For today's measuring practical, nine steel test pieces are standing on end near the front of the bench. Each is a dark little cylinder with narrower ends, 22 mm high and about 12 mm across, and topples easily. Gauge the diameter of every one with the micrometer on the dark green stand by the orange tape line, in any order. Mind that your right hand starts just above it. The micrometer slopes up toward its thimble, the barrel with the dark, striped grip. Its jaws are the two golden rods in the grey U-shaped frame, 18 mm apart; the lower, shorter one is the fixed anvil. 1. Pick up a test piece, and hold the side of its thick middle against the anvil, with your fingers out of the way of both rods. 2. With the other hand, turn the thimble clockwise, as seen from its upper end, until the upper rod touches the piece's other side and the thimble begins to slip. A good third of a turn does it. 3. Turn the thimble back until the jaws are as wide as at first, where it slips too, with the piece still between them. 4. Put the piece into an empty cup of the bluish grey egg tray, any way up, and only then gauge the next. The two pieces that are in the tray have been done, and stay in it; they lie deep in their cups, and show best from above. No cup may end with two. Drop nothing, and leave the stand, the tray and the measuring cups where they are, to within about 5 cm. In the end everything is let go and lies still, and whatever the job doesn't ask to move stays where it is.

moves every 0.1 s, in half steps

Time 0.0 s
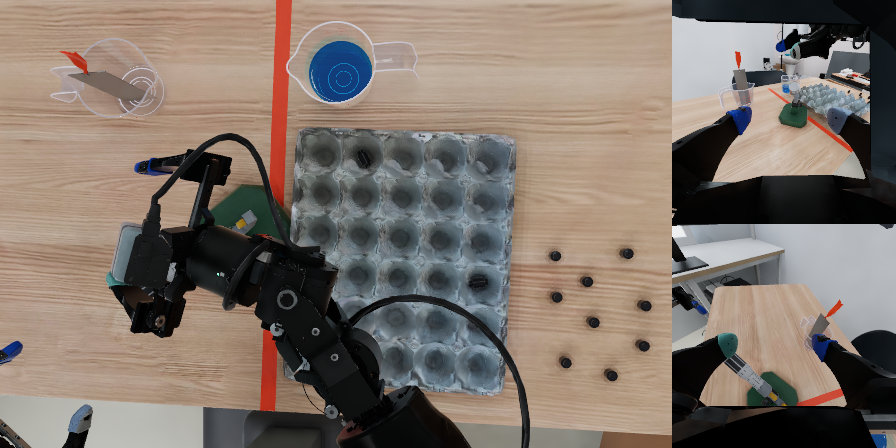C583 R429655251412535531531492595095e503643190 L403669212561499579579496439095e384629140

R523508499496508498500 L503500505494502499500
R545514499492516496500 L511500509486502497500
R565520497488524496492 L514496510486502497493
R572520495488526496492e561484468 L513494508488504496493e472478505
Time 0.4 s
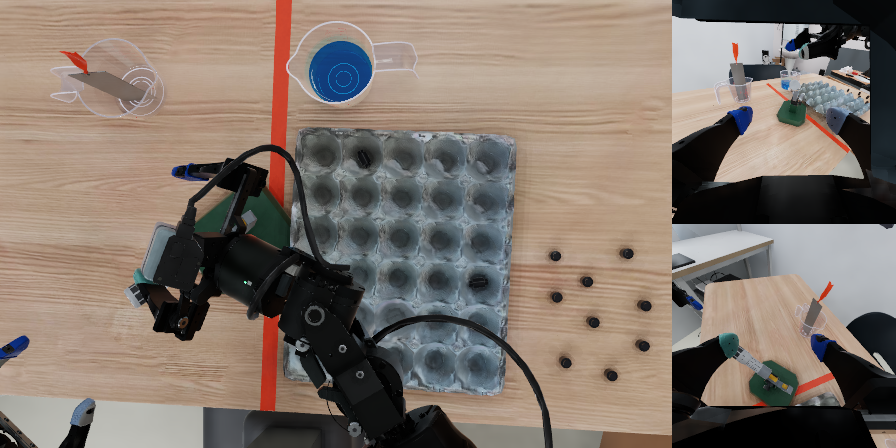C583 R436657251416539538539496592092e506643187 L404669213561504579579492439093e384628139

R563518493489522495495e561480476 L510496508491504497495e465476512
R562522492490520492493 L515500504489506498495
R559520487489522498493 L515498504488504496500
R563524489488522496500 L512498504489504498500e475482510
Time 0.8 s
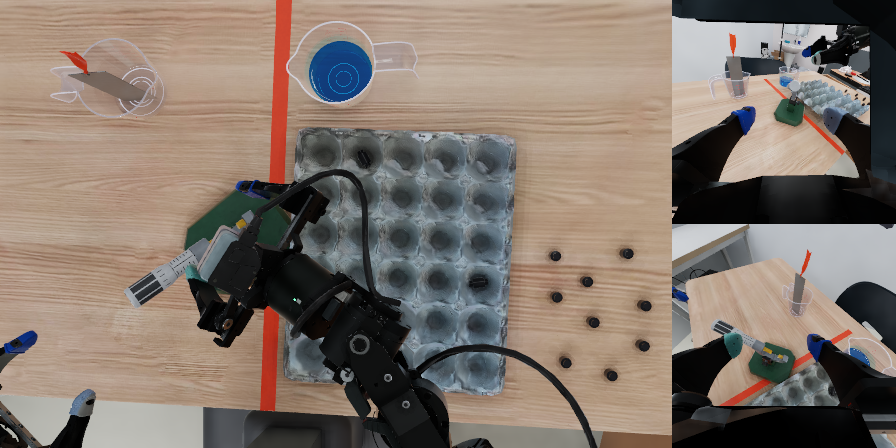C583 R451663250426546549555502583082e516639180 L406669216562509578578485440085e380624141

R566520494489524495494 L512496507492504498500e468478517
R569518494489524495494 L515500504489506498500
R566518494488522496500 L514500503488504496500
R566520494488524496493 L512498504489504498492
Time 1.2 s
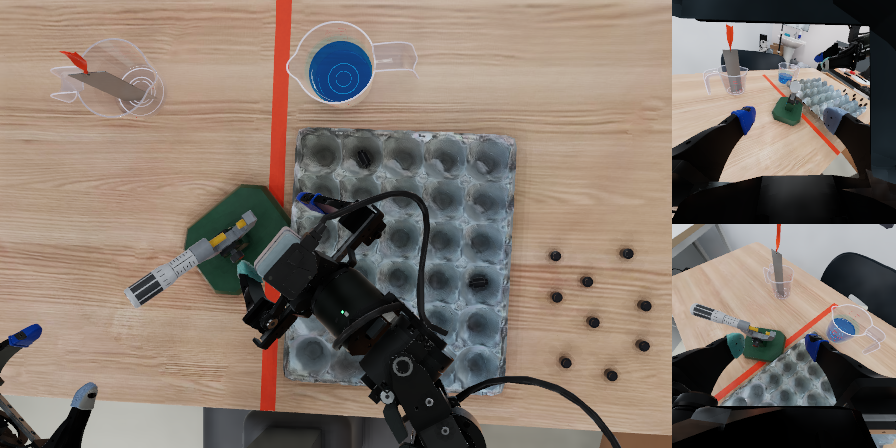C583 R464667249436552556568506573076e521637174 L407669217563515577578480440084e375621143

R569520494488526493493 L513496505489506498492e472480519
R566520494488522493500 L512496507491504497495e468478524
R564518495489522495494 L515498504489506498495
R569520494489526495494 L514498507489504498500
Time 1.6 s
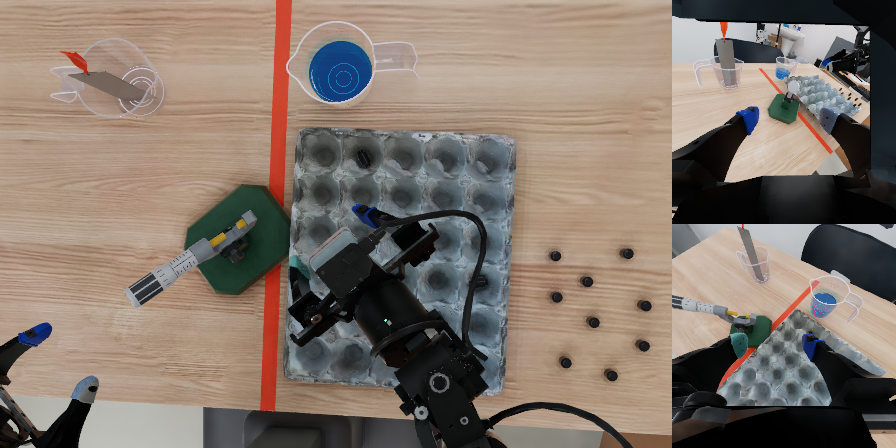C583 R477671248448559561580508560067e525634169 L409668218564520574576473441075e371618146

R565520492489524495500 L512496507492504498500
R565520492488522496494 L512496507491504497500e482486520
R570522493487524495494 L513496508489504498500e478484525
R570522496488524493500 L513498505489506498500
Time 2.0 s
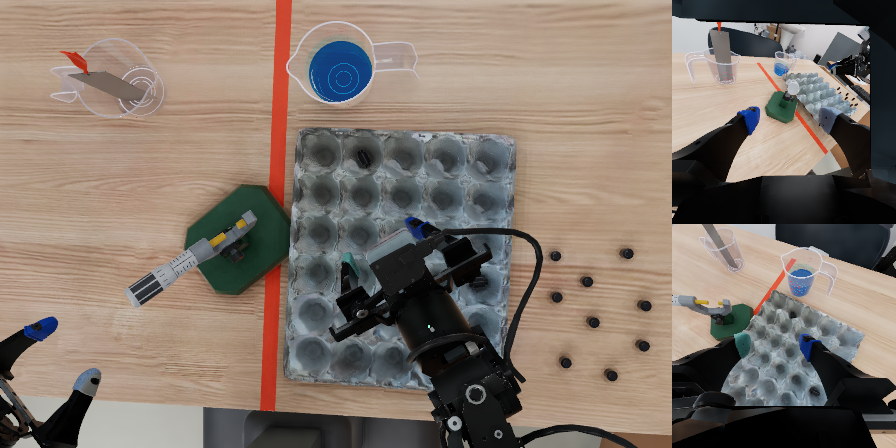C583 R489675247460566564589510545061e527631165 L410668220565525572575468442074e368616149

R569522494488524493493 L513496505491504497492
R572522492487526495494 L513498508491504497492
R568522493488524493500 L513496508492504498495
R569522494488524493493 L513496508492504498500e486488522
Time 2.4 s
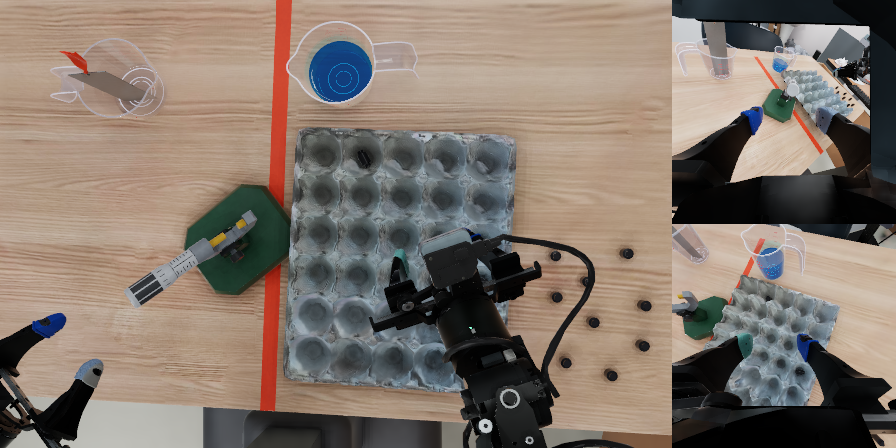C583 R502679246473573563595509529054e528629163 L412668222566529569574463444067e367615151

R572522495487526495494 L513496508491504497500e485488525
R570520493489524495500 L512498507489504498500
R568520493489524495494 L512498507489504498493
R572524492488526493494 L514498507491504497493
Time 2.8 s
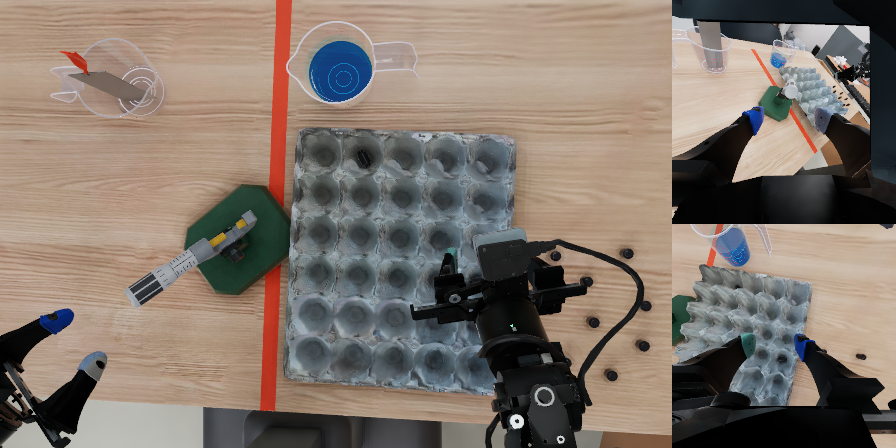C583 R514683244485578561599508515048e529628163 L413668223568533566573458446064e365614154

R569520494488524493500 L512498507492504498495
R565524497489524495493 L513500505492504498495
R567530498489526495493 L513500508492504498495
R563528501491526494500 L512500507491504497500
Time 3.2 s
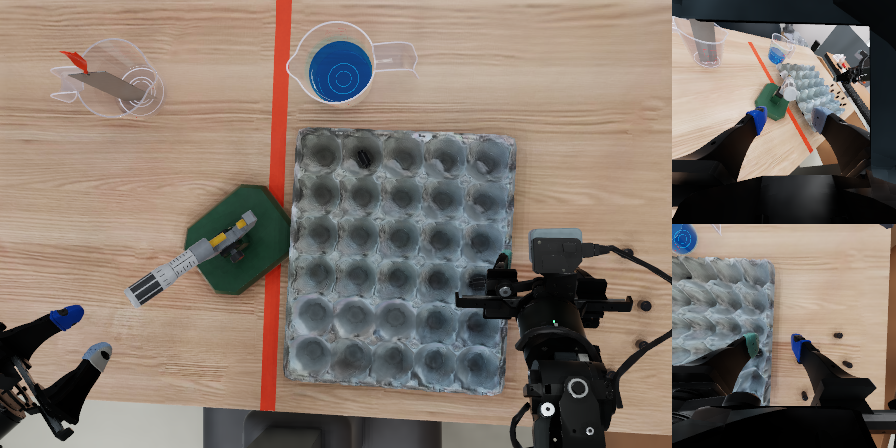C583 R528689242499584555600503498039e529629164 L415668225569536563572454448056e364614156

R548526499492522496500 L509498506492504498500e492496517
R536524500493516497500 L511500505492504498500e492496517
R529522500494512499500 L509500503494504499500
R522518500494510499500 L508500502
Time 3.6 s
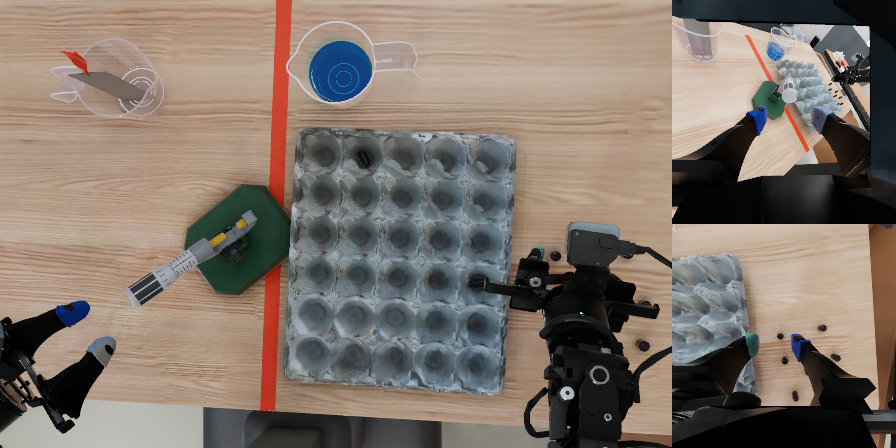C583 R537693242507586550599501484039e528630167 L417668226570539560571450450056e364614158

R516516499496508498500 L506500501497502499500
R513512501499506498500 L506500501
R507508500 L506498501497502499500
R502508503 L507500503494502499492
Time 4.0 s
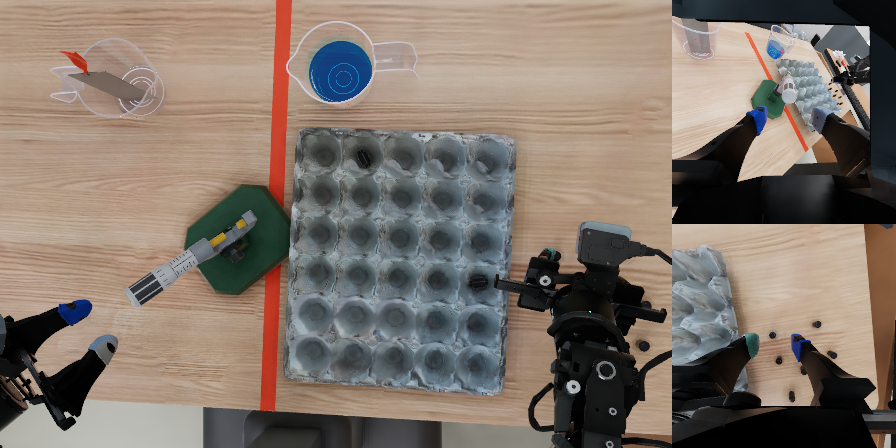C583 R540696241510587548598500479039e527631168 L417669226570540558570449451054e364614159

R498512504 L509502503493502497492
R495516503 L511502505493502497500
R495516503 L508502504493502497500
R495508503 L507500503
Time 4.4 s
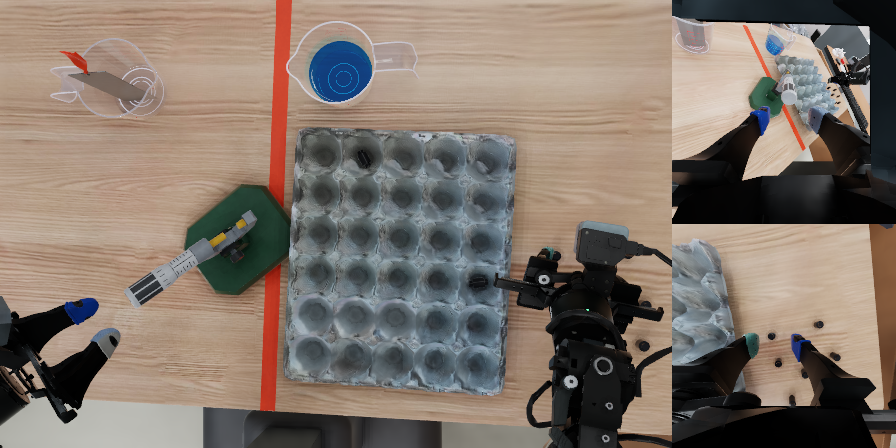C583 R540699241510587548598500479039e526632169 L418669227571543556569446452049e363615160

R497502502 L504500499
R497500502
R497500502
R497500502
R497500502
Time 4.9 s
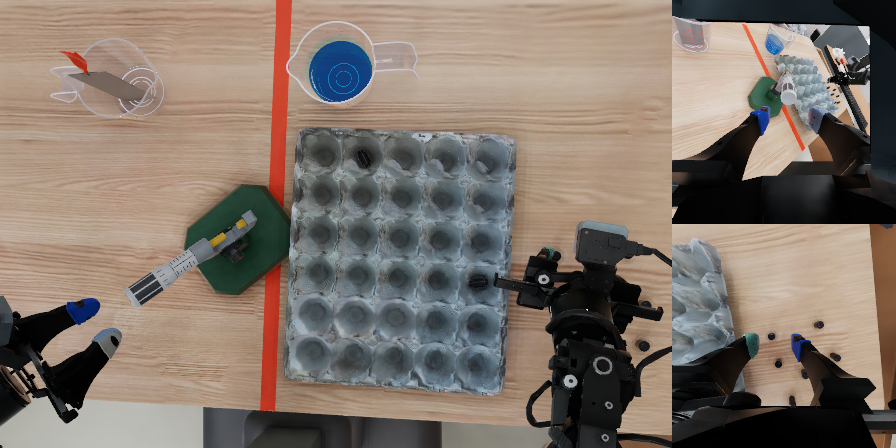C583 R540699241510587548598500479039e526632169 L418669227571543556569446453049e364615160

hold
hold
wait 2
R494512502 L515508514
R489522502 L528514524
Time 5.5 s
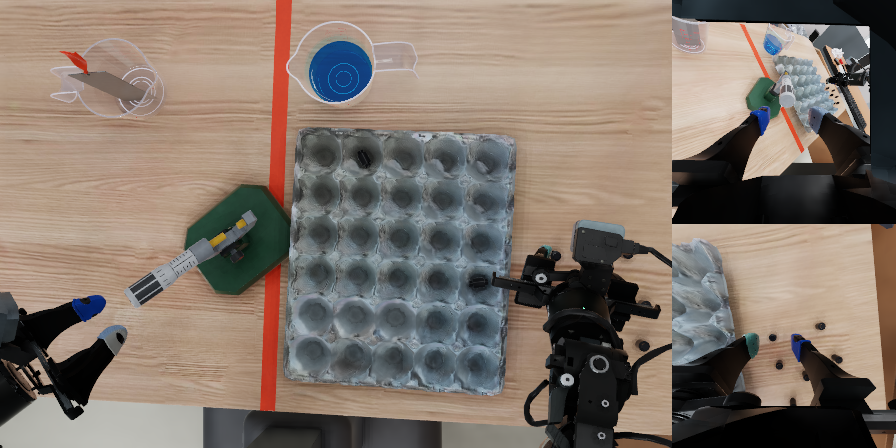C583 R539700242510587549598500480039e526633170 L421670229572542555569445452049e365617160

R491518501 L521512520
R496516501497502499491 L516512516501498502495
R499516503499502498491 L516516516499498503495
R496518501500502500495 L519512514
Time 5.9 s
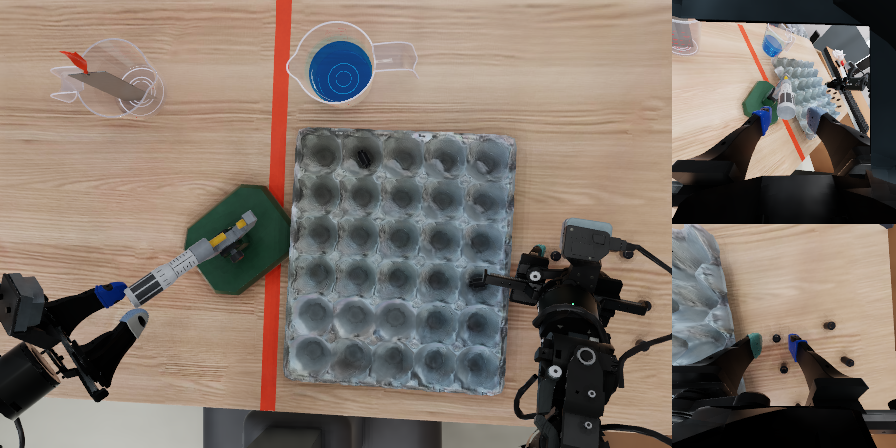C583 R537704242511587548598499479031e524635171 L425672232572542556569445453044e368624161

R500516500 L512512514
R501508502 L506508508
R502506499500500500495 L504508507
R502508499500500500495 L507508507
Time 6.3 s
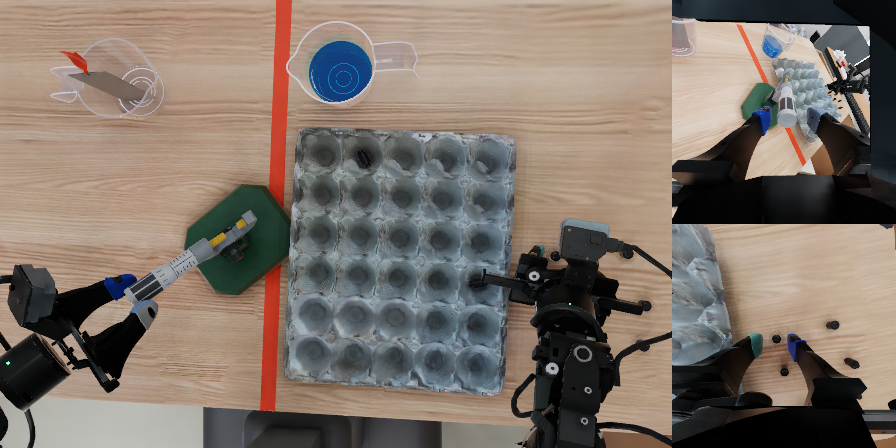C583 R537705242511587548598499479028e523635172 L427673234572542556569445453044e369626162

R502510499 L508510509
R500510500 L507510507
R501508502 L504510507
R501506502500500500495 L502506503
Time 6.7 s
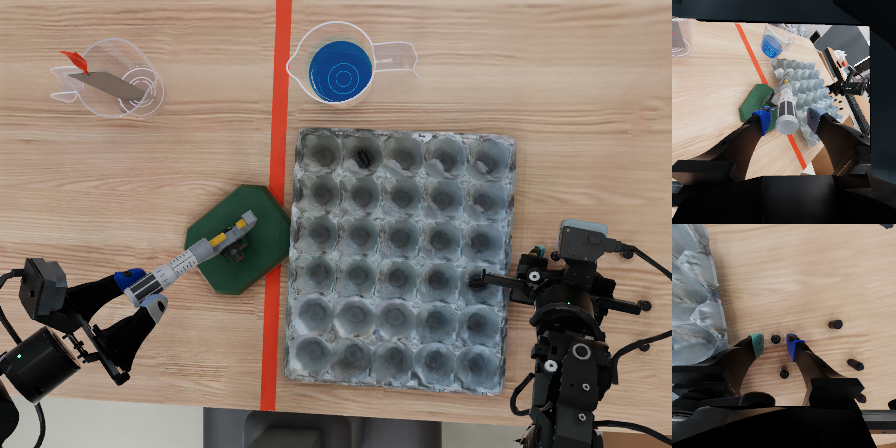C583 R537707242511587548598500479026e522636173 L429674235572542556569445453044e371629163

R500504500500500500495 L498504501
R502502499500500500483 L497502499
R500502500500500500485
R502502499499500498492 L497502499
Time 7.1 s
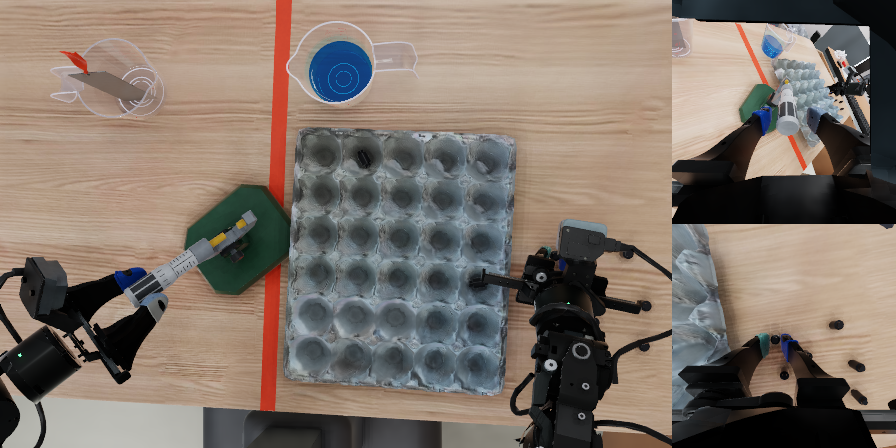C583 R537707242510587548598500479012e522636173 L429674235571542556569445453044e371629163

hold
hold
hold
R500478500498498501504 L497502499500498500489
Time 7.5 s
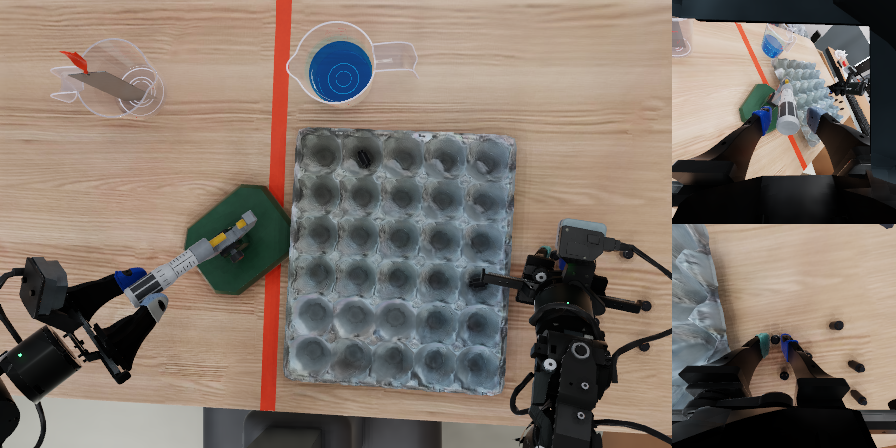C583 R537707242510587548598499480012e523636173 L429675235571542556569445453042e371629163

R497454499 L493502500500498500489
R493430504502490506490 L494502499500500500487
R489424502501484509490 L497502499500500500492
R488428503501482509504 L498500501500500500495
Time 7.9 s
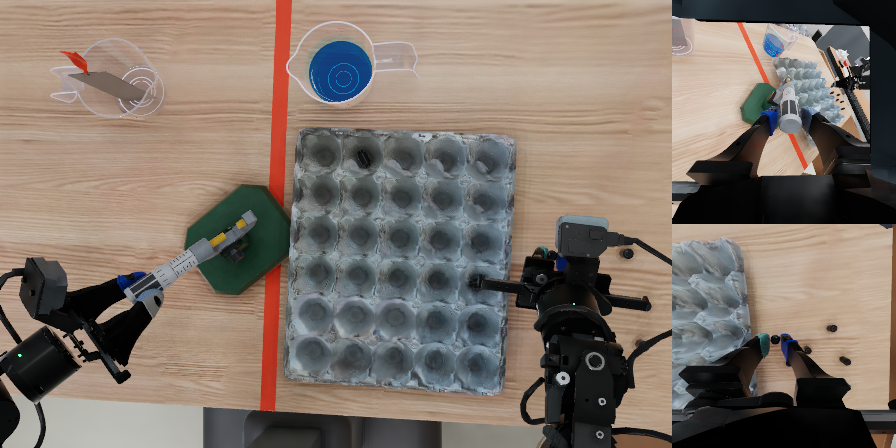C583 R534696243503588547599504488011e527632169 L428675235571543556570445453028e371629163

R466442504500482510490 L498500501500500500473
R446454505498480511500 L498500501500498500473
R432460507498478511490 L498500501500498500478
R431470506500480510490 L500500500500500500477
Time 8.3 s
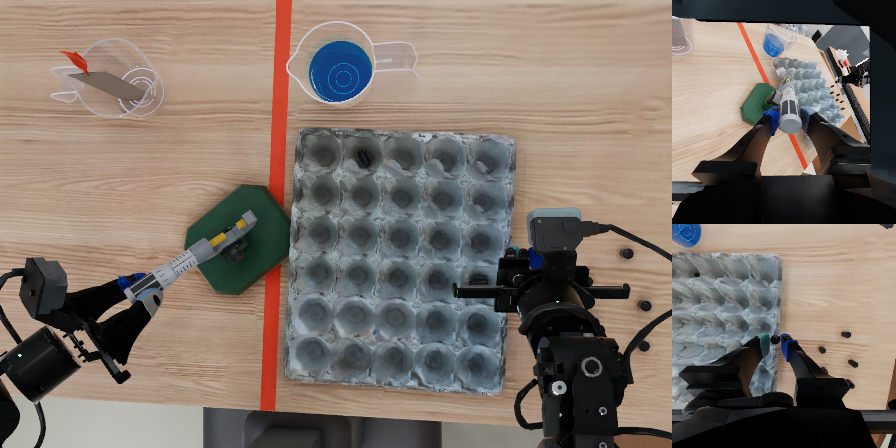C583 R524688243491589545599510501011e529629169 L428675235571542556570445453024e371629163

R428480508500480510490 L502500499500500500477
R421488505498480511490
R447492507501486509490
R447492507501486509490
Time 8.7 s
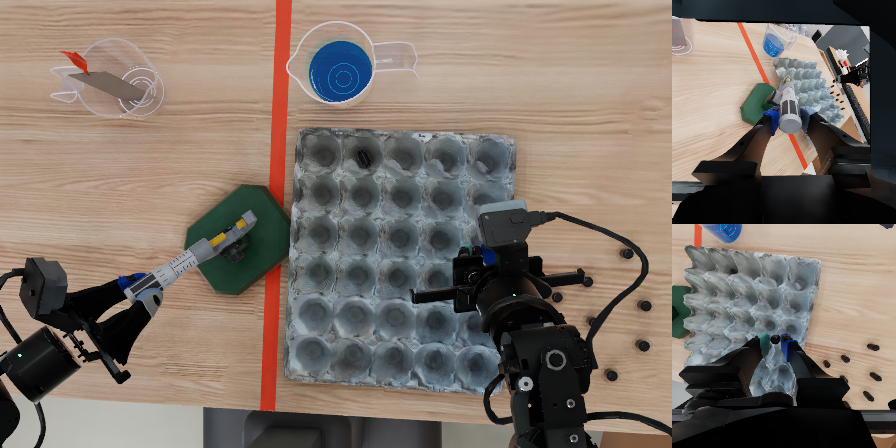C583 R513686244481588543598515511011e528630170 L428675235571542556570445453024e371629163

R437490507500484510490
R418488507499478513490
R447490504498486508490
R448490506500486507490
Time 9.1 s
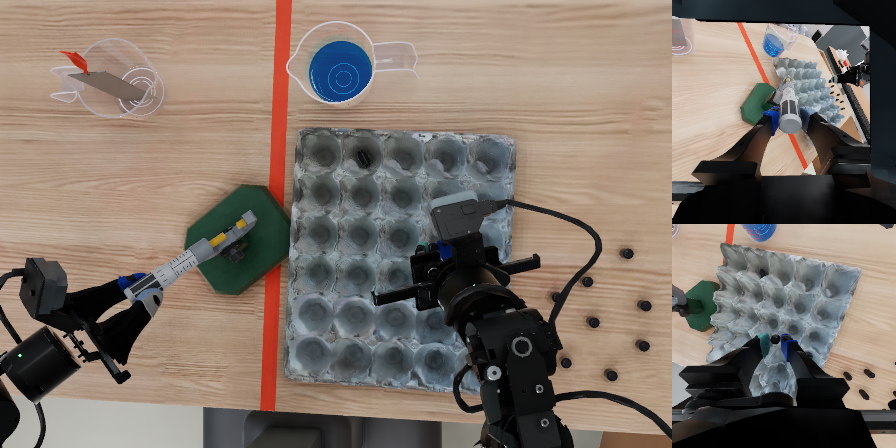C583 R501685245471588539595522521011e526633173 L428675235571542556570445453024e371629163

R437490507500484510490
R418488507499478513490
R448490506500486507490
R451490506500486507490
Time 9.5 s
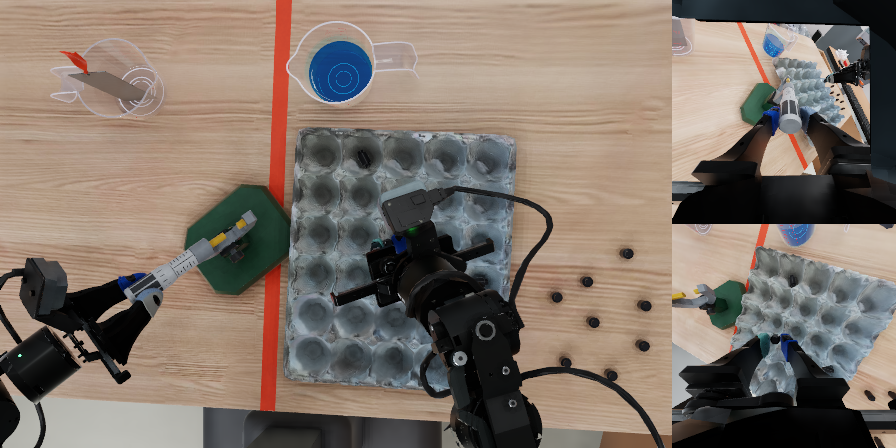C583 R489684246462586535591528530011e523635176 L428675235571542556570445453024e371629163

R440492504498484508490
R422490507498480511490
R452494504499486506490
R453492505501486504490
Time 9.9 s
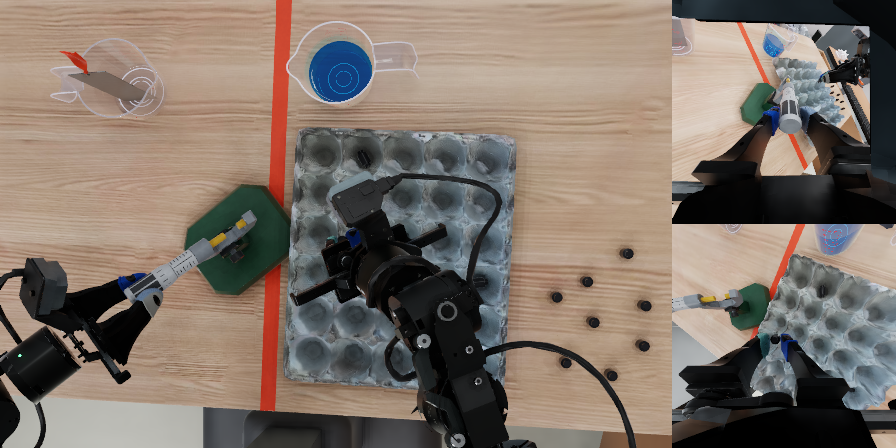C583 R477682247454584528585533540011e518638181 L428675235571542556570445453024e371629163

R441494506500484507490
R422488507499480513490
R453494503497486507490
R462488504499488506490
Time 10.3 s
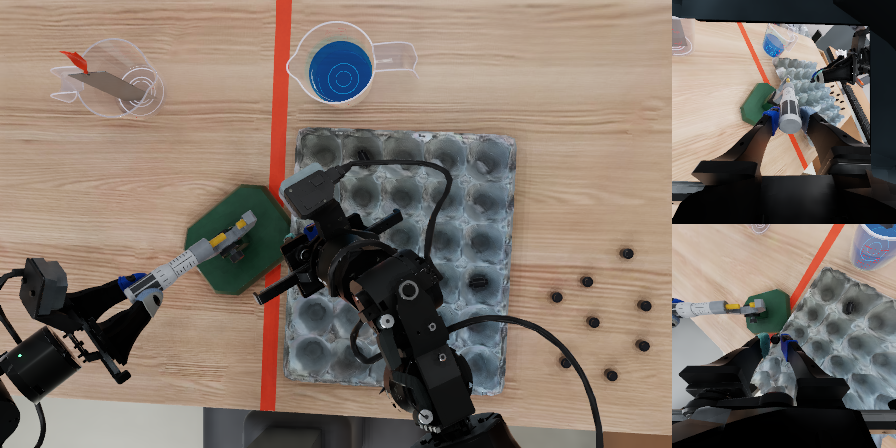C583 R466681248447582522579538549011e514640186 L428675235571542556570445453024e371629163

R459486504499488506490
R452482504498488508490
R462484501498490508490
R477488501499494506490
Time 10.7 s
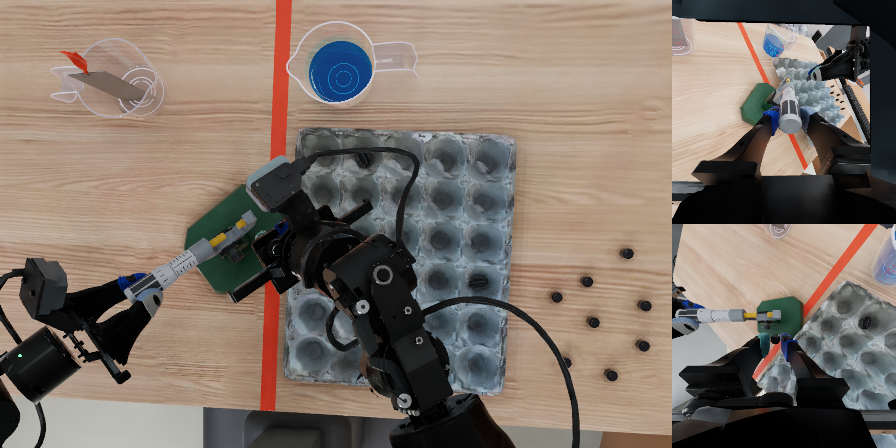C583 R458679248443580518574541554011e510640190 L428675235571542556570445453024e371629163

R481488501
R483486500
R483486500
R485486503
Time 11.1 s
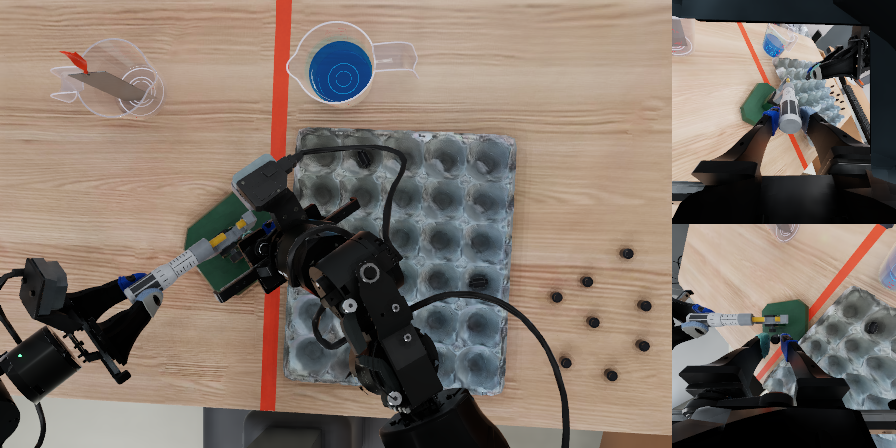C583 R455677248442580517573542554011e509640191 L428675235571542556570445453024e371629163

R487486502
R487486502
R488488501
R493492500
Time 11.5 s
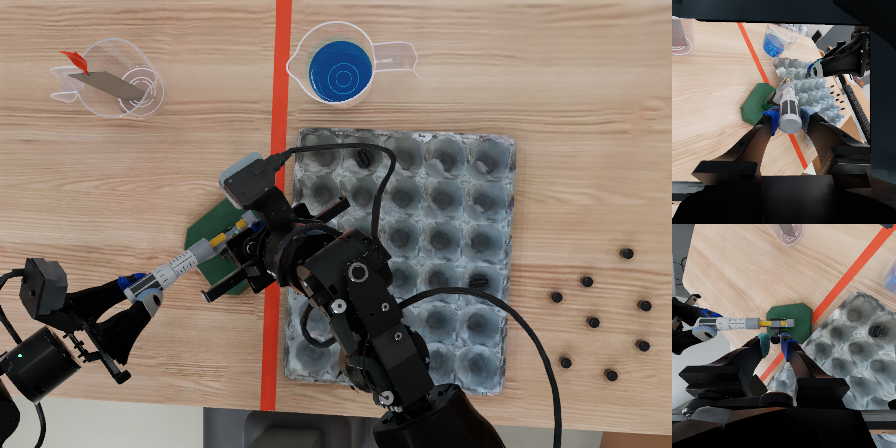C583 R453675249441579517573543554011e508641192 L428675235571542556570445453024e371629163

R498496501
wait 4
R489508505
R478520507
R475528505
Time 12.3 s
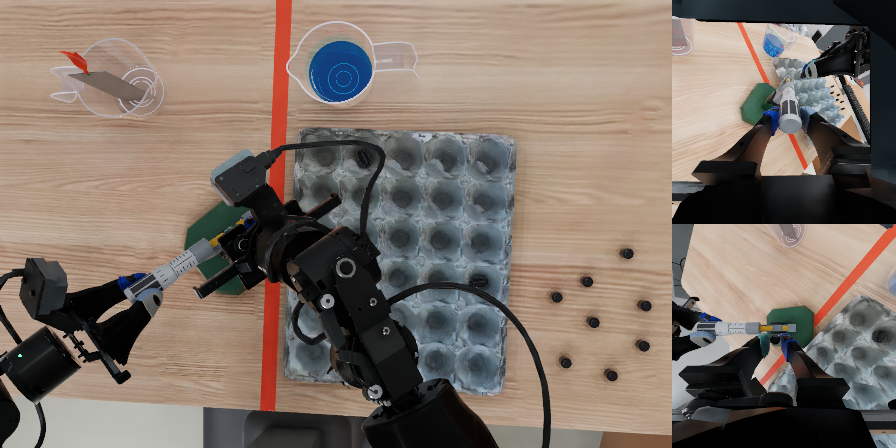C583 R450677249441579517573542554011e506641193 L428675235571542556570445453024e371629163

R481526503
R486520505
R491512504
R492510503
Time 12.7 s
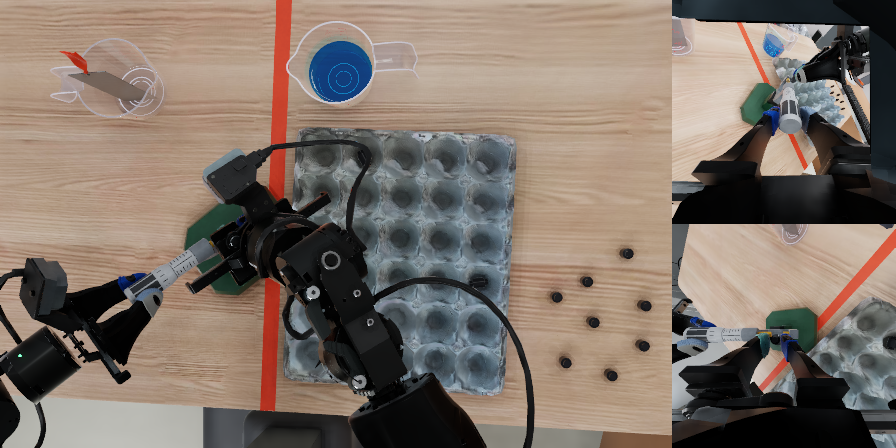C583 R448681250442579517573542554011e503641194 L428675235571542556570445453024e371629163

R492512503
R492514503
R494510502
R499508506
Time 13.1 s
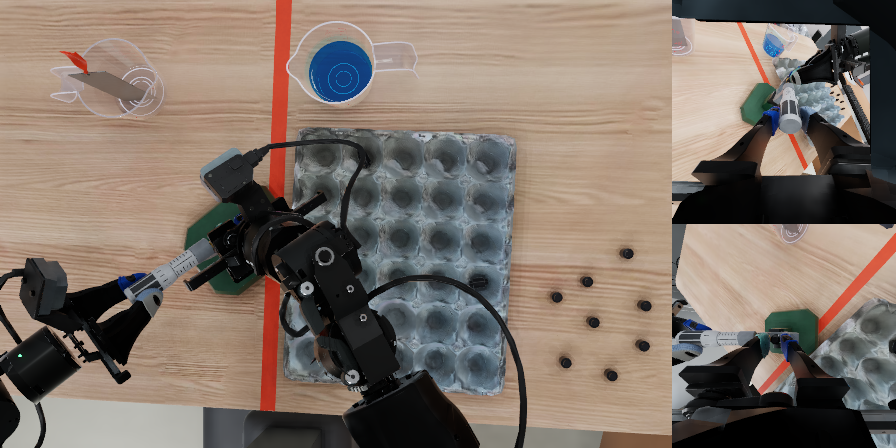C583 R446683251442579517573542554011e502642194 L428675235571542556570445453024e371629163

R506508508
R506506506
R502502503
hold
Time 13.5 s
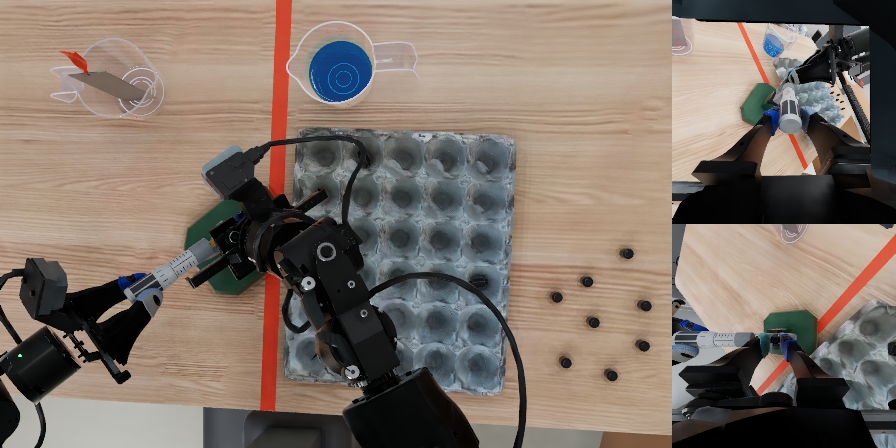C583 R447684251441579516573542554011e502641195 L428675235571542556570445453024e371629163

hold
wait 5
R502500499 L500500500534520525490
R502500496 L500502500568540553490
R502500496 L498500501579548563490
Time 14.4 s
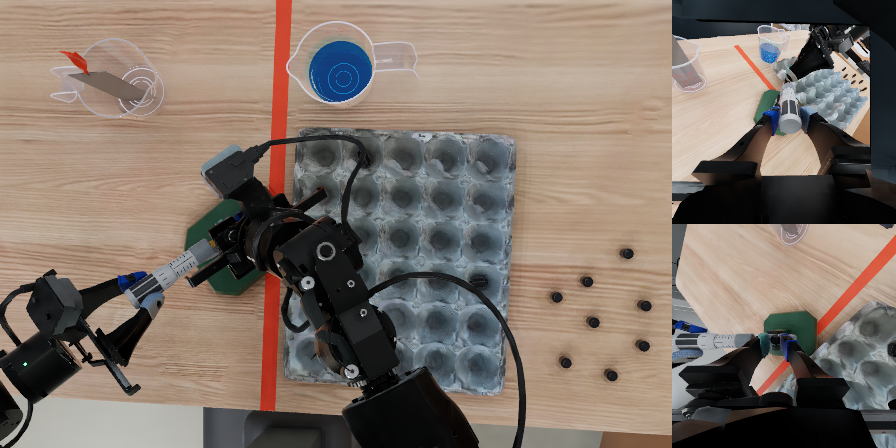C583 R447683251441579517573542554011e502641195 L429675235571542557568482429024e371628164

L498500501580550564490
L499500503580550564490
L499500503579548563490
L499500503579548563490
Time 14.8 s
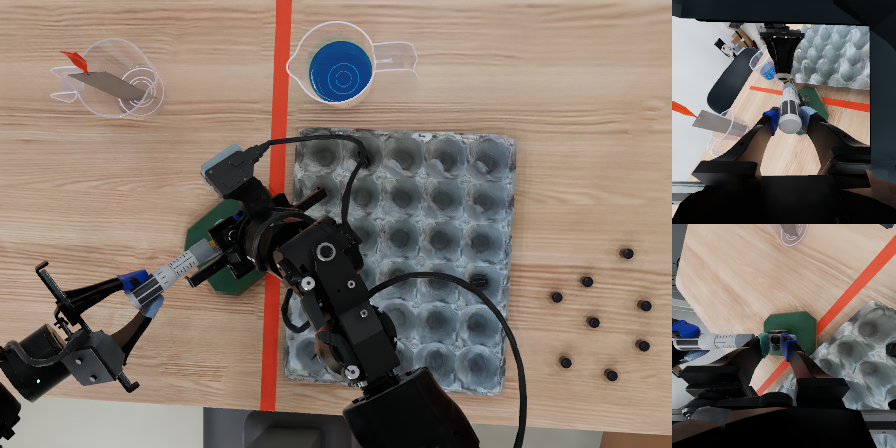C583 R447683252441579517573542554011e502641195 L429675235571542557531554422024e369626166

L499500503579548563490
L499500503580548564490
L498500504580548564490
L498500504579546563490
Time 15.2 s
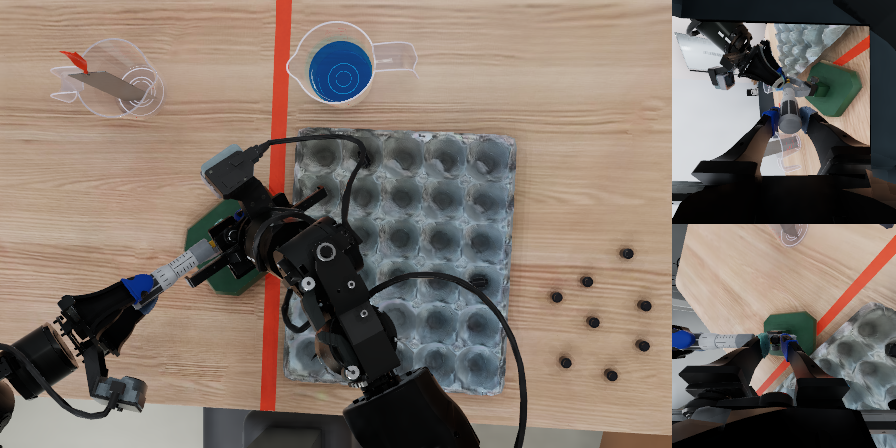C583 R447683252441579517572542555011e502641195 L429676235572541556474591466024e367624169

L498500504579546563490
L498500504545526537490
L498500504512504511490
L498500504e504504495
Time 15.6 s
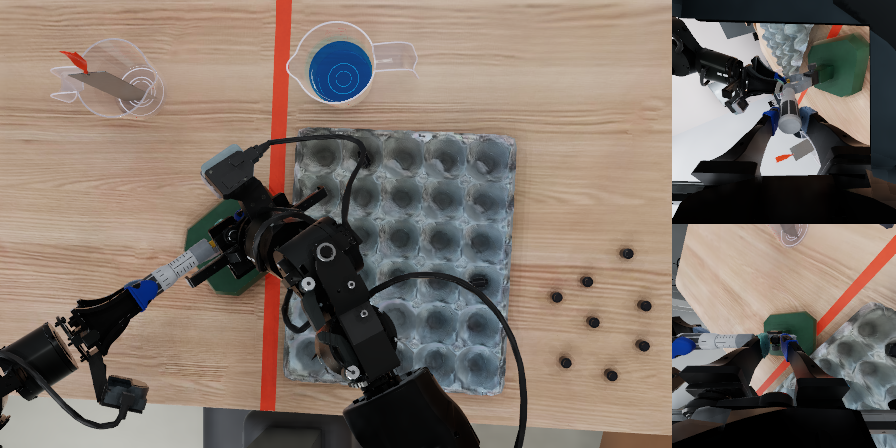C583 R447683252441579517573542555011e502641195 L428676235572541556452588497024e366623170

L498500504
hold
L498500504
hold
L499500503465480473490
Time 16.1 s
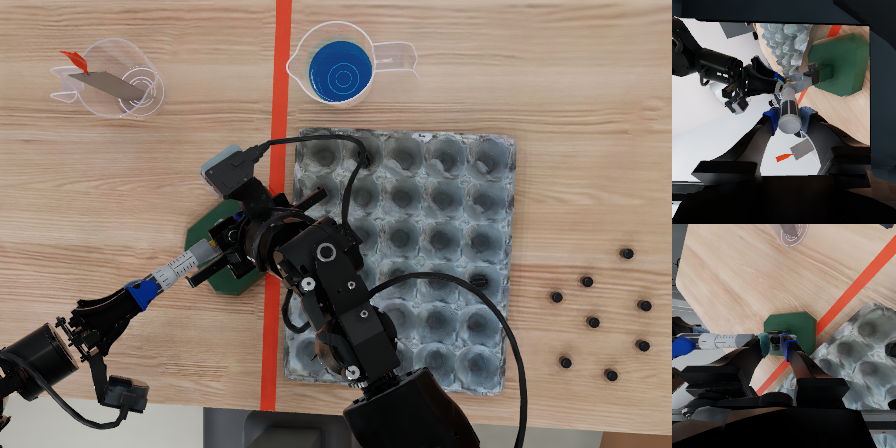C583 R447683252441579518573542555011e502641195 L428676235572541556455589491024e367624170

L498502501432460447490
R500502500500498500490 L498500501421452437490
L498502501420452436490
L498502501420452436490
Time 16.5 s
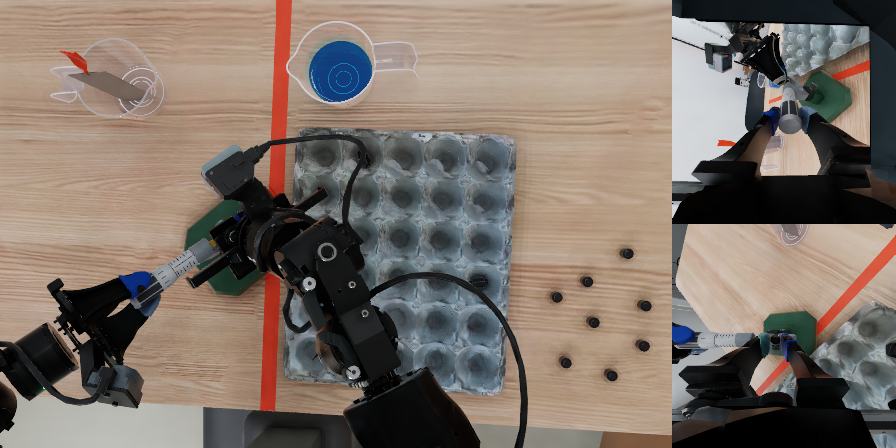C583 R447683251441579517572542555011e502641195 L429675235572542556506576435024e368626168

L497500502421452437490
L497502502420452438490
L497502502420450438490
L498502501420450438490e523522473
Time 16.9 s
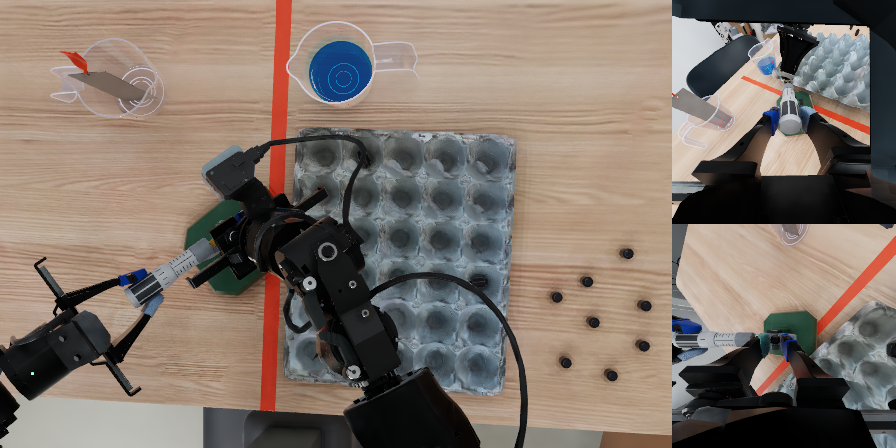C583 R447683251441579517572542555011e502641195 L429675235571542556556514418024e370628164

L499502498420452438490e523520473
L499502498421452437490
L499502498421452437490
L501502497454472464490
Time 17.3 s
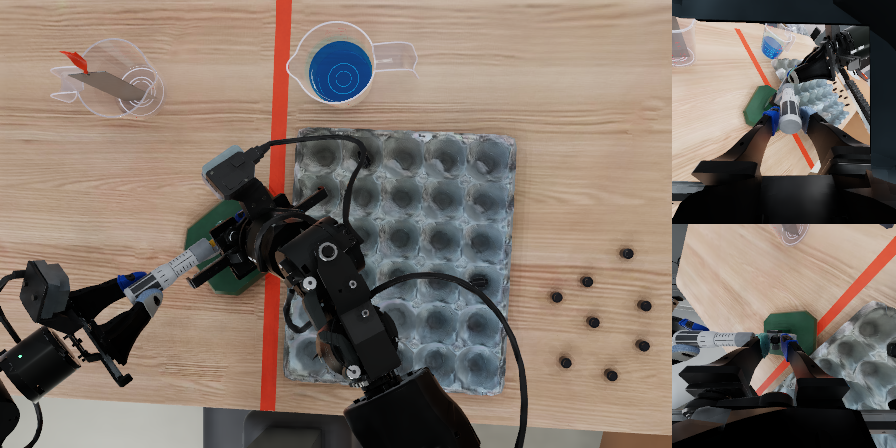C583 R447683251441579517572542555011e502641195 L428675235571542556570451448024e374631161

L501502497487492492490
L499504498
hold
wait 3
R499500503 L499502498532520526490
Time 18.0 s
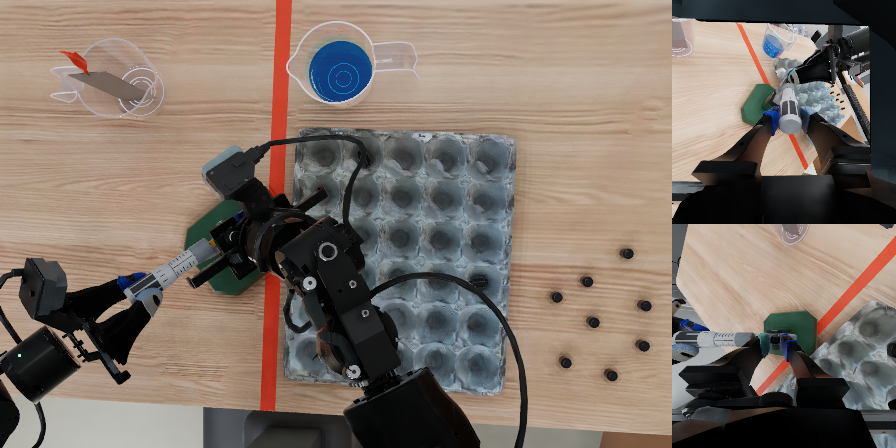C583 R447683251441579517572543555011e502641195 L428675235571542556570451448024e374631161

L500500500568540553490
L498500501579548563490
L498500501579548563490
L498500501580550564490
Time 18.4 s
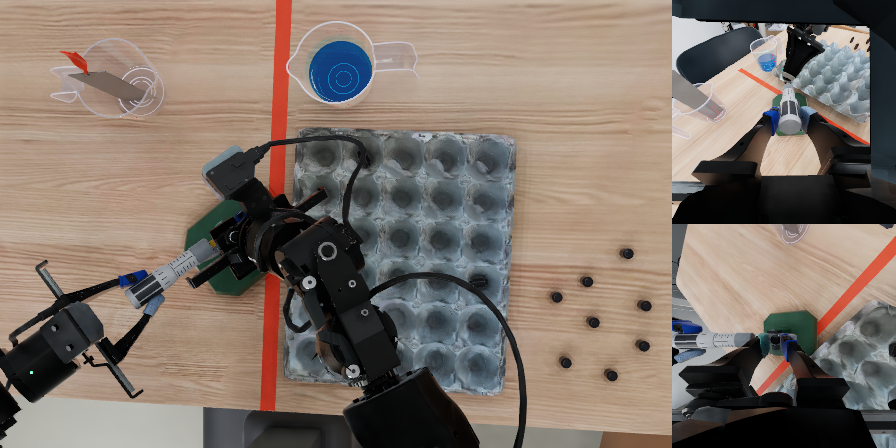C583 R447684251441579516572543555011e502641195 L429675235571542557554519418024e372630162

L498500501580550564490
L498500501580548564490
L498500501580548564490
L499500503580548564490
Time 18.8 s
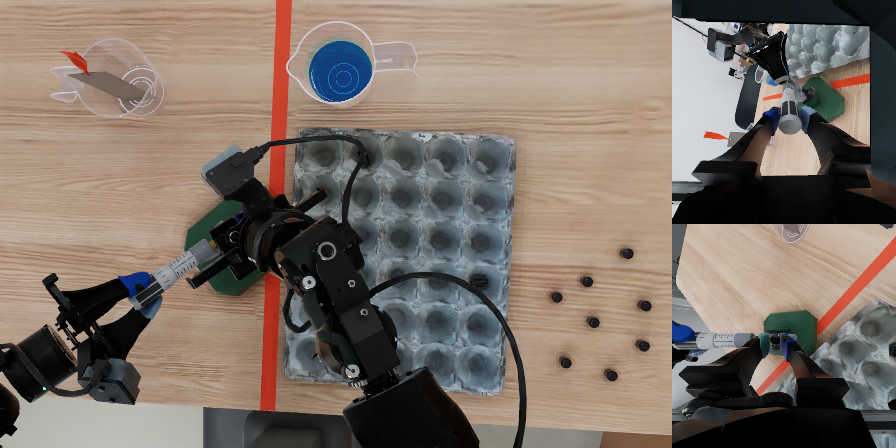C583 R447684251441579516572543555011e502641195 L429675234571542557511573433024e370628165

L498500504580548564490
L498500504580548564490
L498502504580548564490
L498500504546528539490
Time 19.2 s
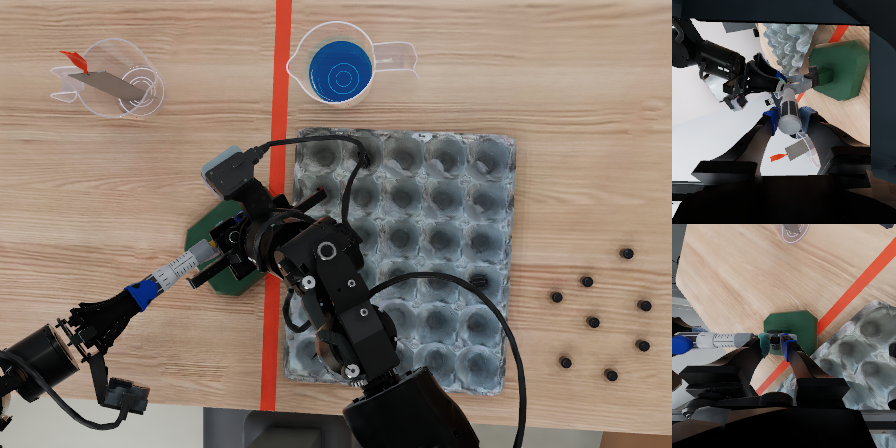C583 R446684251441579516572543555011e502641195 L429676234572541556454589493024e368625168

L496500505512506511490
L498500504
L498500504
L495500503
L495500503
L498500504
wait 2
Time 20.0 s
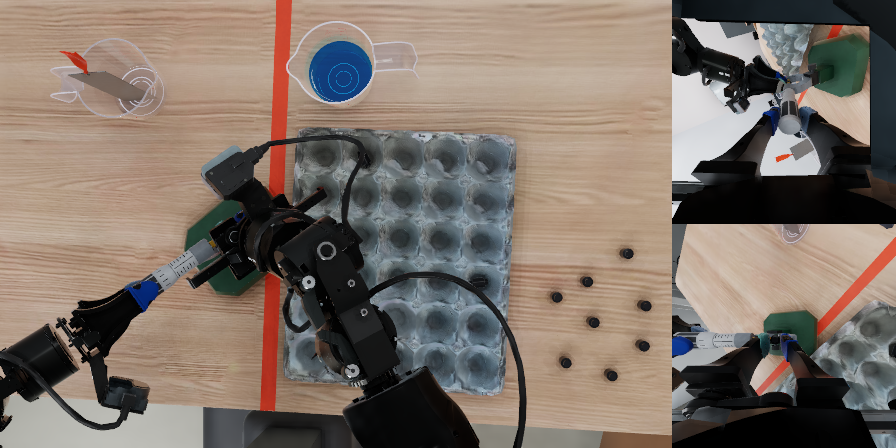C583 R446684251441579516572542555011e502641195 L429676235572541556452588497024e368625168

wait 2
L499500503466480475490
L498500501432460447490
L497502499419452437490
L497502499420452436490
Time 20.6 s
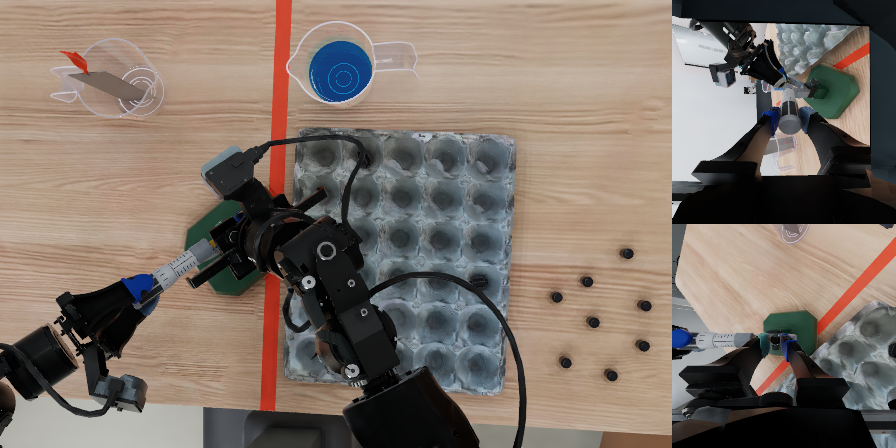C583 R446684251441579516572542555011e502641195 L429675235572542556485588454024e368626167

L497502499420452436490
L497502499419450437490
L497502499420452438490
L498502501420452438490e524522472
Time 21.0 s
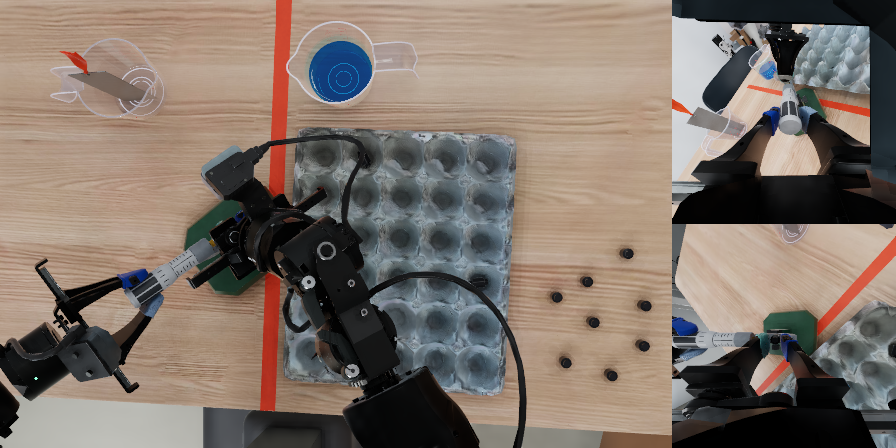C583 R447684251441579516572542555011e502641195 L429675235572542556540541418024e370628164

L497502499420450438490e527522472
L499502498421450437490
L501502497421452437490
L501502497420450436490
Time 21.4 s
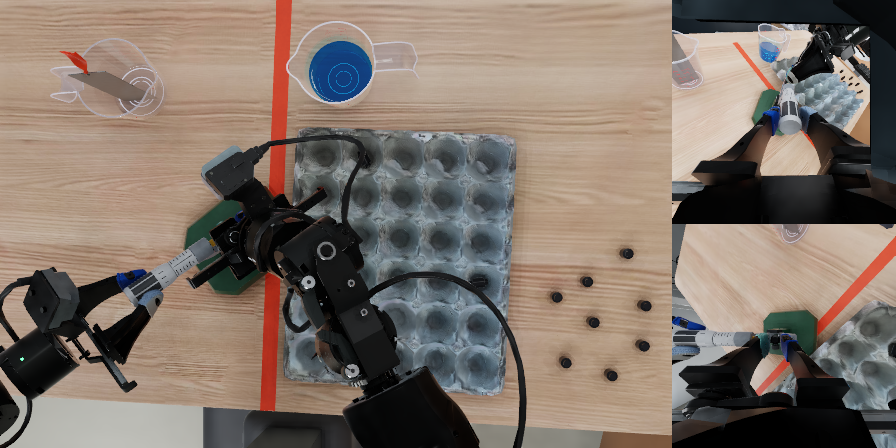C583 R447684251441579516572542555011e502641195 L428675236571542556569468435024e375632160

L501502497454470464490
L501502497488492489490
L501502497
hold
L501502497
L501502497
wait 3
R509490492
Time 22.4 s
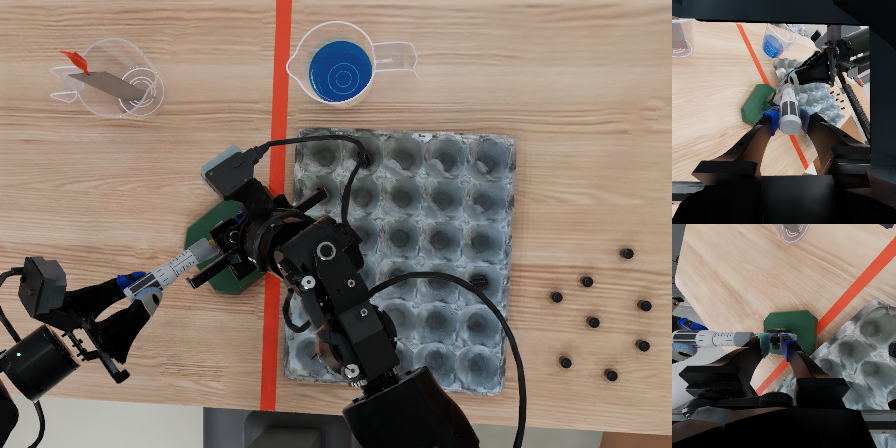C583 R447683251441579516572542555011e502641194 L428675236571542556569446452024e376633159

R519480482499502498490
R541480475500514493490
R554488469498522487490
R561500468499524484490
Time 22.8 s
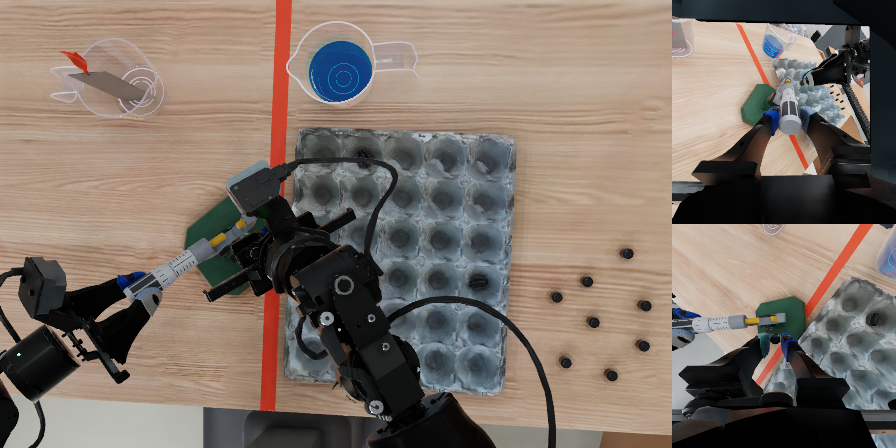C583 R456681247450584522581536546011e508641189 L428675236571542556569446452024e376633159

R565508475500524483490
R549510479499518488490
R547512480499518488490
R557514481500522486490
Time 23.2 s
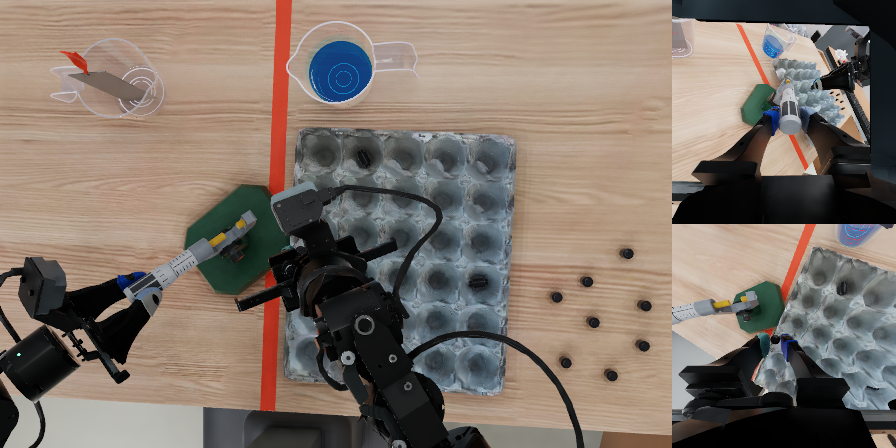C583 R468683244464589528591526533011e513641182 L428675236571542556569446452024e376633159

R548512482498518487490
R548510482497518488490
R557512481498522487490
R551514482498518487490
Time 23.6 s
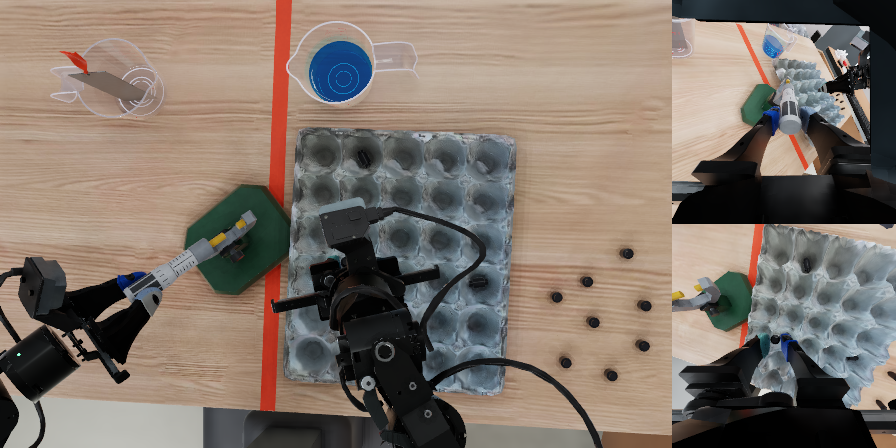C583 R478686241477592531596518520011e517639178 L428675236571542556569446452024e376633159

R547516480499518488490
R553520481500522486490
R548520482498518487490
R525530488498516489490
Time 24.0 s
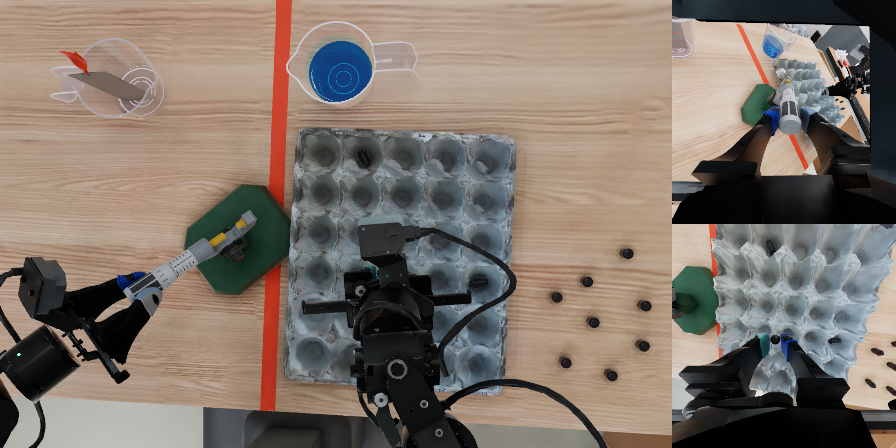C583 R489690238492594534600507505011e519639173 L428675236571542556569446452024e376633159

R517538493499516488490
R508542487497514492490
R501538487497510495490
R498524489496506498490e475514488
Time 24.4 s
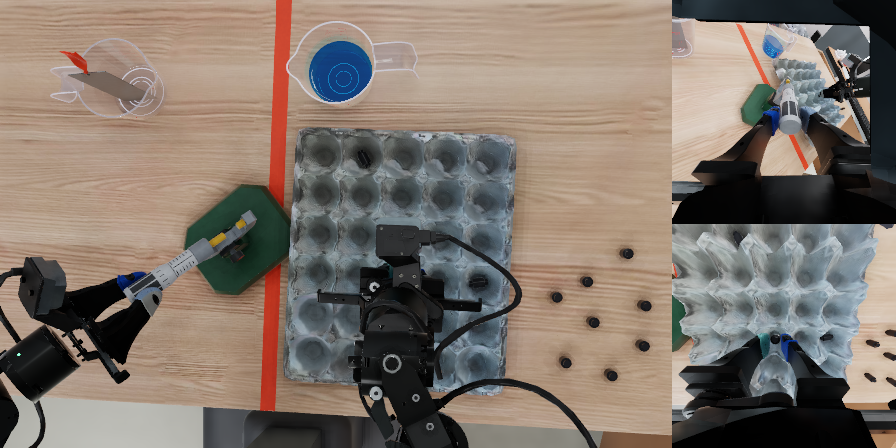C583 R493695238502594534600500495011e517640172 L428675236571542556569446452024e376633159

R493520493e473514489
R489518495
R495520496
R492518496498502501490
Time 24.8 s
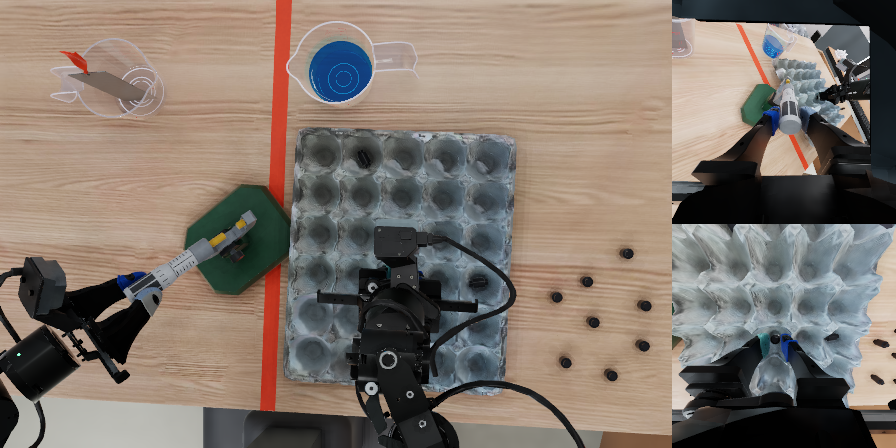C583 R492699237503594533600499494011e513642171 L428675236571542556569446452024e376633159

R492518496
R491516497
R492514498
R492508498501498502514e483508492
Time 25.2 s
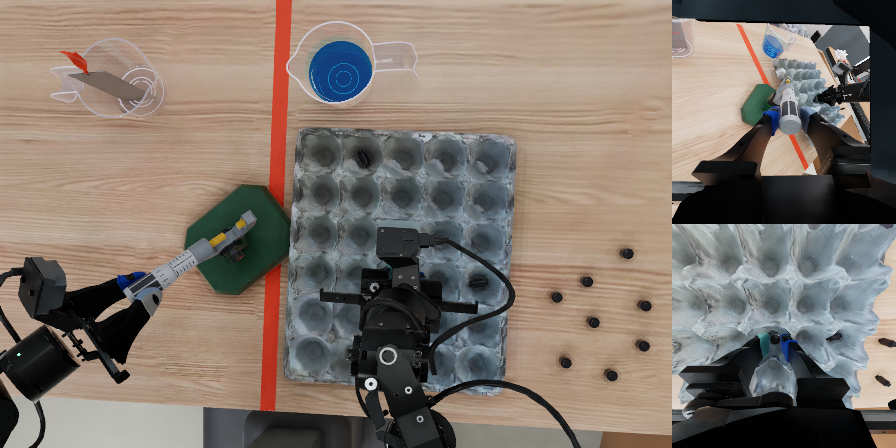C583 R493702237504594533600498493012e512642171 L428675236571542556569446452024e376633159

R491504497501498502510e483506490
R489502495499500503508
R492502496
R491502497
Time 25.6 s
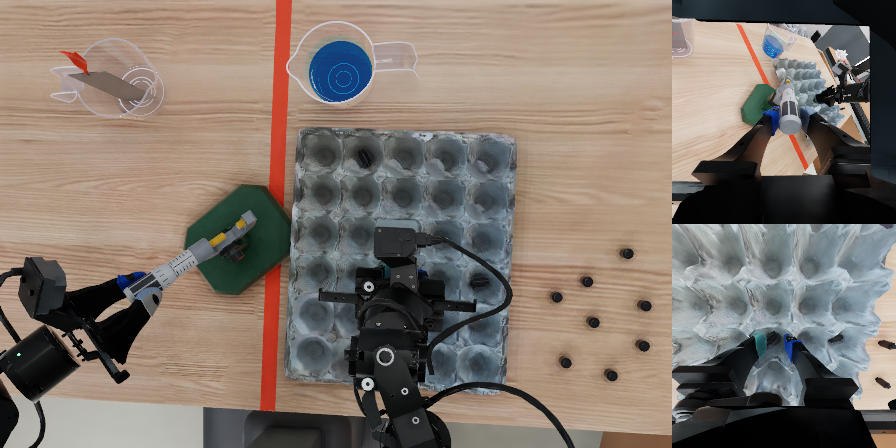C583 R492702237504594534600498493021e510643171 L428675236571542556569446452024e376633159

R491502497
R493502497
R498500497
hold
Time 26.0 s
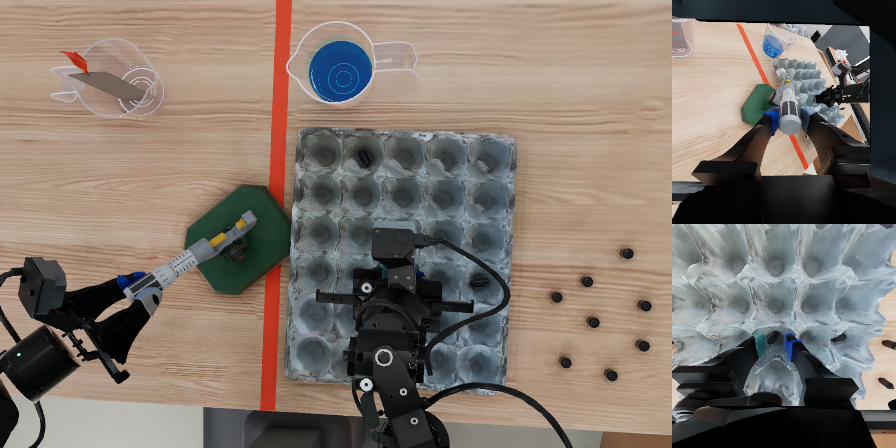C583 R492702237504594533600498494021e510643170 L428675236571542556569446452024e376633159

hold
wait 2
R498478501
R500456500
R527438501507504500500
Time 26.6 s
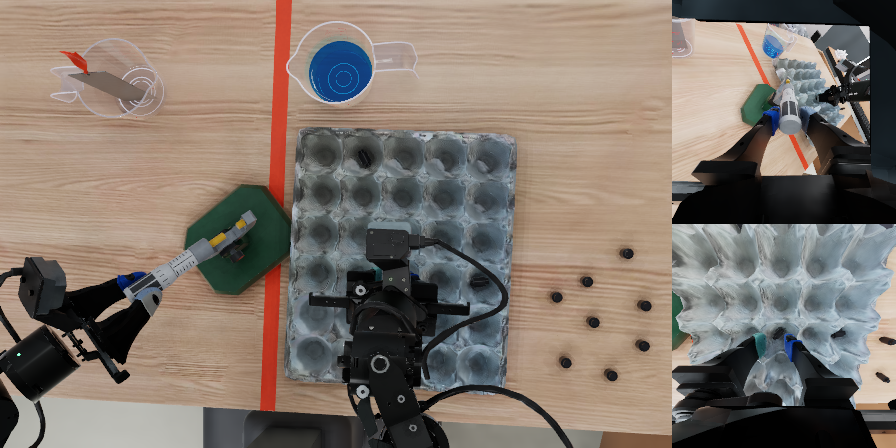C583 R491697236502594533600500494021e511642169 L428675236571542556569446452024e376633159

R555432499511508498500
R572458492508508497507
R574484491509506499507e522482465
R576502487506506498500e517484464
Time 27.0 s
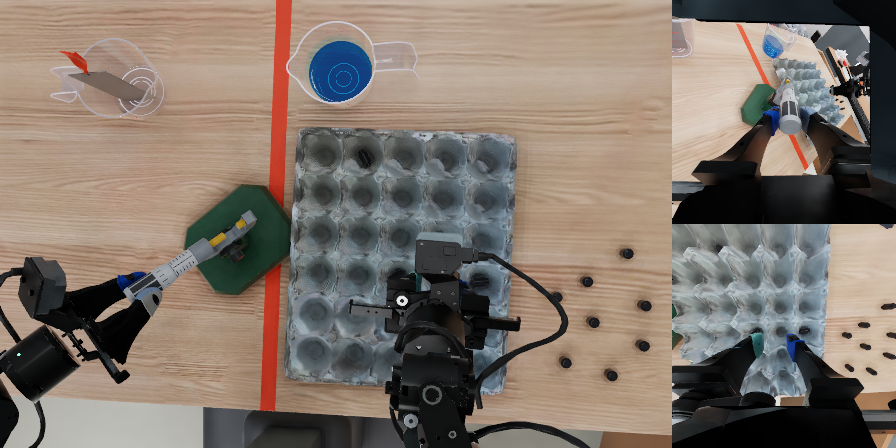C583 R504690235504592539599500490027e518638164 L428675236571542556569446452024e376633159

R578504486506508498500
R581502488506508498500
R581504488505508497500
R581506488505506497508
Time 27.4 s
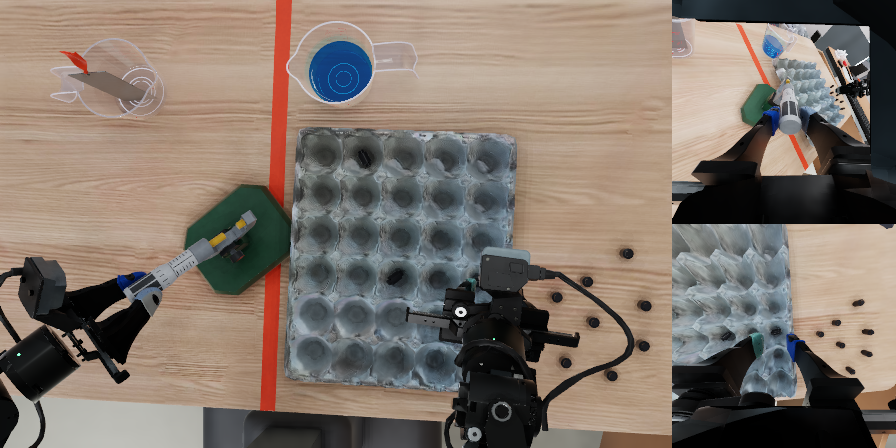C583 R518690233507590543599500486028e521635159 L428675236571542556569446452024e376633159

R580508489506506498508
R577508489504508499505
R549504491502506499500
R539512493503504498500
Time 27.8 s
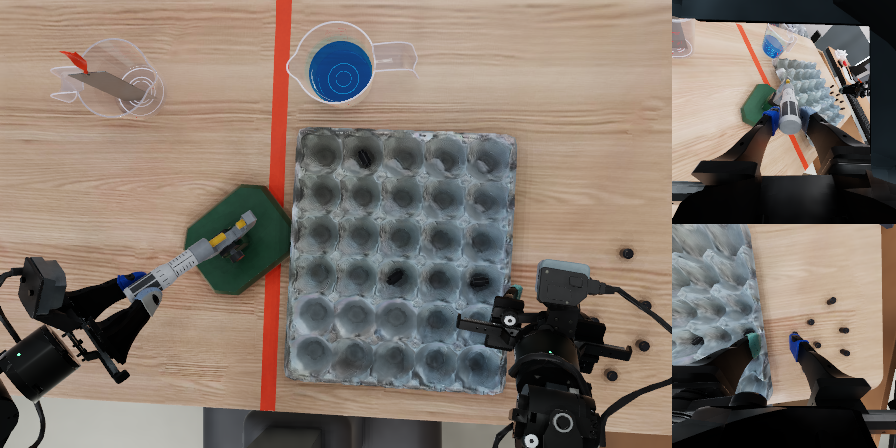C583 R530692232509588546598499482034e523632157 L428675236571542556569446452024e376633159

R531520496
R533524492502506499500
R527520496
R522514500
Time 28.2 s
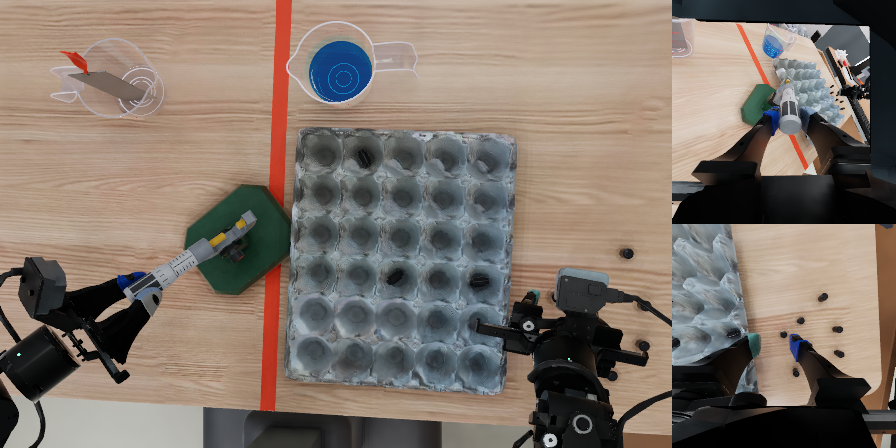C583 R536696230510588546598498481034e523632157 L428675236571542556569446452024e376633159

R517512500
R511504505503502501500
R505506504
R502510506
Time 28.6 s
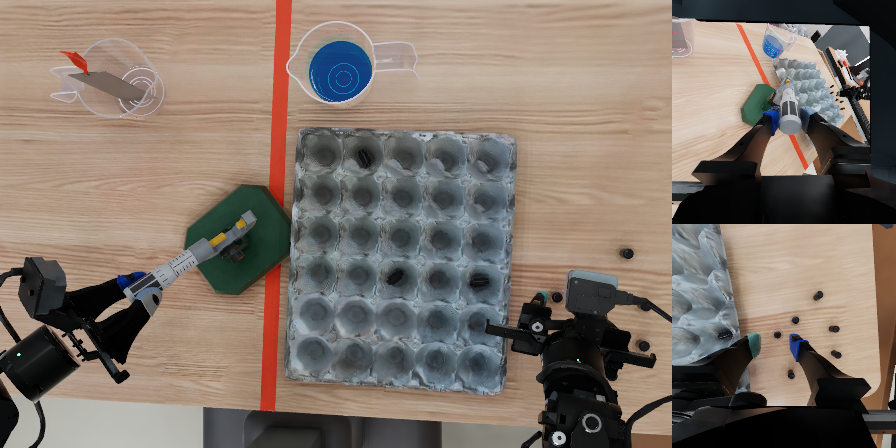C583 R538698230511588547598498480034e523632157 L428675236571542556569446452024e376633159

R501514504
R499514506
R497510502
R497504502
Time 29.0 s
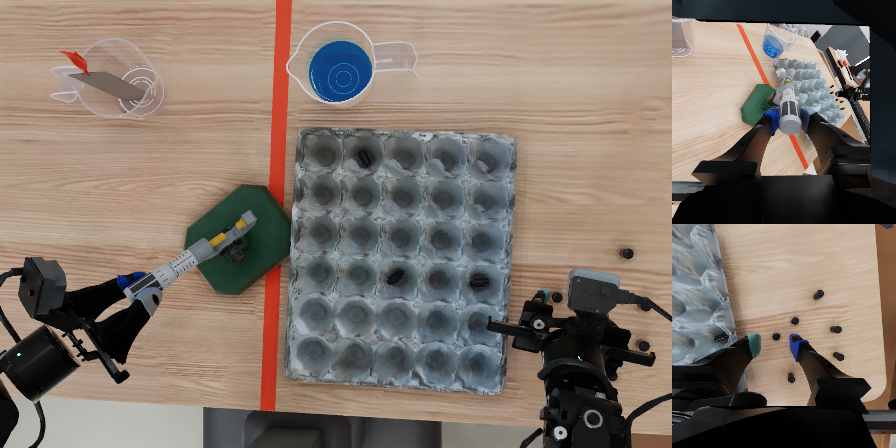C583 R538700230511588547598499479034e522633158 L428675236571542556569446452024e376633159

R498500504
hold
hold
hold
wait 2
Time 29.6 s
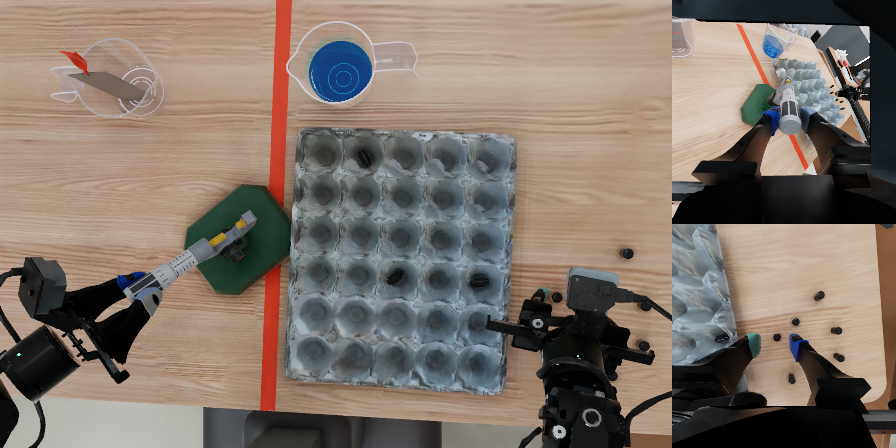C583 R538700230511587547598499479034e522633159 L428675236571542556569446452024e376633159

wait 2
R500512500
R500522500
R498526497
R501518497
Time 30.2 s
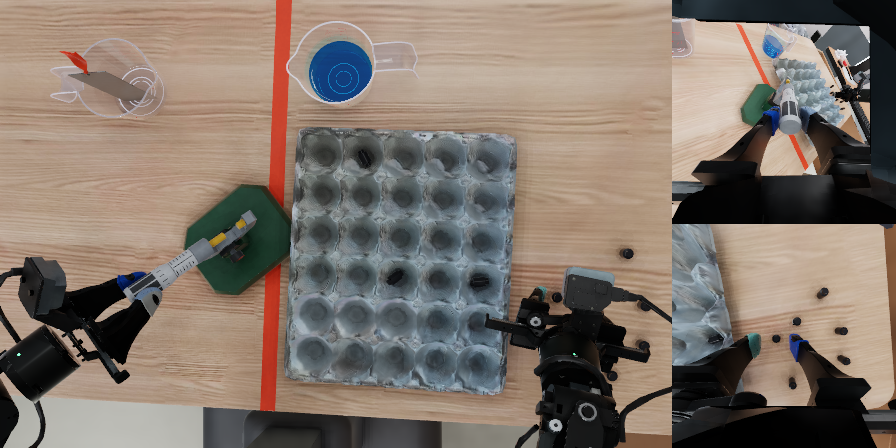C583 R538703230511587547598499479034e521635160 L428675236571542556569446452024e376633159

R499514498501500502492
R500514500501500502492
R499516498500500500495
R500516500
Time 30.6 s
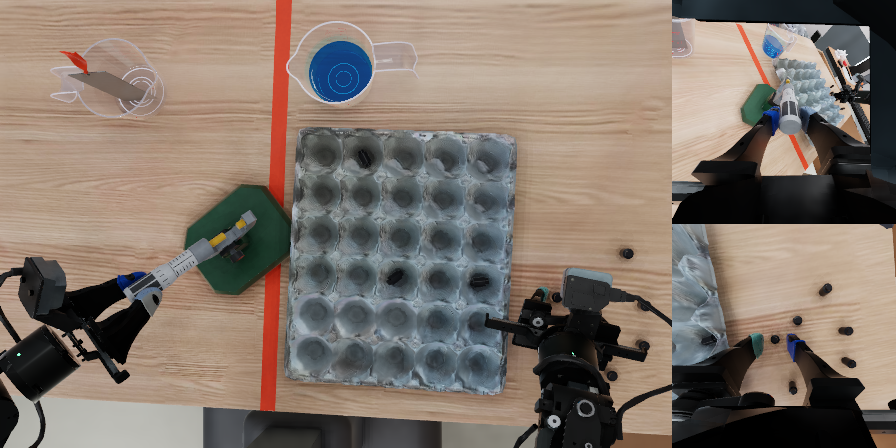C583 R538706230511587548598499479027e521636161 L428675236571542556569446452024e376633159

R499510498
R499506498498500501495
R500502500500500500495
R500502500500500500482
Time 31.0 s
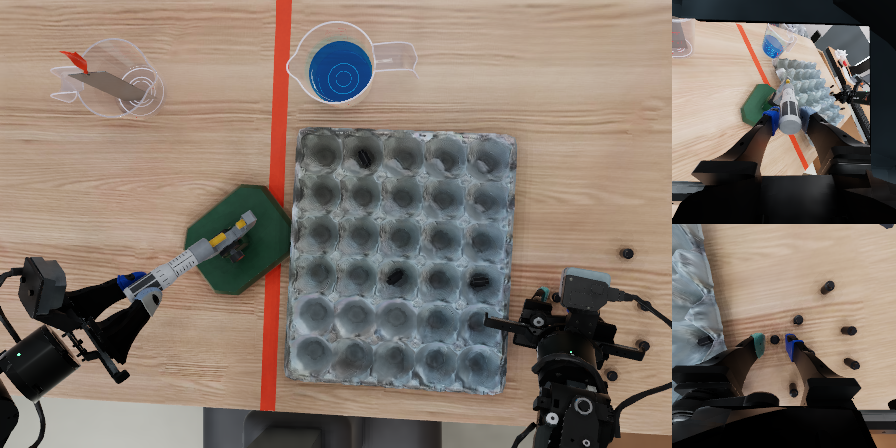C583 R538707230511587548598499479020e520636161 L428675236571542556569446452024e376633159

R500502500500500500484
R500502500500500500492
hold
hold
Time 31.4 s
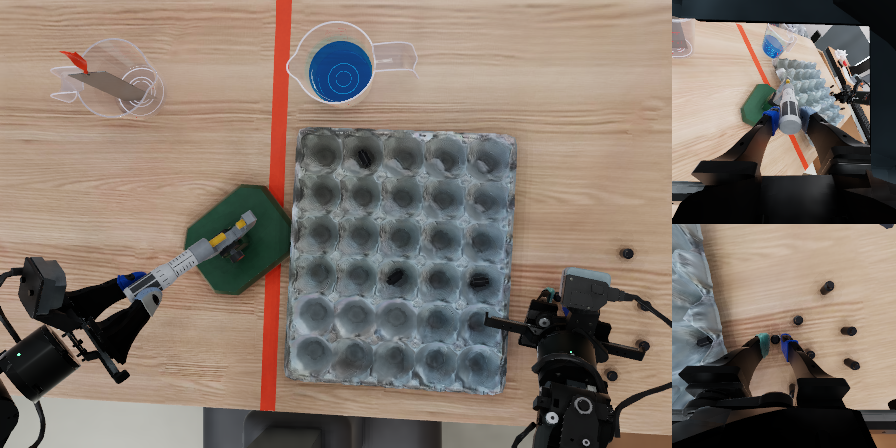C583 R538707230511587548598499478012e520636161 L428675236571542556569446452024e376633159

hold
R497476499499496503504
R496452501499494503500
R489418505500486507490
R484398508500478510490
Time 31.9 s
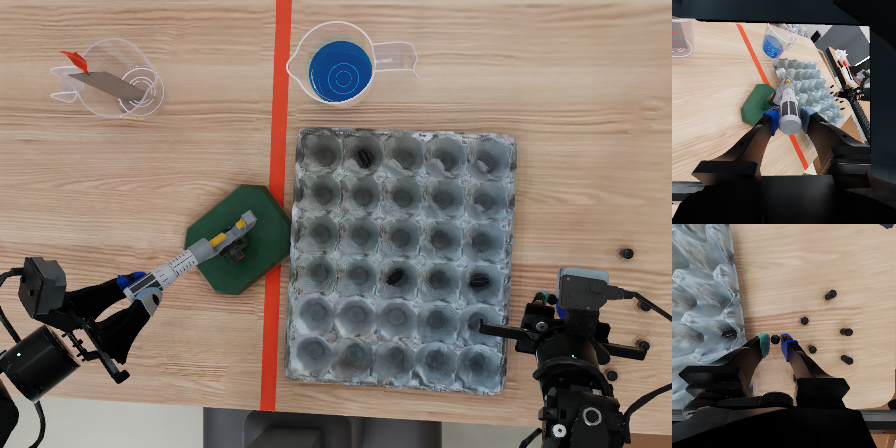C583 R535697230503588547599504486011e523633158 L428675236571542556569446452024e376633159

R462416516500476510490
R444446517501478509490
R432462514501480512490
R457478508498488508490
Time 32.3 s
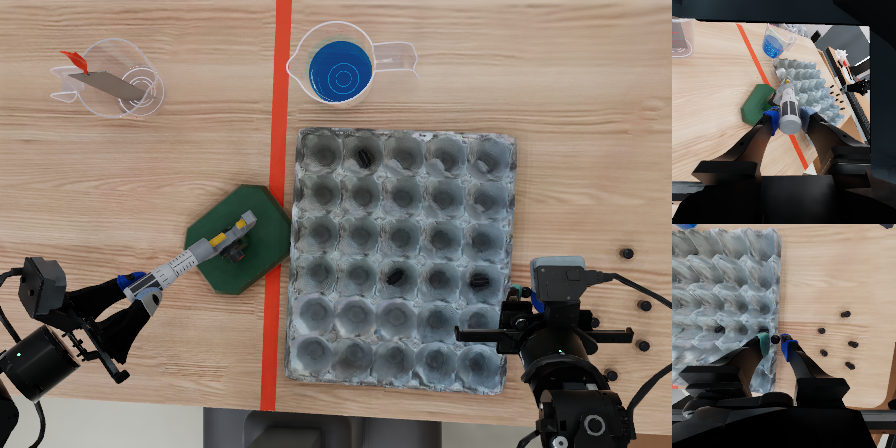C583 R525687233491588546600510500011e526629158 L428675236571542556569446452024e376633159

R455486511499486506490
R440490514498484508490
R425486522500480510490
R450490515500488507490
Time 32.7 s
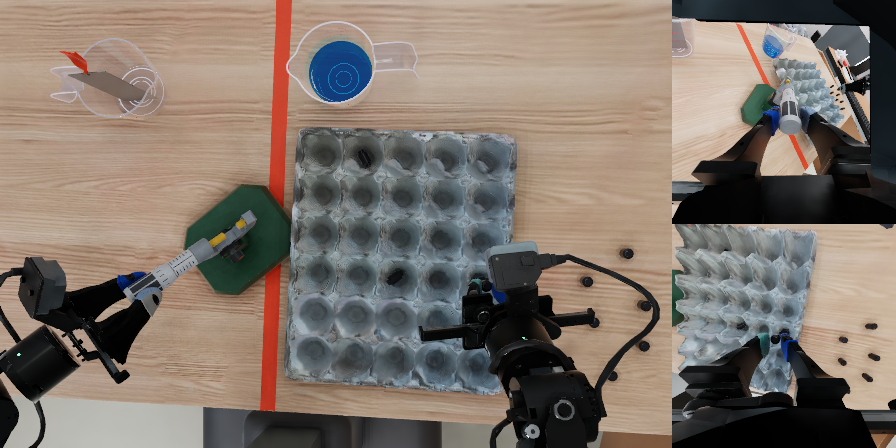C583 R514686235482589543598514511011e526631161 L428675236571542556569446452024e376633159

R447492514500488510490
R435492515498484511490
R421488519499480513490
R447490514501488509490
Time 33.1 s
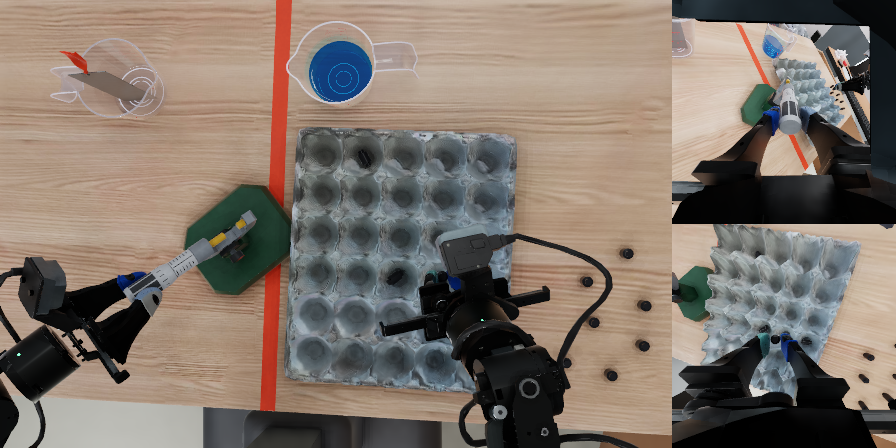C583 R504685237474588539596520520011e524633164 L428675236571542556569446452024e376633159

R447490514501488509490
R435490515500484510490
R423488518499480513490
R450492512498488508490
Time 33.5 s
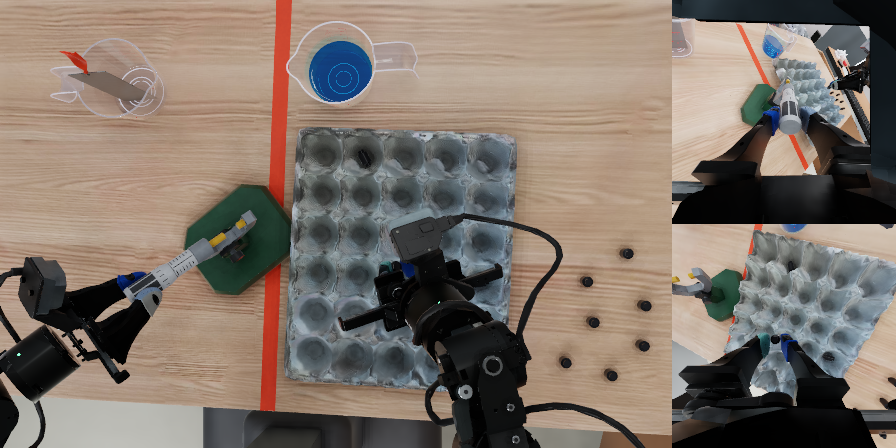C583 R491684240463586535591527530011e521637170 L428675236571542556569446452024e376633159

R451494514497488507490
R439494513498484508490
R423488518501480512490
R452494511499488506490
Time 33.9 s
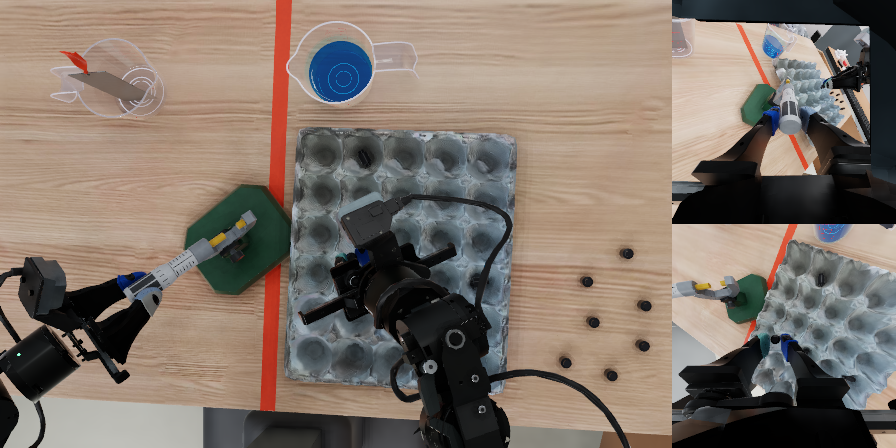C583 R478683243455584530586532540011e517640176 L428675236571542556569446452024e376633159

R453494513499488506490
R444494514497484507490
R425490517498482511490
R451492514498488508490
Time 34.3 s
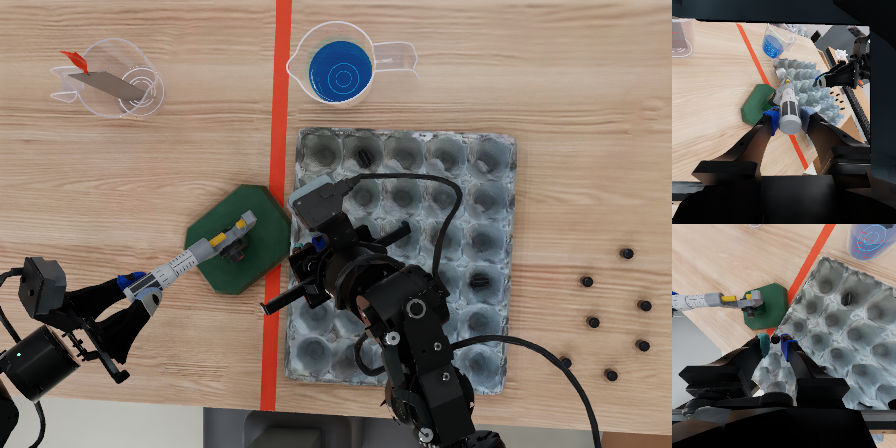C583 R467682245448582523580537548011e512641182 L428675236571542556569446452024e376633159

R458488509499488506490
R461486510499490506490
R453482510498488508490
R464486507497490507490
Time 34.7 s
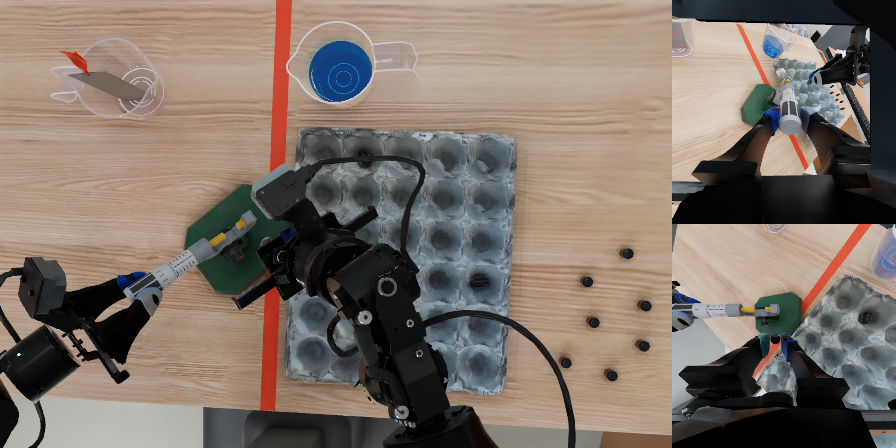C583 R459680247444581518575540553011e508642187 L428675236571542556569446452024e376633159

R476488507499494506490
R470478506
R463470506
R471474507
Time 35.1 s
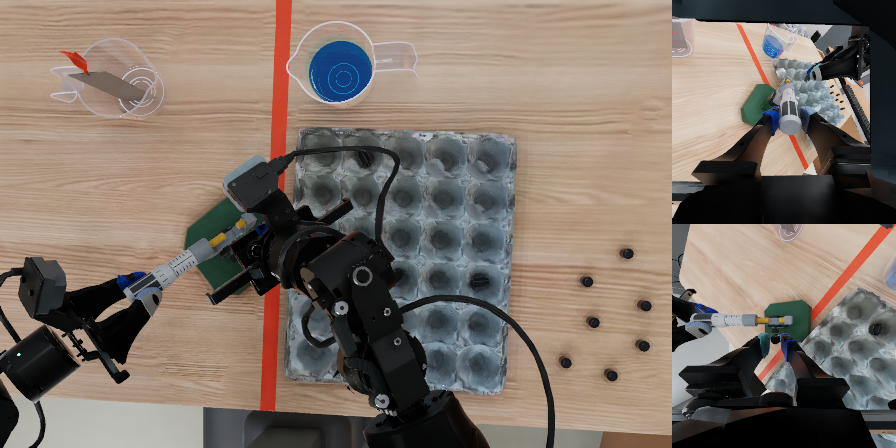C583 R454677248442580516573542554011e505642190 L428675236571542556569446452024e376633159

R489486505
hold
hold
hold
hold
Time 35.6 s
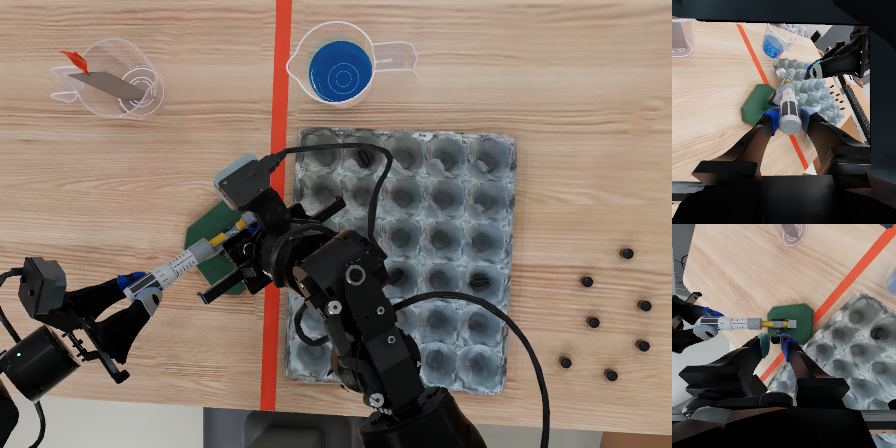C583 R452675248441579517572542555011e504642191 L428675236571542556569446452024e376633159

hold
R493510504
R485524506
R479530505
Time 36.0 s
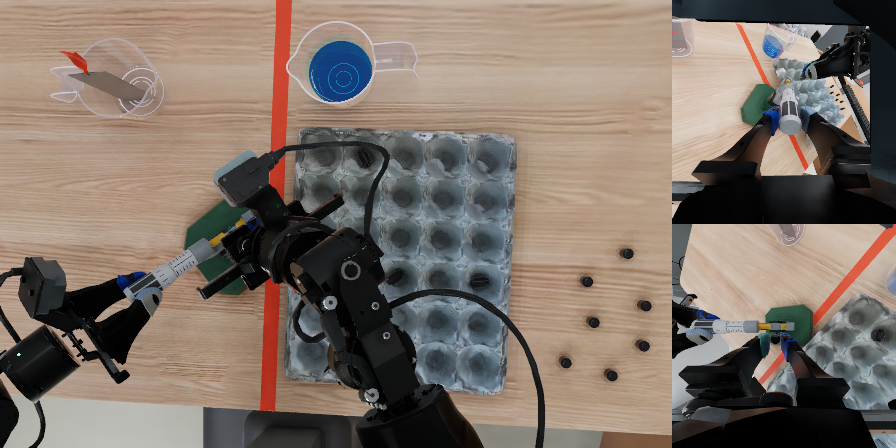C583 R451678249442579517573542554011e503642191 L428675236571542556569446452024e376633159

R479526502
R483520504
R488512501
R491510501
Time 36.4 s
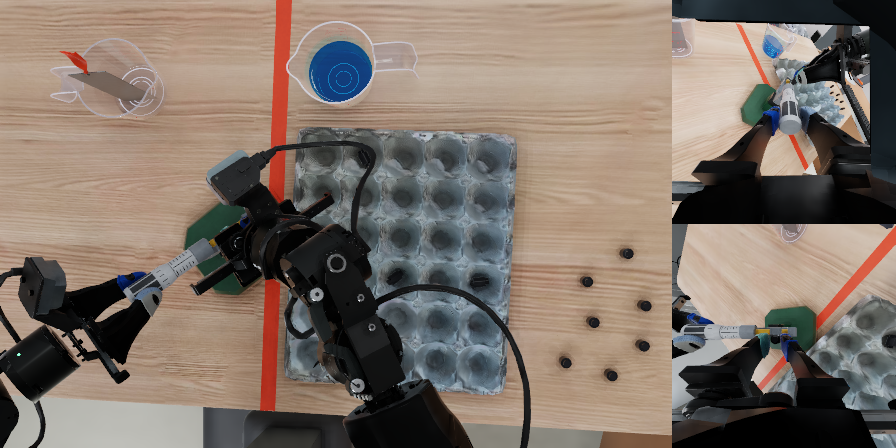C583 R449681250442579517573542554011e501643192 L428675236571542556569446452024e376633159

R489510502
R488514501
R490508500
R499508503
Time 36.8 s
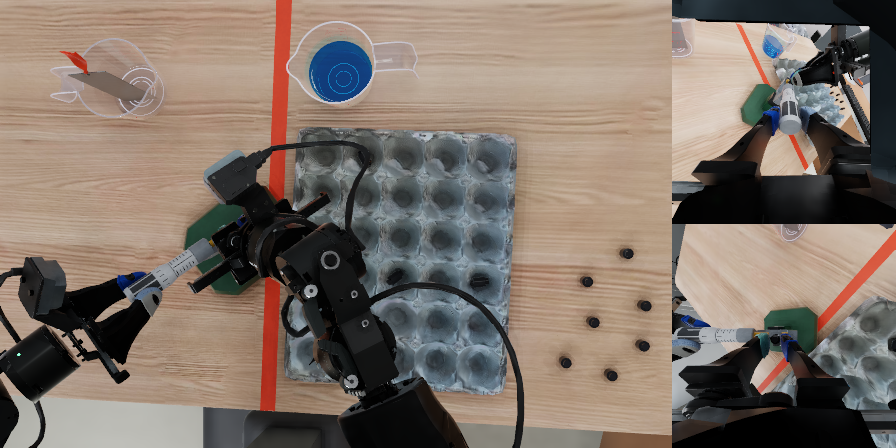C583 R447683250442580517573542554011e500643192 L428675236571542556569446452024e376633159

R503508508
R502506506
R502504503
R504502502
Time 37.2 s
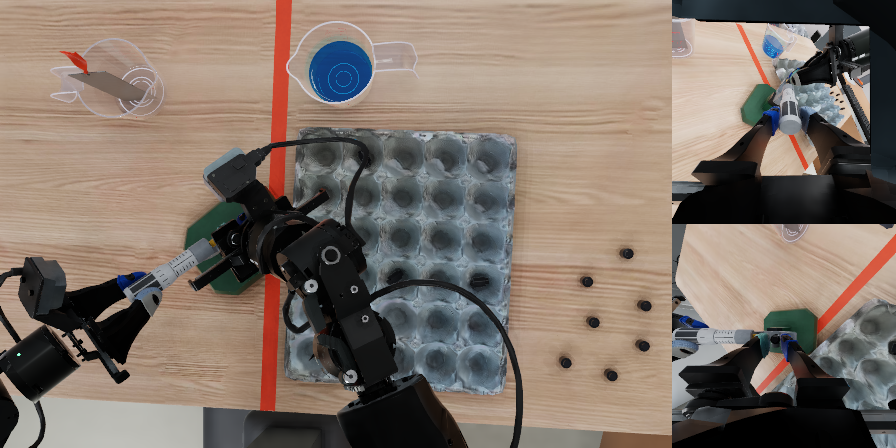C583 R447683251441579516572542555011e500643193 L428675236571542556569446452024e376633159

R504502502
R502502503
R502502503
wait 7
L500500500533520528490
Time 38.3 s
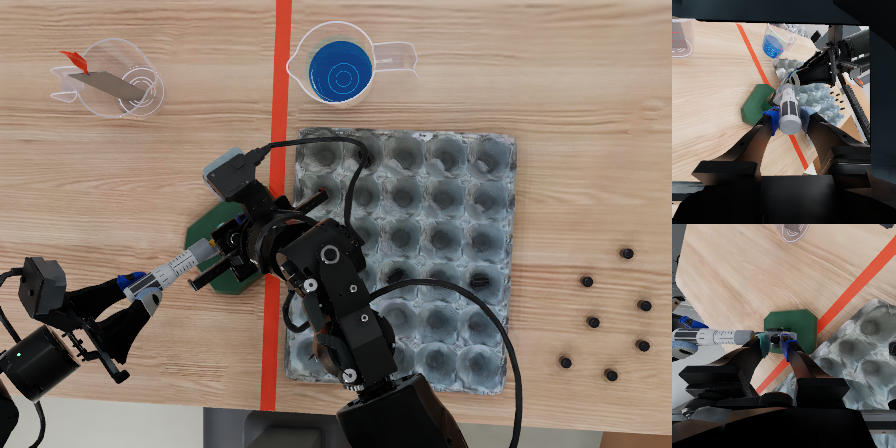C583 R447684251441579516572542555011e500643193 L428675236571542556569446452024e376633159

L500500500568540553490
L501498502580546562490
L500500500580548564490
L500500500580548564490
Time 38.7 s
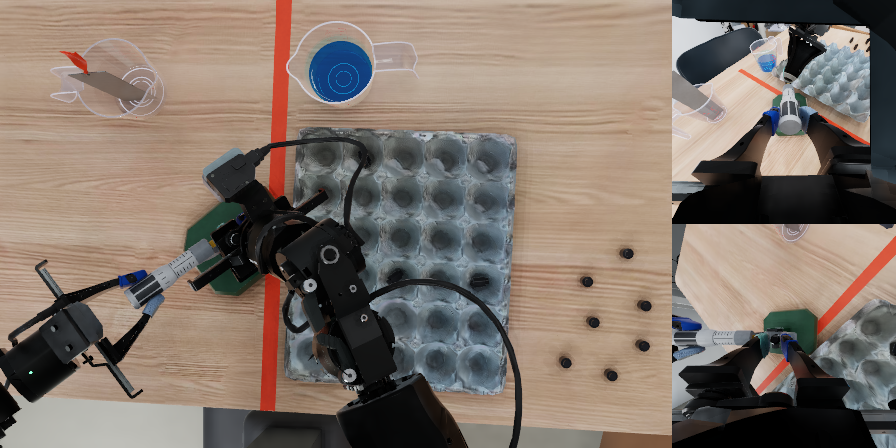C583 R447684251441579516572542555011e500643193 L429675235571541557559509420024e375632160

L499500503580548564490
L499500503580548564490
L499500503581548566490
L499500503583548565490
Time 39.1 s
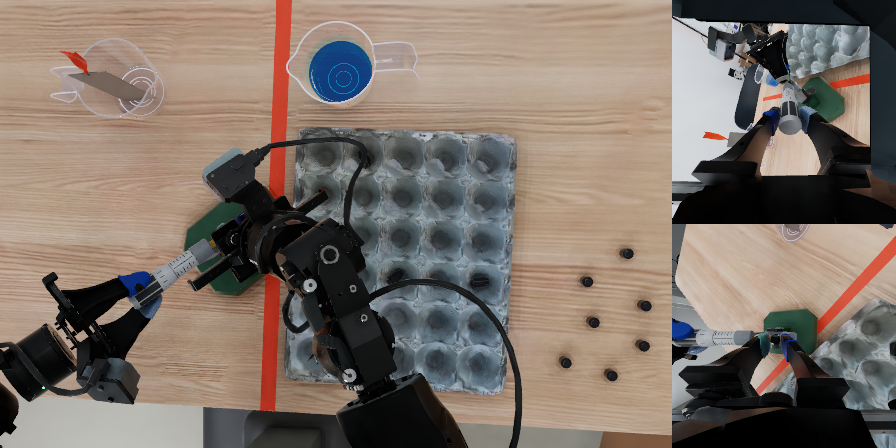C583 R447684250441579516572542555011e500643193 L429675235571541556503578438024e371629164

L499500503581548563490
L499500503580548564490
L499500503580546564490
L499498503546526536490
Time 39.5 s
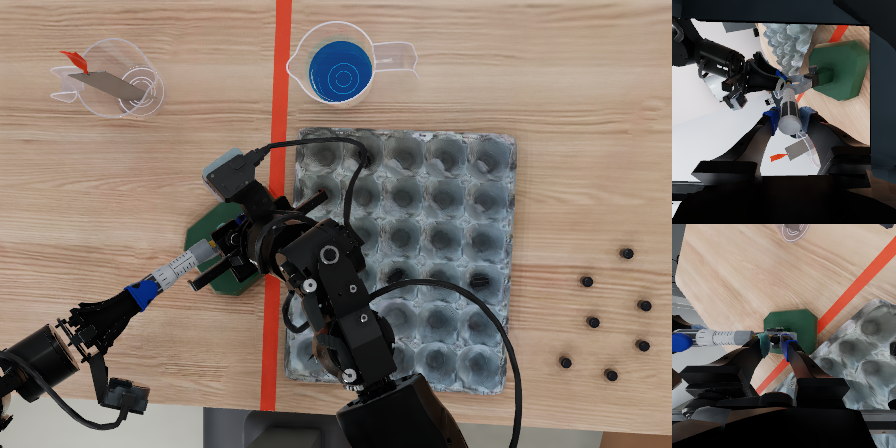C583 R447684250441579516572542555011e500643193 L429676234572541556454589493024e369626167

L501498504514508510490
L501498504
L499498503
hold
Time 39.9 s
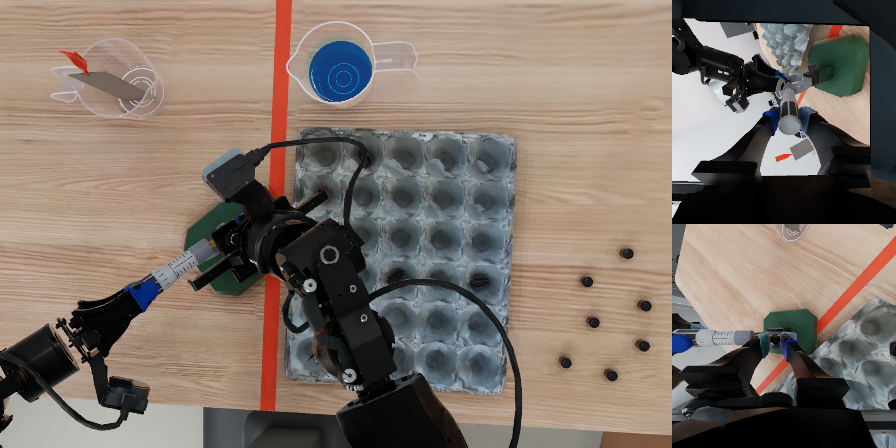C583 R447684251441579516572542555011e500643193 L429676235572541556452588497024e368626167

hold
hold
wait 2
L501498502465480473490
L501500502432460447490
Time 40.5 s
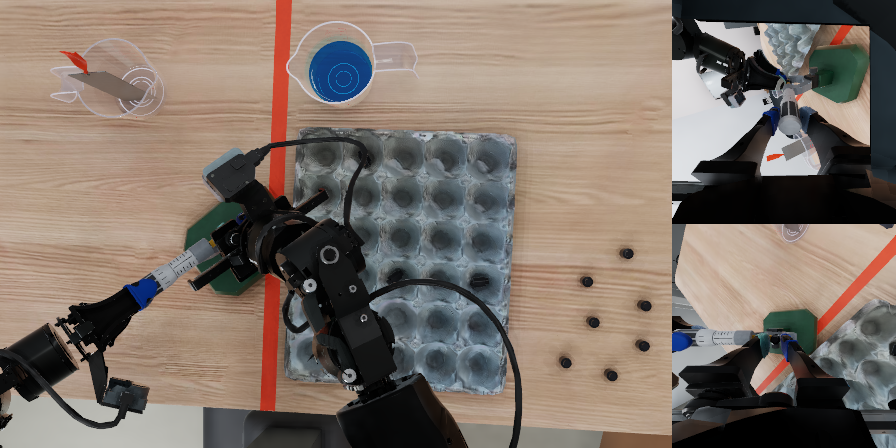C583 R447684251441579516572542555011e500643193 L429676235572541556459590486024e368626167

L500500500420452436490
L498500501420450436490
L498500501419450437490
L498500501419450437490
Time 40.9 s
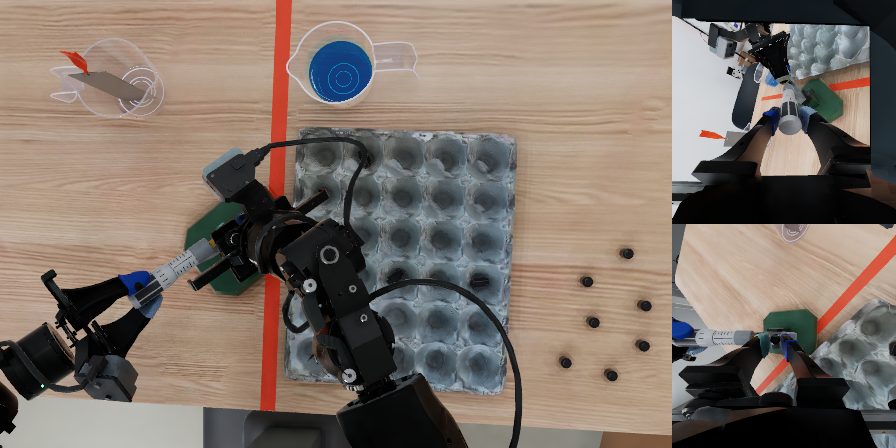C583 R447684251441579516572542555011e500643193 L429675235572541556520564426024e371629164

L498500501420450438490
L497500502420450438490
L497502502420452438490e528522474
L499502498420452438490e526518478
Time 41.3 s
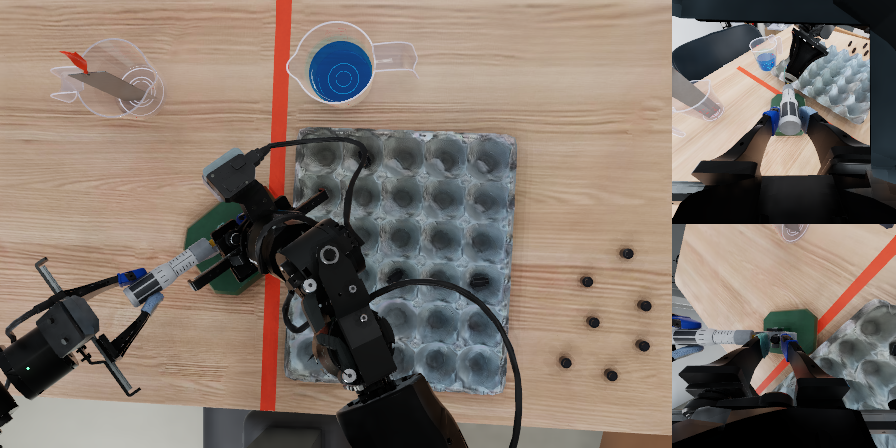C583 R447684251441579516572542555011e500643193 L429675235572542556563495422024e375632160

L501502497420450438490
L501502497420452438490
L501502497454472464490
L501502497489492491490
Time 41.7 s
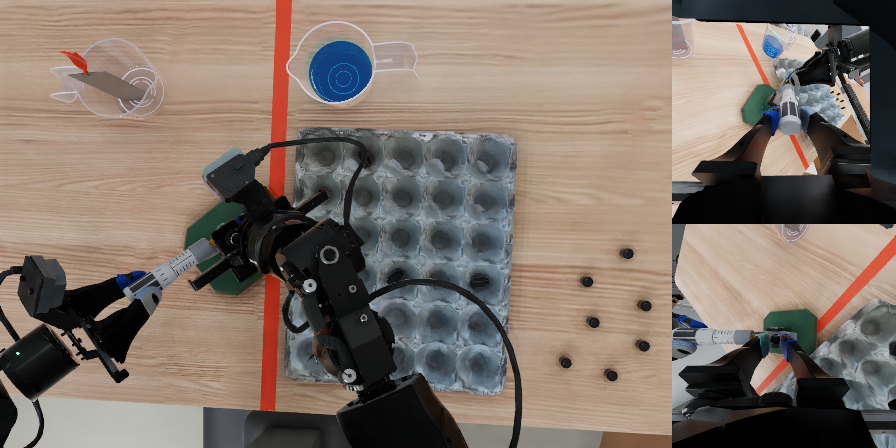C583 R447684251441579516572542555011e500643193 L428675236571542556569446452024e378634158

hold
hold
hold
hold
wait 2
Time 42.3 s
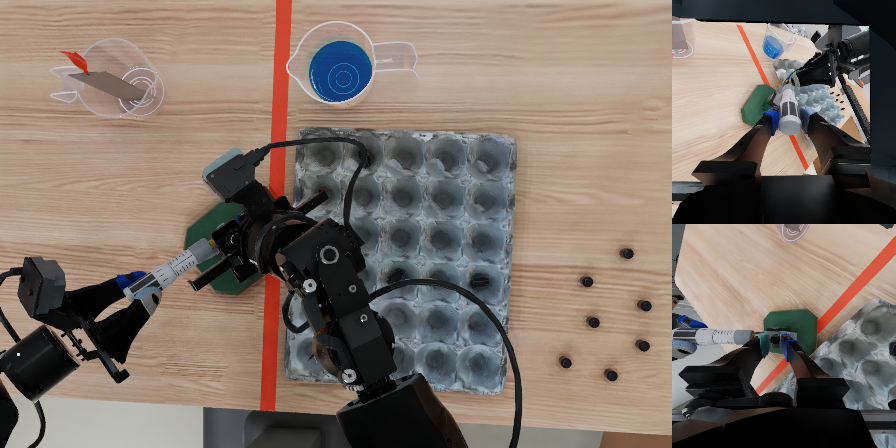C583 R447684251441579516572542555011e500643193 L428675236571542557569446452024e378634158

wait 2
R509490492
R519480482499502498490
R542480484500514493490
R550486478499522488490
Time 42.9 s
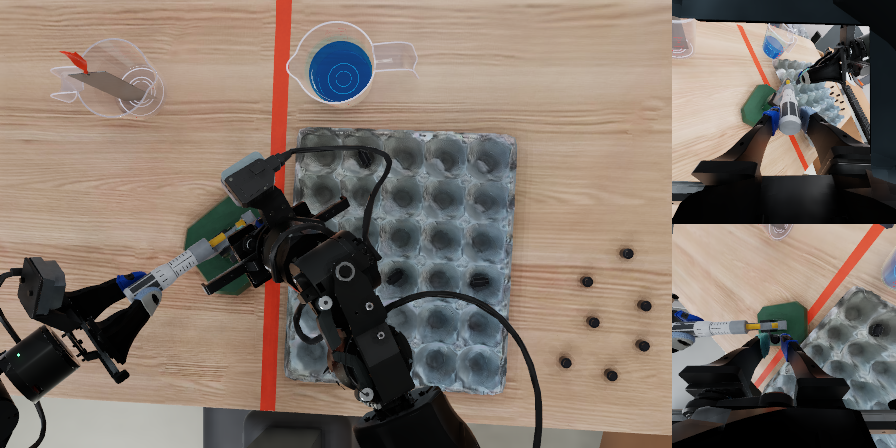C583 R455681249448583521579537549011e504643190 L428675236571542557569446453024e378634158

R556498483500524486490
R559506491499522484490
R540508495498516489490
R539508497499516491490
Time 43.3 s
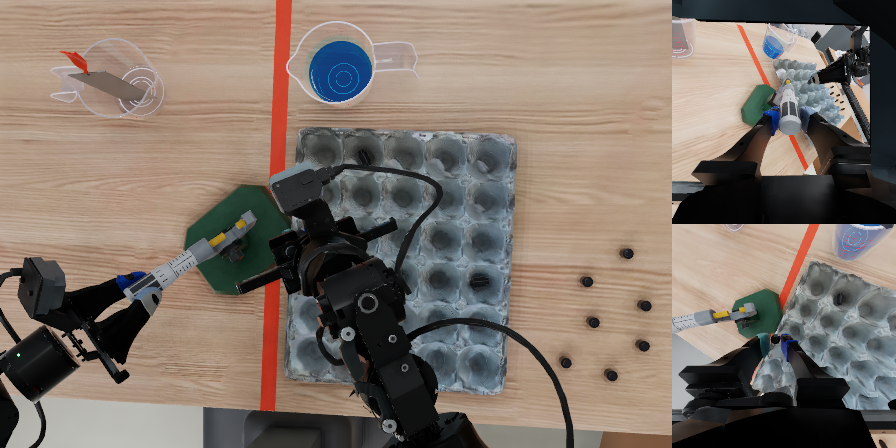C583 R467683248462588527589527536011e508642185 L428675236571542557569446453024e378634158

R551512497498520489490
R544510497499516491490
R541510496499518491490
R549512498499522488490
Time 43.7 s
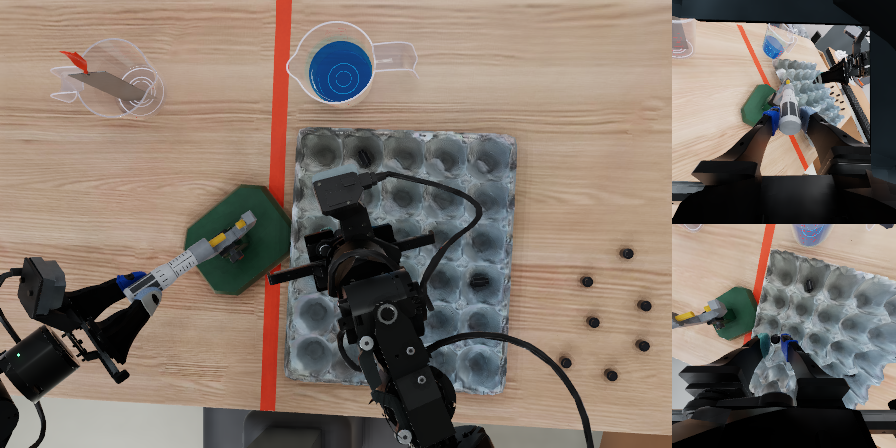C583 R476685249473591531595520524011e511642182 L428675236571542557569446453024e378634158

R541510496498516489490
R539514497498516489490
R545522499498520487490
R538522496498518489490
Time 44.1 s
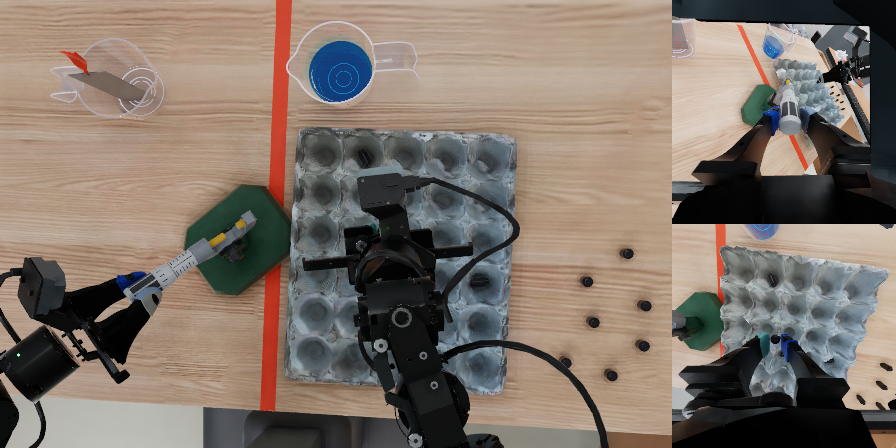C583 R489688249491594534599507507011e512642181 L428675236571542557569446453024e378634158

R518532495497514492490
R508540497498514494490
R498544494497514495490
R493536493498510497490
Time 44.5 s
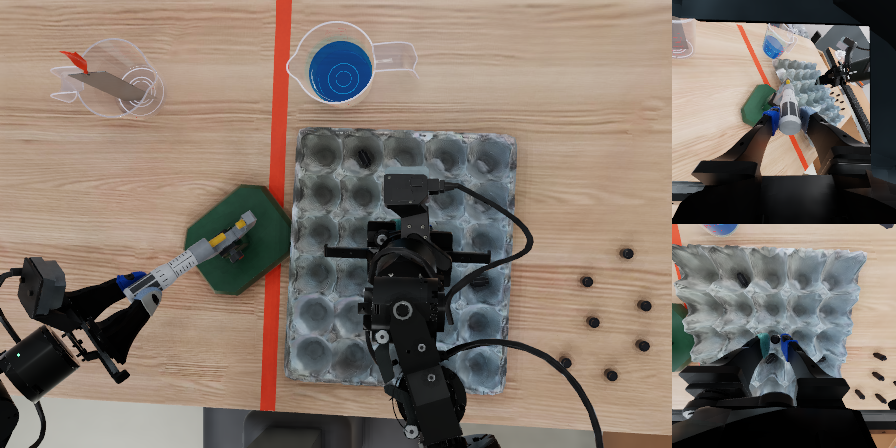C583 R495694250503594535600499495011e511642181 L428675236571542557569446453024e378634158

R484522491
R481520493
R479520495
R479522495496498505490
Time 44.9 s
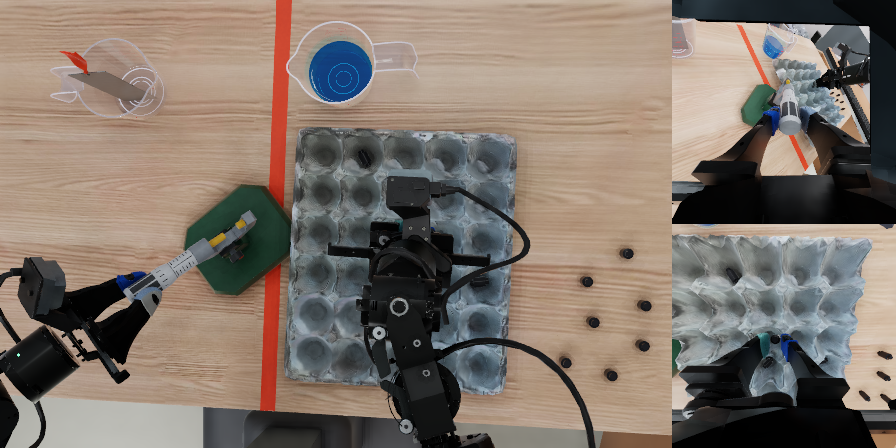C583 R496698249505594534600498492011e509643181 L428675236571542557569446453024e378634158

R478520496
R478518496
R478518496501498504490
R479514497
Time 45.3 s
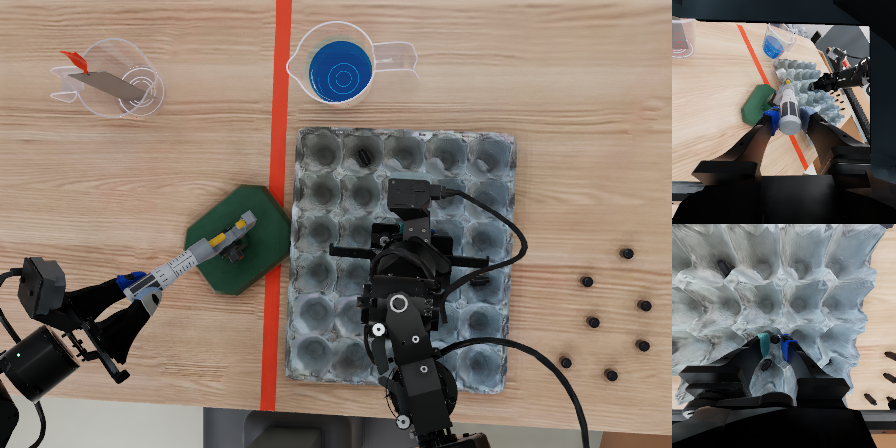C583 R496701249505594533600497492011e508643181 L428675236571542557569446453024e378634158

R476510497499496506514
R479506497498496504510
R479504497499496506508
R479502497499496506500
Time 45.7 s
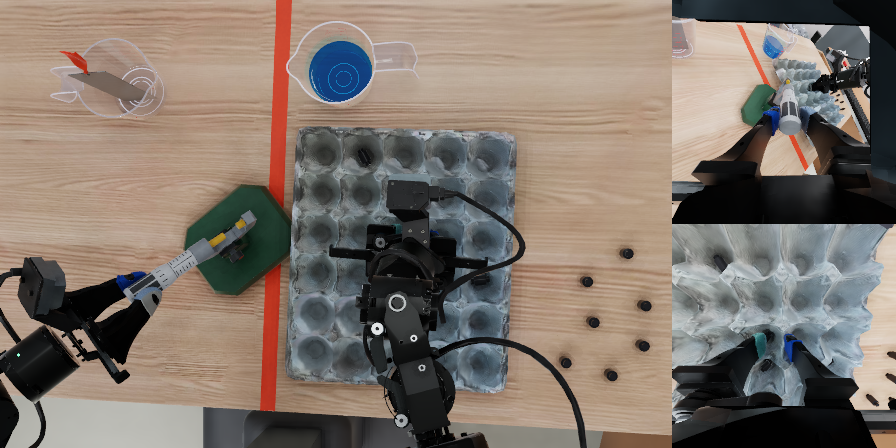C583 R496702248506594533600497492021e508644181 L428675236571542557569446453024e378634158

R479500497499498506500
R479500497499498506500
R482500498
R489500498
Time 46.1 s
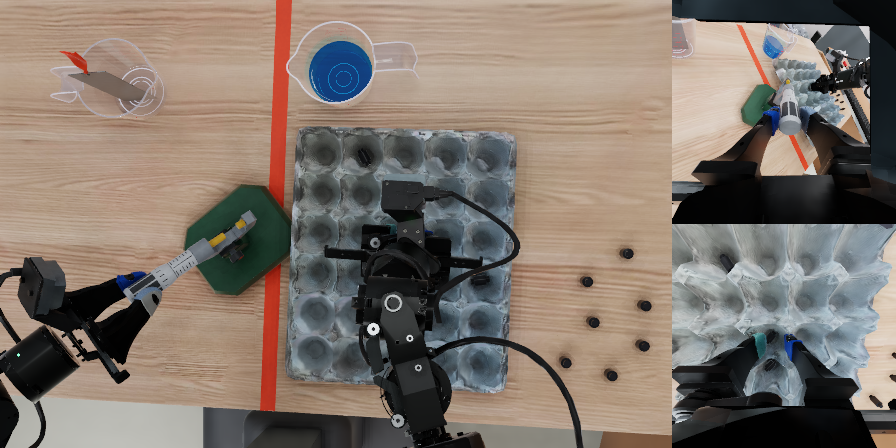C583 R494702248504594533600498492021e507644181 L428675236571542557569446453024e378634158

R493500500
R494500499
R497500499
R497500499
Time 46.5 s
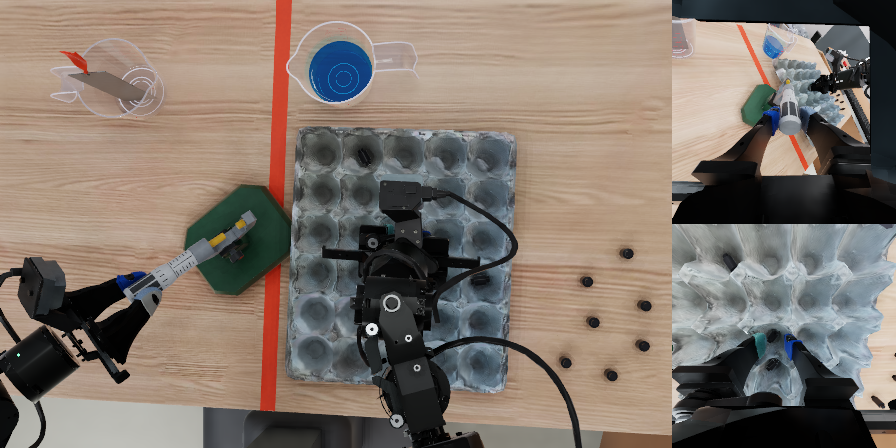C583 R493702248504594533600499493021e508644181 L428675236571542557569446453024e378634158

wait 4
R500480500
R500458500
R529446497506502498500
R559444491509506496500
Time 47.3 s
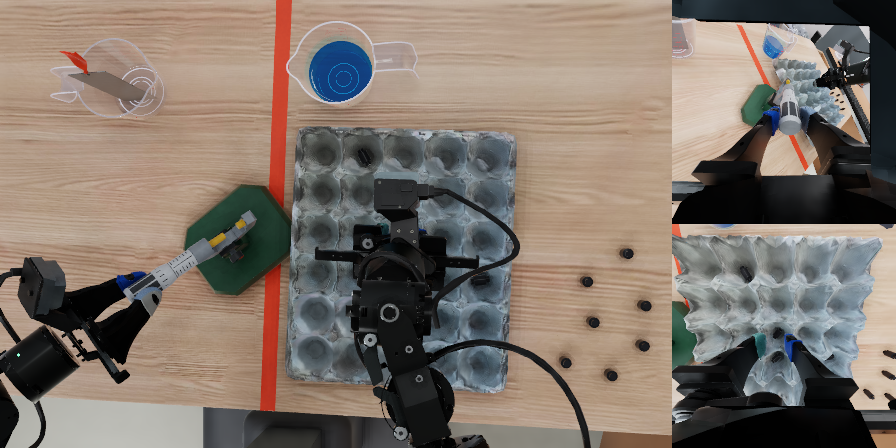C583 R494694248502594535600500494021e510643179 L428675236571542557569446453024e378634158

R579470481507508496505
R581490481506506498505
R576502480505506497500
R579502481507506496500
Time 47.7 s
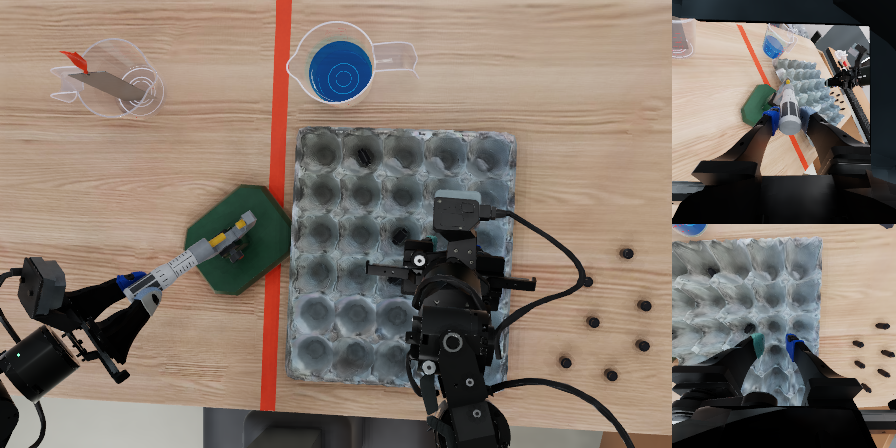C583 R507692245504592538599500490025e517639173 L428675236571542557569446453024e378634158

R579500481506506498500
R580502479505508497500
R581502481505508497507
R582504478505506497507
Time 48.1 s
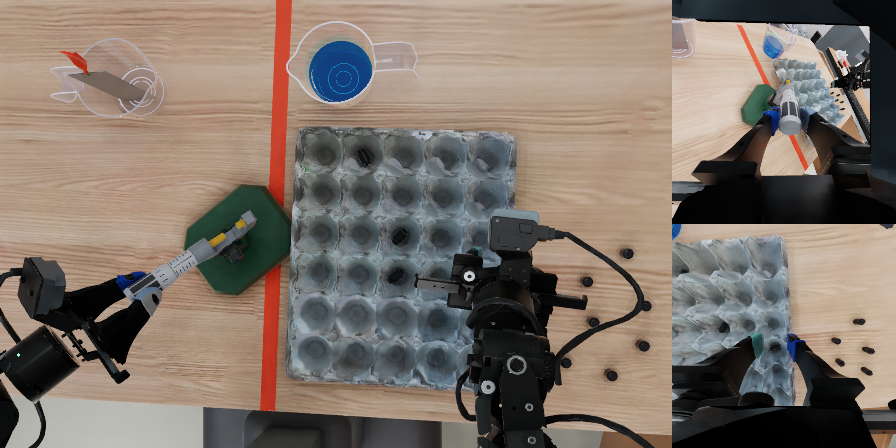C583 R521692242505590543599501487029e522636167 L428675236571542557569446453024e378634158

R582502478504506495505
R581502477504506495500
R580504479505506497500
R579506481504508495500
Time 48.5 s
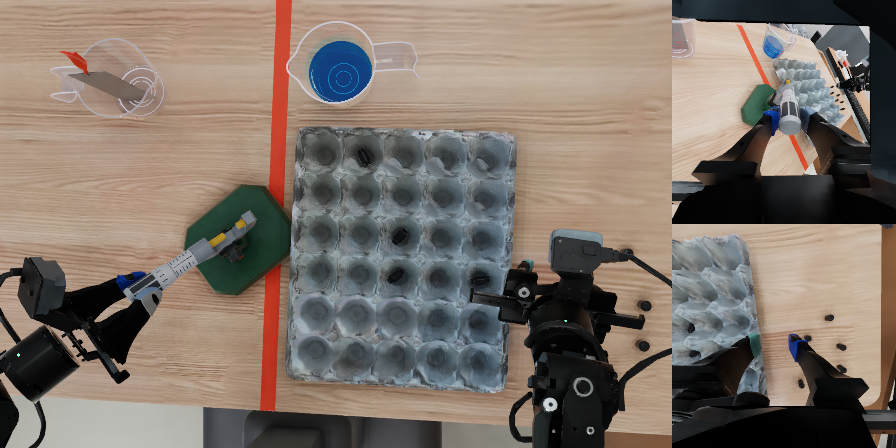C583 R534693238507589546599500484032e525633164 L428675236571542557569446453024e378634158

R551504487502506496500
R540508487
R537514490502502499500
R543516488502506496500
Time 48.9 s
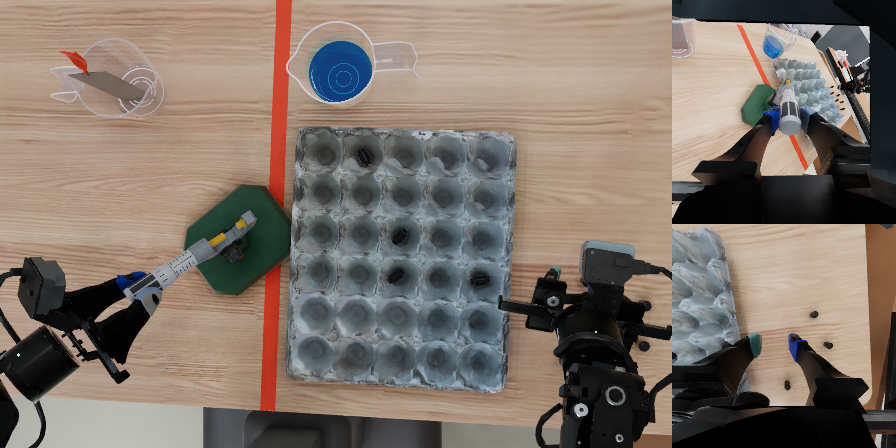C583 R541695236509588547598500482032e526632163 L428675236571542557569446453024e378634158

R536512493503504498500
R530508494
R525506495
R519500499
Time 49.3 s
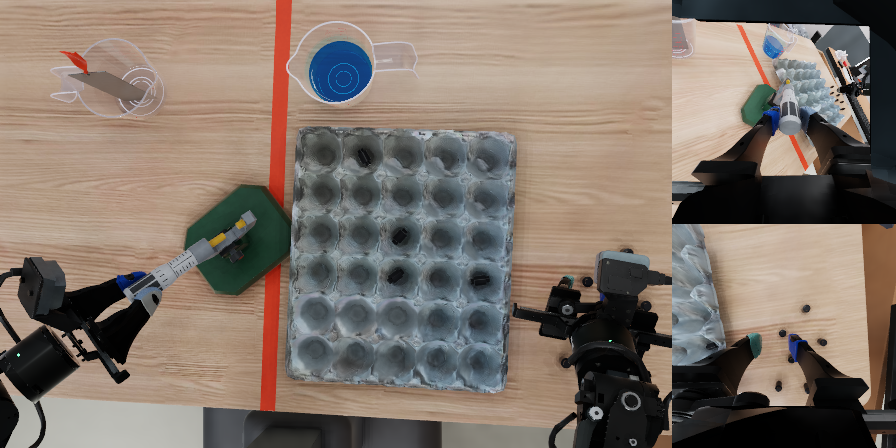C583 R544698234509588546598500481032e526632163 L428675236571542557569446453024e378634158

R515502504
R512506504
R509510503
R506510501
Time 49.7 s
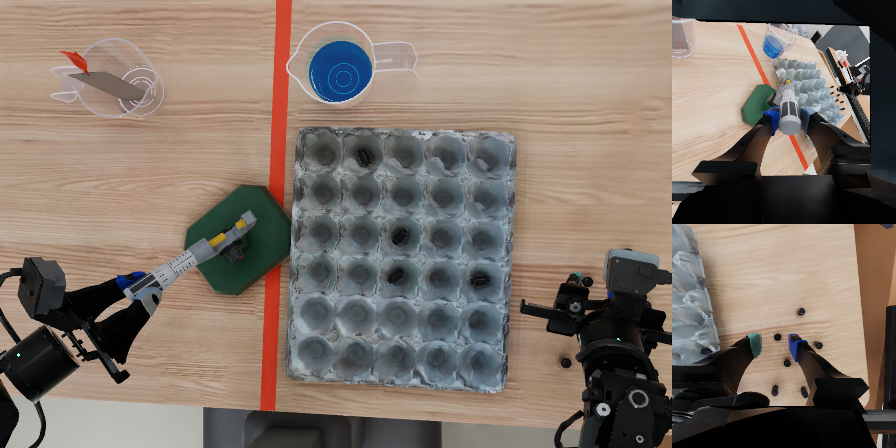C583 R546699235510587548598500480032e526632164 L428675236571542557569446453024e378634158

R502508499
R503502501
R506500501
R506500501
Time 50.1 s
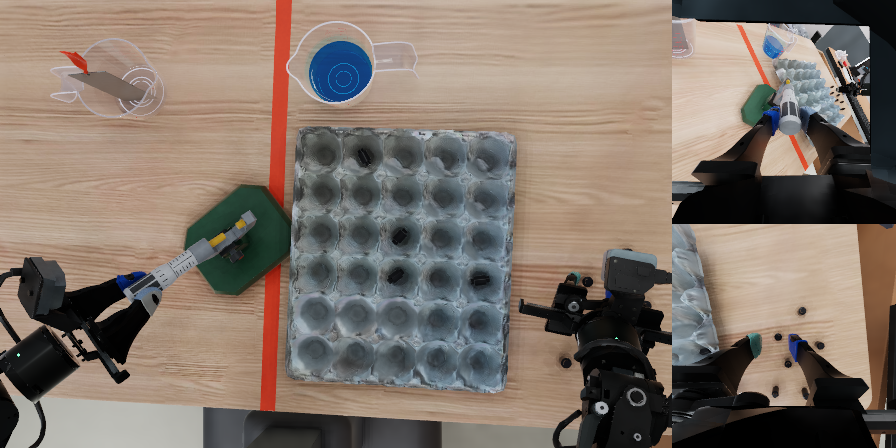C583 R546700235510587548598500480032e525633165 L428675236571542557569446453024e378634158

R504500499
hold
hold
hold
R500514500
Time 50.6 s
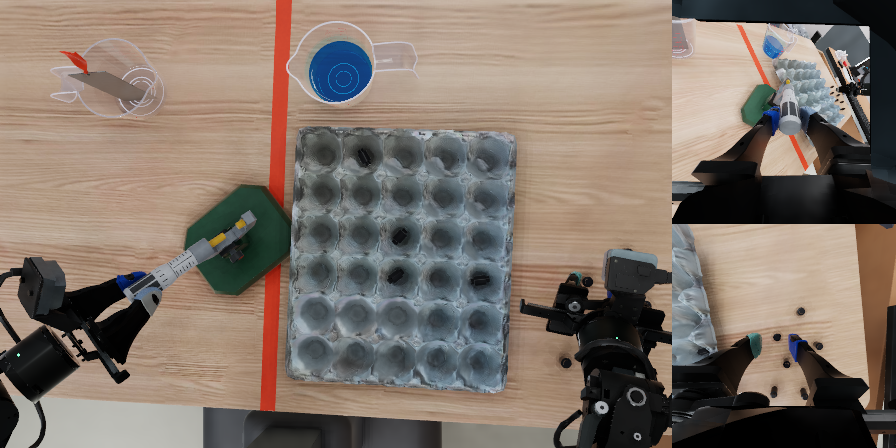C583 R547700235510587548598499480032e525633165 L428675236571542557569446453024e378634158

R500524500
R497526499
R499518498
R500514500500502500494
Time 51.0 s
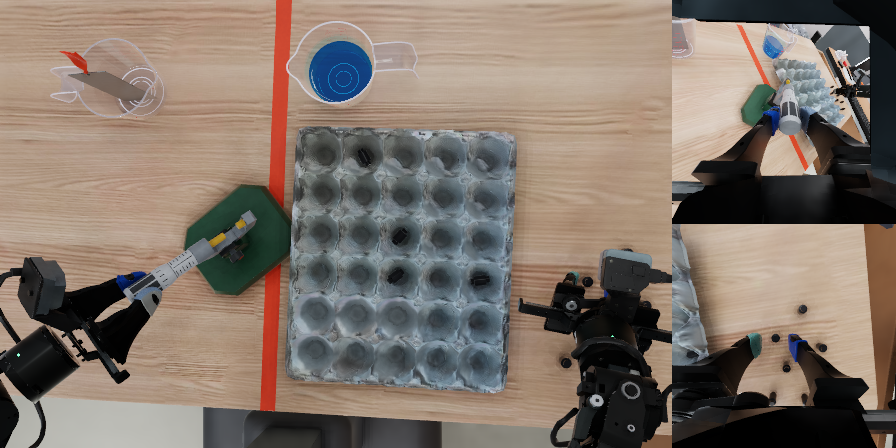C583 R547704234511587548598499480031e524634167 L428675236571542557569446453024e378634158

R498514501500502500494
R498516501
R498516501
R500512500
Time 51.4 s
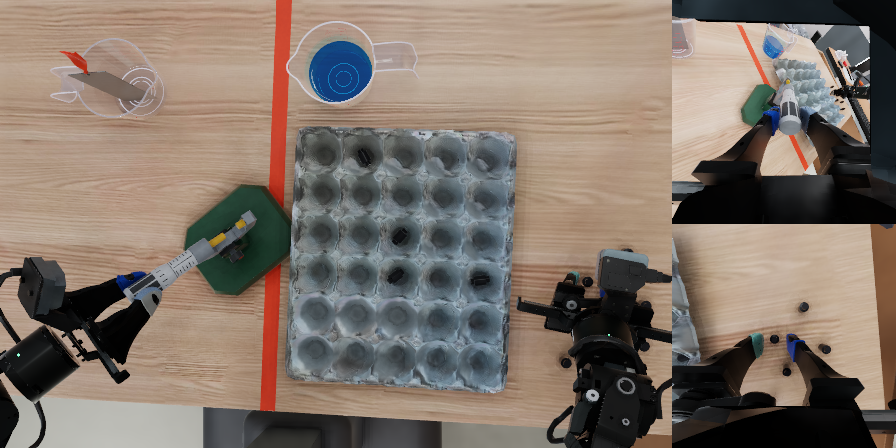C583 R547707234511587547598499479027e523635168 L428675236571542557569446453024e378634158

R498508501500500500495
R498504501500500500495
R498502501500500500483
R498502501500500500485
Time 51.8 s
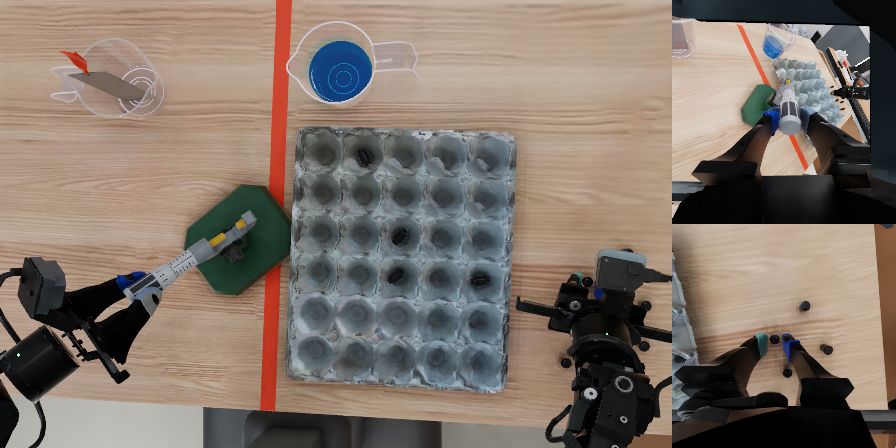C583 R547707234511587547598499479014e523635169 L428675236571542557569446453024e378634158

R500500500500500500492
hold
hold
hold
R498478501501498502490
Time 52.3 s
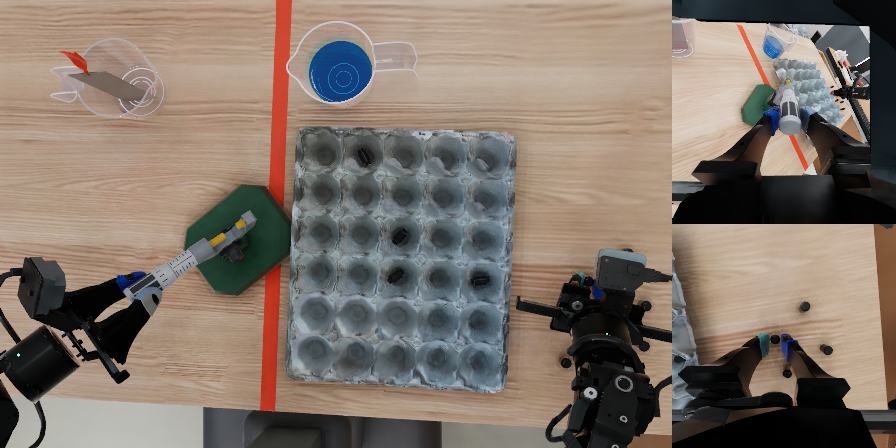C583 R546707235510587548598499480012e523635168 L428675236571542557569446453024e378634158

R496456501
R488426503499490506490
R482406505500482510490
R460422513501478509490
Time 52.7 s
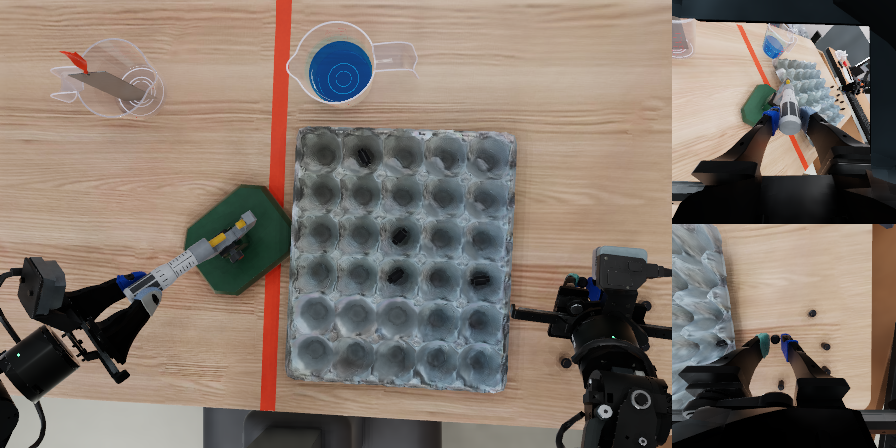C583 R542696235503588547599504487012e527631164 L428675236571542557569446453024e378634158

R443452512500478507490
R432470510500482510490
R429480509498482511490
R426486509498482511490
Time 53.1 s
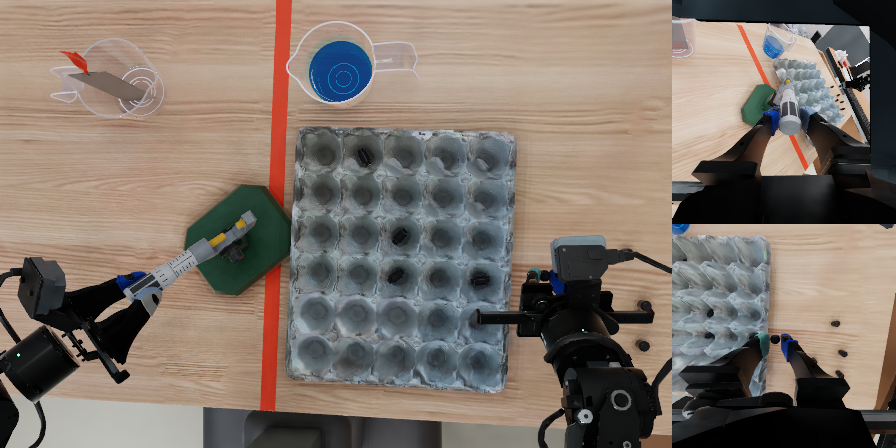C583 R529689237490589545600510502012e528630163 L428675236571542557569446453024e378634158

R425490510498482511490
R421486515501482512490
R421488515498482511490
R421488515498484511490
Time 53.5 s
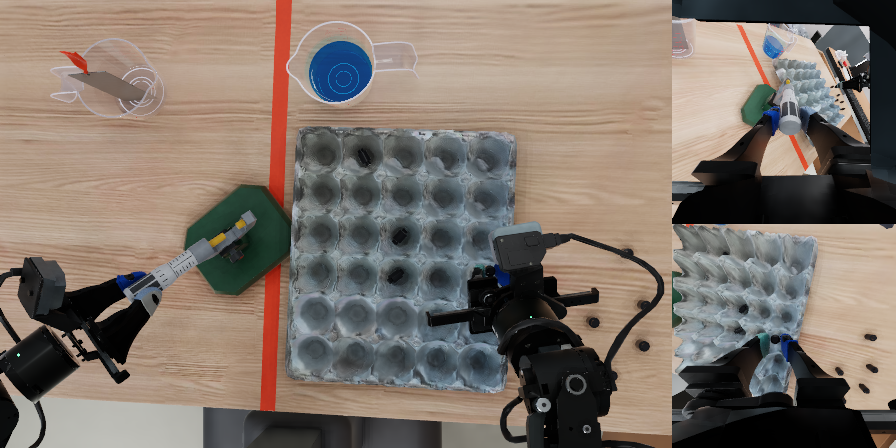C583 R515687239479589541598516514012e526632165 L428675236571542557569446453024e378634158

R420486518501484512490
R421486515501482512490
R422488514498482511490
R422488514498482511490
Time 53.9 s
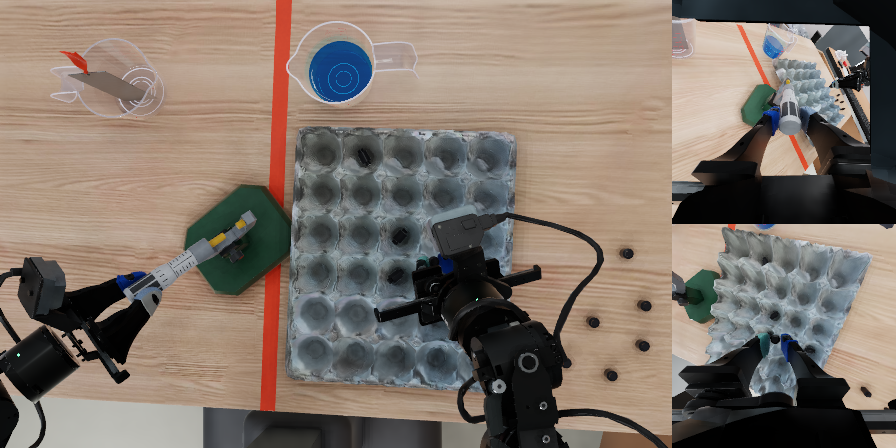C583 R500686241468588537594523525012e523635170 L428675236571542557569446453024e378634158

R421486515501482512490
R422486514501482512490
R423488511498482511490
R424488513500482510490
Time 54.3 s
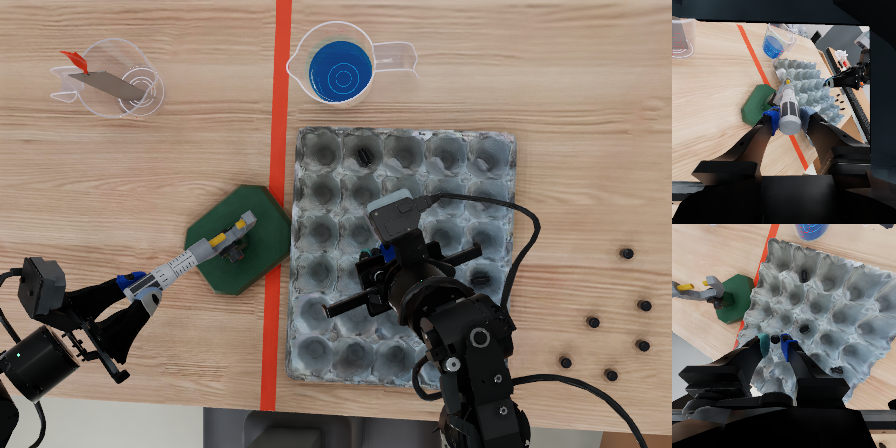C583 R484684244457585531588531536012e519638175 L428675236571542557569446453024e378634158

R424490513500482510490
R426490512498480508490
R427490511498482508490
R429488512498482508490
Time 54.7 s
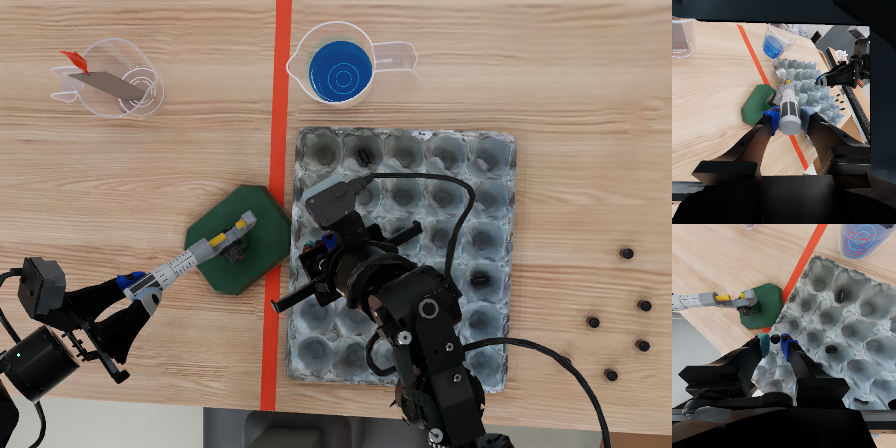C583 R469682246448582524580537547012e513641182 L428675236571542557569446453024e378634158

R457494508499488506490
R464488507499490506490
R464488507498492504490
R455482509500490507490
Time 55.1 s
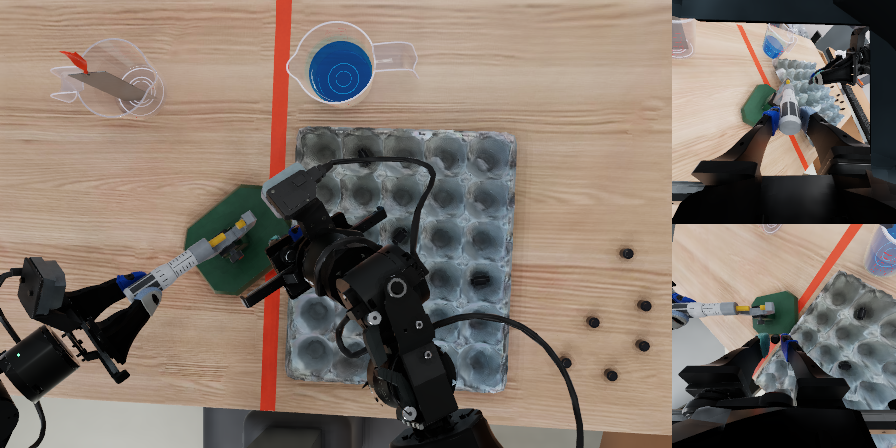C583 R462680247445581520576539552012e510642186 L428675236571542557569446453024e378634158

R463486506499490506490
R478492503498494504490
R472480505
R463470503
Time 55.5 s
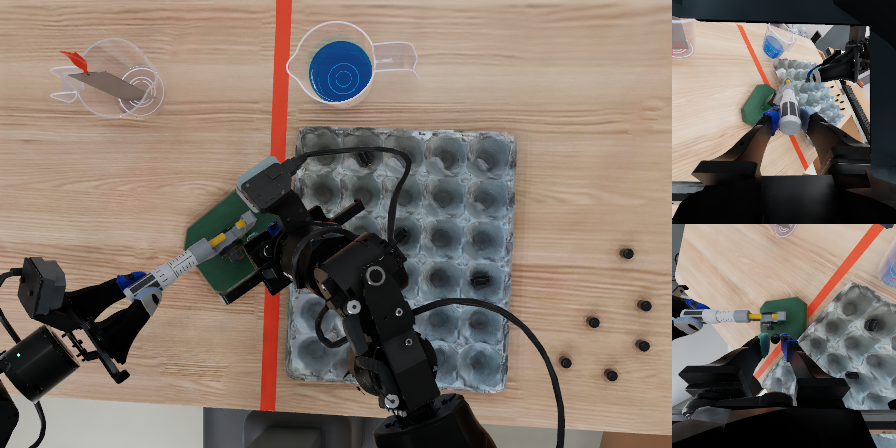C583 R456678248442580517573542554012e507642189 L428675236571542557569446453024e378634158

R469474504
R488486503
hold
hold
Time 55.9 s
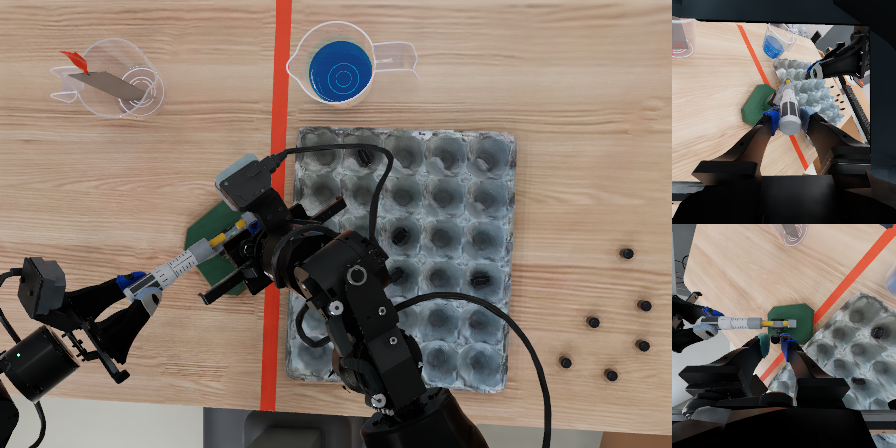C583 R453675248441579517572542555012e505642190 L428675236571542557569446453024e378634158

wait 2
R493512504
R483524507
R476530504
R478524503
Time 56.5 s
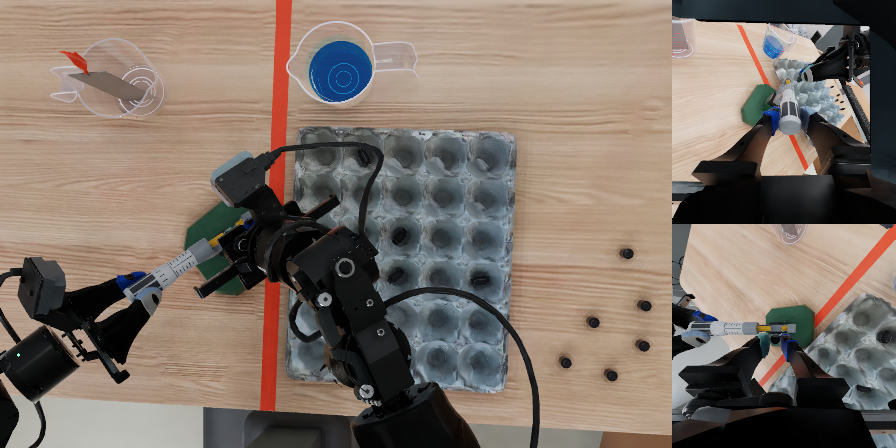C583 R450679249441579517573542554012e503642191 L428675236571542557569446453024e378634158

R483520504
R489512502
R491510501
R489510502
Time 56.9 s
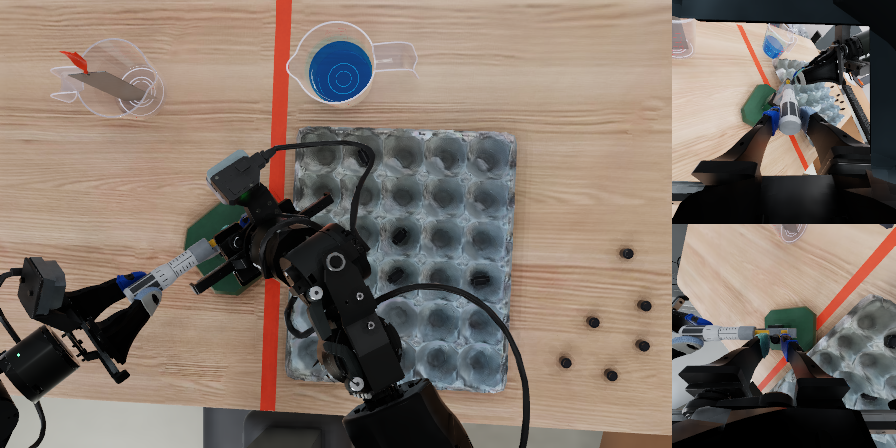C583 R448682250442579517573542554012e501643192 L428675236571542557569446453024e378634158

R488512503
R491508501
R498506504
R502508506
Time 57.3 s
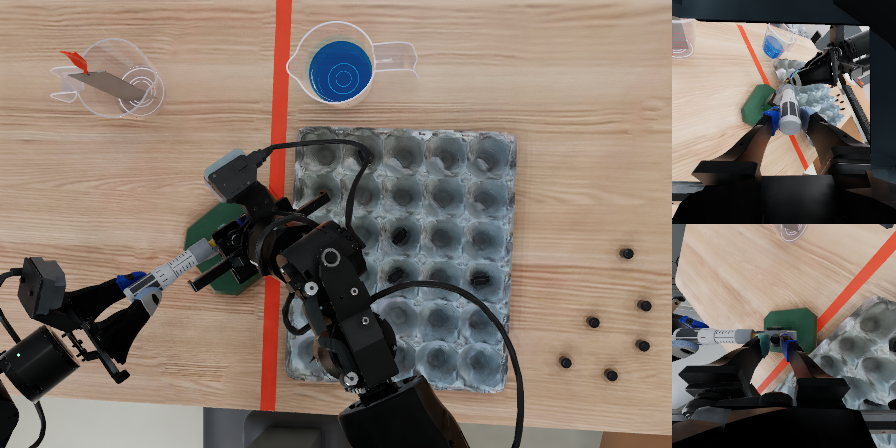C583 R447683250441579516572543554012e500643193 L428675236571542557569446453024e378634158

R503506505
R504504502
R502502503
R502502503
R504502502
R504502502
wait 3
R503500501 L500500500532520526490
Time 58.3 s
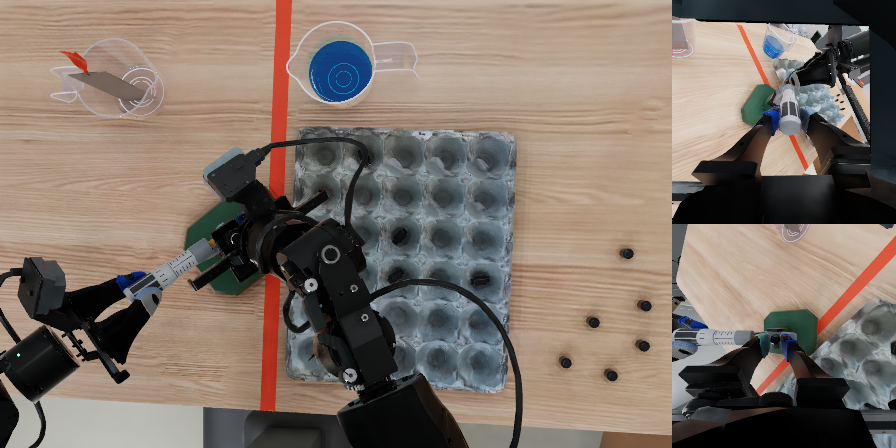C583 R447684251441579516572543555012e500643193 L428675236571542557570451448024e378634158

R501500502 L500498500568540553490
L501498502579548563490
L500500500579548563490
L500500500579548563490e472480524
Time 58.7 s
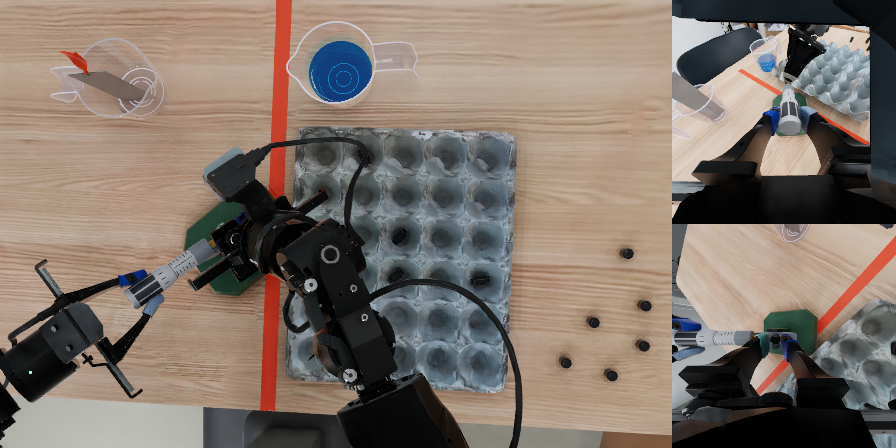C583 R447684251441579516572543555012e500643193 L429675235571542557554519418024e376633159

L500500500579548563490e471478525
L500500500580548564490
L500502500580548564490
L500502500580548564490
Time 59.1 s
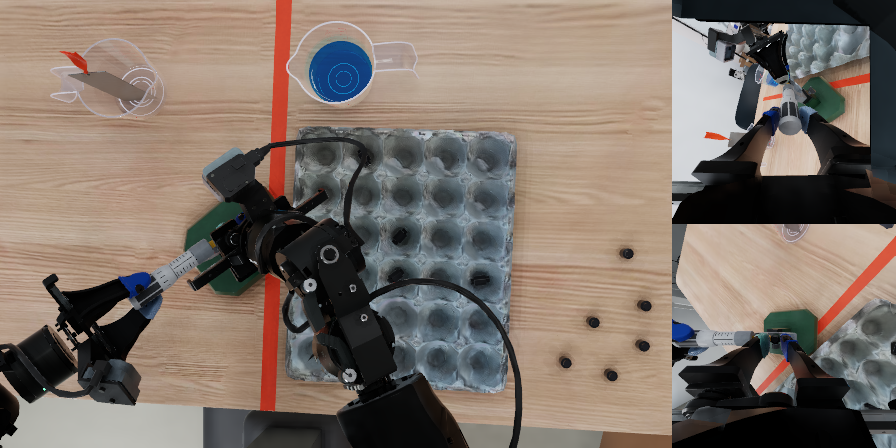C583 R447684251441579516572543555012e500643193 L429675234571542557503579438024e371629163

L499500503579548563490
L499502503579548563490
L499502503579548563490
L499502503545528537490
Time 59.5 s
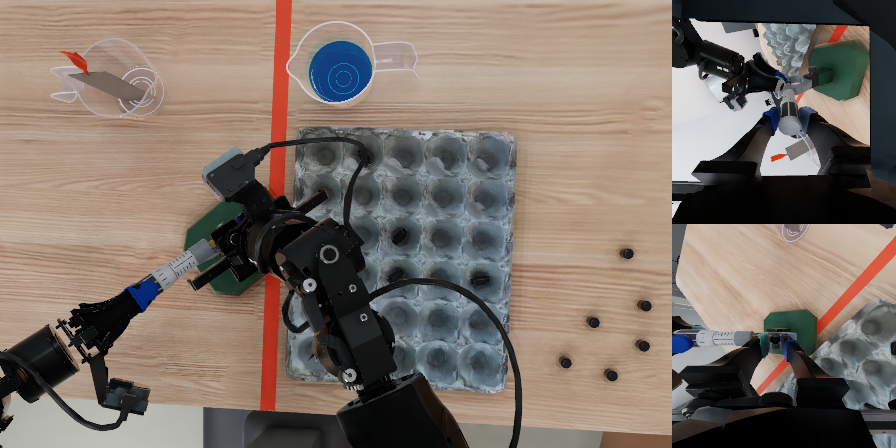C583 R447684251441579516572543555012e500643193 L429676234572541556455589491024e369627166

L498500504511506509490
hold
hold
L499500503465480473490
L499500503431460448490
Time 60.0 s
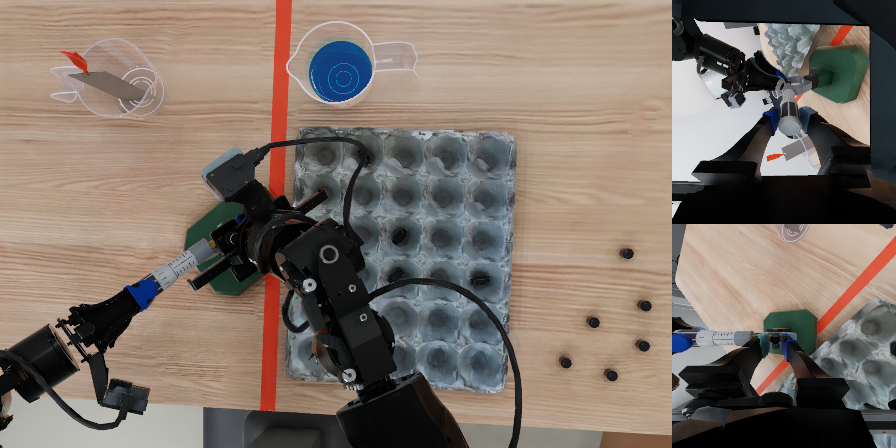C583 R447684251441579516572542555012e500643193 L429676234572541556459590486024e369626166

L498500501420452436490
L499498503420450436490
L499498503420450436490
L498498504419452437490
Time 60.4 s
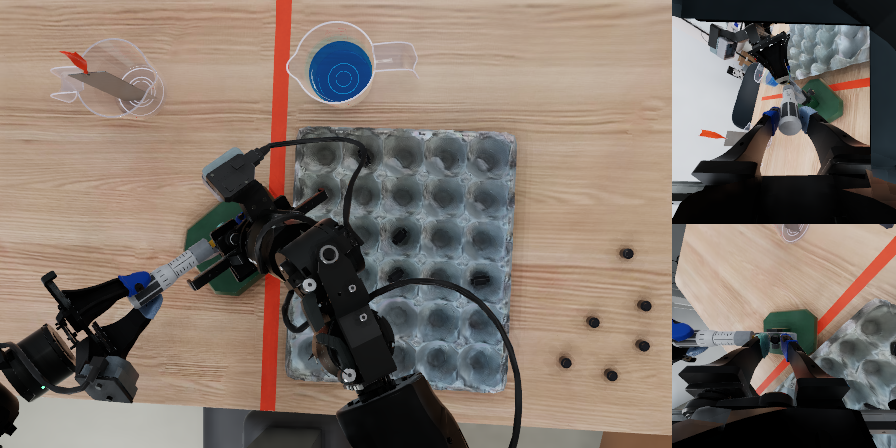C583 R447684251441579516572542555012e500643193 L429675235572541556521564426024e372629163

L498500504420452438490
L498500504421452437490
L498500504421450437490
L498502501420452438490
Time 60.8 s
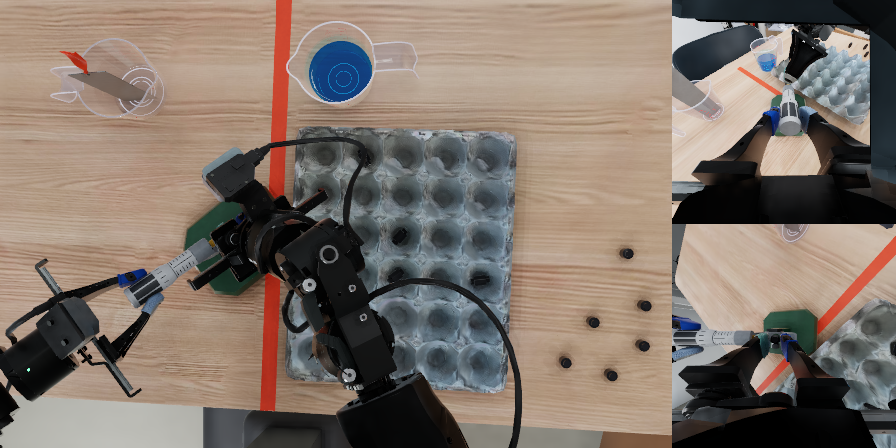C583 R447684251441579516572542555012e500643193 L429674235572541556560505420024e375632160

L500502500420452438490
L500502500420452438490
L500502500454472464490
L502500499488492489490
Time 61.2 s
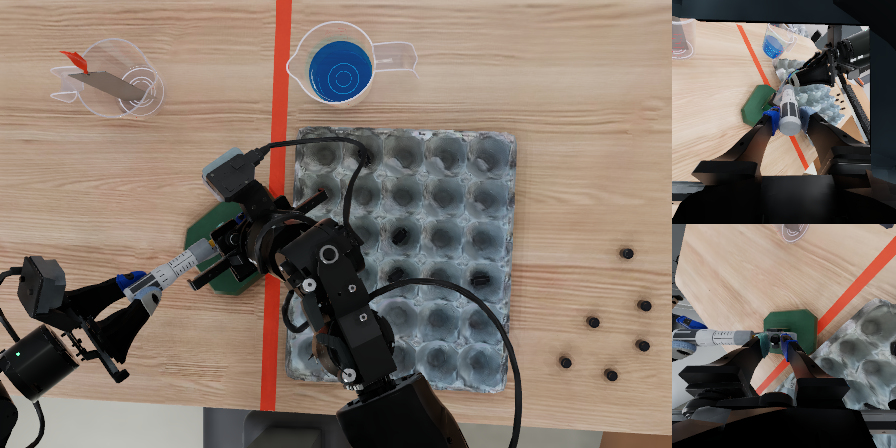C583 R447684251441579516572542555012e500643193 L428674236571542556570446452024e379635157

hold
hold
R509490489
R518480480499502498490
R536480471500514493490
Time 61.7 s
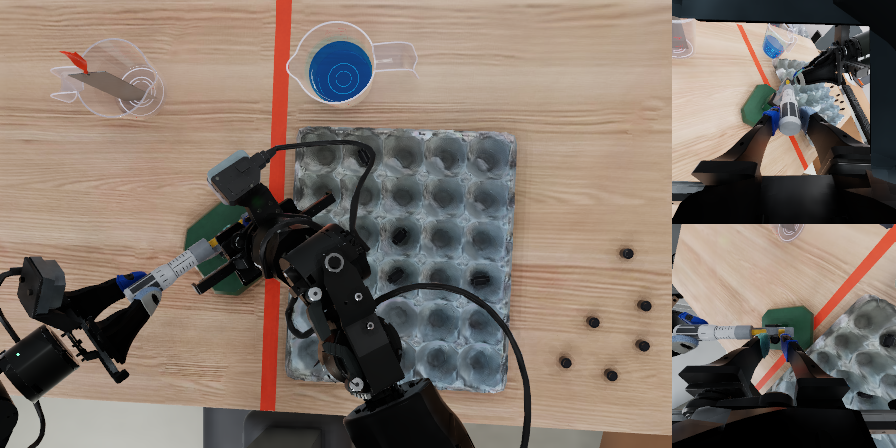C583 R449682250443580517573540555012e501643192 L428675236571542556569446453024e379635157

R542486459498524487490
R548500450498526482490
R548510450500526483490
R528508467500514490490
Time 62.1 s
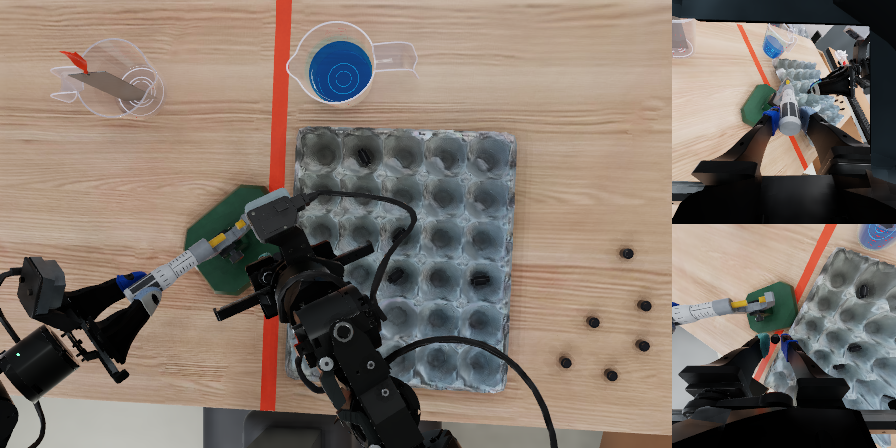C583 R460683241459588526588530538012e508644180 L428675236571542556569446453024e379635157

R527508465499516491490
R541512460500524486490
R551520446497528481490
R550520445497528481490
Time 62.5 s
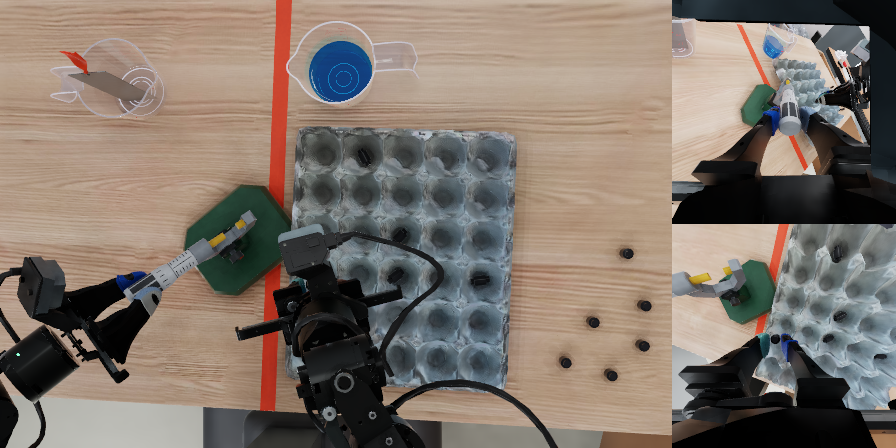C583 R470686234476592532596517521012e510643172 L428675236571542557569445453024e379635157

R526508468499516491490
R525516469499516491490
R534524468498522487490
R524522467496516491490
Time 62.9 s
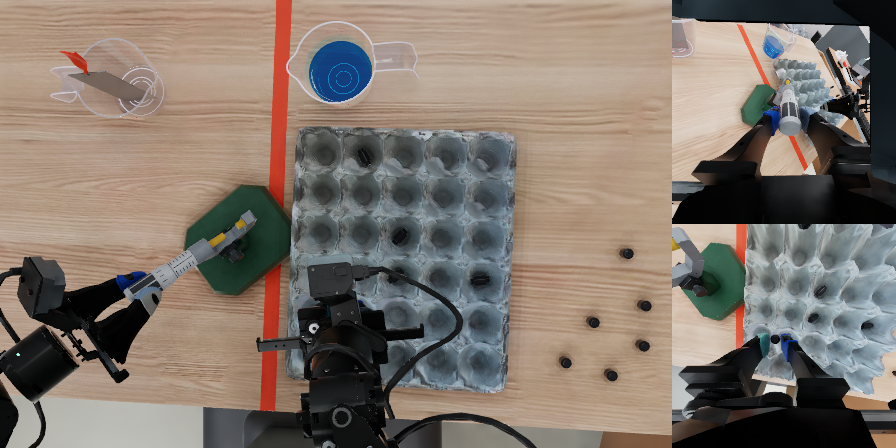C583 R476689229489593534599509508012e512642166 L428675236571542557569445453024e379635157

R511528481497512492490
R507534488499514491490e461512478
R502540484497516492490e452514475
R493532483495514496490
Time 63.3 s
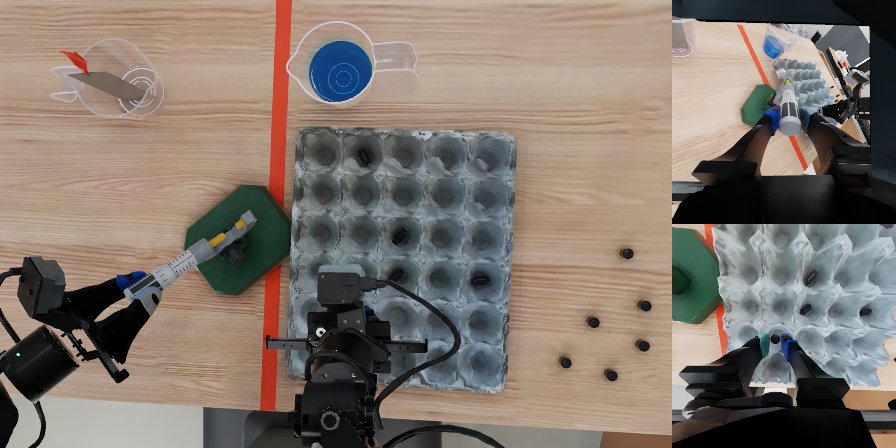C583 R479695226500594534600501499012e506643162 L428675236571542557569445453024e379635157

R497524492496508498490
R494520494
R492518496e471504486
R489516498e465506485
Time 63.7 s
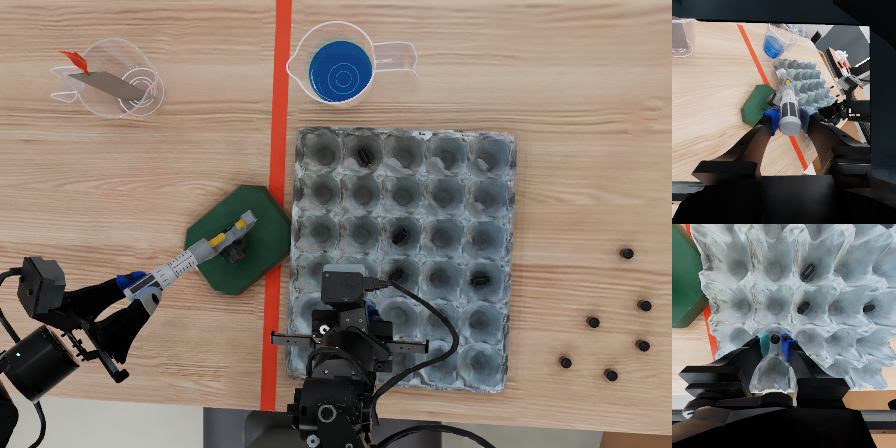C583 R480699226504594534600498496012e503644161 L428675236571542557569445453024e379635157

R489516495
R494516494
R494514494
R492508496499502503514
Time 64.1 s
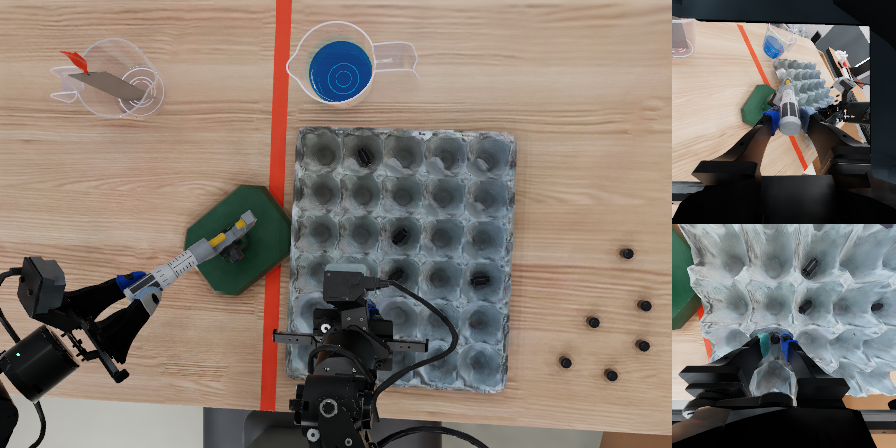C583 R480702226504594533600498495012e500645160 L428675236571542557569445453024e379635157

R491502497499502503510
R491500497498500504508
R492500496e488500493
R492500496e487500492
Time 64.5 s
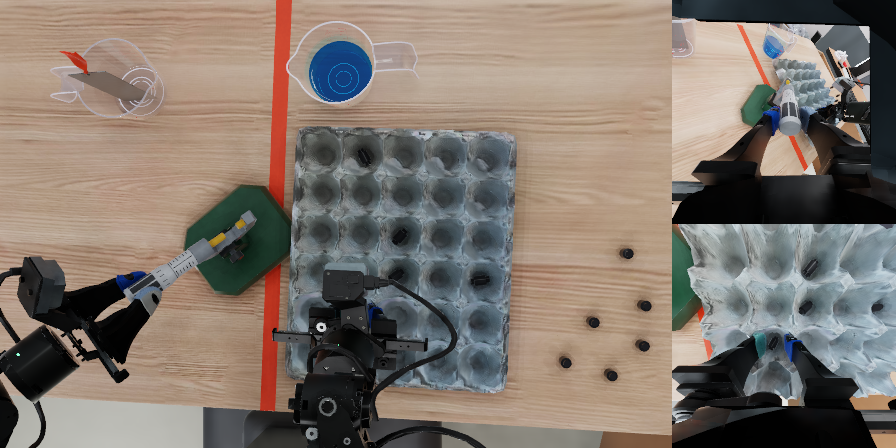C583 R480702226504594533600498495021e499645160 L428675236571542557569445453024e379635157

R492502496
R495502496
R494500499
hold
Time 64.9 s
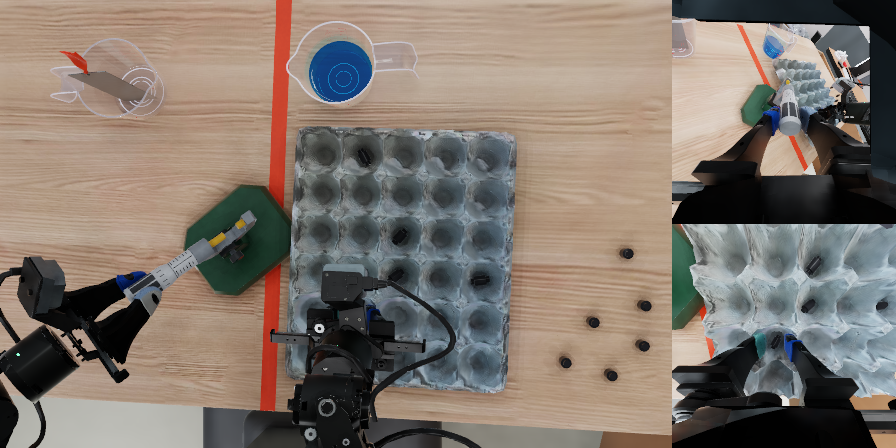C583 R479702226503594533600499495021e498645160 L428675236571542557569445453024e379635157

hold
hold
hold
R502476499
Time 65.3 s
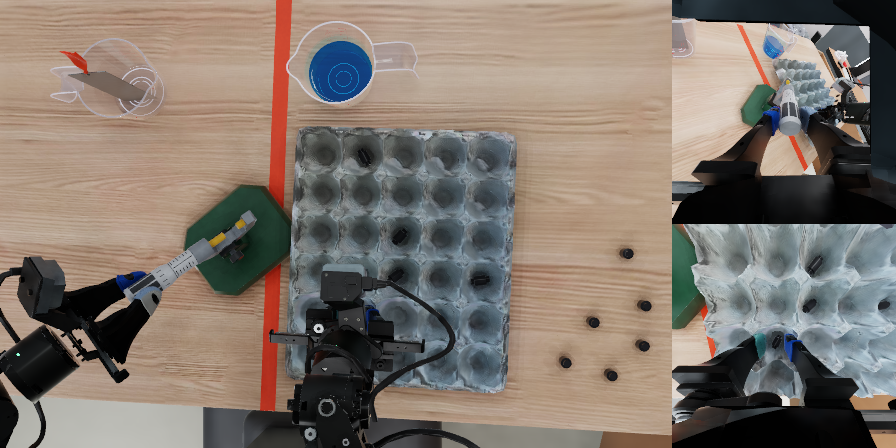C583 R478702225502595532600500495021e499645159 L428675236571542557569445453024e379635157

R502452499
R535440498509504499500
R566444491512506497500
R584470482507506496505
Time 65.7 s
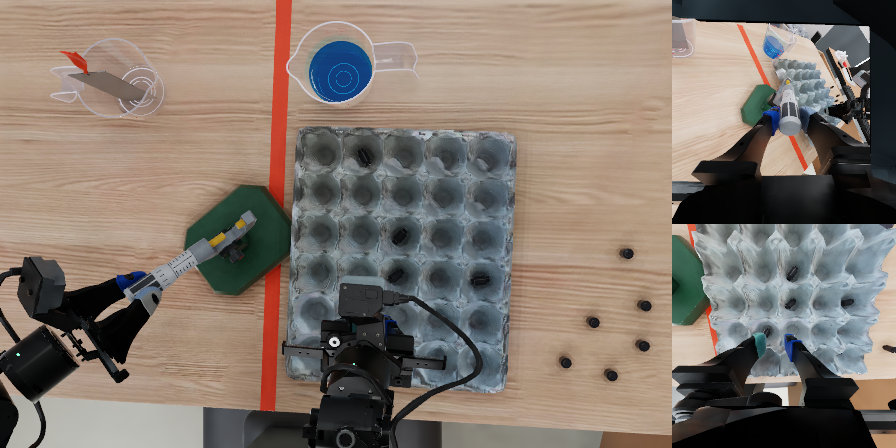C583 R486692224503593536600500492022e503642155 L428675236571542557570445453024e379635157

R578490483506504498505
R578500483506504498500e524474464
R551500487e510484476
R550498488503504498500
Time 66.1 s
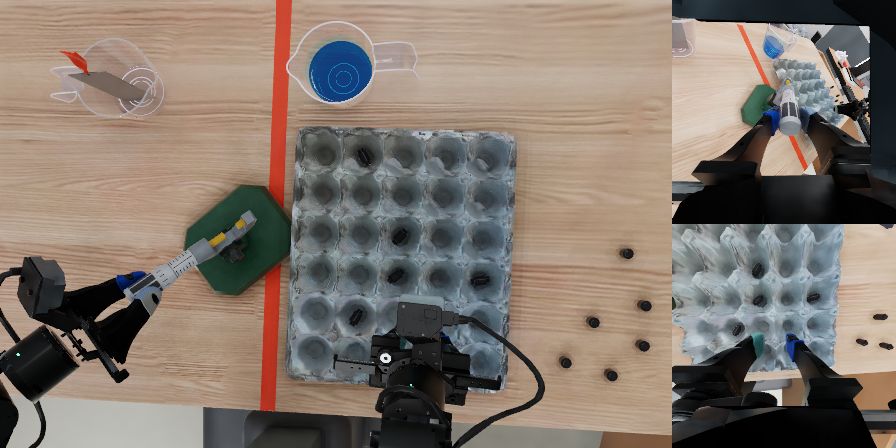C583 R498692221505592538599499489025e508638148 L428675236571542557570445453024e379635157

R560498488506502501500
R581500484505504497500
R555502489502504496500
R551502487503504498507
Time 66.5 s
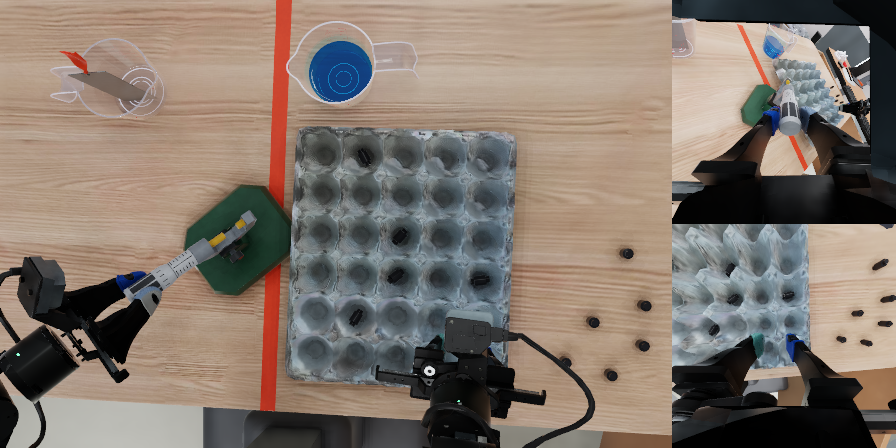C583 R509692218506591540599499487025e511634145 L428675236571542557570445453024e379635157

R561500487507504500507
R581502481505506497500
R551502487
R553502489501502497500
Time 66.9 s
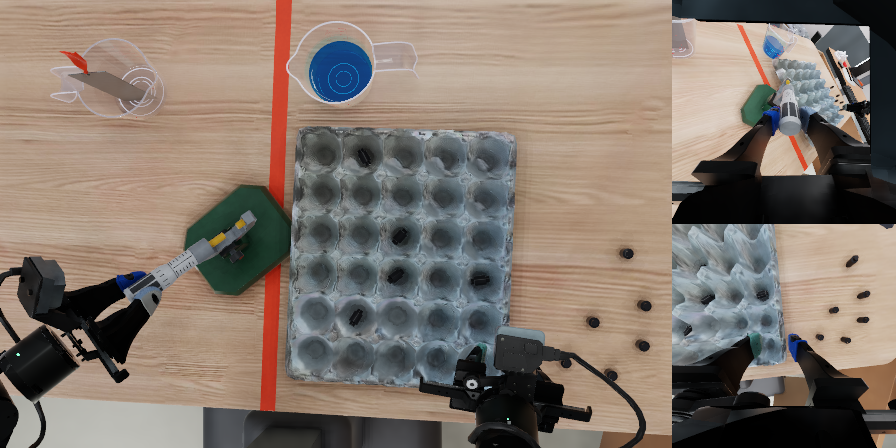C583 R521692216507590544599500485031e514630142 L428675236571542557570445453024e379635157

R561502487504502499500
R578502483505506497500
R553502486
R540510492502504499505
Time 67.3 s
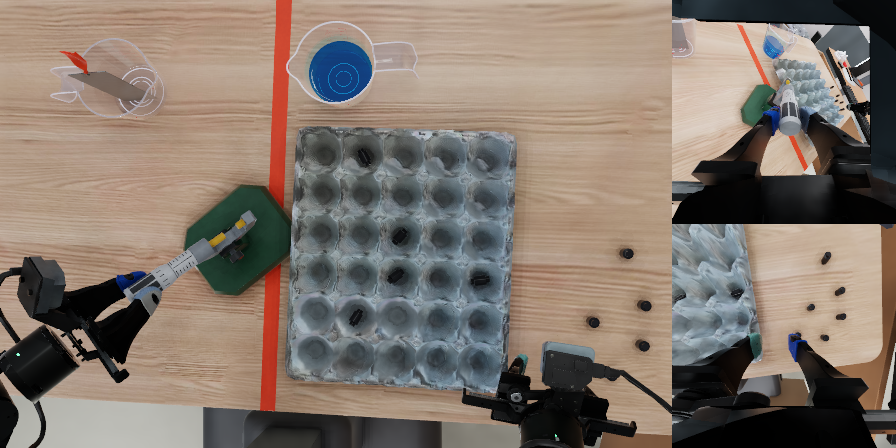C583 R532693213509588546598500483032e516628141 L428675236571542557570445453024e379635157

R535514495504502499505
R536516493
R531512496
R524510500502502499500
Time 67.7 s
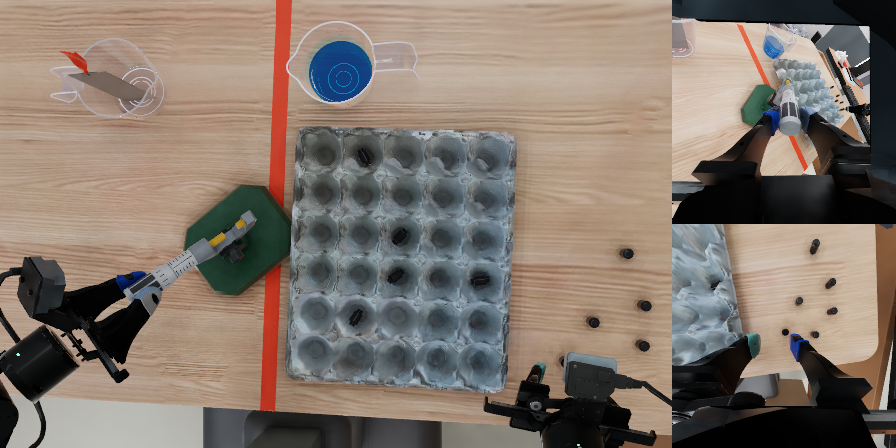C583 R537697210509589546598499482035e517628142 L428675236571542557570445453024e379635157

R521506505
R514502507504502499500
R510504508
R506508508
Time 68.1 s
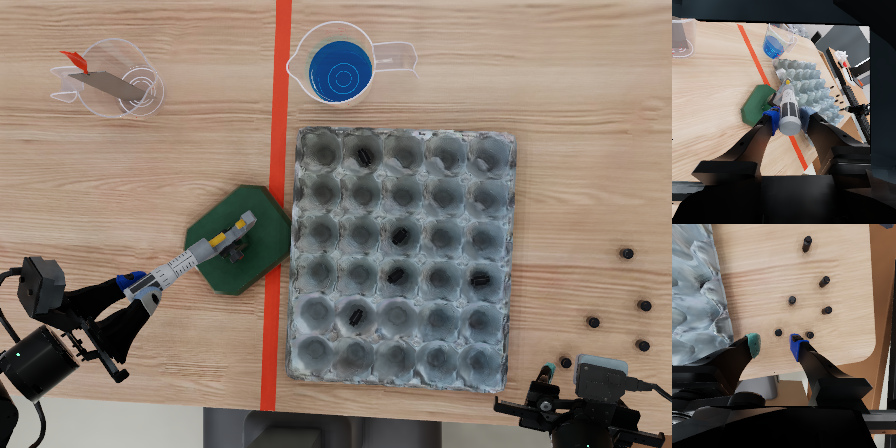C583 R539698210510588546598499480035e517628142 L428675236571542557570445453024e379635157

R501512509
R500512507
R498508504
R498502504
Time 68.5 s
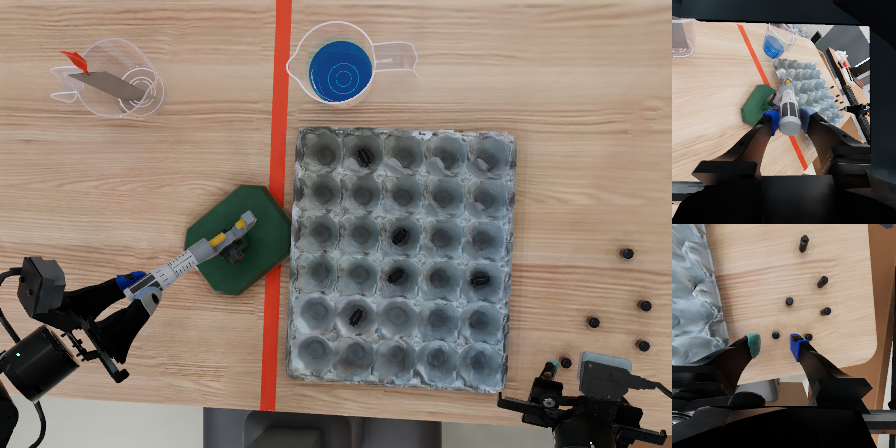C583 R541700210511587547598499479035e517629143 L428675236571542557570445453024e379635157

R499500506
R499500506
R498500504
R499500506
R498500504
hold
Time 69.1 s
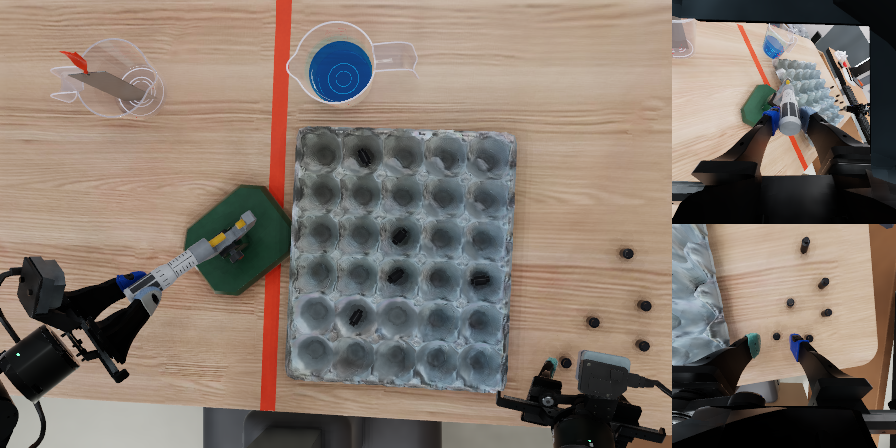C583 R540700211511587548598499480035e517629144 L428675236571542557570445453024e379635157

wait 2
R499512503
R499522503
R500526500
R499520498
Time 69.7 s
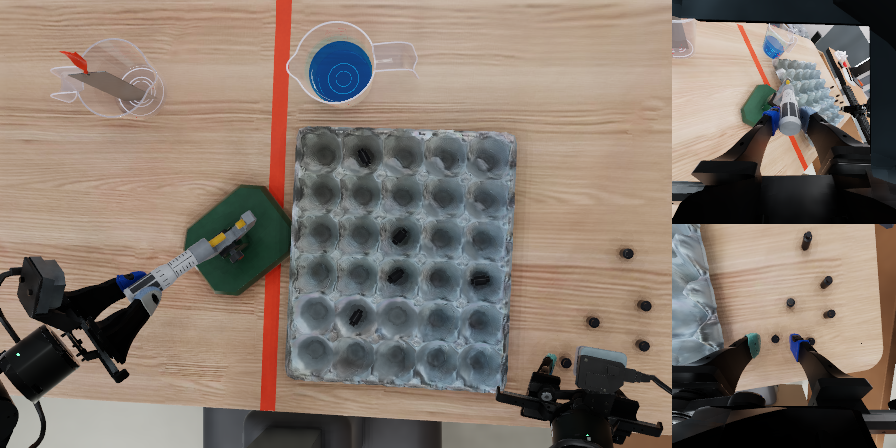C583 R541703211511587548598499480035e517631145 L428675236571542557570445453024e379635157

R498516497498500501491
R497516499501500502491
R499518498501502502494
R498518497
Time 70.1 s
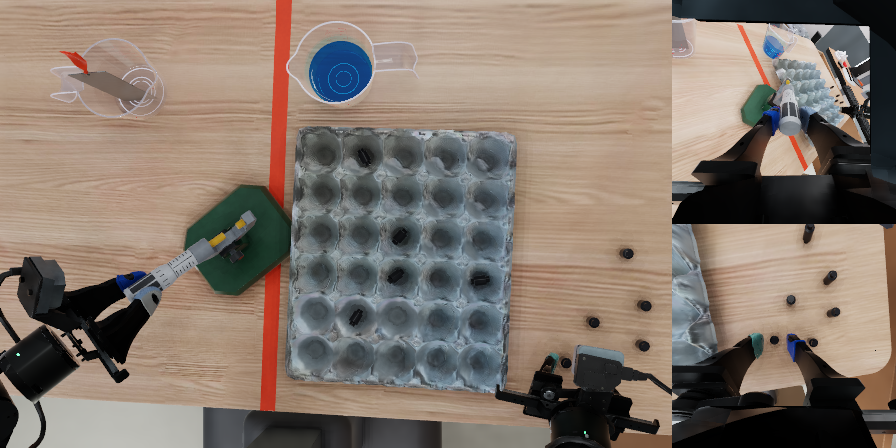C583 R541706211511587548598499480027e517632147 L428675236571542557570445453024e379635157

R496514498
R497508499498500501495
R497504499500500500495
R499502498500500500482
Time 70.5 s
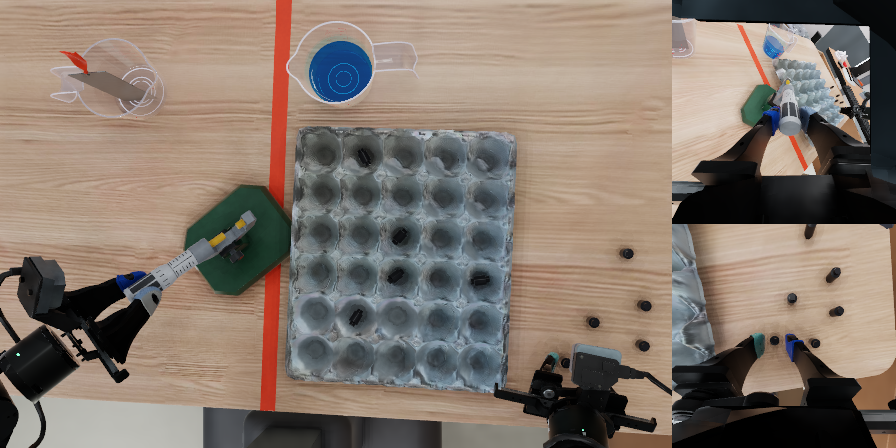C583 R541707211511587548598499480023e516633148 L428675236571542557570445453024e379635157

R499504498498500501484
R498504497498500501492
hold
R498502497
R498502497
R499502498500500500504
hold
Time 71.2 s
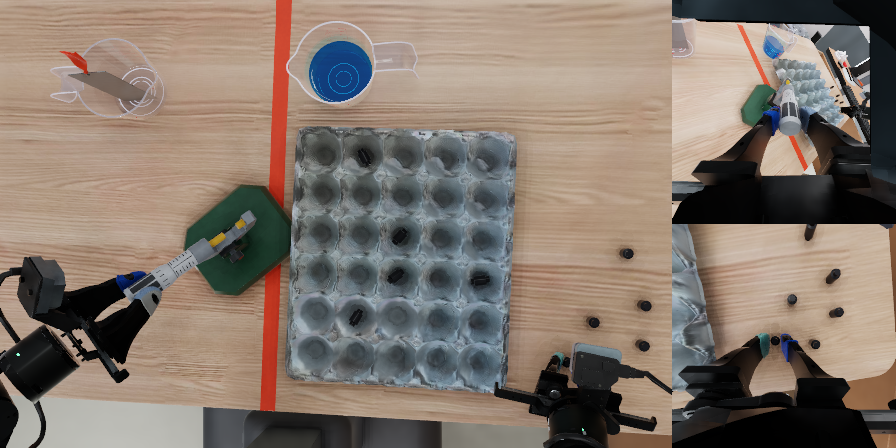C583 R541707212511587549598499480012e516632147 L428675236571542557570445453024e379635157

hold
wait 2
R497478499498498501500
R497454499
R491420508502488506490
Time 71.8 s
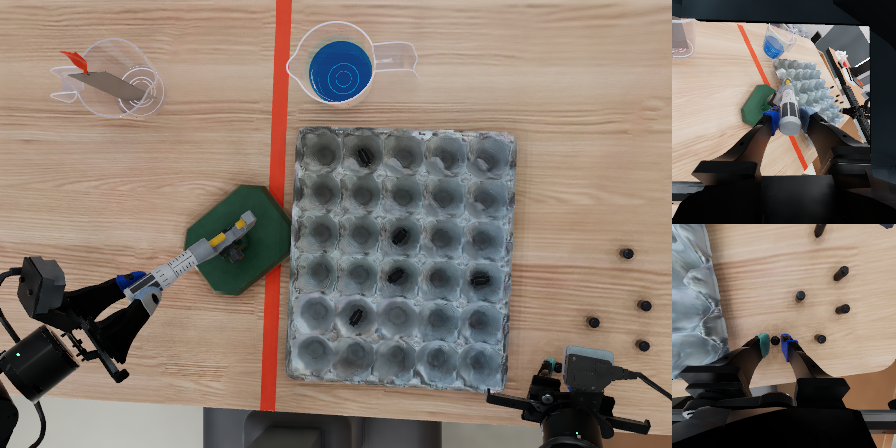C583 R538703210506589546599502483011e517631145 L428675236571542557570445453024e379635157

R491396518503480508490
R470412530503478508490
R451440535503480508490
R441456535502482511490
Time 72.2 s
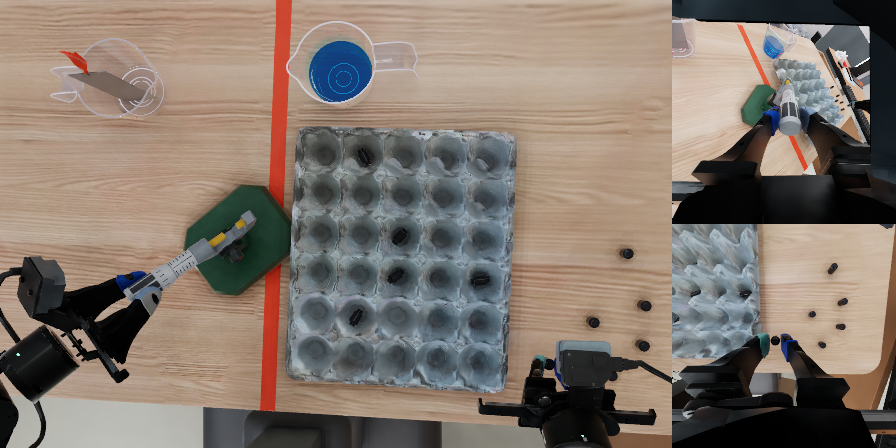C583 R532690214497589546600507494011e521625143 L428675236571542557570445453024e379635157

R437468535501482509490
R432478539501482509490
R429482541502482511490
R458484531504488507490
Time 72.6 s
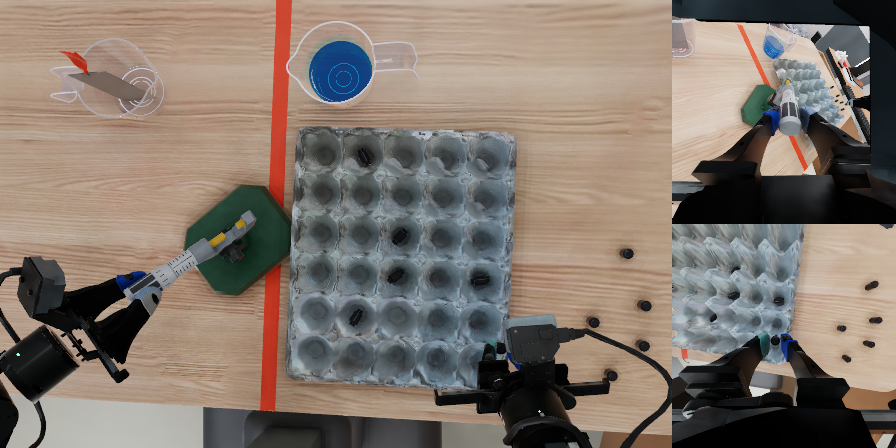C583 R519687218485589542599513506011e522627146 L428675236571542557570445453024e379635157

R458486531503488505490
R445488533502486506490
R429484541504482509490
R457486529504488507490
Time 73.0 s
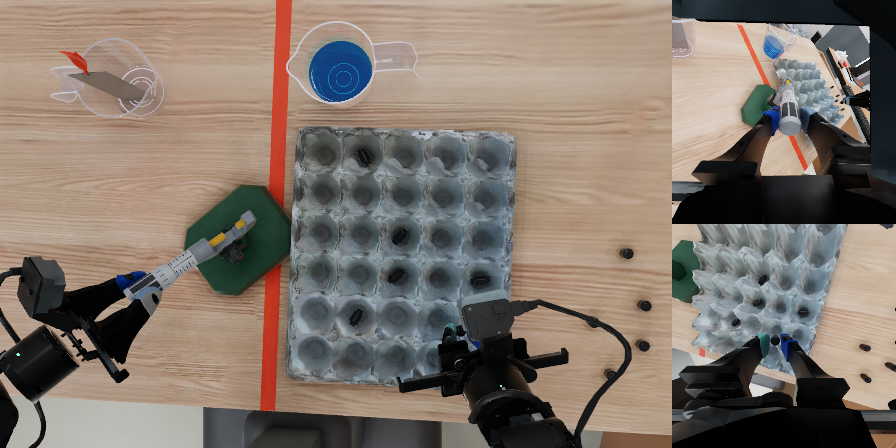C583 R509687223477589540597518515011e522630150 L428675236571542557570445453024e379635157

R458486531502490506490
R445488533500486507490
R430484540502482511490
R456488528503490508490
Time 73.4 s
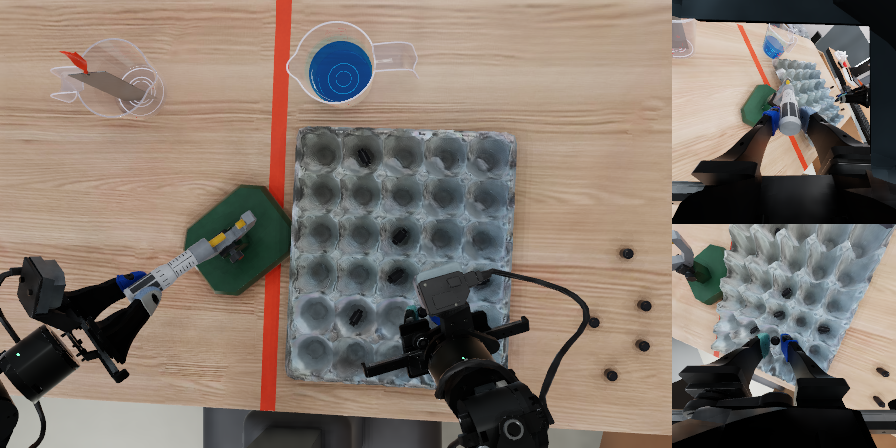C583 R497685229469588537594523526011e521634157 L428675236571542557570445453024e379635157

R456488528503492508490
R444490528498488508490
R428486537501484512490
R456488528502490506490
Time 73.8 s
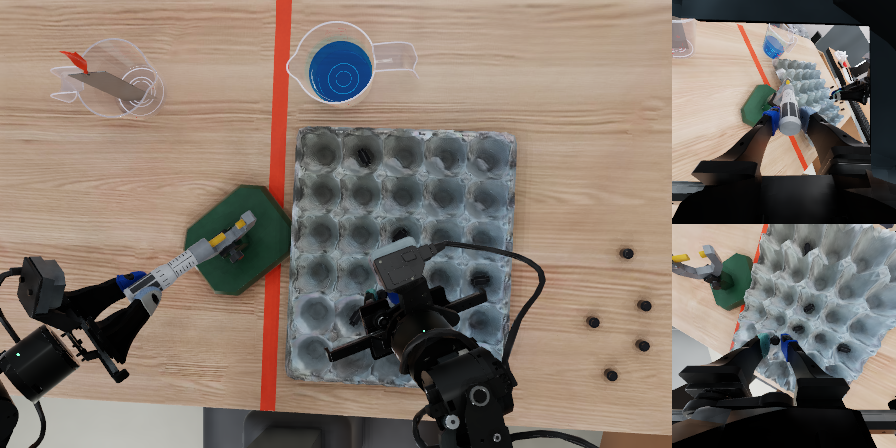C583 R486684233461586532590528534011e518638164 L428675236571542557570445453024e379635157

R457490526502490506490
R445490530498486508490
R431488537501484512490
R457488526503490508490
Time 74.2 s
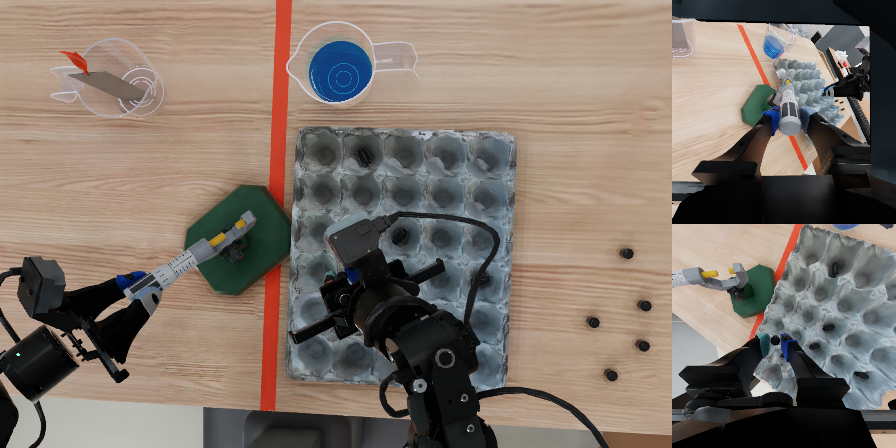C583 R476683238453584527585534541011e514641172 L428675236571542557570445453024e379635157

R458490524502490506490
R447490529500486507490
R429484538501484512490
R459488525500490507490
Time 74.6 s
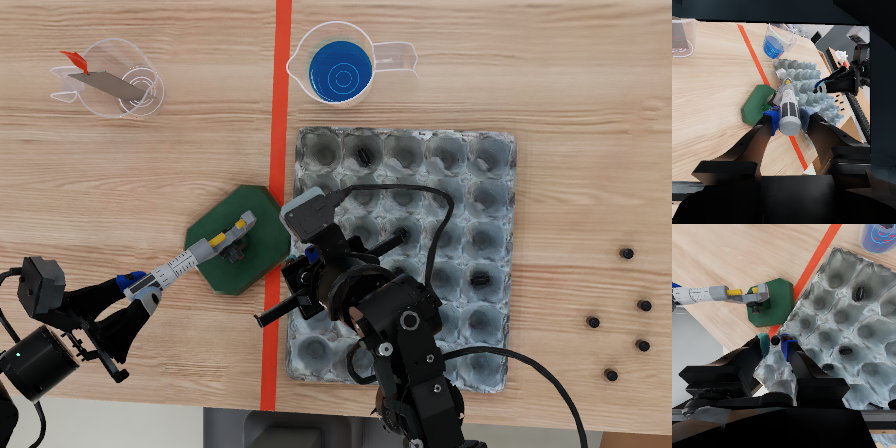C583 R465682243447582522579538548011e509643180 L428675236571542557570445453024e379635157

R466484521502492506490
R465484519499492506490
R458478524500490507490
R466480521500492507490
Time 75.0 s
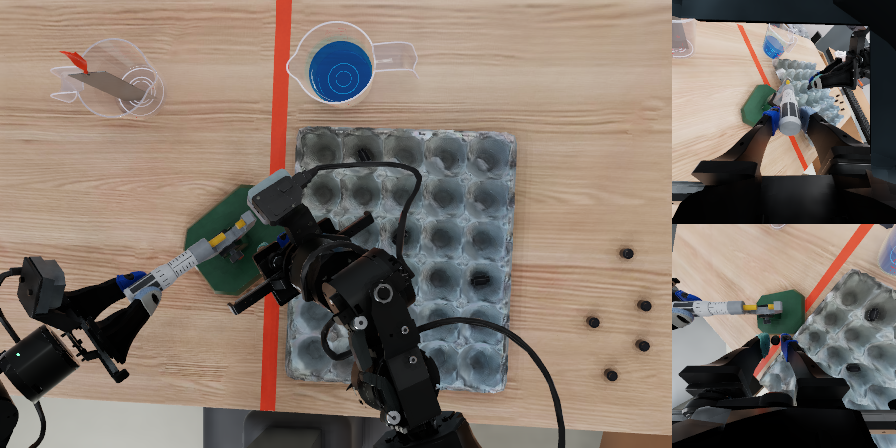C583 R458680246444581517575540553011e505644185 L428675236571542557570445453024e379635157

R478486515502496506490
R474476515
R466466518
R474470518
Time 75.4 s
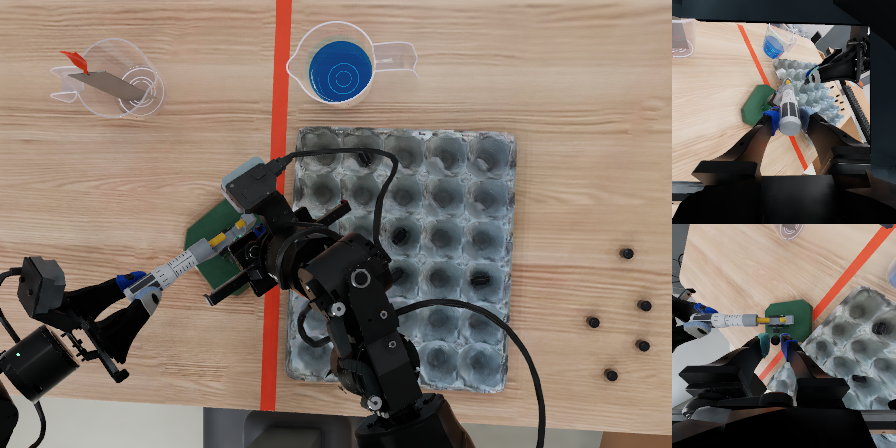C583 R454677247442580516573542554011e502643189 L428675236571542557570445453024e379635157

R491482511e506494513
R503494505e512494507
R506494506
R504492507
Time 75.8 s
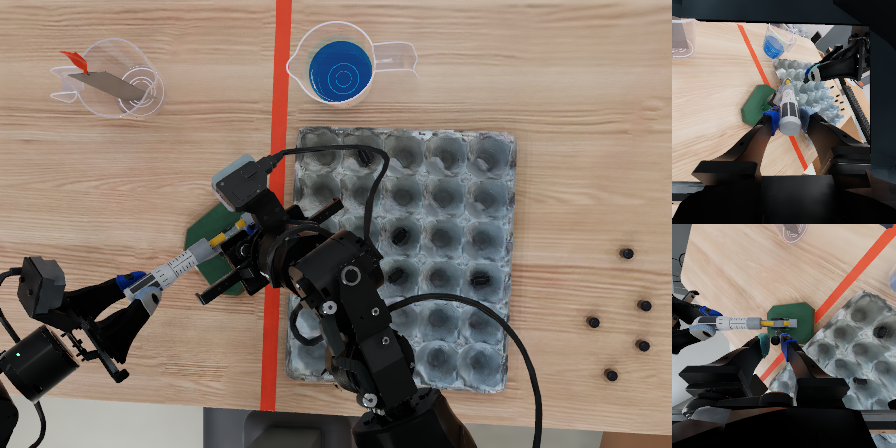C583 R452676248442580516573542555011e503643190 L428675236571542557570445453024e379635157

R504492507
R503494505
R502498503
hold
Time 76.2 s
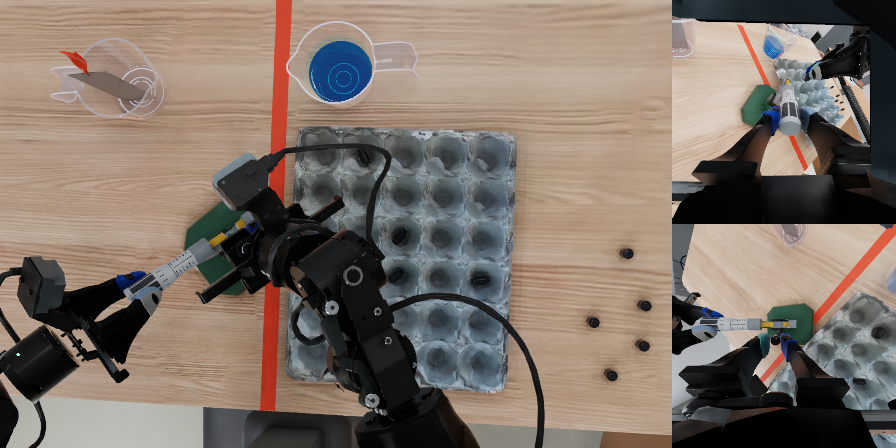C583 R452675248442579517573542554011e503643190 L428675236571542557570445453024e379635157

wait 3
R492512503
R483524507
R477530506
R478526503
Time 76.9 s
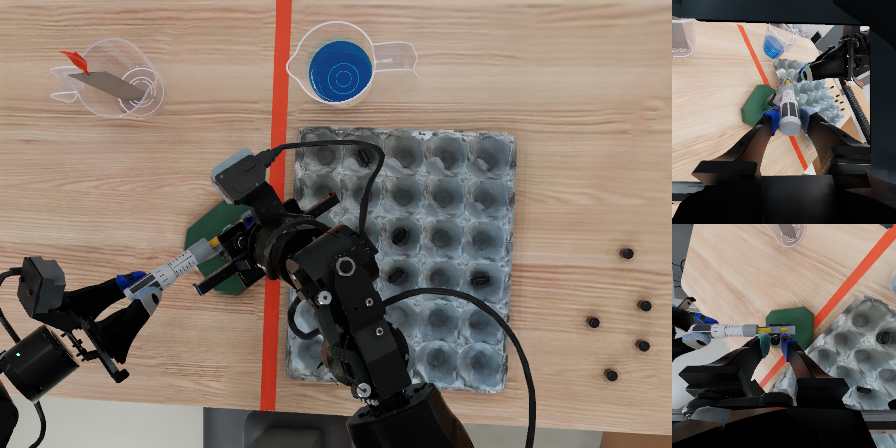C583 R450679250441579517573543553011e501643191 L428675236571542557570445453024e379635157

R482520502
R488514501
R487512499
R488512501
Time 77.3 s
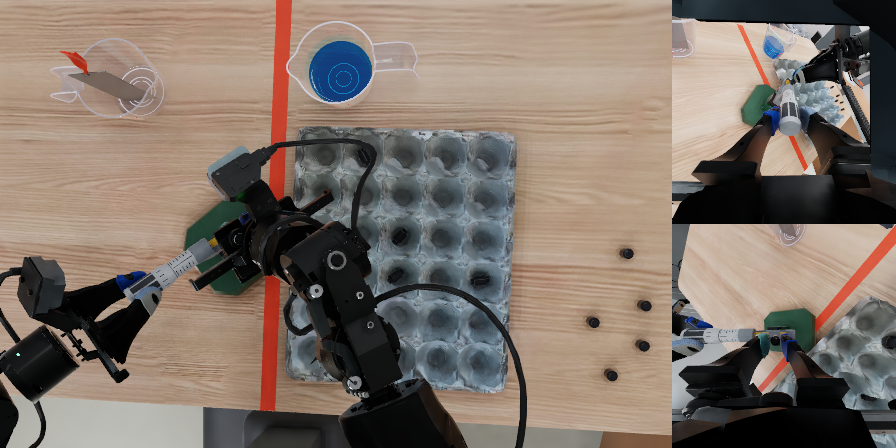C583 R448681251441579517573543553011e500643192 L428675236571542557570445453024e379635157

R486514500
R490510500
R496510501
R501508504
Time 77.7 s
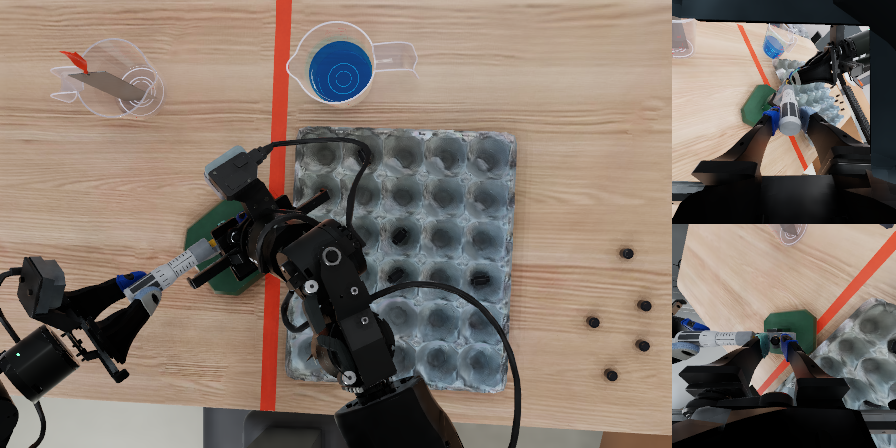C583 R447683251441579517573543554011e499643192 L428675236571542557570445453024e379635157

R501508504
R502506503
R503504501
R503504501
R503504501
R503504501
R503504501
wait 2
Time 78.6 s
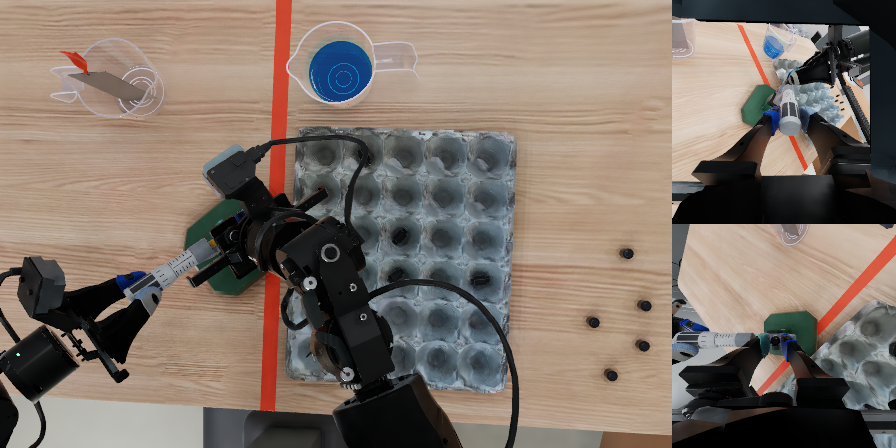C583 R447683251440579517572543554011e498643193 L428675236571542557570445453024e379635157

hold
hold
R501502502 L500500500533520528490
R500502500 L500500500568540553490
L501500497579548563490
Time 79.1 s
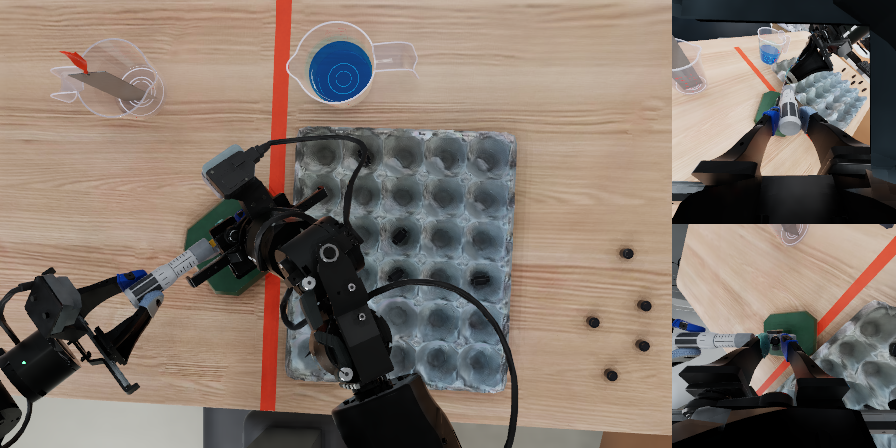C583 R447684251441579517572543554011e498643193 L429674235571542557570473433024e379635157

L501502497578548565490e471480522
L499502498578548565490e468478524
L500502500580550564490
L500502500580548564490
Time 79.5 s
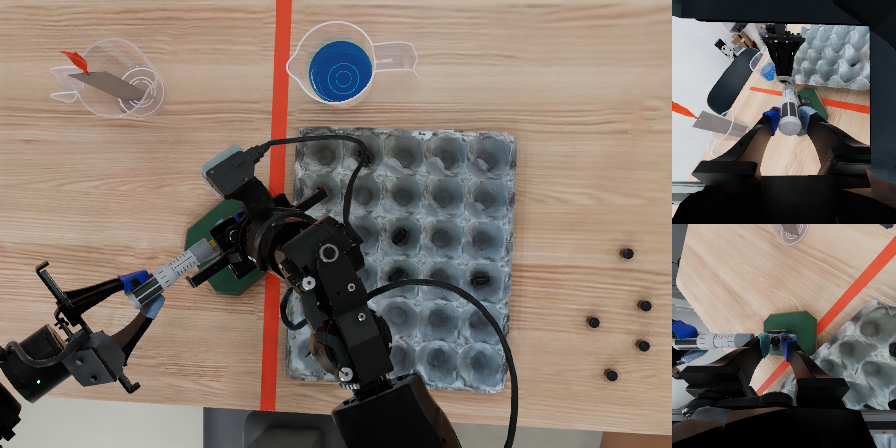C583 R447684251441579517572543554011e498643193 L429675235571541557531554422024e373631161

L499502498580548564490
L497502499580548564490
L498504501580548564490
L497504502579546563490
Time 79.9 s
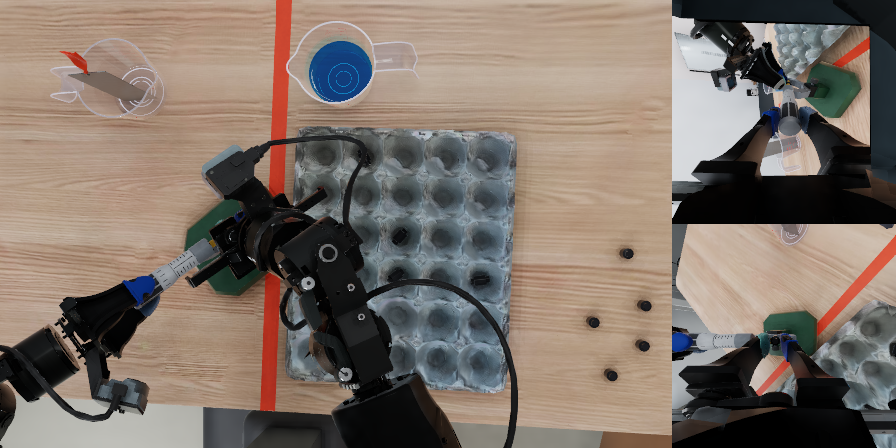C583 R446684251441579517572543554011e498643193 L429675234572542556474590466024e370628165

L497504502579546563490
L497502502545526537490
L497502502511504509490
L497500502
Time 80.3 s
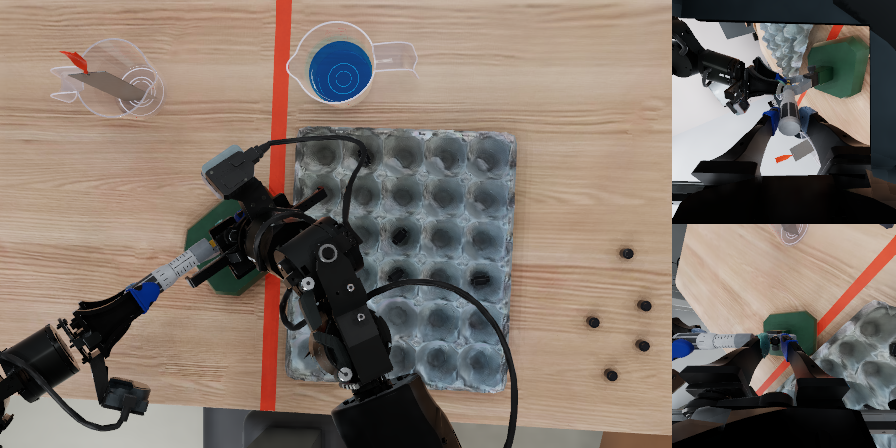C583 R446684251441579517572542554011e498643193 L429676234572542556452588497024e369627166

L497502502
L495500503
L495500503
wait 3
L498500501466480475490
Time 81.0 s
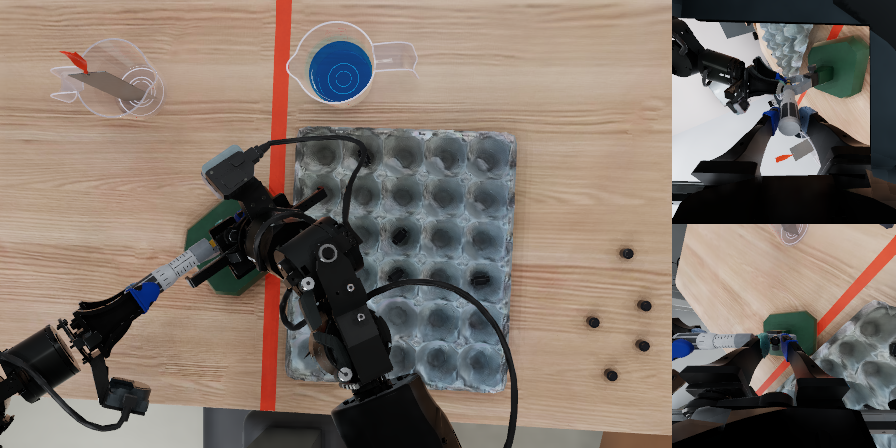C583 R446684251441579517572542554011e498643193 L429676234572541556452588497024e369627166

L501500502434460448490
L501498502421454437490
L498498501419452437490
L497498502419452437490
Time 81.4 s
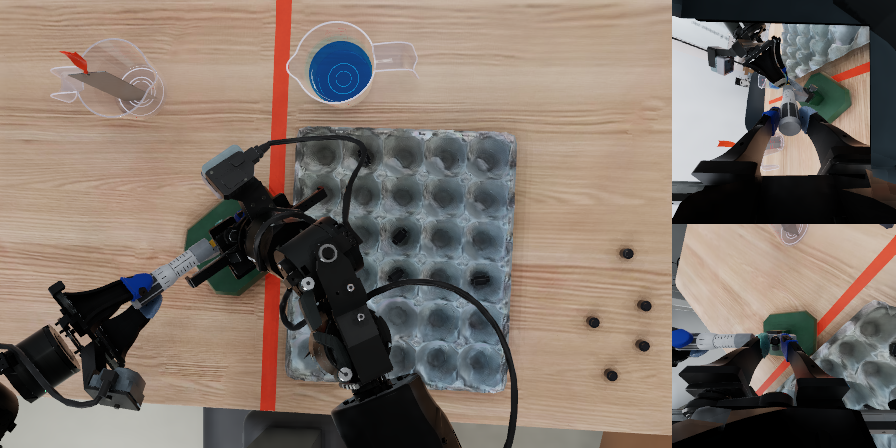C583 R446684251441579517572542554011e498643193 L429675234571542556507576435024e371629164

L498498504421452437490
L498500504421452437490
L498500504421452437490
L497500502421452437490
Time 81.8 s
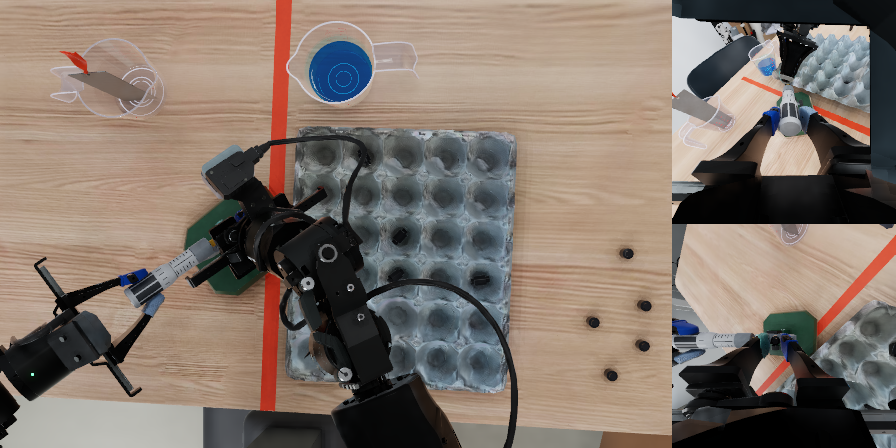C583 R447684251441579517572542555011e498643193 L429674235572542556556514418024e375632160

L497502502421452437490
L497502499420452438490
L497502499420452438490
L499502498454472464490
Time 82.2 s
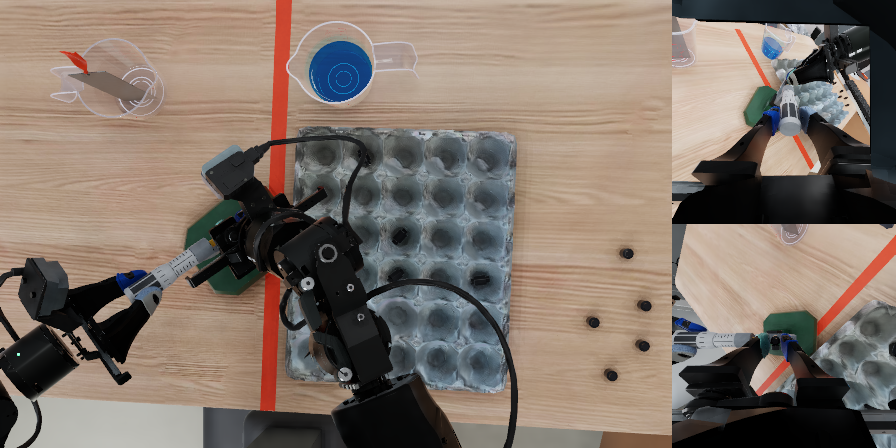C583 R447684251441579517572542555011e498643193 L428674236571542556570448450024e379635157

L499502498489492491490e496496501
Le492494503
hold
hold
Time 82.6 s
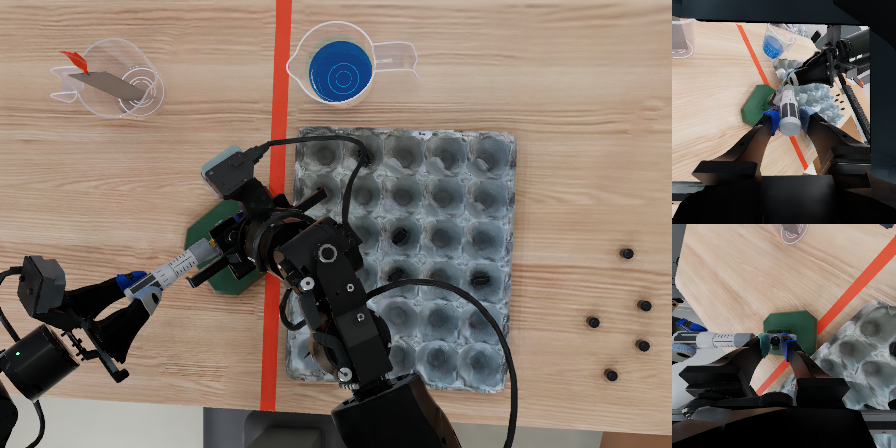C583 R446684251441579517572542555011e499643193 L428674236571542556569446453024e379635157

hold
R510490490
R521480481499502498490
R544480475500512493490
R557488471498520489490
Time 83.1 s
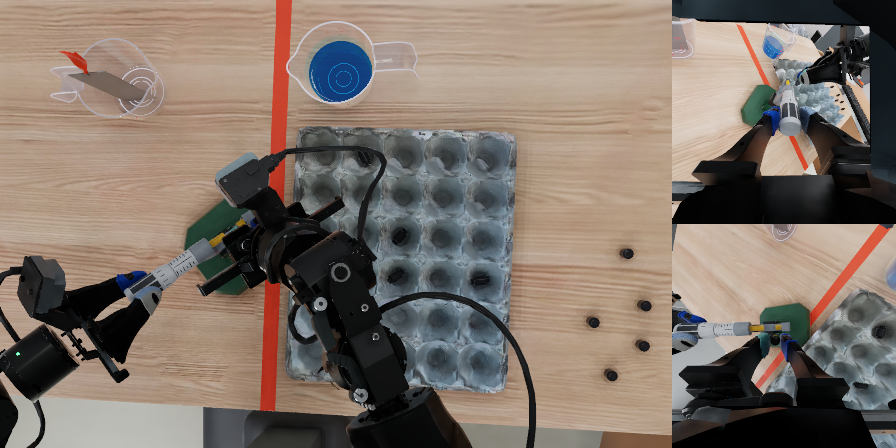C583 R453681249447582520578538550011e502643189 L428674236571542556569446453024e378635157

R538494477498512494490
R540502485500512493490
R555508485499516491490
R571514483498520487490
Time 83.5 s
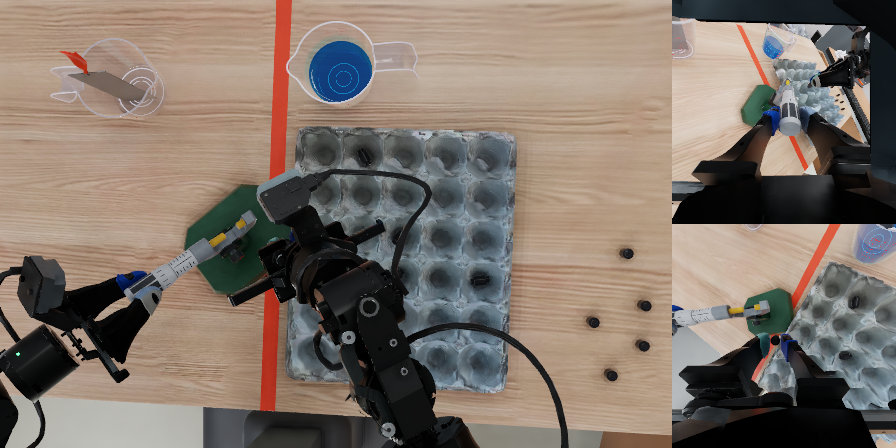C583 R464682246456586525586532541011e508643183 L428674236571542556569446453024e378635158

R570512482498520487490
R567512481498520487490
R568512483498520487490
R568512483498520487490
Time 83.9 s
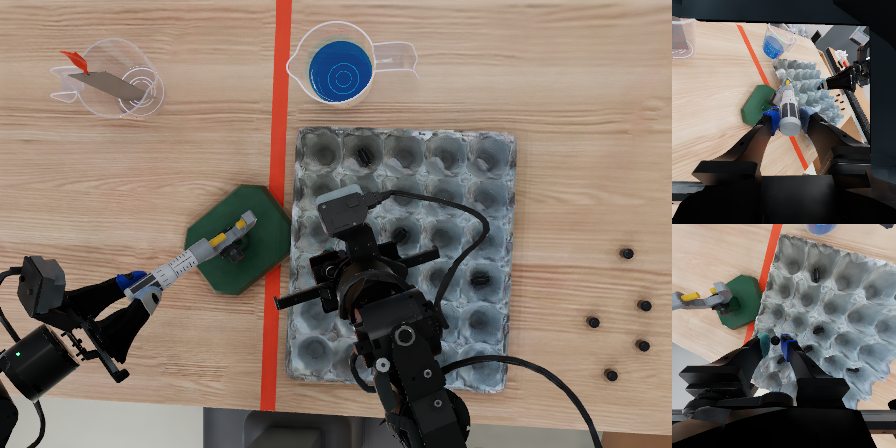C583 R479684243470591530594522527011e513642177 L428674236571542556569446453024e378635157

R568512483498520487490
R568512483498520487490
R568514483498522487490
R568516483500522486490
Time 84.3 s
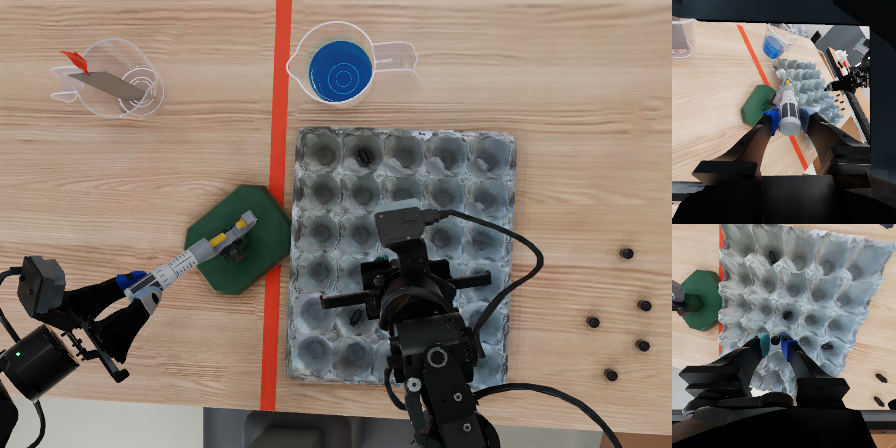C583 R491686241483593532598513514011e517640172 L428674236571542556569446453024e378635157

R567518481498520487490
R550532485499518488490
R534542489499518488490
R517546486496514493490
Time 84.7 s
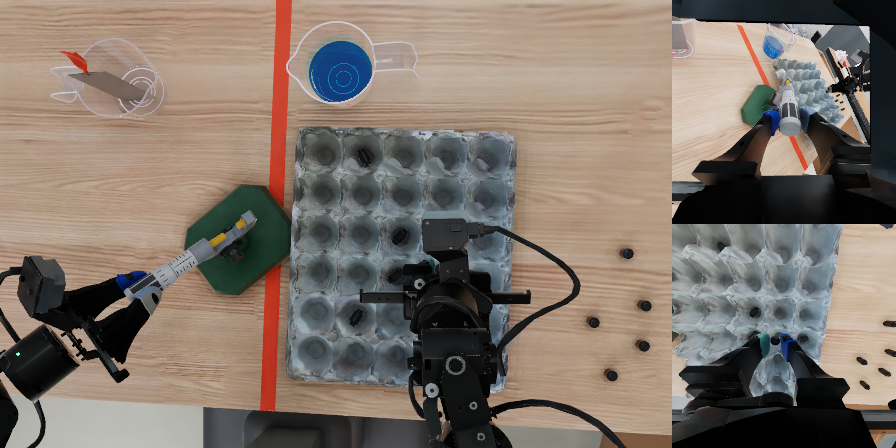C583 R504692239499594535600501498011e518639169 L428674236571542556569446453024e378635157

R505538489496510498490
R502526492497506499490
R494522494
R491522497
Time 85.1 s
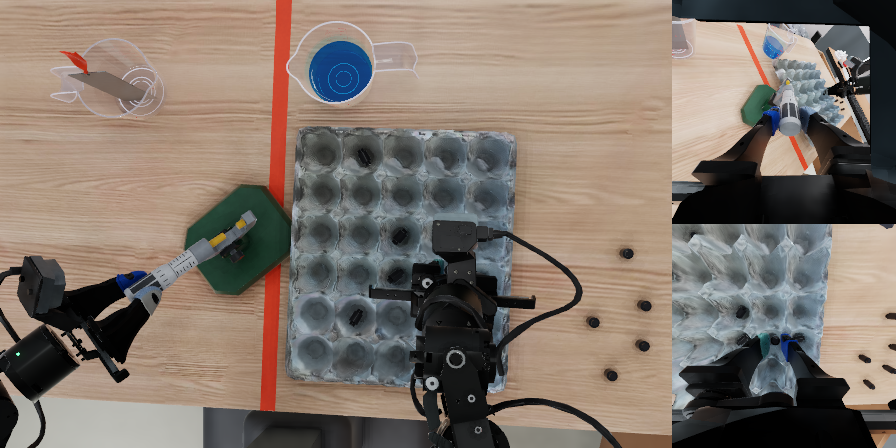C583 R507697239503594534600499494011e516640169 L428674236571542556569446453024e378635157

R487524495
R487520495498500501490
R488518496
R489518498
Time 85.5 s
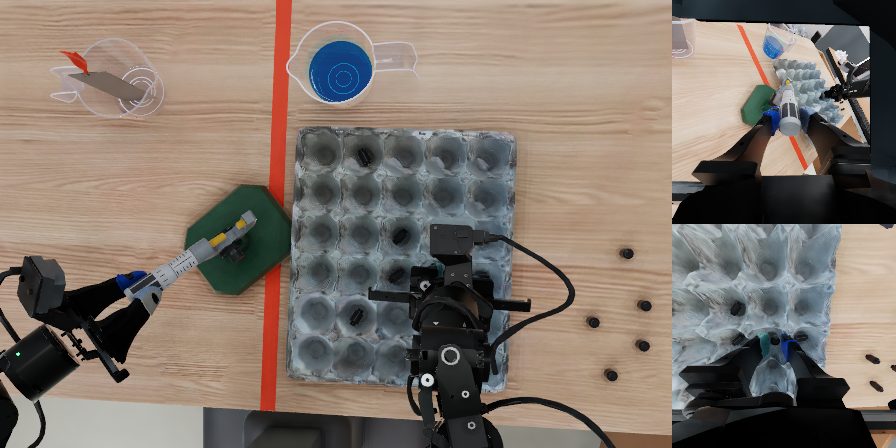C583 R506700237504594533600498493011e515641169 L428674236571542557569446453024e378635157

R490516500
R490510500499498503514
R488504501501498504510
R488500501501498504508
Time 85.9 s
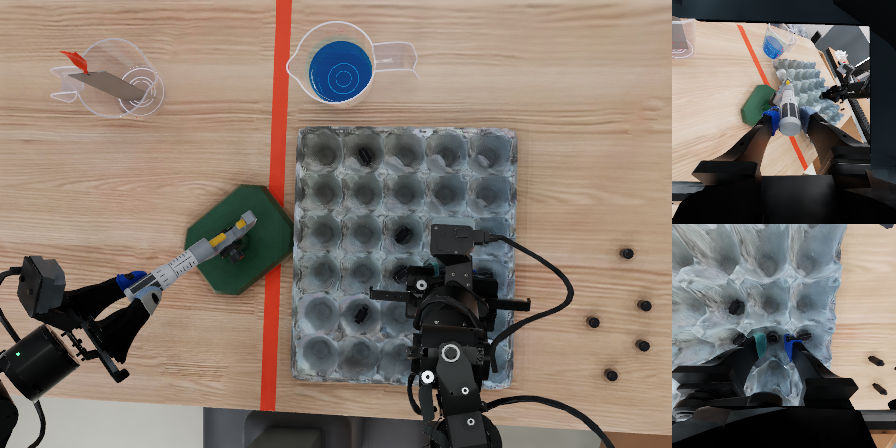C583 R506702237504594532600498493020e514641169 L428674236571542557569446453024e378635157

R488500501
R488500501
R488500501
R490500500
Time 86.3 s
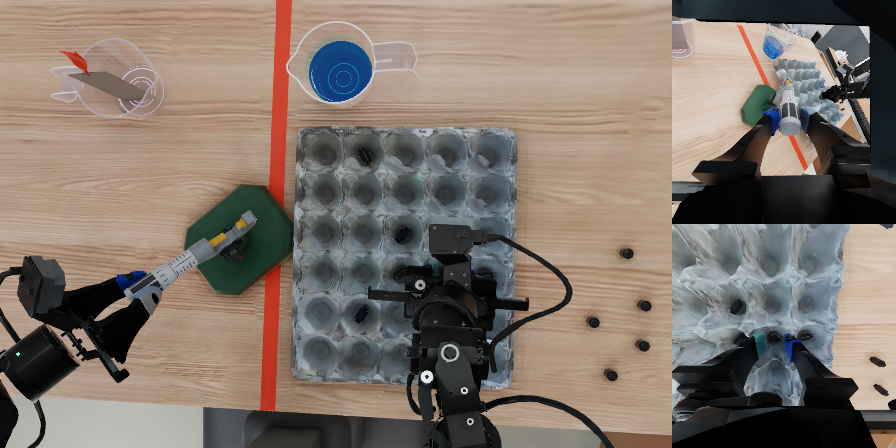C583 R506702237504594533600498494020e514641169 L428674236571542557569446453024e378635157

R493500500
R494502499
R497500499
R497500499
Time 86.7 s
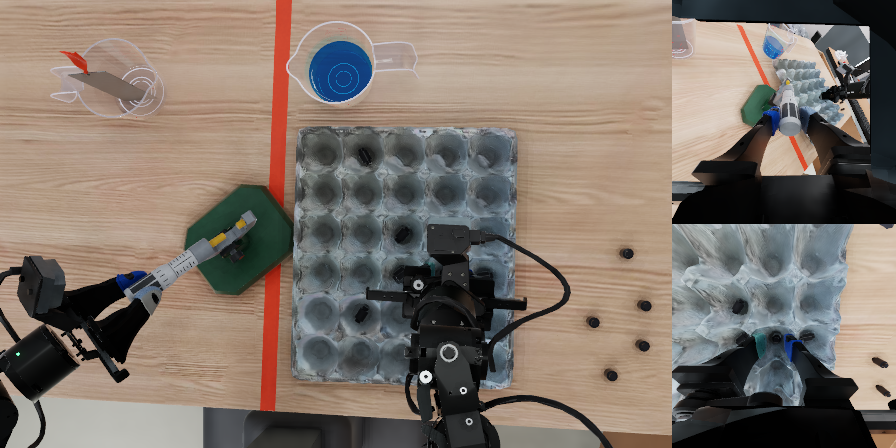C583 R505702237503594533600499494020e514641169 L428674236571542557569446453024e378635157

hold
hold
R500480500
R500458500
R529444493506504498500
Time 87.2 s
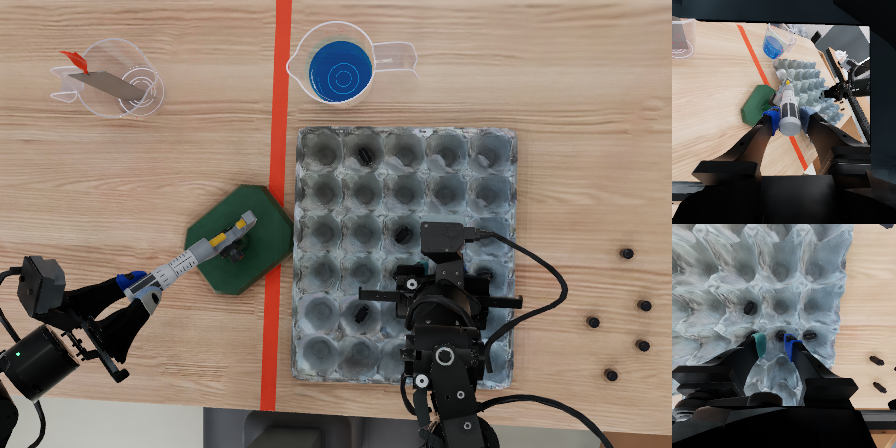C583 R504697238501594534600501495020e515640168 L428674236571542557569446453024e378635157

R556442483508506497500
R577468474507508496506
R577490474507506496506
R574504469505506497500
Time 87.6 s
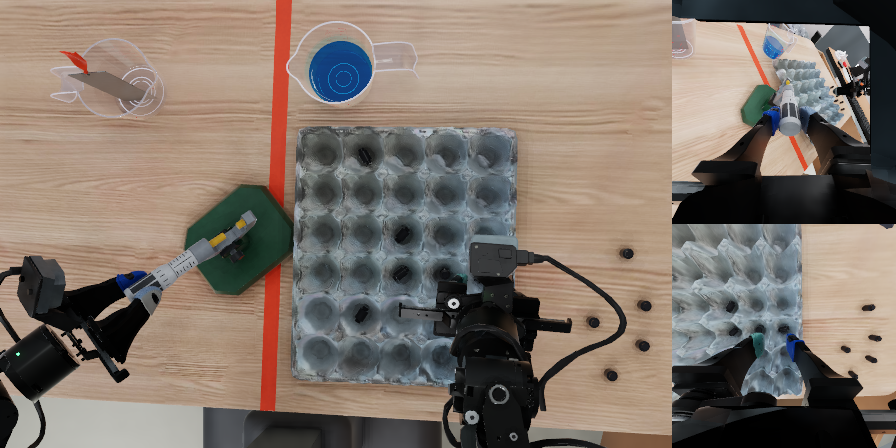C583 R516691234503592539600501491025e521635162 L428674236571542557569446453024e378635157

R577504472505506497505
R580502472505506497505
R579502471505506497500
R579506471505506497505
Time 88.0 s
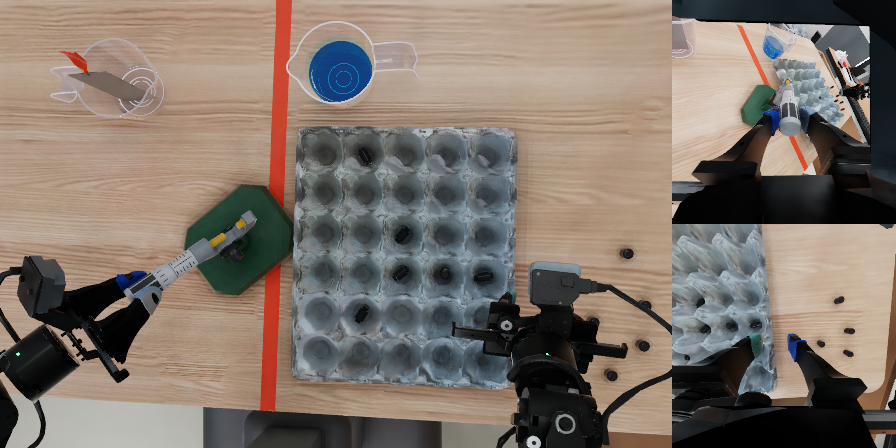C583 R529692230504590544599501488030e524631156 L428674236571542557569446453024e378635157

R579508471504506495505
R576506473504506495500
R550504481
R539510483501504497500
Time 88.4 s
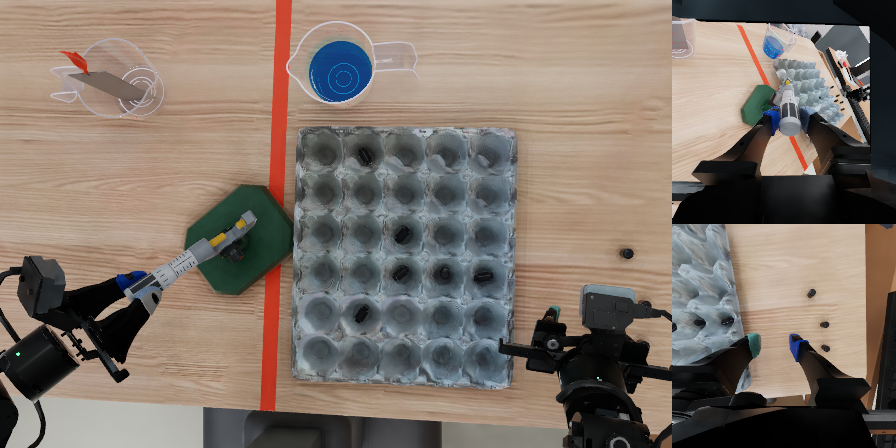C583 R540693226507588546599500485034e526629154 L428674236571542557569446453024e378635157

R534516486502502499500
R538518484501504497500
R532514490
R526510492502502496500
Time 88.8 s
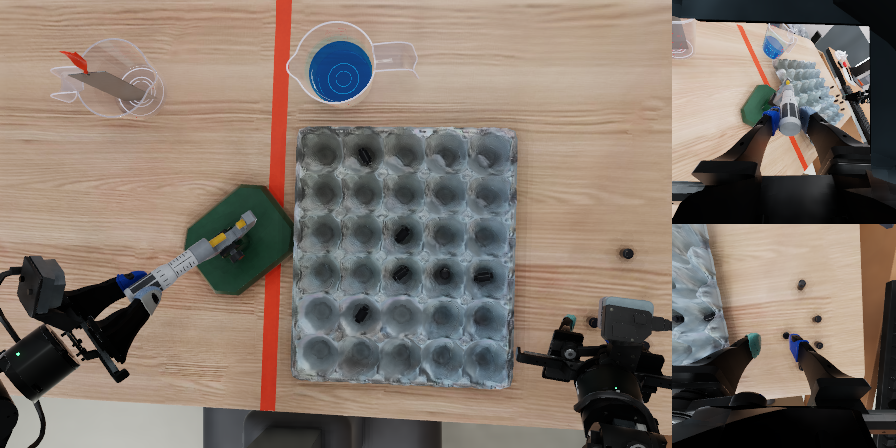C583 R545697223507588546599501484034e526629154 L428674236571542557569446453024e378635157

R524506496
R517504496
R512508499
R508510502
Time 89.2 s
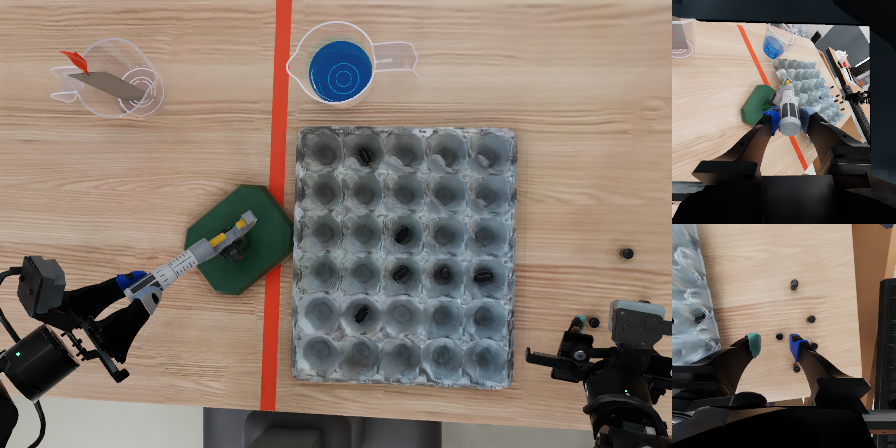C583 R547698223508587548598500482034e526629155 L428674236571542557569446453024e378635157

R507514500
R503514498
R501510497
R501504497
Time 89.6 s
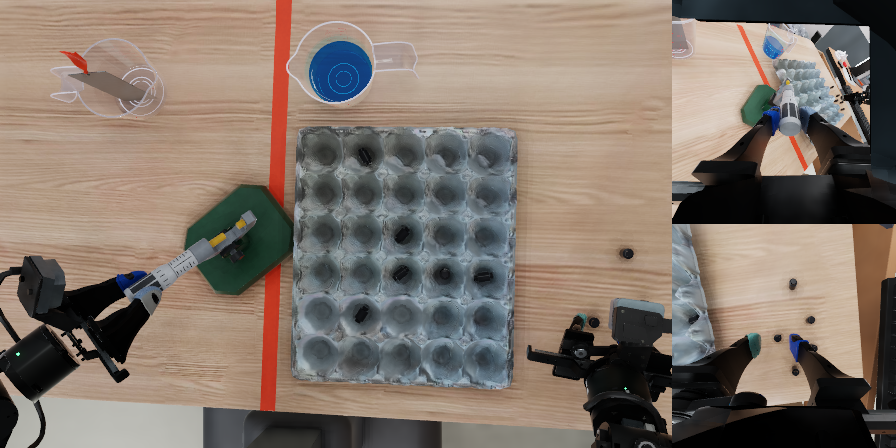C583 R548699223509587548598500482034e525630156 L428674236571542557569446453024e378635157

hold
hold
hold
R502514499
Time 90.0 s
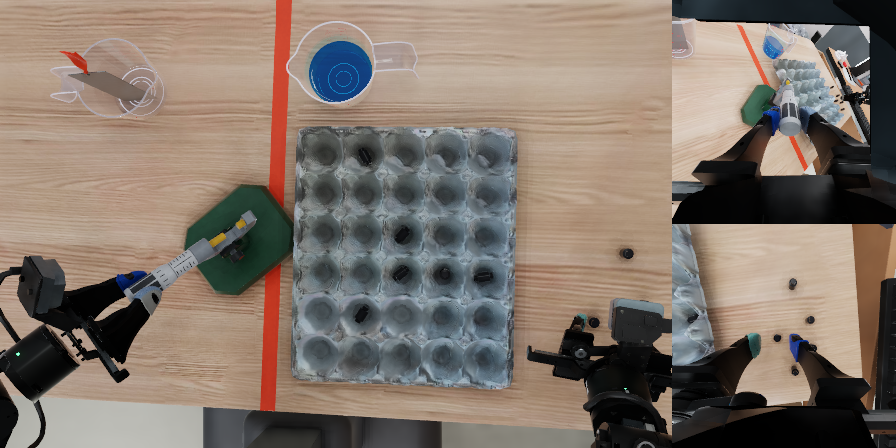C583 R548700223510587548598499483034e525630156 L428674236571542557569446453024e378635157

R501526497
R498528497
R499518498
R500514500501500502492
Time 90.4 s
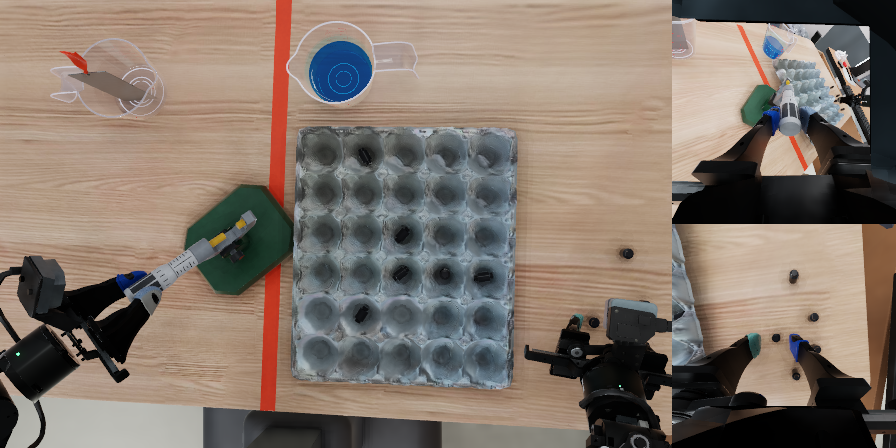C583 R548704223509587548598499482034e524631158 L428674236571542557569446453024e378635157

R500514500501500502492
R501518497500500500495
R500516500
R500512500
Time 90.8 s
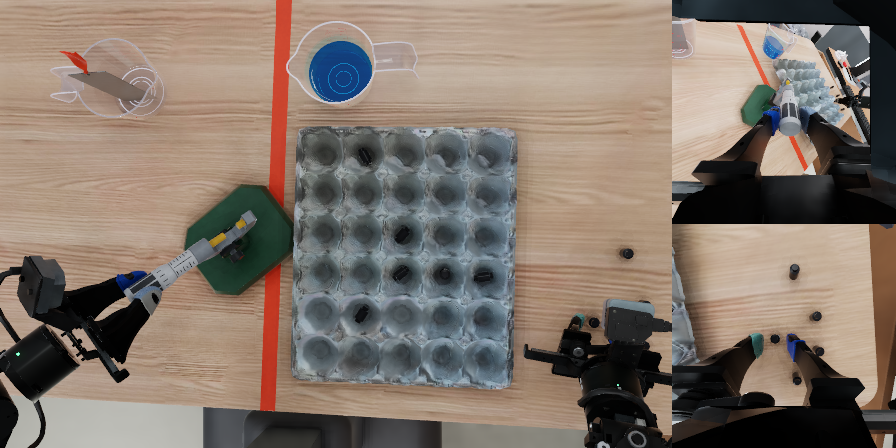C583 R548707223509587549598499483027e523633159 L428674236571542557569446453024e378635157

R498506501500500500495
R500504500499500498495
R500504500500500500482
R501502502500500500485
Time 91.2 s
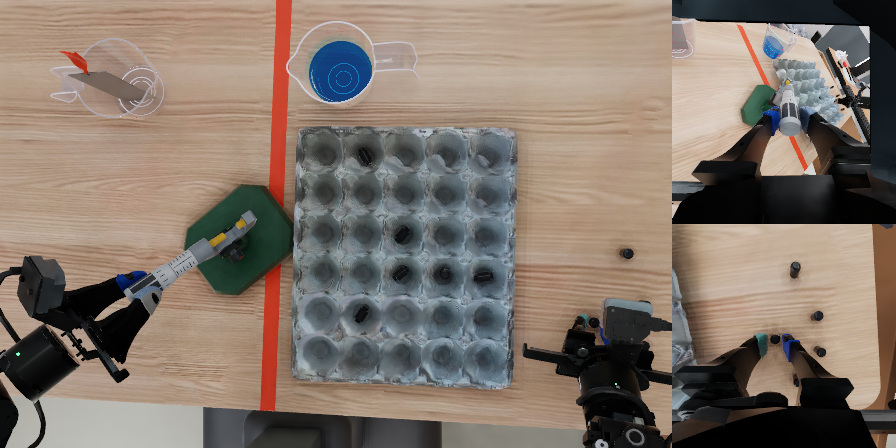C583 R548708223509587548598499483016e523633160 L428674236571542557569446453024e378635157

R500500500500500500492
hold
hold
hold
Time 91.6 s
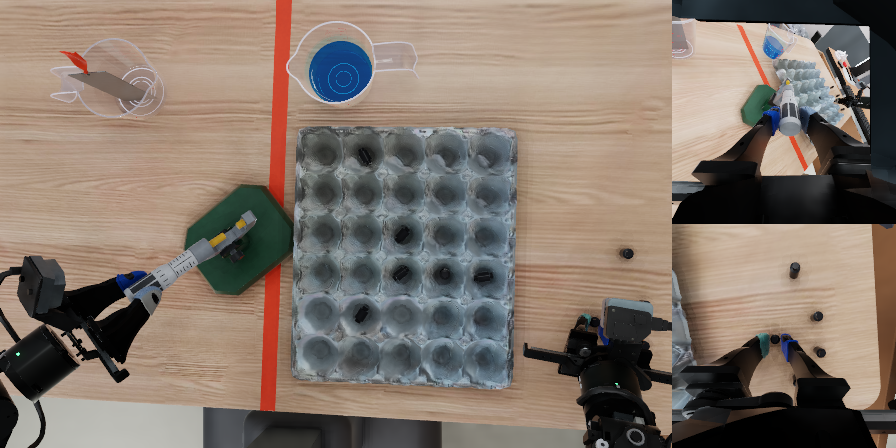C583 R548708223509587549598499483012e523633160 L428674236571542557569446453024e378635157

R498476501498498501490
R498452501
R487422506501488504490
R476404511501480509504
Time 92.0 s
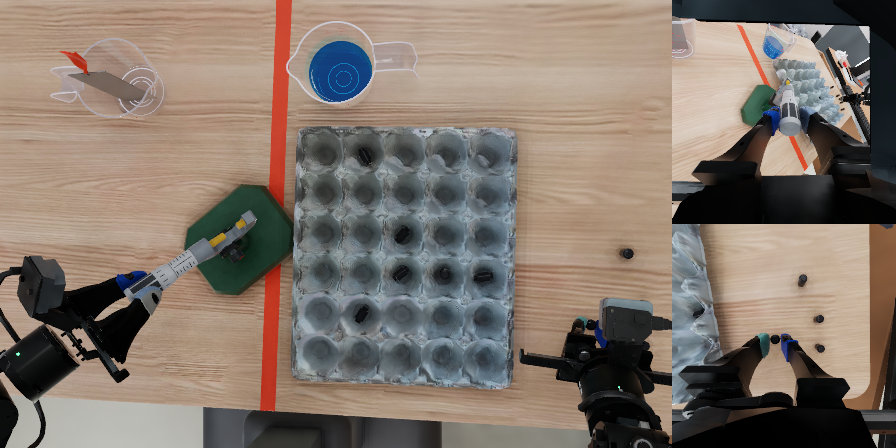C583 R545698223503588547599503488012e526629156 L428674236571542557569446453024e378635157

R455426519500478510490
R440454522498480508500
R430472521500482510490
R456484510499490506490
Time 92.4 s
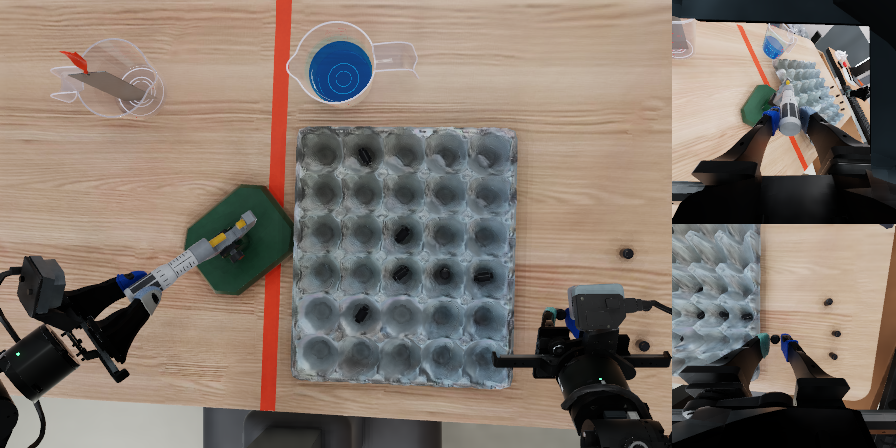C583 R535689227493588547600508500012e528626154 L428674236571542557569446453024e378635157

R456490513499490506490
R442490518498488508490
R424488523498484511490
R450488519500490507490
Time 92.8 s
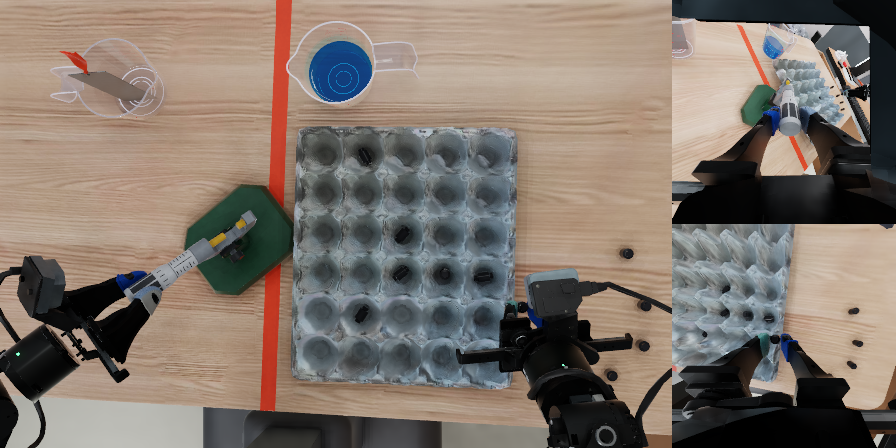C583 R524688229485589544599512510012e528627156 L428674236571542557569446453024e378635157

R448492516501490509490
R437492518500488510490
R421490522498484511490
R449490518500490507490
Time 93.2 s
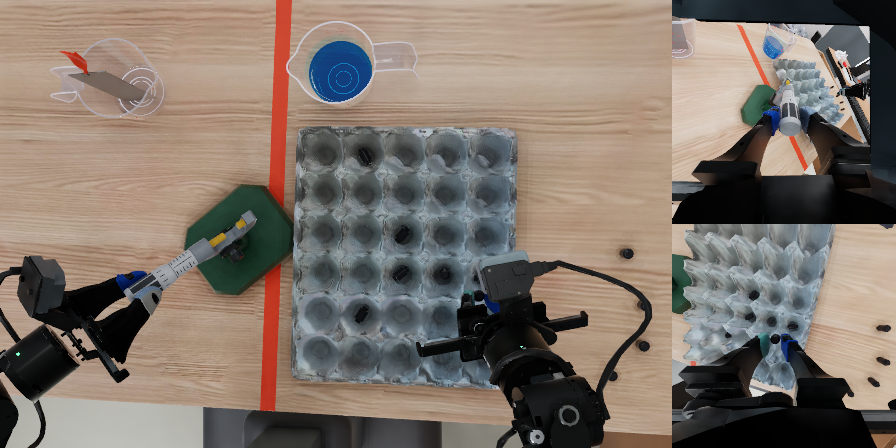C583 R512687232476588541597518518012e526630159 L428674236571542557569446453024e378635157

R449490518501490509490
R439492517498486508490
R422488521498484511490
R450490515500490507490
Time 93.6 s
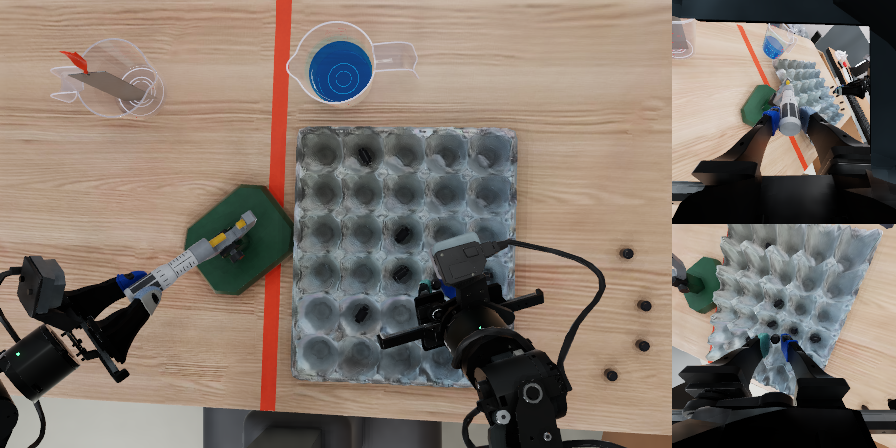C583 R501686235468587537594523526012e524633164 L428674236571542557569446453024e378635157

R451490516500490507490
R439492517498486508490
R424490523498484511490
R452494515499490506490
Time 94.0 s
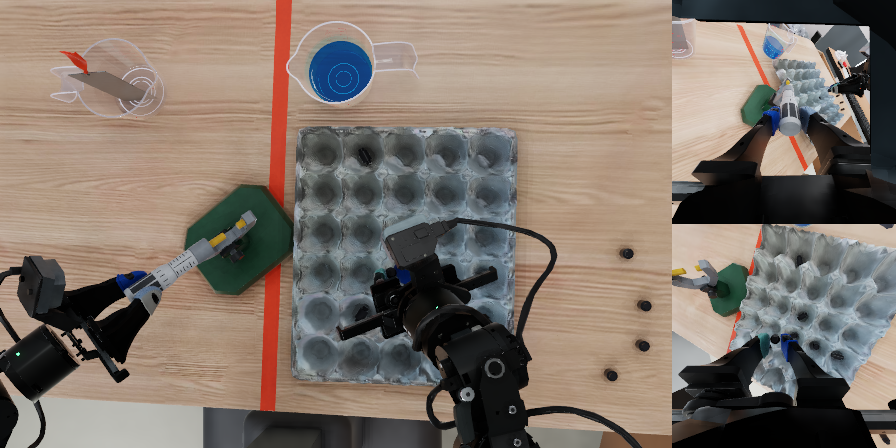C583 R489684239460585533589529534012e521637169 L428674236571542557569446453024e378635157

R455494516499490506490
R444494517497486507490
R425490522500484510490
R452494515499490506490
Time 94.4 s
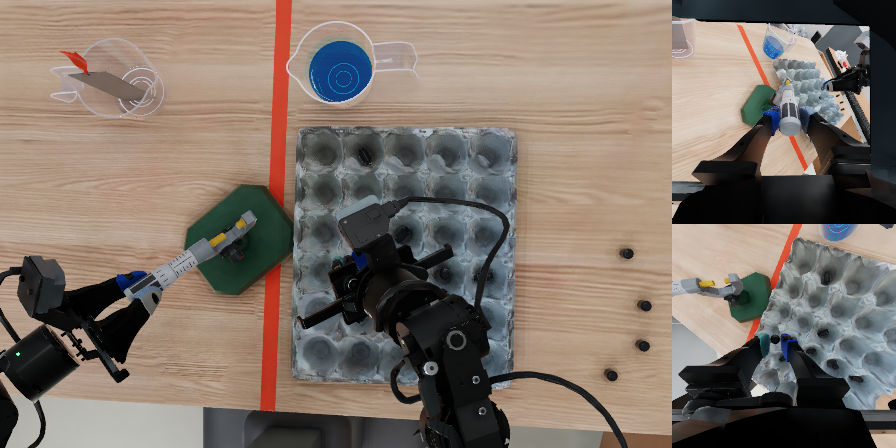C583 R478683242453583528585534541012e517640175 L428674236571542557569446453024e378635157

R456494513499488506490
R445494515499486506490
R425488522498484508490
R451492514499490506490
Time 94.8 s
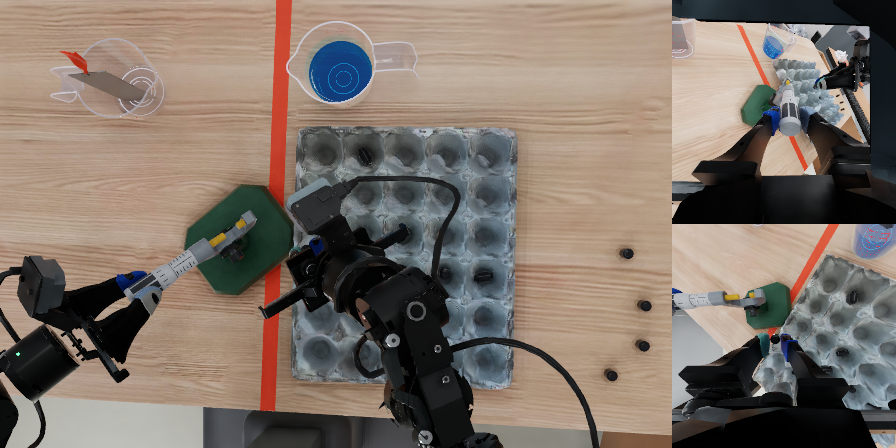C583 R468682244447582523580538547012e512642181 L428674236571542557569446453024e378635157

R461488514499490506490
R463490510498490504490
R456484513500488507490
R463486510499490506490
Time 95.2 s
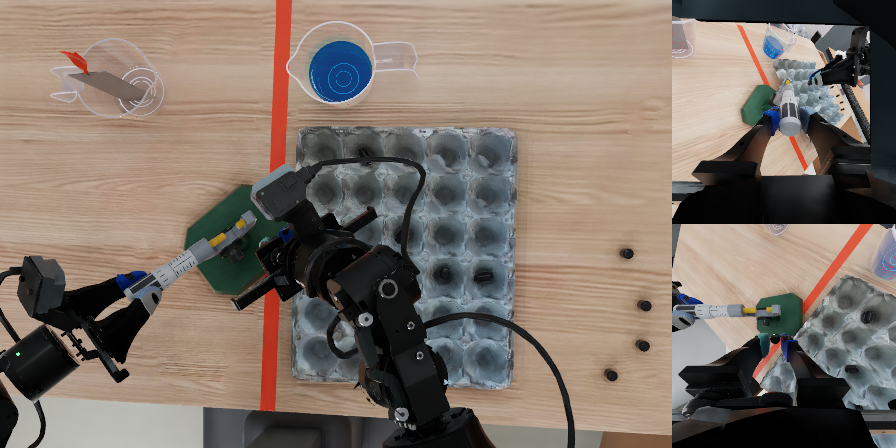C583 R459679247443580519575540553012e508642186 L428674236571542557569446453024e378635157

R477492506498494504490
R471480507
R462470509
R470474509
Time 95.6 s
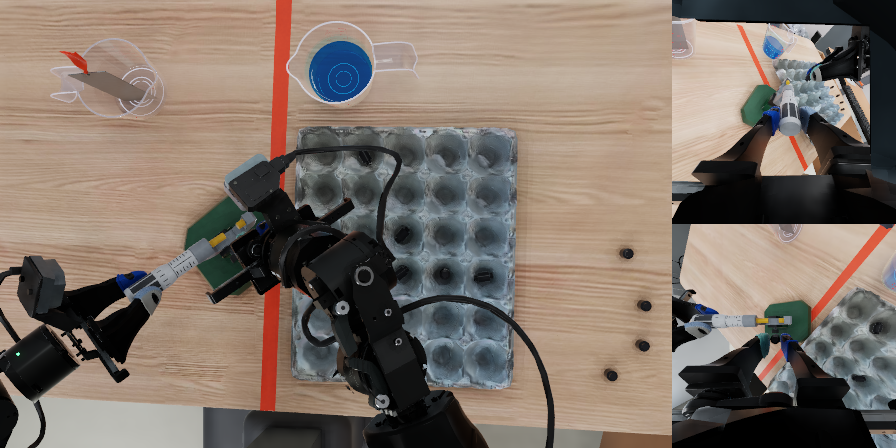C583 R453676248441579517573542554012e505642190 L428674236571542557569446453024e378635157

R488488503
hold
hold
R494514502
R486528505
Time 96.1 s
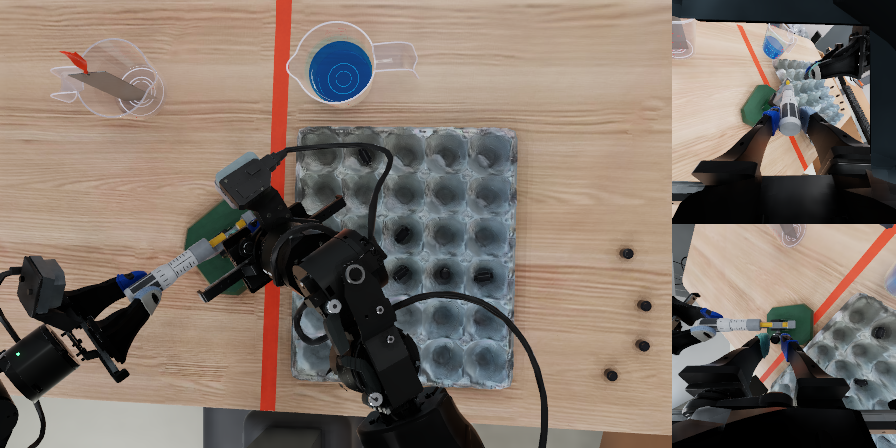C583 R452676249441579517573542554012e504643191 L428674236571542557569446453024e378635157

R480532506
R482526505
R486520505
R491512504
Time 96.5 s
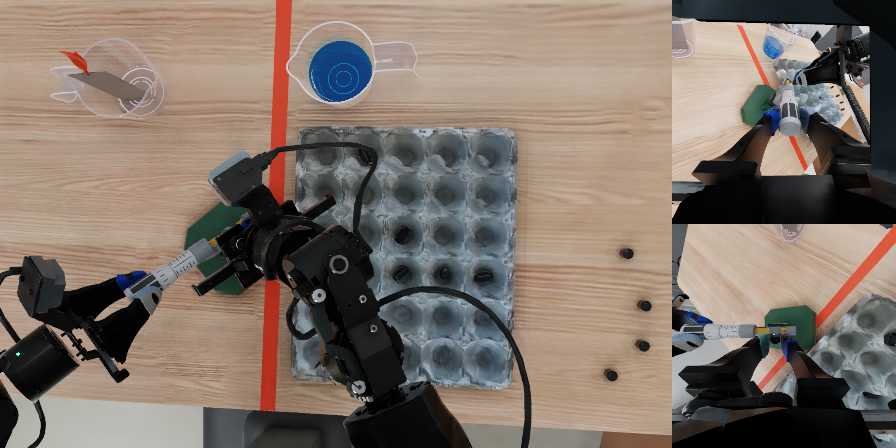C583 R449681249442579516573543554012e501643191 L428674236571542557569446453024e378635157

R491508504
R492508506
R491510504
R492508503
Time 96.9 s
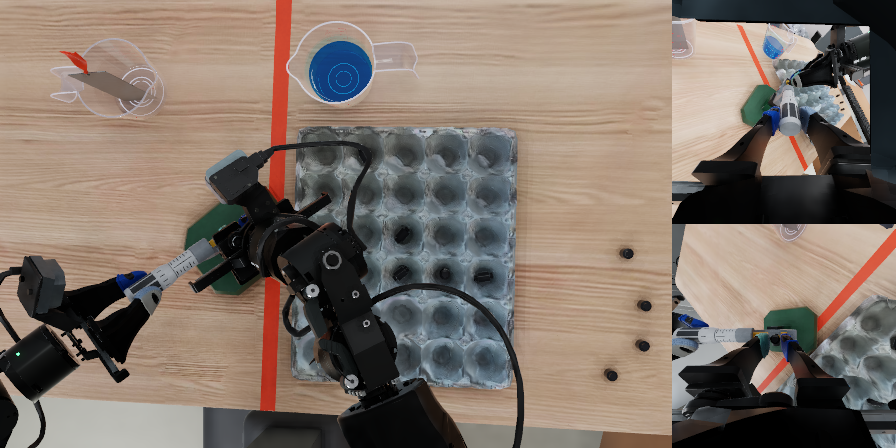C583 R447683250442579516573543554012e500643192 L428674236571542557569446453024e378635157

R497506507
R503506508
R504504507
R504502507
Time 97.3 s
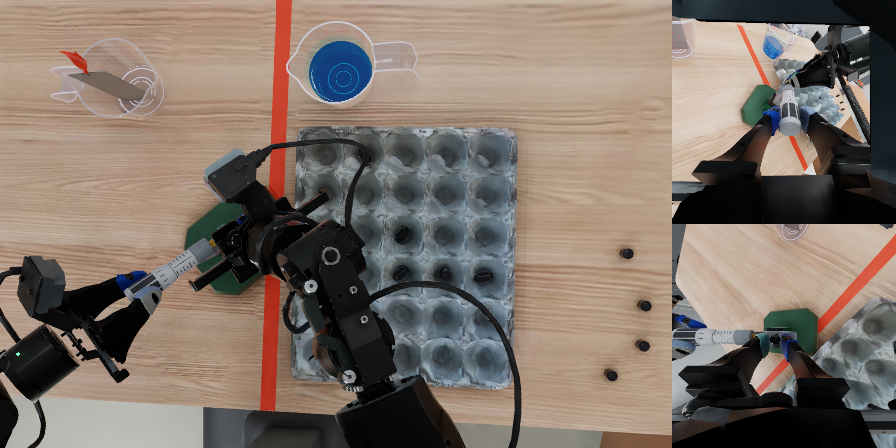C583 R447684250441579516572543555012e499643193 L428674236571542557569446453024e378635157

R503502505
R505500504
R505500504
R505500504
R505500504
R505500504
R504500502
R504502502
R504502502
R504502502
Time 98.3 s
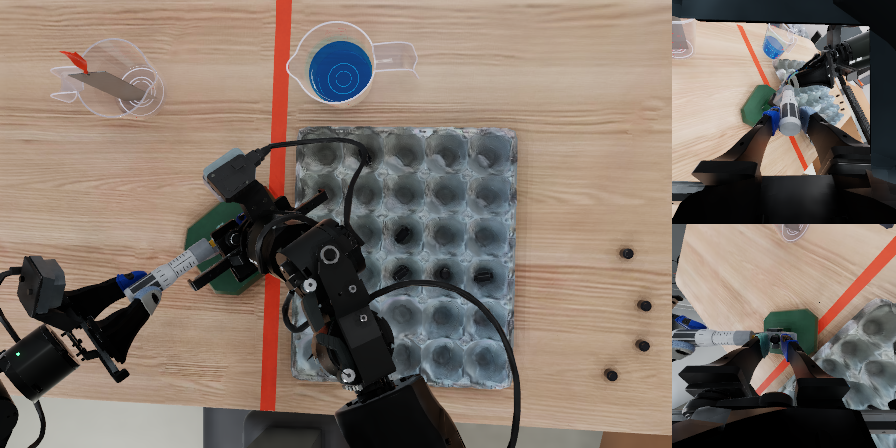C583 R447684251441579516572543555012e499643193 L428674236571542557569446453024e378635157

hold
R502500499 L502500499532520526490
L502498499568540553490
L502500499579548563490
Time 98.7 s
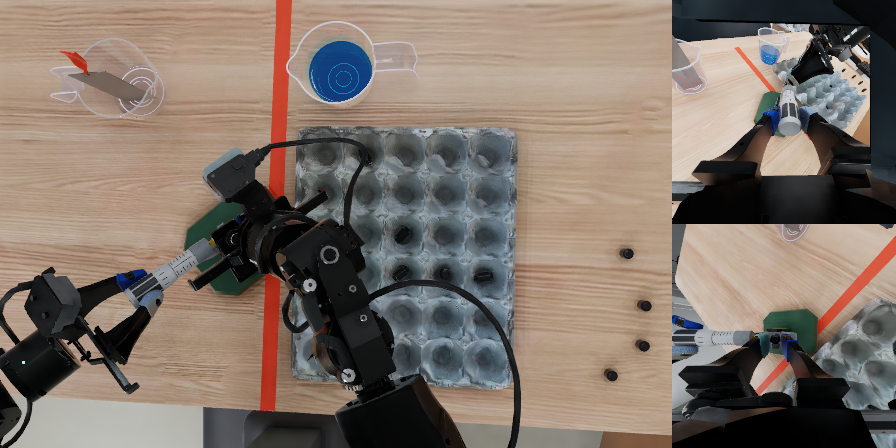C583 R447684251441579516572543555012e499643193 L429674235571541557568482429024e377634158

L501500497580548564490e473482521
L502500499580548564490e471478525
L500502500578548565490
L500502500578548565490
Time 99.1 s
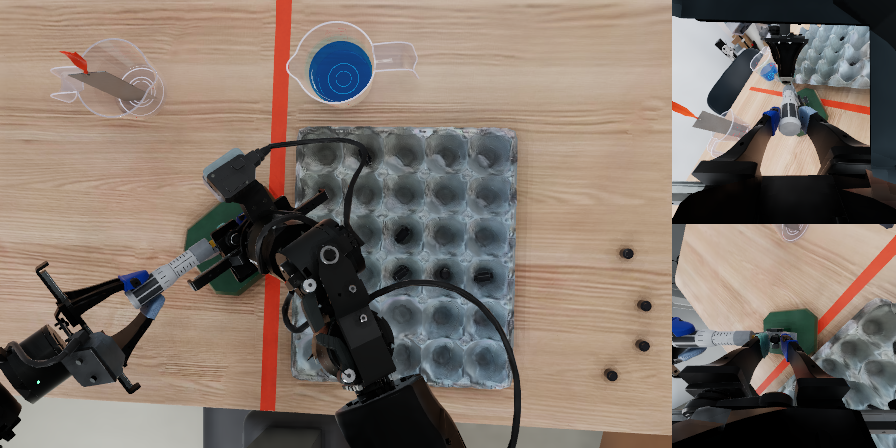C583 R447684251441579516572543555012e499643193 L429675235571541557532553421024e373630162

L500502500580548564490
L498502501580548564490
L498502501580548564490
L498502501580546564490
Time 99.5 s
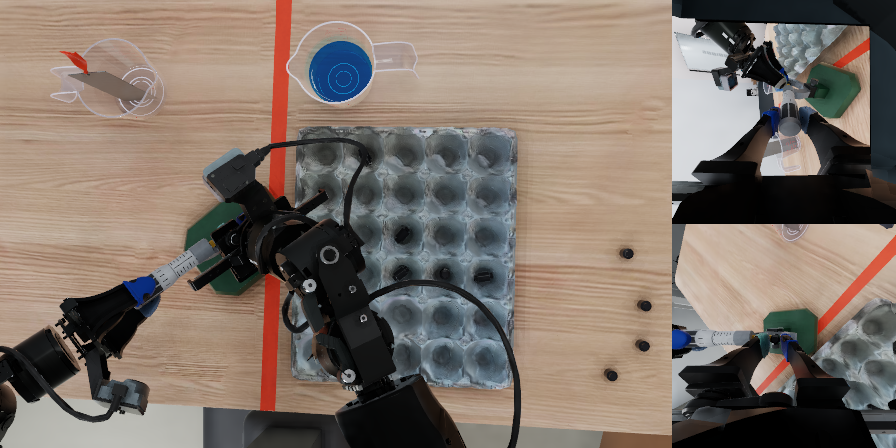C583 R447684250441579516572543555012e499643193 L429675234572541556474590466024e370628165

L497502502579546563490
L498502504545526537490
L498500504511506509490
L498500504
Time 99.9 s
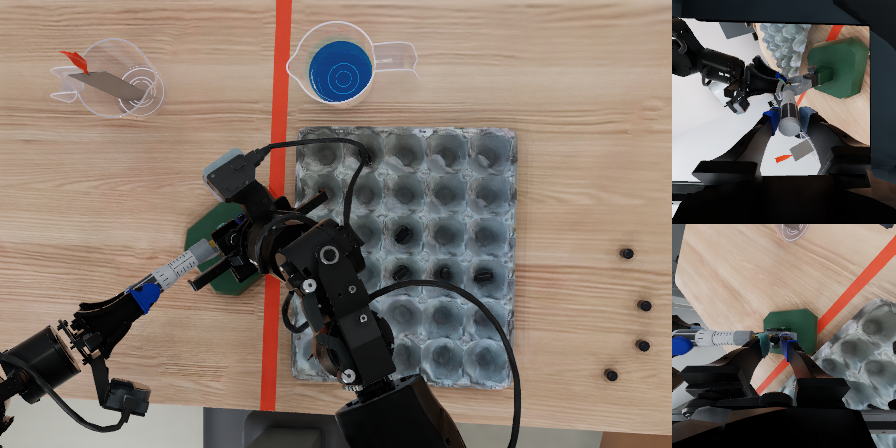C583 R447684250441579516572543555012e499643193 L429676234572542556452588496024e369626166

L498500504
L498500504
L498500504
L498500504
L498500504
hold
L499498503466478475490
L499498503432458447490
L498498501421452437490
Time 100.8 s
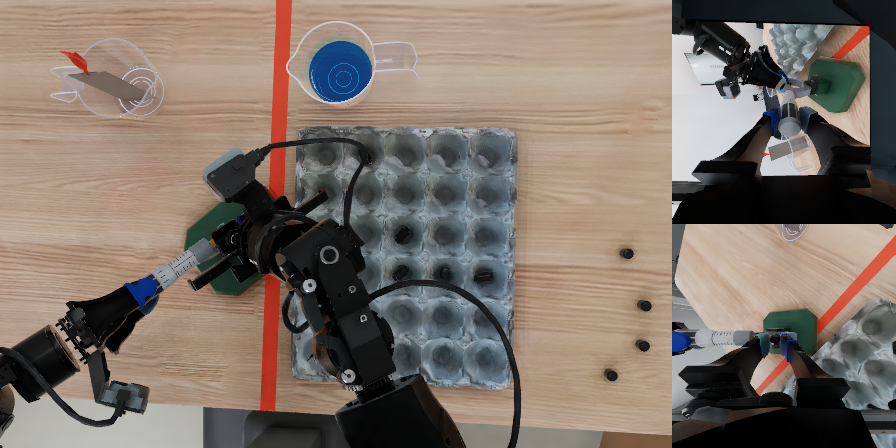C583 R447684251441579516572542555012e499643193 L429675234572542556471591470024e369627166

L499498503421452437490
L498498504419450437490
L497500502419450437490
L497500502421450437490
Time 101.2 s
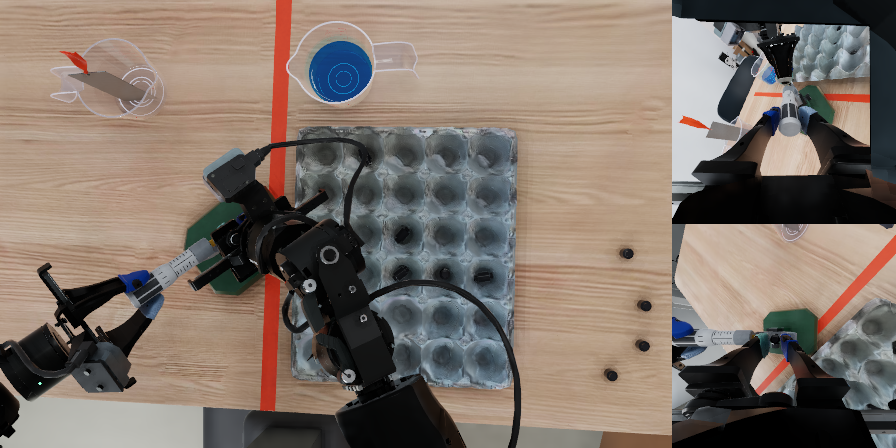C583 R447684251441579516572542555012e499643193 L429675235572541556528557423024e372630163

L497502502421452440490
L498502501420452438490
L497502499420452438490
L499504498420452438490
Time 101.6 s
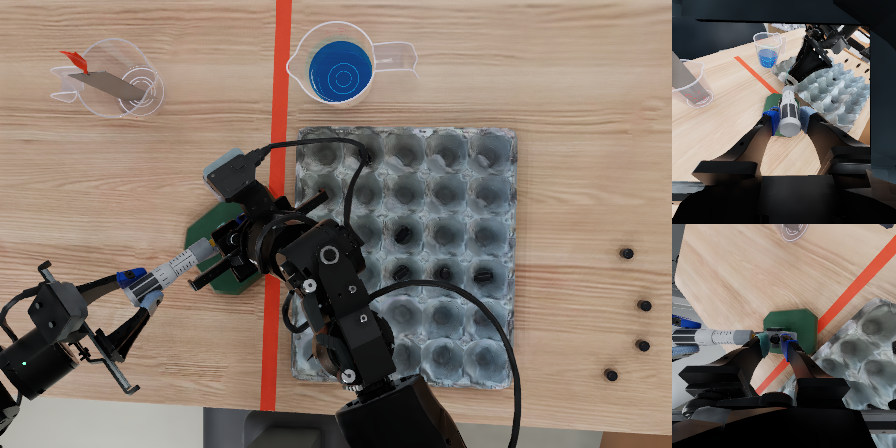C583 R447684251441579516572542555012e499643193 L429674236572542556568477431024e377634159

L499504498420452438490
L501502497454472464490
L502502496487492492490
L502502496
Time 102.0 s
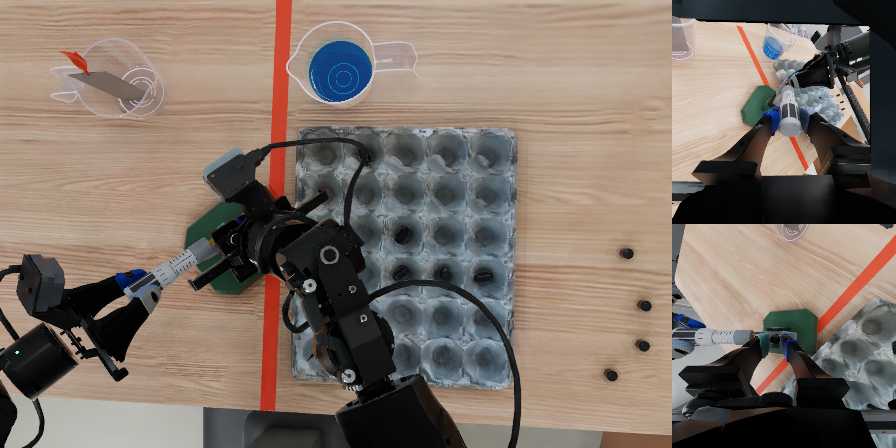C583 R447684251441579516572542555012e499643193 L428674236571542556569446452024e379635158

L501502494
L499504496
L499502496
L502502496
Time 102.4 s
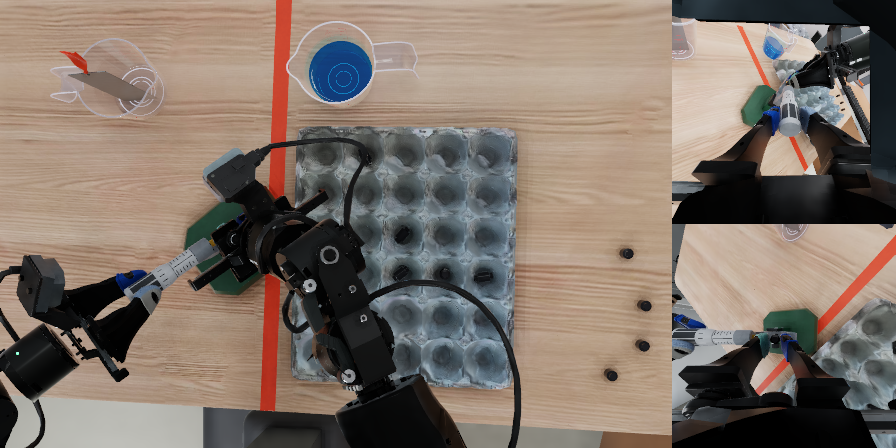C583 R447684250441579516572542555012e499643193 L428674236571542557570446453024e379635157

L501502497
hold
hold
R509490492
R519480482
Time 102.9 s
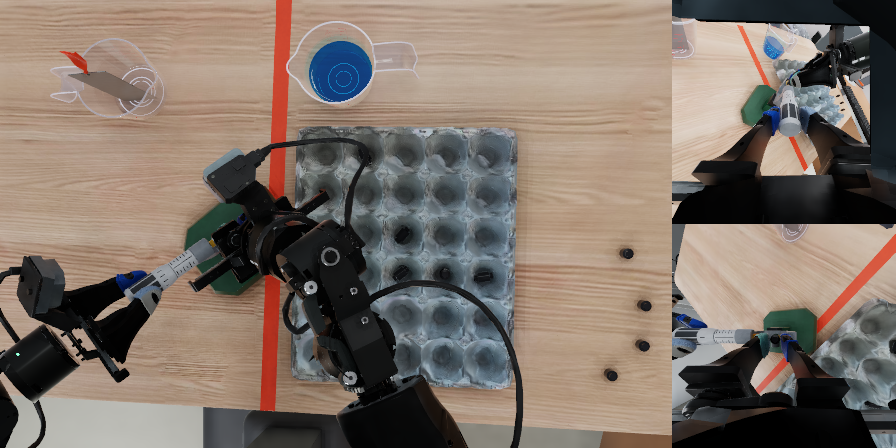C583 R447683250441579516572542555012e500643193 L428674236571542557570446453024e379635157

R546478483500510493490
R558484478499516488490
R560494486499518488490
R563504493499518488490
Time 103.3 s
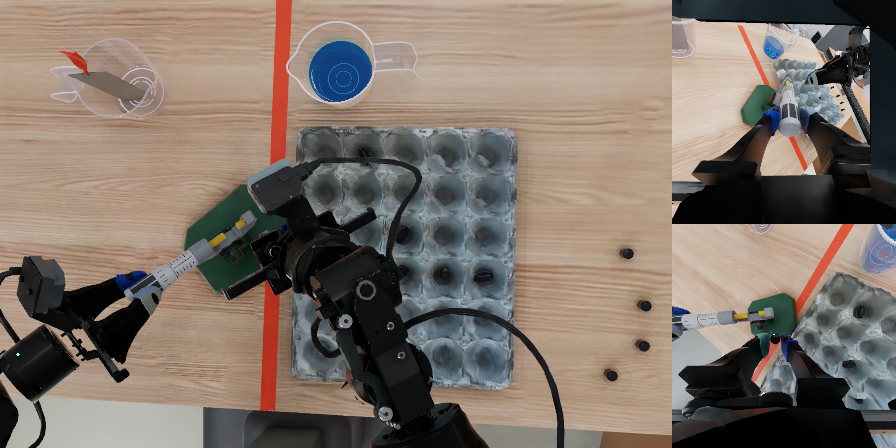C583 R460681248451584522581535546012e507643187 L428674236571542557570446453024e379635157

R563508496498518487490
R564510495498518487490
R564510495499518488490
R565510497499518488490
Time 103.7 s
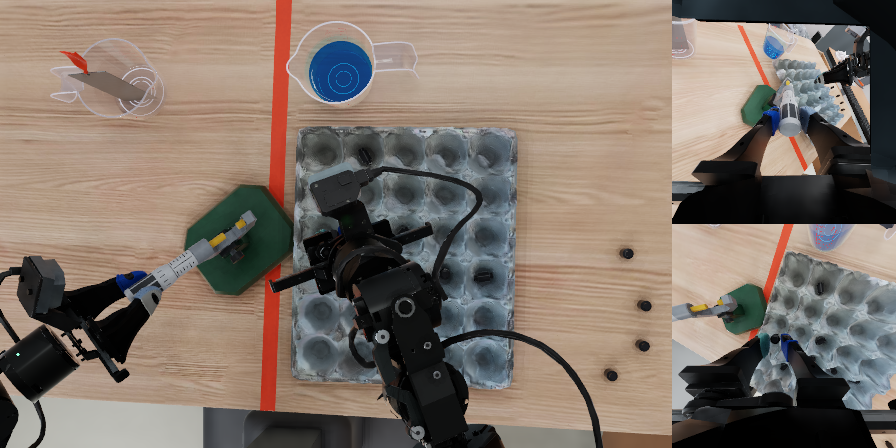C583 R477684248466590528592525531012e512641183 L428674236571542557570446453024e379635157

R564510498499518488490
R565510500498518487490
R564512498498518487490
R564514498498518487490
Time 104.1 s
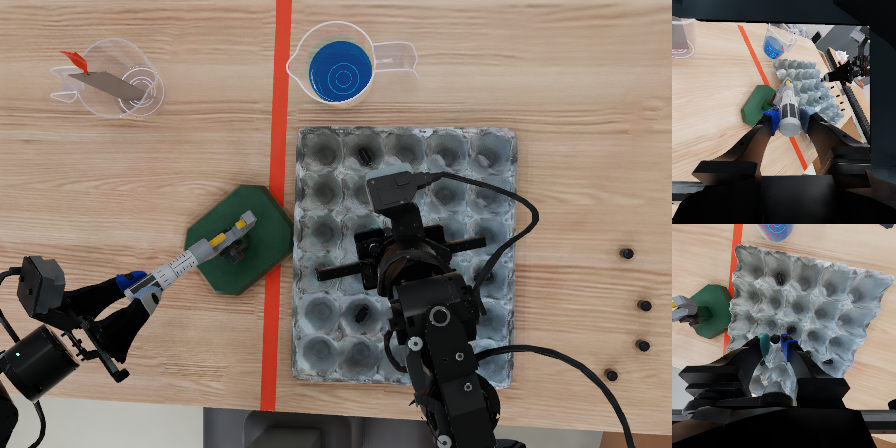C583 R491685249480593532597514518012e516640180 L428674236571542557570446453024e379635157

R565518497498518487490
R565518497498518487490
R547532497499518488490
R527544496499516491490
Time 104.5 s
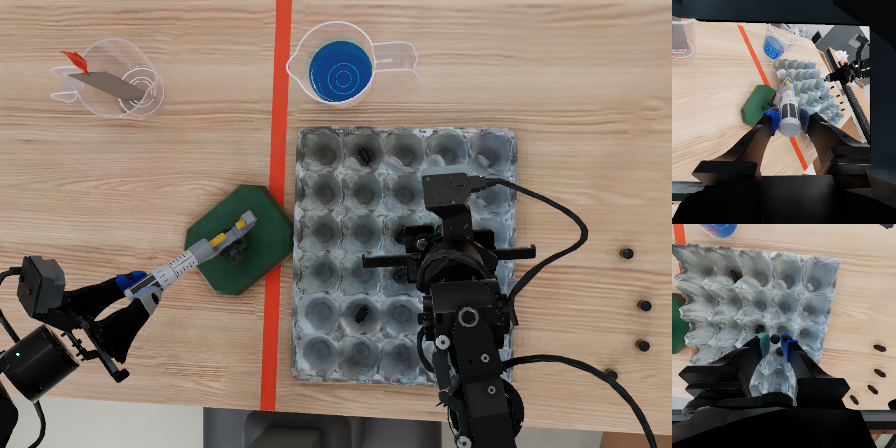C583 R505689250496594535600503504012e518639179 L428674236571542557570446453024e379635157

R507546493497512495490
R498540494496508498490
R492528496
R488522496498500501490
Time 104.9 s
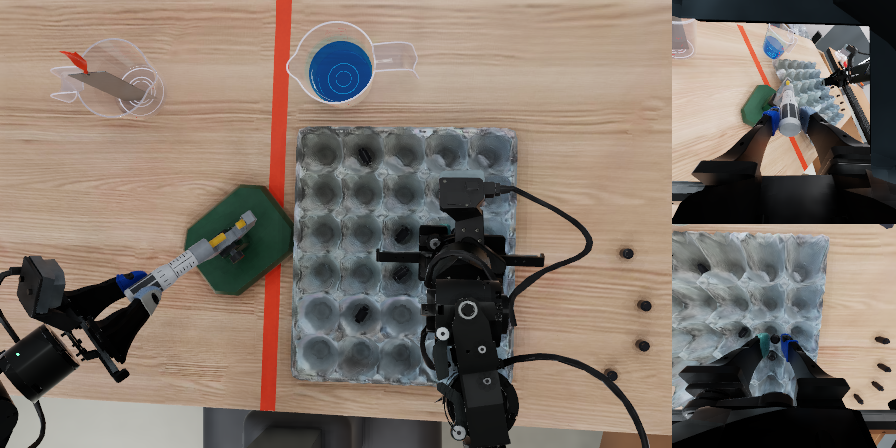C583 R509696249502594533600499497012e516640179 L428674236571542557570446453024e379635157

R483520497
R481522496
R481522496
R481520496
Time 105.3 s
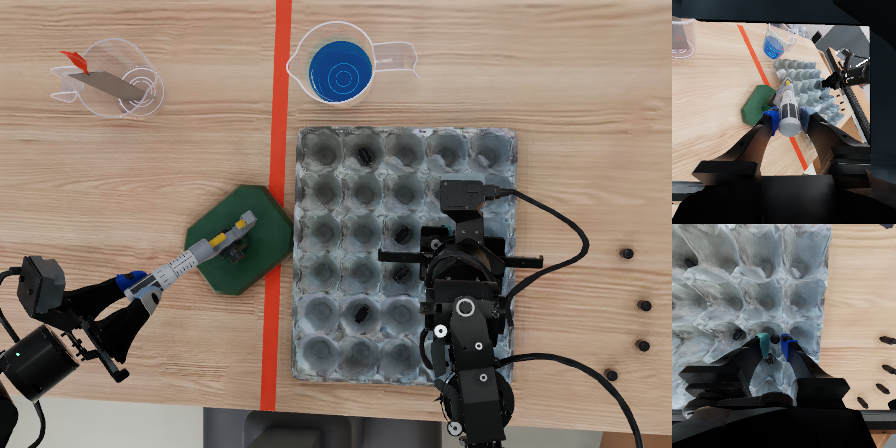C583 R509699248504594533600498495012e515640179 L428674236571542557570446453024e379635157

R480518499
R480516499
R479510502499498503514
R479504502499498503509
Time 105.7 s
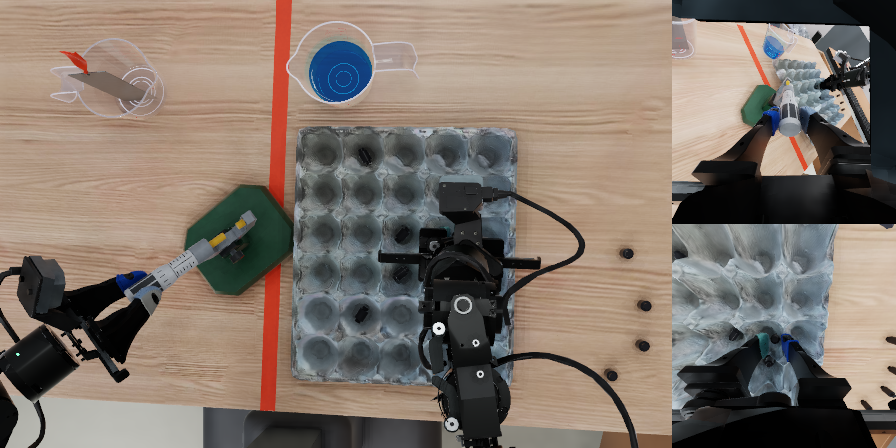C583 R509702248504594533600497495017e514641179 L428674236571542557570446453024e379635157

R479500502501496504506
R481502501
R483502500
R483502500
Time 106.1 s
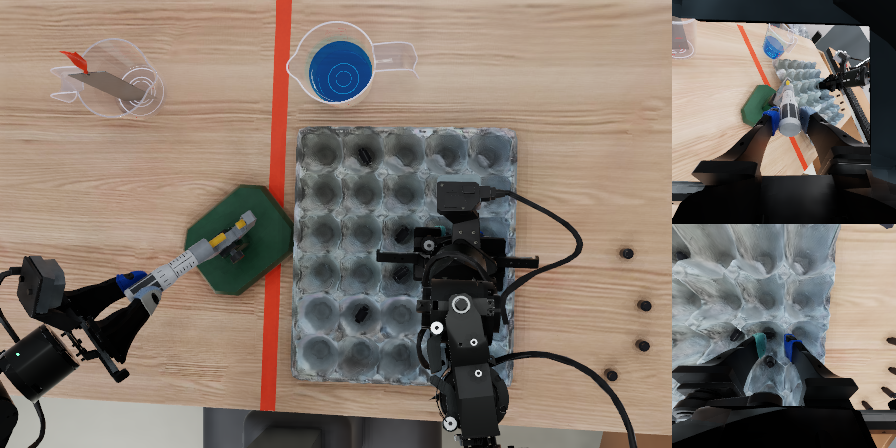C583 R508702248504594533600497496020e514641179 L428674236571542557570446453024e379635157

R484500501
R488500501
R494500502
R496500501
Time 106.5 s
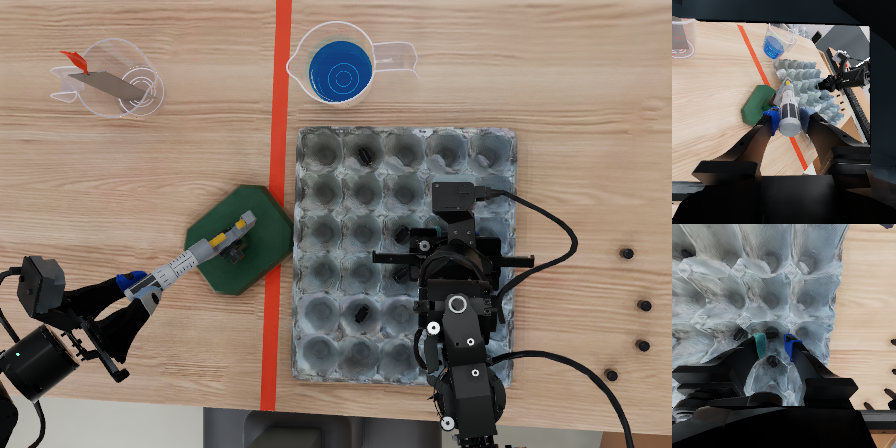C583 R507702248503594533600498497020e514641179 L428674236571542557570446453024e379635157

hold
hold
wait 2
R500476500
R503452501
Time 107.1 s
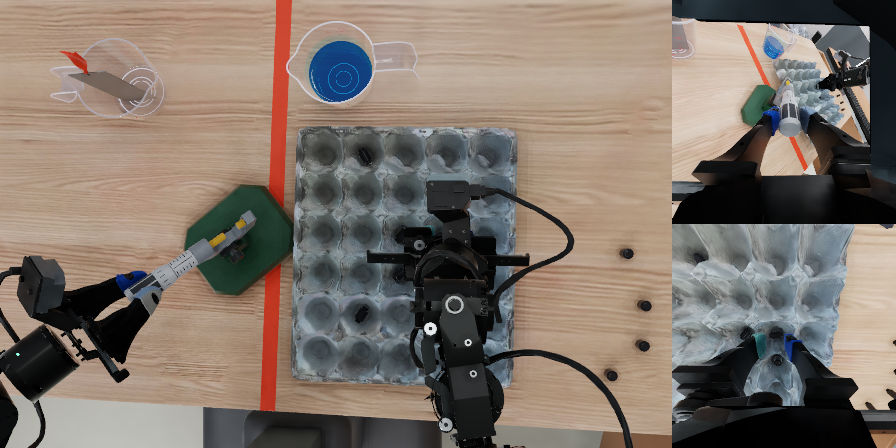C583 R505699248501594533600500498020e514641179 L428674236571542557570446453024e379635157

R536450500503504498500
R567460496508508497500
R570474489505508497500
R570488489505506497506
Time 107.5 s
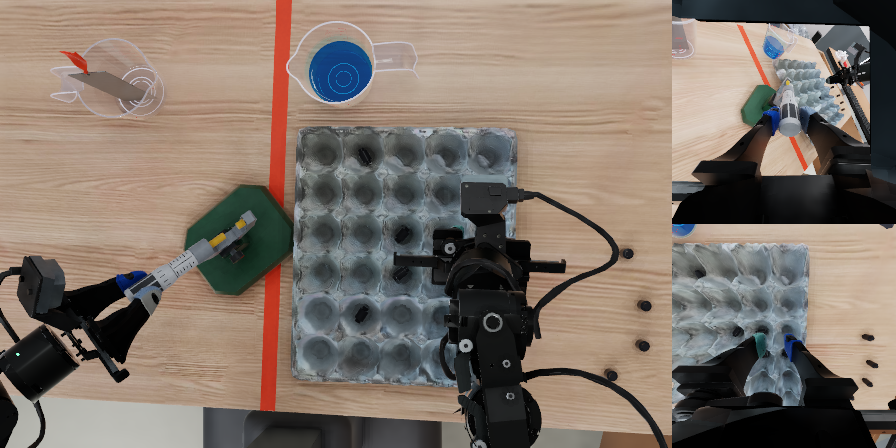C583 R513692248502593536600500495020e519638176 L428674236571542557570446453024e379635157

R574498491506506498506
R589504485504508495505
R563504486502506496500
R561502487502506496505
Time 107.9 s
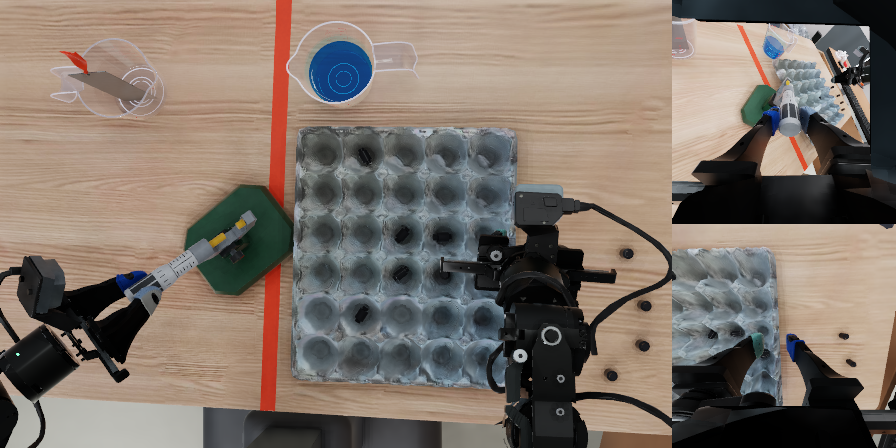C583 R525692247504592540600499493026e523635173 L428674236571542557570446453024e379635157

R570502489503506498500
R592502486504510495500
R563502489502508496500
R560504488502506499505
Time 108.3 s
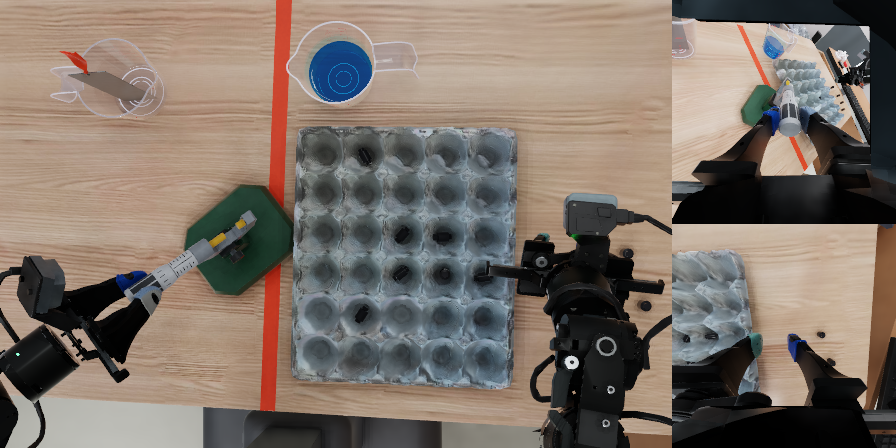C583 R536692246506590543599499489030e525633172 L428674236571542557570446453024e379635157

R568504490504504499505
R590500487504510495500
R564500491503508498500
R550506495503506498500
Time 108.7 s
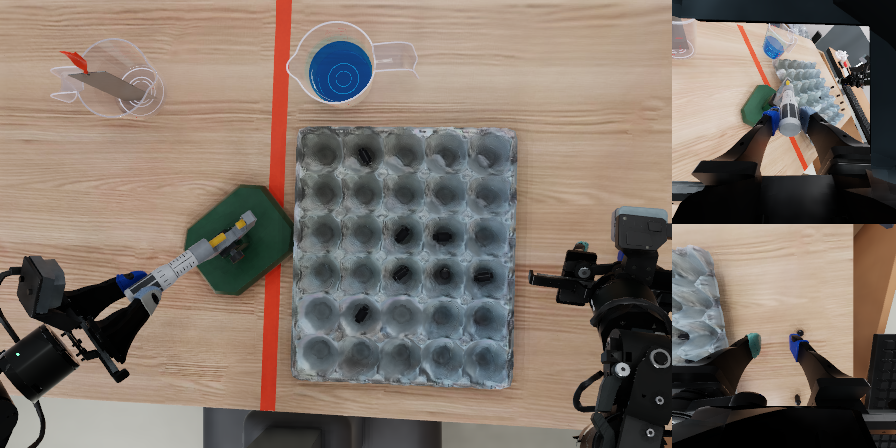C583 R548694244506589545599500487034e527631173 L428674236571542557570446453024e379635157

R544512497503504498500
R544514494502506496500
R539512493
R532512493
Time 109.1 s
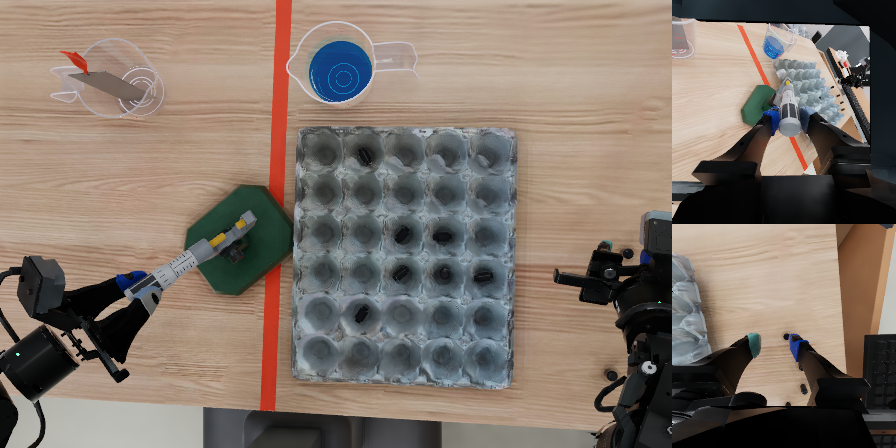C583 R554696244507587548599501483034e527631175 L428674236571542557570446453024e379635157

R525508495501502497500
R521506495
R514510495
R509512496
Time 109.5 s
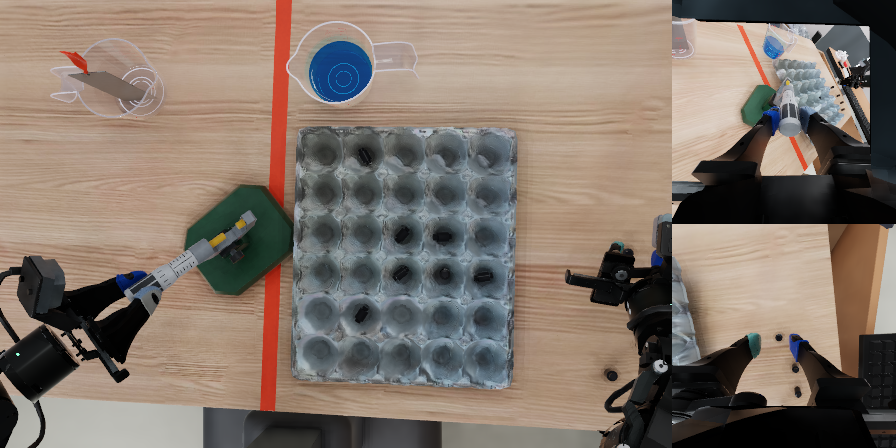C583 R557697243509587549598500482034e527631177 L428674236571542557570446453024e379635157

R503516498
R502516496
R502510496
R505504497
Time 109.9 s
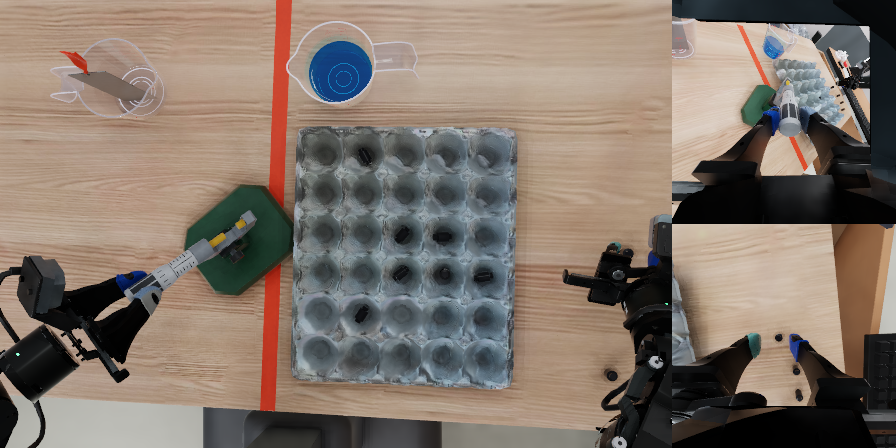C583 R557700243508587549598500482034e527632179 L428674236571542557570446453024e379635157

R505500497
R503500498
R505500497
R505500497
R503500498
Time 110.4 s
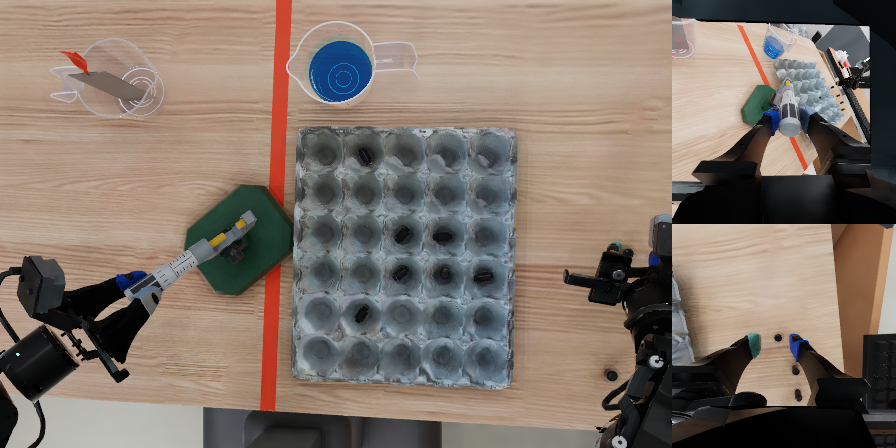C583 R557700243509587549598500482034e527632179 L428674236571542557570446453024e379635157

hold
hold
hold
R502512499
R502524499
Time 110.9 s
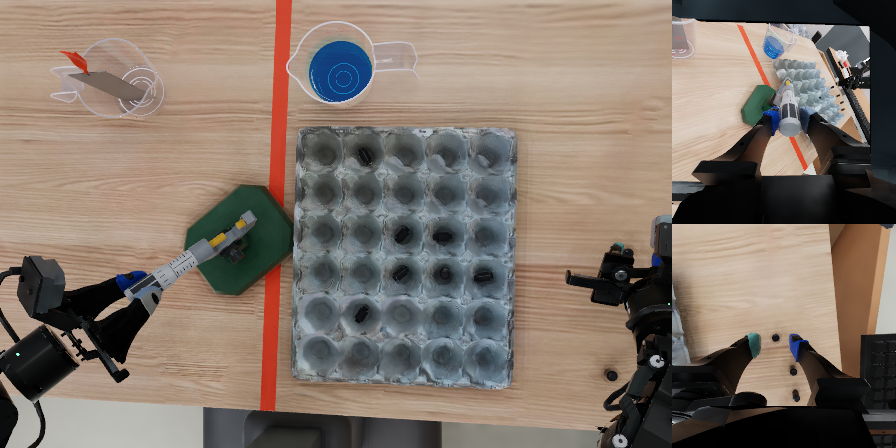C583 R558700243510587549598499483034e527632179 L428674236571542557570446453024e379635157

R497528499
R494520499
R497516499498500501492
R497516502500500500492
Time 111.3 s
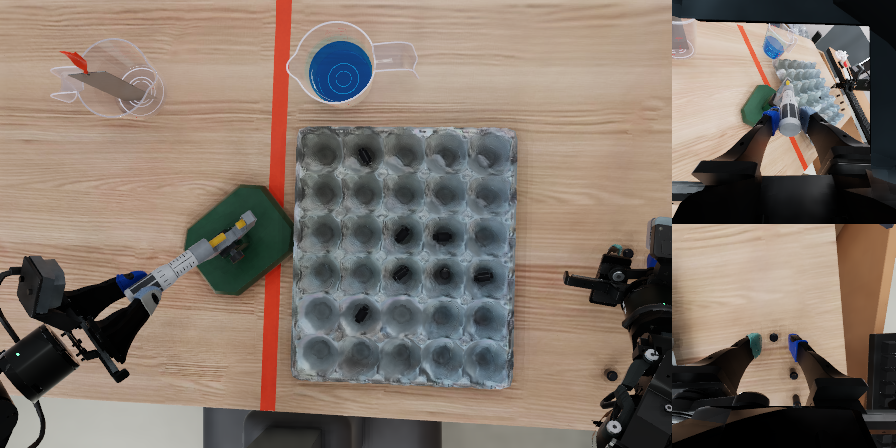C583 R558704242510587548598499482032e525632183 L428674236571542557570446453024e379635157

R495518503501500502495
R496518501
R497512499
R496508501498500501495
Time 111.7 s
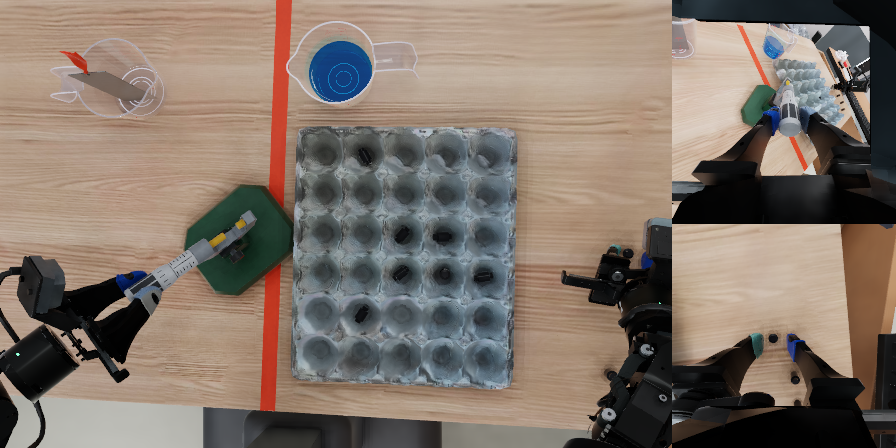C583 R558707242510587548598499482027e524632186 L428674236571542557570446453024e379635157

R497504502500498500495
R495502503501498502482
R496502501501500502484
R495502503500500500492
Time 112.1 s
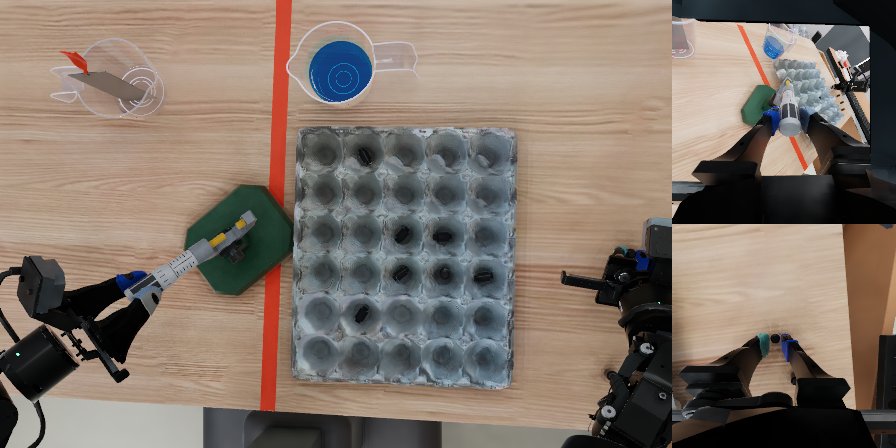C583 R558707243509587548599499483012e524632187 L428674236571542557570446453024e379635157

R497502502
hold
hold
R497480499498498501490
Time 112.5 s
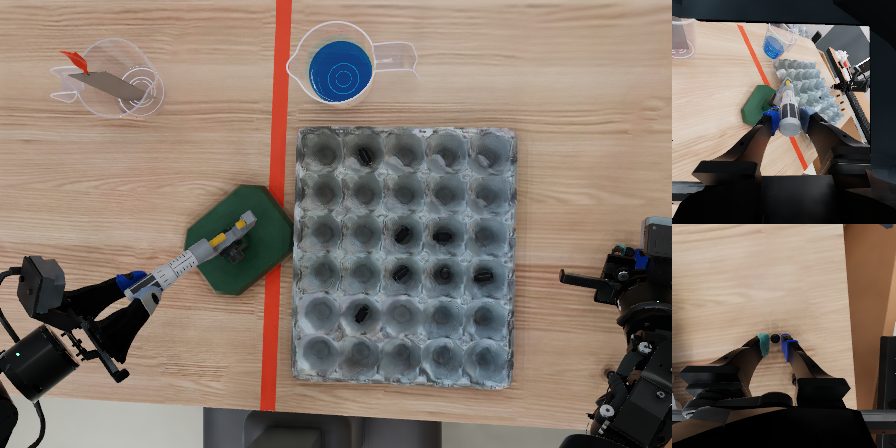C583 R557707243508587548599499484012e524632186 L428674236571542557570446453024e379635157

R496456501
R489424502502490506490
R485404503503482508490
R461424507502480506490
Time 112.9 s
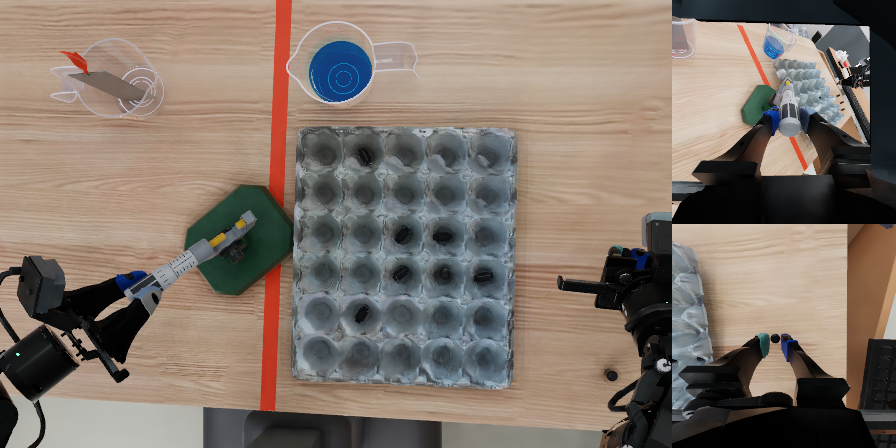C583 R554696243501588547599504490012e528630177 L428674236571542557570446453024e379635157

R442450508502482506490
R431470506500484510490
R435478503498486508490
R431482506500486507490
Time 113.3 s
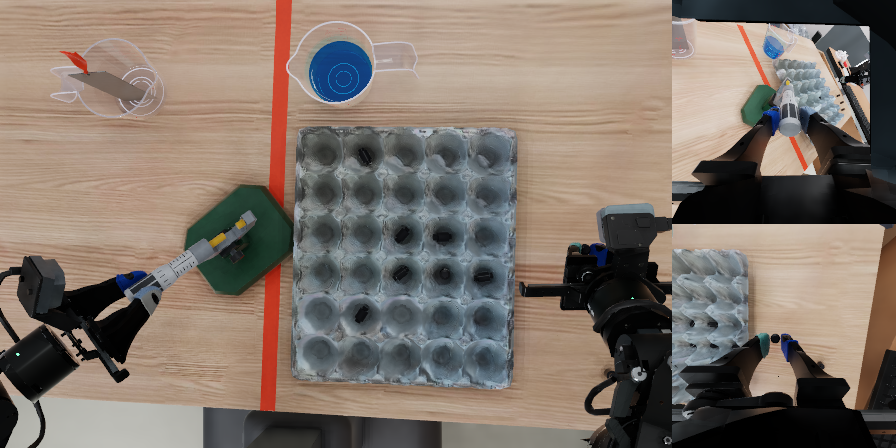C583 R540689244491589545600509503012e529630172 L428674236571542557570446453024e379635157

R427488503500484507490
R423490504500484510490
R423490504498484511490
R422492502498484511490
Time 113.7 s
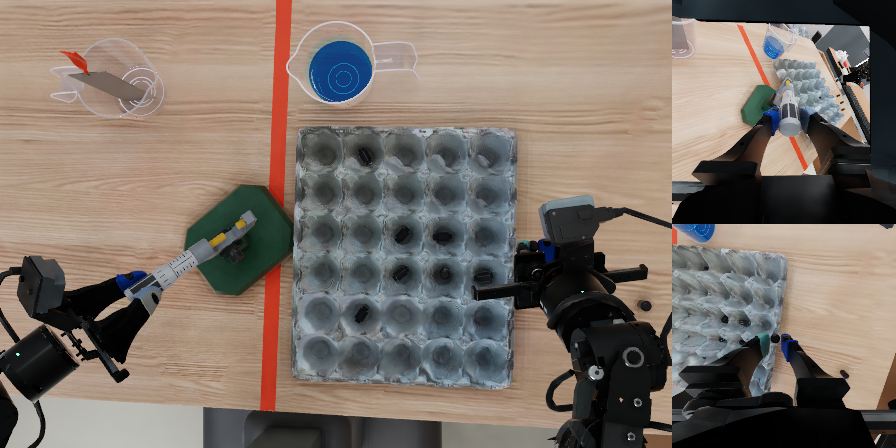C583 R526687245481588543598515513012e528631171 L428674236571542557570446453024e379635157

R420492503500484510490
R421490505500484510490
R422488507500484510490
R424486508500486510490
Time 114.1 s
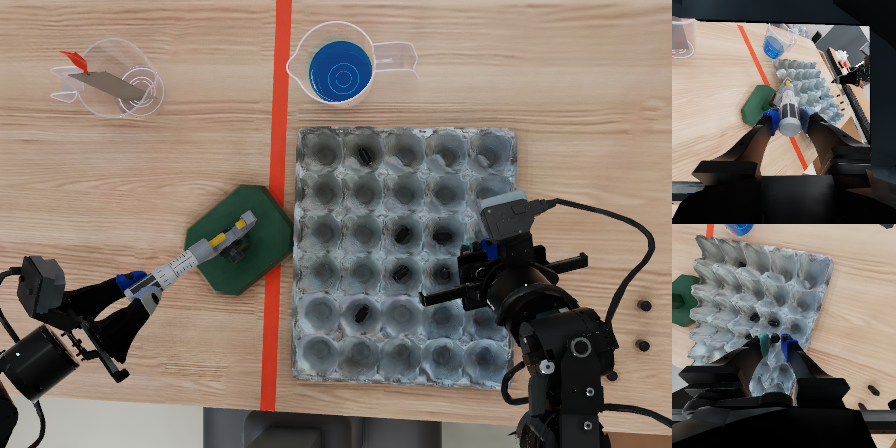C583 R511686245472588538595521523012e525634172 L428674236571542557570446453024e379635157

R421486508500486510490
R421488508500484510490
R422488507500484510490
R422488507500484510490
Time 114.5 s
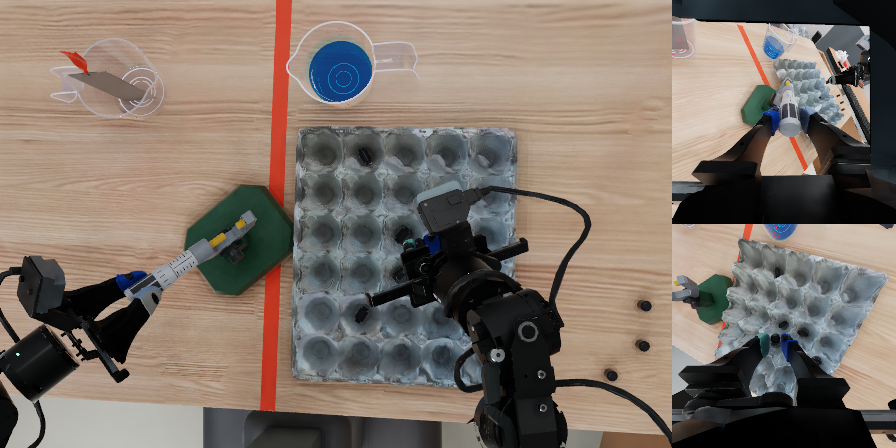C583 R498685246463586534591526531012e522636175 L428674236571542557570446453024e379635157

R424488506500484510490
R425488507498484508490
R425488507498484508490
R425488507500484507490
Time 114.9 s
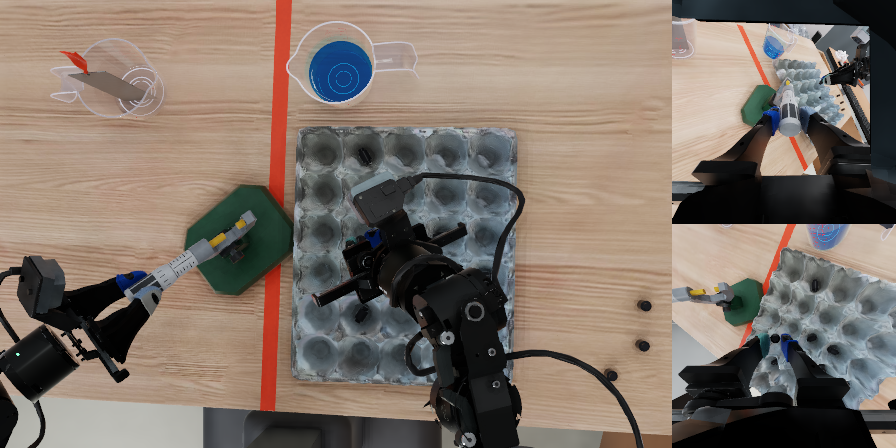C583 R482683247453584528585533541012e517639179 L428674236571542557570446453024e379635157

R427490506500486507490
R427488506498486508490
R428490505498484508490
R438486505499486506490
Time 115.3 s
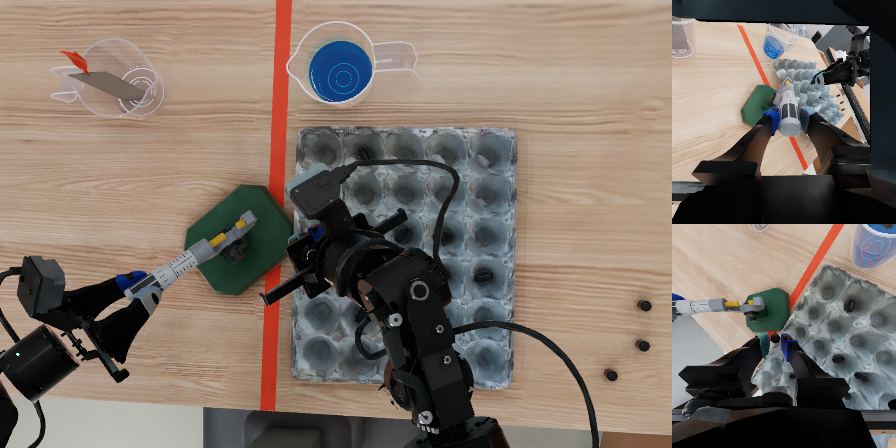C583 R466681247445581521577540550012e511641185 L428674236571542557570446453024e379635157

R449484503499488506490
R460484505501492504490
R469488504499494503490
R481492503
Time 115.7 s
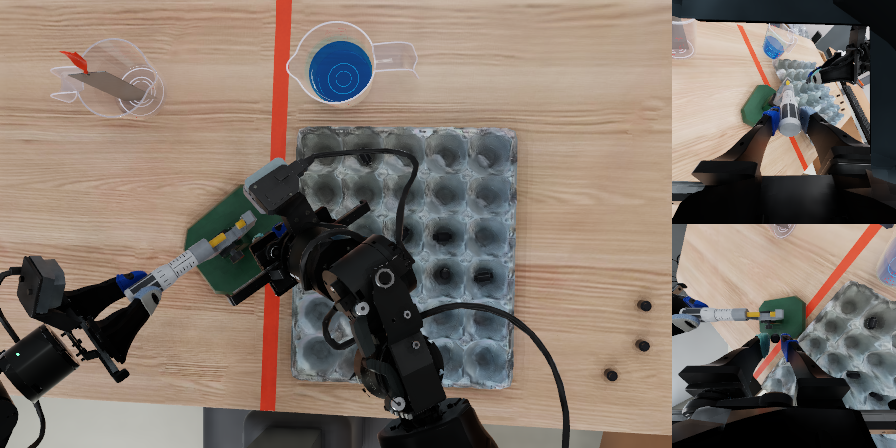C583 R458679248441579517573542554012e507642188 L428674236571542557570446453024e379635157

R476484504
R466472504
R473476504
R491488504
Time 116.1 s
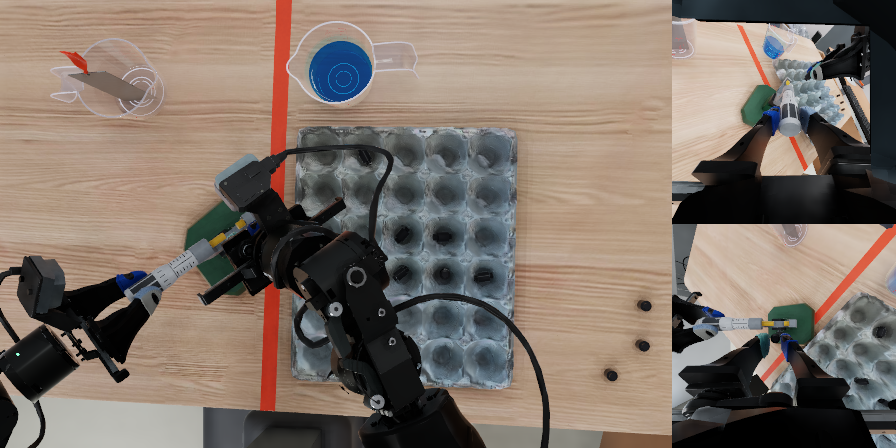C583 R452675248441579517572543554012e504642190 L428674236571542557570446453024e379635157

R504500502
R506500501
R506500501
R504500502
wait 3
R493512504
R486526507
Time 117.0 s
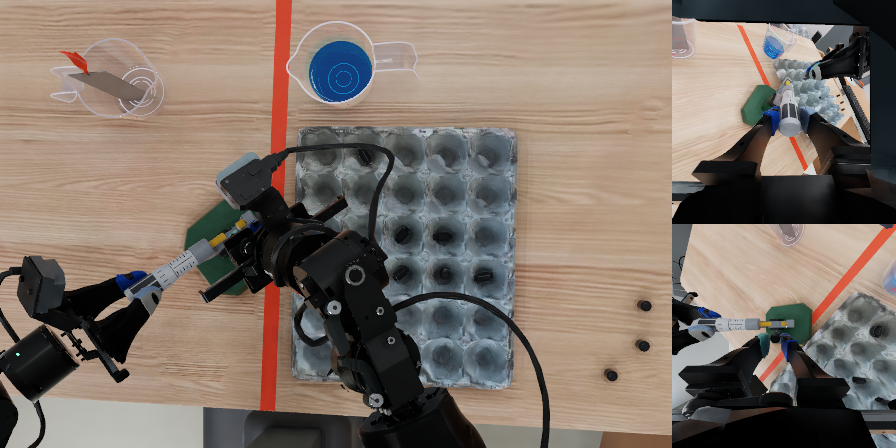C583 R453676249442580517573541554012e504642191 L428674236571542557570446453024e379635157

R477530506
R476524504499496503490
R481520503
R489512502
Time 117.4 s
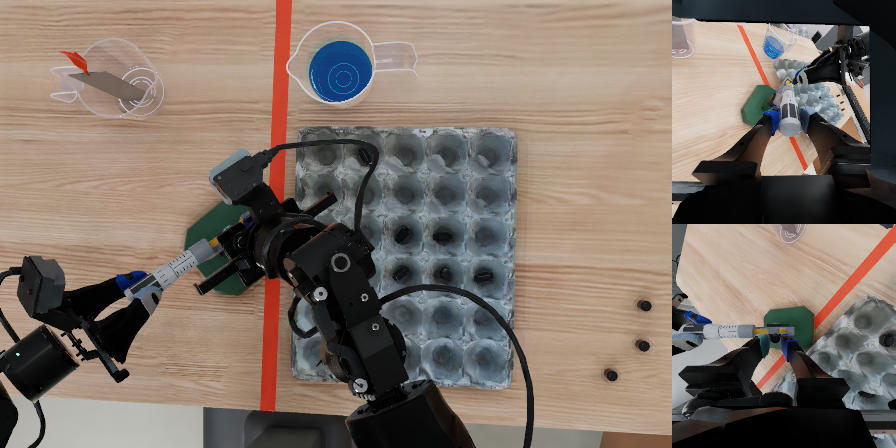C583 R450681250442580517573542555012e501643192 L428674236571542557570446453024e379635157

R488510501
R488510503
R486512500
R488508501
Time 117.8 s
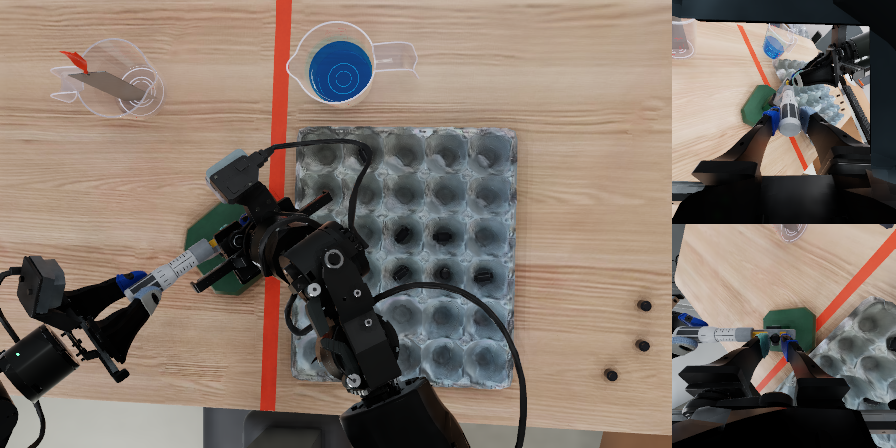C583 R448683250442580516572542555012e500643192 L428674236571542557570446453024e379635157

R495508503
R503508508
R504506507
R503504505
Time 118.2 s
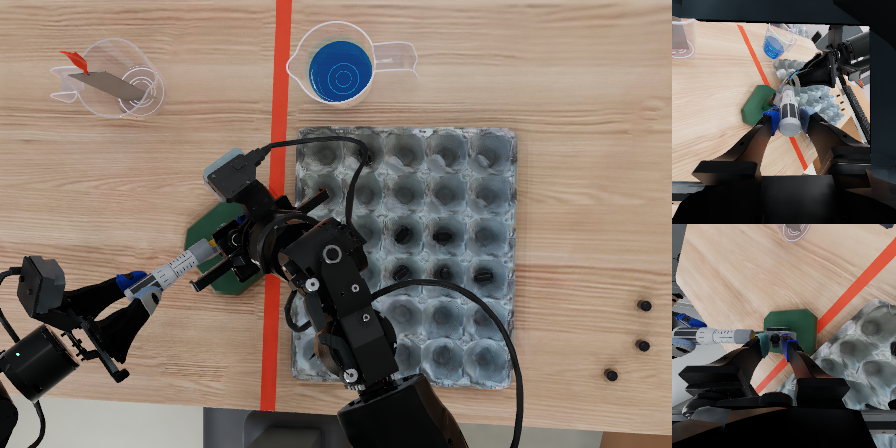C583 R447684250441579516571542556012e500643193 L428674236571542557570446453024e379635157

R504502502
R504502502
R504502502
R504502502
R504502502
R504502502
R503502501
R503502501
R503502501
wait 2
L500500500534522525490
R500502500 L502500499568542553490
L501500497579548563490
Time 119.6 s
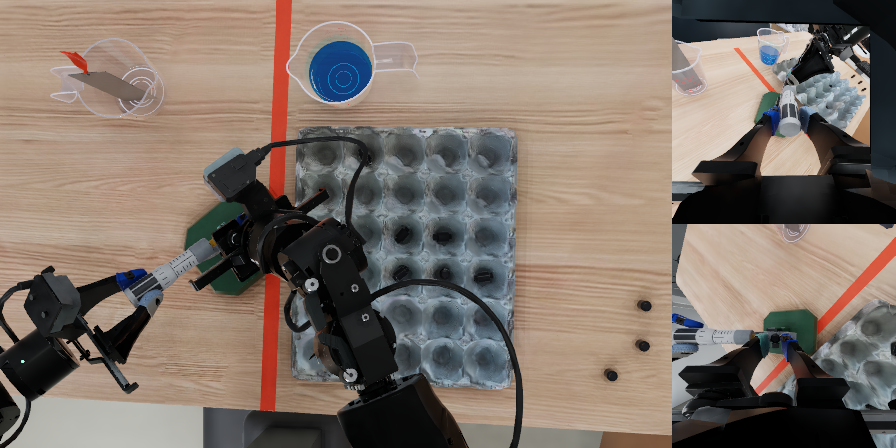C583 R447684251441579516571543556012e500643193 L429674236571541557567482428024e378634158

L501502497579548563490
L501502497579548563490e470478523
L501502497579546563490e468476524
L499504498580548564490
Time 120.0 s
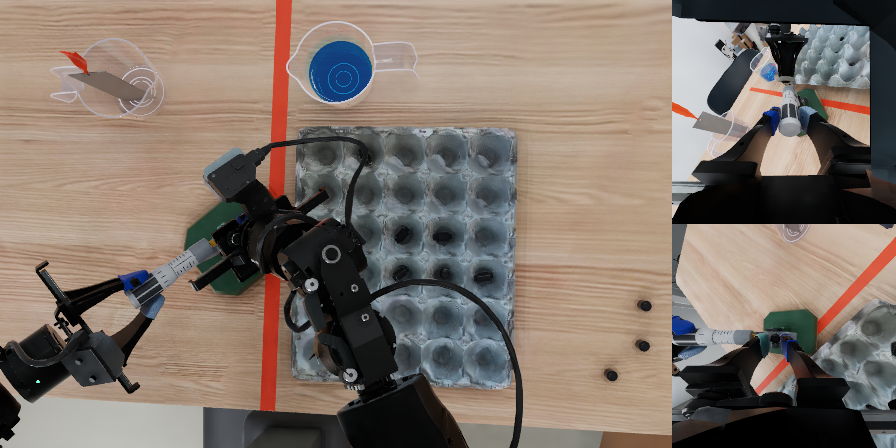C583 R447684251441579516571543556012e500643193 L429674235572541556531553421024e373631161

L499504498580548564490
L498504501580546564490
L498504501580546564490
L497502502579546563490
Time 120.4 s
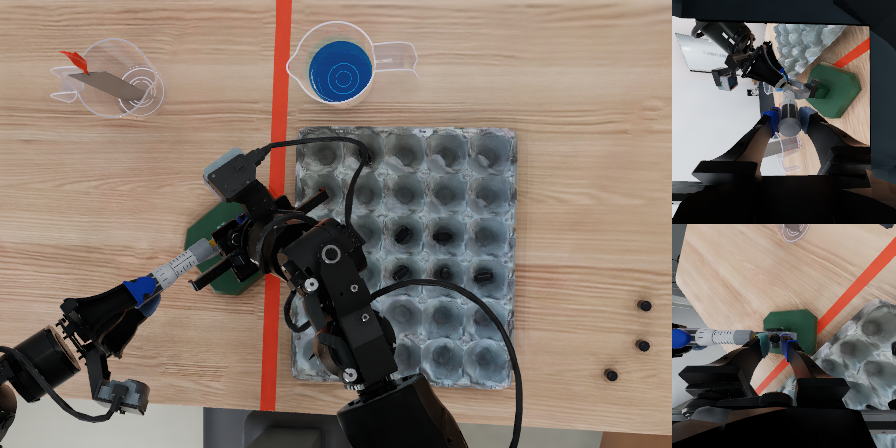C583 R447684251441579516571543556012e500643193 L429675234572541556474591467024e370628165

L497502502579546563490
L497502502544526536490
L498500504511506509490
hold
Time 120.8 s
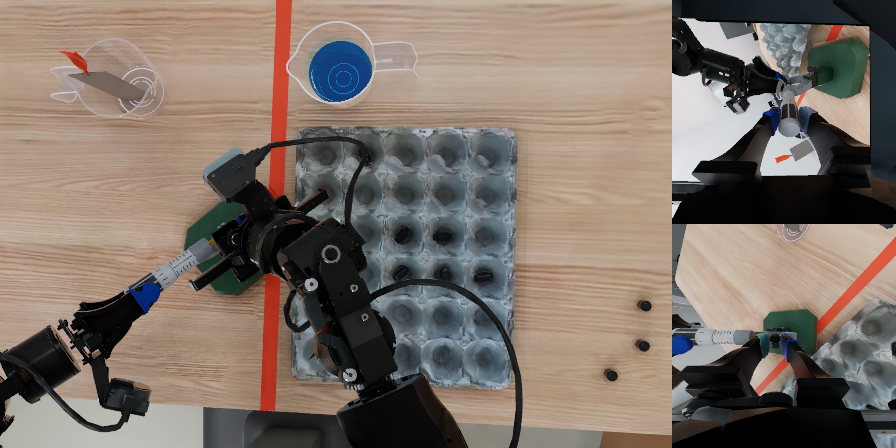C583 R447684251441579516571542556012e499643193 L429676234572541556452588497024e369627166

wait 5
L499498503466478475490
L501498502432458447490
L500498500421452437490
L498498501420452436490
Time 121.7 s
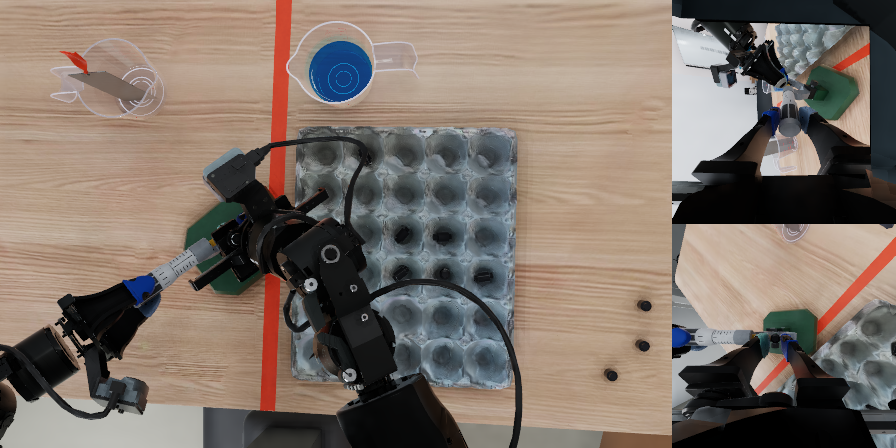C583 R447684251441579516571542556012e499643193 L429675234572541556492585448024e370628165

L498500501419450437490
L497500502419450437490
L497502502420450438490
L497502502420452438490
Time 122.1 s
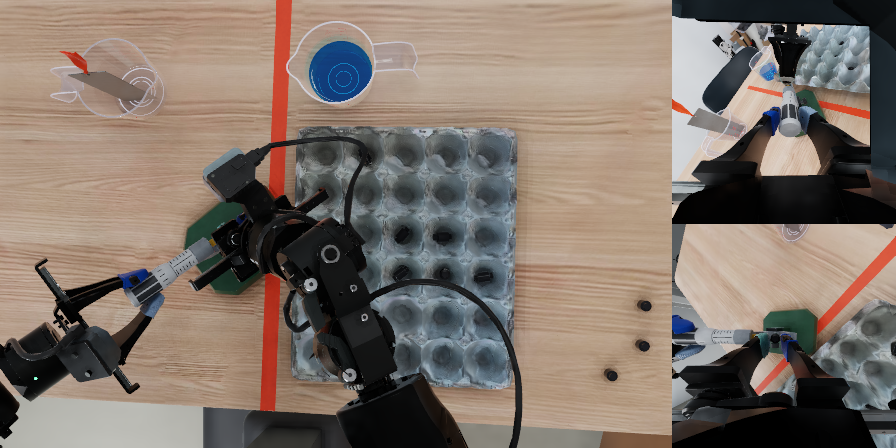C583 R447684251441579516571542556012e499643193 L429674235572541556546532417024e374631161

L497504499420452438490
L499504498420452438490
L498506497420452438490
L499504496420452438490
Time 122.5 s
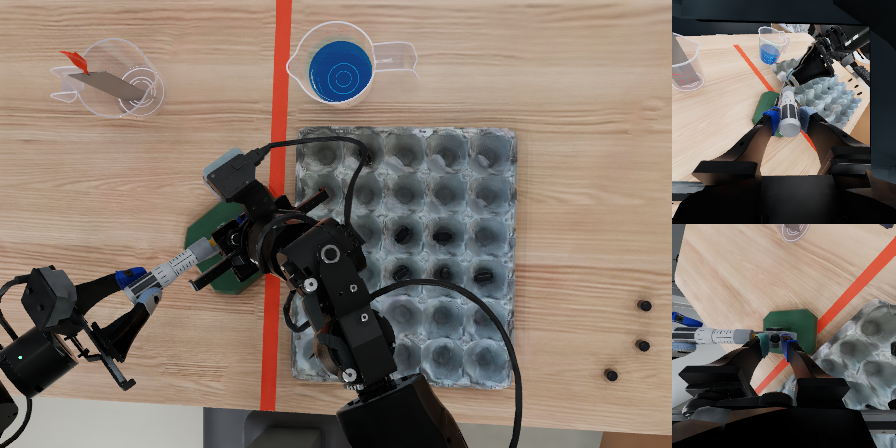C583 R447684251441579516571542556012e499643193 L428674236572542556570460441024e378635158

L501504494452472465490
L501504494486492490490e496496498
L501504494e493494500
L501504494
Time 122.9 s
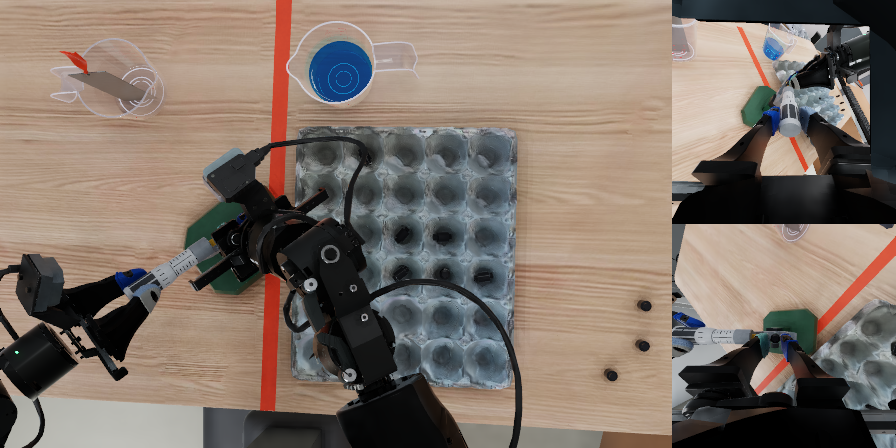C583 R447684251441579516571542556012e499643193 L428674237571541557569446453024e379635158

L501502494
L501502494
L502502496
L501502497
L501502497
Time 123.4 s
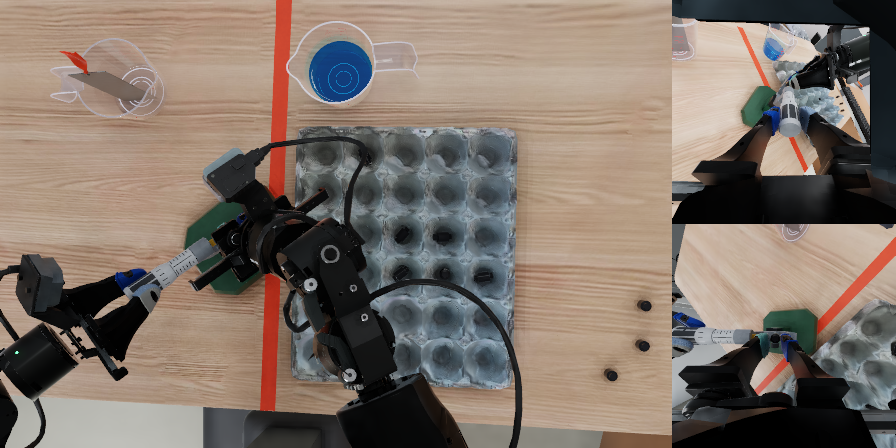C583 R447684251441579516571542556012e500643193 L428674236571541557569445453024e378635158

hold
L501502497
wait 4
R510490490 L501502497498500501514
R519480482499502498490 L501502497498500501510
R540478473500512493490 L501502497500502500511
R547482463500520490490 L499496506
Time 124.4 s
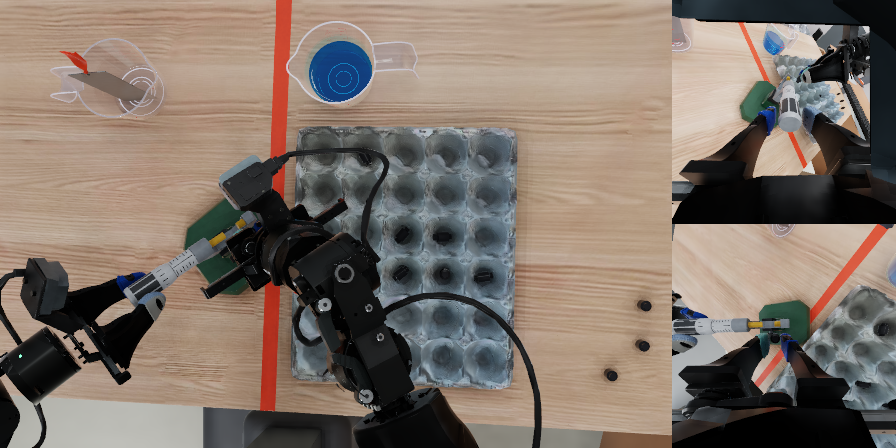C583 R454681248447582519577538551012e504643189 L428676235571543556570445454034e378634157

R553494457501520487490 L498498504
R556502457500520486490 L499498503
R546506464499516488490 L501496504
R544506465499516488490 L501496504
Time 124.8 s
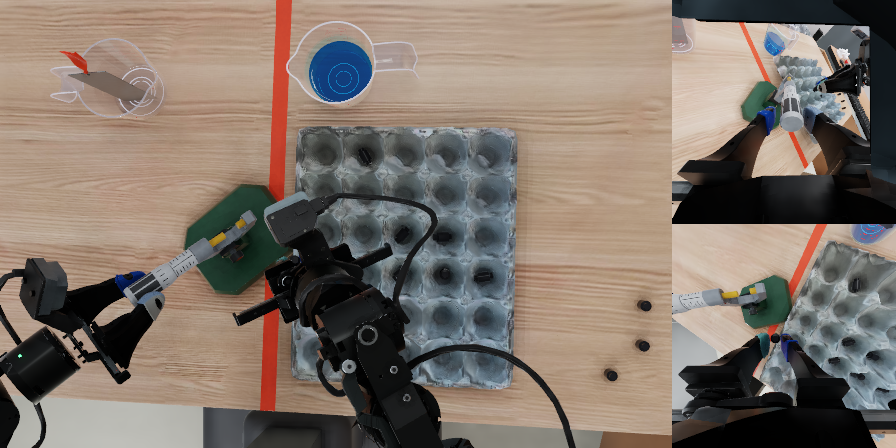C583 R464682241458587525587530540012e510643180 L428676235571543556570445454035e378634157

R550508464501520487490 L501496504
R545508467499518488490 L501496504e492494506
R546508464499518488490 L501496504e490494507
R550506464501520487490
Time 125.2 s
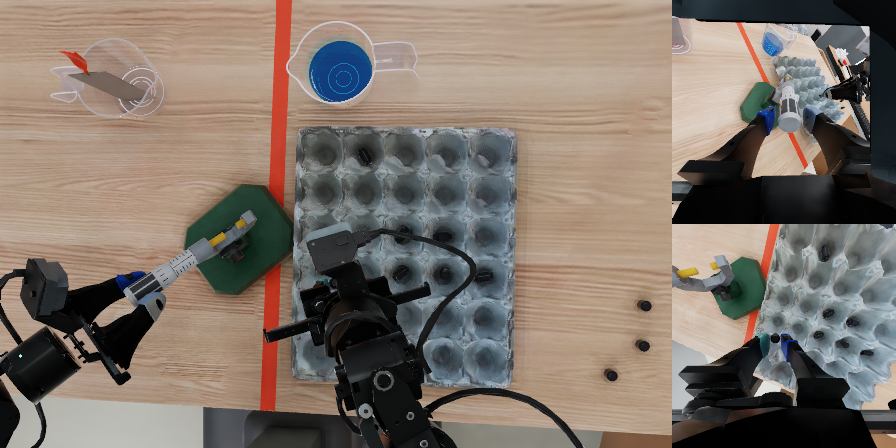C583 R477685234474592530595519524012e515641170 L429675235571542556569445453035e377634158

R547508466499516488490
R545512467499516488490
R550514466501520487490
R544514465498518489490
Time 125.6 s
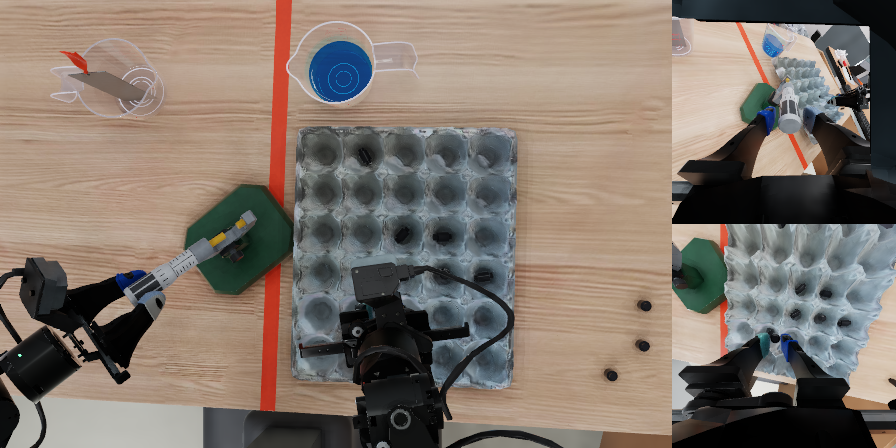C583 R488688228488594532599509511012e518638163 L428675235571542556569445453035e377634158

R525526476499516491490
R514536488500516490490
R504542485498514494490
R497534485498510497490
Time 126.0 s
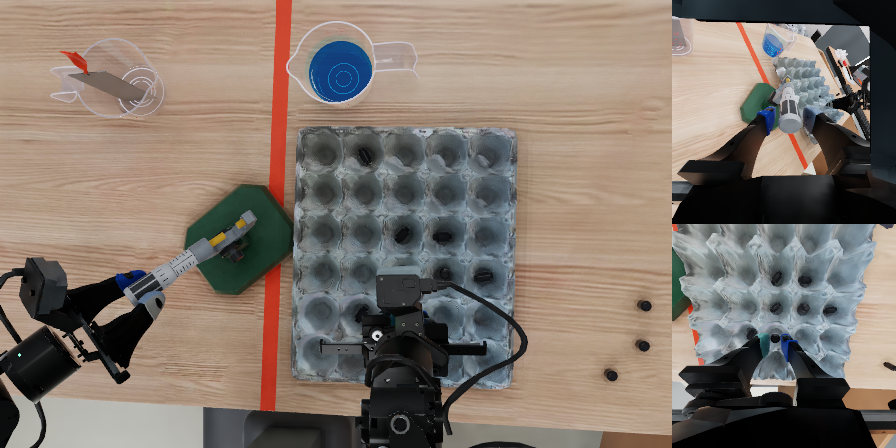C583 R494694226501594534600499499012e516638160 L428675235571542556569445453035e377634158

R495522489
R488518493
R487518495
R485520496
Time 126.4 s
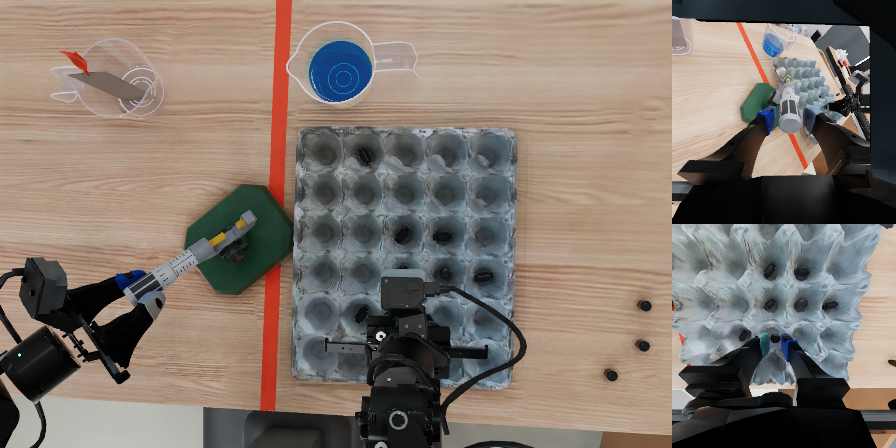C583 R495698225503594534600498497012e515639159 L428675235571542556569445453035e377634158

R483518497499500503490e479510495 Le491494504
R483516497e478510496 Le491492504
R483514500
R490512500
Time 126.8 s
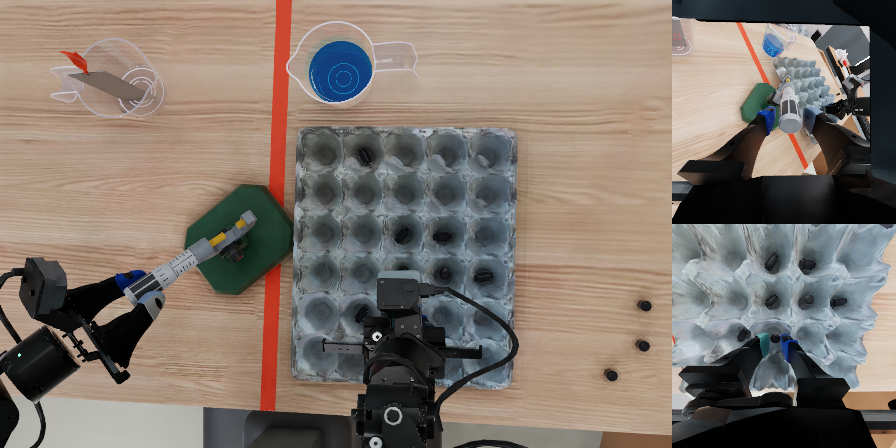C583 R494701224503594533600498497012e513640159 L428675235571542556569445453035e376633159

R488506501501498504514
R487502499501498504509
R486500500499500506506
R486500500
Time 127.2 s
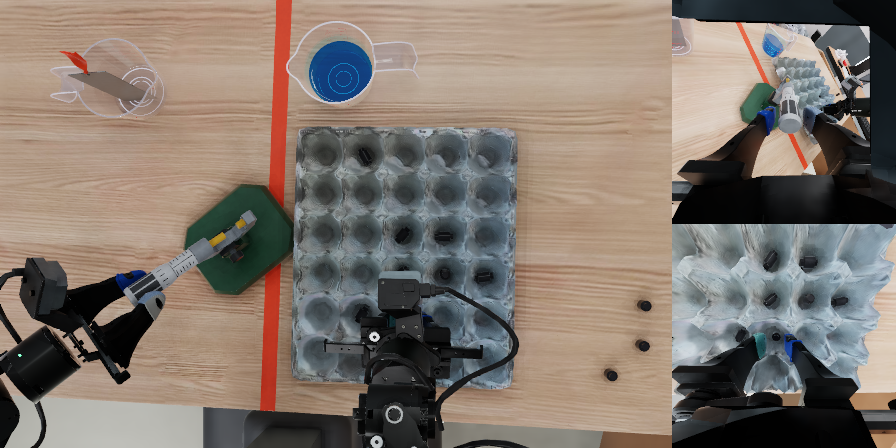C583 R494702224503594533600497498020e512640159 L428675235571542556569445453035e376633159

R487500499
R487500499
R490498500
R493498500
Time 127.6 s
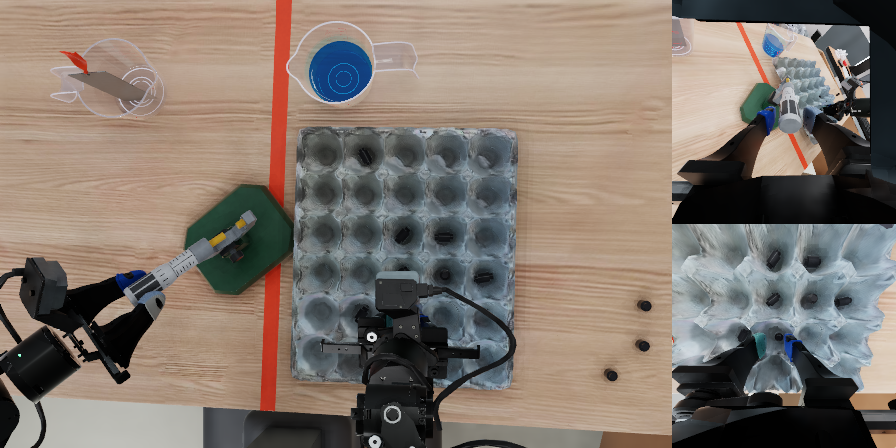C583 R493702224502594533600498498020e512640159 L428675235571542556569445453035e376633159

R494500499
hold
hold
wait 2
R500476500
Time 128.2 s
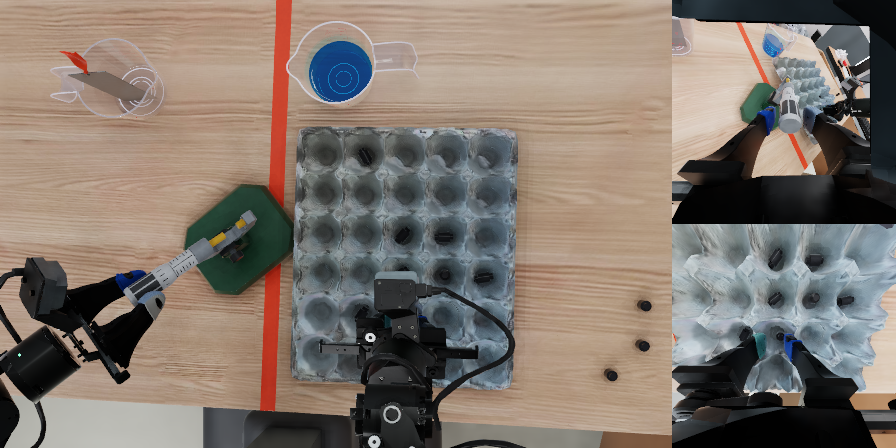C583 R492701224501595532600500498020e512640158 L428675235571542556569445453035e376633159

R503452501
R532448498506502498500
R560462486508504497500
R561476480504504495500
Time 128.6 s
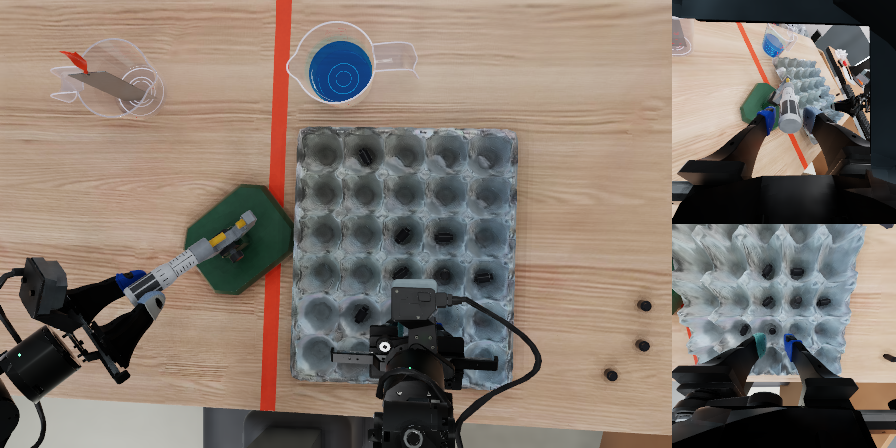C583 R498693223501594535600500496020e517636155 L428675235571542556569445453035e376633159

R563486482504504495505
R568496483505504497505
R581502477505504497500
R555504482
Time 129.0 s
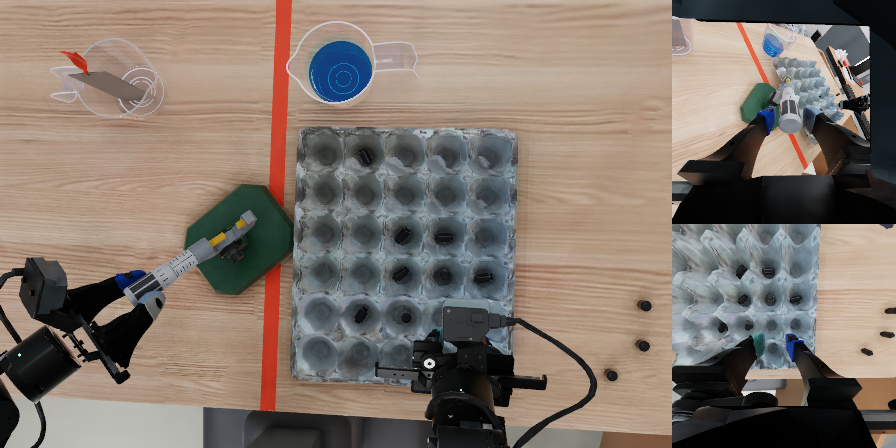C583 R510691220502592539600501493024e521630150 L428675235571542556569445453035e376633159

R557504481501504494500
R564502481503504498500
R584504474502506496500
R555504482
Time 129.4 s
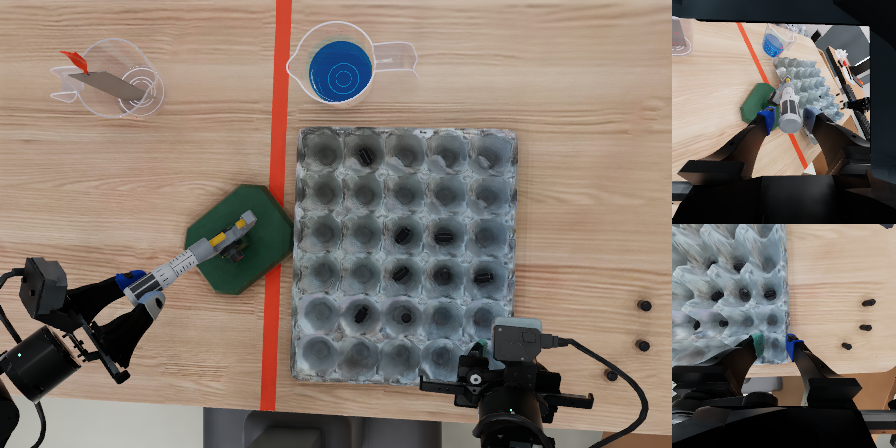C583 R521692217503591541600501490024e523626146 L428675235571542556569445453035e376633159

R555502482501502494507
R564500483505502497507
R584504474504506495505
R555504482
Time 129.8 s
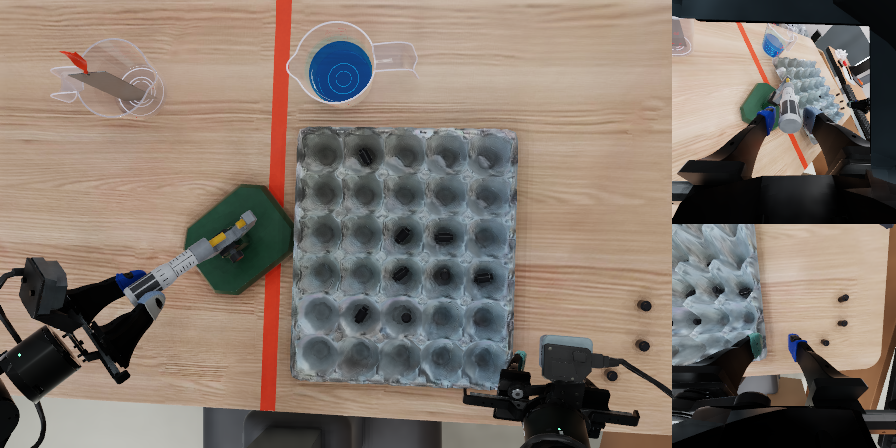C583 R532692214505590544599500488031e525622144 L428675235571542556569445453035e376633159

R555504482501504497500
R564502483503502498500
R581504477502506496500
R555504482
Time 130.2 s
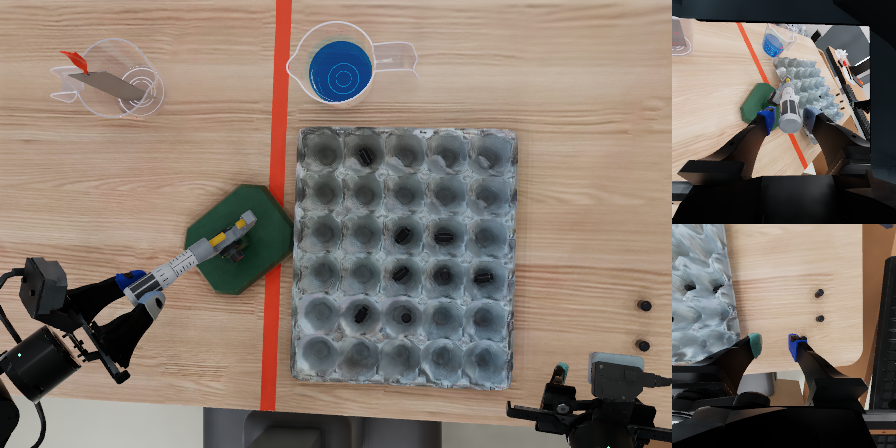C583 R541692211506588547599501487031e526620144 L428675235571542556569445453035e376633159

R543510485501504497505
R537516490502502496505
R538518489
R531514496501500497500
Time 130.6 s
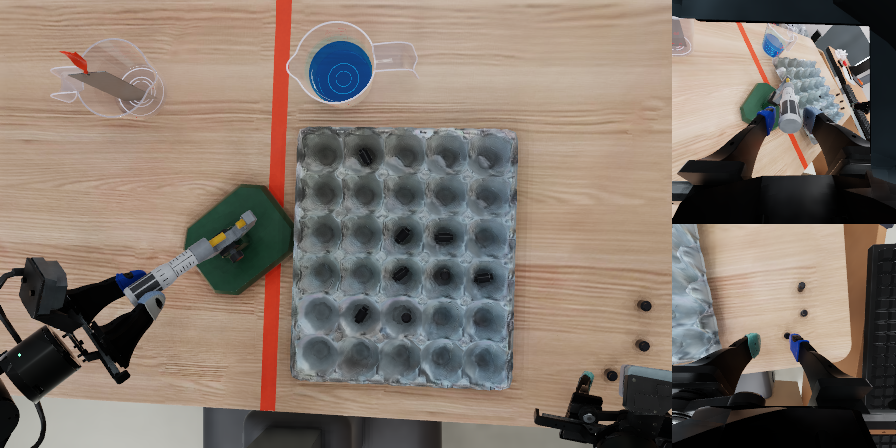C583 R549695208508588547599500483035e526621144 L428675235571542556569445453035e376633159

R525512495
R521512495501500497500
R515508497e496508505
R509510499
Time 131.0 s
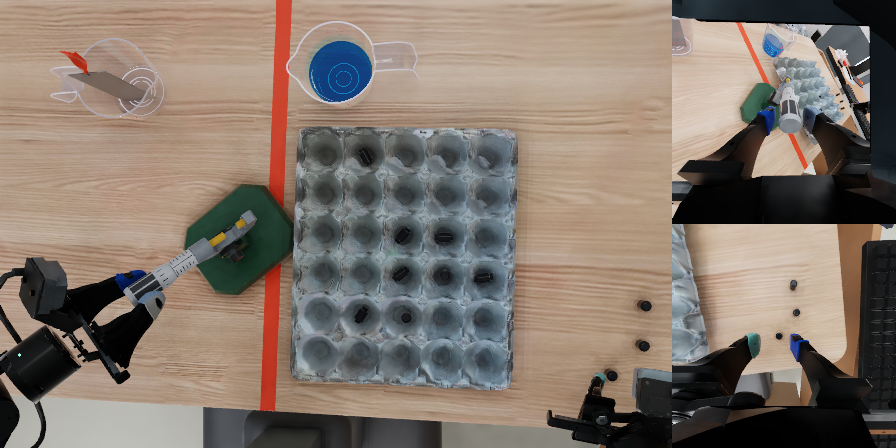C583 R552697207508587548598500483035e526622146 L428675235571542556569445453035e376633159

R504514499
R504516499
R499516498
R499512498
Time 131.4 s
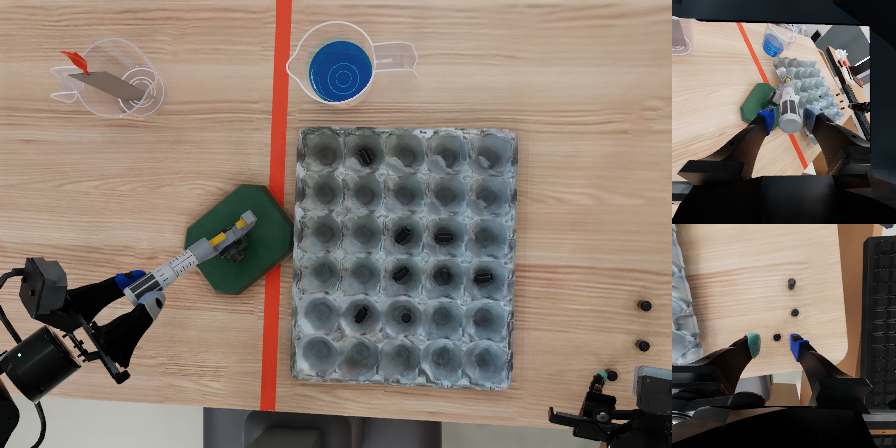C583 R553699208509587549598500482035e526623147 L428675235571542556569445453035e376633159

R499506498
hold
hold
hold
hold
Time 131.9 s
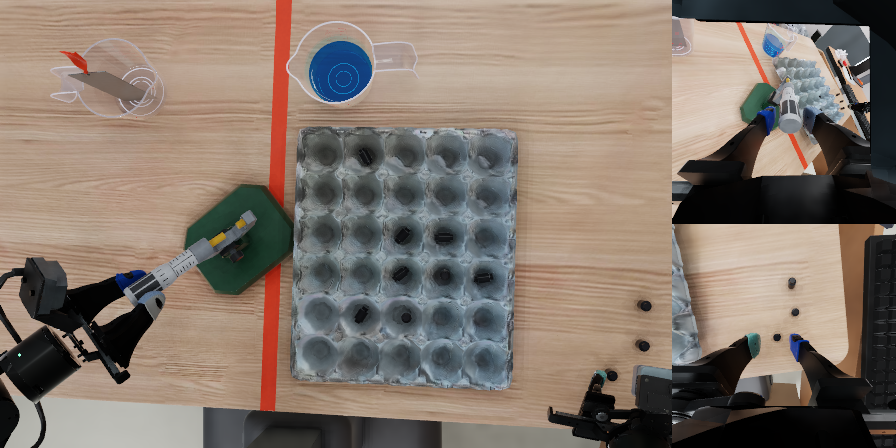C583 R553699208509587548598500482035e526624147 L428675235571542556569445453035e376633159

hold
hold
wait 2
R500512500
R500522500 L497500499
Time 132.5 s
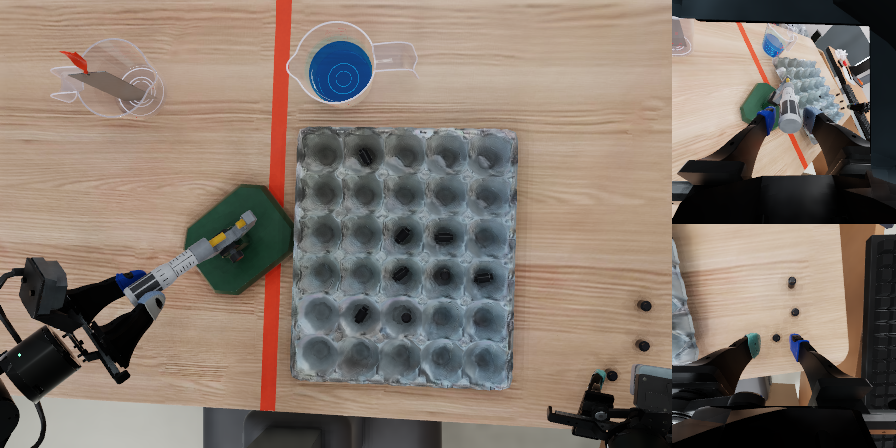C583 R553701208509587548599499483035e526624148 L428675235571542556569445453035e376633159

R499526498
R499518498
R500514500500500500491 L500500500500498500491
R500514500500498500491 L500500500500500500491
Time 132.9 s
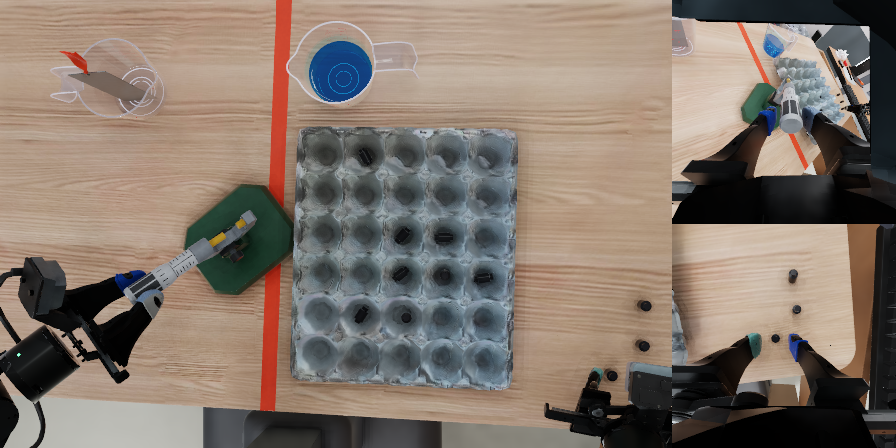C583 R553704207509587548599499483030e525627150 L428675235571542556570446453030e376633159

R500516500500500500494 L500498500500500500494
R500516500
R497512499
R499506498500500500495 L502500499500500500474
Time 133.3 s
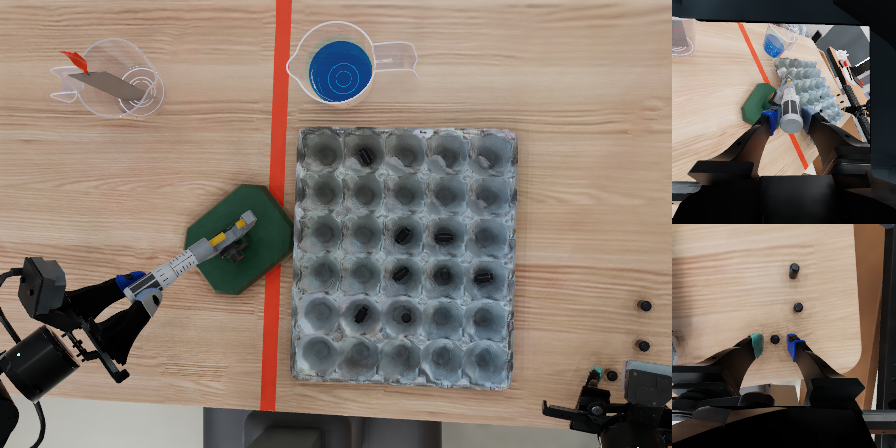C583 R553707207510587548598499483026e524628151 L428675235571542556569445453025e376633159

R500504500500500500495 L502500499500500500474
R500502500498500501482 L500502500500500500477
R498502501499498503484 L500502500500500500477
R500500500501498502492 L500502500500500500477
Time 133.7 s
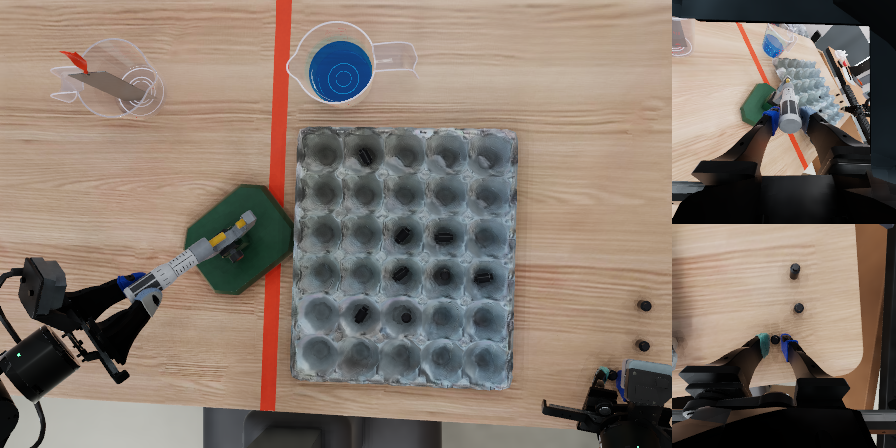C583 R553707208509587549599499483012e524629152 L428675235571542556569445453024e376633159

hold
hold
hold
R499478498497498499504
R496454498
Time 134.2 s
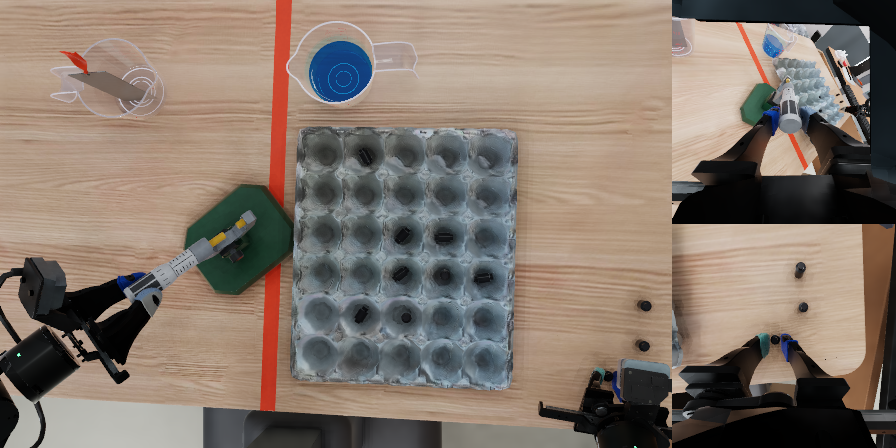C583 R552707207508588547599500485012e524628151 L428675235571542556569445453024e376633159

R487422509501490504490
R479404519501482509490
R457424529501480509490
R442454532501482509490
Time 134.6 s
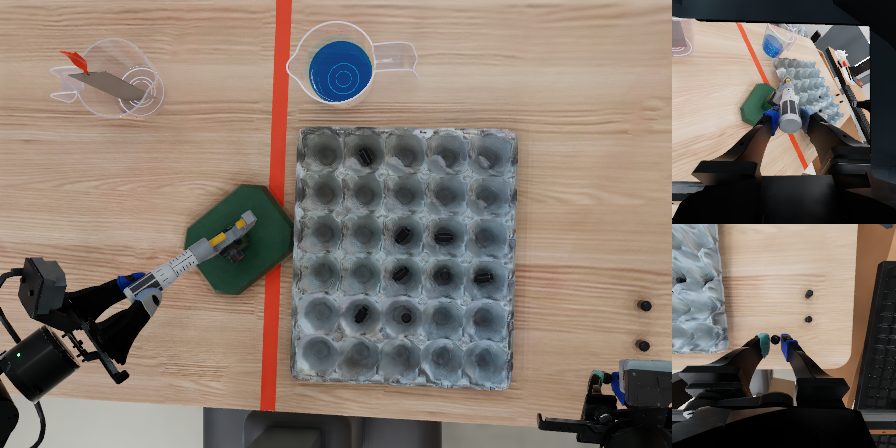C583 R546692211498588547600505495011e528619146 L428675235571542556569445453024e376633159

R432470532501484509490
R432478532501486509490
R429484534501486509490
R428490532500484510490
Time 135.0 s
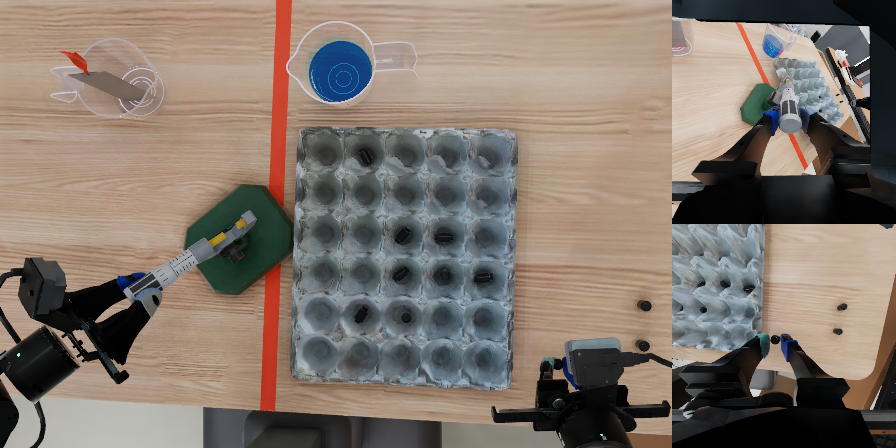C583 R533689215489589544599510505011e529619146 L428675235571542556569445453024e376633159

R454488529502490506490
R456488528502490506490
R443488529500488507490
R427486538502484511490
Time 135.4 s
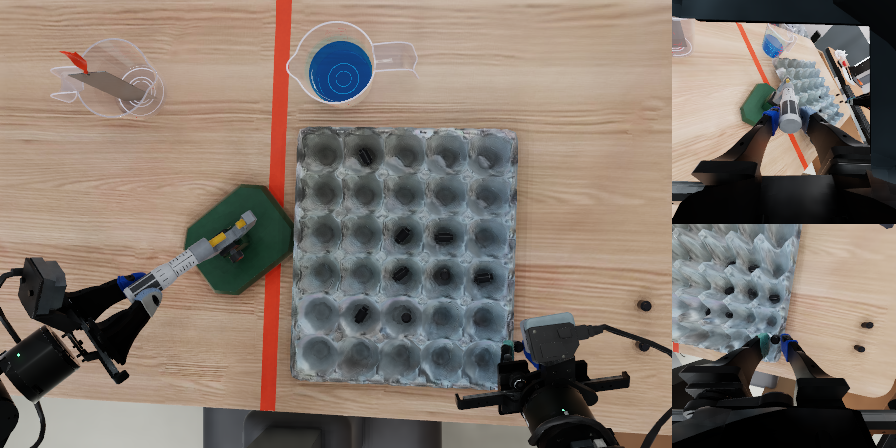C583 R522688219481589542598515513011e529621149 L428675235571542556569445453024e376633159

R453488527503492508490
R454488524500492507490
R441490528498488508490
R427484538502484511490
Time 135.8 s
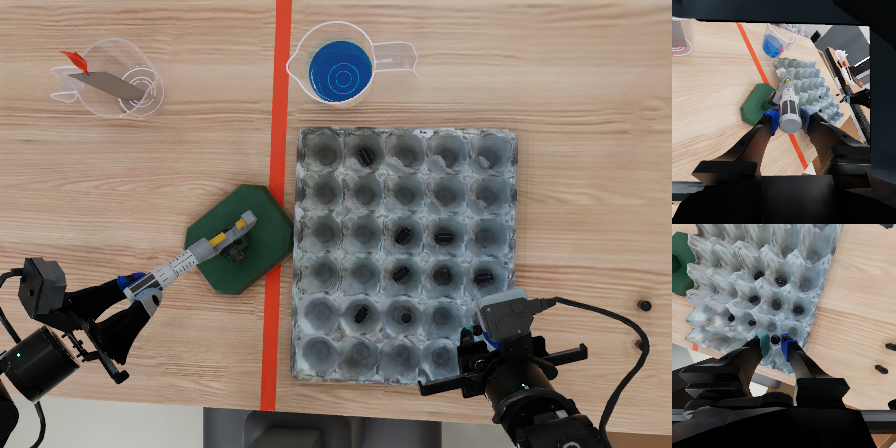C583 R513687223475589539596519520011e529624153 L428675235571542556569445453024e376633159

R455488526502492506490
R452488525502492506490
R439492527500488510490
R424486534501486512490
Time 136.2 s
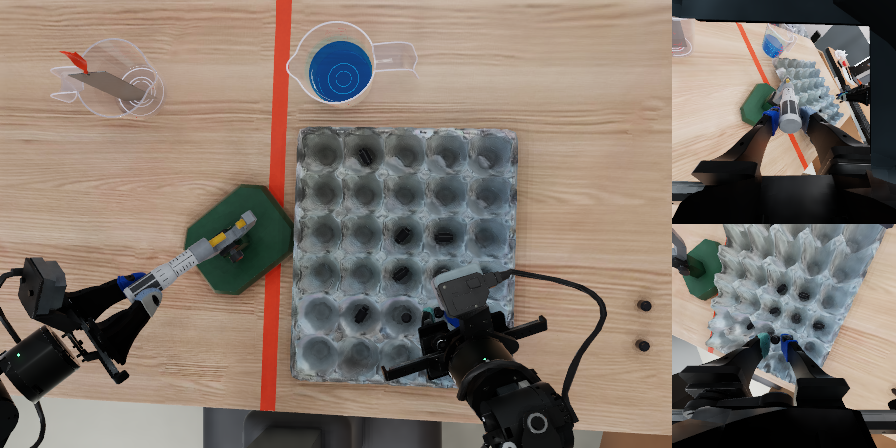C583 R501686228467588535593524528011e528628159 L428675235571542556569445453024e376633159

R454490524501492509490
R454490524501492509490
R441490528500488507490
R426488533500486510490
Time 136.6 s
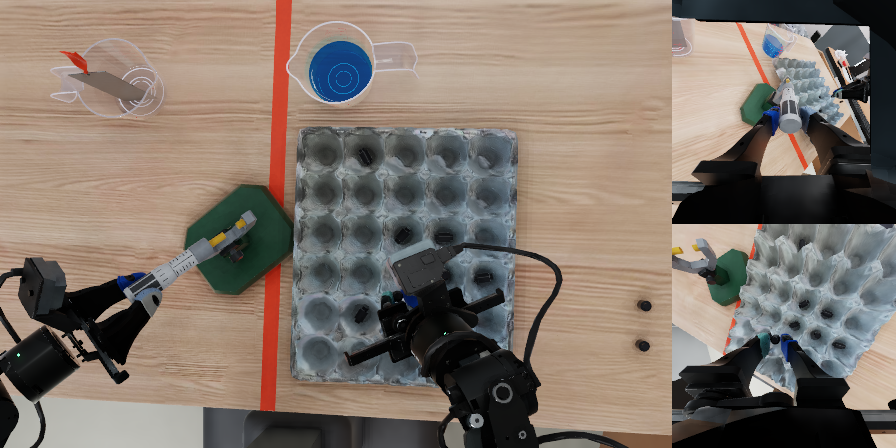C583 R490684233459586531589529536011e525633165 L428675235571542556569445453024e376633159

R455492523502492506490
R458492524502492506490
R446492527499488506490
R426488533500486510490
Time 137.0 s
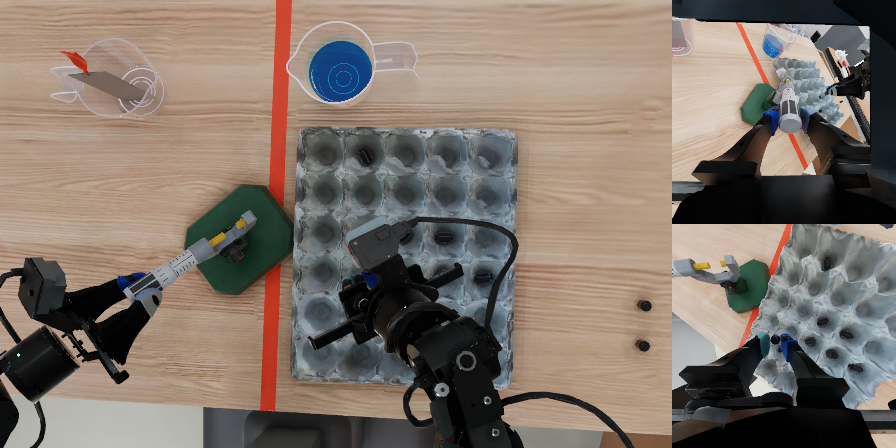C583 R480683237453584527585533542011e521637172 L428675235571542556569445453024e376633159

R454492524502492506490
R455492523502490506490
R445492525499488506490
R426486533500484510490
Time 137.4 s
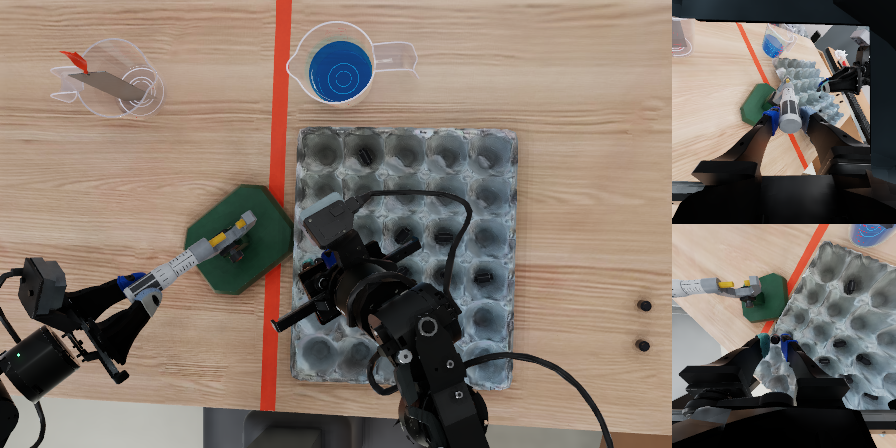C583 R469682242448582522579537548011e515640179 L428675235571542556569445453024e376633159

R454490521500490507490
R465488519499492506490
R464486517498492504490
R454478521500492507490
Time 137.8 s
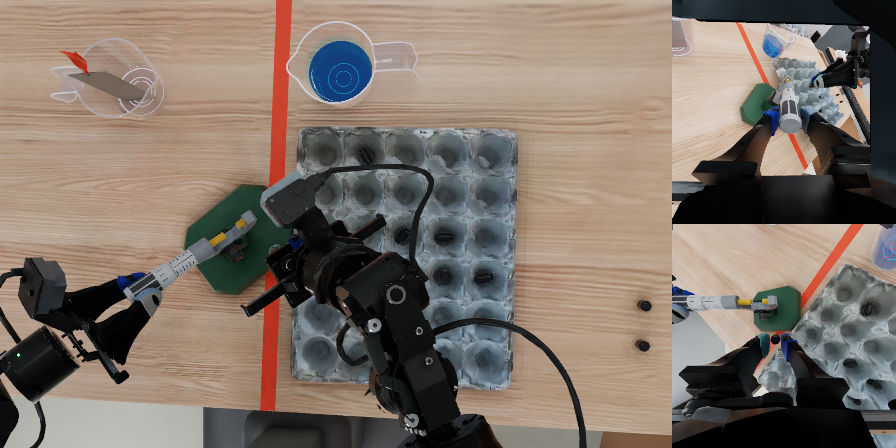C583 R461680245444581518575540553011e510642185 L428675235571542556569445453024e376633159

R462482516500492507490
R476490511501496504490
R470478513
R462466516
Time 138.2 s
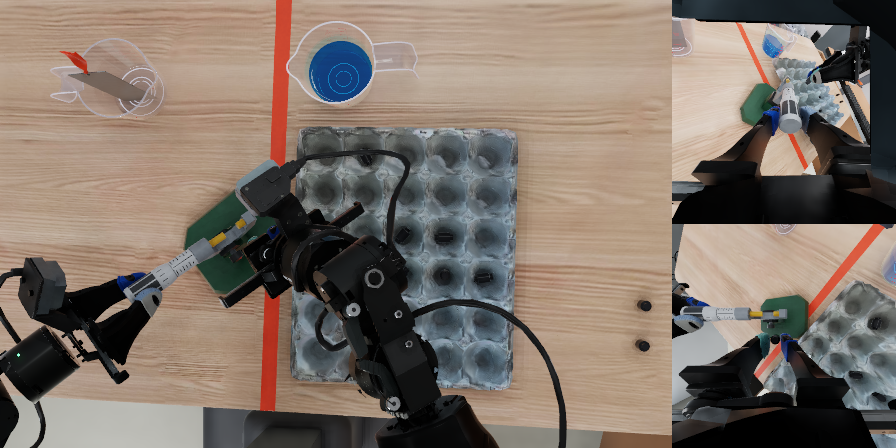C583 R457679247443580516573541554011e507642189 L428675235571542556569445453024e376633159

R470472513
R486486507
hold
R499496503
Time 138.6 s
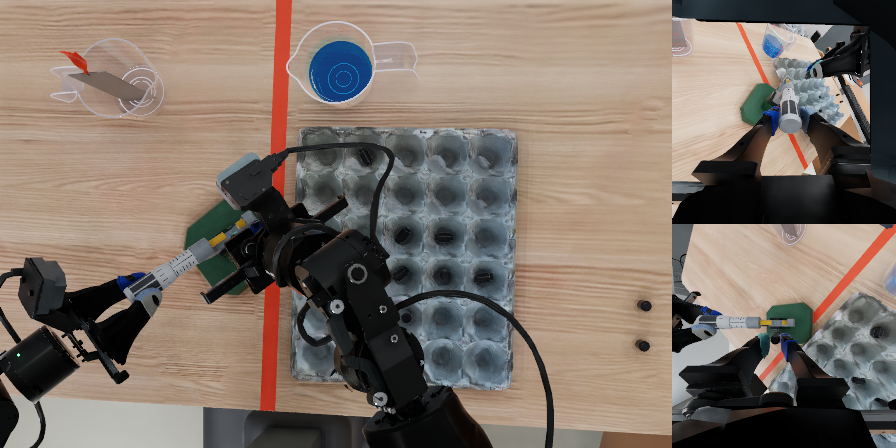C583 R453675248442580516572542555011e505642191 L428675235571542556569445453024e376633159

R499496503
R499496503
R499498503
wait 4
R491510504
R480522506
R477528506
R482528502
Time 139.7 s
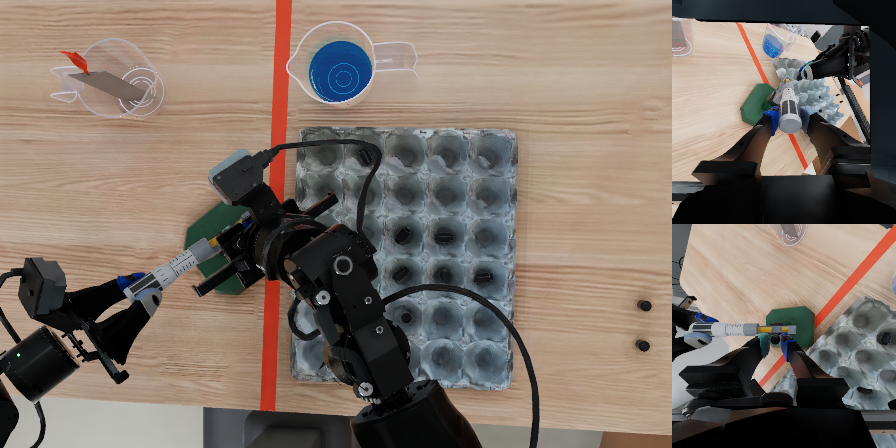C583 R450678250441579517573542554011e503642192 L428675235571542556569445453024e376633159

R487522502
R491514501
R491510501
R492512503
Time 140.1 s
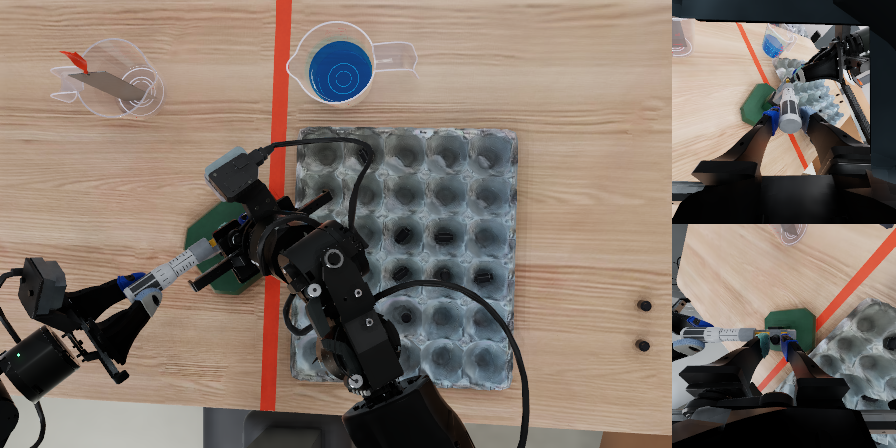C583 R448681251442579517573542554011e501642193 L428675235571542556569445453024e376633159

R490514500500500500490
R493510497
R500510500
R505512504
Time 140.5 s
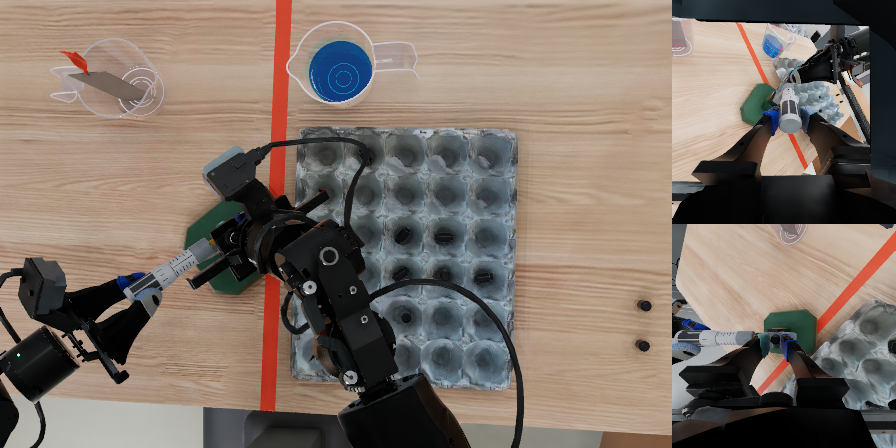C583 R447683251441579517573542554011e500643193 L428675235571542556569445453024e376633159

R504510502
R504506502
R506504501
R506504501
R506504501
R506504501
R506502501
R506502501
R506502501
R506502501
R503502501
R504502499
R503502501
R503502501
R503502501
hold
L500500500533520528490
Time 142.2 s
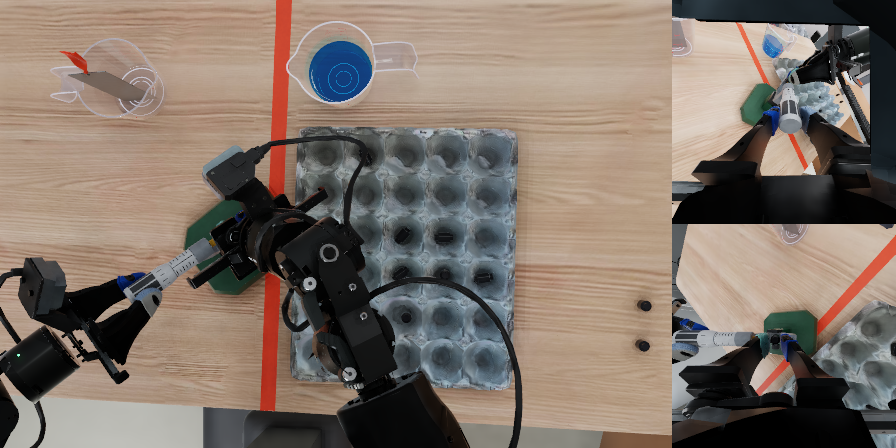C583 R447683251441579517572543555011e500642193 L428675235571542556570450448024e376633159

R500502500 L500500500568540553490
L500500500579548563490
L500500500580548564490
L500500500580548564490
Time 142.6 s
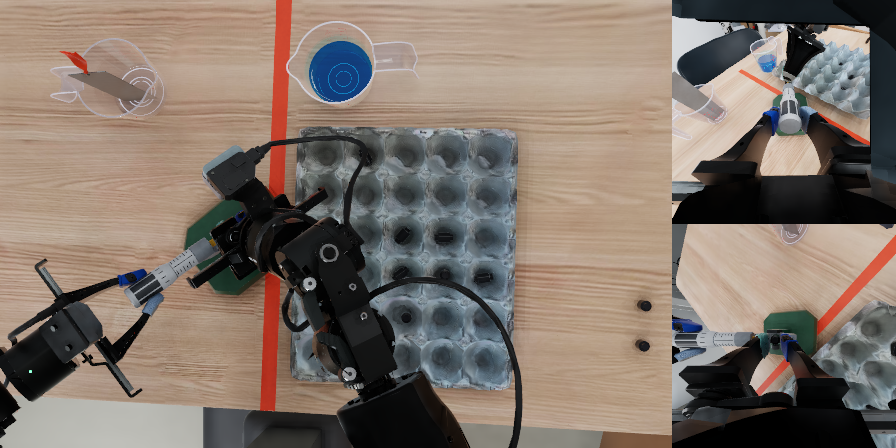C583 R447684251441579517572543555011e500642193 L429675235571541557554520418024e374631161

L498500501577548564490
L498500501577546564490
L498500501580546564490
L499500503580548564490
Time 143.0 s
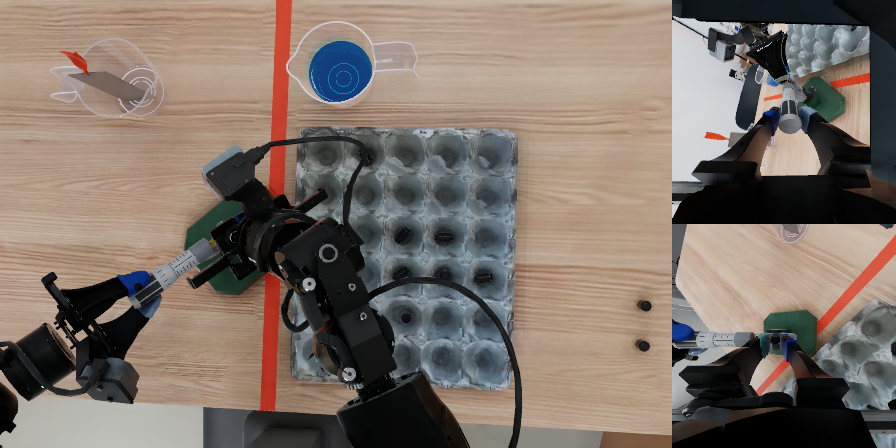C583 R447684251441579517572542555011e500642193 L429675235572541556503579439024e371628164

L499500503580546564490
L499500503580546564490
L498500504577544564490
L498498504544524536490
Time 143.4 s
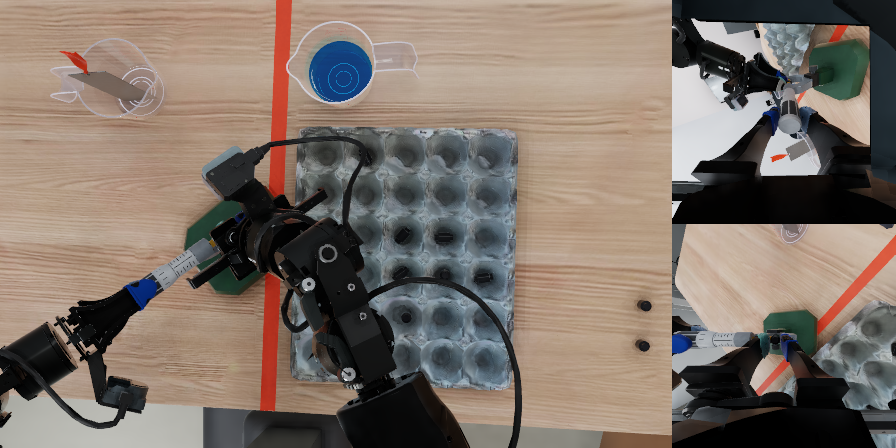C583 R447684251441579517572542555011e500642193 L428676235572541556454589494024e368626167

L499498503511504509490
L499498503
L499498503
L499498503
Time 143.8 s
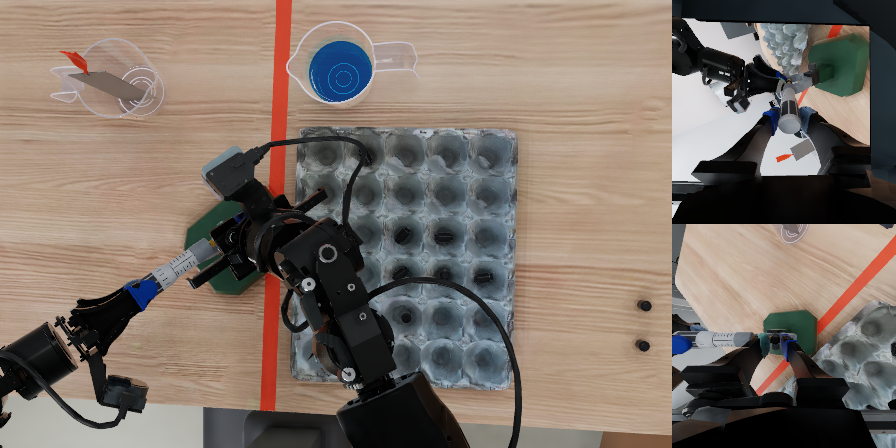C583 R447684251441579517572542555011e500642193 L428676235572541556452588498024e368626167

L499498503
L499498503
hold
L498500501465480473490
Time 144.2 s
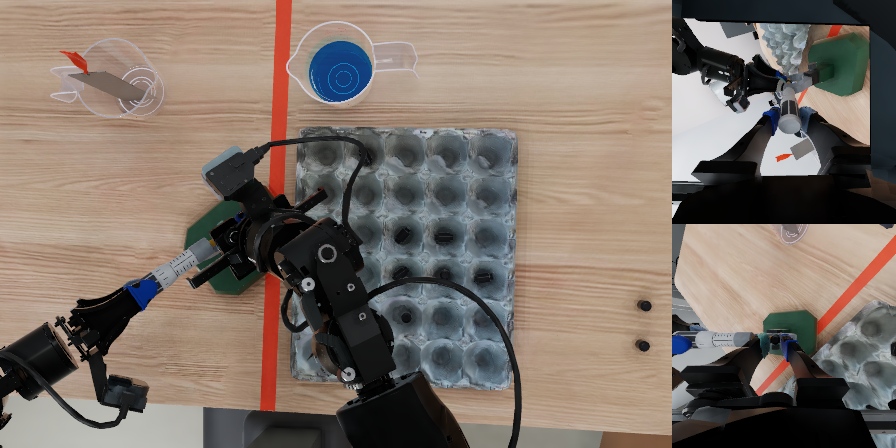C583 R447684251441579517572542555011e500642193 L428676235572541556452588497024e368626167

L498500501432460447490
L501500502421452437490
L498500501420452436490
L498500501420452436490
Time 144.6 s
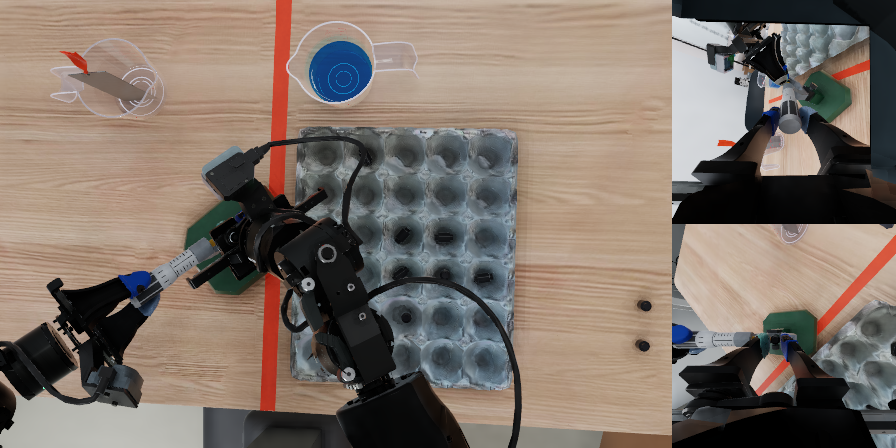C583 R447684251441579517572542555011e500642193 L429675235571542556499581441024e369627166

L497500502421452437490
L497500502421450437490
L498500501421450437490e529526471
L498502501421450437490e530524473
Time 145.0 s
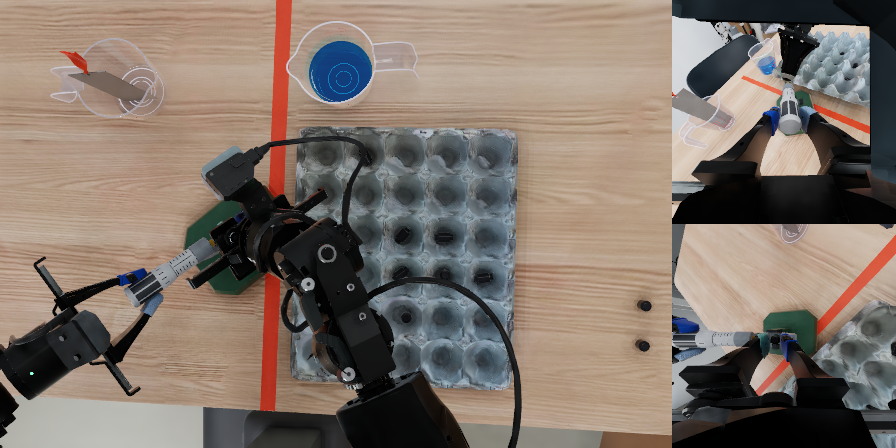C583 R447684251441579517572542555011e500642193 L428675235571542556556514418024e374631161

L498502501421450437490
L499502498421452437490
L500502500421452437490
L500502500454472464490
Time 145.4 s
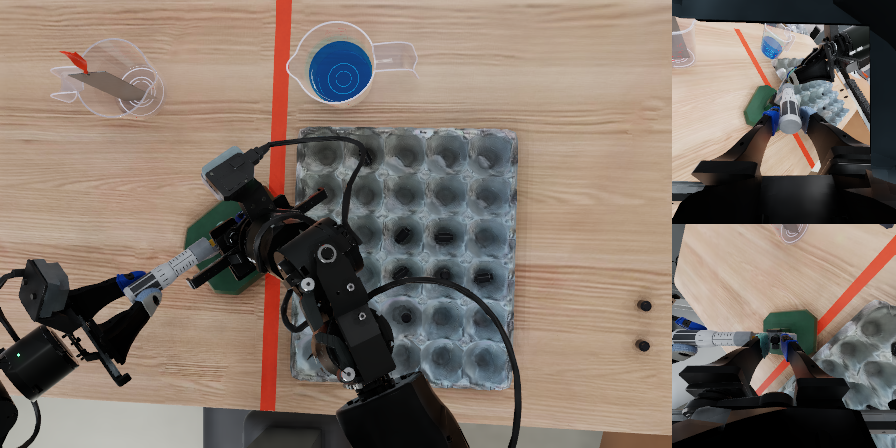C583 R447684251441579517572542555011e500642193 L428675236572542556569449449024e377634158

L500502500486490490490
hold
hold
hold
R509490492
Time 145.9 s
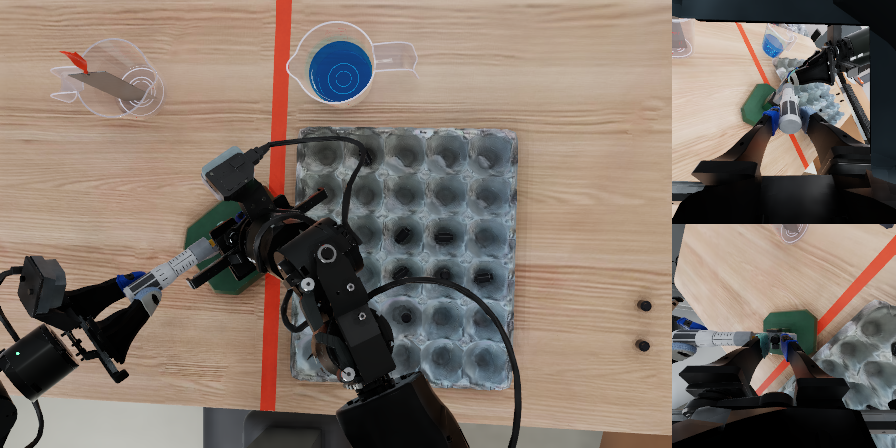C583 R447684251442579516572542555011e500643193 L428675236572542556569446452024e377634158

R518480483
R536478478500514493490
R544482472498524487490
R546494469500526483490
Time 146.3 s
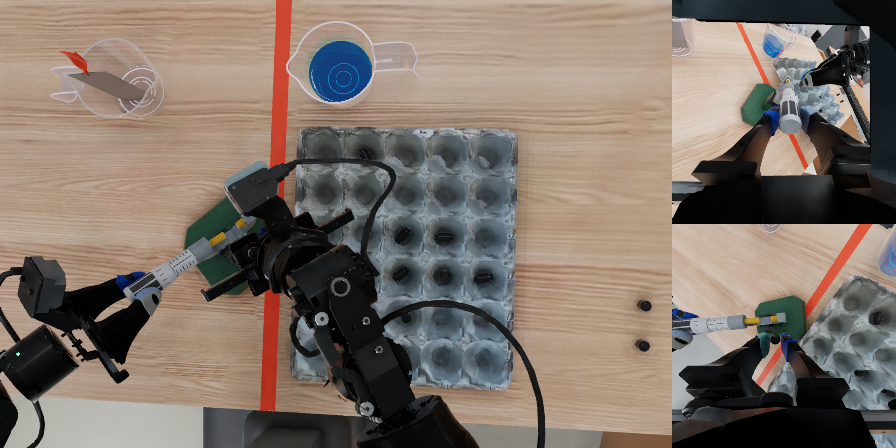C583 R454681248450584521580536547011e504643188 L428675236571542556569446453024e378634158

R551504472502526482490
R553512471500526483490
R554512473499526484490
R554514473499528484490
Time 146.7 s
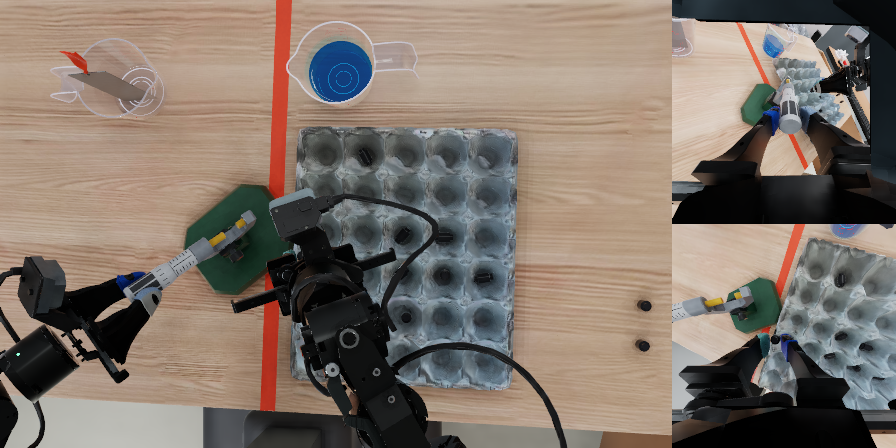C583 R468685242471591530594521527011e509643179 L428675236571542556569446453024e378634158

R555514475499528481490
R548524475499526481490
R541530479499526484490
R522520485499516491490
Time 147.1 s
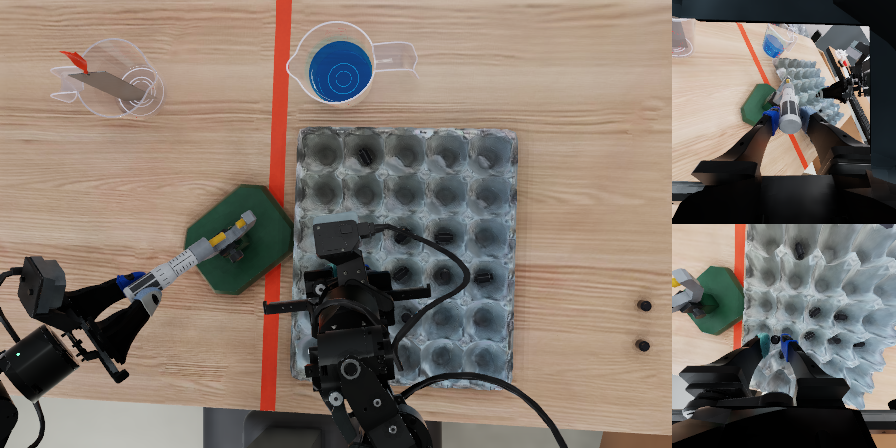C583 R478690238490594533599508509011e510643174 L428675236571542556569446453024e378634158

R508526490500514493490
R501532494499514491490
R496536491497514492490
R491526494499510496490
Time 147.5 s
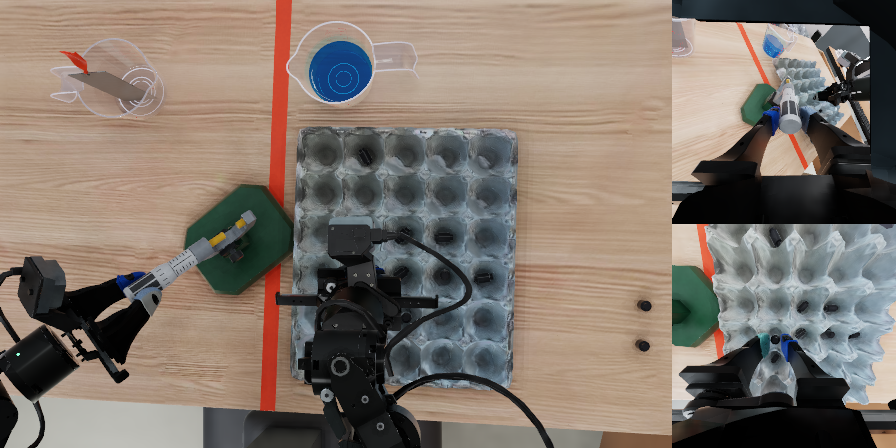C583 R482695238502594534600499498011e508644173 L428675236571542556569446453024e378634158

R489520495e468510488
R487520495e468510485
R487518495497500507490
R493514500
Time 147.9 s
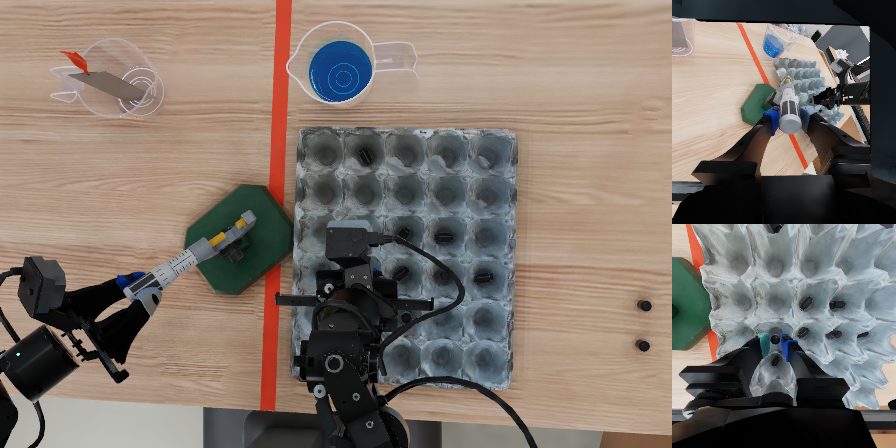C583 R481699237503594533600498497011e504645171 L428675236571542556569446453024e378634158

R490514500499500503490
R487512499
R486508500e479506495
R487502502501500504514e480504492
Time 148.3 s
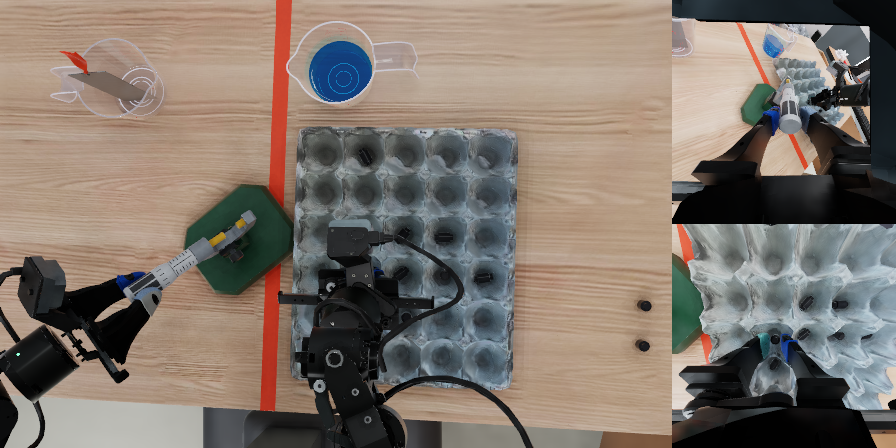C583 R481701237504594533600497497012e502646171 L428675236571542556569446453024e378634158

R487500499501502504509
R492500498501500504506
R489500498
R490500500
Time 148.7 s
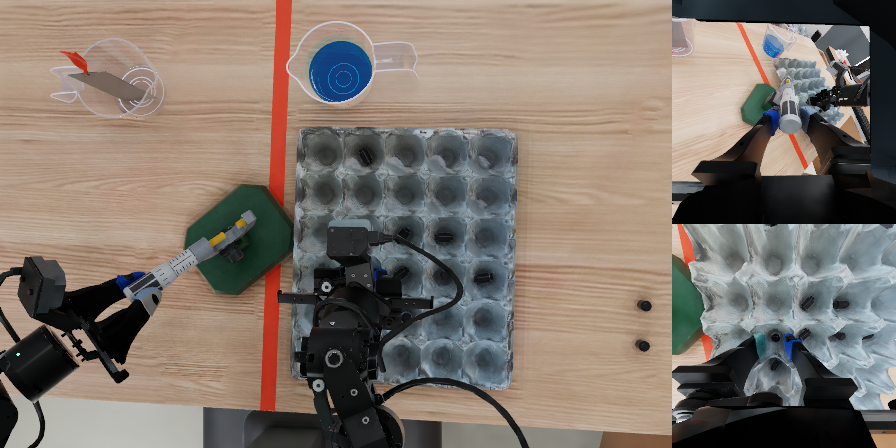C583 R481701237504594533600497497020e501646171 L428675236571542556569446453024e378634158

R490500500
R494500499
R496500498
hold
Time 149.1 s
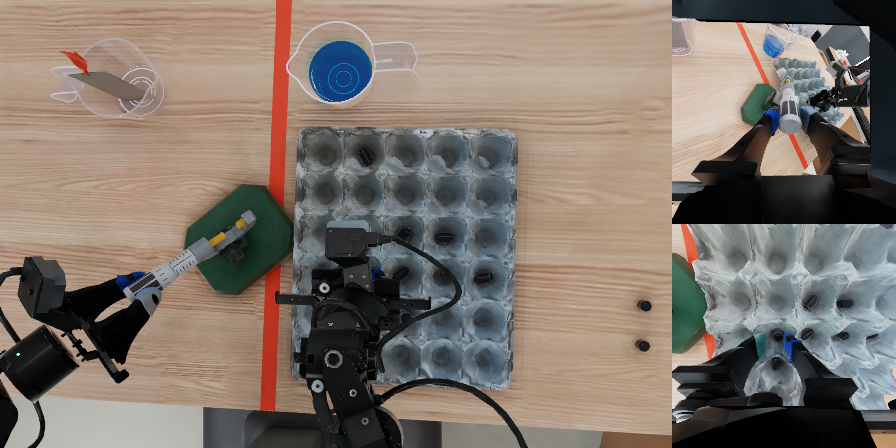C583 R480702237502594533600498497020e501646171 L428675236571542556569446453024e378634158

hold
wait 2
R500476500
R501454502
R533450502503502498500
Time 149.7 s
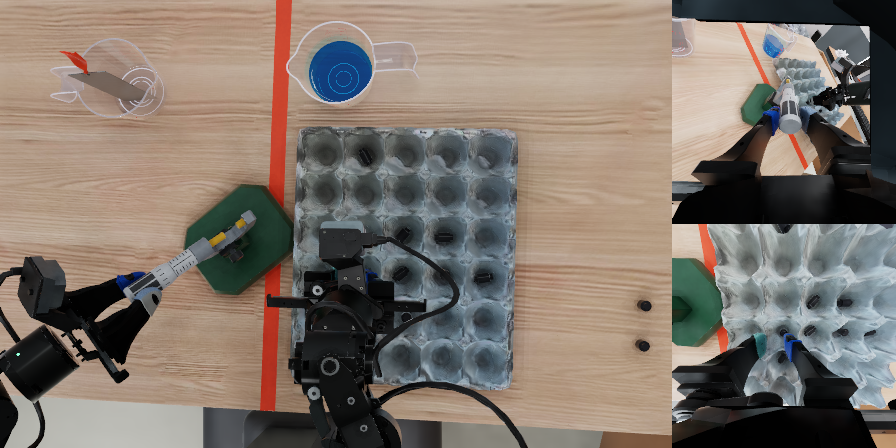C583 R479698236500595532600501497020e501646170 L428675236571542556569446453024e378634158

R562458499507504496500
R562472495505504497500
R559486491503502498504
R568496490503502498500e524488474
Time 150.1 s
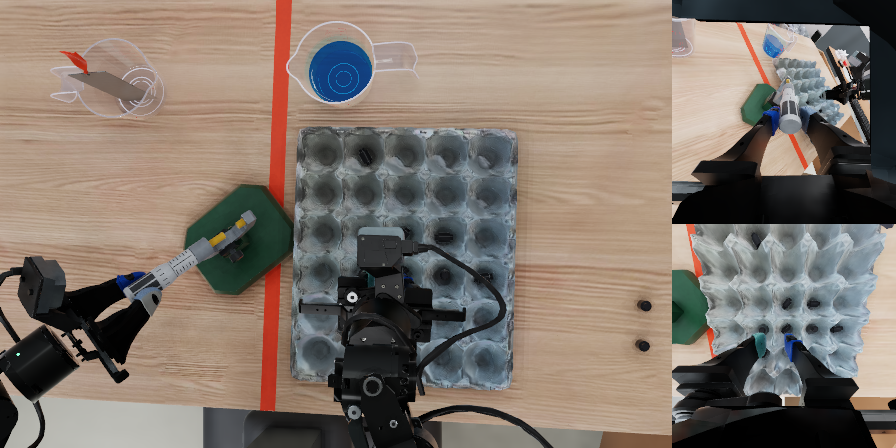C583 R491691236501593536600500495022e508643166 L428675236571542556569446453024e378634158

R584502492504504495500e525484473
R581502491503506498500
R583502490502506496500
R583502490502506496500
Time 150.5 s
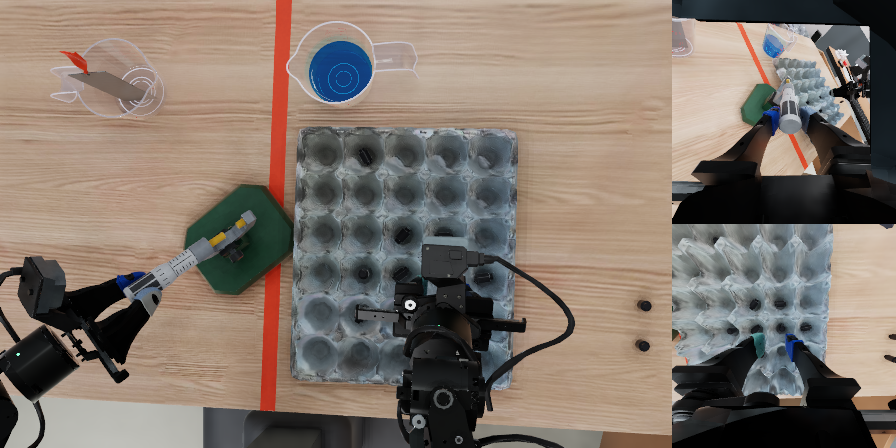C583 R505691235503592539600501492023e513640161 L428675236571542556569446453024e378634158

R583502490502504496505
R584502489502504496505
R583504487502504496500
R583504487502504496500
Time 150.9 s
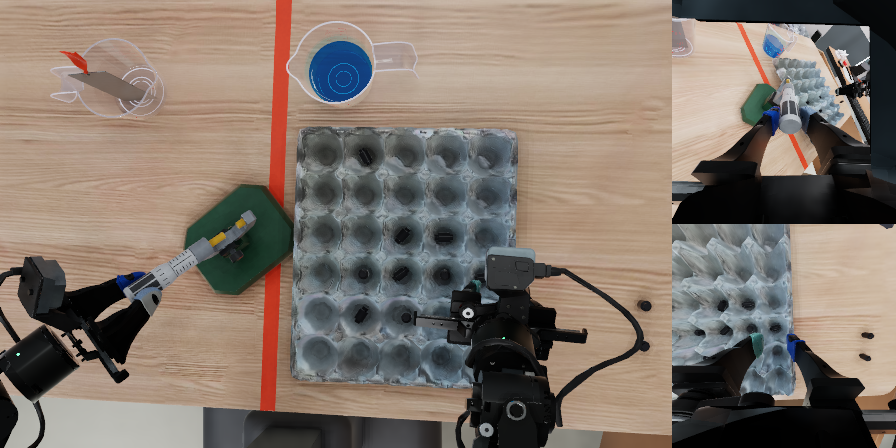C583 R520692233504591542600500490027e518636158 L428675236571542556569446453024e378634158

R583504487502504496500
R584502489502506496500
R583502490503506498505
R583502490503504498505
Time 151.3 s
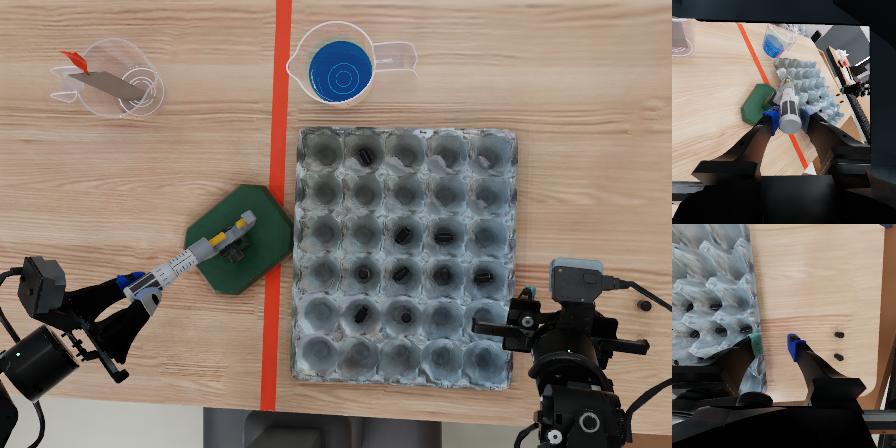C583 R535692232505589545599501488030e522633158 L428675236571542556569446453024e378634158

R583502487502504496500
R583502487501506497500
R583504487501506497500
R578504491502506496500
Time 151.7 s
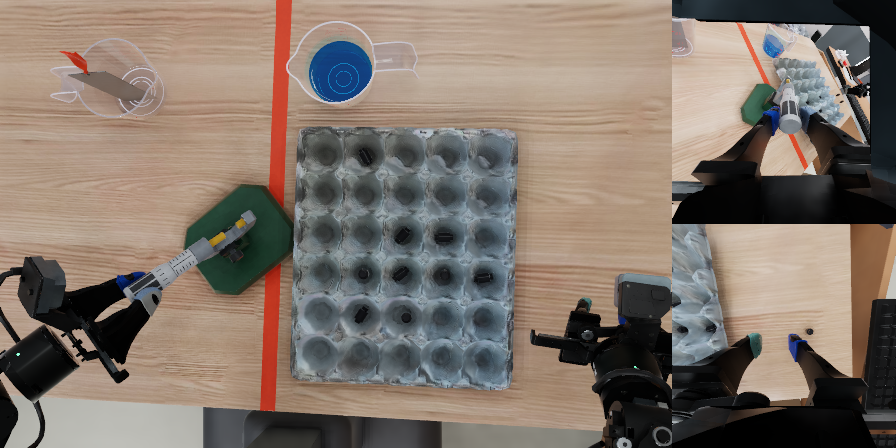C583 R549693228507589545599500485031e525631159 L428675236571542556569446453024e378634158

R554500497
R542506501502502499505
R537512501503502501505
R540514499
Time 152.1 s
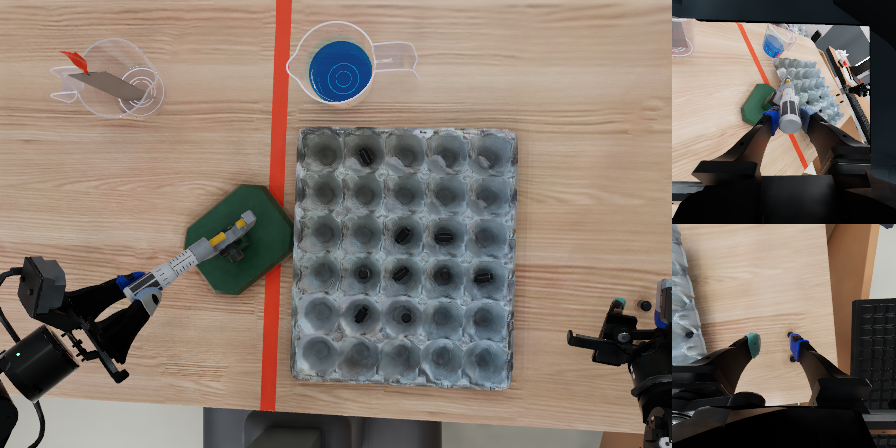C583 R558695228508587548598501482035e527630162 L428675236571542556569446453024e378634158

R529514497
R525510498499500496500
R523508499
R518506498
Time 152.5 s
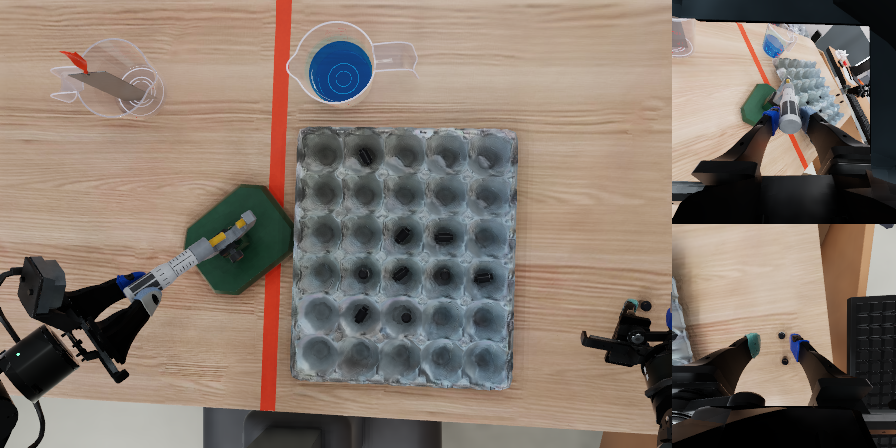C583 R561697228508587549598501482035e527631165 L428675236571542556569446453024e378634158

R512506499
R507510503
R506514501
R503514501
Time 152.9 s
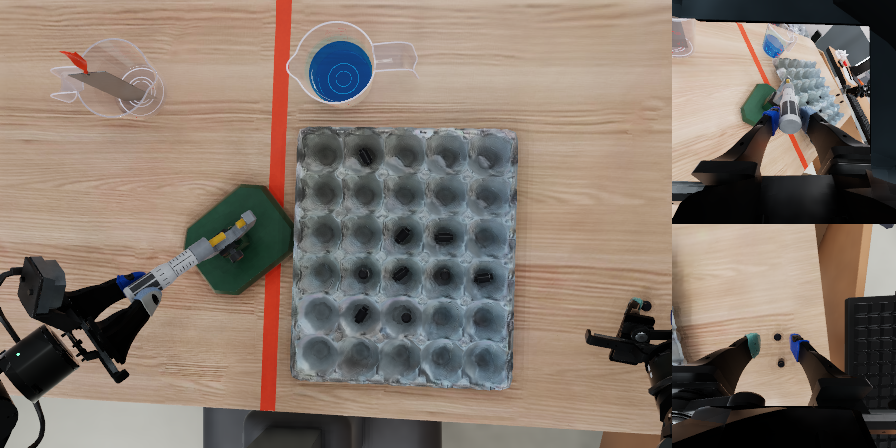C583 R563699228509587549598500482035e527631166 L428675236571542556569446453024e378634158

R502510499
R498504501
R500502500
hold
R500514500
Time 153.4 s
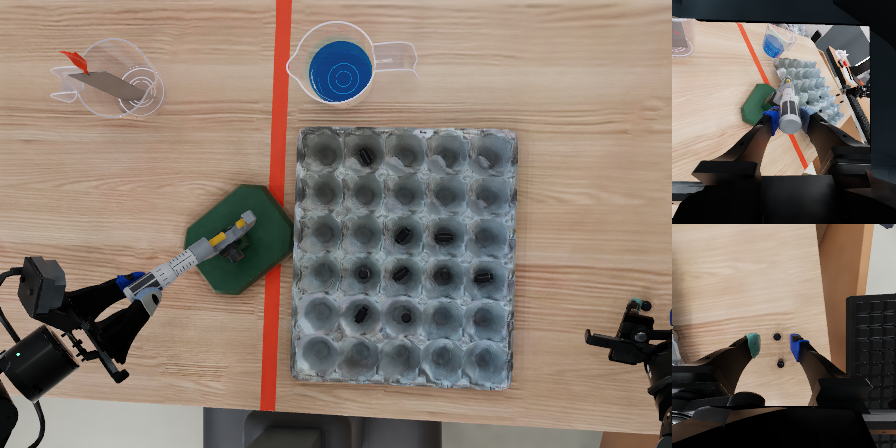C583 R563700228509587549598500482035e527631167 L428675236571542556569446453024e378634158

R500526500
R497528499
R499520498
R500516500500500500491
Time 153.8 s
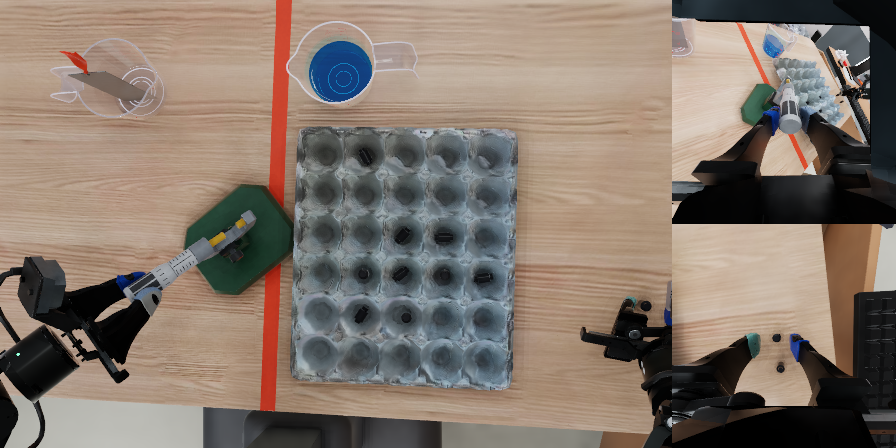C583 R563704228509587549598500482034e526632171 L428675236571542556569446453024e378634158

R501516502499500498491
R498518501497498499493
R498516501
R500512500
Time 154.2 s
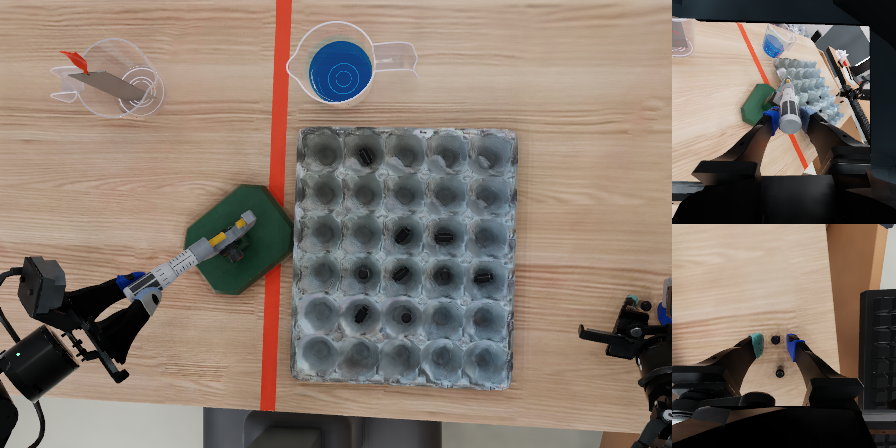C583 R563706228509587548598500482027e526633173 L428675236571542556569446453024e378634158

R499508498500500500495
R500506500500500500495
R500504500499500498483
R500502500499498498485
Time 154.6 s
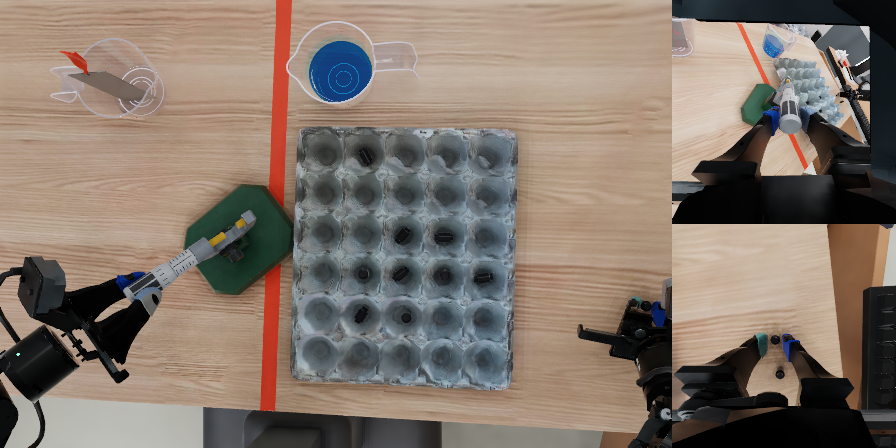C583 R563708228509587549598500481016e525633174 L428675236571542556569446453024e378634158

R500502500499498498492e508492502
hold
R504502495
R504502495
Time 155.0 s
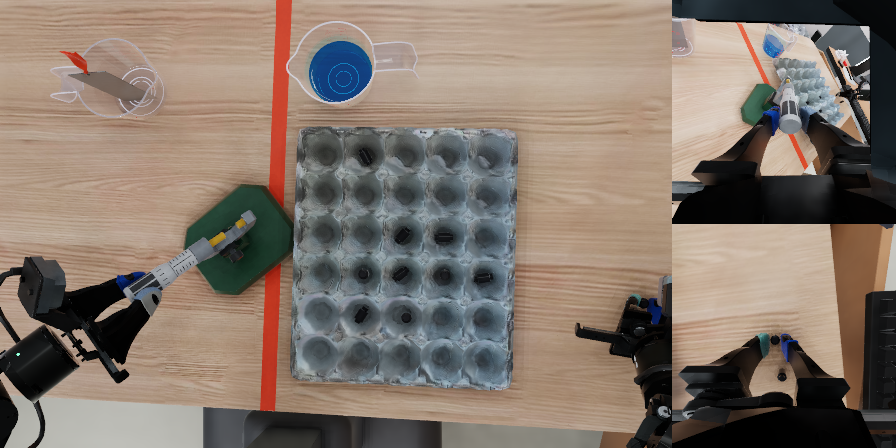C583 R562708229509587549599500483012e526633174 L428675236571542556569445453024e378634158

R504502495497502499504
R504502495
R502500496
hold
hold
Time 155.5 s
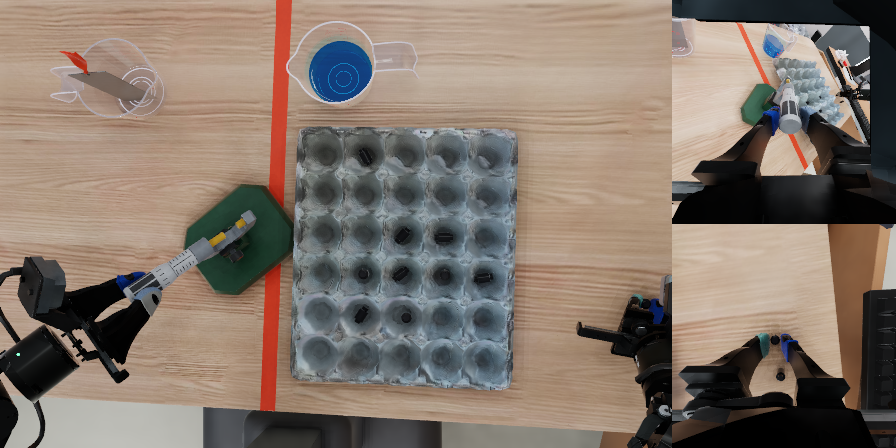C583 R562708229510587548598499482012e526632174 L428675236571542556569445453024e378634158

hold
hold
R498476501501498502500
R497452502501496502500
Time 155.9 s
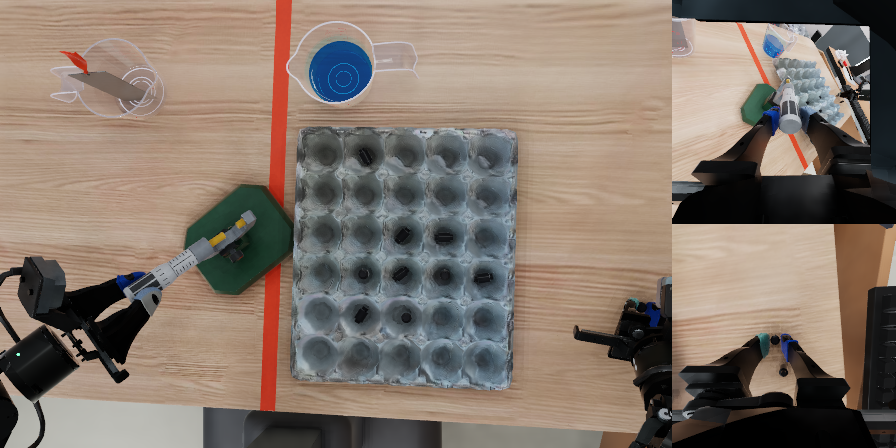C583 R561706227508588547599500483012e527631172 L428675236571542556569445453024e378634158

R481422511502488503490
R462408519503480508490
R440434522503478508490
R432462522502482506490
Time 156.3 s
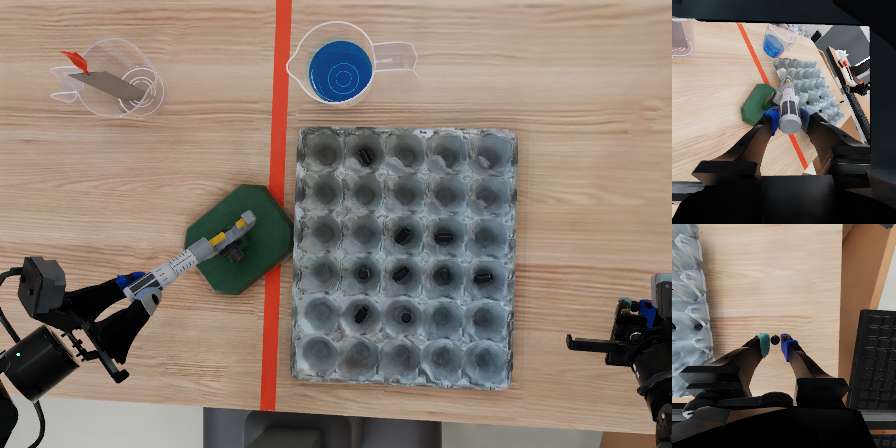C583 R553693229499589546600504494011e531626163 L428675236571542556569445453024e378634158

R423480518501484509490
R450486515503490508490
R450488515503492508490
R440490514500490507490
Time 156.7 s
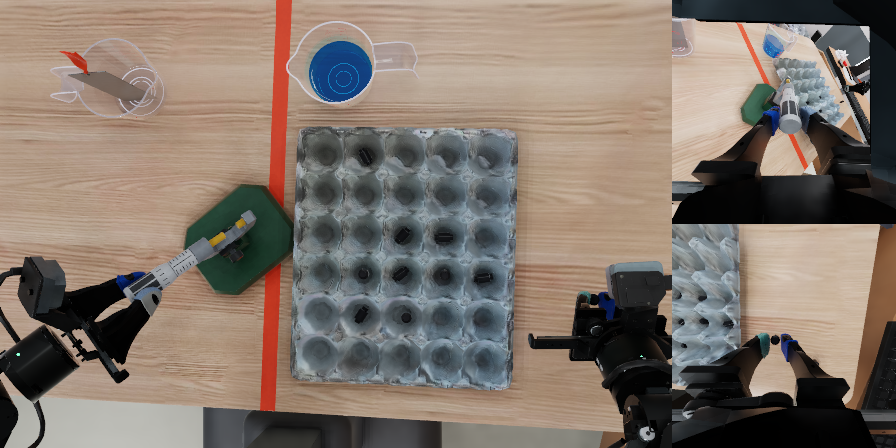C583 R542691232491589545600509502011e531626162 L428675236571542556569445453024e378634158

R421488519502486511490
R447492514502490506490
R445492515500490507490
R435490518501488509490
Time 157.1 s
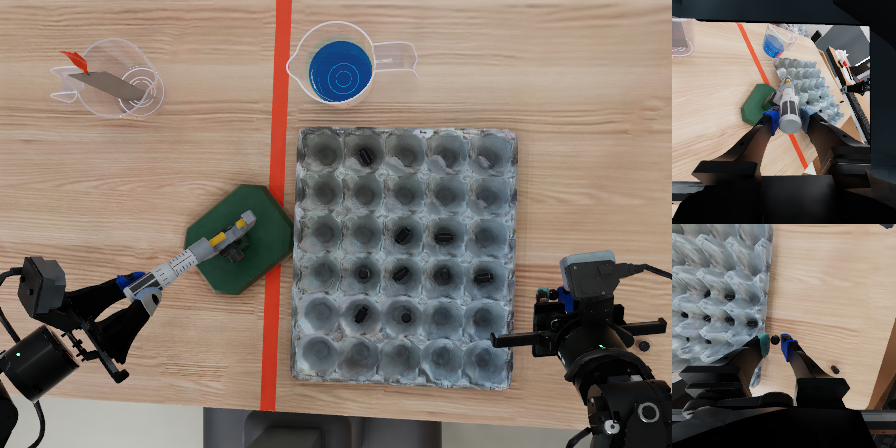C583 R531690233484589542599513510011e530627162 L428675236571542556569445453024e378634158

R420484525503484512490
R447488519503490508490
R449488520502492506490
R436488519500490507490
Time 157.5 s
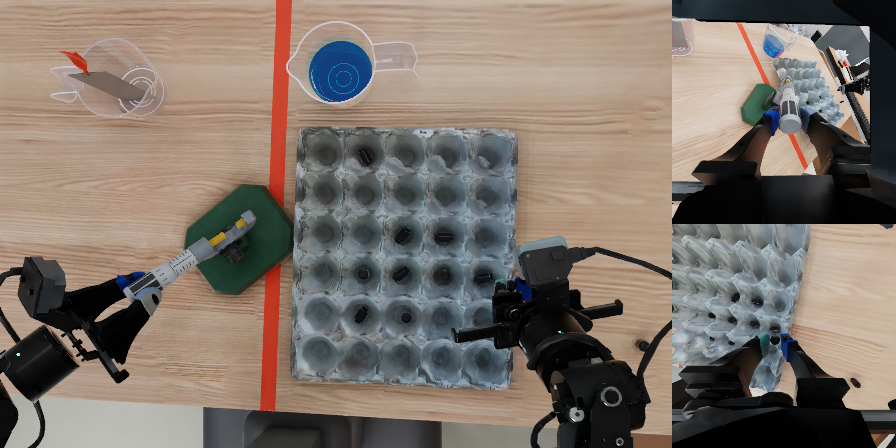C583 R522689235478589540597517516011e529629163 L428675236571542556569445453024e378634158

R418484524502484511490
R447486519503490508490
R447486519503490508490
R436486519503488508490
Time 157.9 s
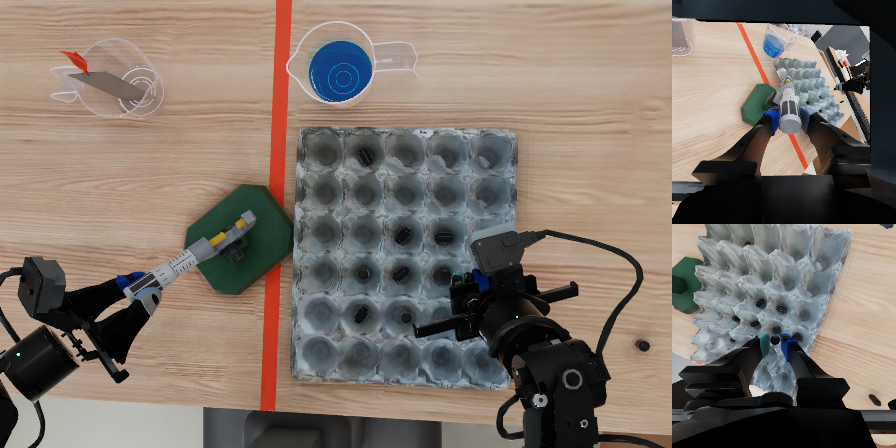C583 R509687237469588536594523525011e526632166 L428675236571542556569445453024e378634158

R418484522502486511490
R449488518503492508490
R450488519504490507490
R437486521502488506490
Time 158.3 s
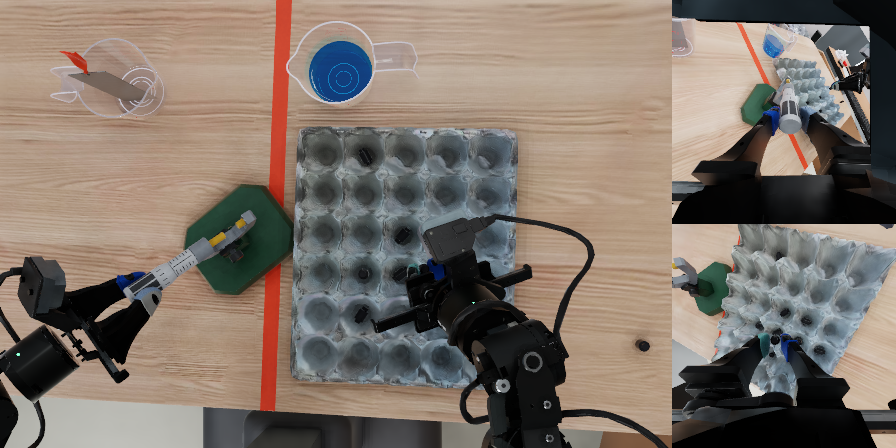C583 R499686239463587534591527530011e524634169 L428675236571542556569445453024e378634158

R421486522501484509490
R450486519503490505490
R452488518503490505490
R440488519502488506490
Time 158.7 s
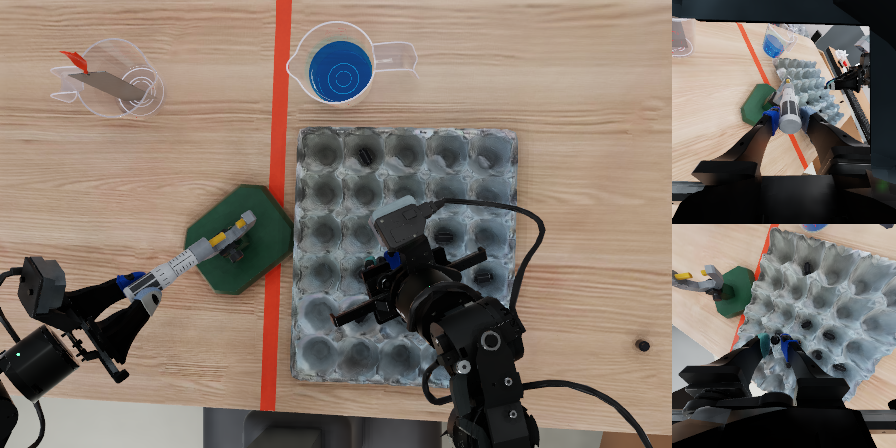C583 R487685241457585529587531537012e521637173 L428675236571542556569445453024e378634158

R421484522501486509490
R452490518501490504490
R452488518502490506490
R441488520502488506490
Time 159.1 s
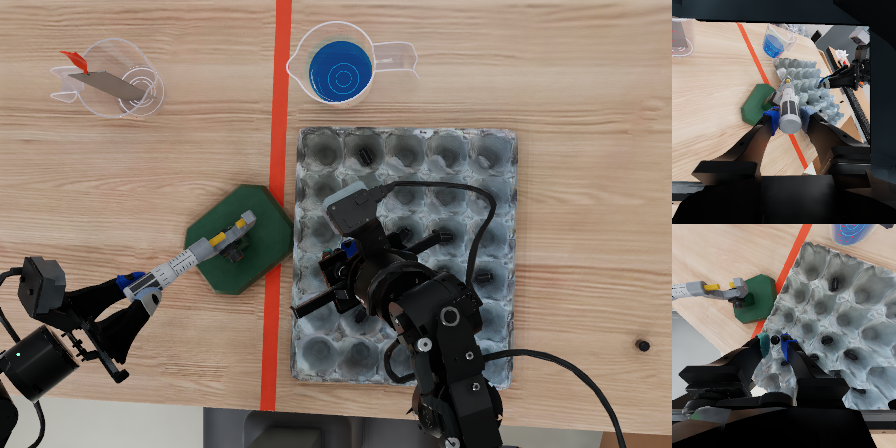C583 R474683244449583524581537545012e515640180 L428675236571542556569445453024e378634158

R421484522501484509490
R451488516503490505490
R460484515503492505490
R460482515502492503490
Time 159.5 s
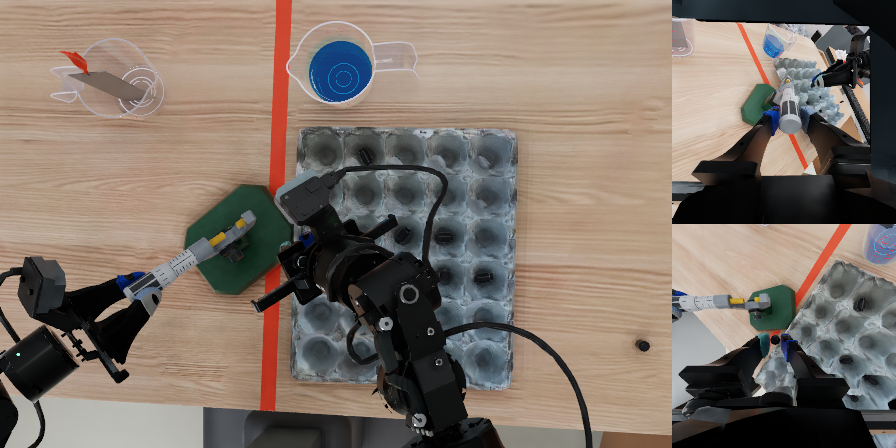C583 R463681246444581519576541550012e510642185 L428675236571542556569445453024e378634158

R452478518502490506490
R462482516502492503490
R476488511
R469476511
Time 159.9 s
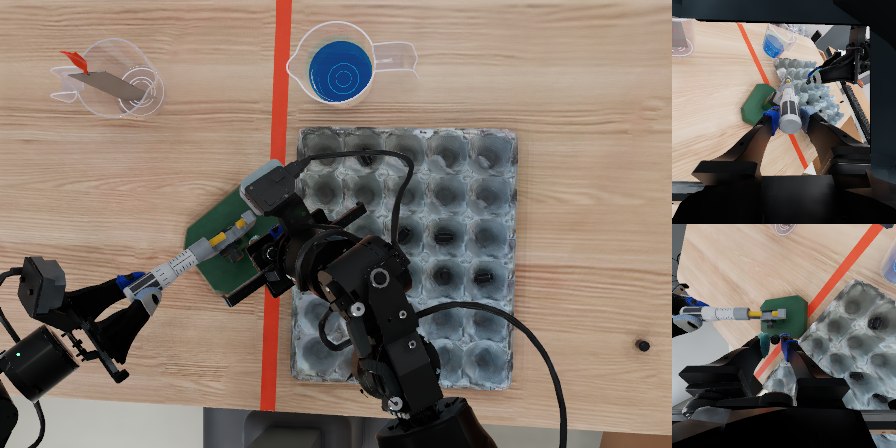C583 R457679247442580516573542553012e507642189 L428675236571542556569445453024e378634158

R463466513
R470470516
R486484512
R500494507
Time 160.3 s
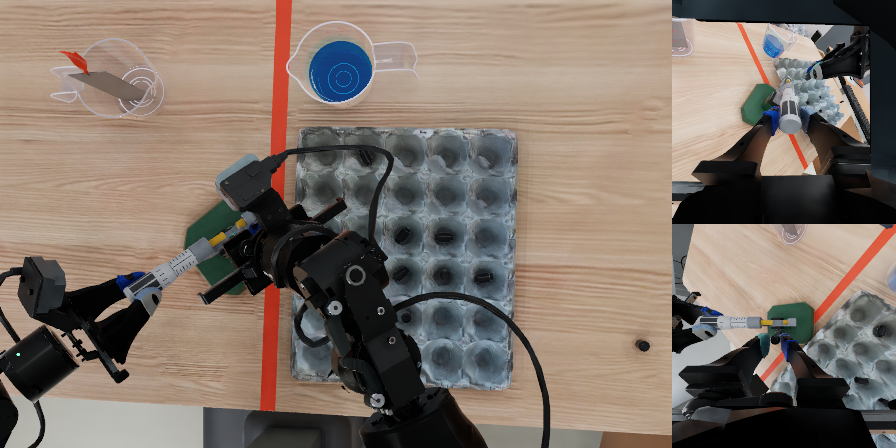C583 R453676248442580516573542554012e505642190 L428675236571542556569445453024e378634158

R500494507
R500496507
R500496507
R499496506
R498496504
R499496503
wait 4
R491512504
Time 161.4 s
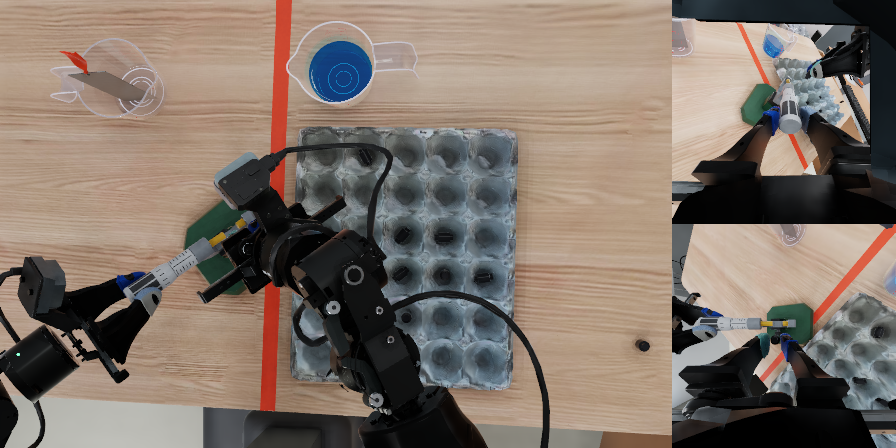C583 R453675249442580517573542554012e505642191 L428675236571542556569445453024e378634158

R483526507
R479530505
R483528500
R487522502
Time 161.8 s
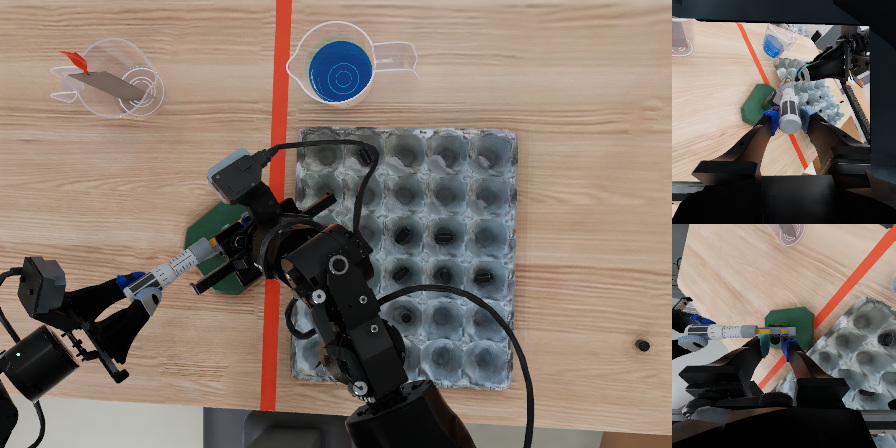C583 R450679250442580518573542554012e502643192 L428675236571542556569445453024e378634158

R490514500
R491512501
R491512501
R490514500
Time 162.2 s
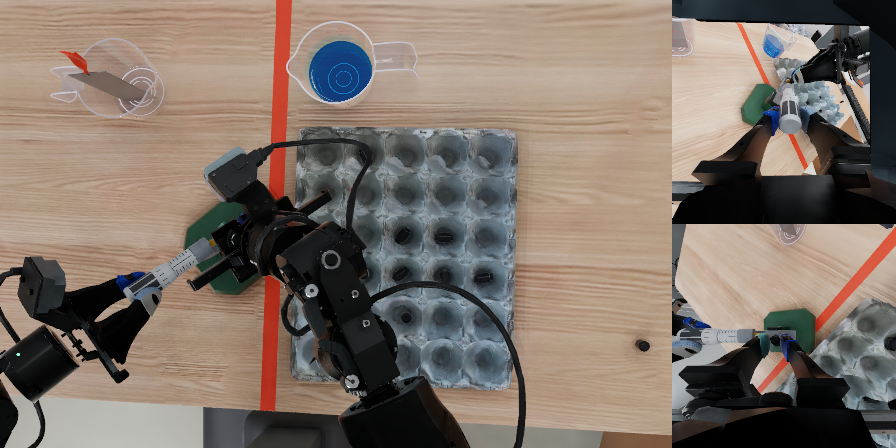C583 R448682251442580518573542554012e500643192 L428675236571542556569445453024e378634158

R492510498
R498510501
R504510507
R505508504
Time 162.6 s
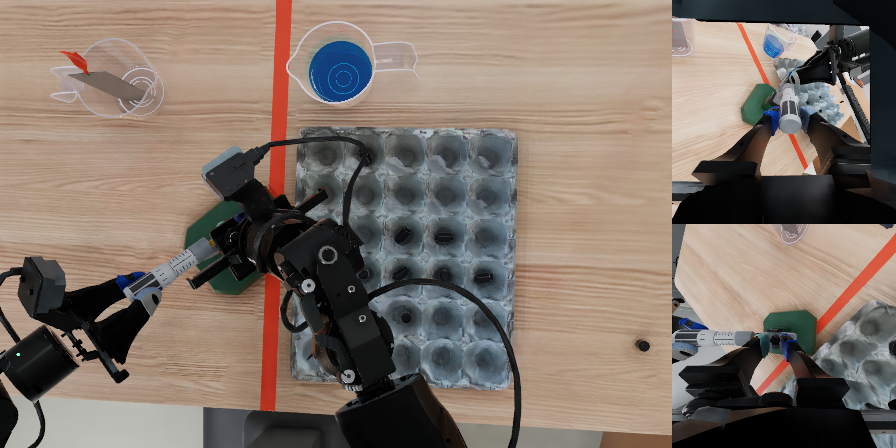C583 R447683251441579517572542555012e499643193 L428675236571542556569445453024e378634158

R506506501
R506504501
R506504501
R506504501
R506504501
R504504499
R504504499
R506502501
R504502499
R504502499
R504502499
R503502501
L500500500535520527490
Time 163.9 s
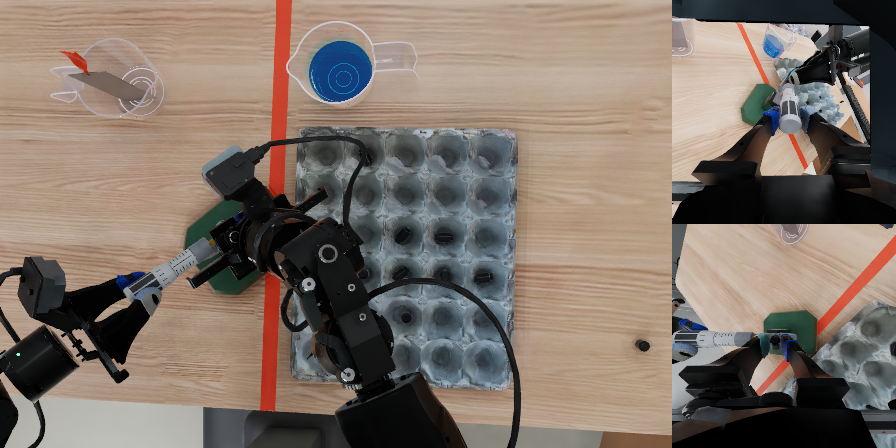C583 R447683251441579517572542555012e499643193 L428675236571542556570451448024e377634158

R500502500 L498498501568540553490
L498500501579548563490
L498500501580550564490
L498500501580550564490e471478525
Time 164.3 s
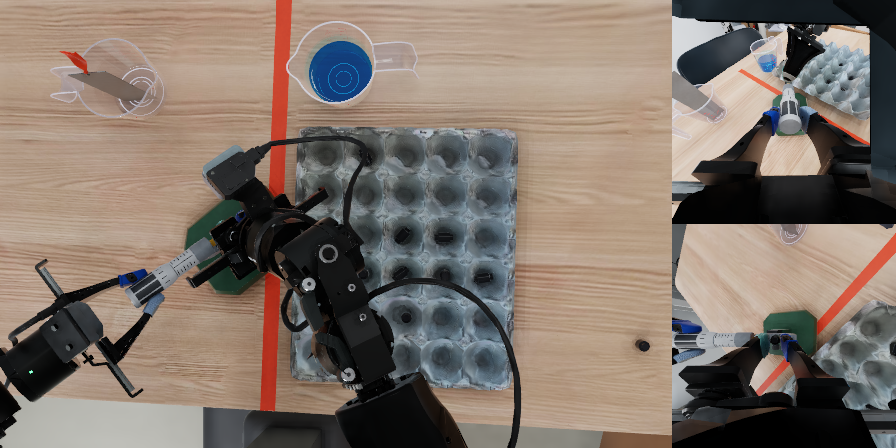C583 R447684251441579517573542554012e499643193 L429675235571541557554519418024e376633160

L498500501580548564490e472478526
L497500499578548565490
L496502501578548565490
L497502502578548565490
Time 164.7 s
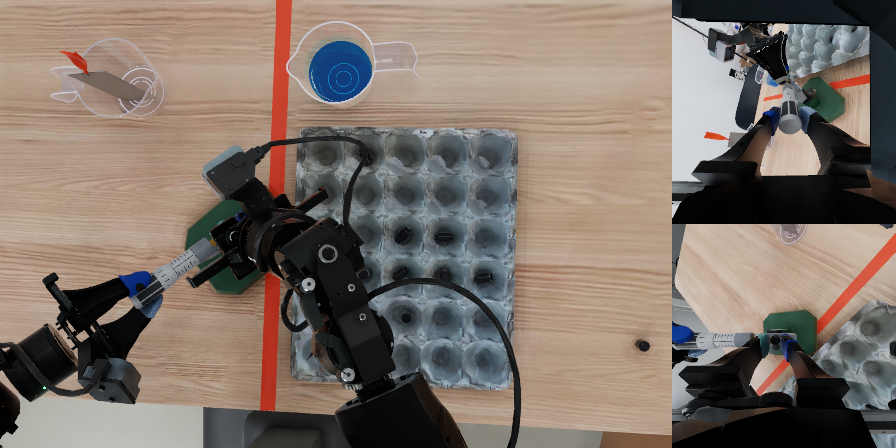C583 R447684251441579517573542554012e499643193 L429675235571541557504579438024e371629164

L495502503578548565490
L495502503578548565490
L495502503580546564490
L493502504546526539490
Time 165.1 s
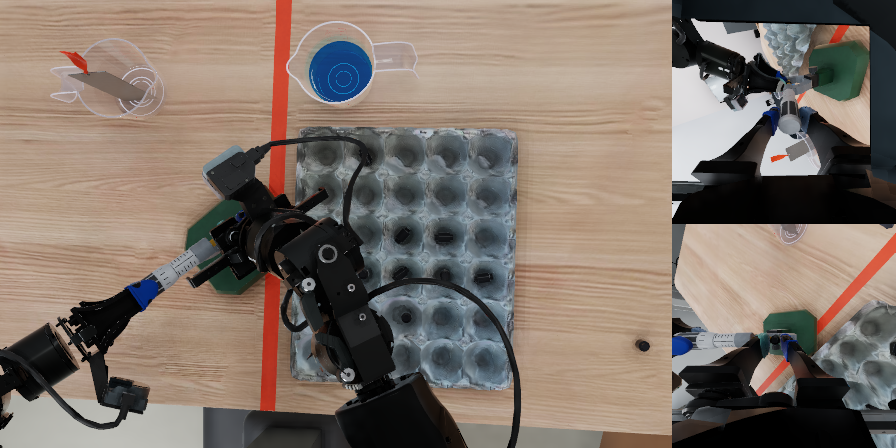C583 R447684251441579517573542554012e499643193 L429676235572541556456589491024e369627166

L493502504511504512490
L495500503
L495502503
L493502504
L493502504
L495500503
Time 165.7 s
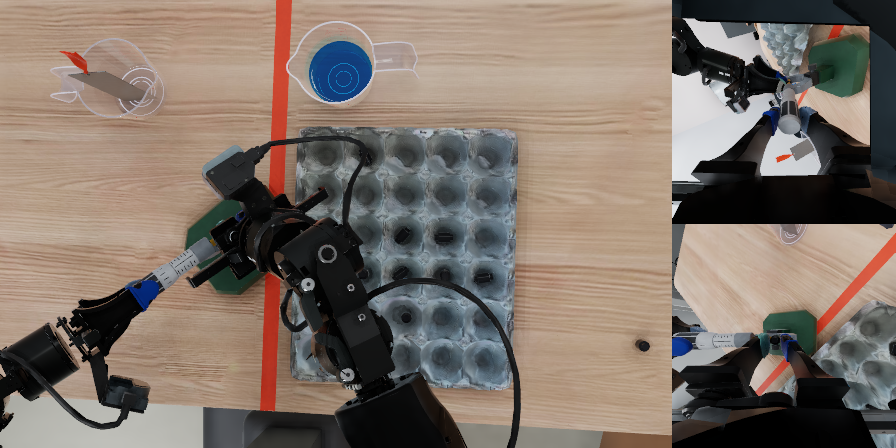C583 R447684251442579517573542554011e499643193 L429676235572541556453588497024e369627167

L495500503
hold
hold
L497502499466480475490
L498500501432460447490
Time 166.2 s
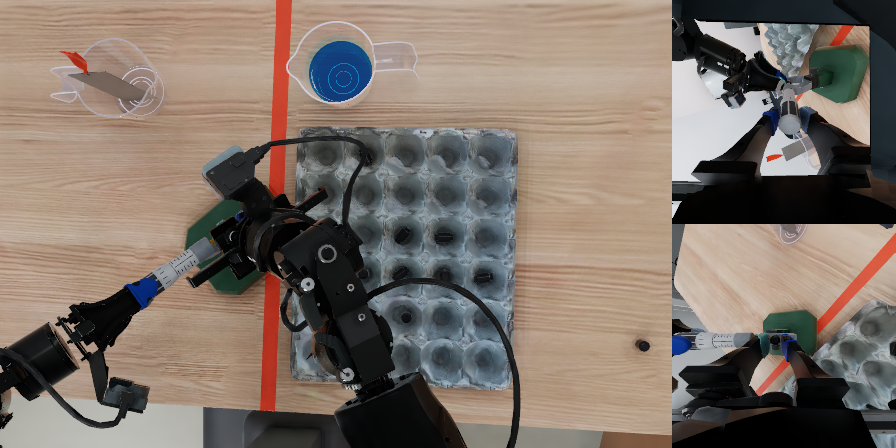C583 R447684251442579517573542554011e499643193 L429676235572542556465591478024e369627166

L498498501420452436490
L498498501420450436490
L498500504421450437490
L498500504423452436490
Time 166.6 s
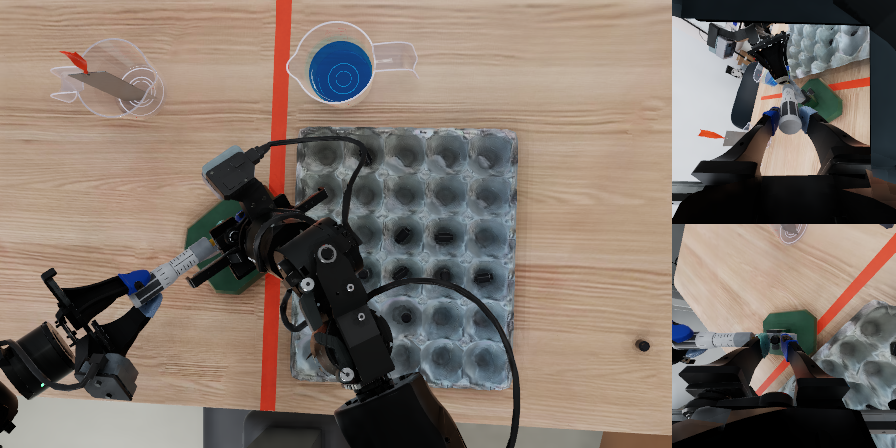C583 R447684251442579517573542554011e499643193 L429675235572542556520564426024e371629164

L498500501423450436490
L497502502420450436490
L499502498419450437490
L497502499420450438490
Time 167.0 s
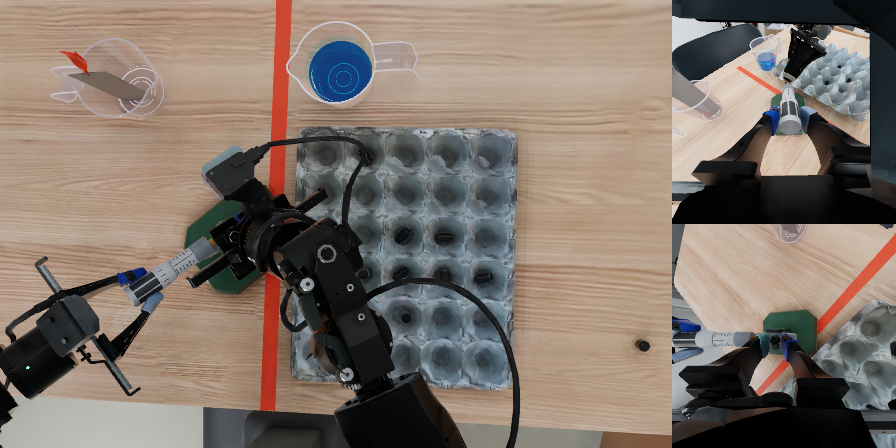C583 R447684251442579517573542554011e499643193 L429675236571542556563495422024e375633160

L499504498420452438490
L499504498420450436490
L501502497453470462490
L501502497486490490490
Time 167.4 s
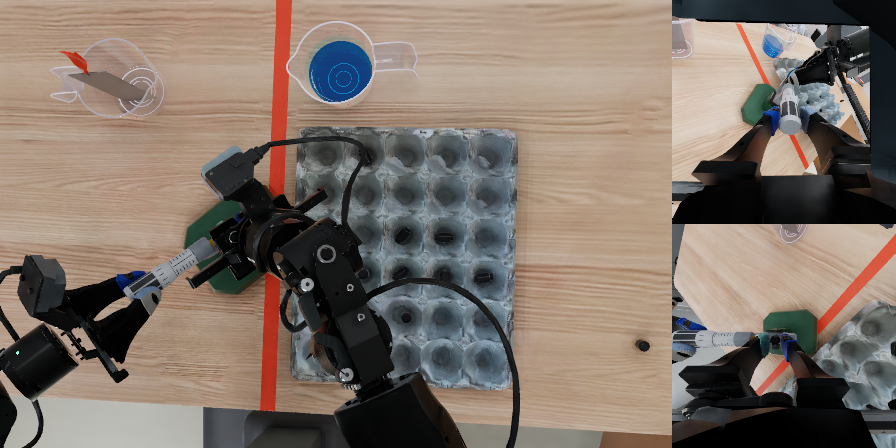C583 R447684251442579517573542554011e499643193 L428675236572542556569446452024e378634158

hold
hold
hold
hold
hold
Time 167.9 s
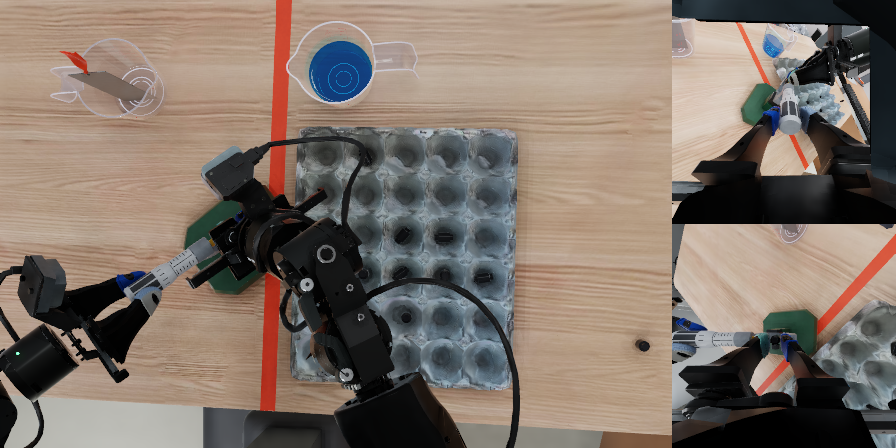C583 R447684251442579517573542554011e499643193 L428675236571543556569446452024e378634158

hold
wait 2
R510488490
R523478480500502500490
R541480472499512496490
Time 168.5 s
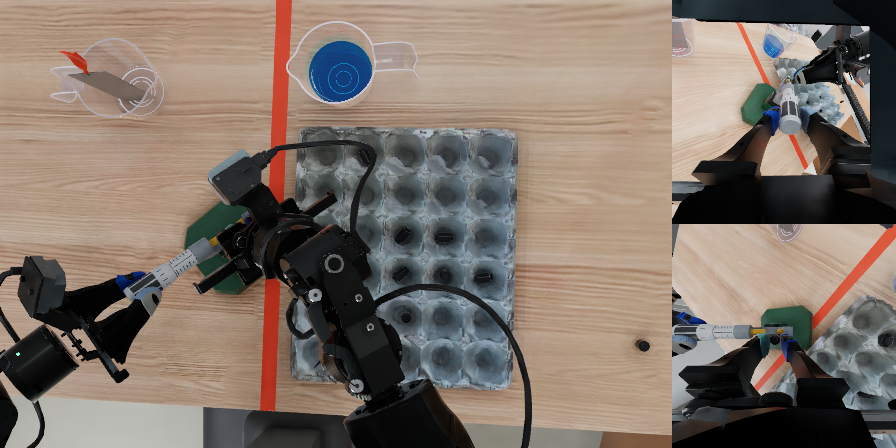C583 R451682250445581519575539553011e502643191 L428675236571543556570446453024e378634157

R552486462497518492490
R535490469498512494490
R538496474500510493490
R549502472500514493490
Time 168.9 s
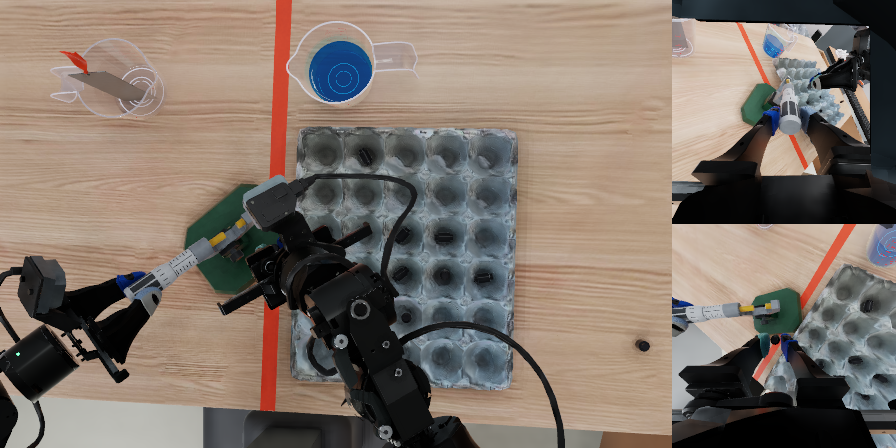C583 R461681244453585523583534545011e508643183 L428675236571543556570446453024e378634157

R564510466499518488490
R538506477498512494490
R536504478498512494490
R548504475499516491490
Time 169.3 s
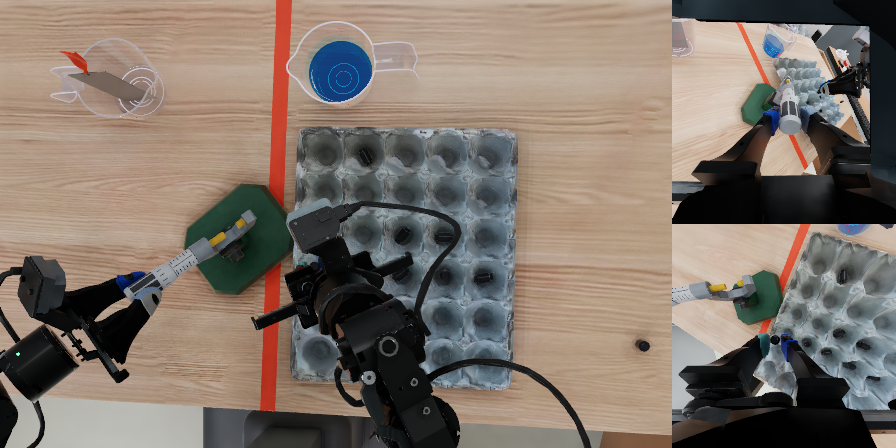C583 R472683239463589527590527535011e514641176 L428675236571543556570446453024e378634157

R564510466498518487490
R538504477501512494490
R539504479501512494490
R550506474499516491490
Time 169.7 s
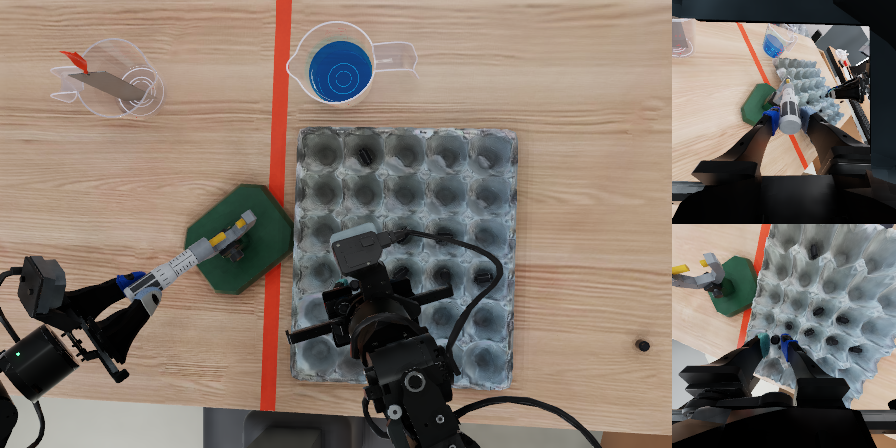C583 R480684235471591530594521527011e518639170 L428675236571543556570446453024e378635157

R565510468498518487490
R536506478500510493490
R538508477500512493490
R548508475500516493490
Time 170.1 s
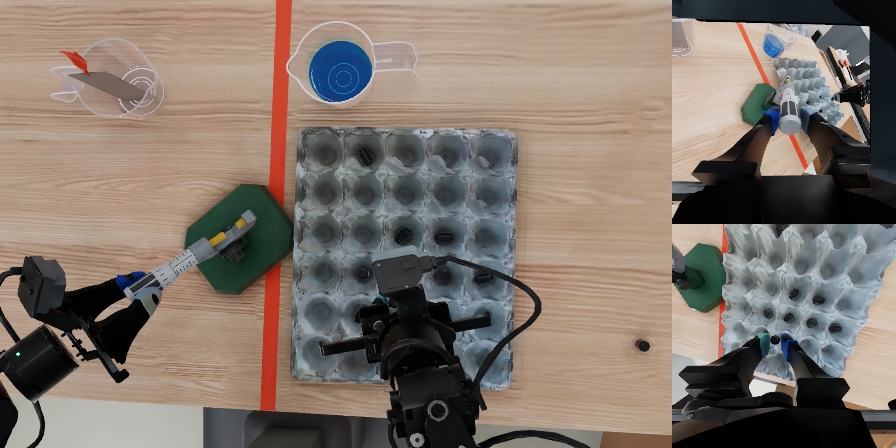C583 R493686230484593533598512515011e522635163 L428675236571543556570446453024e378635157

R565512468498520487490
R540508478500512493490
R523524484498510494490
R518538488498514494490
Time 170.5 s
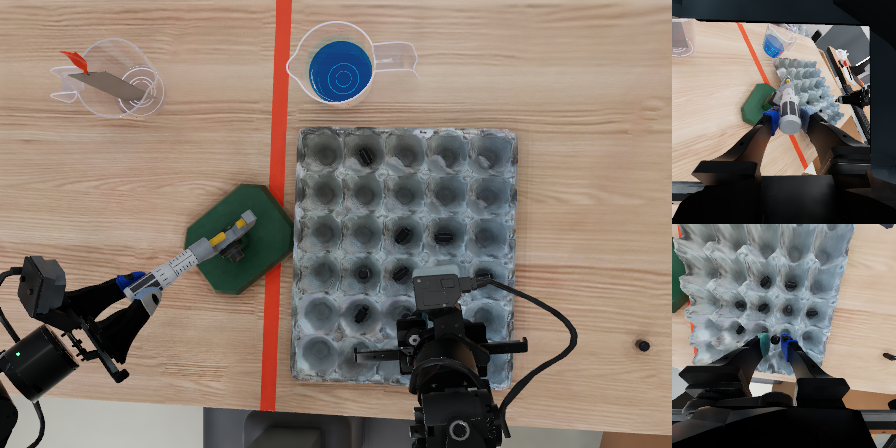C583 R502688227493594534600504507011e523633159 L428675236571543556570446453024e378635157

R516544484497516495490
R505538482496512498490
R501526487497506499490
R494524492
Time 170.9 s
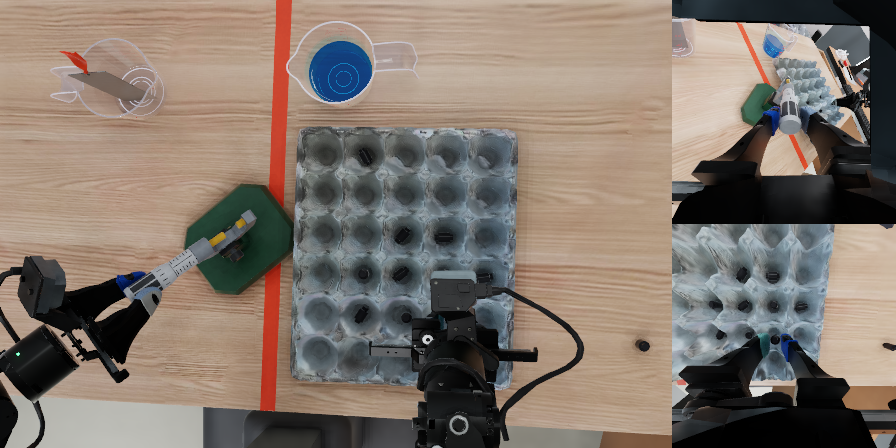C583 R507695225502594534600498498011e521634157 L428675236571543556570446453024e378635157

R489524495
R487524495498500504490
R486520497
R486516500499502503490
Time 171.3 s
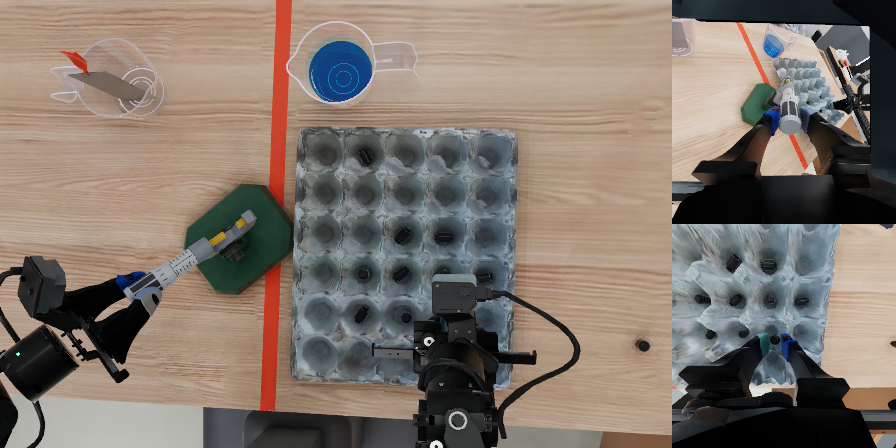C583 R507699224503595532600498497011e520635157 L428675236571543556570446453024e378635157

R487516502
R486516500
R488510501501500504514
R486506500501500504509
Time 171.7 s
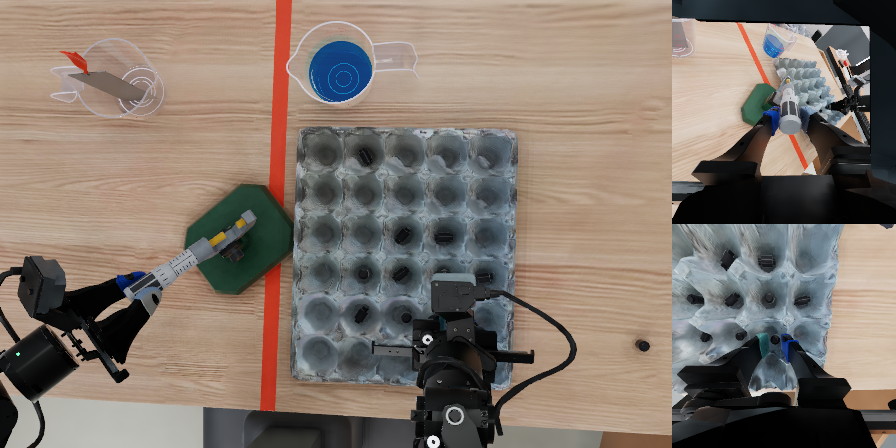C583 R507701224504595532600497496013e519636158 L428675236571543556570446453024e378635157

R487502502501500504506
R486502500
R488502501
R487502502
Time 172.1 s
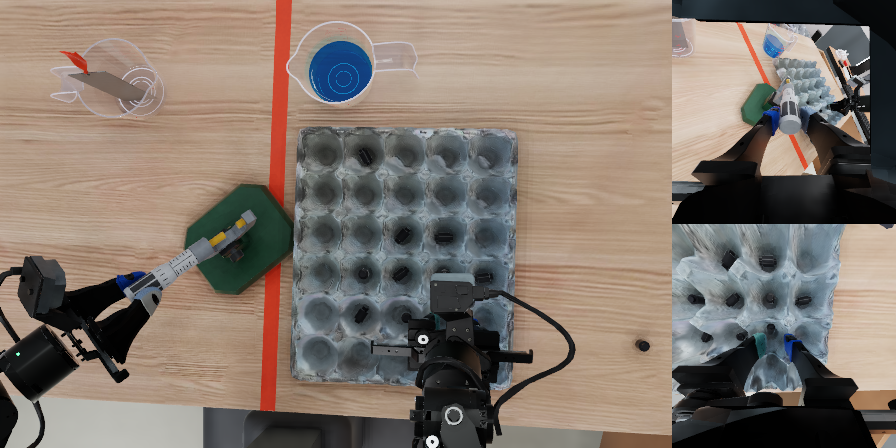C583 R506701224504594533600497496020e519636158 L428675236571543556570446453024e378635157

R490502500
R493500500
R497500499
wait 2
R497480499
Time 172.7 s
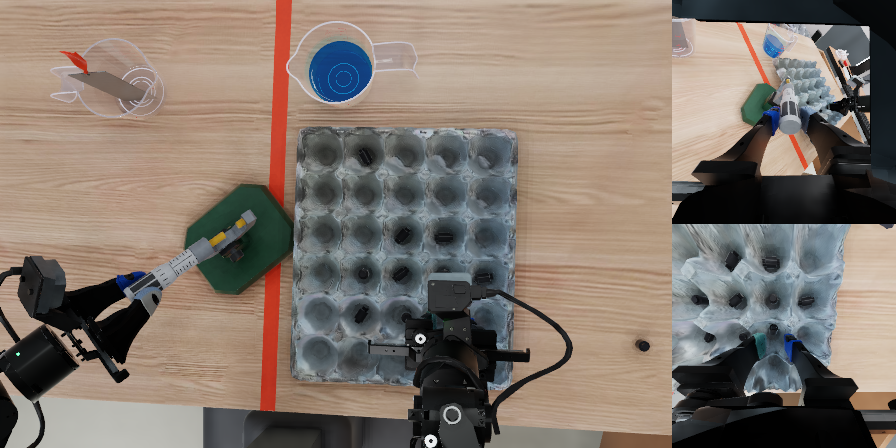C583 R505701224502595533600499496020e519636157 L428675236571543556570446453024e378635157

R499458498
R530446499504502499500
R565448492508504497500
R584470489508506494505
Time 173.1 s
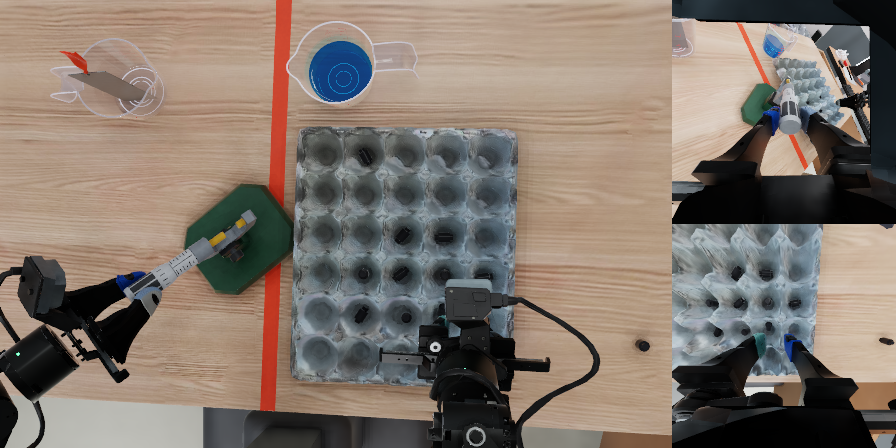C583 R509693223501594535600501495020e522632155 L428675236571543556570446453024e378635157

R581490488507506496505
R578502486503506498500
R582502486502506496504
R585500486504506495500
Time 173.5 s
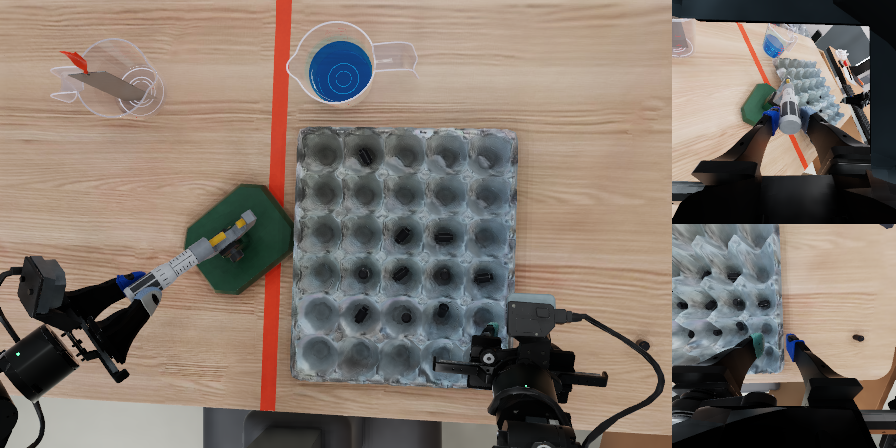C583 R525692222503592540600501492026e526626151 L428675236571543556570446453024e378635157

R583500487504506495500
R582502486505506497505
R583502487505506497505
R582500486502506496500
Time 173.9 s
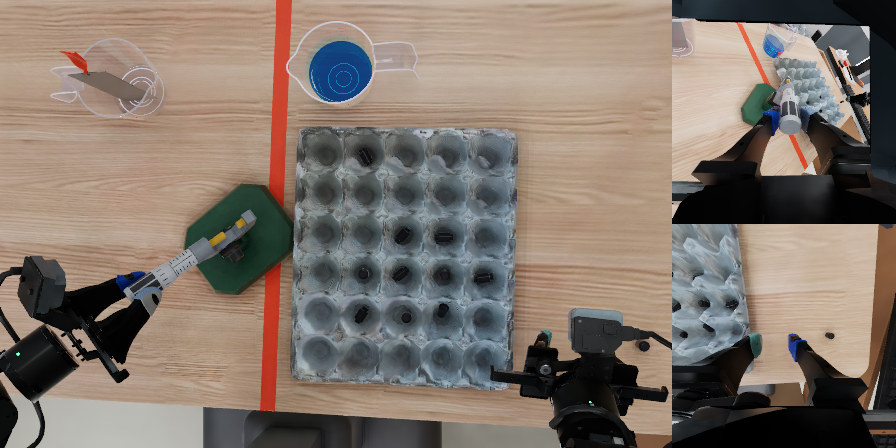C583 R539692220504590543599501489031e528624150 L428675236571543556570446453024e378635157

R581500488505506497500
R581502488505506497500
R578504486502508496500
R552500494502506496500
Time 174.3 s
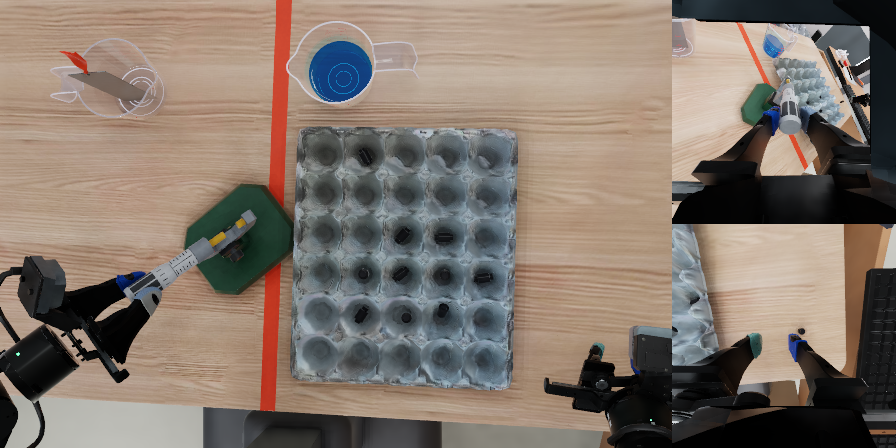C583 R552694216507589544599500485031e529622152 L428675236571543556570446453024e378635157

R540504502505504497505
R537510501504502499505
R539512497
R531512496501500497500
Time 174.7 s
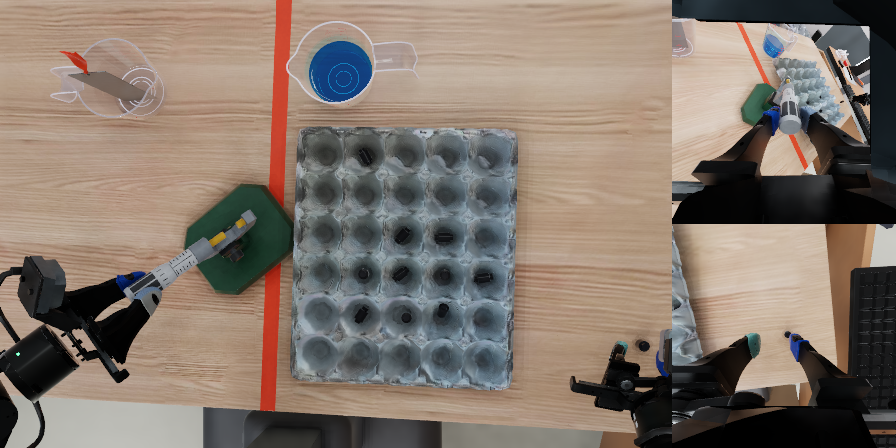C583 R558696216507588548598501482035e530623154 L428675236571543556570446453024e378635157

R526508499
R523508499499500496500
R517502500
R510504500
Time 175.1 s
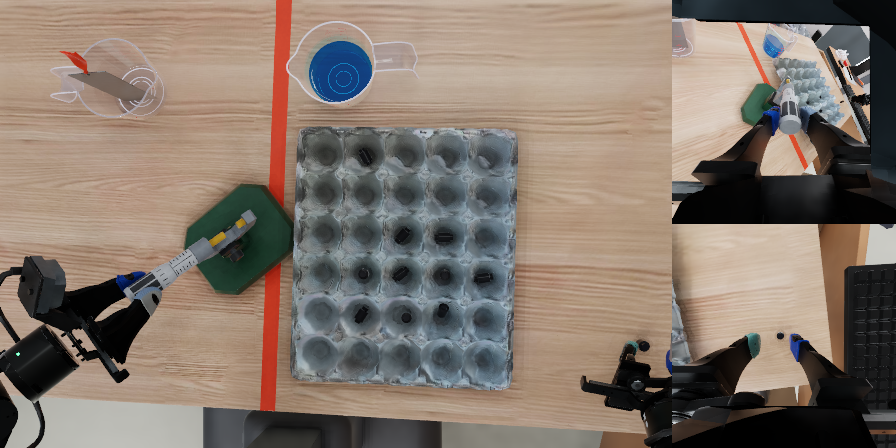C583 R561697216508587548598501482035e530625156 L428675236571543556570446453024e378635157

R507508500
R506512501
R504512499
R502508499
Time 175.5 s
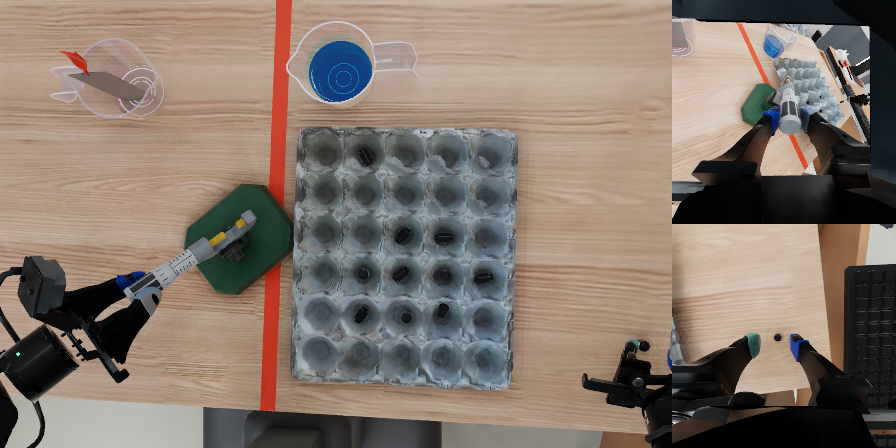C583 R562699216509587548598500482035e530625158 L428675236571543556570446453024e378635157

R502504499
hold
hold
hold
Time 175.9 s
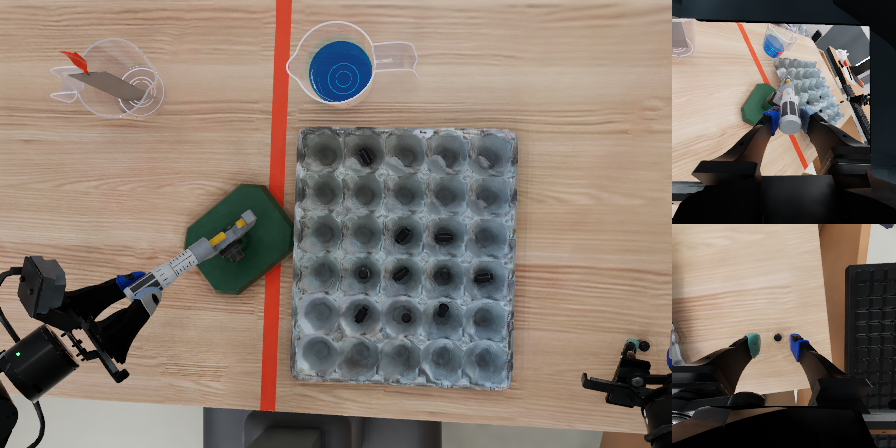C583 R562699216509587548598500482035e530626158 L428675236571543556570446453024e378635157

hold
hold
hold
R502514499
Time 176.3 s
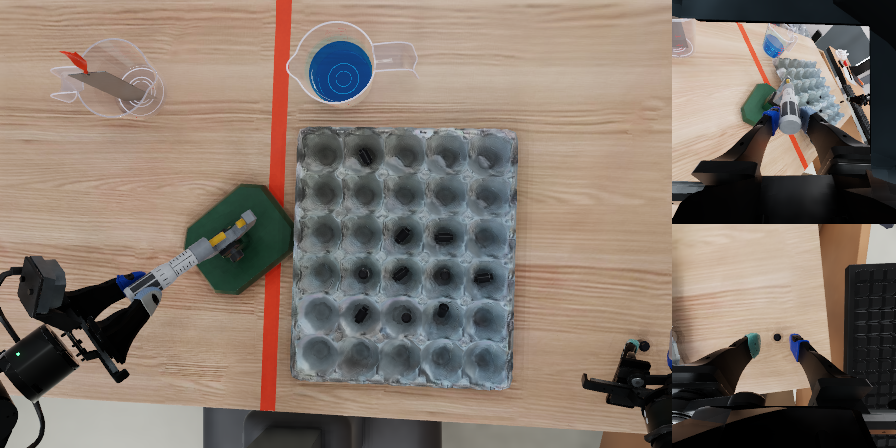C583 R562700216509587548599499483035e530626158 L428675236571543556570446453024e378635157

R500524500
R499526498
R499518498
R500514500500502500491
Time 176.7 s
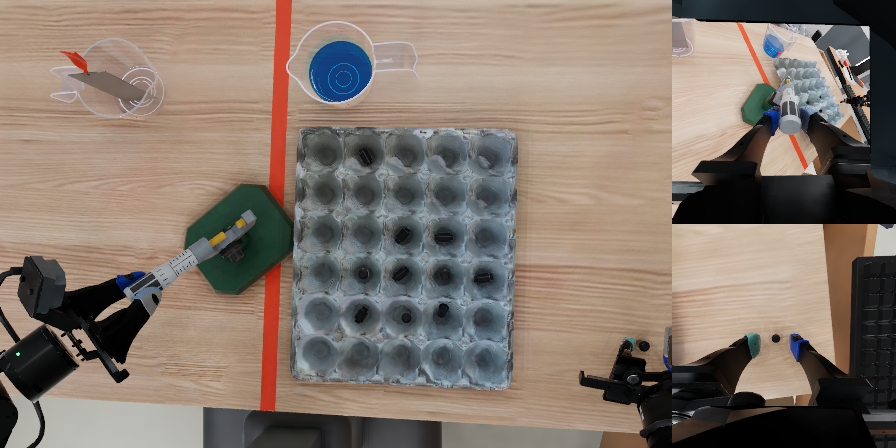C583 R562704216509587548598499483034e529628161 L428675236571543556570446453024e378635157

R500516500500502500491
R499518498500500500494
R499516498
R499512498
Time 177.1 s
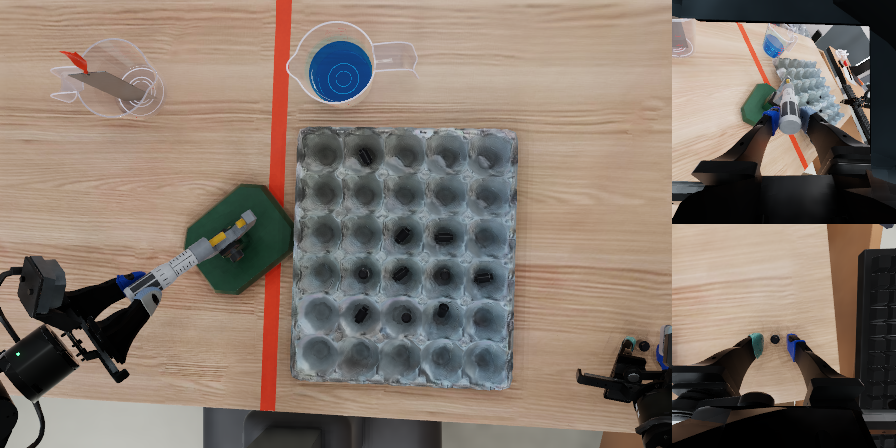C583 R562707216510587548598499483027e528630163 L428675236571543556570446453024e378635157

R500506500501500502495
R500504500501500502495
R500504500500502500482
R500502500500502500484
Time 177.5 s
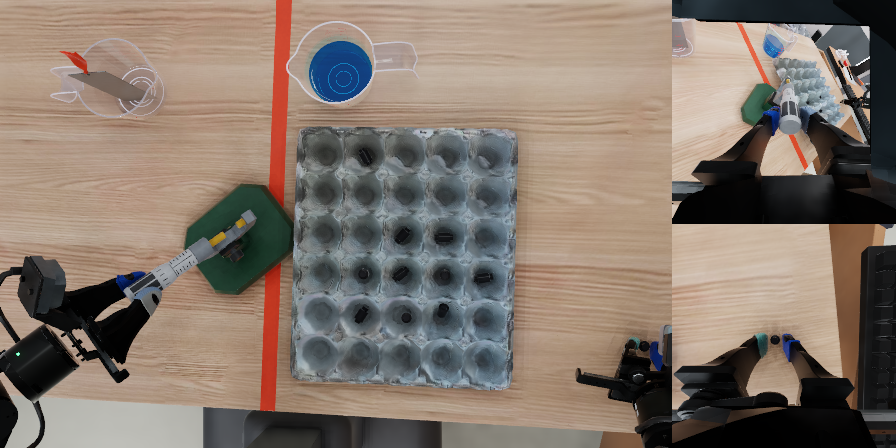C583 R562708216509587549598500482014e528630164 L428675236571543556570446453024e378635157

R500502500500500500492e506494501
Re507492503
R499502496
R502500496
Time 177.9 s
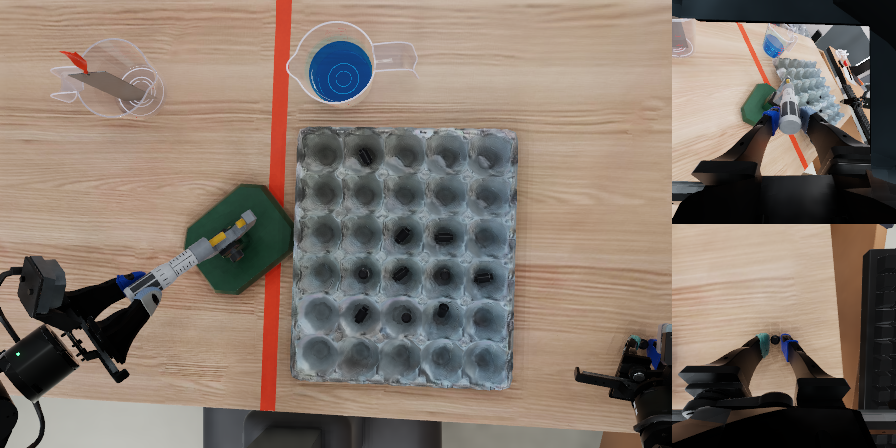C583 R562708217509587549599499483012e528630164 L428675236571543556570446453024e378635157

R503500498499502498504
hold
hold
hold
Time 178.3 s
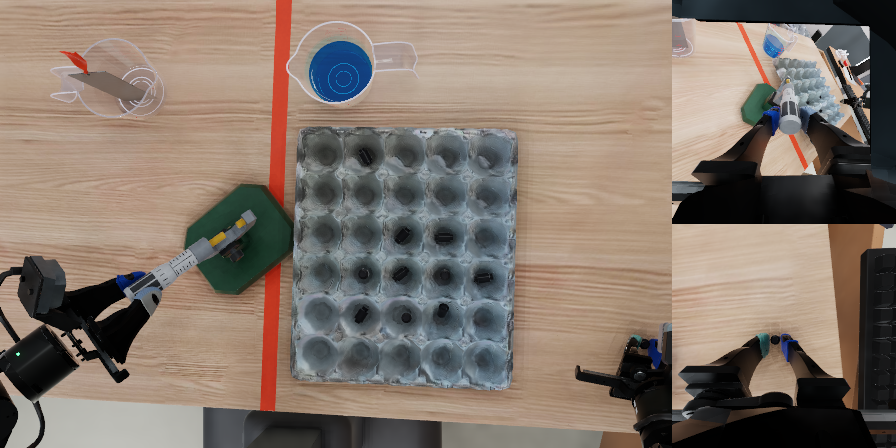C583 R562708217510587549598499482012e528630164 L428675236571543556570446453024e378635157

hold
R497478499499498503490
R496456501
R487428509499490503490
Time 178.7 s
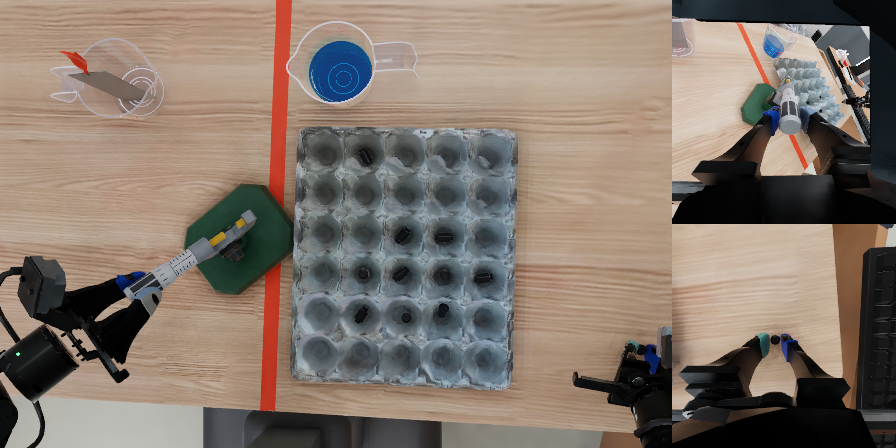C583 R560703216506588547599501484012e530626160 L428675236571543556570446453024e378635157

R474412518502484506504
R452434523502480506490
R439462524502482506500
R434478523500486507490
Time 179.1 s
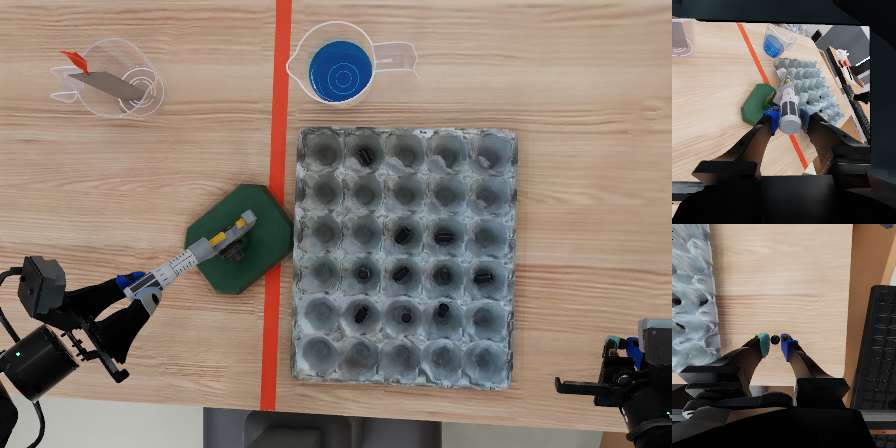C583 R550693219497589546600506495012e533619155 L428675236571543556570446453024e378635157

R434482523500486507490
R430484525501486509490
R432486524500486507490
R430488525500486507490
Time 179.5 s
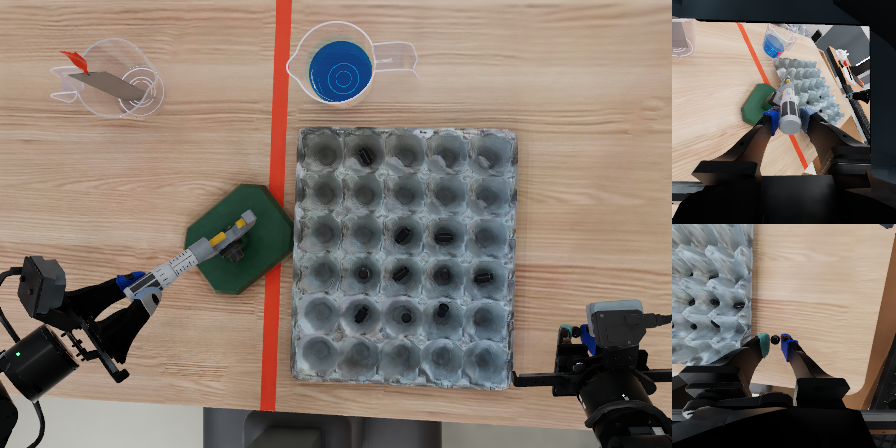C583 R539691222490589544599510503012e533619155 L428675236571543556570446453024e378635157

R427488528501486509490
R428486529501486509490
R427488528501486509490
R425486529502486511490
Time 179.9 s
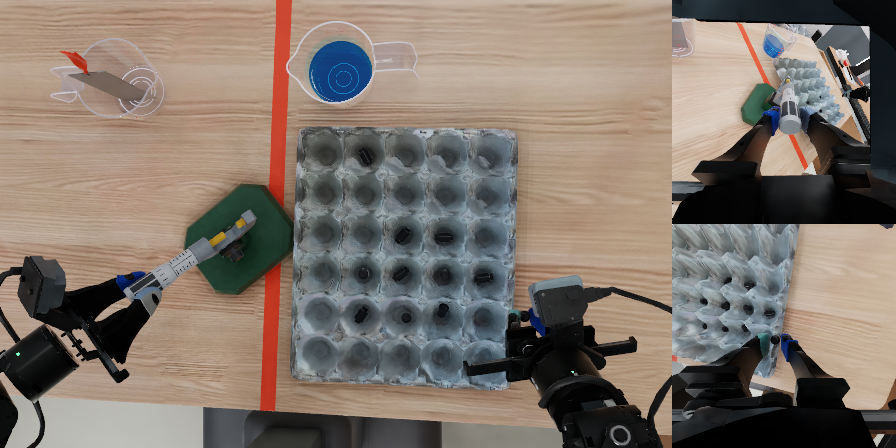C583 R526689227481589542598515513012e533621157 L428675236571543556570446453024e378635157

R427486528502486511490
R429486527501486509490
R427486528501486509490
R427488528501486509490
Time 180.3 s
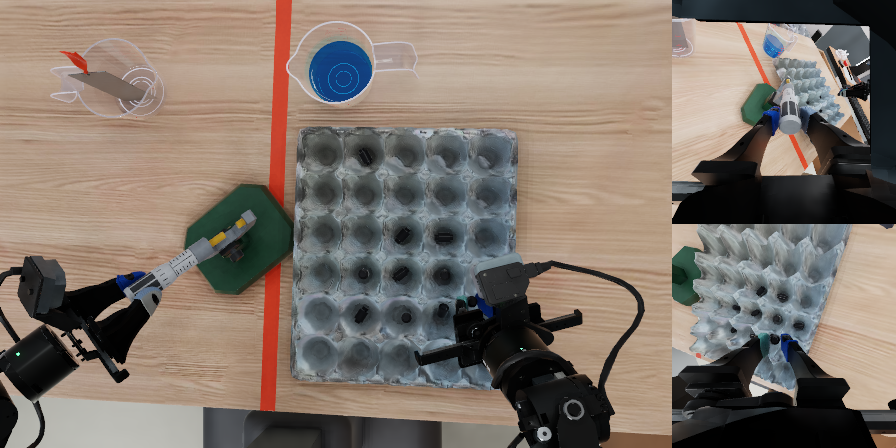C583 R510687231470588538595522523012e531625162 L428675236571543556570446453024e378635157

R427488528501486509490
R428486529501486509490
R431486530502486506490
R431486530502486506490
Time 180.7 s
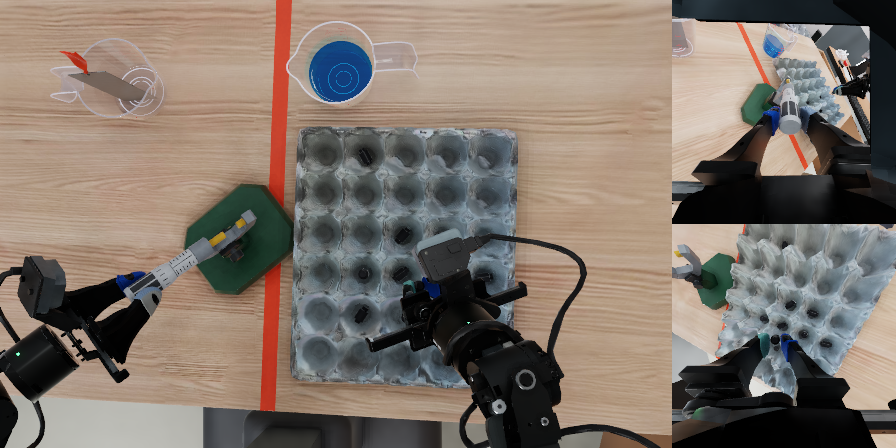C583 R496686235461586533590528532012e527631167 L428675236571543556570446453024e378635157

R428486529503486508490
R431486527503486508490
R431488527502486506490
R433490529500486507490
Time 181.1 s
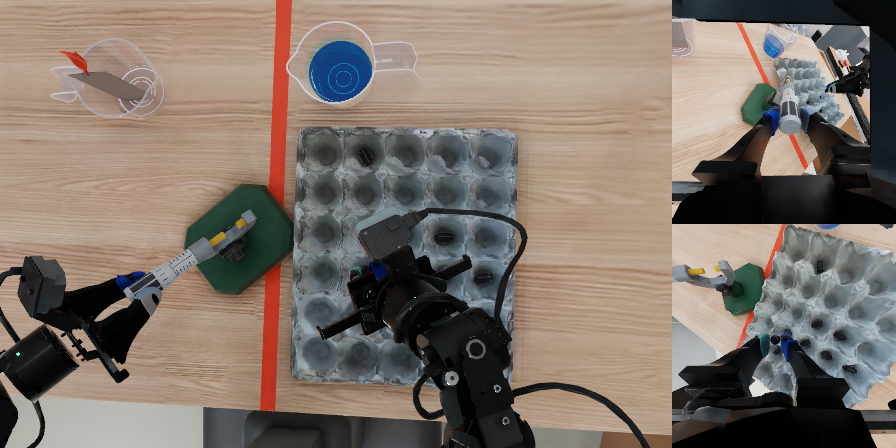C583 R482684239453584528585534541012e522636174 L428675236571543556570446453024e378635157

R433488529500488507490
R433488529502488506490
R430488528502486506490
R433488526500486507490
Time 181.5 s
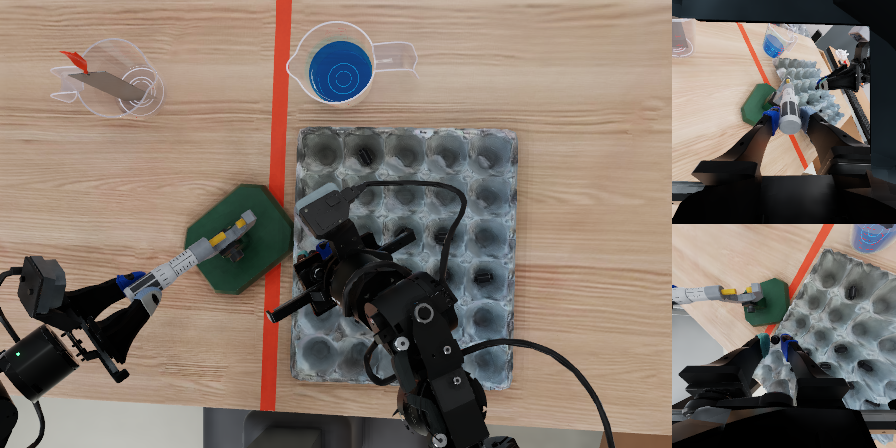C583 R469682243447582523580538547011e516639181 L428675236571543556570446453024e378635157

R442484525500488507490
R451482521501490504490
R459482518502492503490
R467484515502492503490
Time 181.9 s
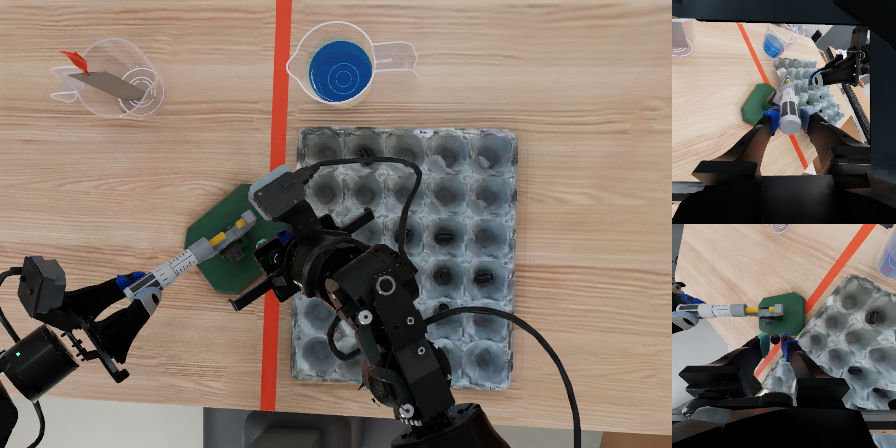C583 R458679246442580518574542553011e510641188 L428675236571543556570446453024e378635157

R482492512
R477482513
R467470515
R471472515
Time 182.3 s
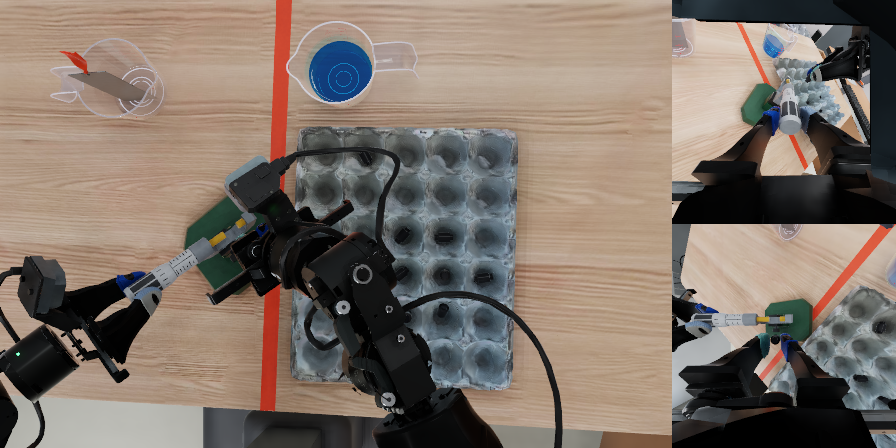C583 R453676248441579516573543554011e508641191 L428675236571543556570446453024e378635157

R488484511
R502498506
R502498506
R502498506
R501498504
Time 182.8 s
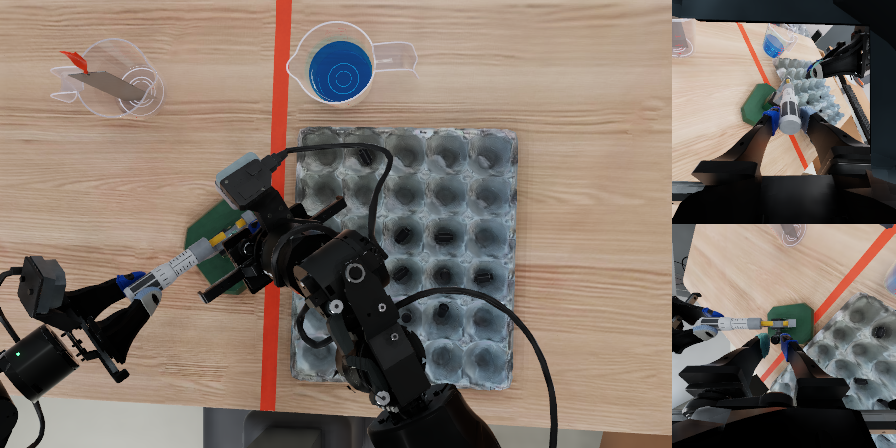C583 R453675249441579517573542554011e507641192 L428675236571543556570446453024e378635157

R501498504
hold
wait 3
R492512503
R483524504
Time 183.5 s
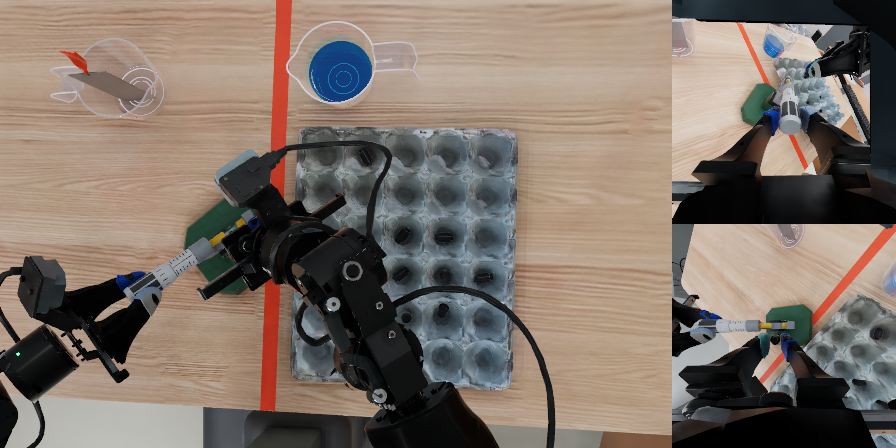C583 R452676249442579518573542554011e506641192 L428675236571543556570446453024e378635157

R478530503
R481526501
R487522502
R491514501
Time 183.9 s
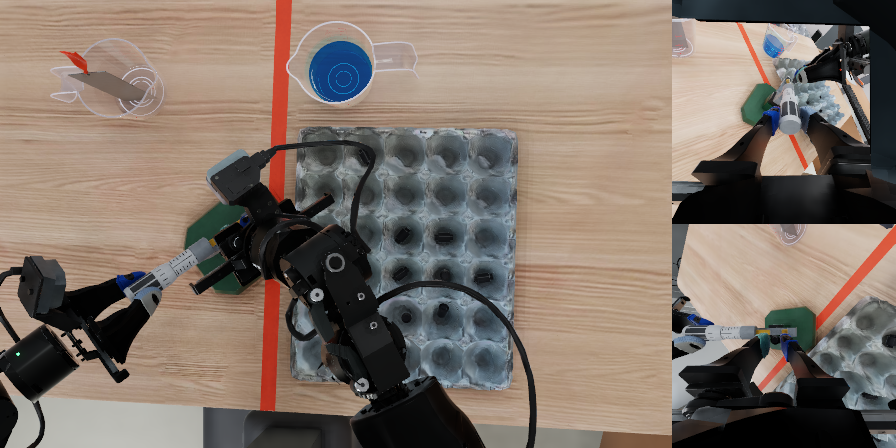C583 R449681250442579517573542554011e503642193 L428675236571543556570446453024e378635157

R493510500
R492510503
R491514501500496500490
R493510500
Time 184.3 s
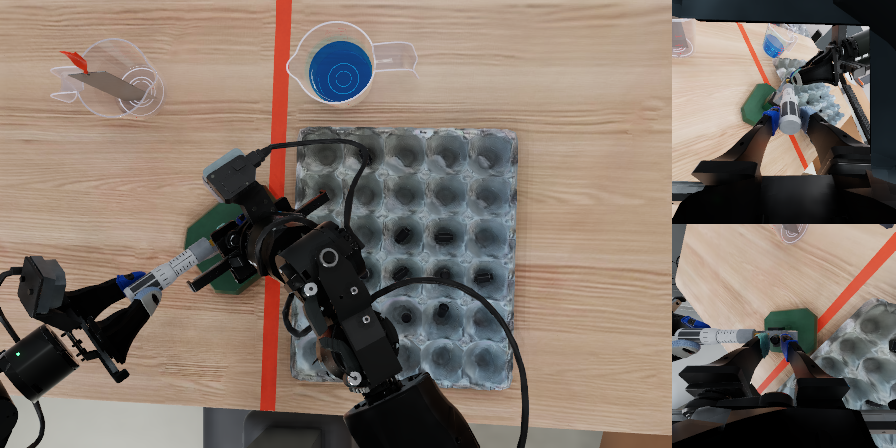C583 R447683250441579517573542554011e502642194 L428675236571543556570446453024e378635157

R499508503
R504508507
R503506505
R504504502
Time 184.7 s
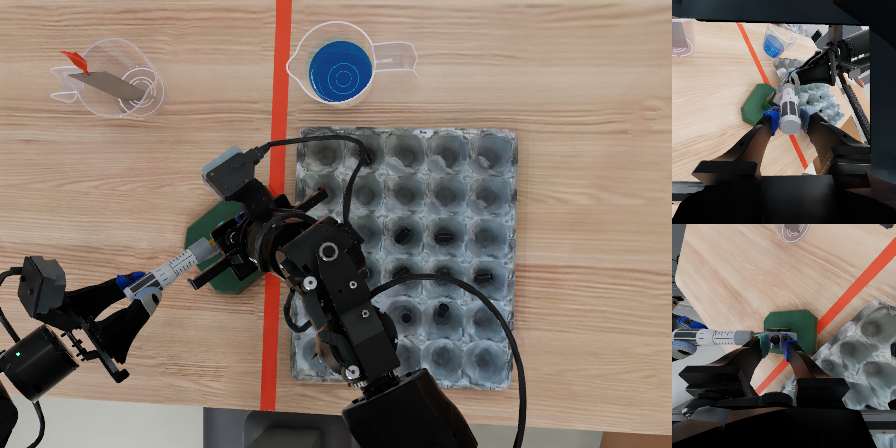C583 R447684251441579516572542555011e501642194 L428675236571543556570446453024e378635157

R506502501
R506502501
R504502502
R504502502
R504502502
R504502502
R504502502
R503502501
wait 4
L500500500534520525490
R503500501 L500500500568540553490
L498500501579548563490
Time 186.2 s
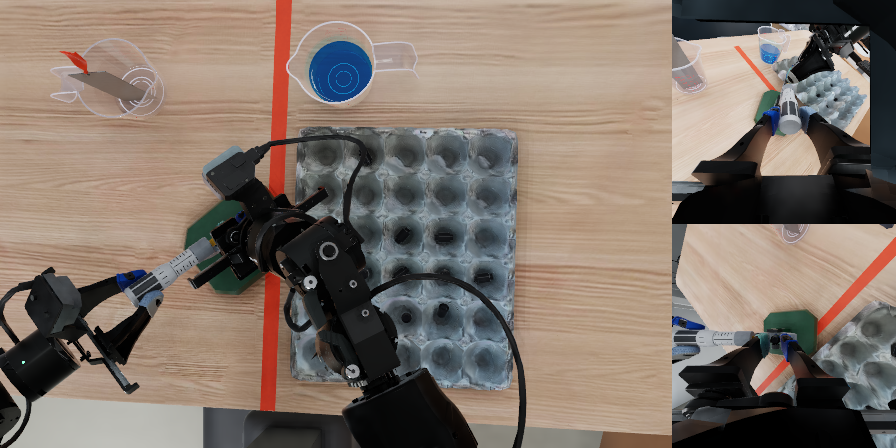C583 R447684251441579516572543555011e501642194 L429675235571542557568482429024e378634158

L500500500579548563490
L498500501579548563490e471478525
L498500501580548564490e469476526
L498502501580550564490
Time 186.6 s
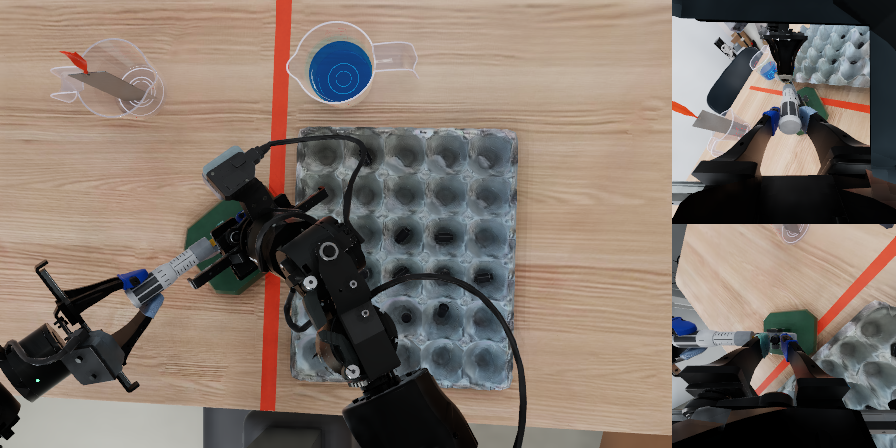C583 R447684251441579516572542555011e501642194 L429675235571542557538545419024e373631161

L498502501580548564490
L498502501580548564490
L496502501580548564490
L497502502580548564490
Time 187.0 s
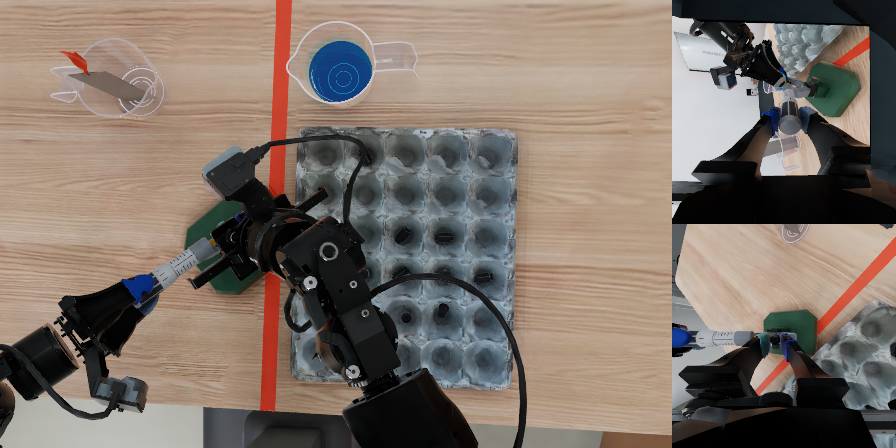C583 R447684251441579516572542555011e501642194 L429675235572542556474590466024e370628165

L497502502579546563490
L497502502544526536490
L497502502511506509490
L497502502
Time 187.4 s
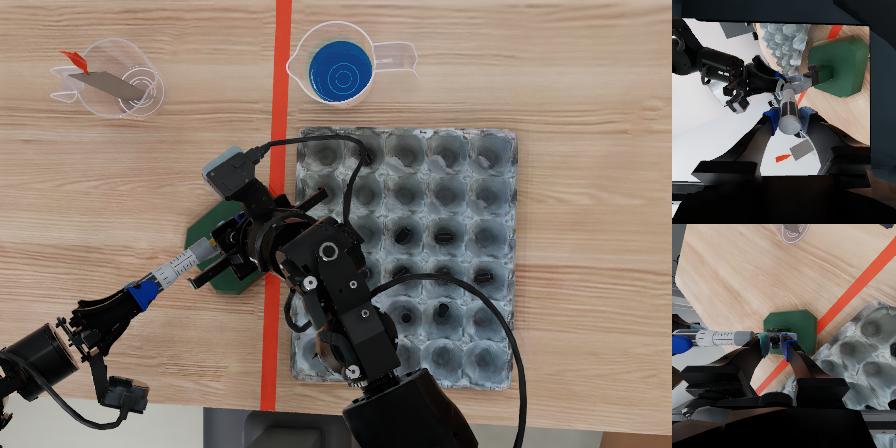C583 R447684251441579516572542555011e501642194 L429676235572541556452588497024e369627166

L497502502
L497502502
L495502503
L497502502
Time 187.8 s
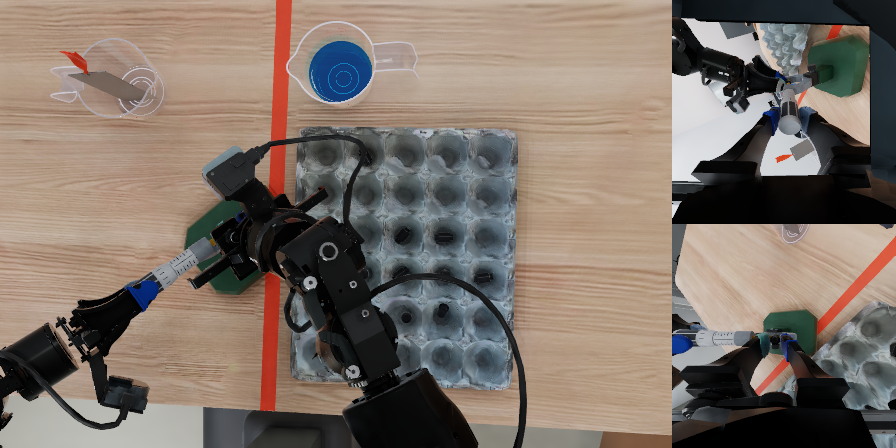C583 R447684251441579516572542555011e501642194 L429676235572541556452588497024e369627166

L497500502
L497502502
L498500501466478475490
L498500501431458448490
L498498501419452437490
L498498501421452437490
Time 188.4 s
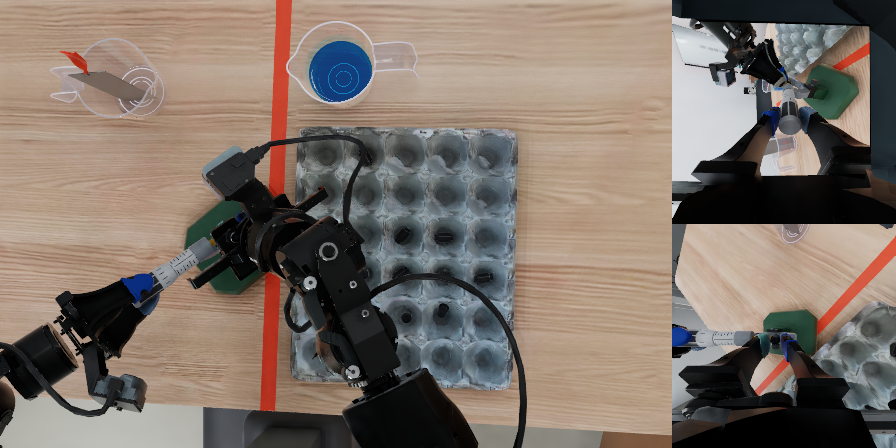C583 R447684251441579516572542555011e501642194 L429675235572542556492585447024e370628165

L497498502421452437490
L497500502421450437490
L497500502420450438490
L497500502420452438490
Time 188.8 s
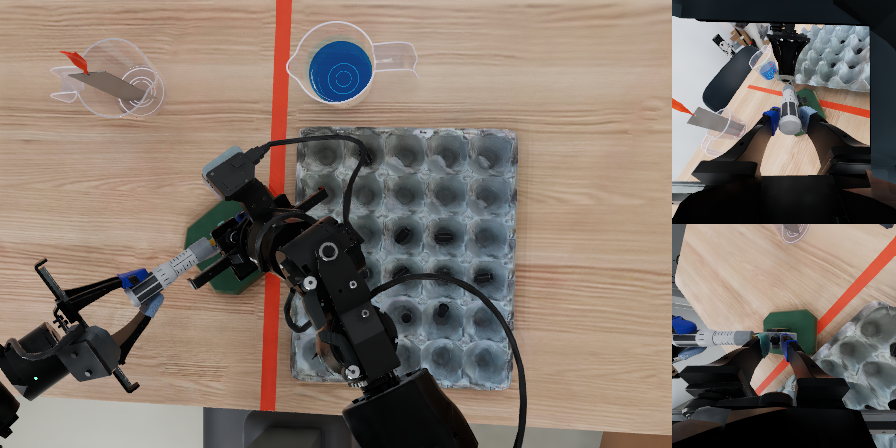C583 R447684251441579516572542555011e501642194 L429675235572541556541541418024e373631162

L497502502420452438490
L497502499420452438490
L499502498420452438490
L499502498420452438490
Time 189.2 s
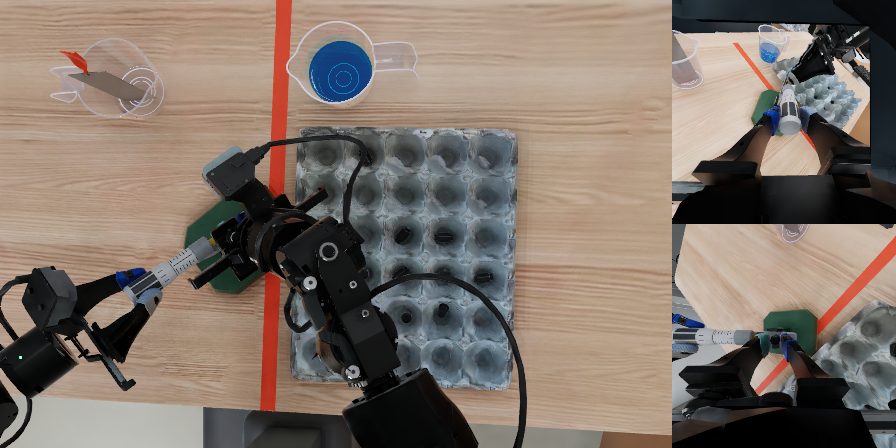C583 R447684251441579516572542556011e501642194 L428674236572542556570459441024e378634158

L501502497455472465490
L501502497489492491490
Le493494500
Le493494500
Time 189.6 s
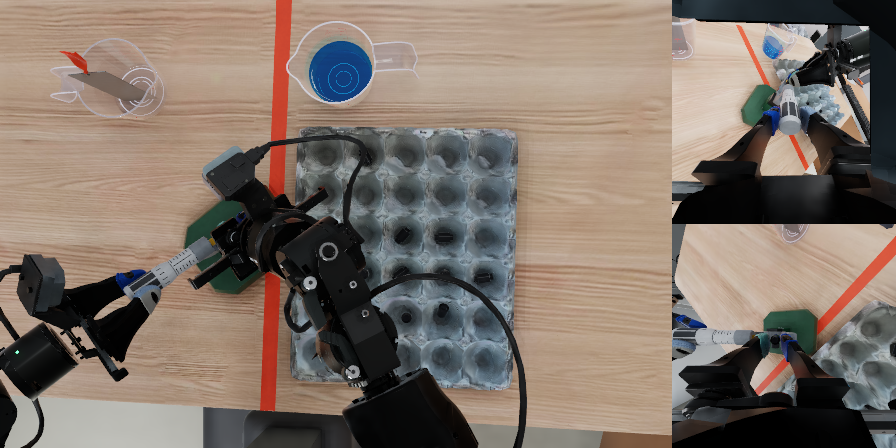C583 R447684251441579516572542556011e501642194 L428674236572542556569446452024e379635158

hold
hold
hold
R509490492 L499500498498498501514
R517482482499502498490 L499500498500498500513
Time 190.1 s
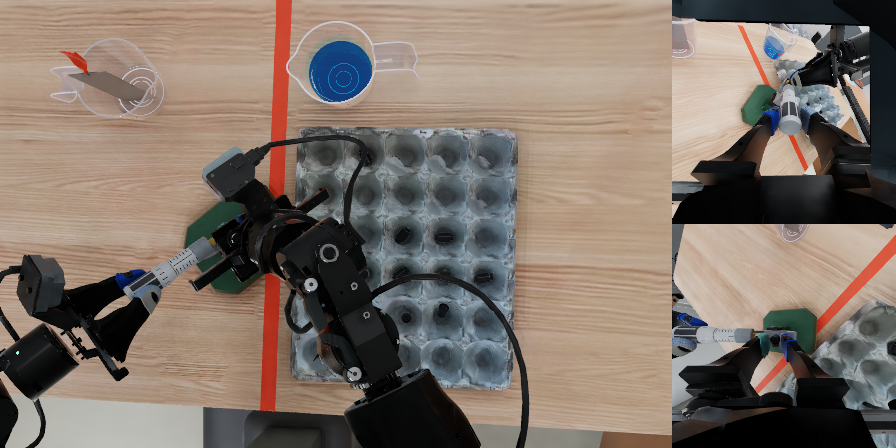C583 R449683250443580516573541555011e503642194 L428675236571542557570445454029e378635158

R534480482500514493490 L499498498500500500525
R540482480499522488490 L502496499502502499516
R547494487500526483490 L490490492500502500511
R551504497500526483490 L482486483
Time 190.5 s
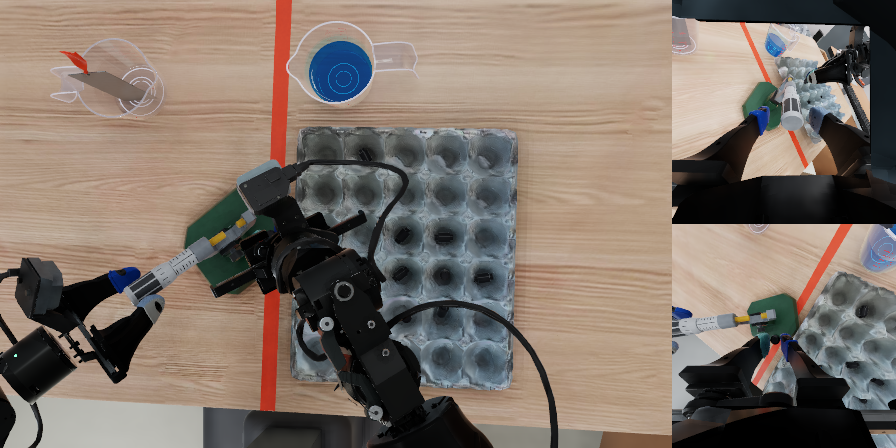C583 R459682248457587525585531542011e508642188 L427675235570544556570445454051e377633157

R552512498499526484490 L469478475502500499507
R553514500500526483490 L462472473502500499506
R552514498499526481490 L463474474503500501507e464448486
R552514498498528482490 L469474475e467448491
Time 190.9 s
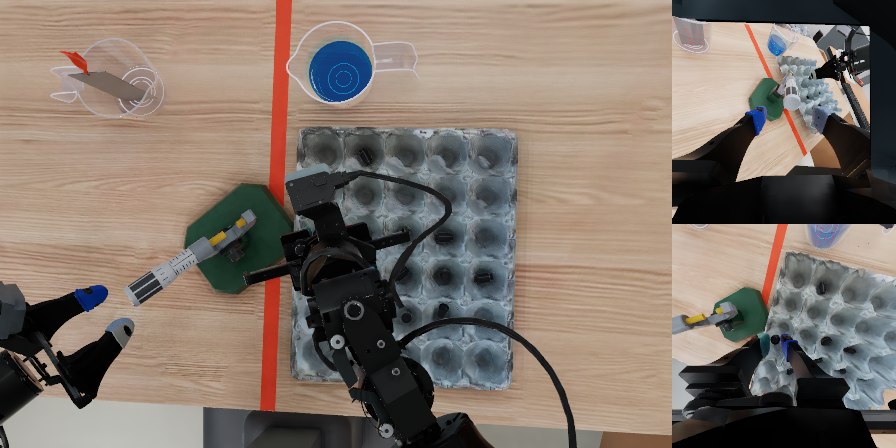C583 R470685249474592531595519525011e510642185 L420671230570543557570446454058e372626153

R548524499499528484490 L484484484
R542534501499526484490 L497492495
R519524497499514491490 L501494502
R499526496498512494490 L499494503
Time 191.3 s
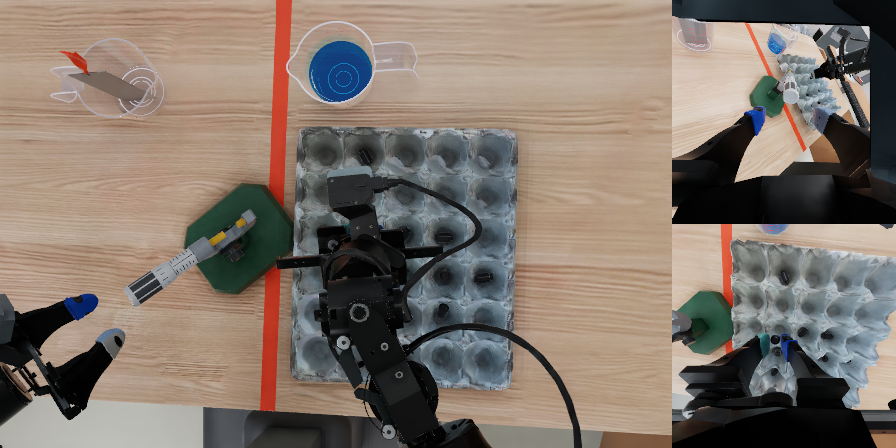C583 R481690249492594533600506508011e511642184 L418670228570544556571446454060e370622153

R492532498500514493490 L499494503
R489536495498514494490 L501496502e491490508
R487526495498508497490 Le490490510
R485522496
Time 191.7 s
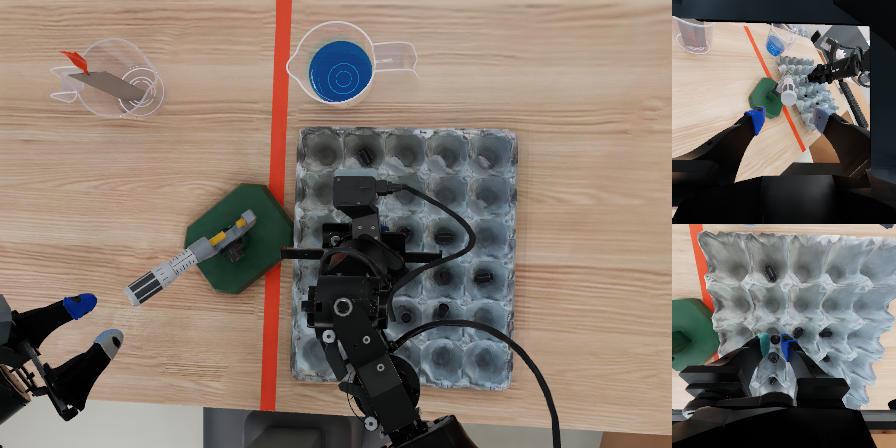C583 R483696249503594533600498497011e507643184 L418669228571542556570446453060e369621153

R483518497e474510494
R483516497e474510491
R482516495499502506490
R487516499
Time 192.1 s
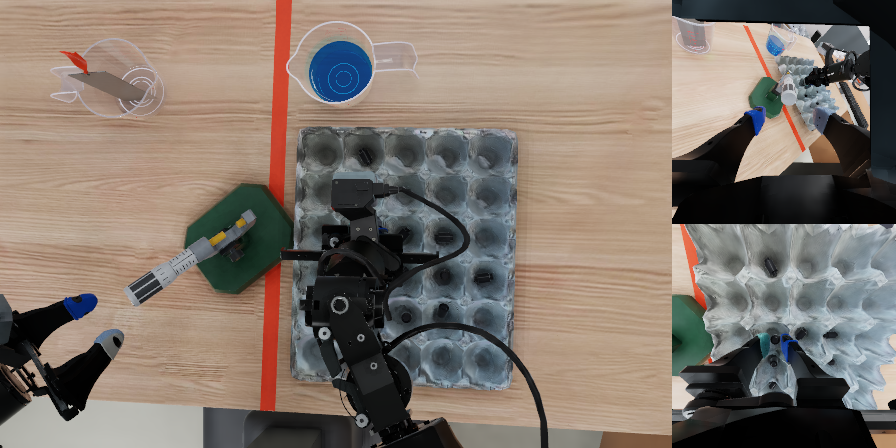C583 R483700249504594533600497497011e504644183 L418669228571542556570446453060e369621154

R484516498
R484510498 Le491490508
R483504500499498506514 Le490490510
R483500500499498506509
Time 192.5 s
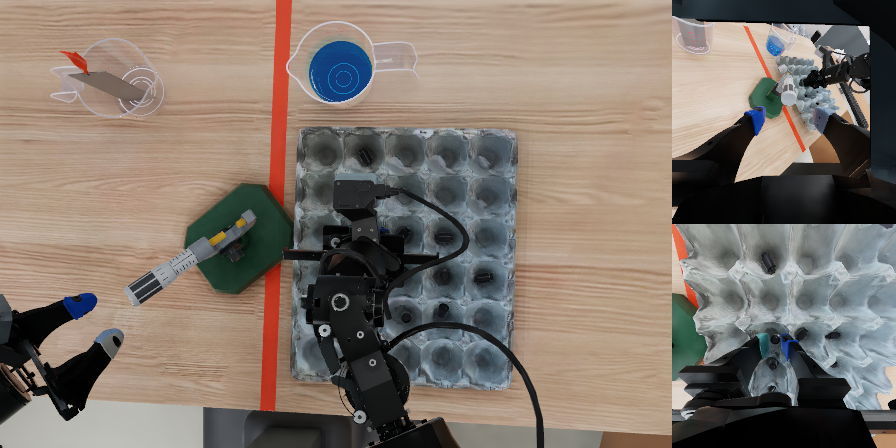C583 R483702249504594533600497496013e503645183 L418669228571542556570446453060e368620155

R483498500502498506506
R481498501502498506500
R483498500
R487498499
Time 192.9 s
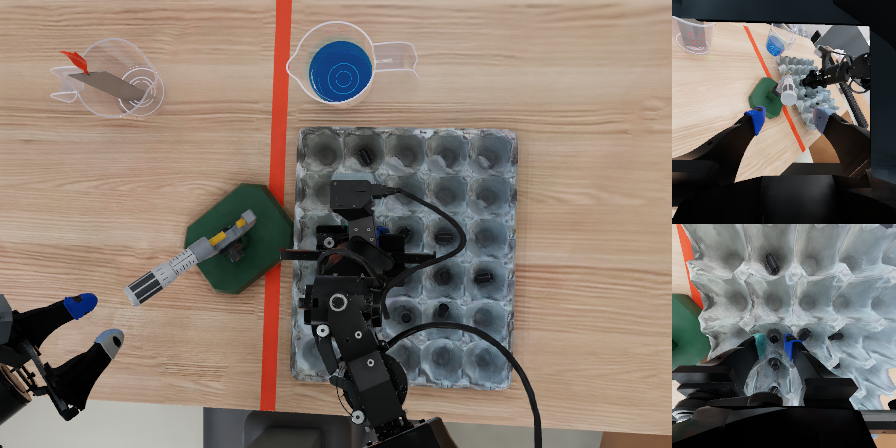C583 R482702249503594533600498497020e503645183 L418669228571542556570446453060e368620155

R493500500
R494500499
R494500499
hold
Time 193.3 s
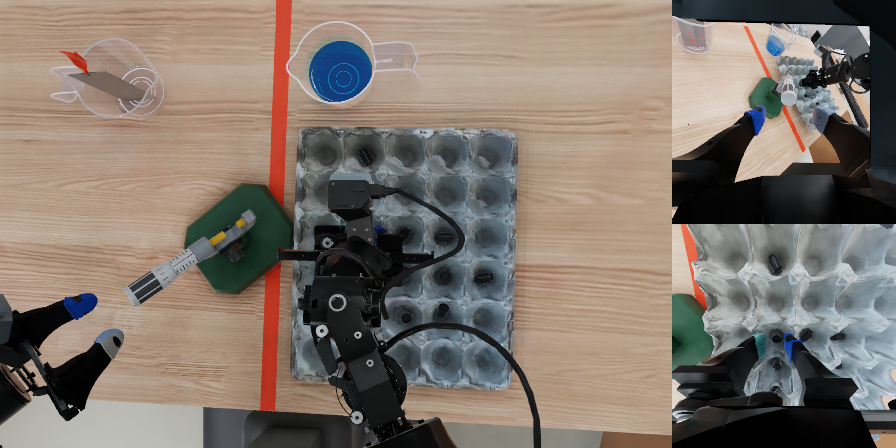C583 R481702249502594533600499497020e503645183 L418669228571542556570446453060e367620155

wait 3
R500476500
R500454500
R510424493502500499512
R519408482502500496512
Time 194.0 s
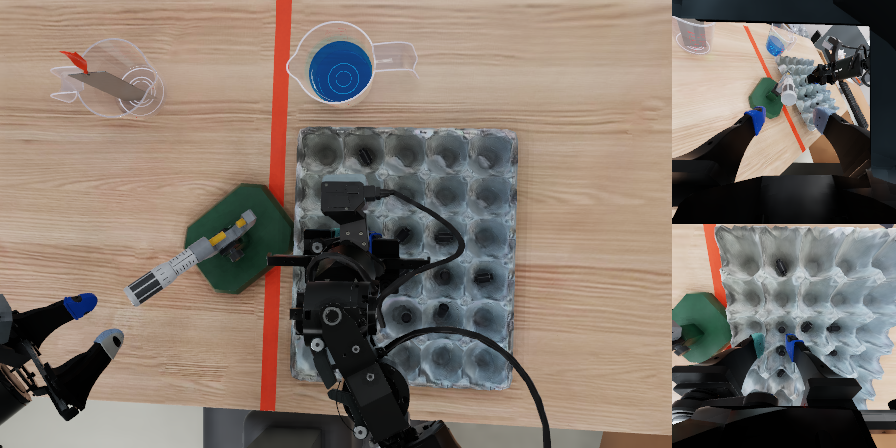C583 R480691247500595531600501497027e506644182 L418669228571542556570446453060e367620155

R532408461504500495531e537492465
R538416443505500497525e539490447
R538436438503500498529
R535446448503500498517
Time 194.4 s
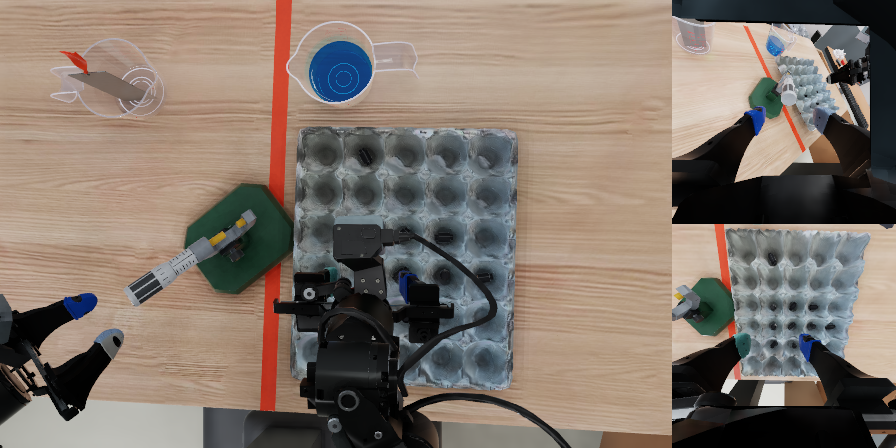C583 R485678237500595532600501498061e513642175 L418669228571542556570446453060e367620155

R523470473502502496509
R512488492
R504498499
R504498502
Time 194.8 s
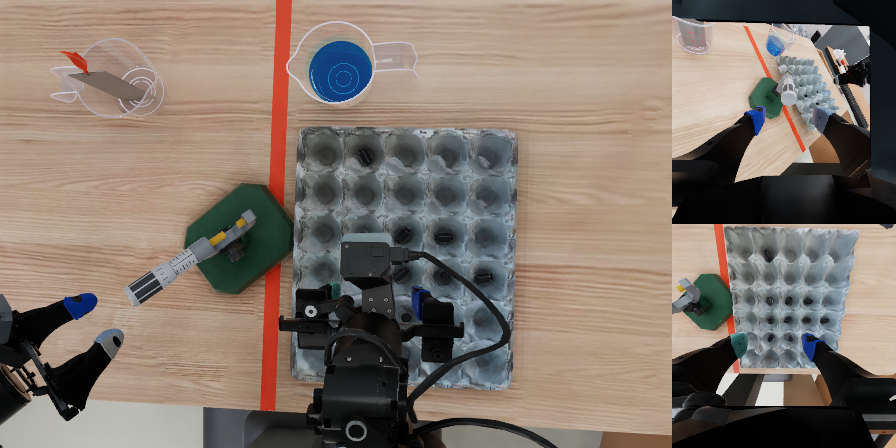C583 R487674234501594533600500497069e515641172 L418669228571542556570446453060e367620155

R506500501
R507500503
R504500502
hold
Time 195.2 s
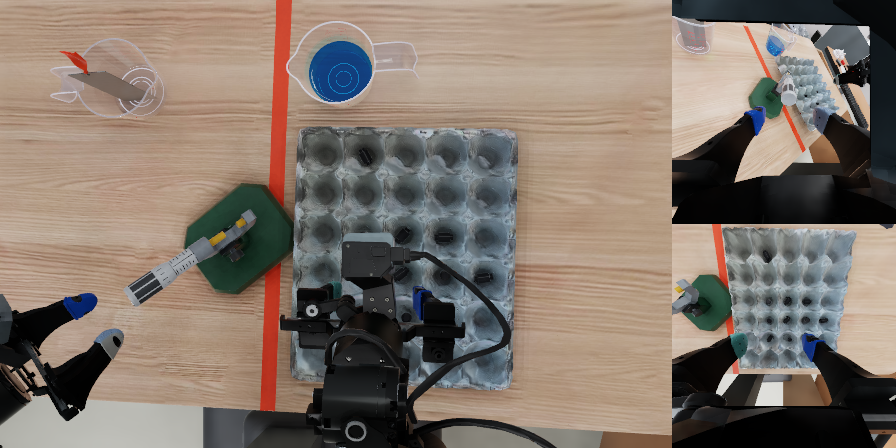C583 R488674234502594533600500497069e515641172 L418669228571542556570446453060e367620155

hold
hold
hold
hold
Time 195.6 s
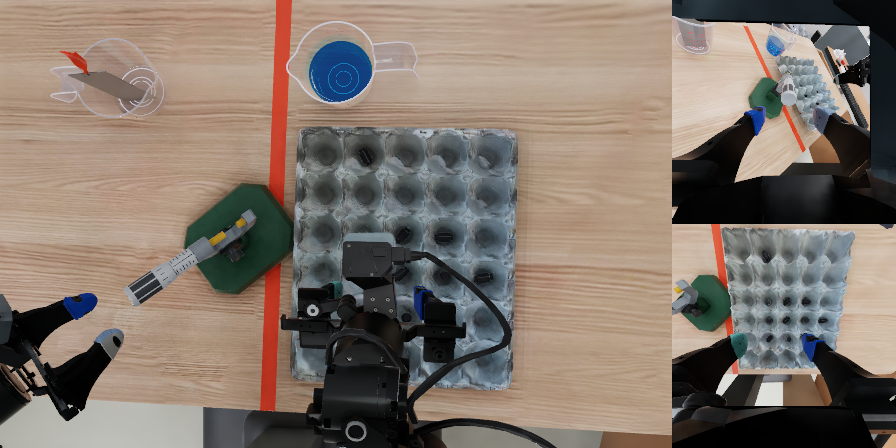C583 R488674234502594533600499497069e515641172 L418669228571542556570446453060e367620155

hold
hold
hold
hold
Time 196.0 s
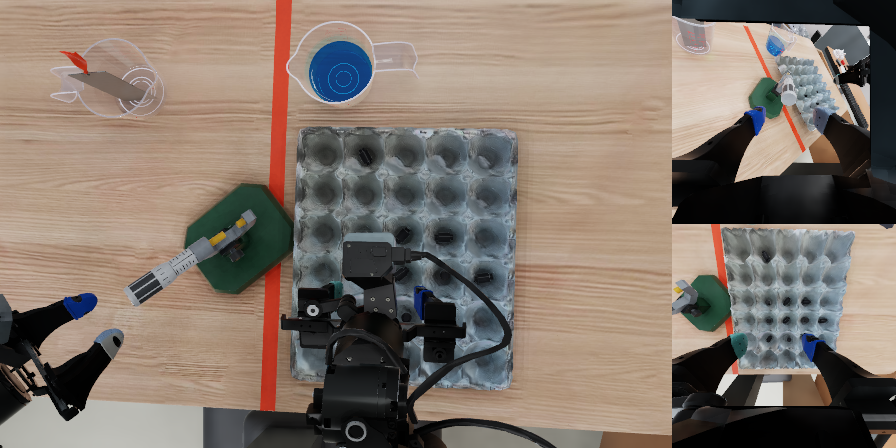C583 R488674234502594533600499496069e515641172 L418669228571542556570446453060e367620155

hold
hold
hold
hold
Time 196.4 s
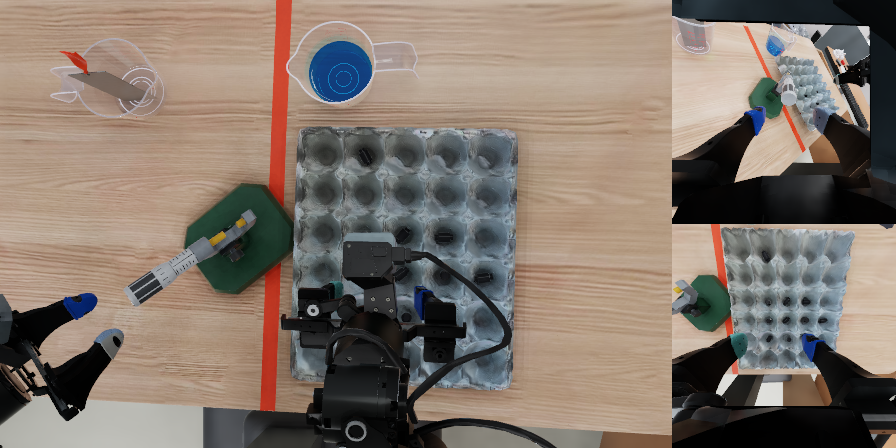C583 R488674234502594533600499496069e515641172 L418669228571542556570446453060e367620155

done
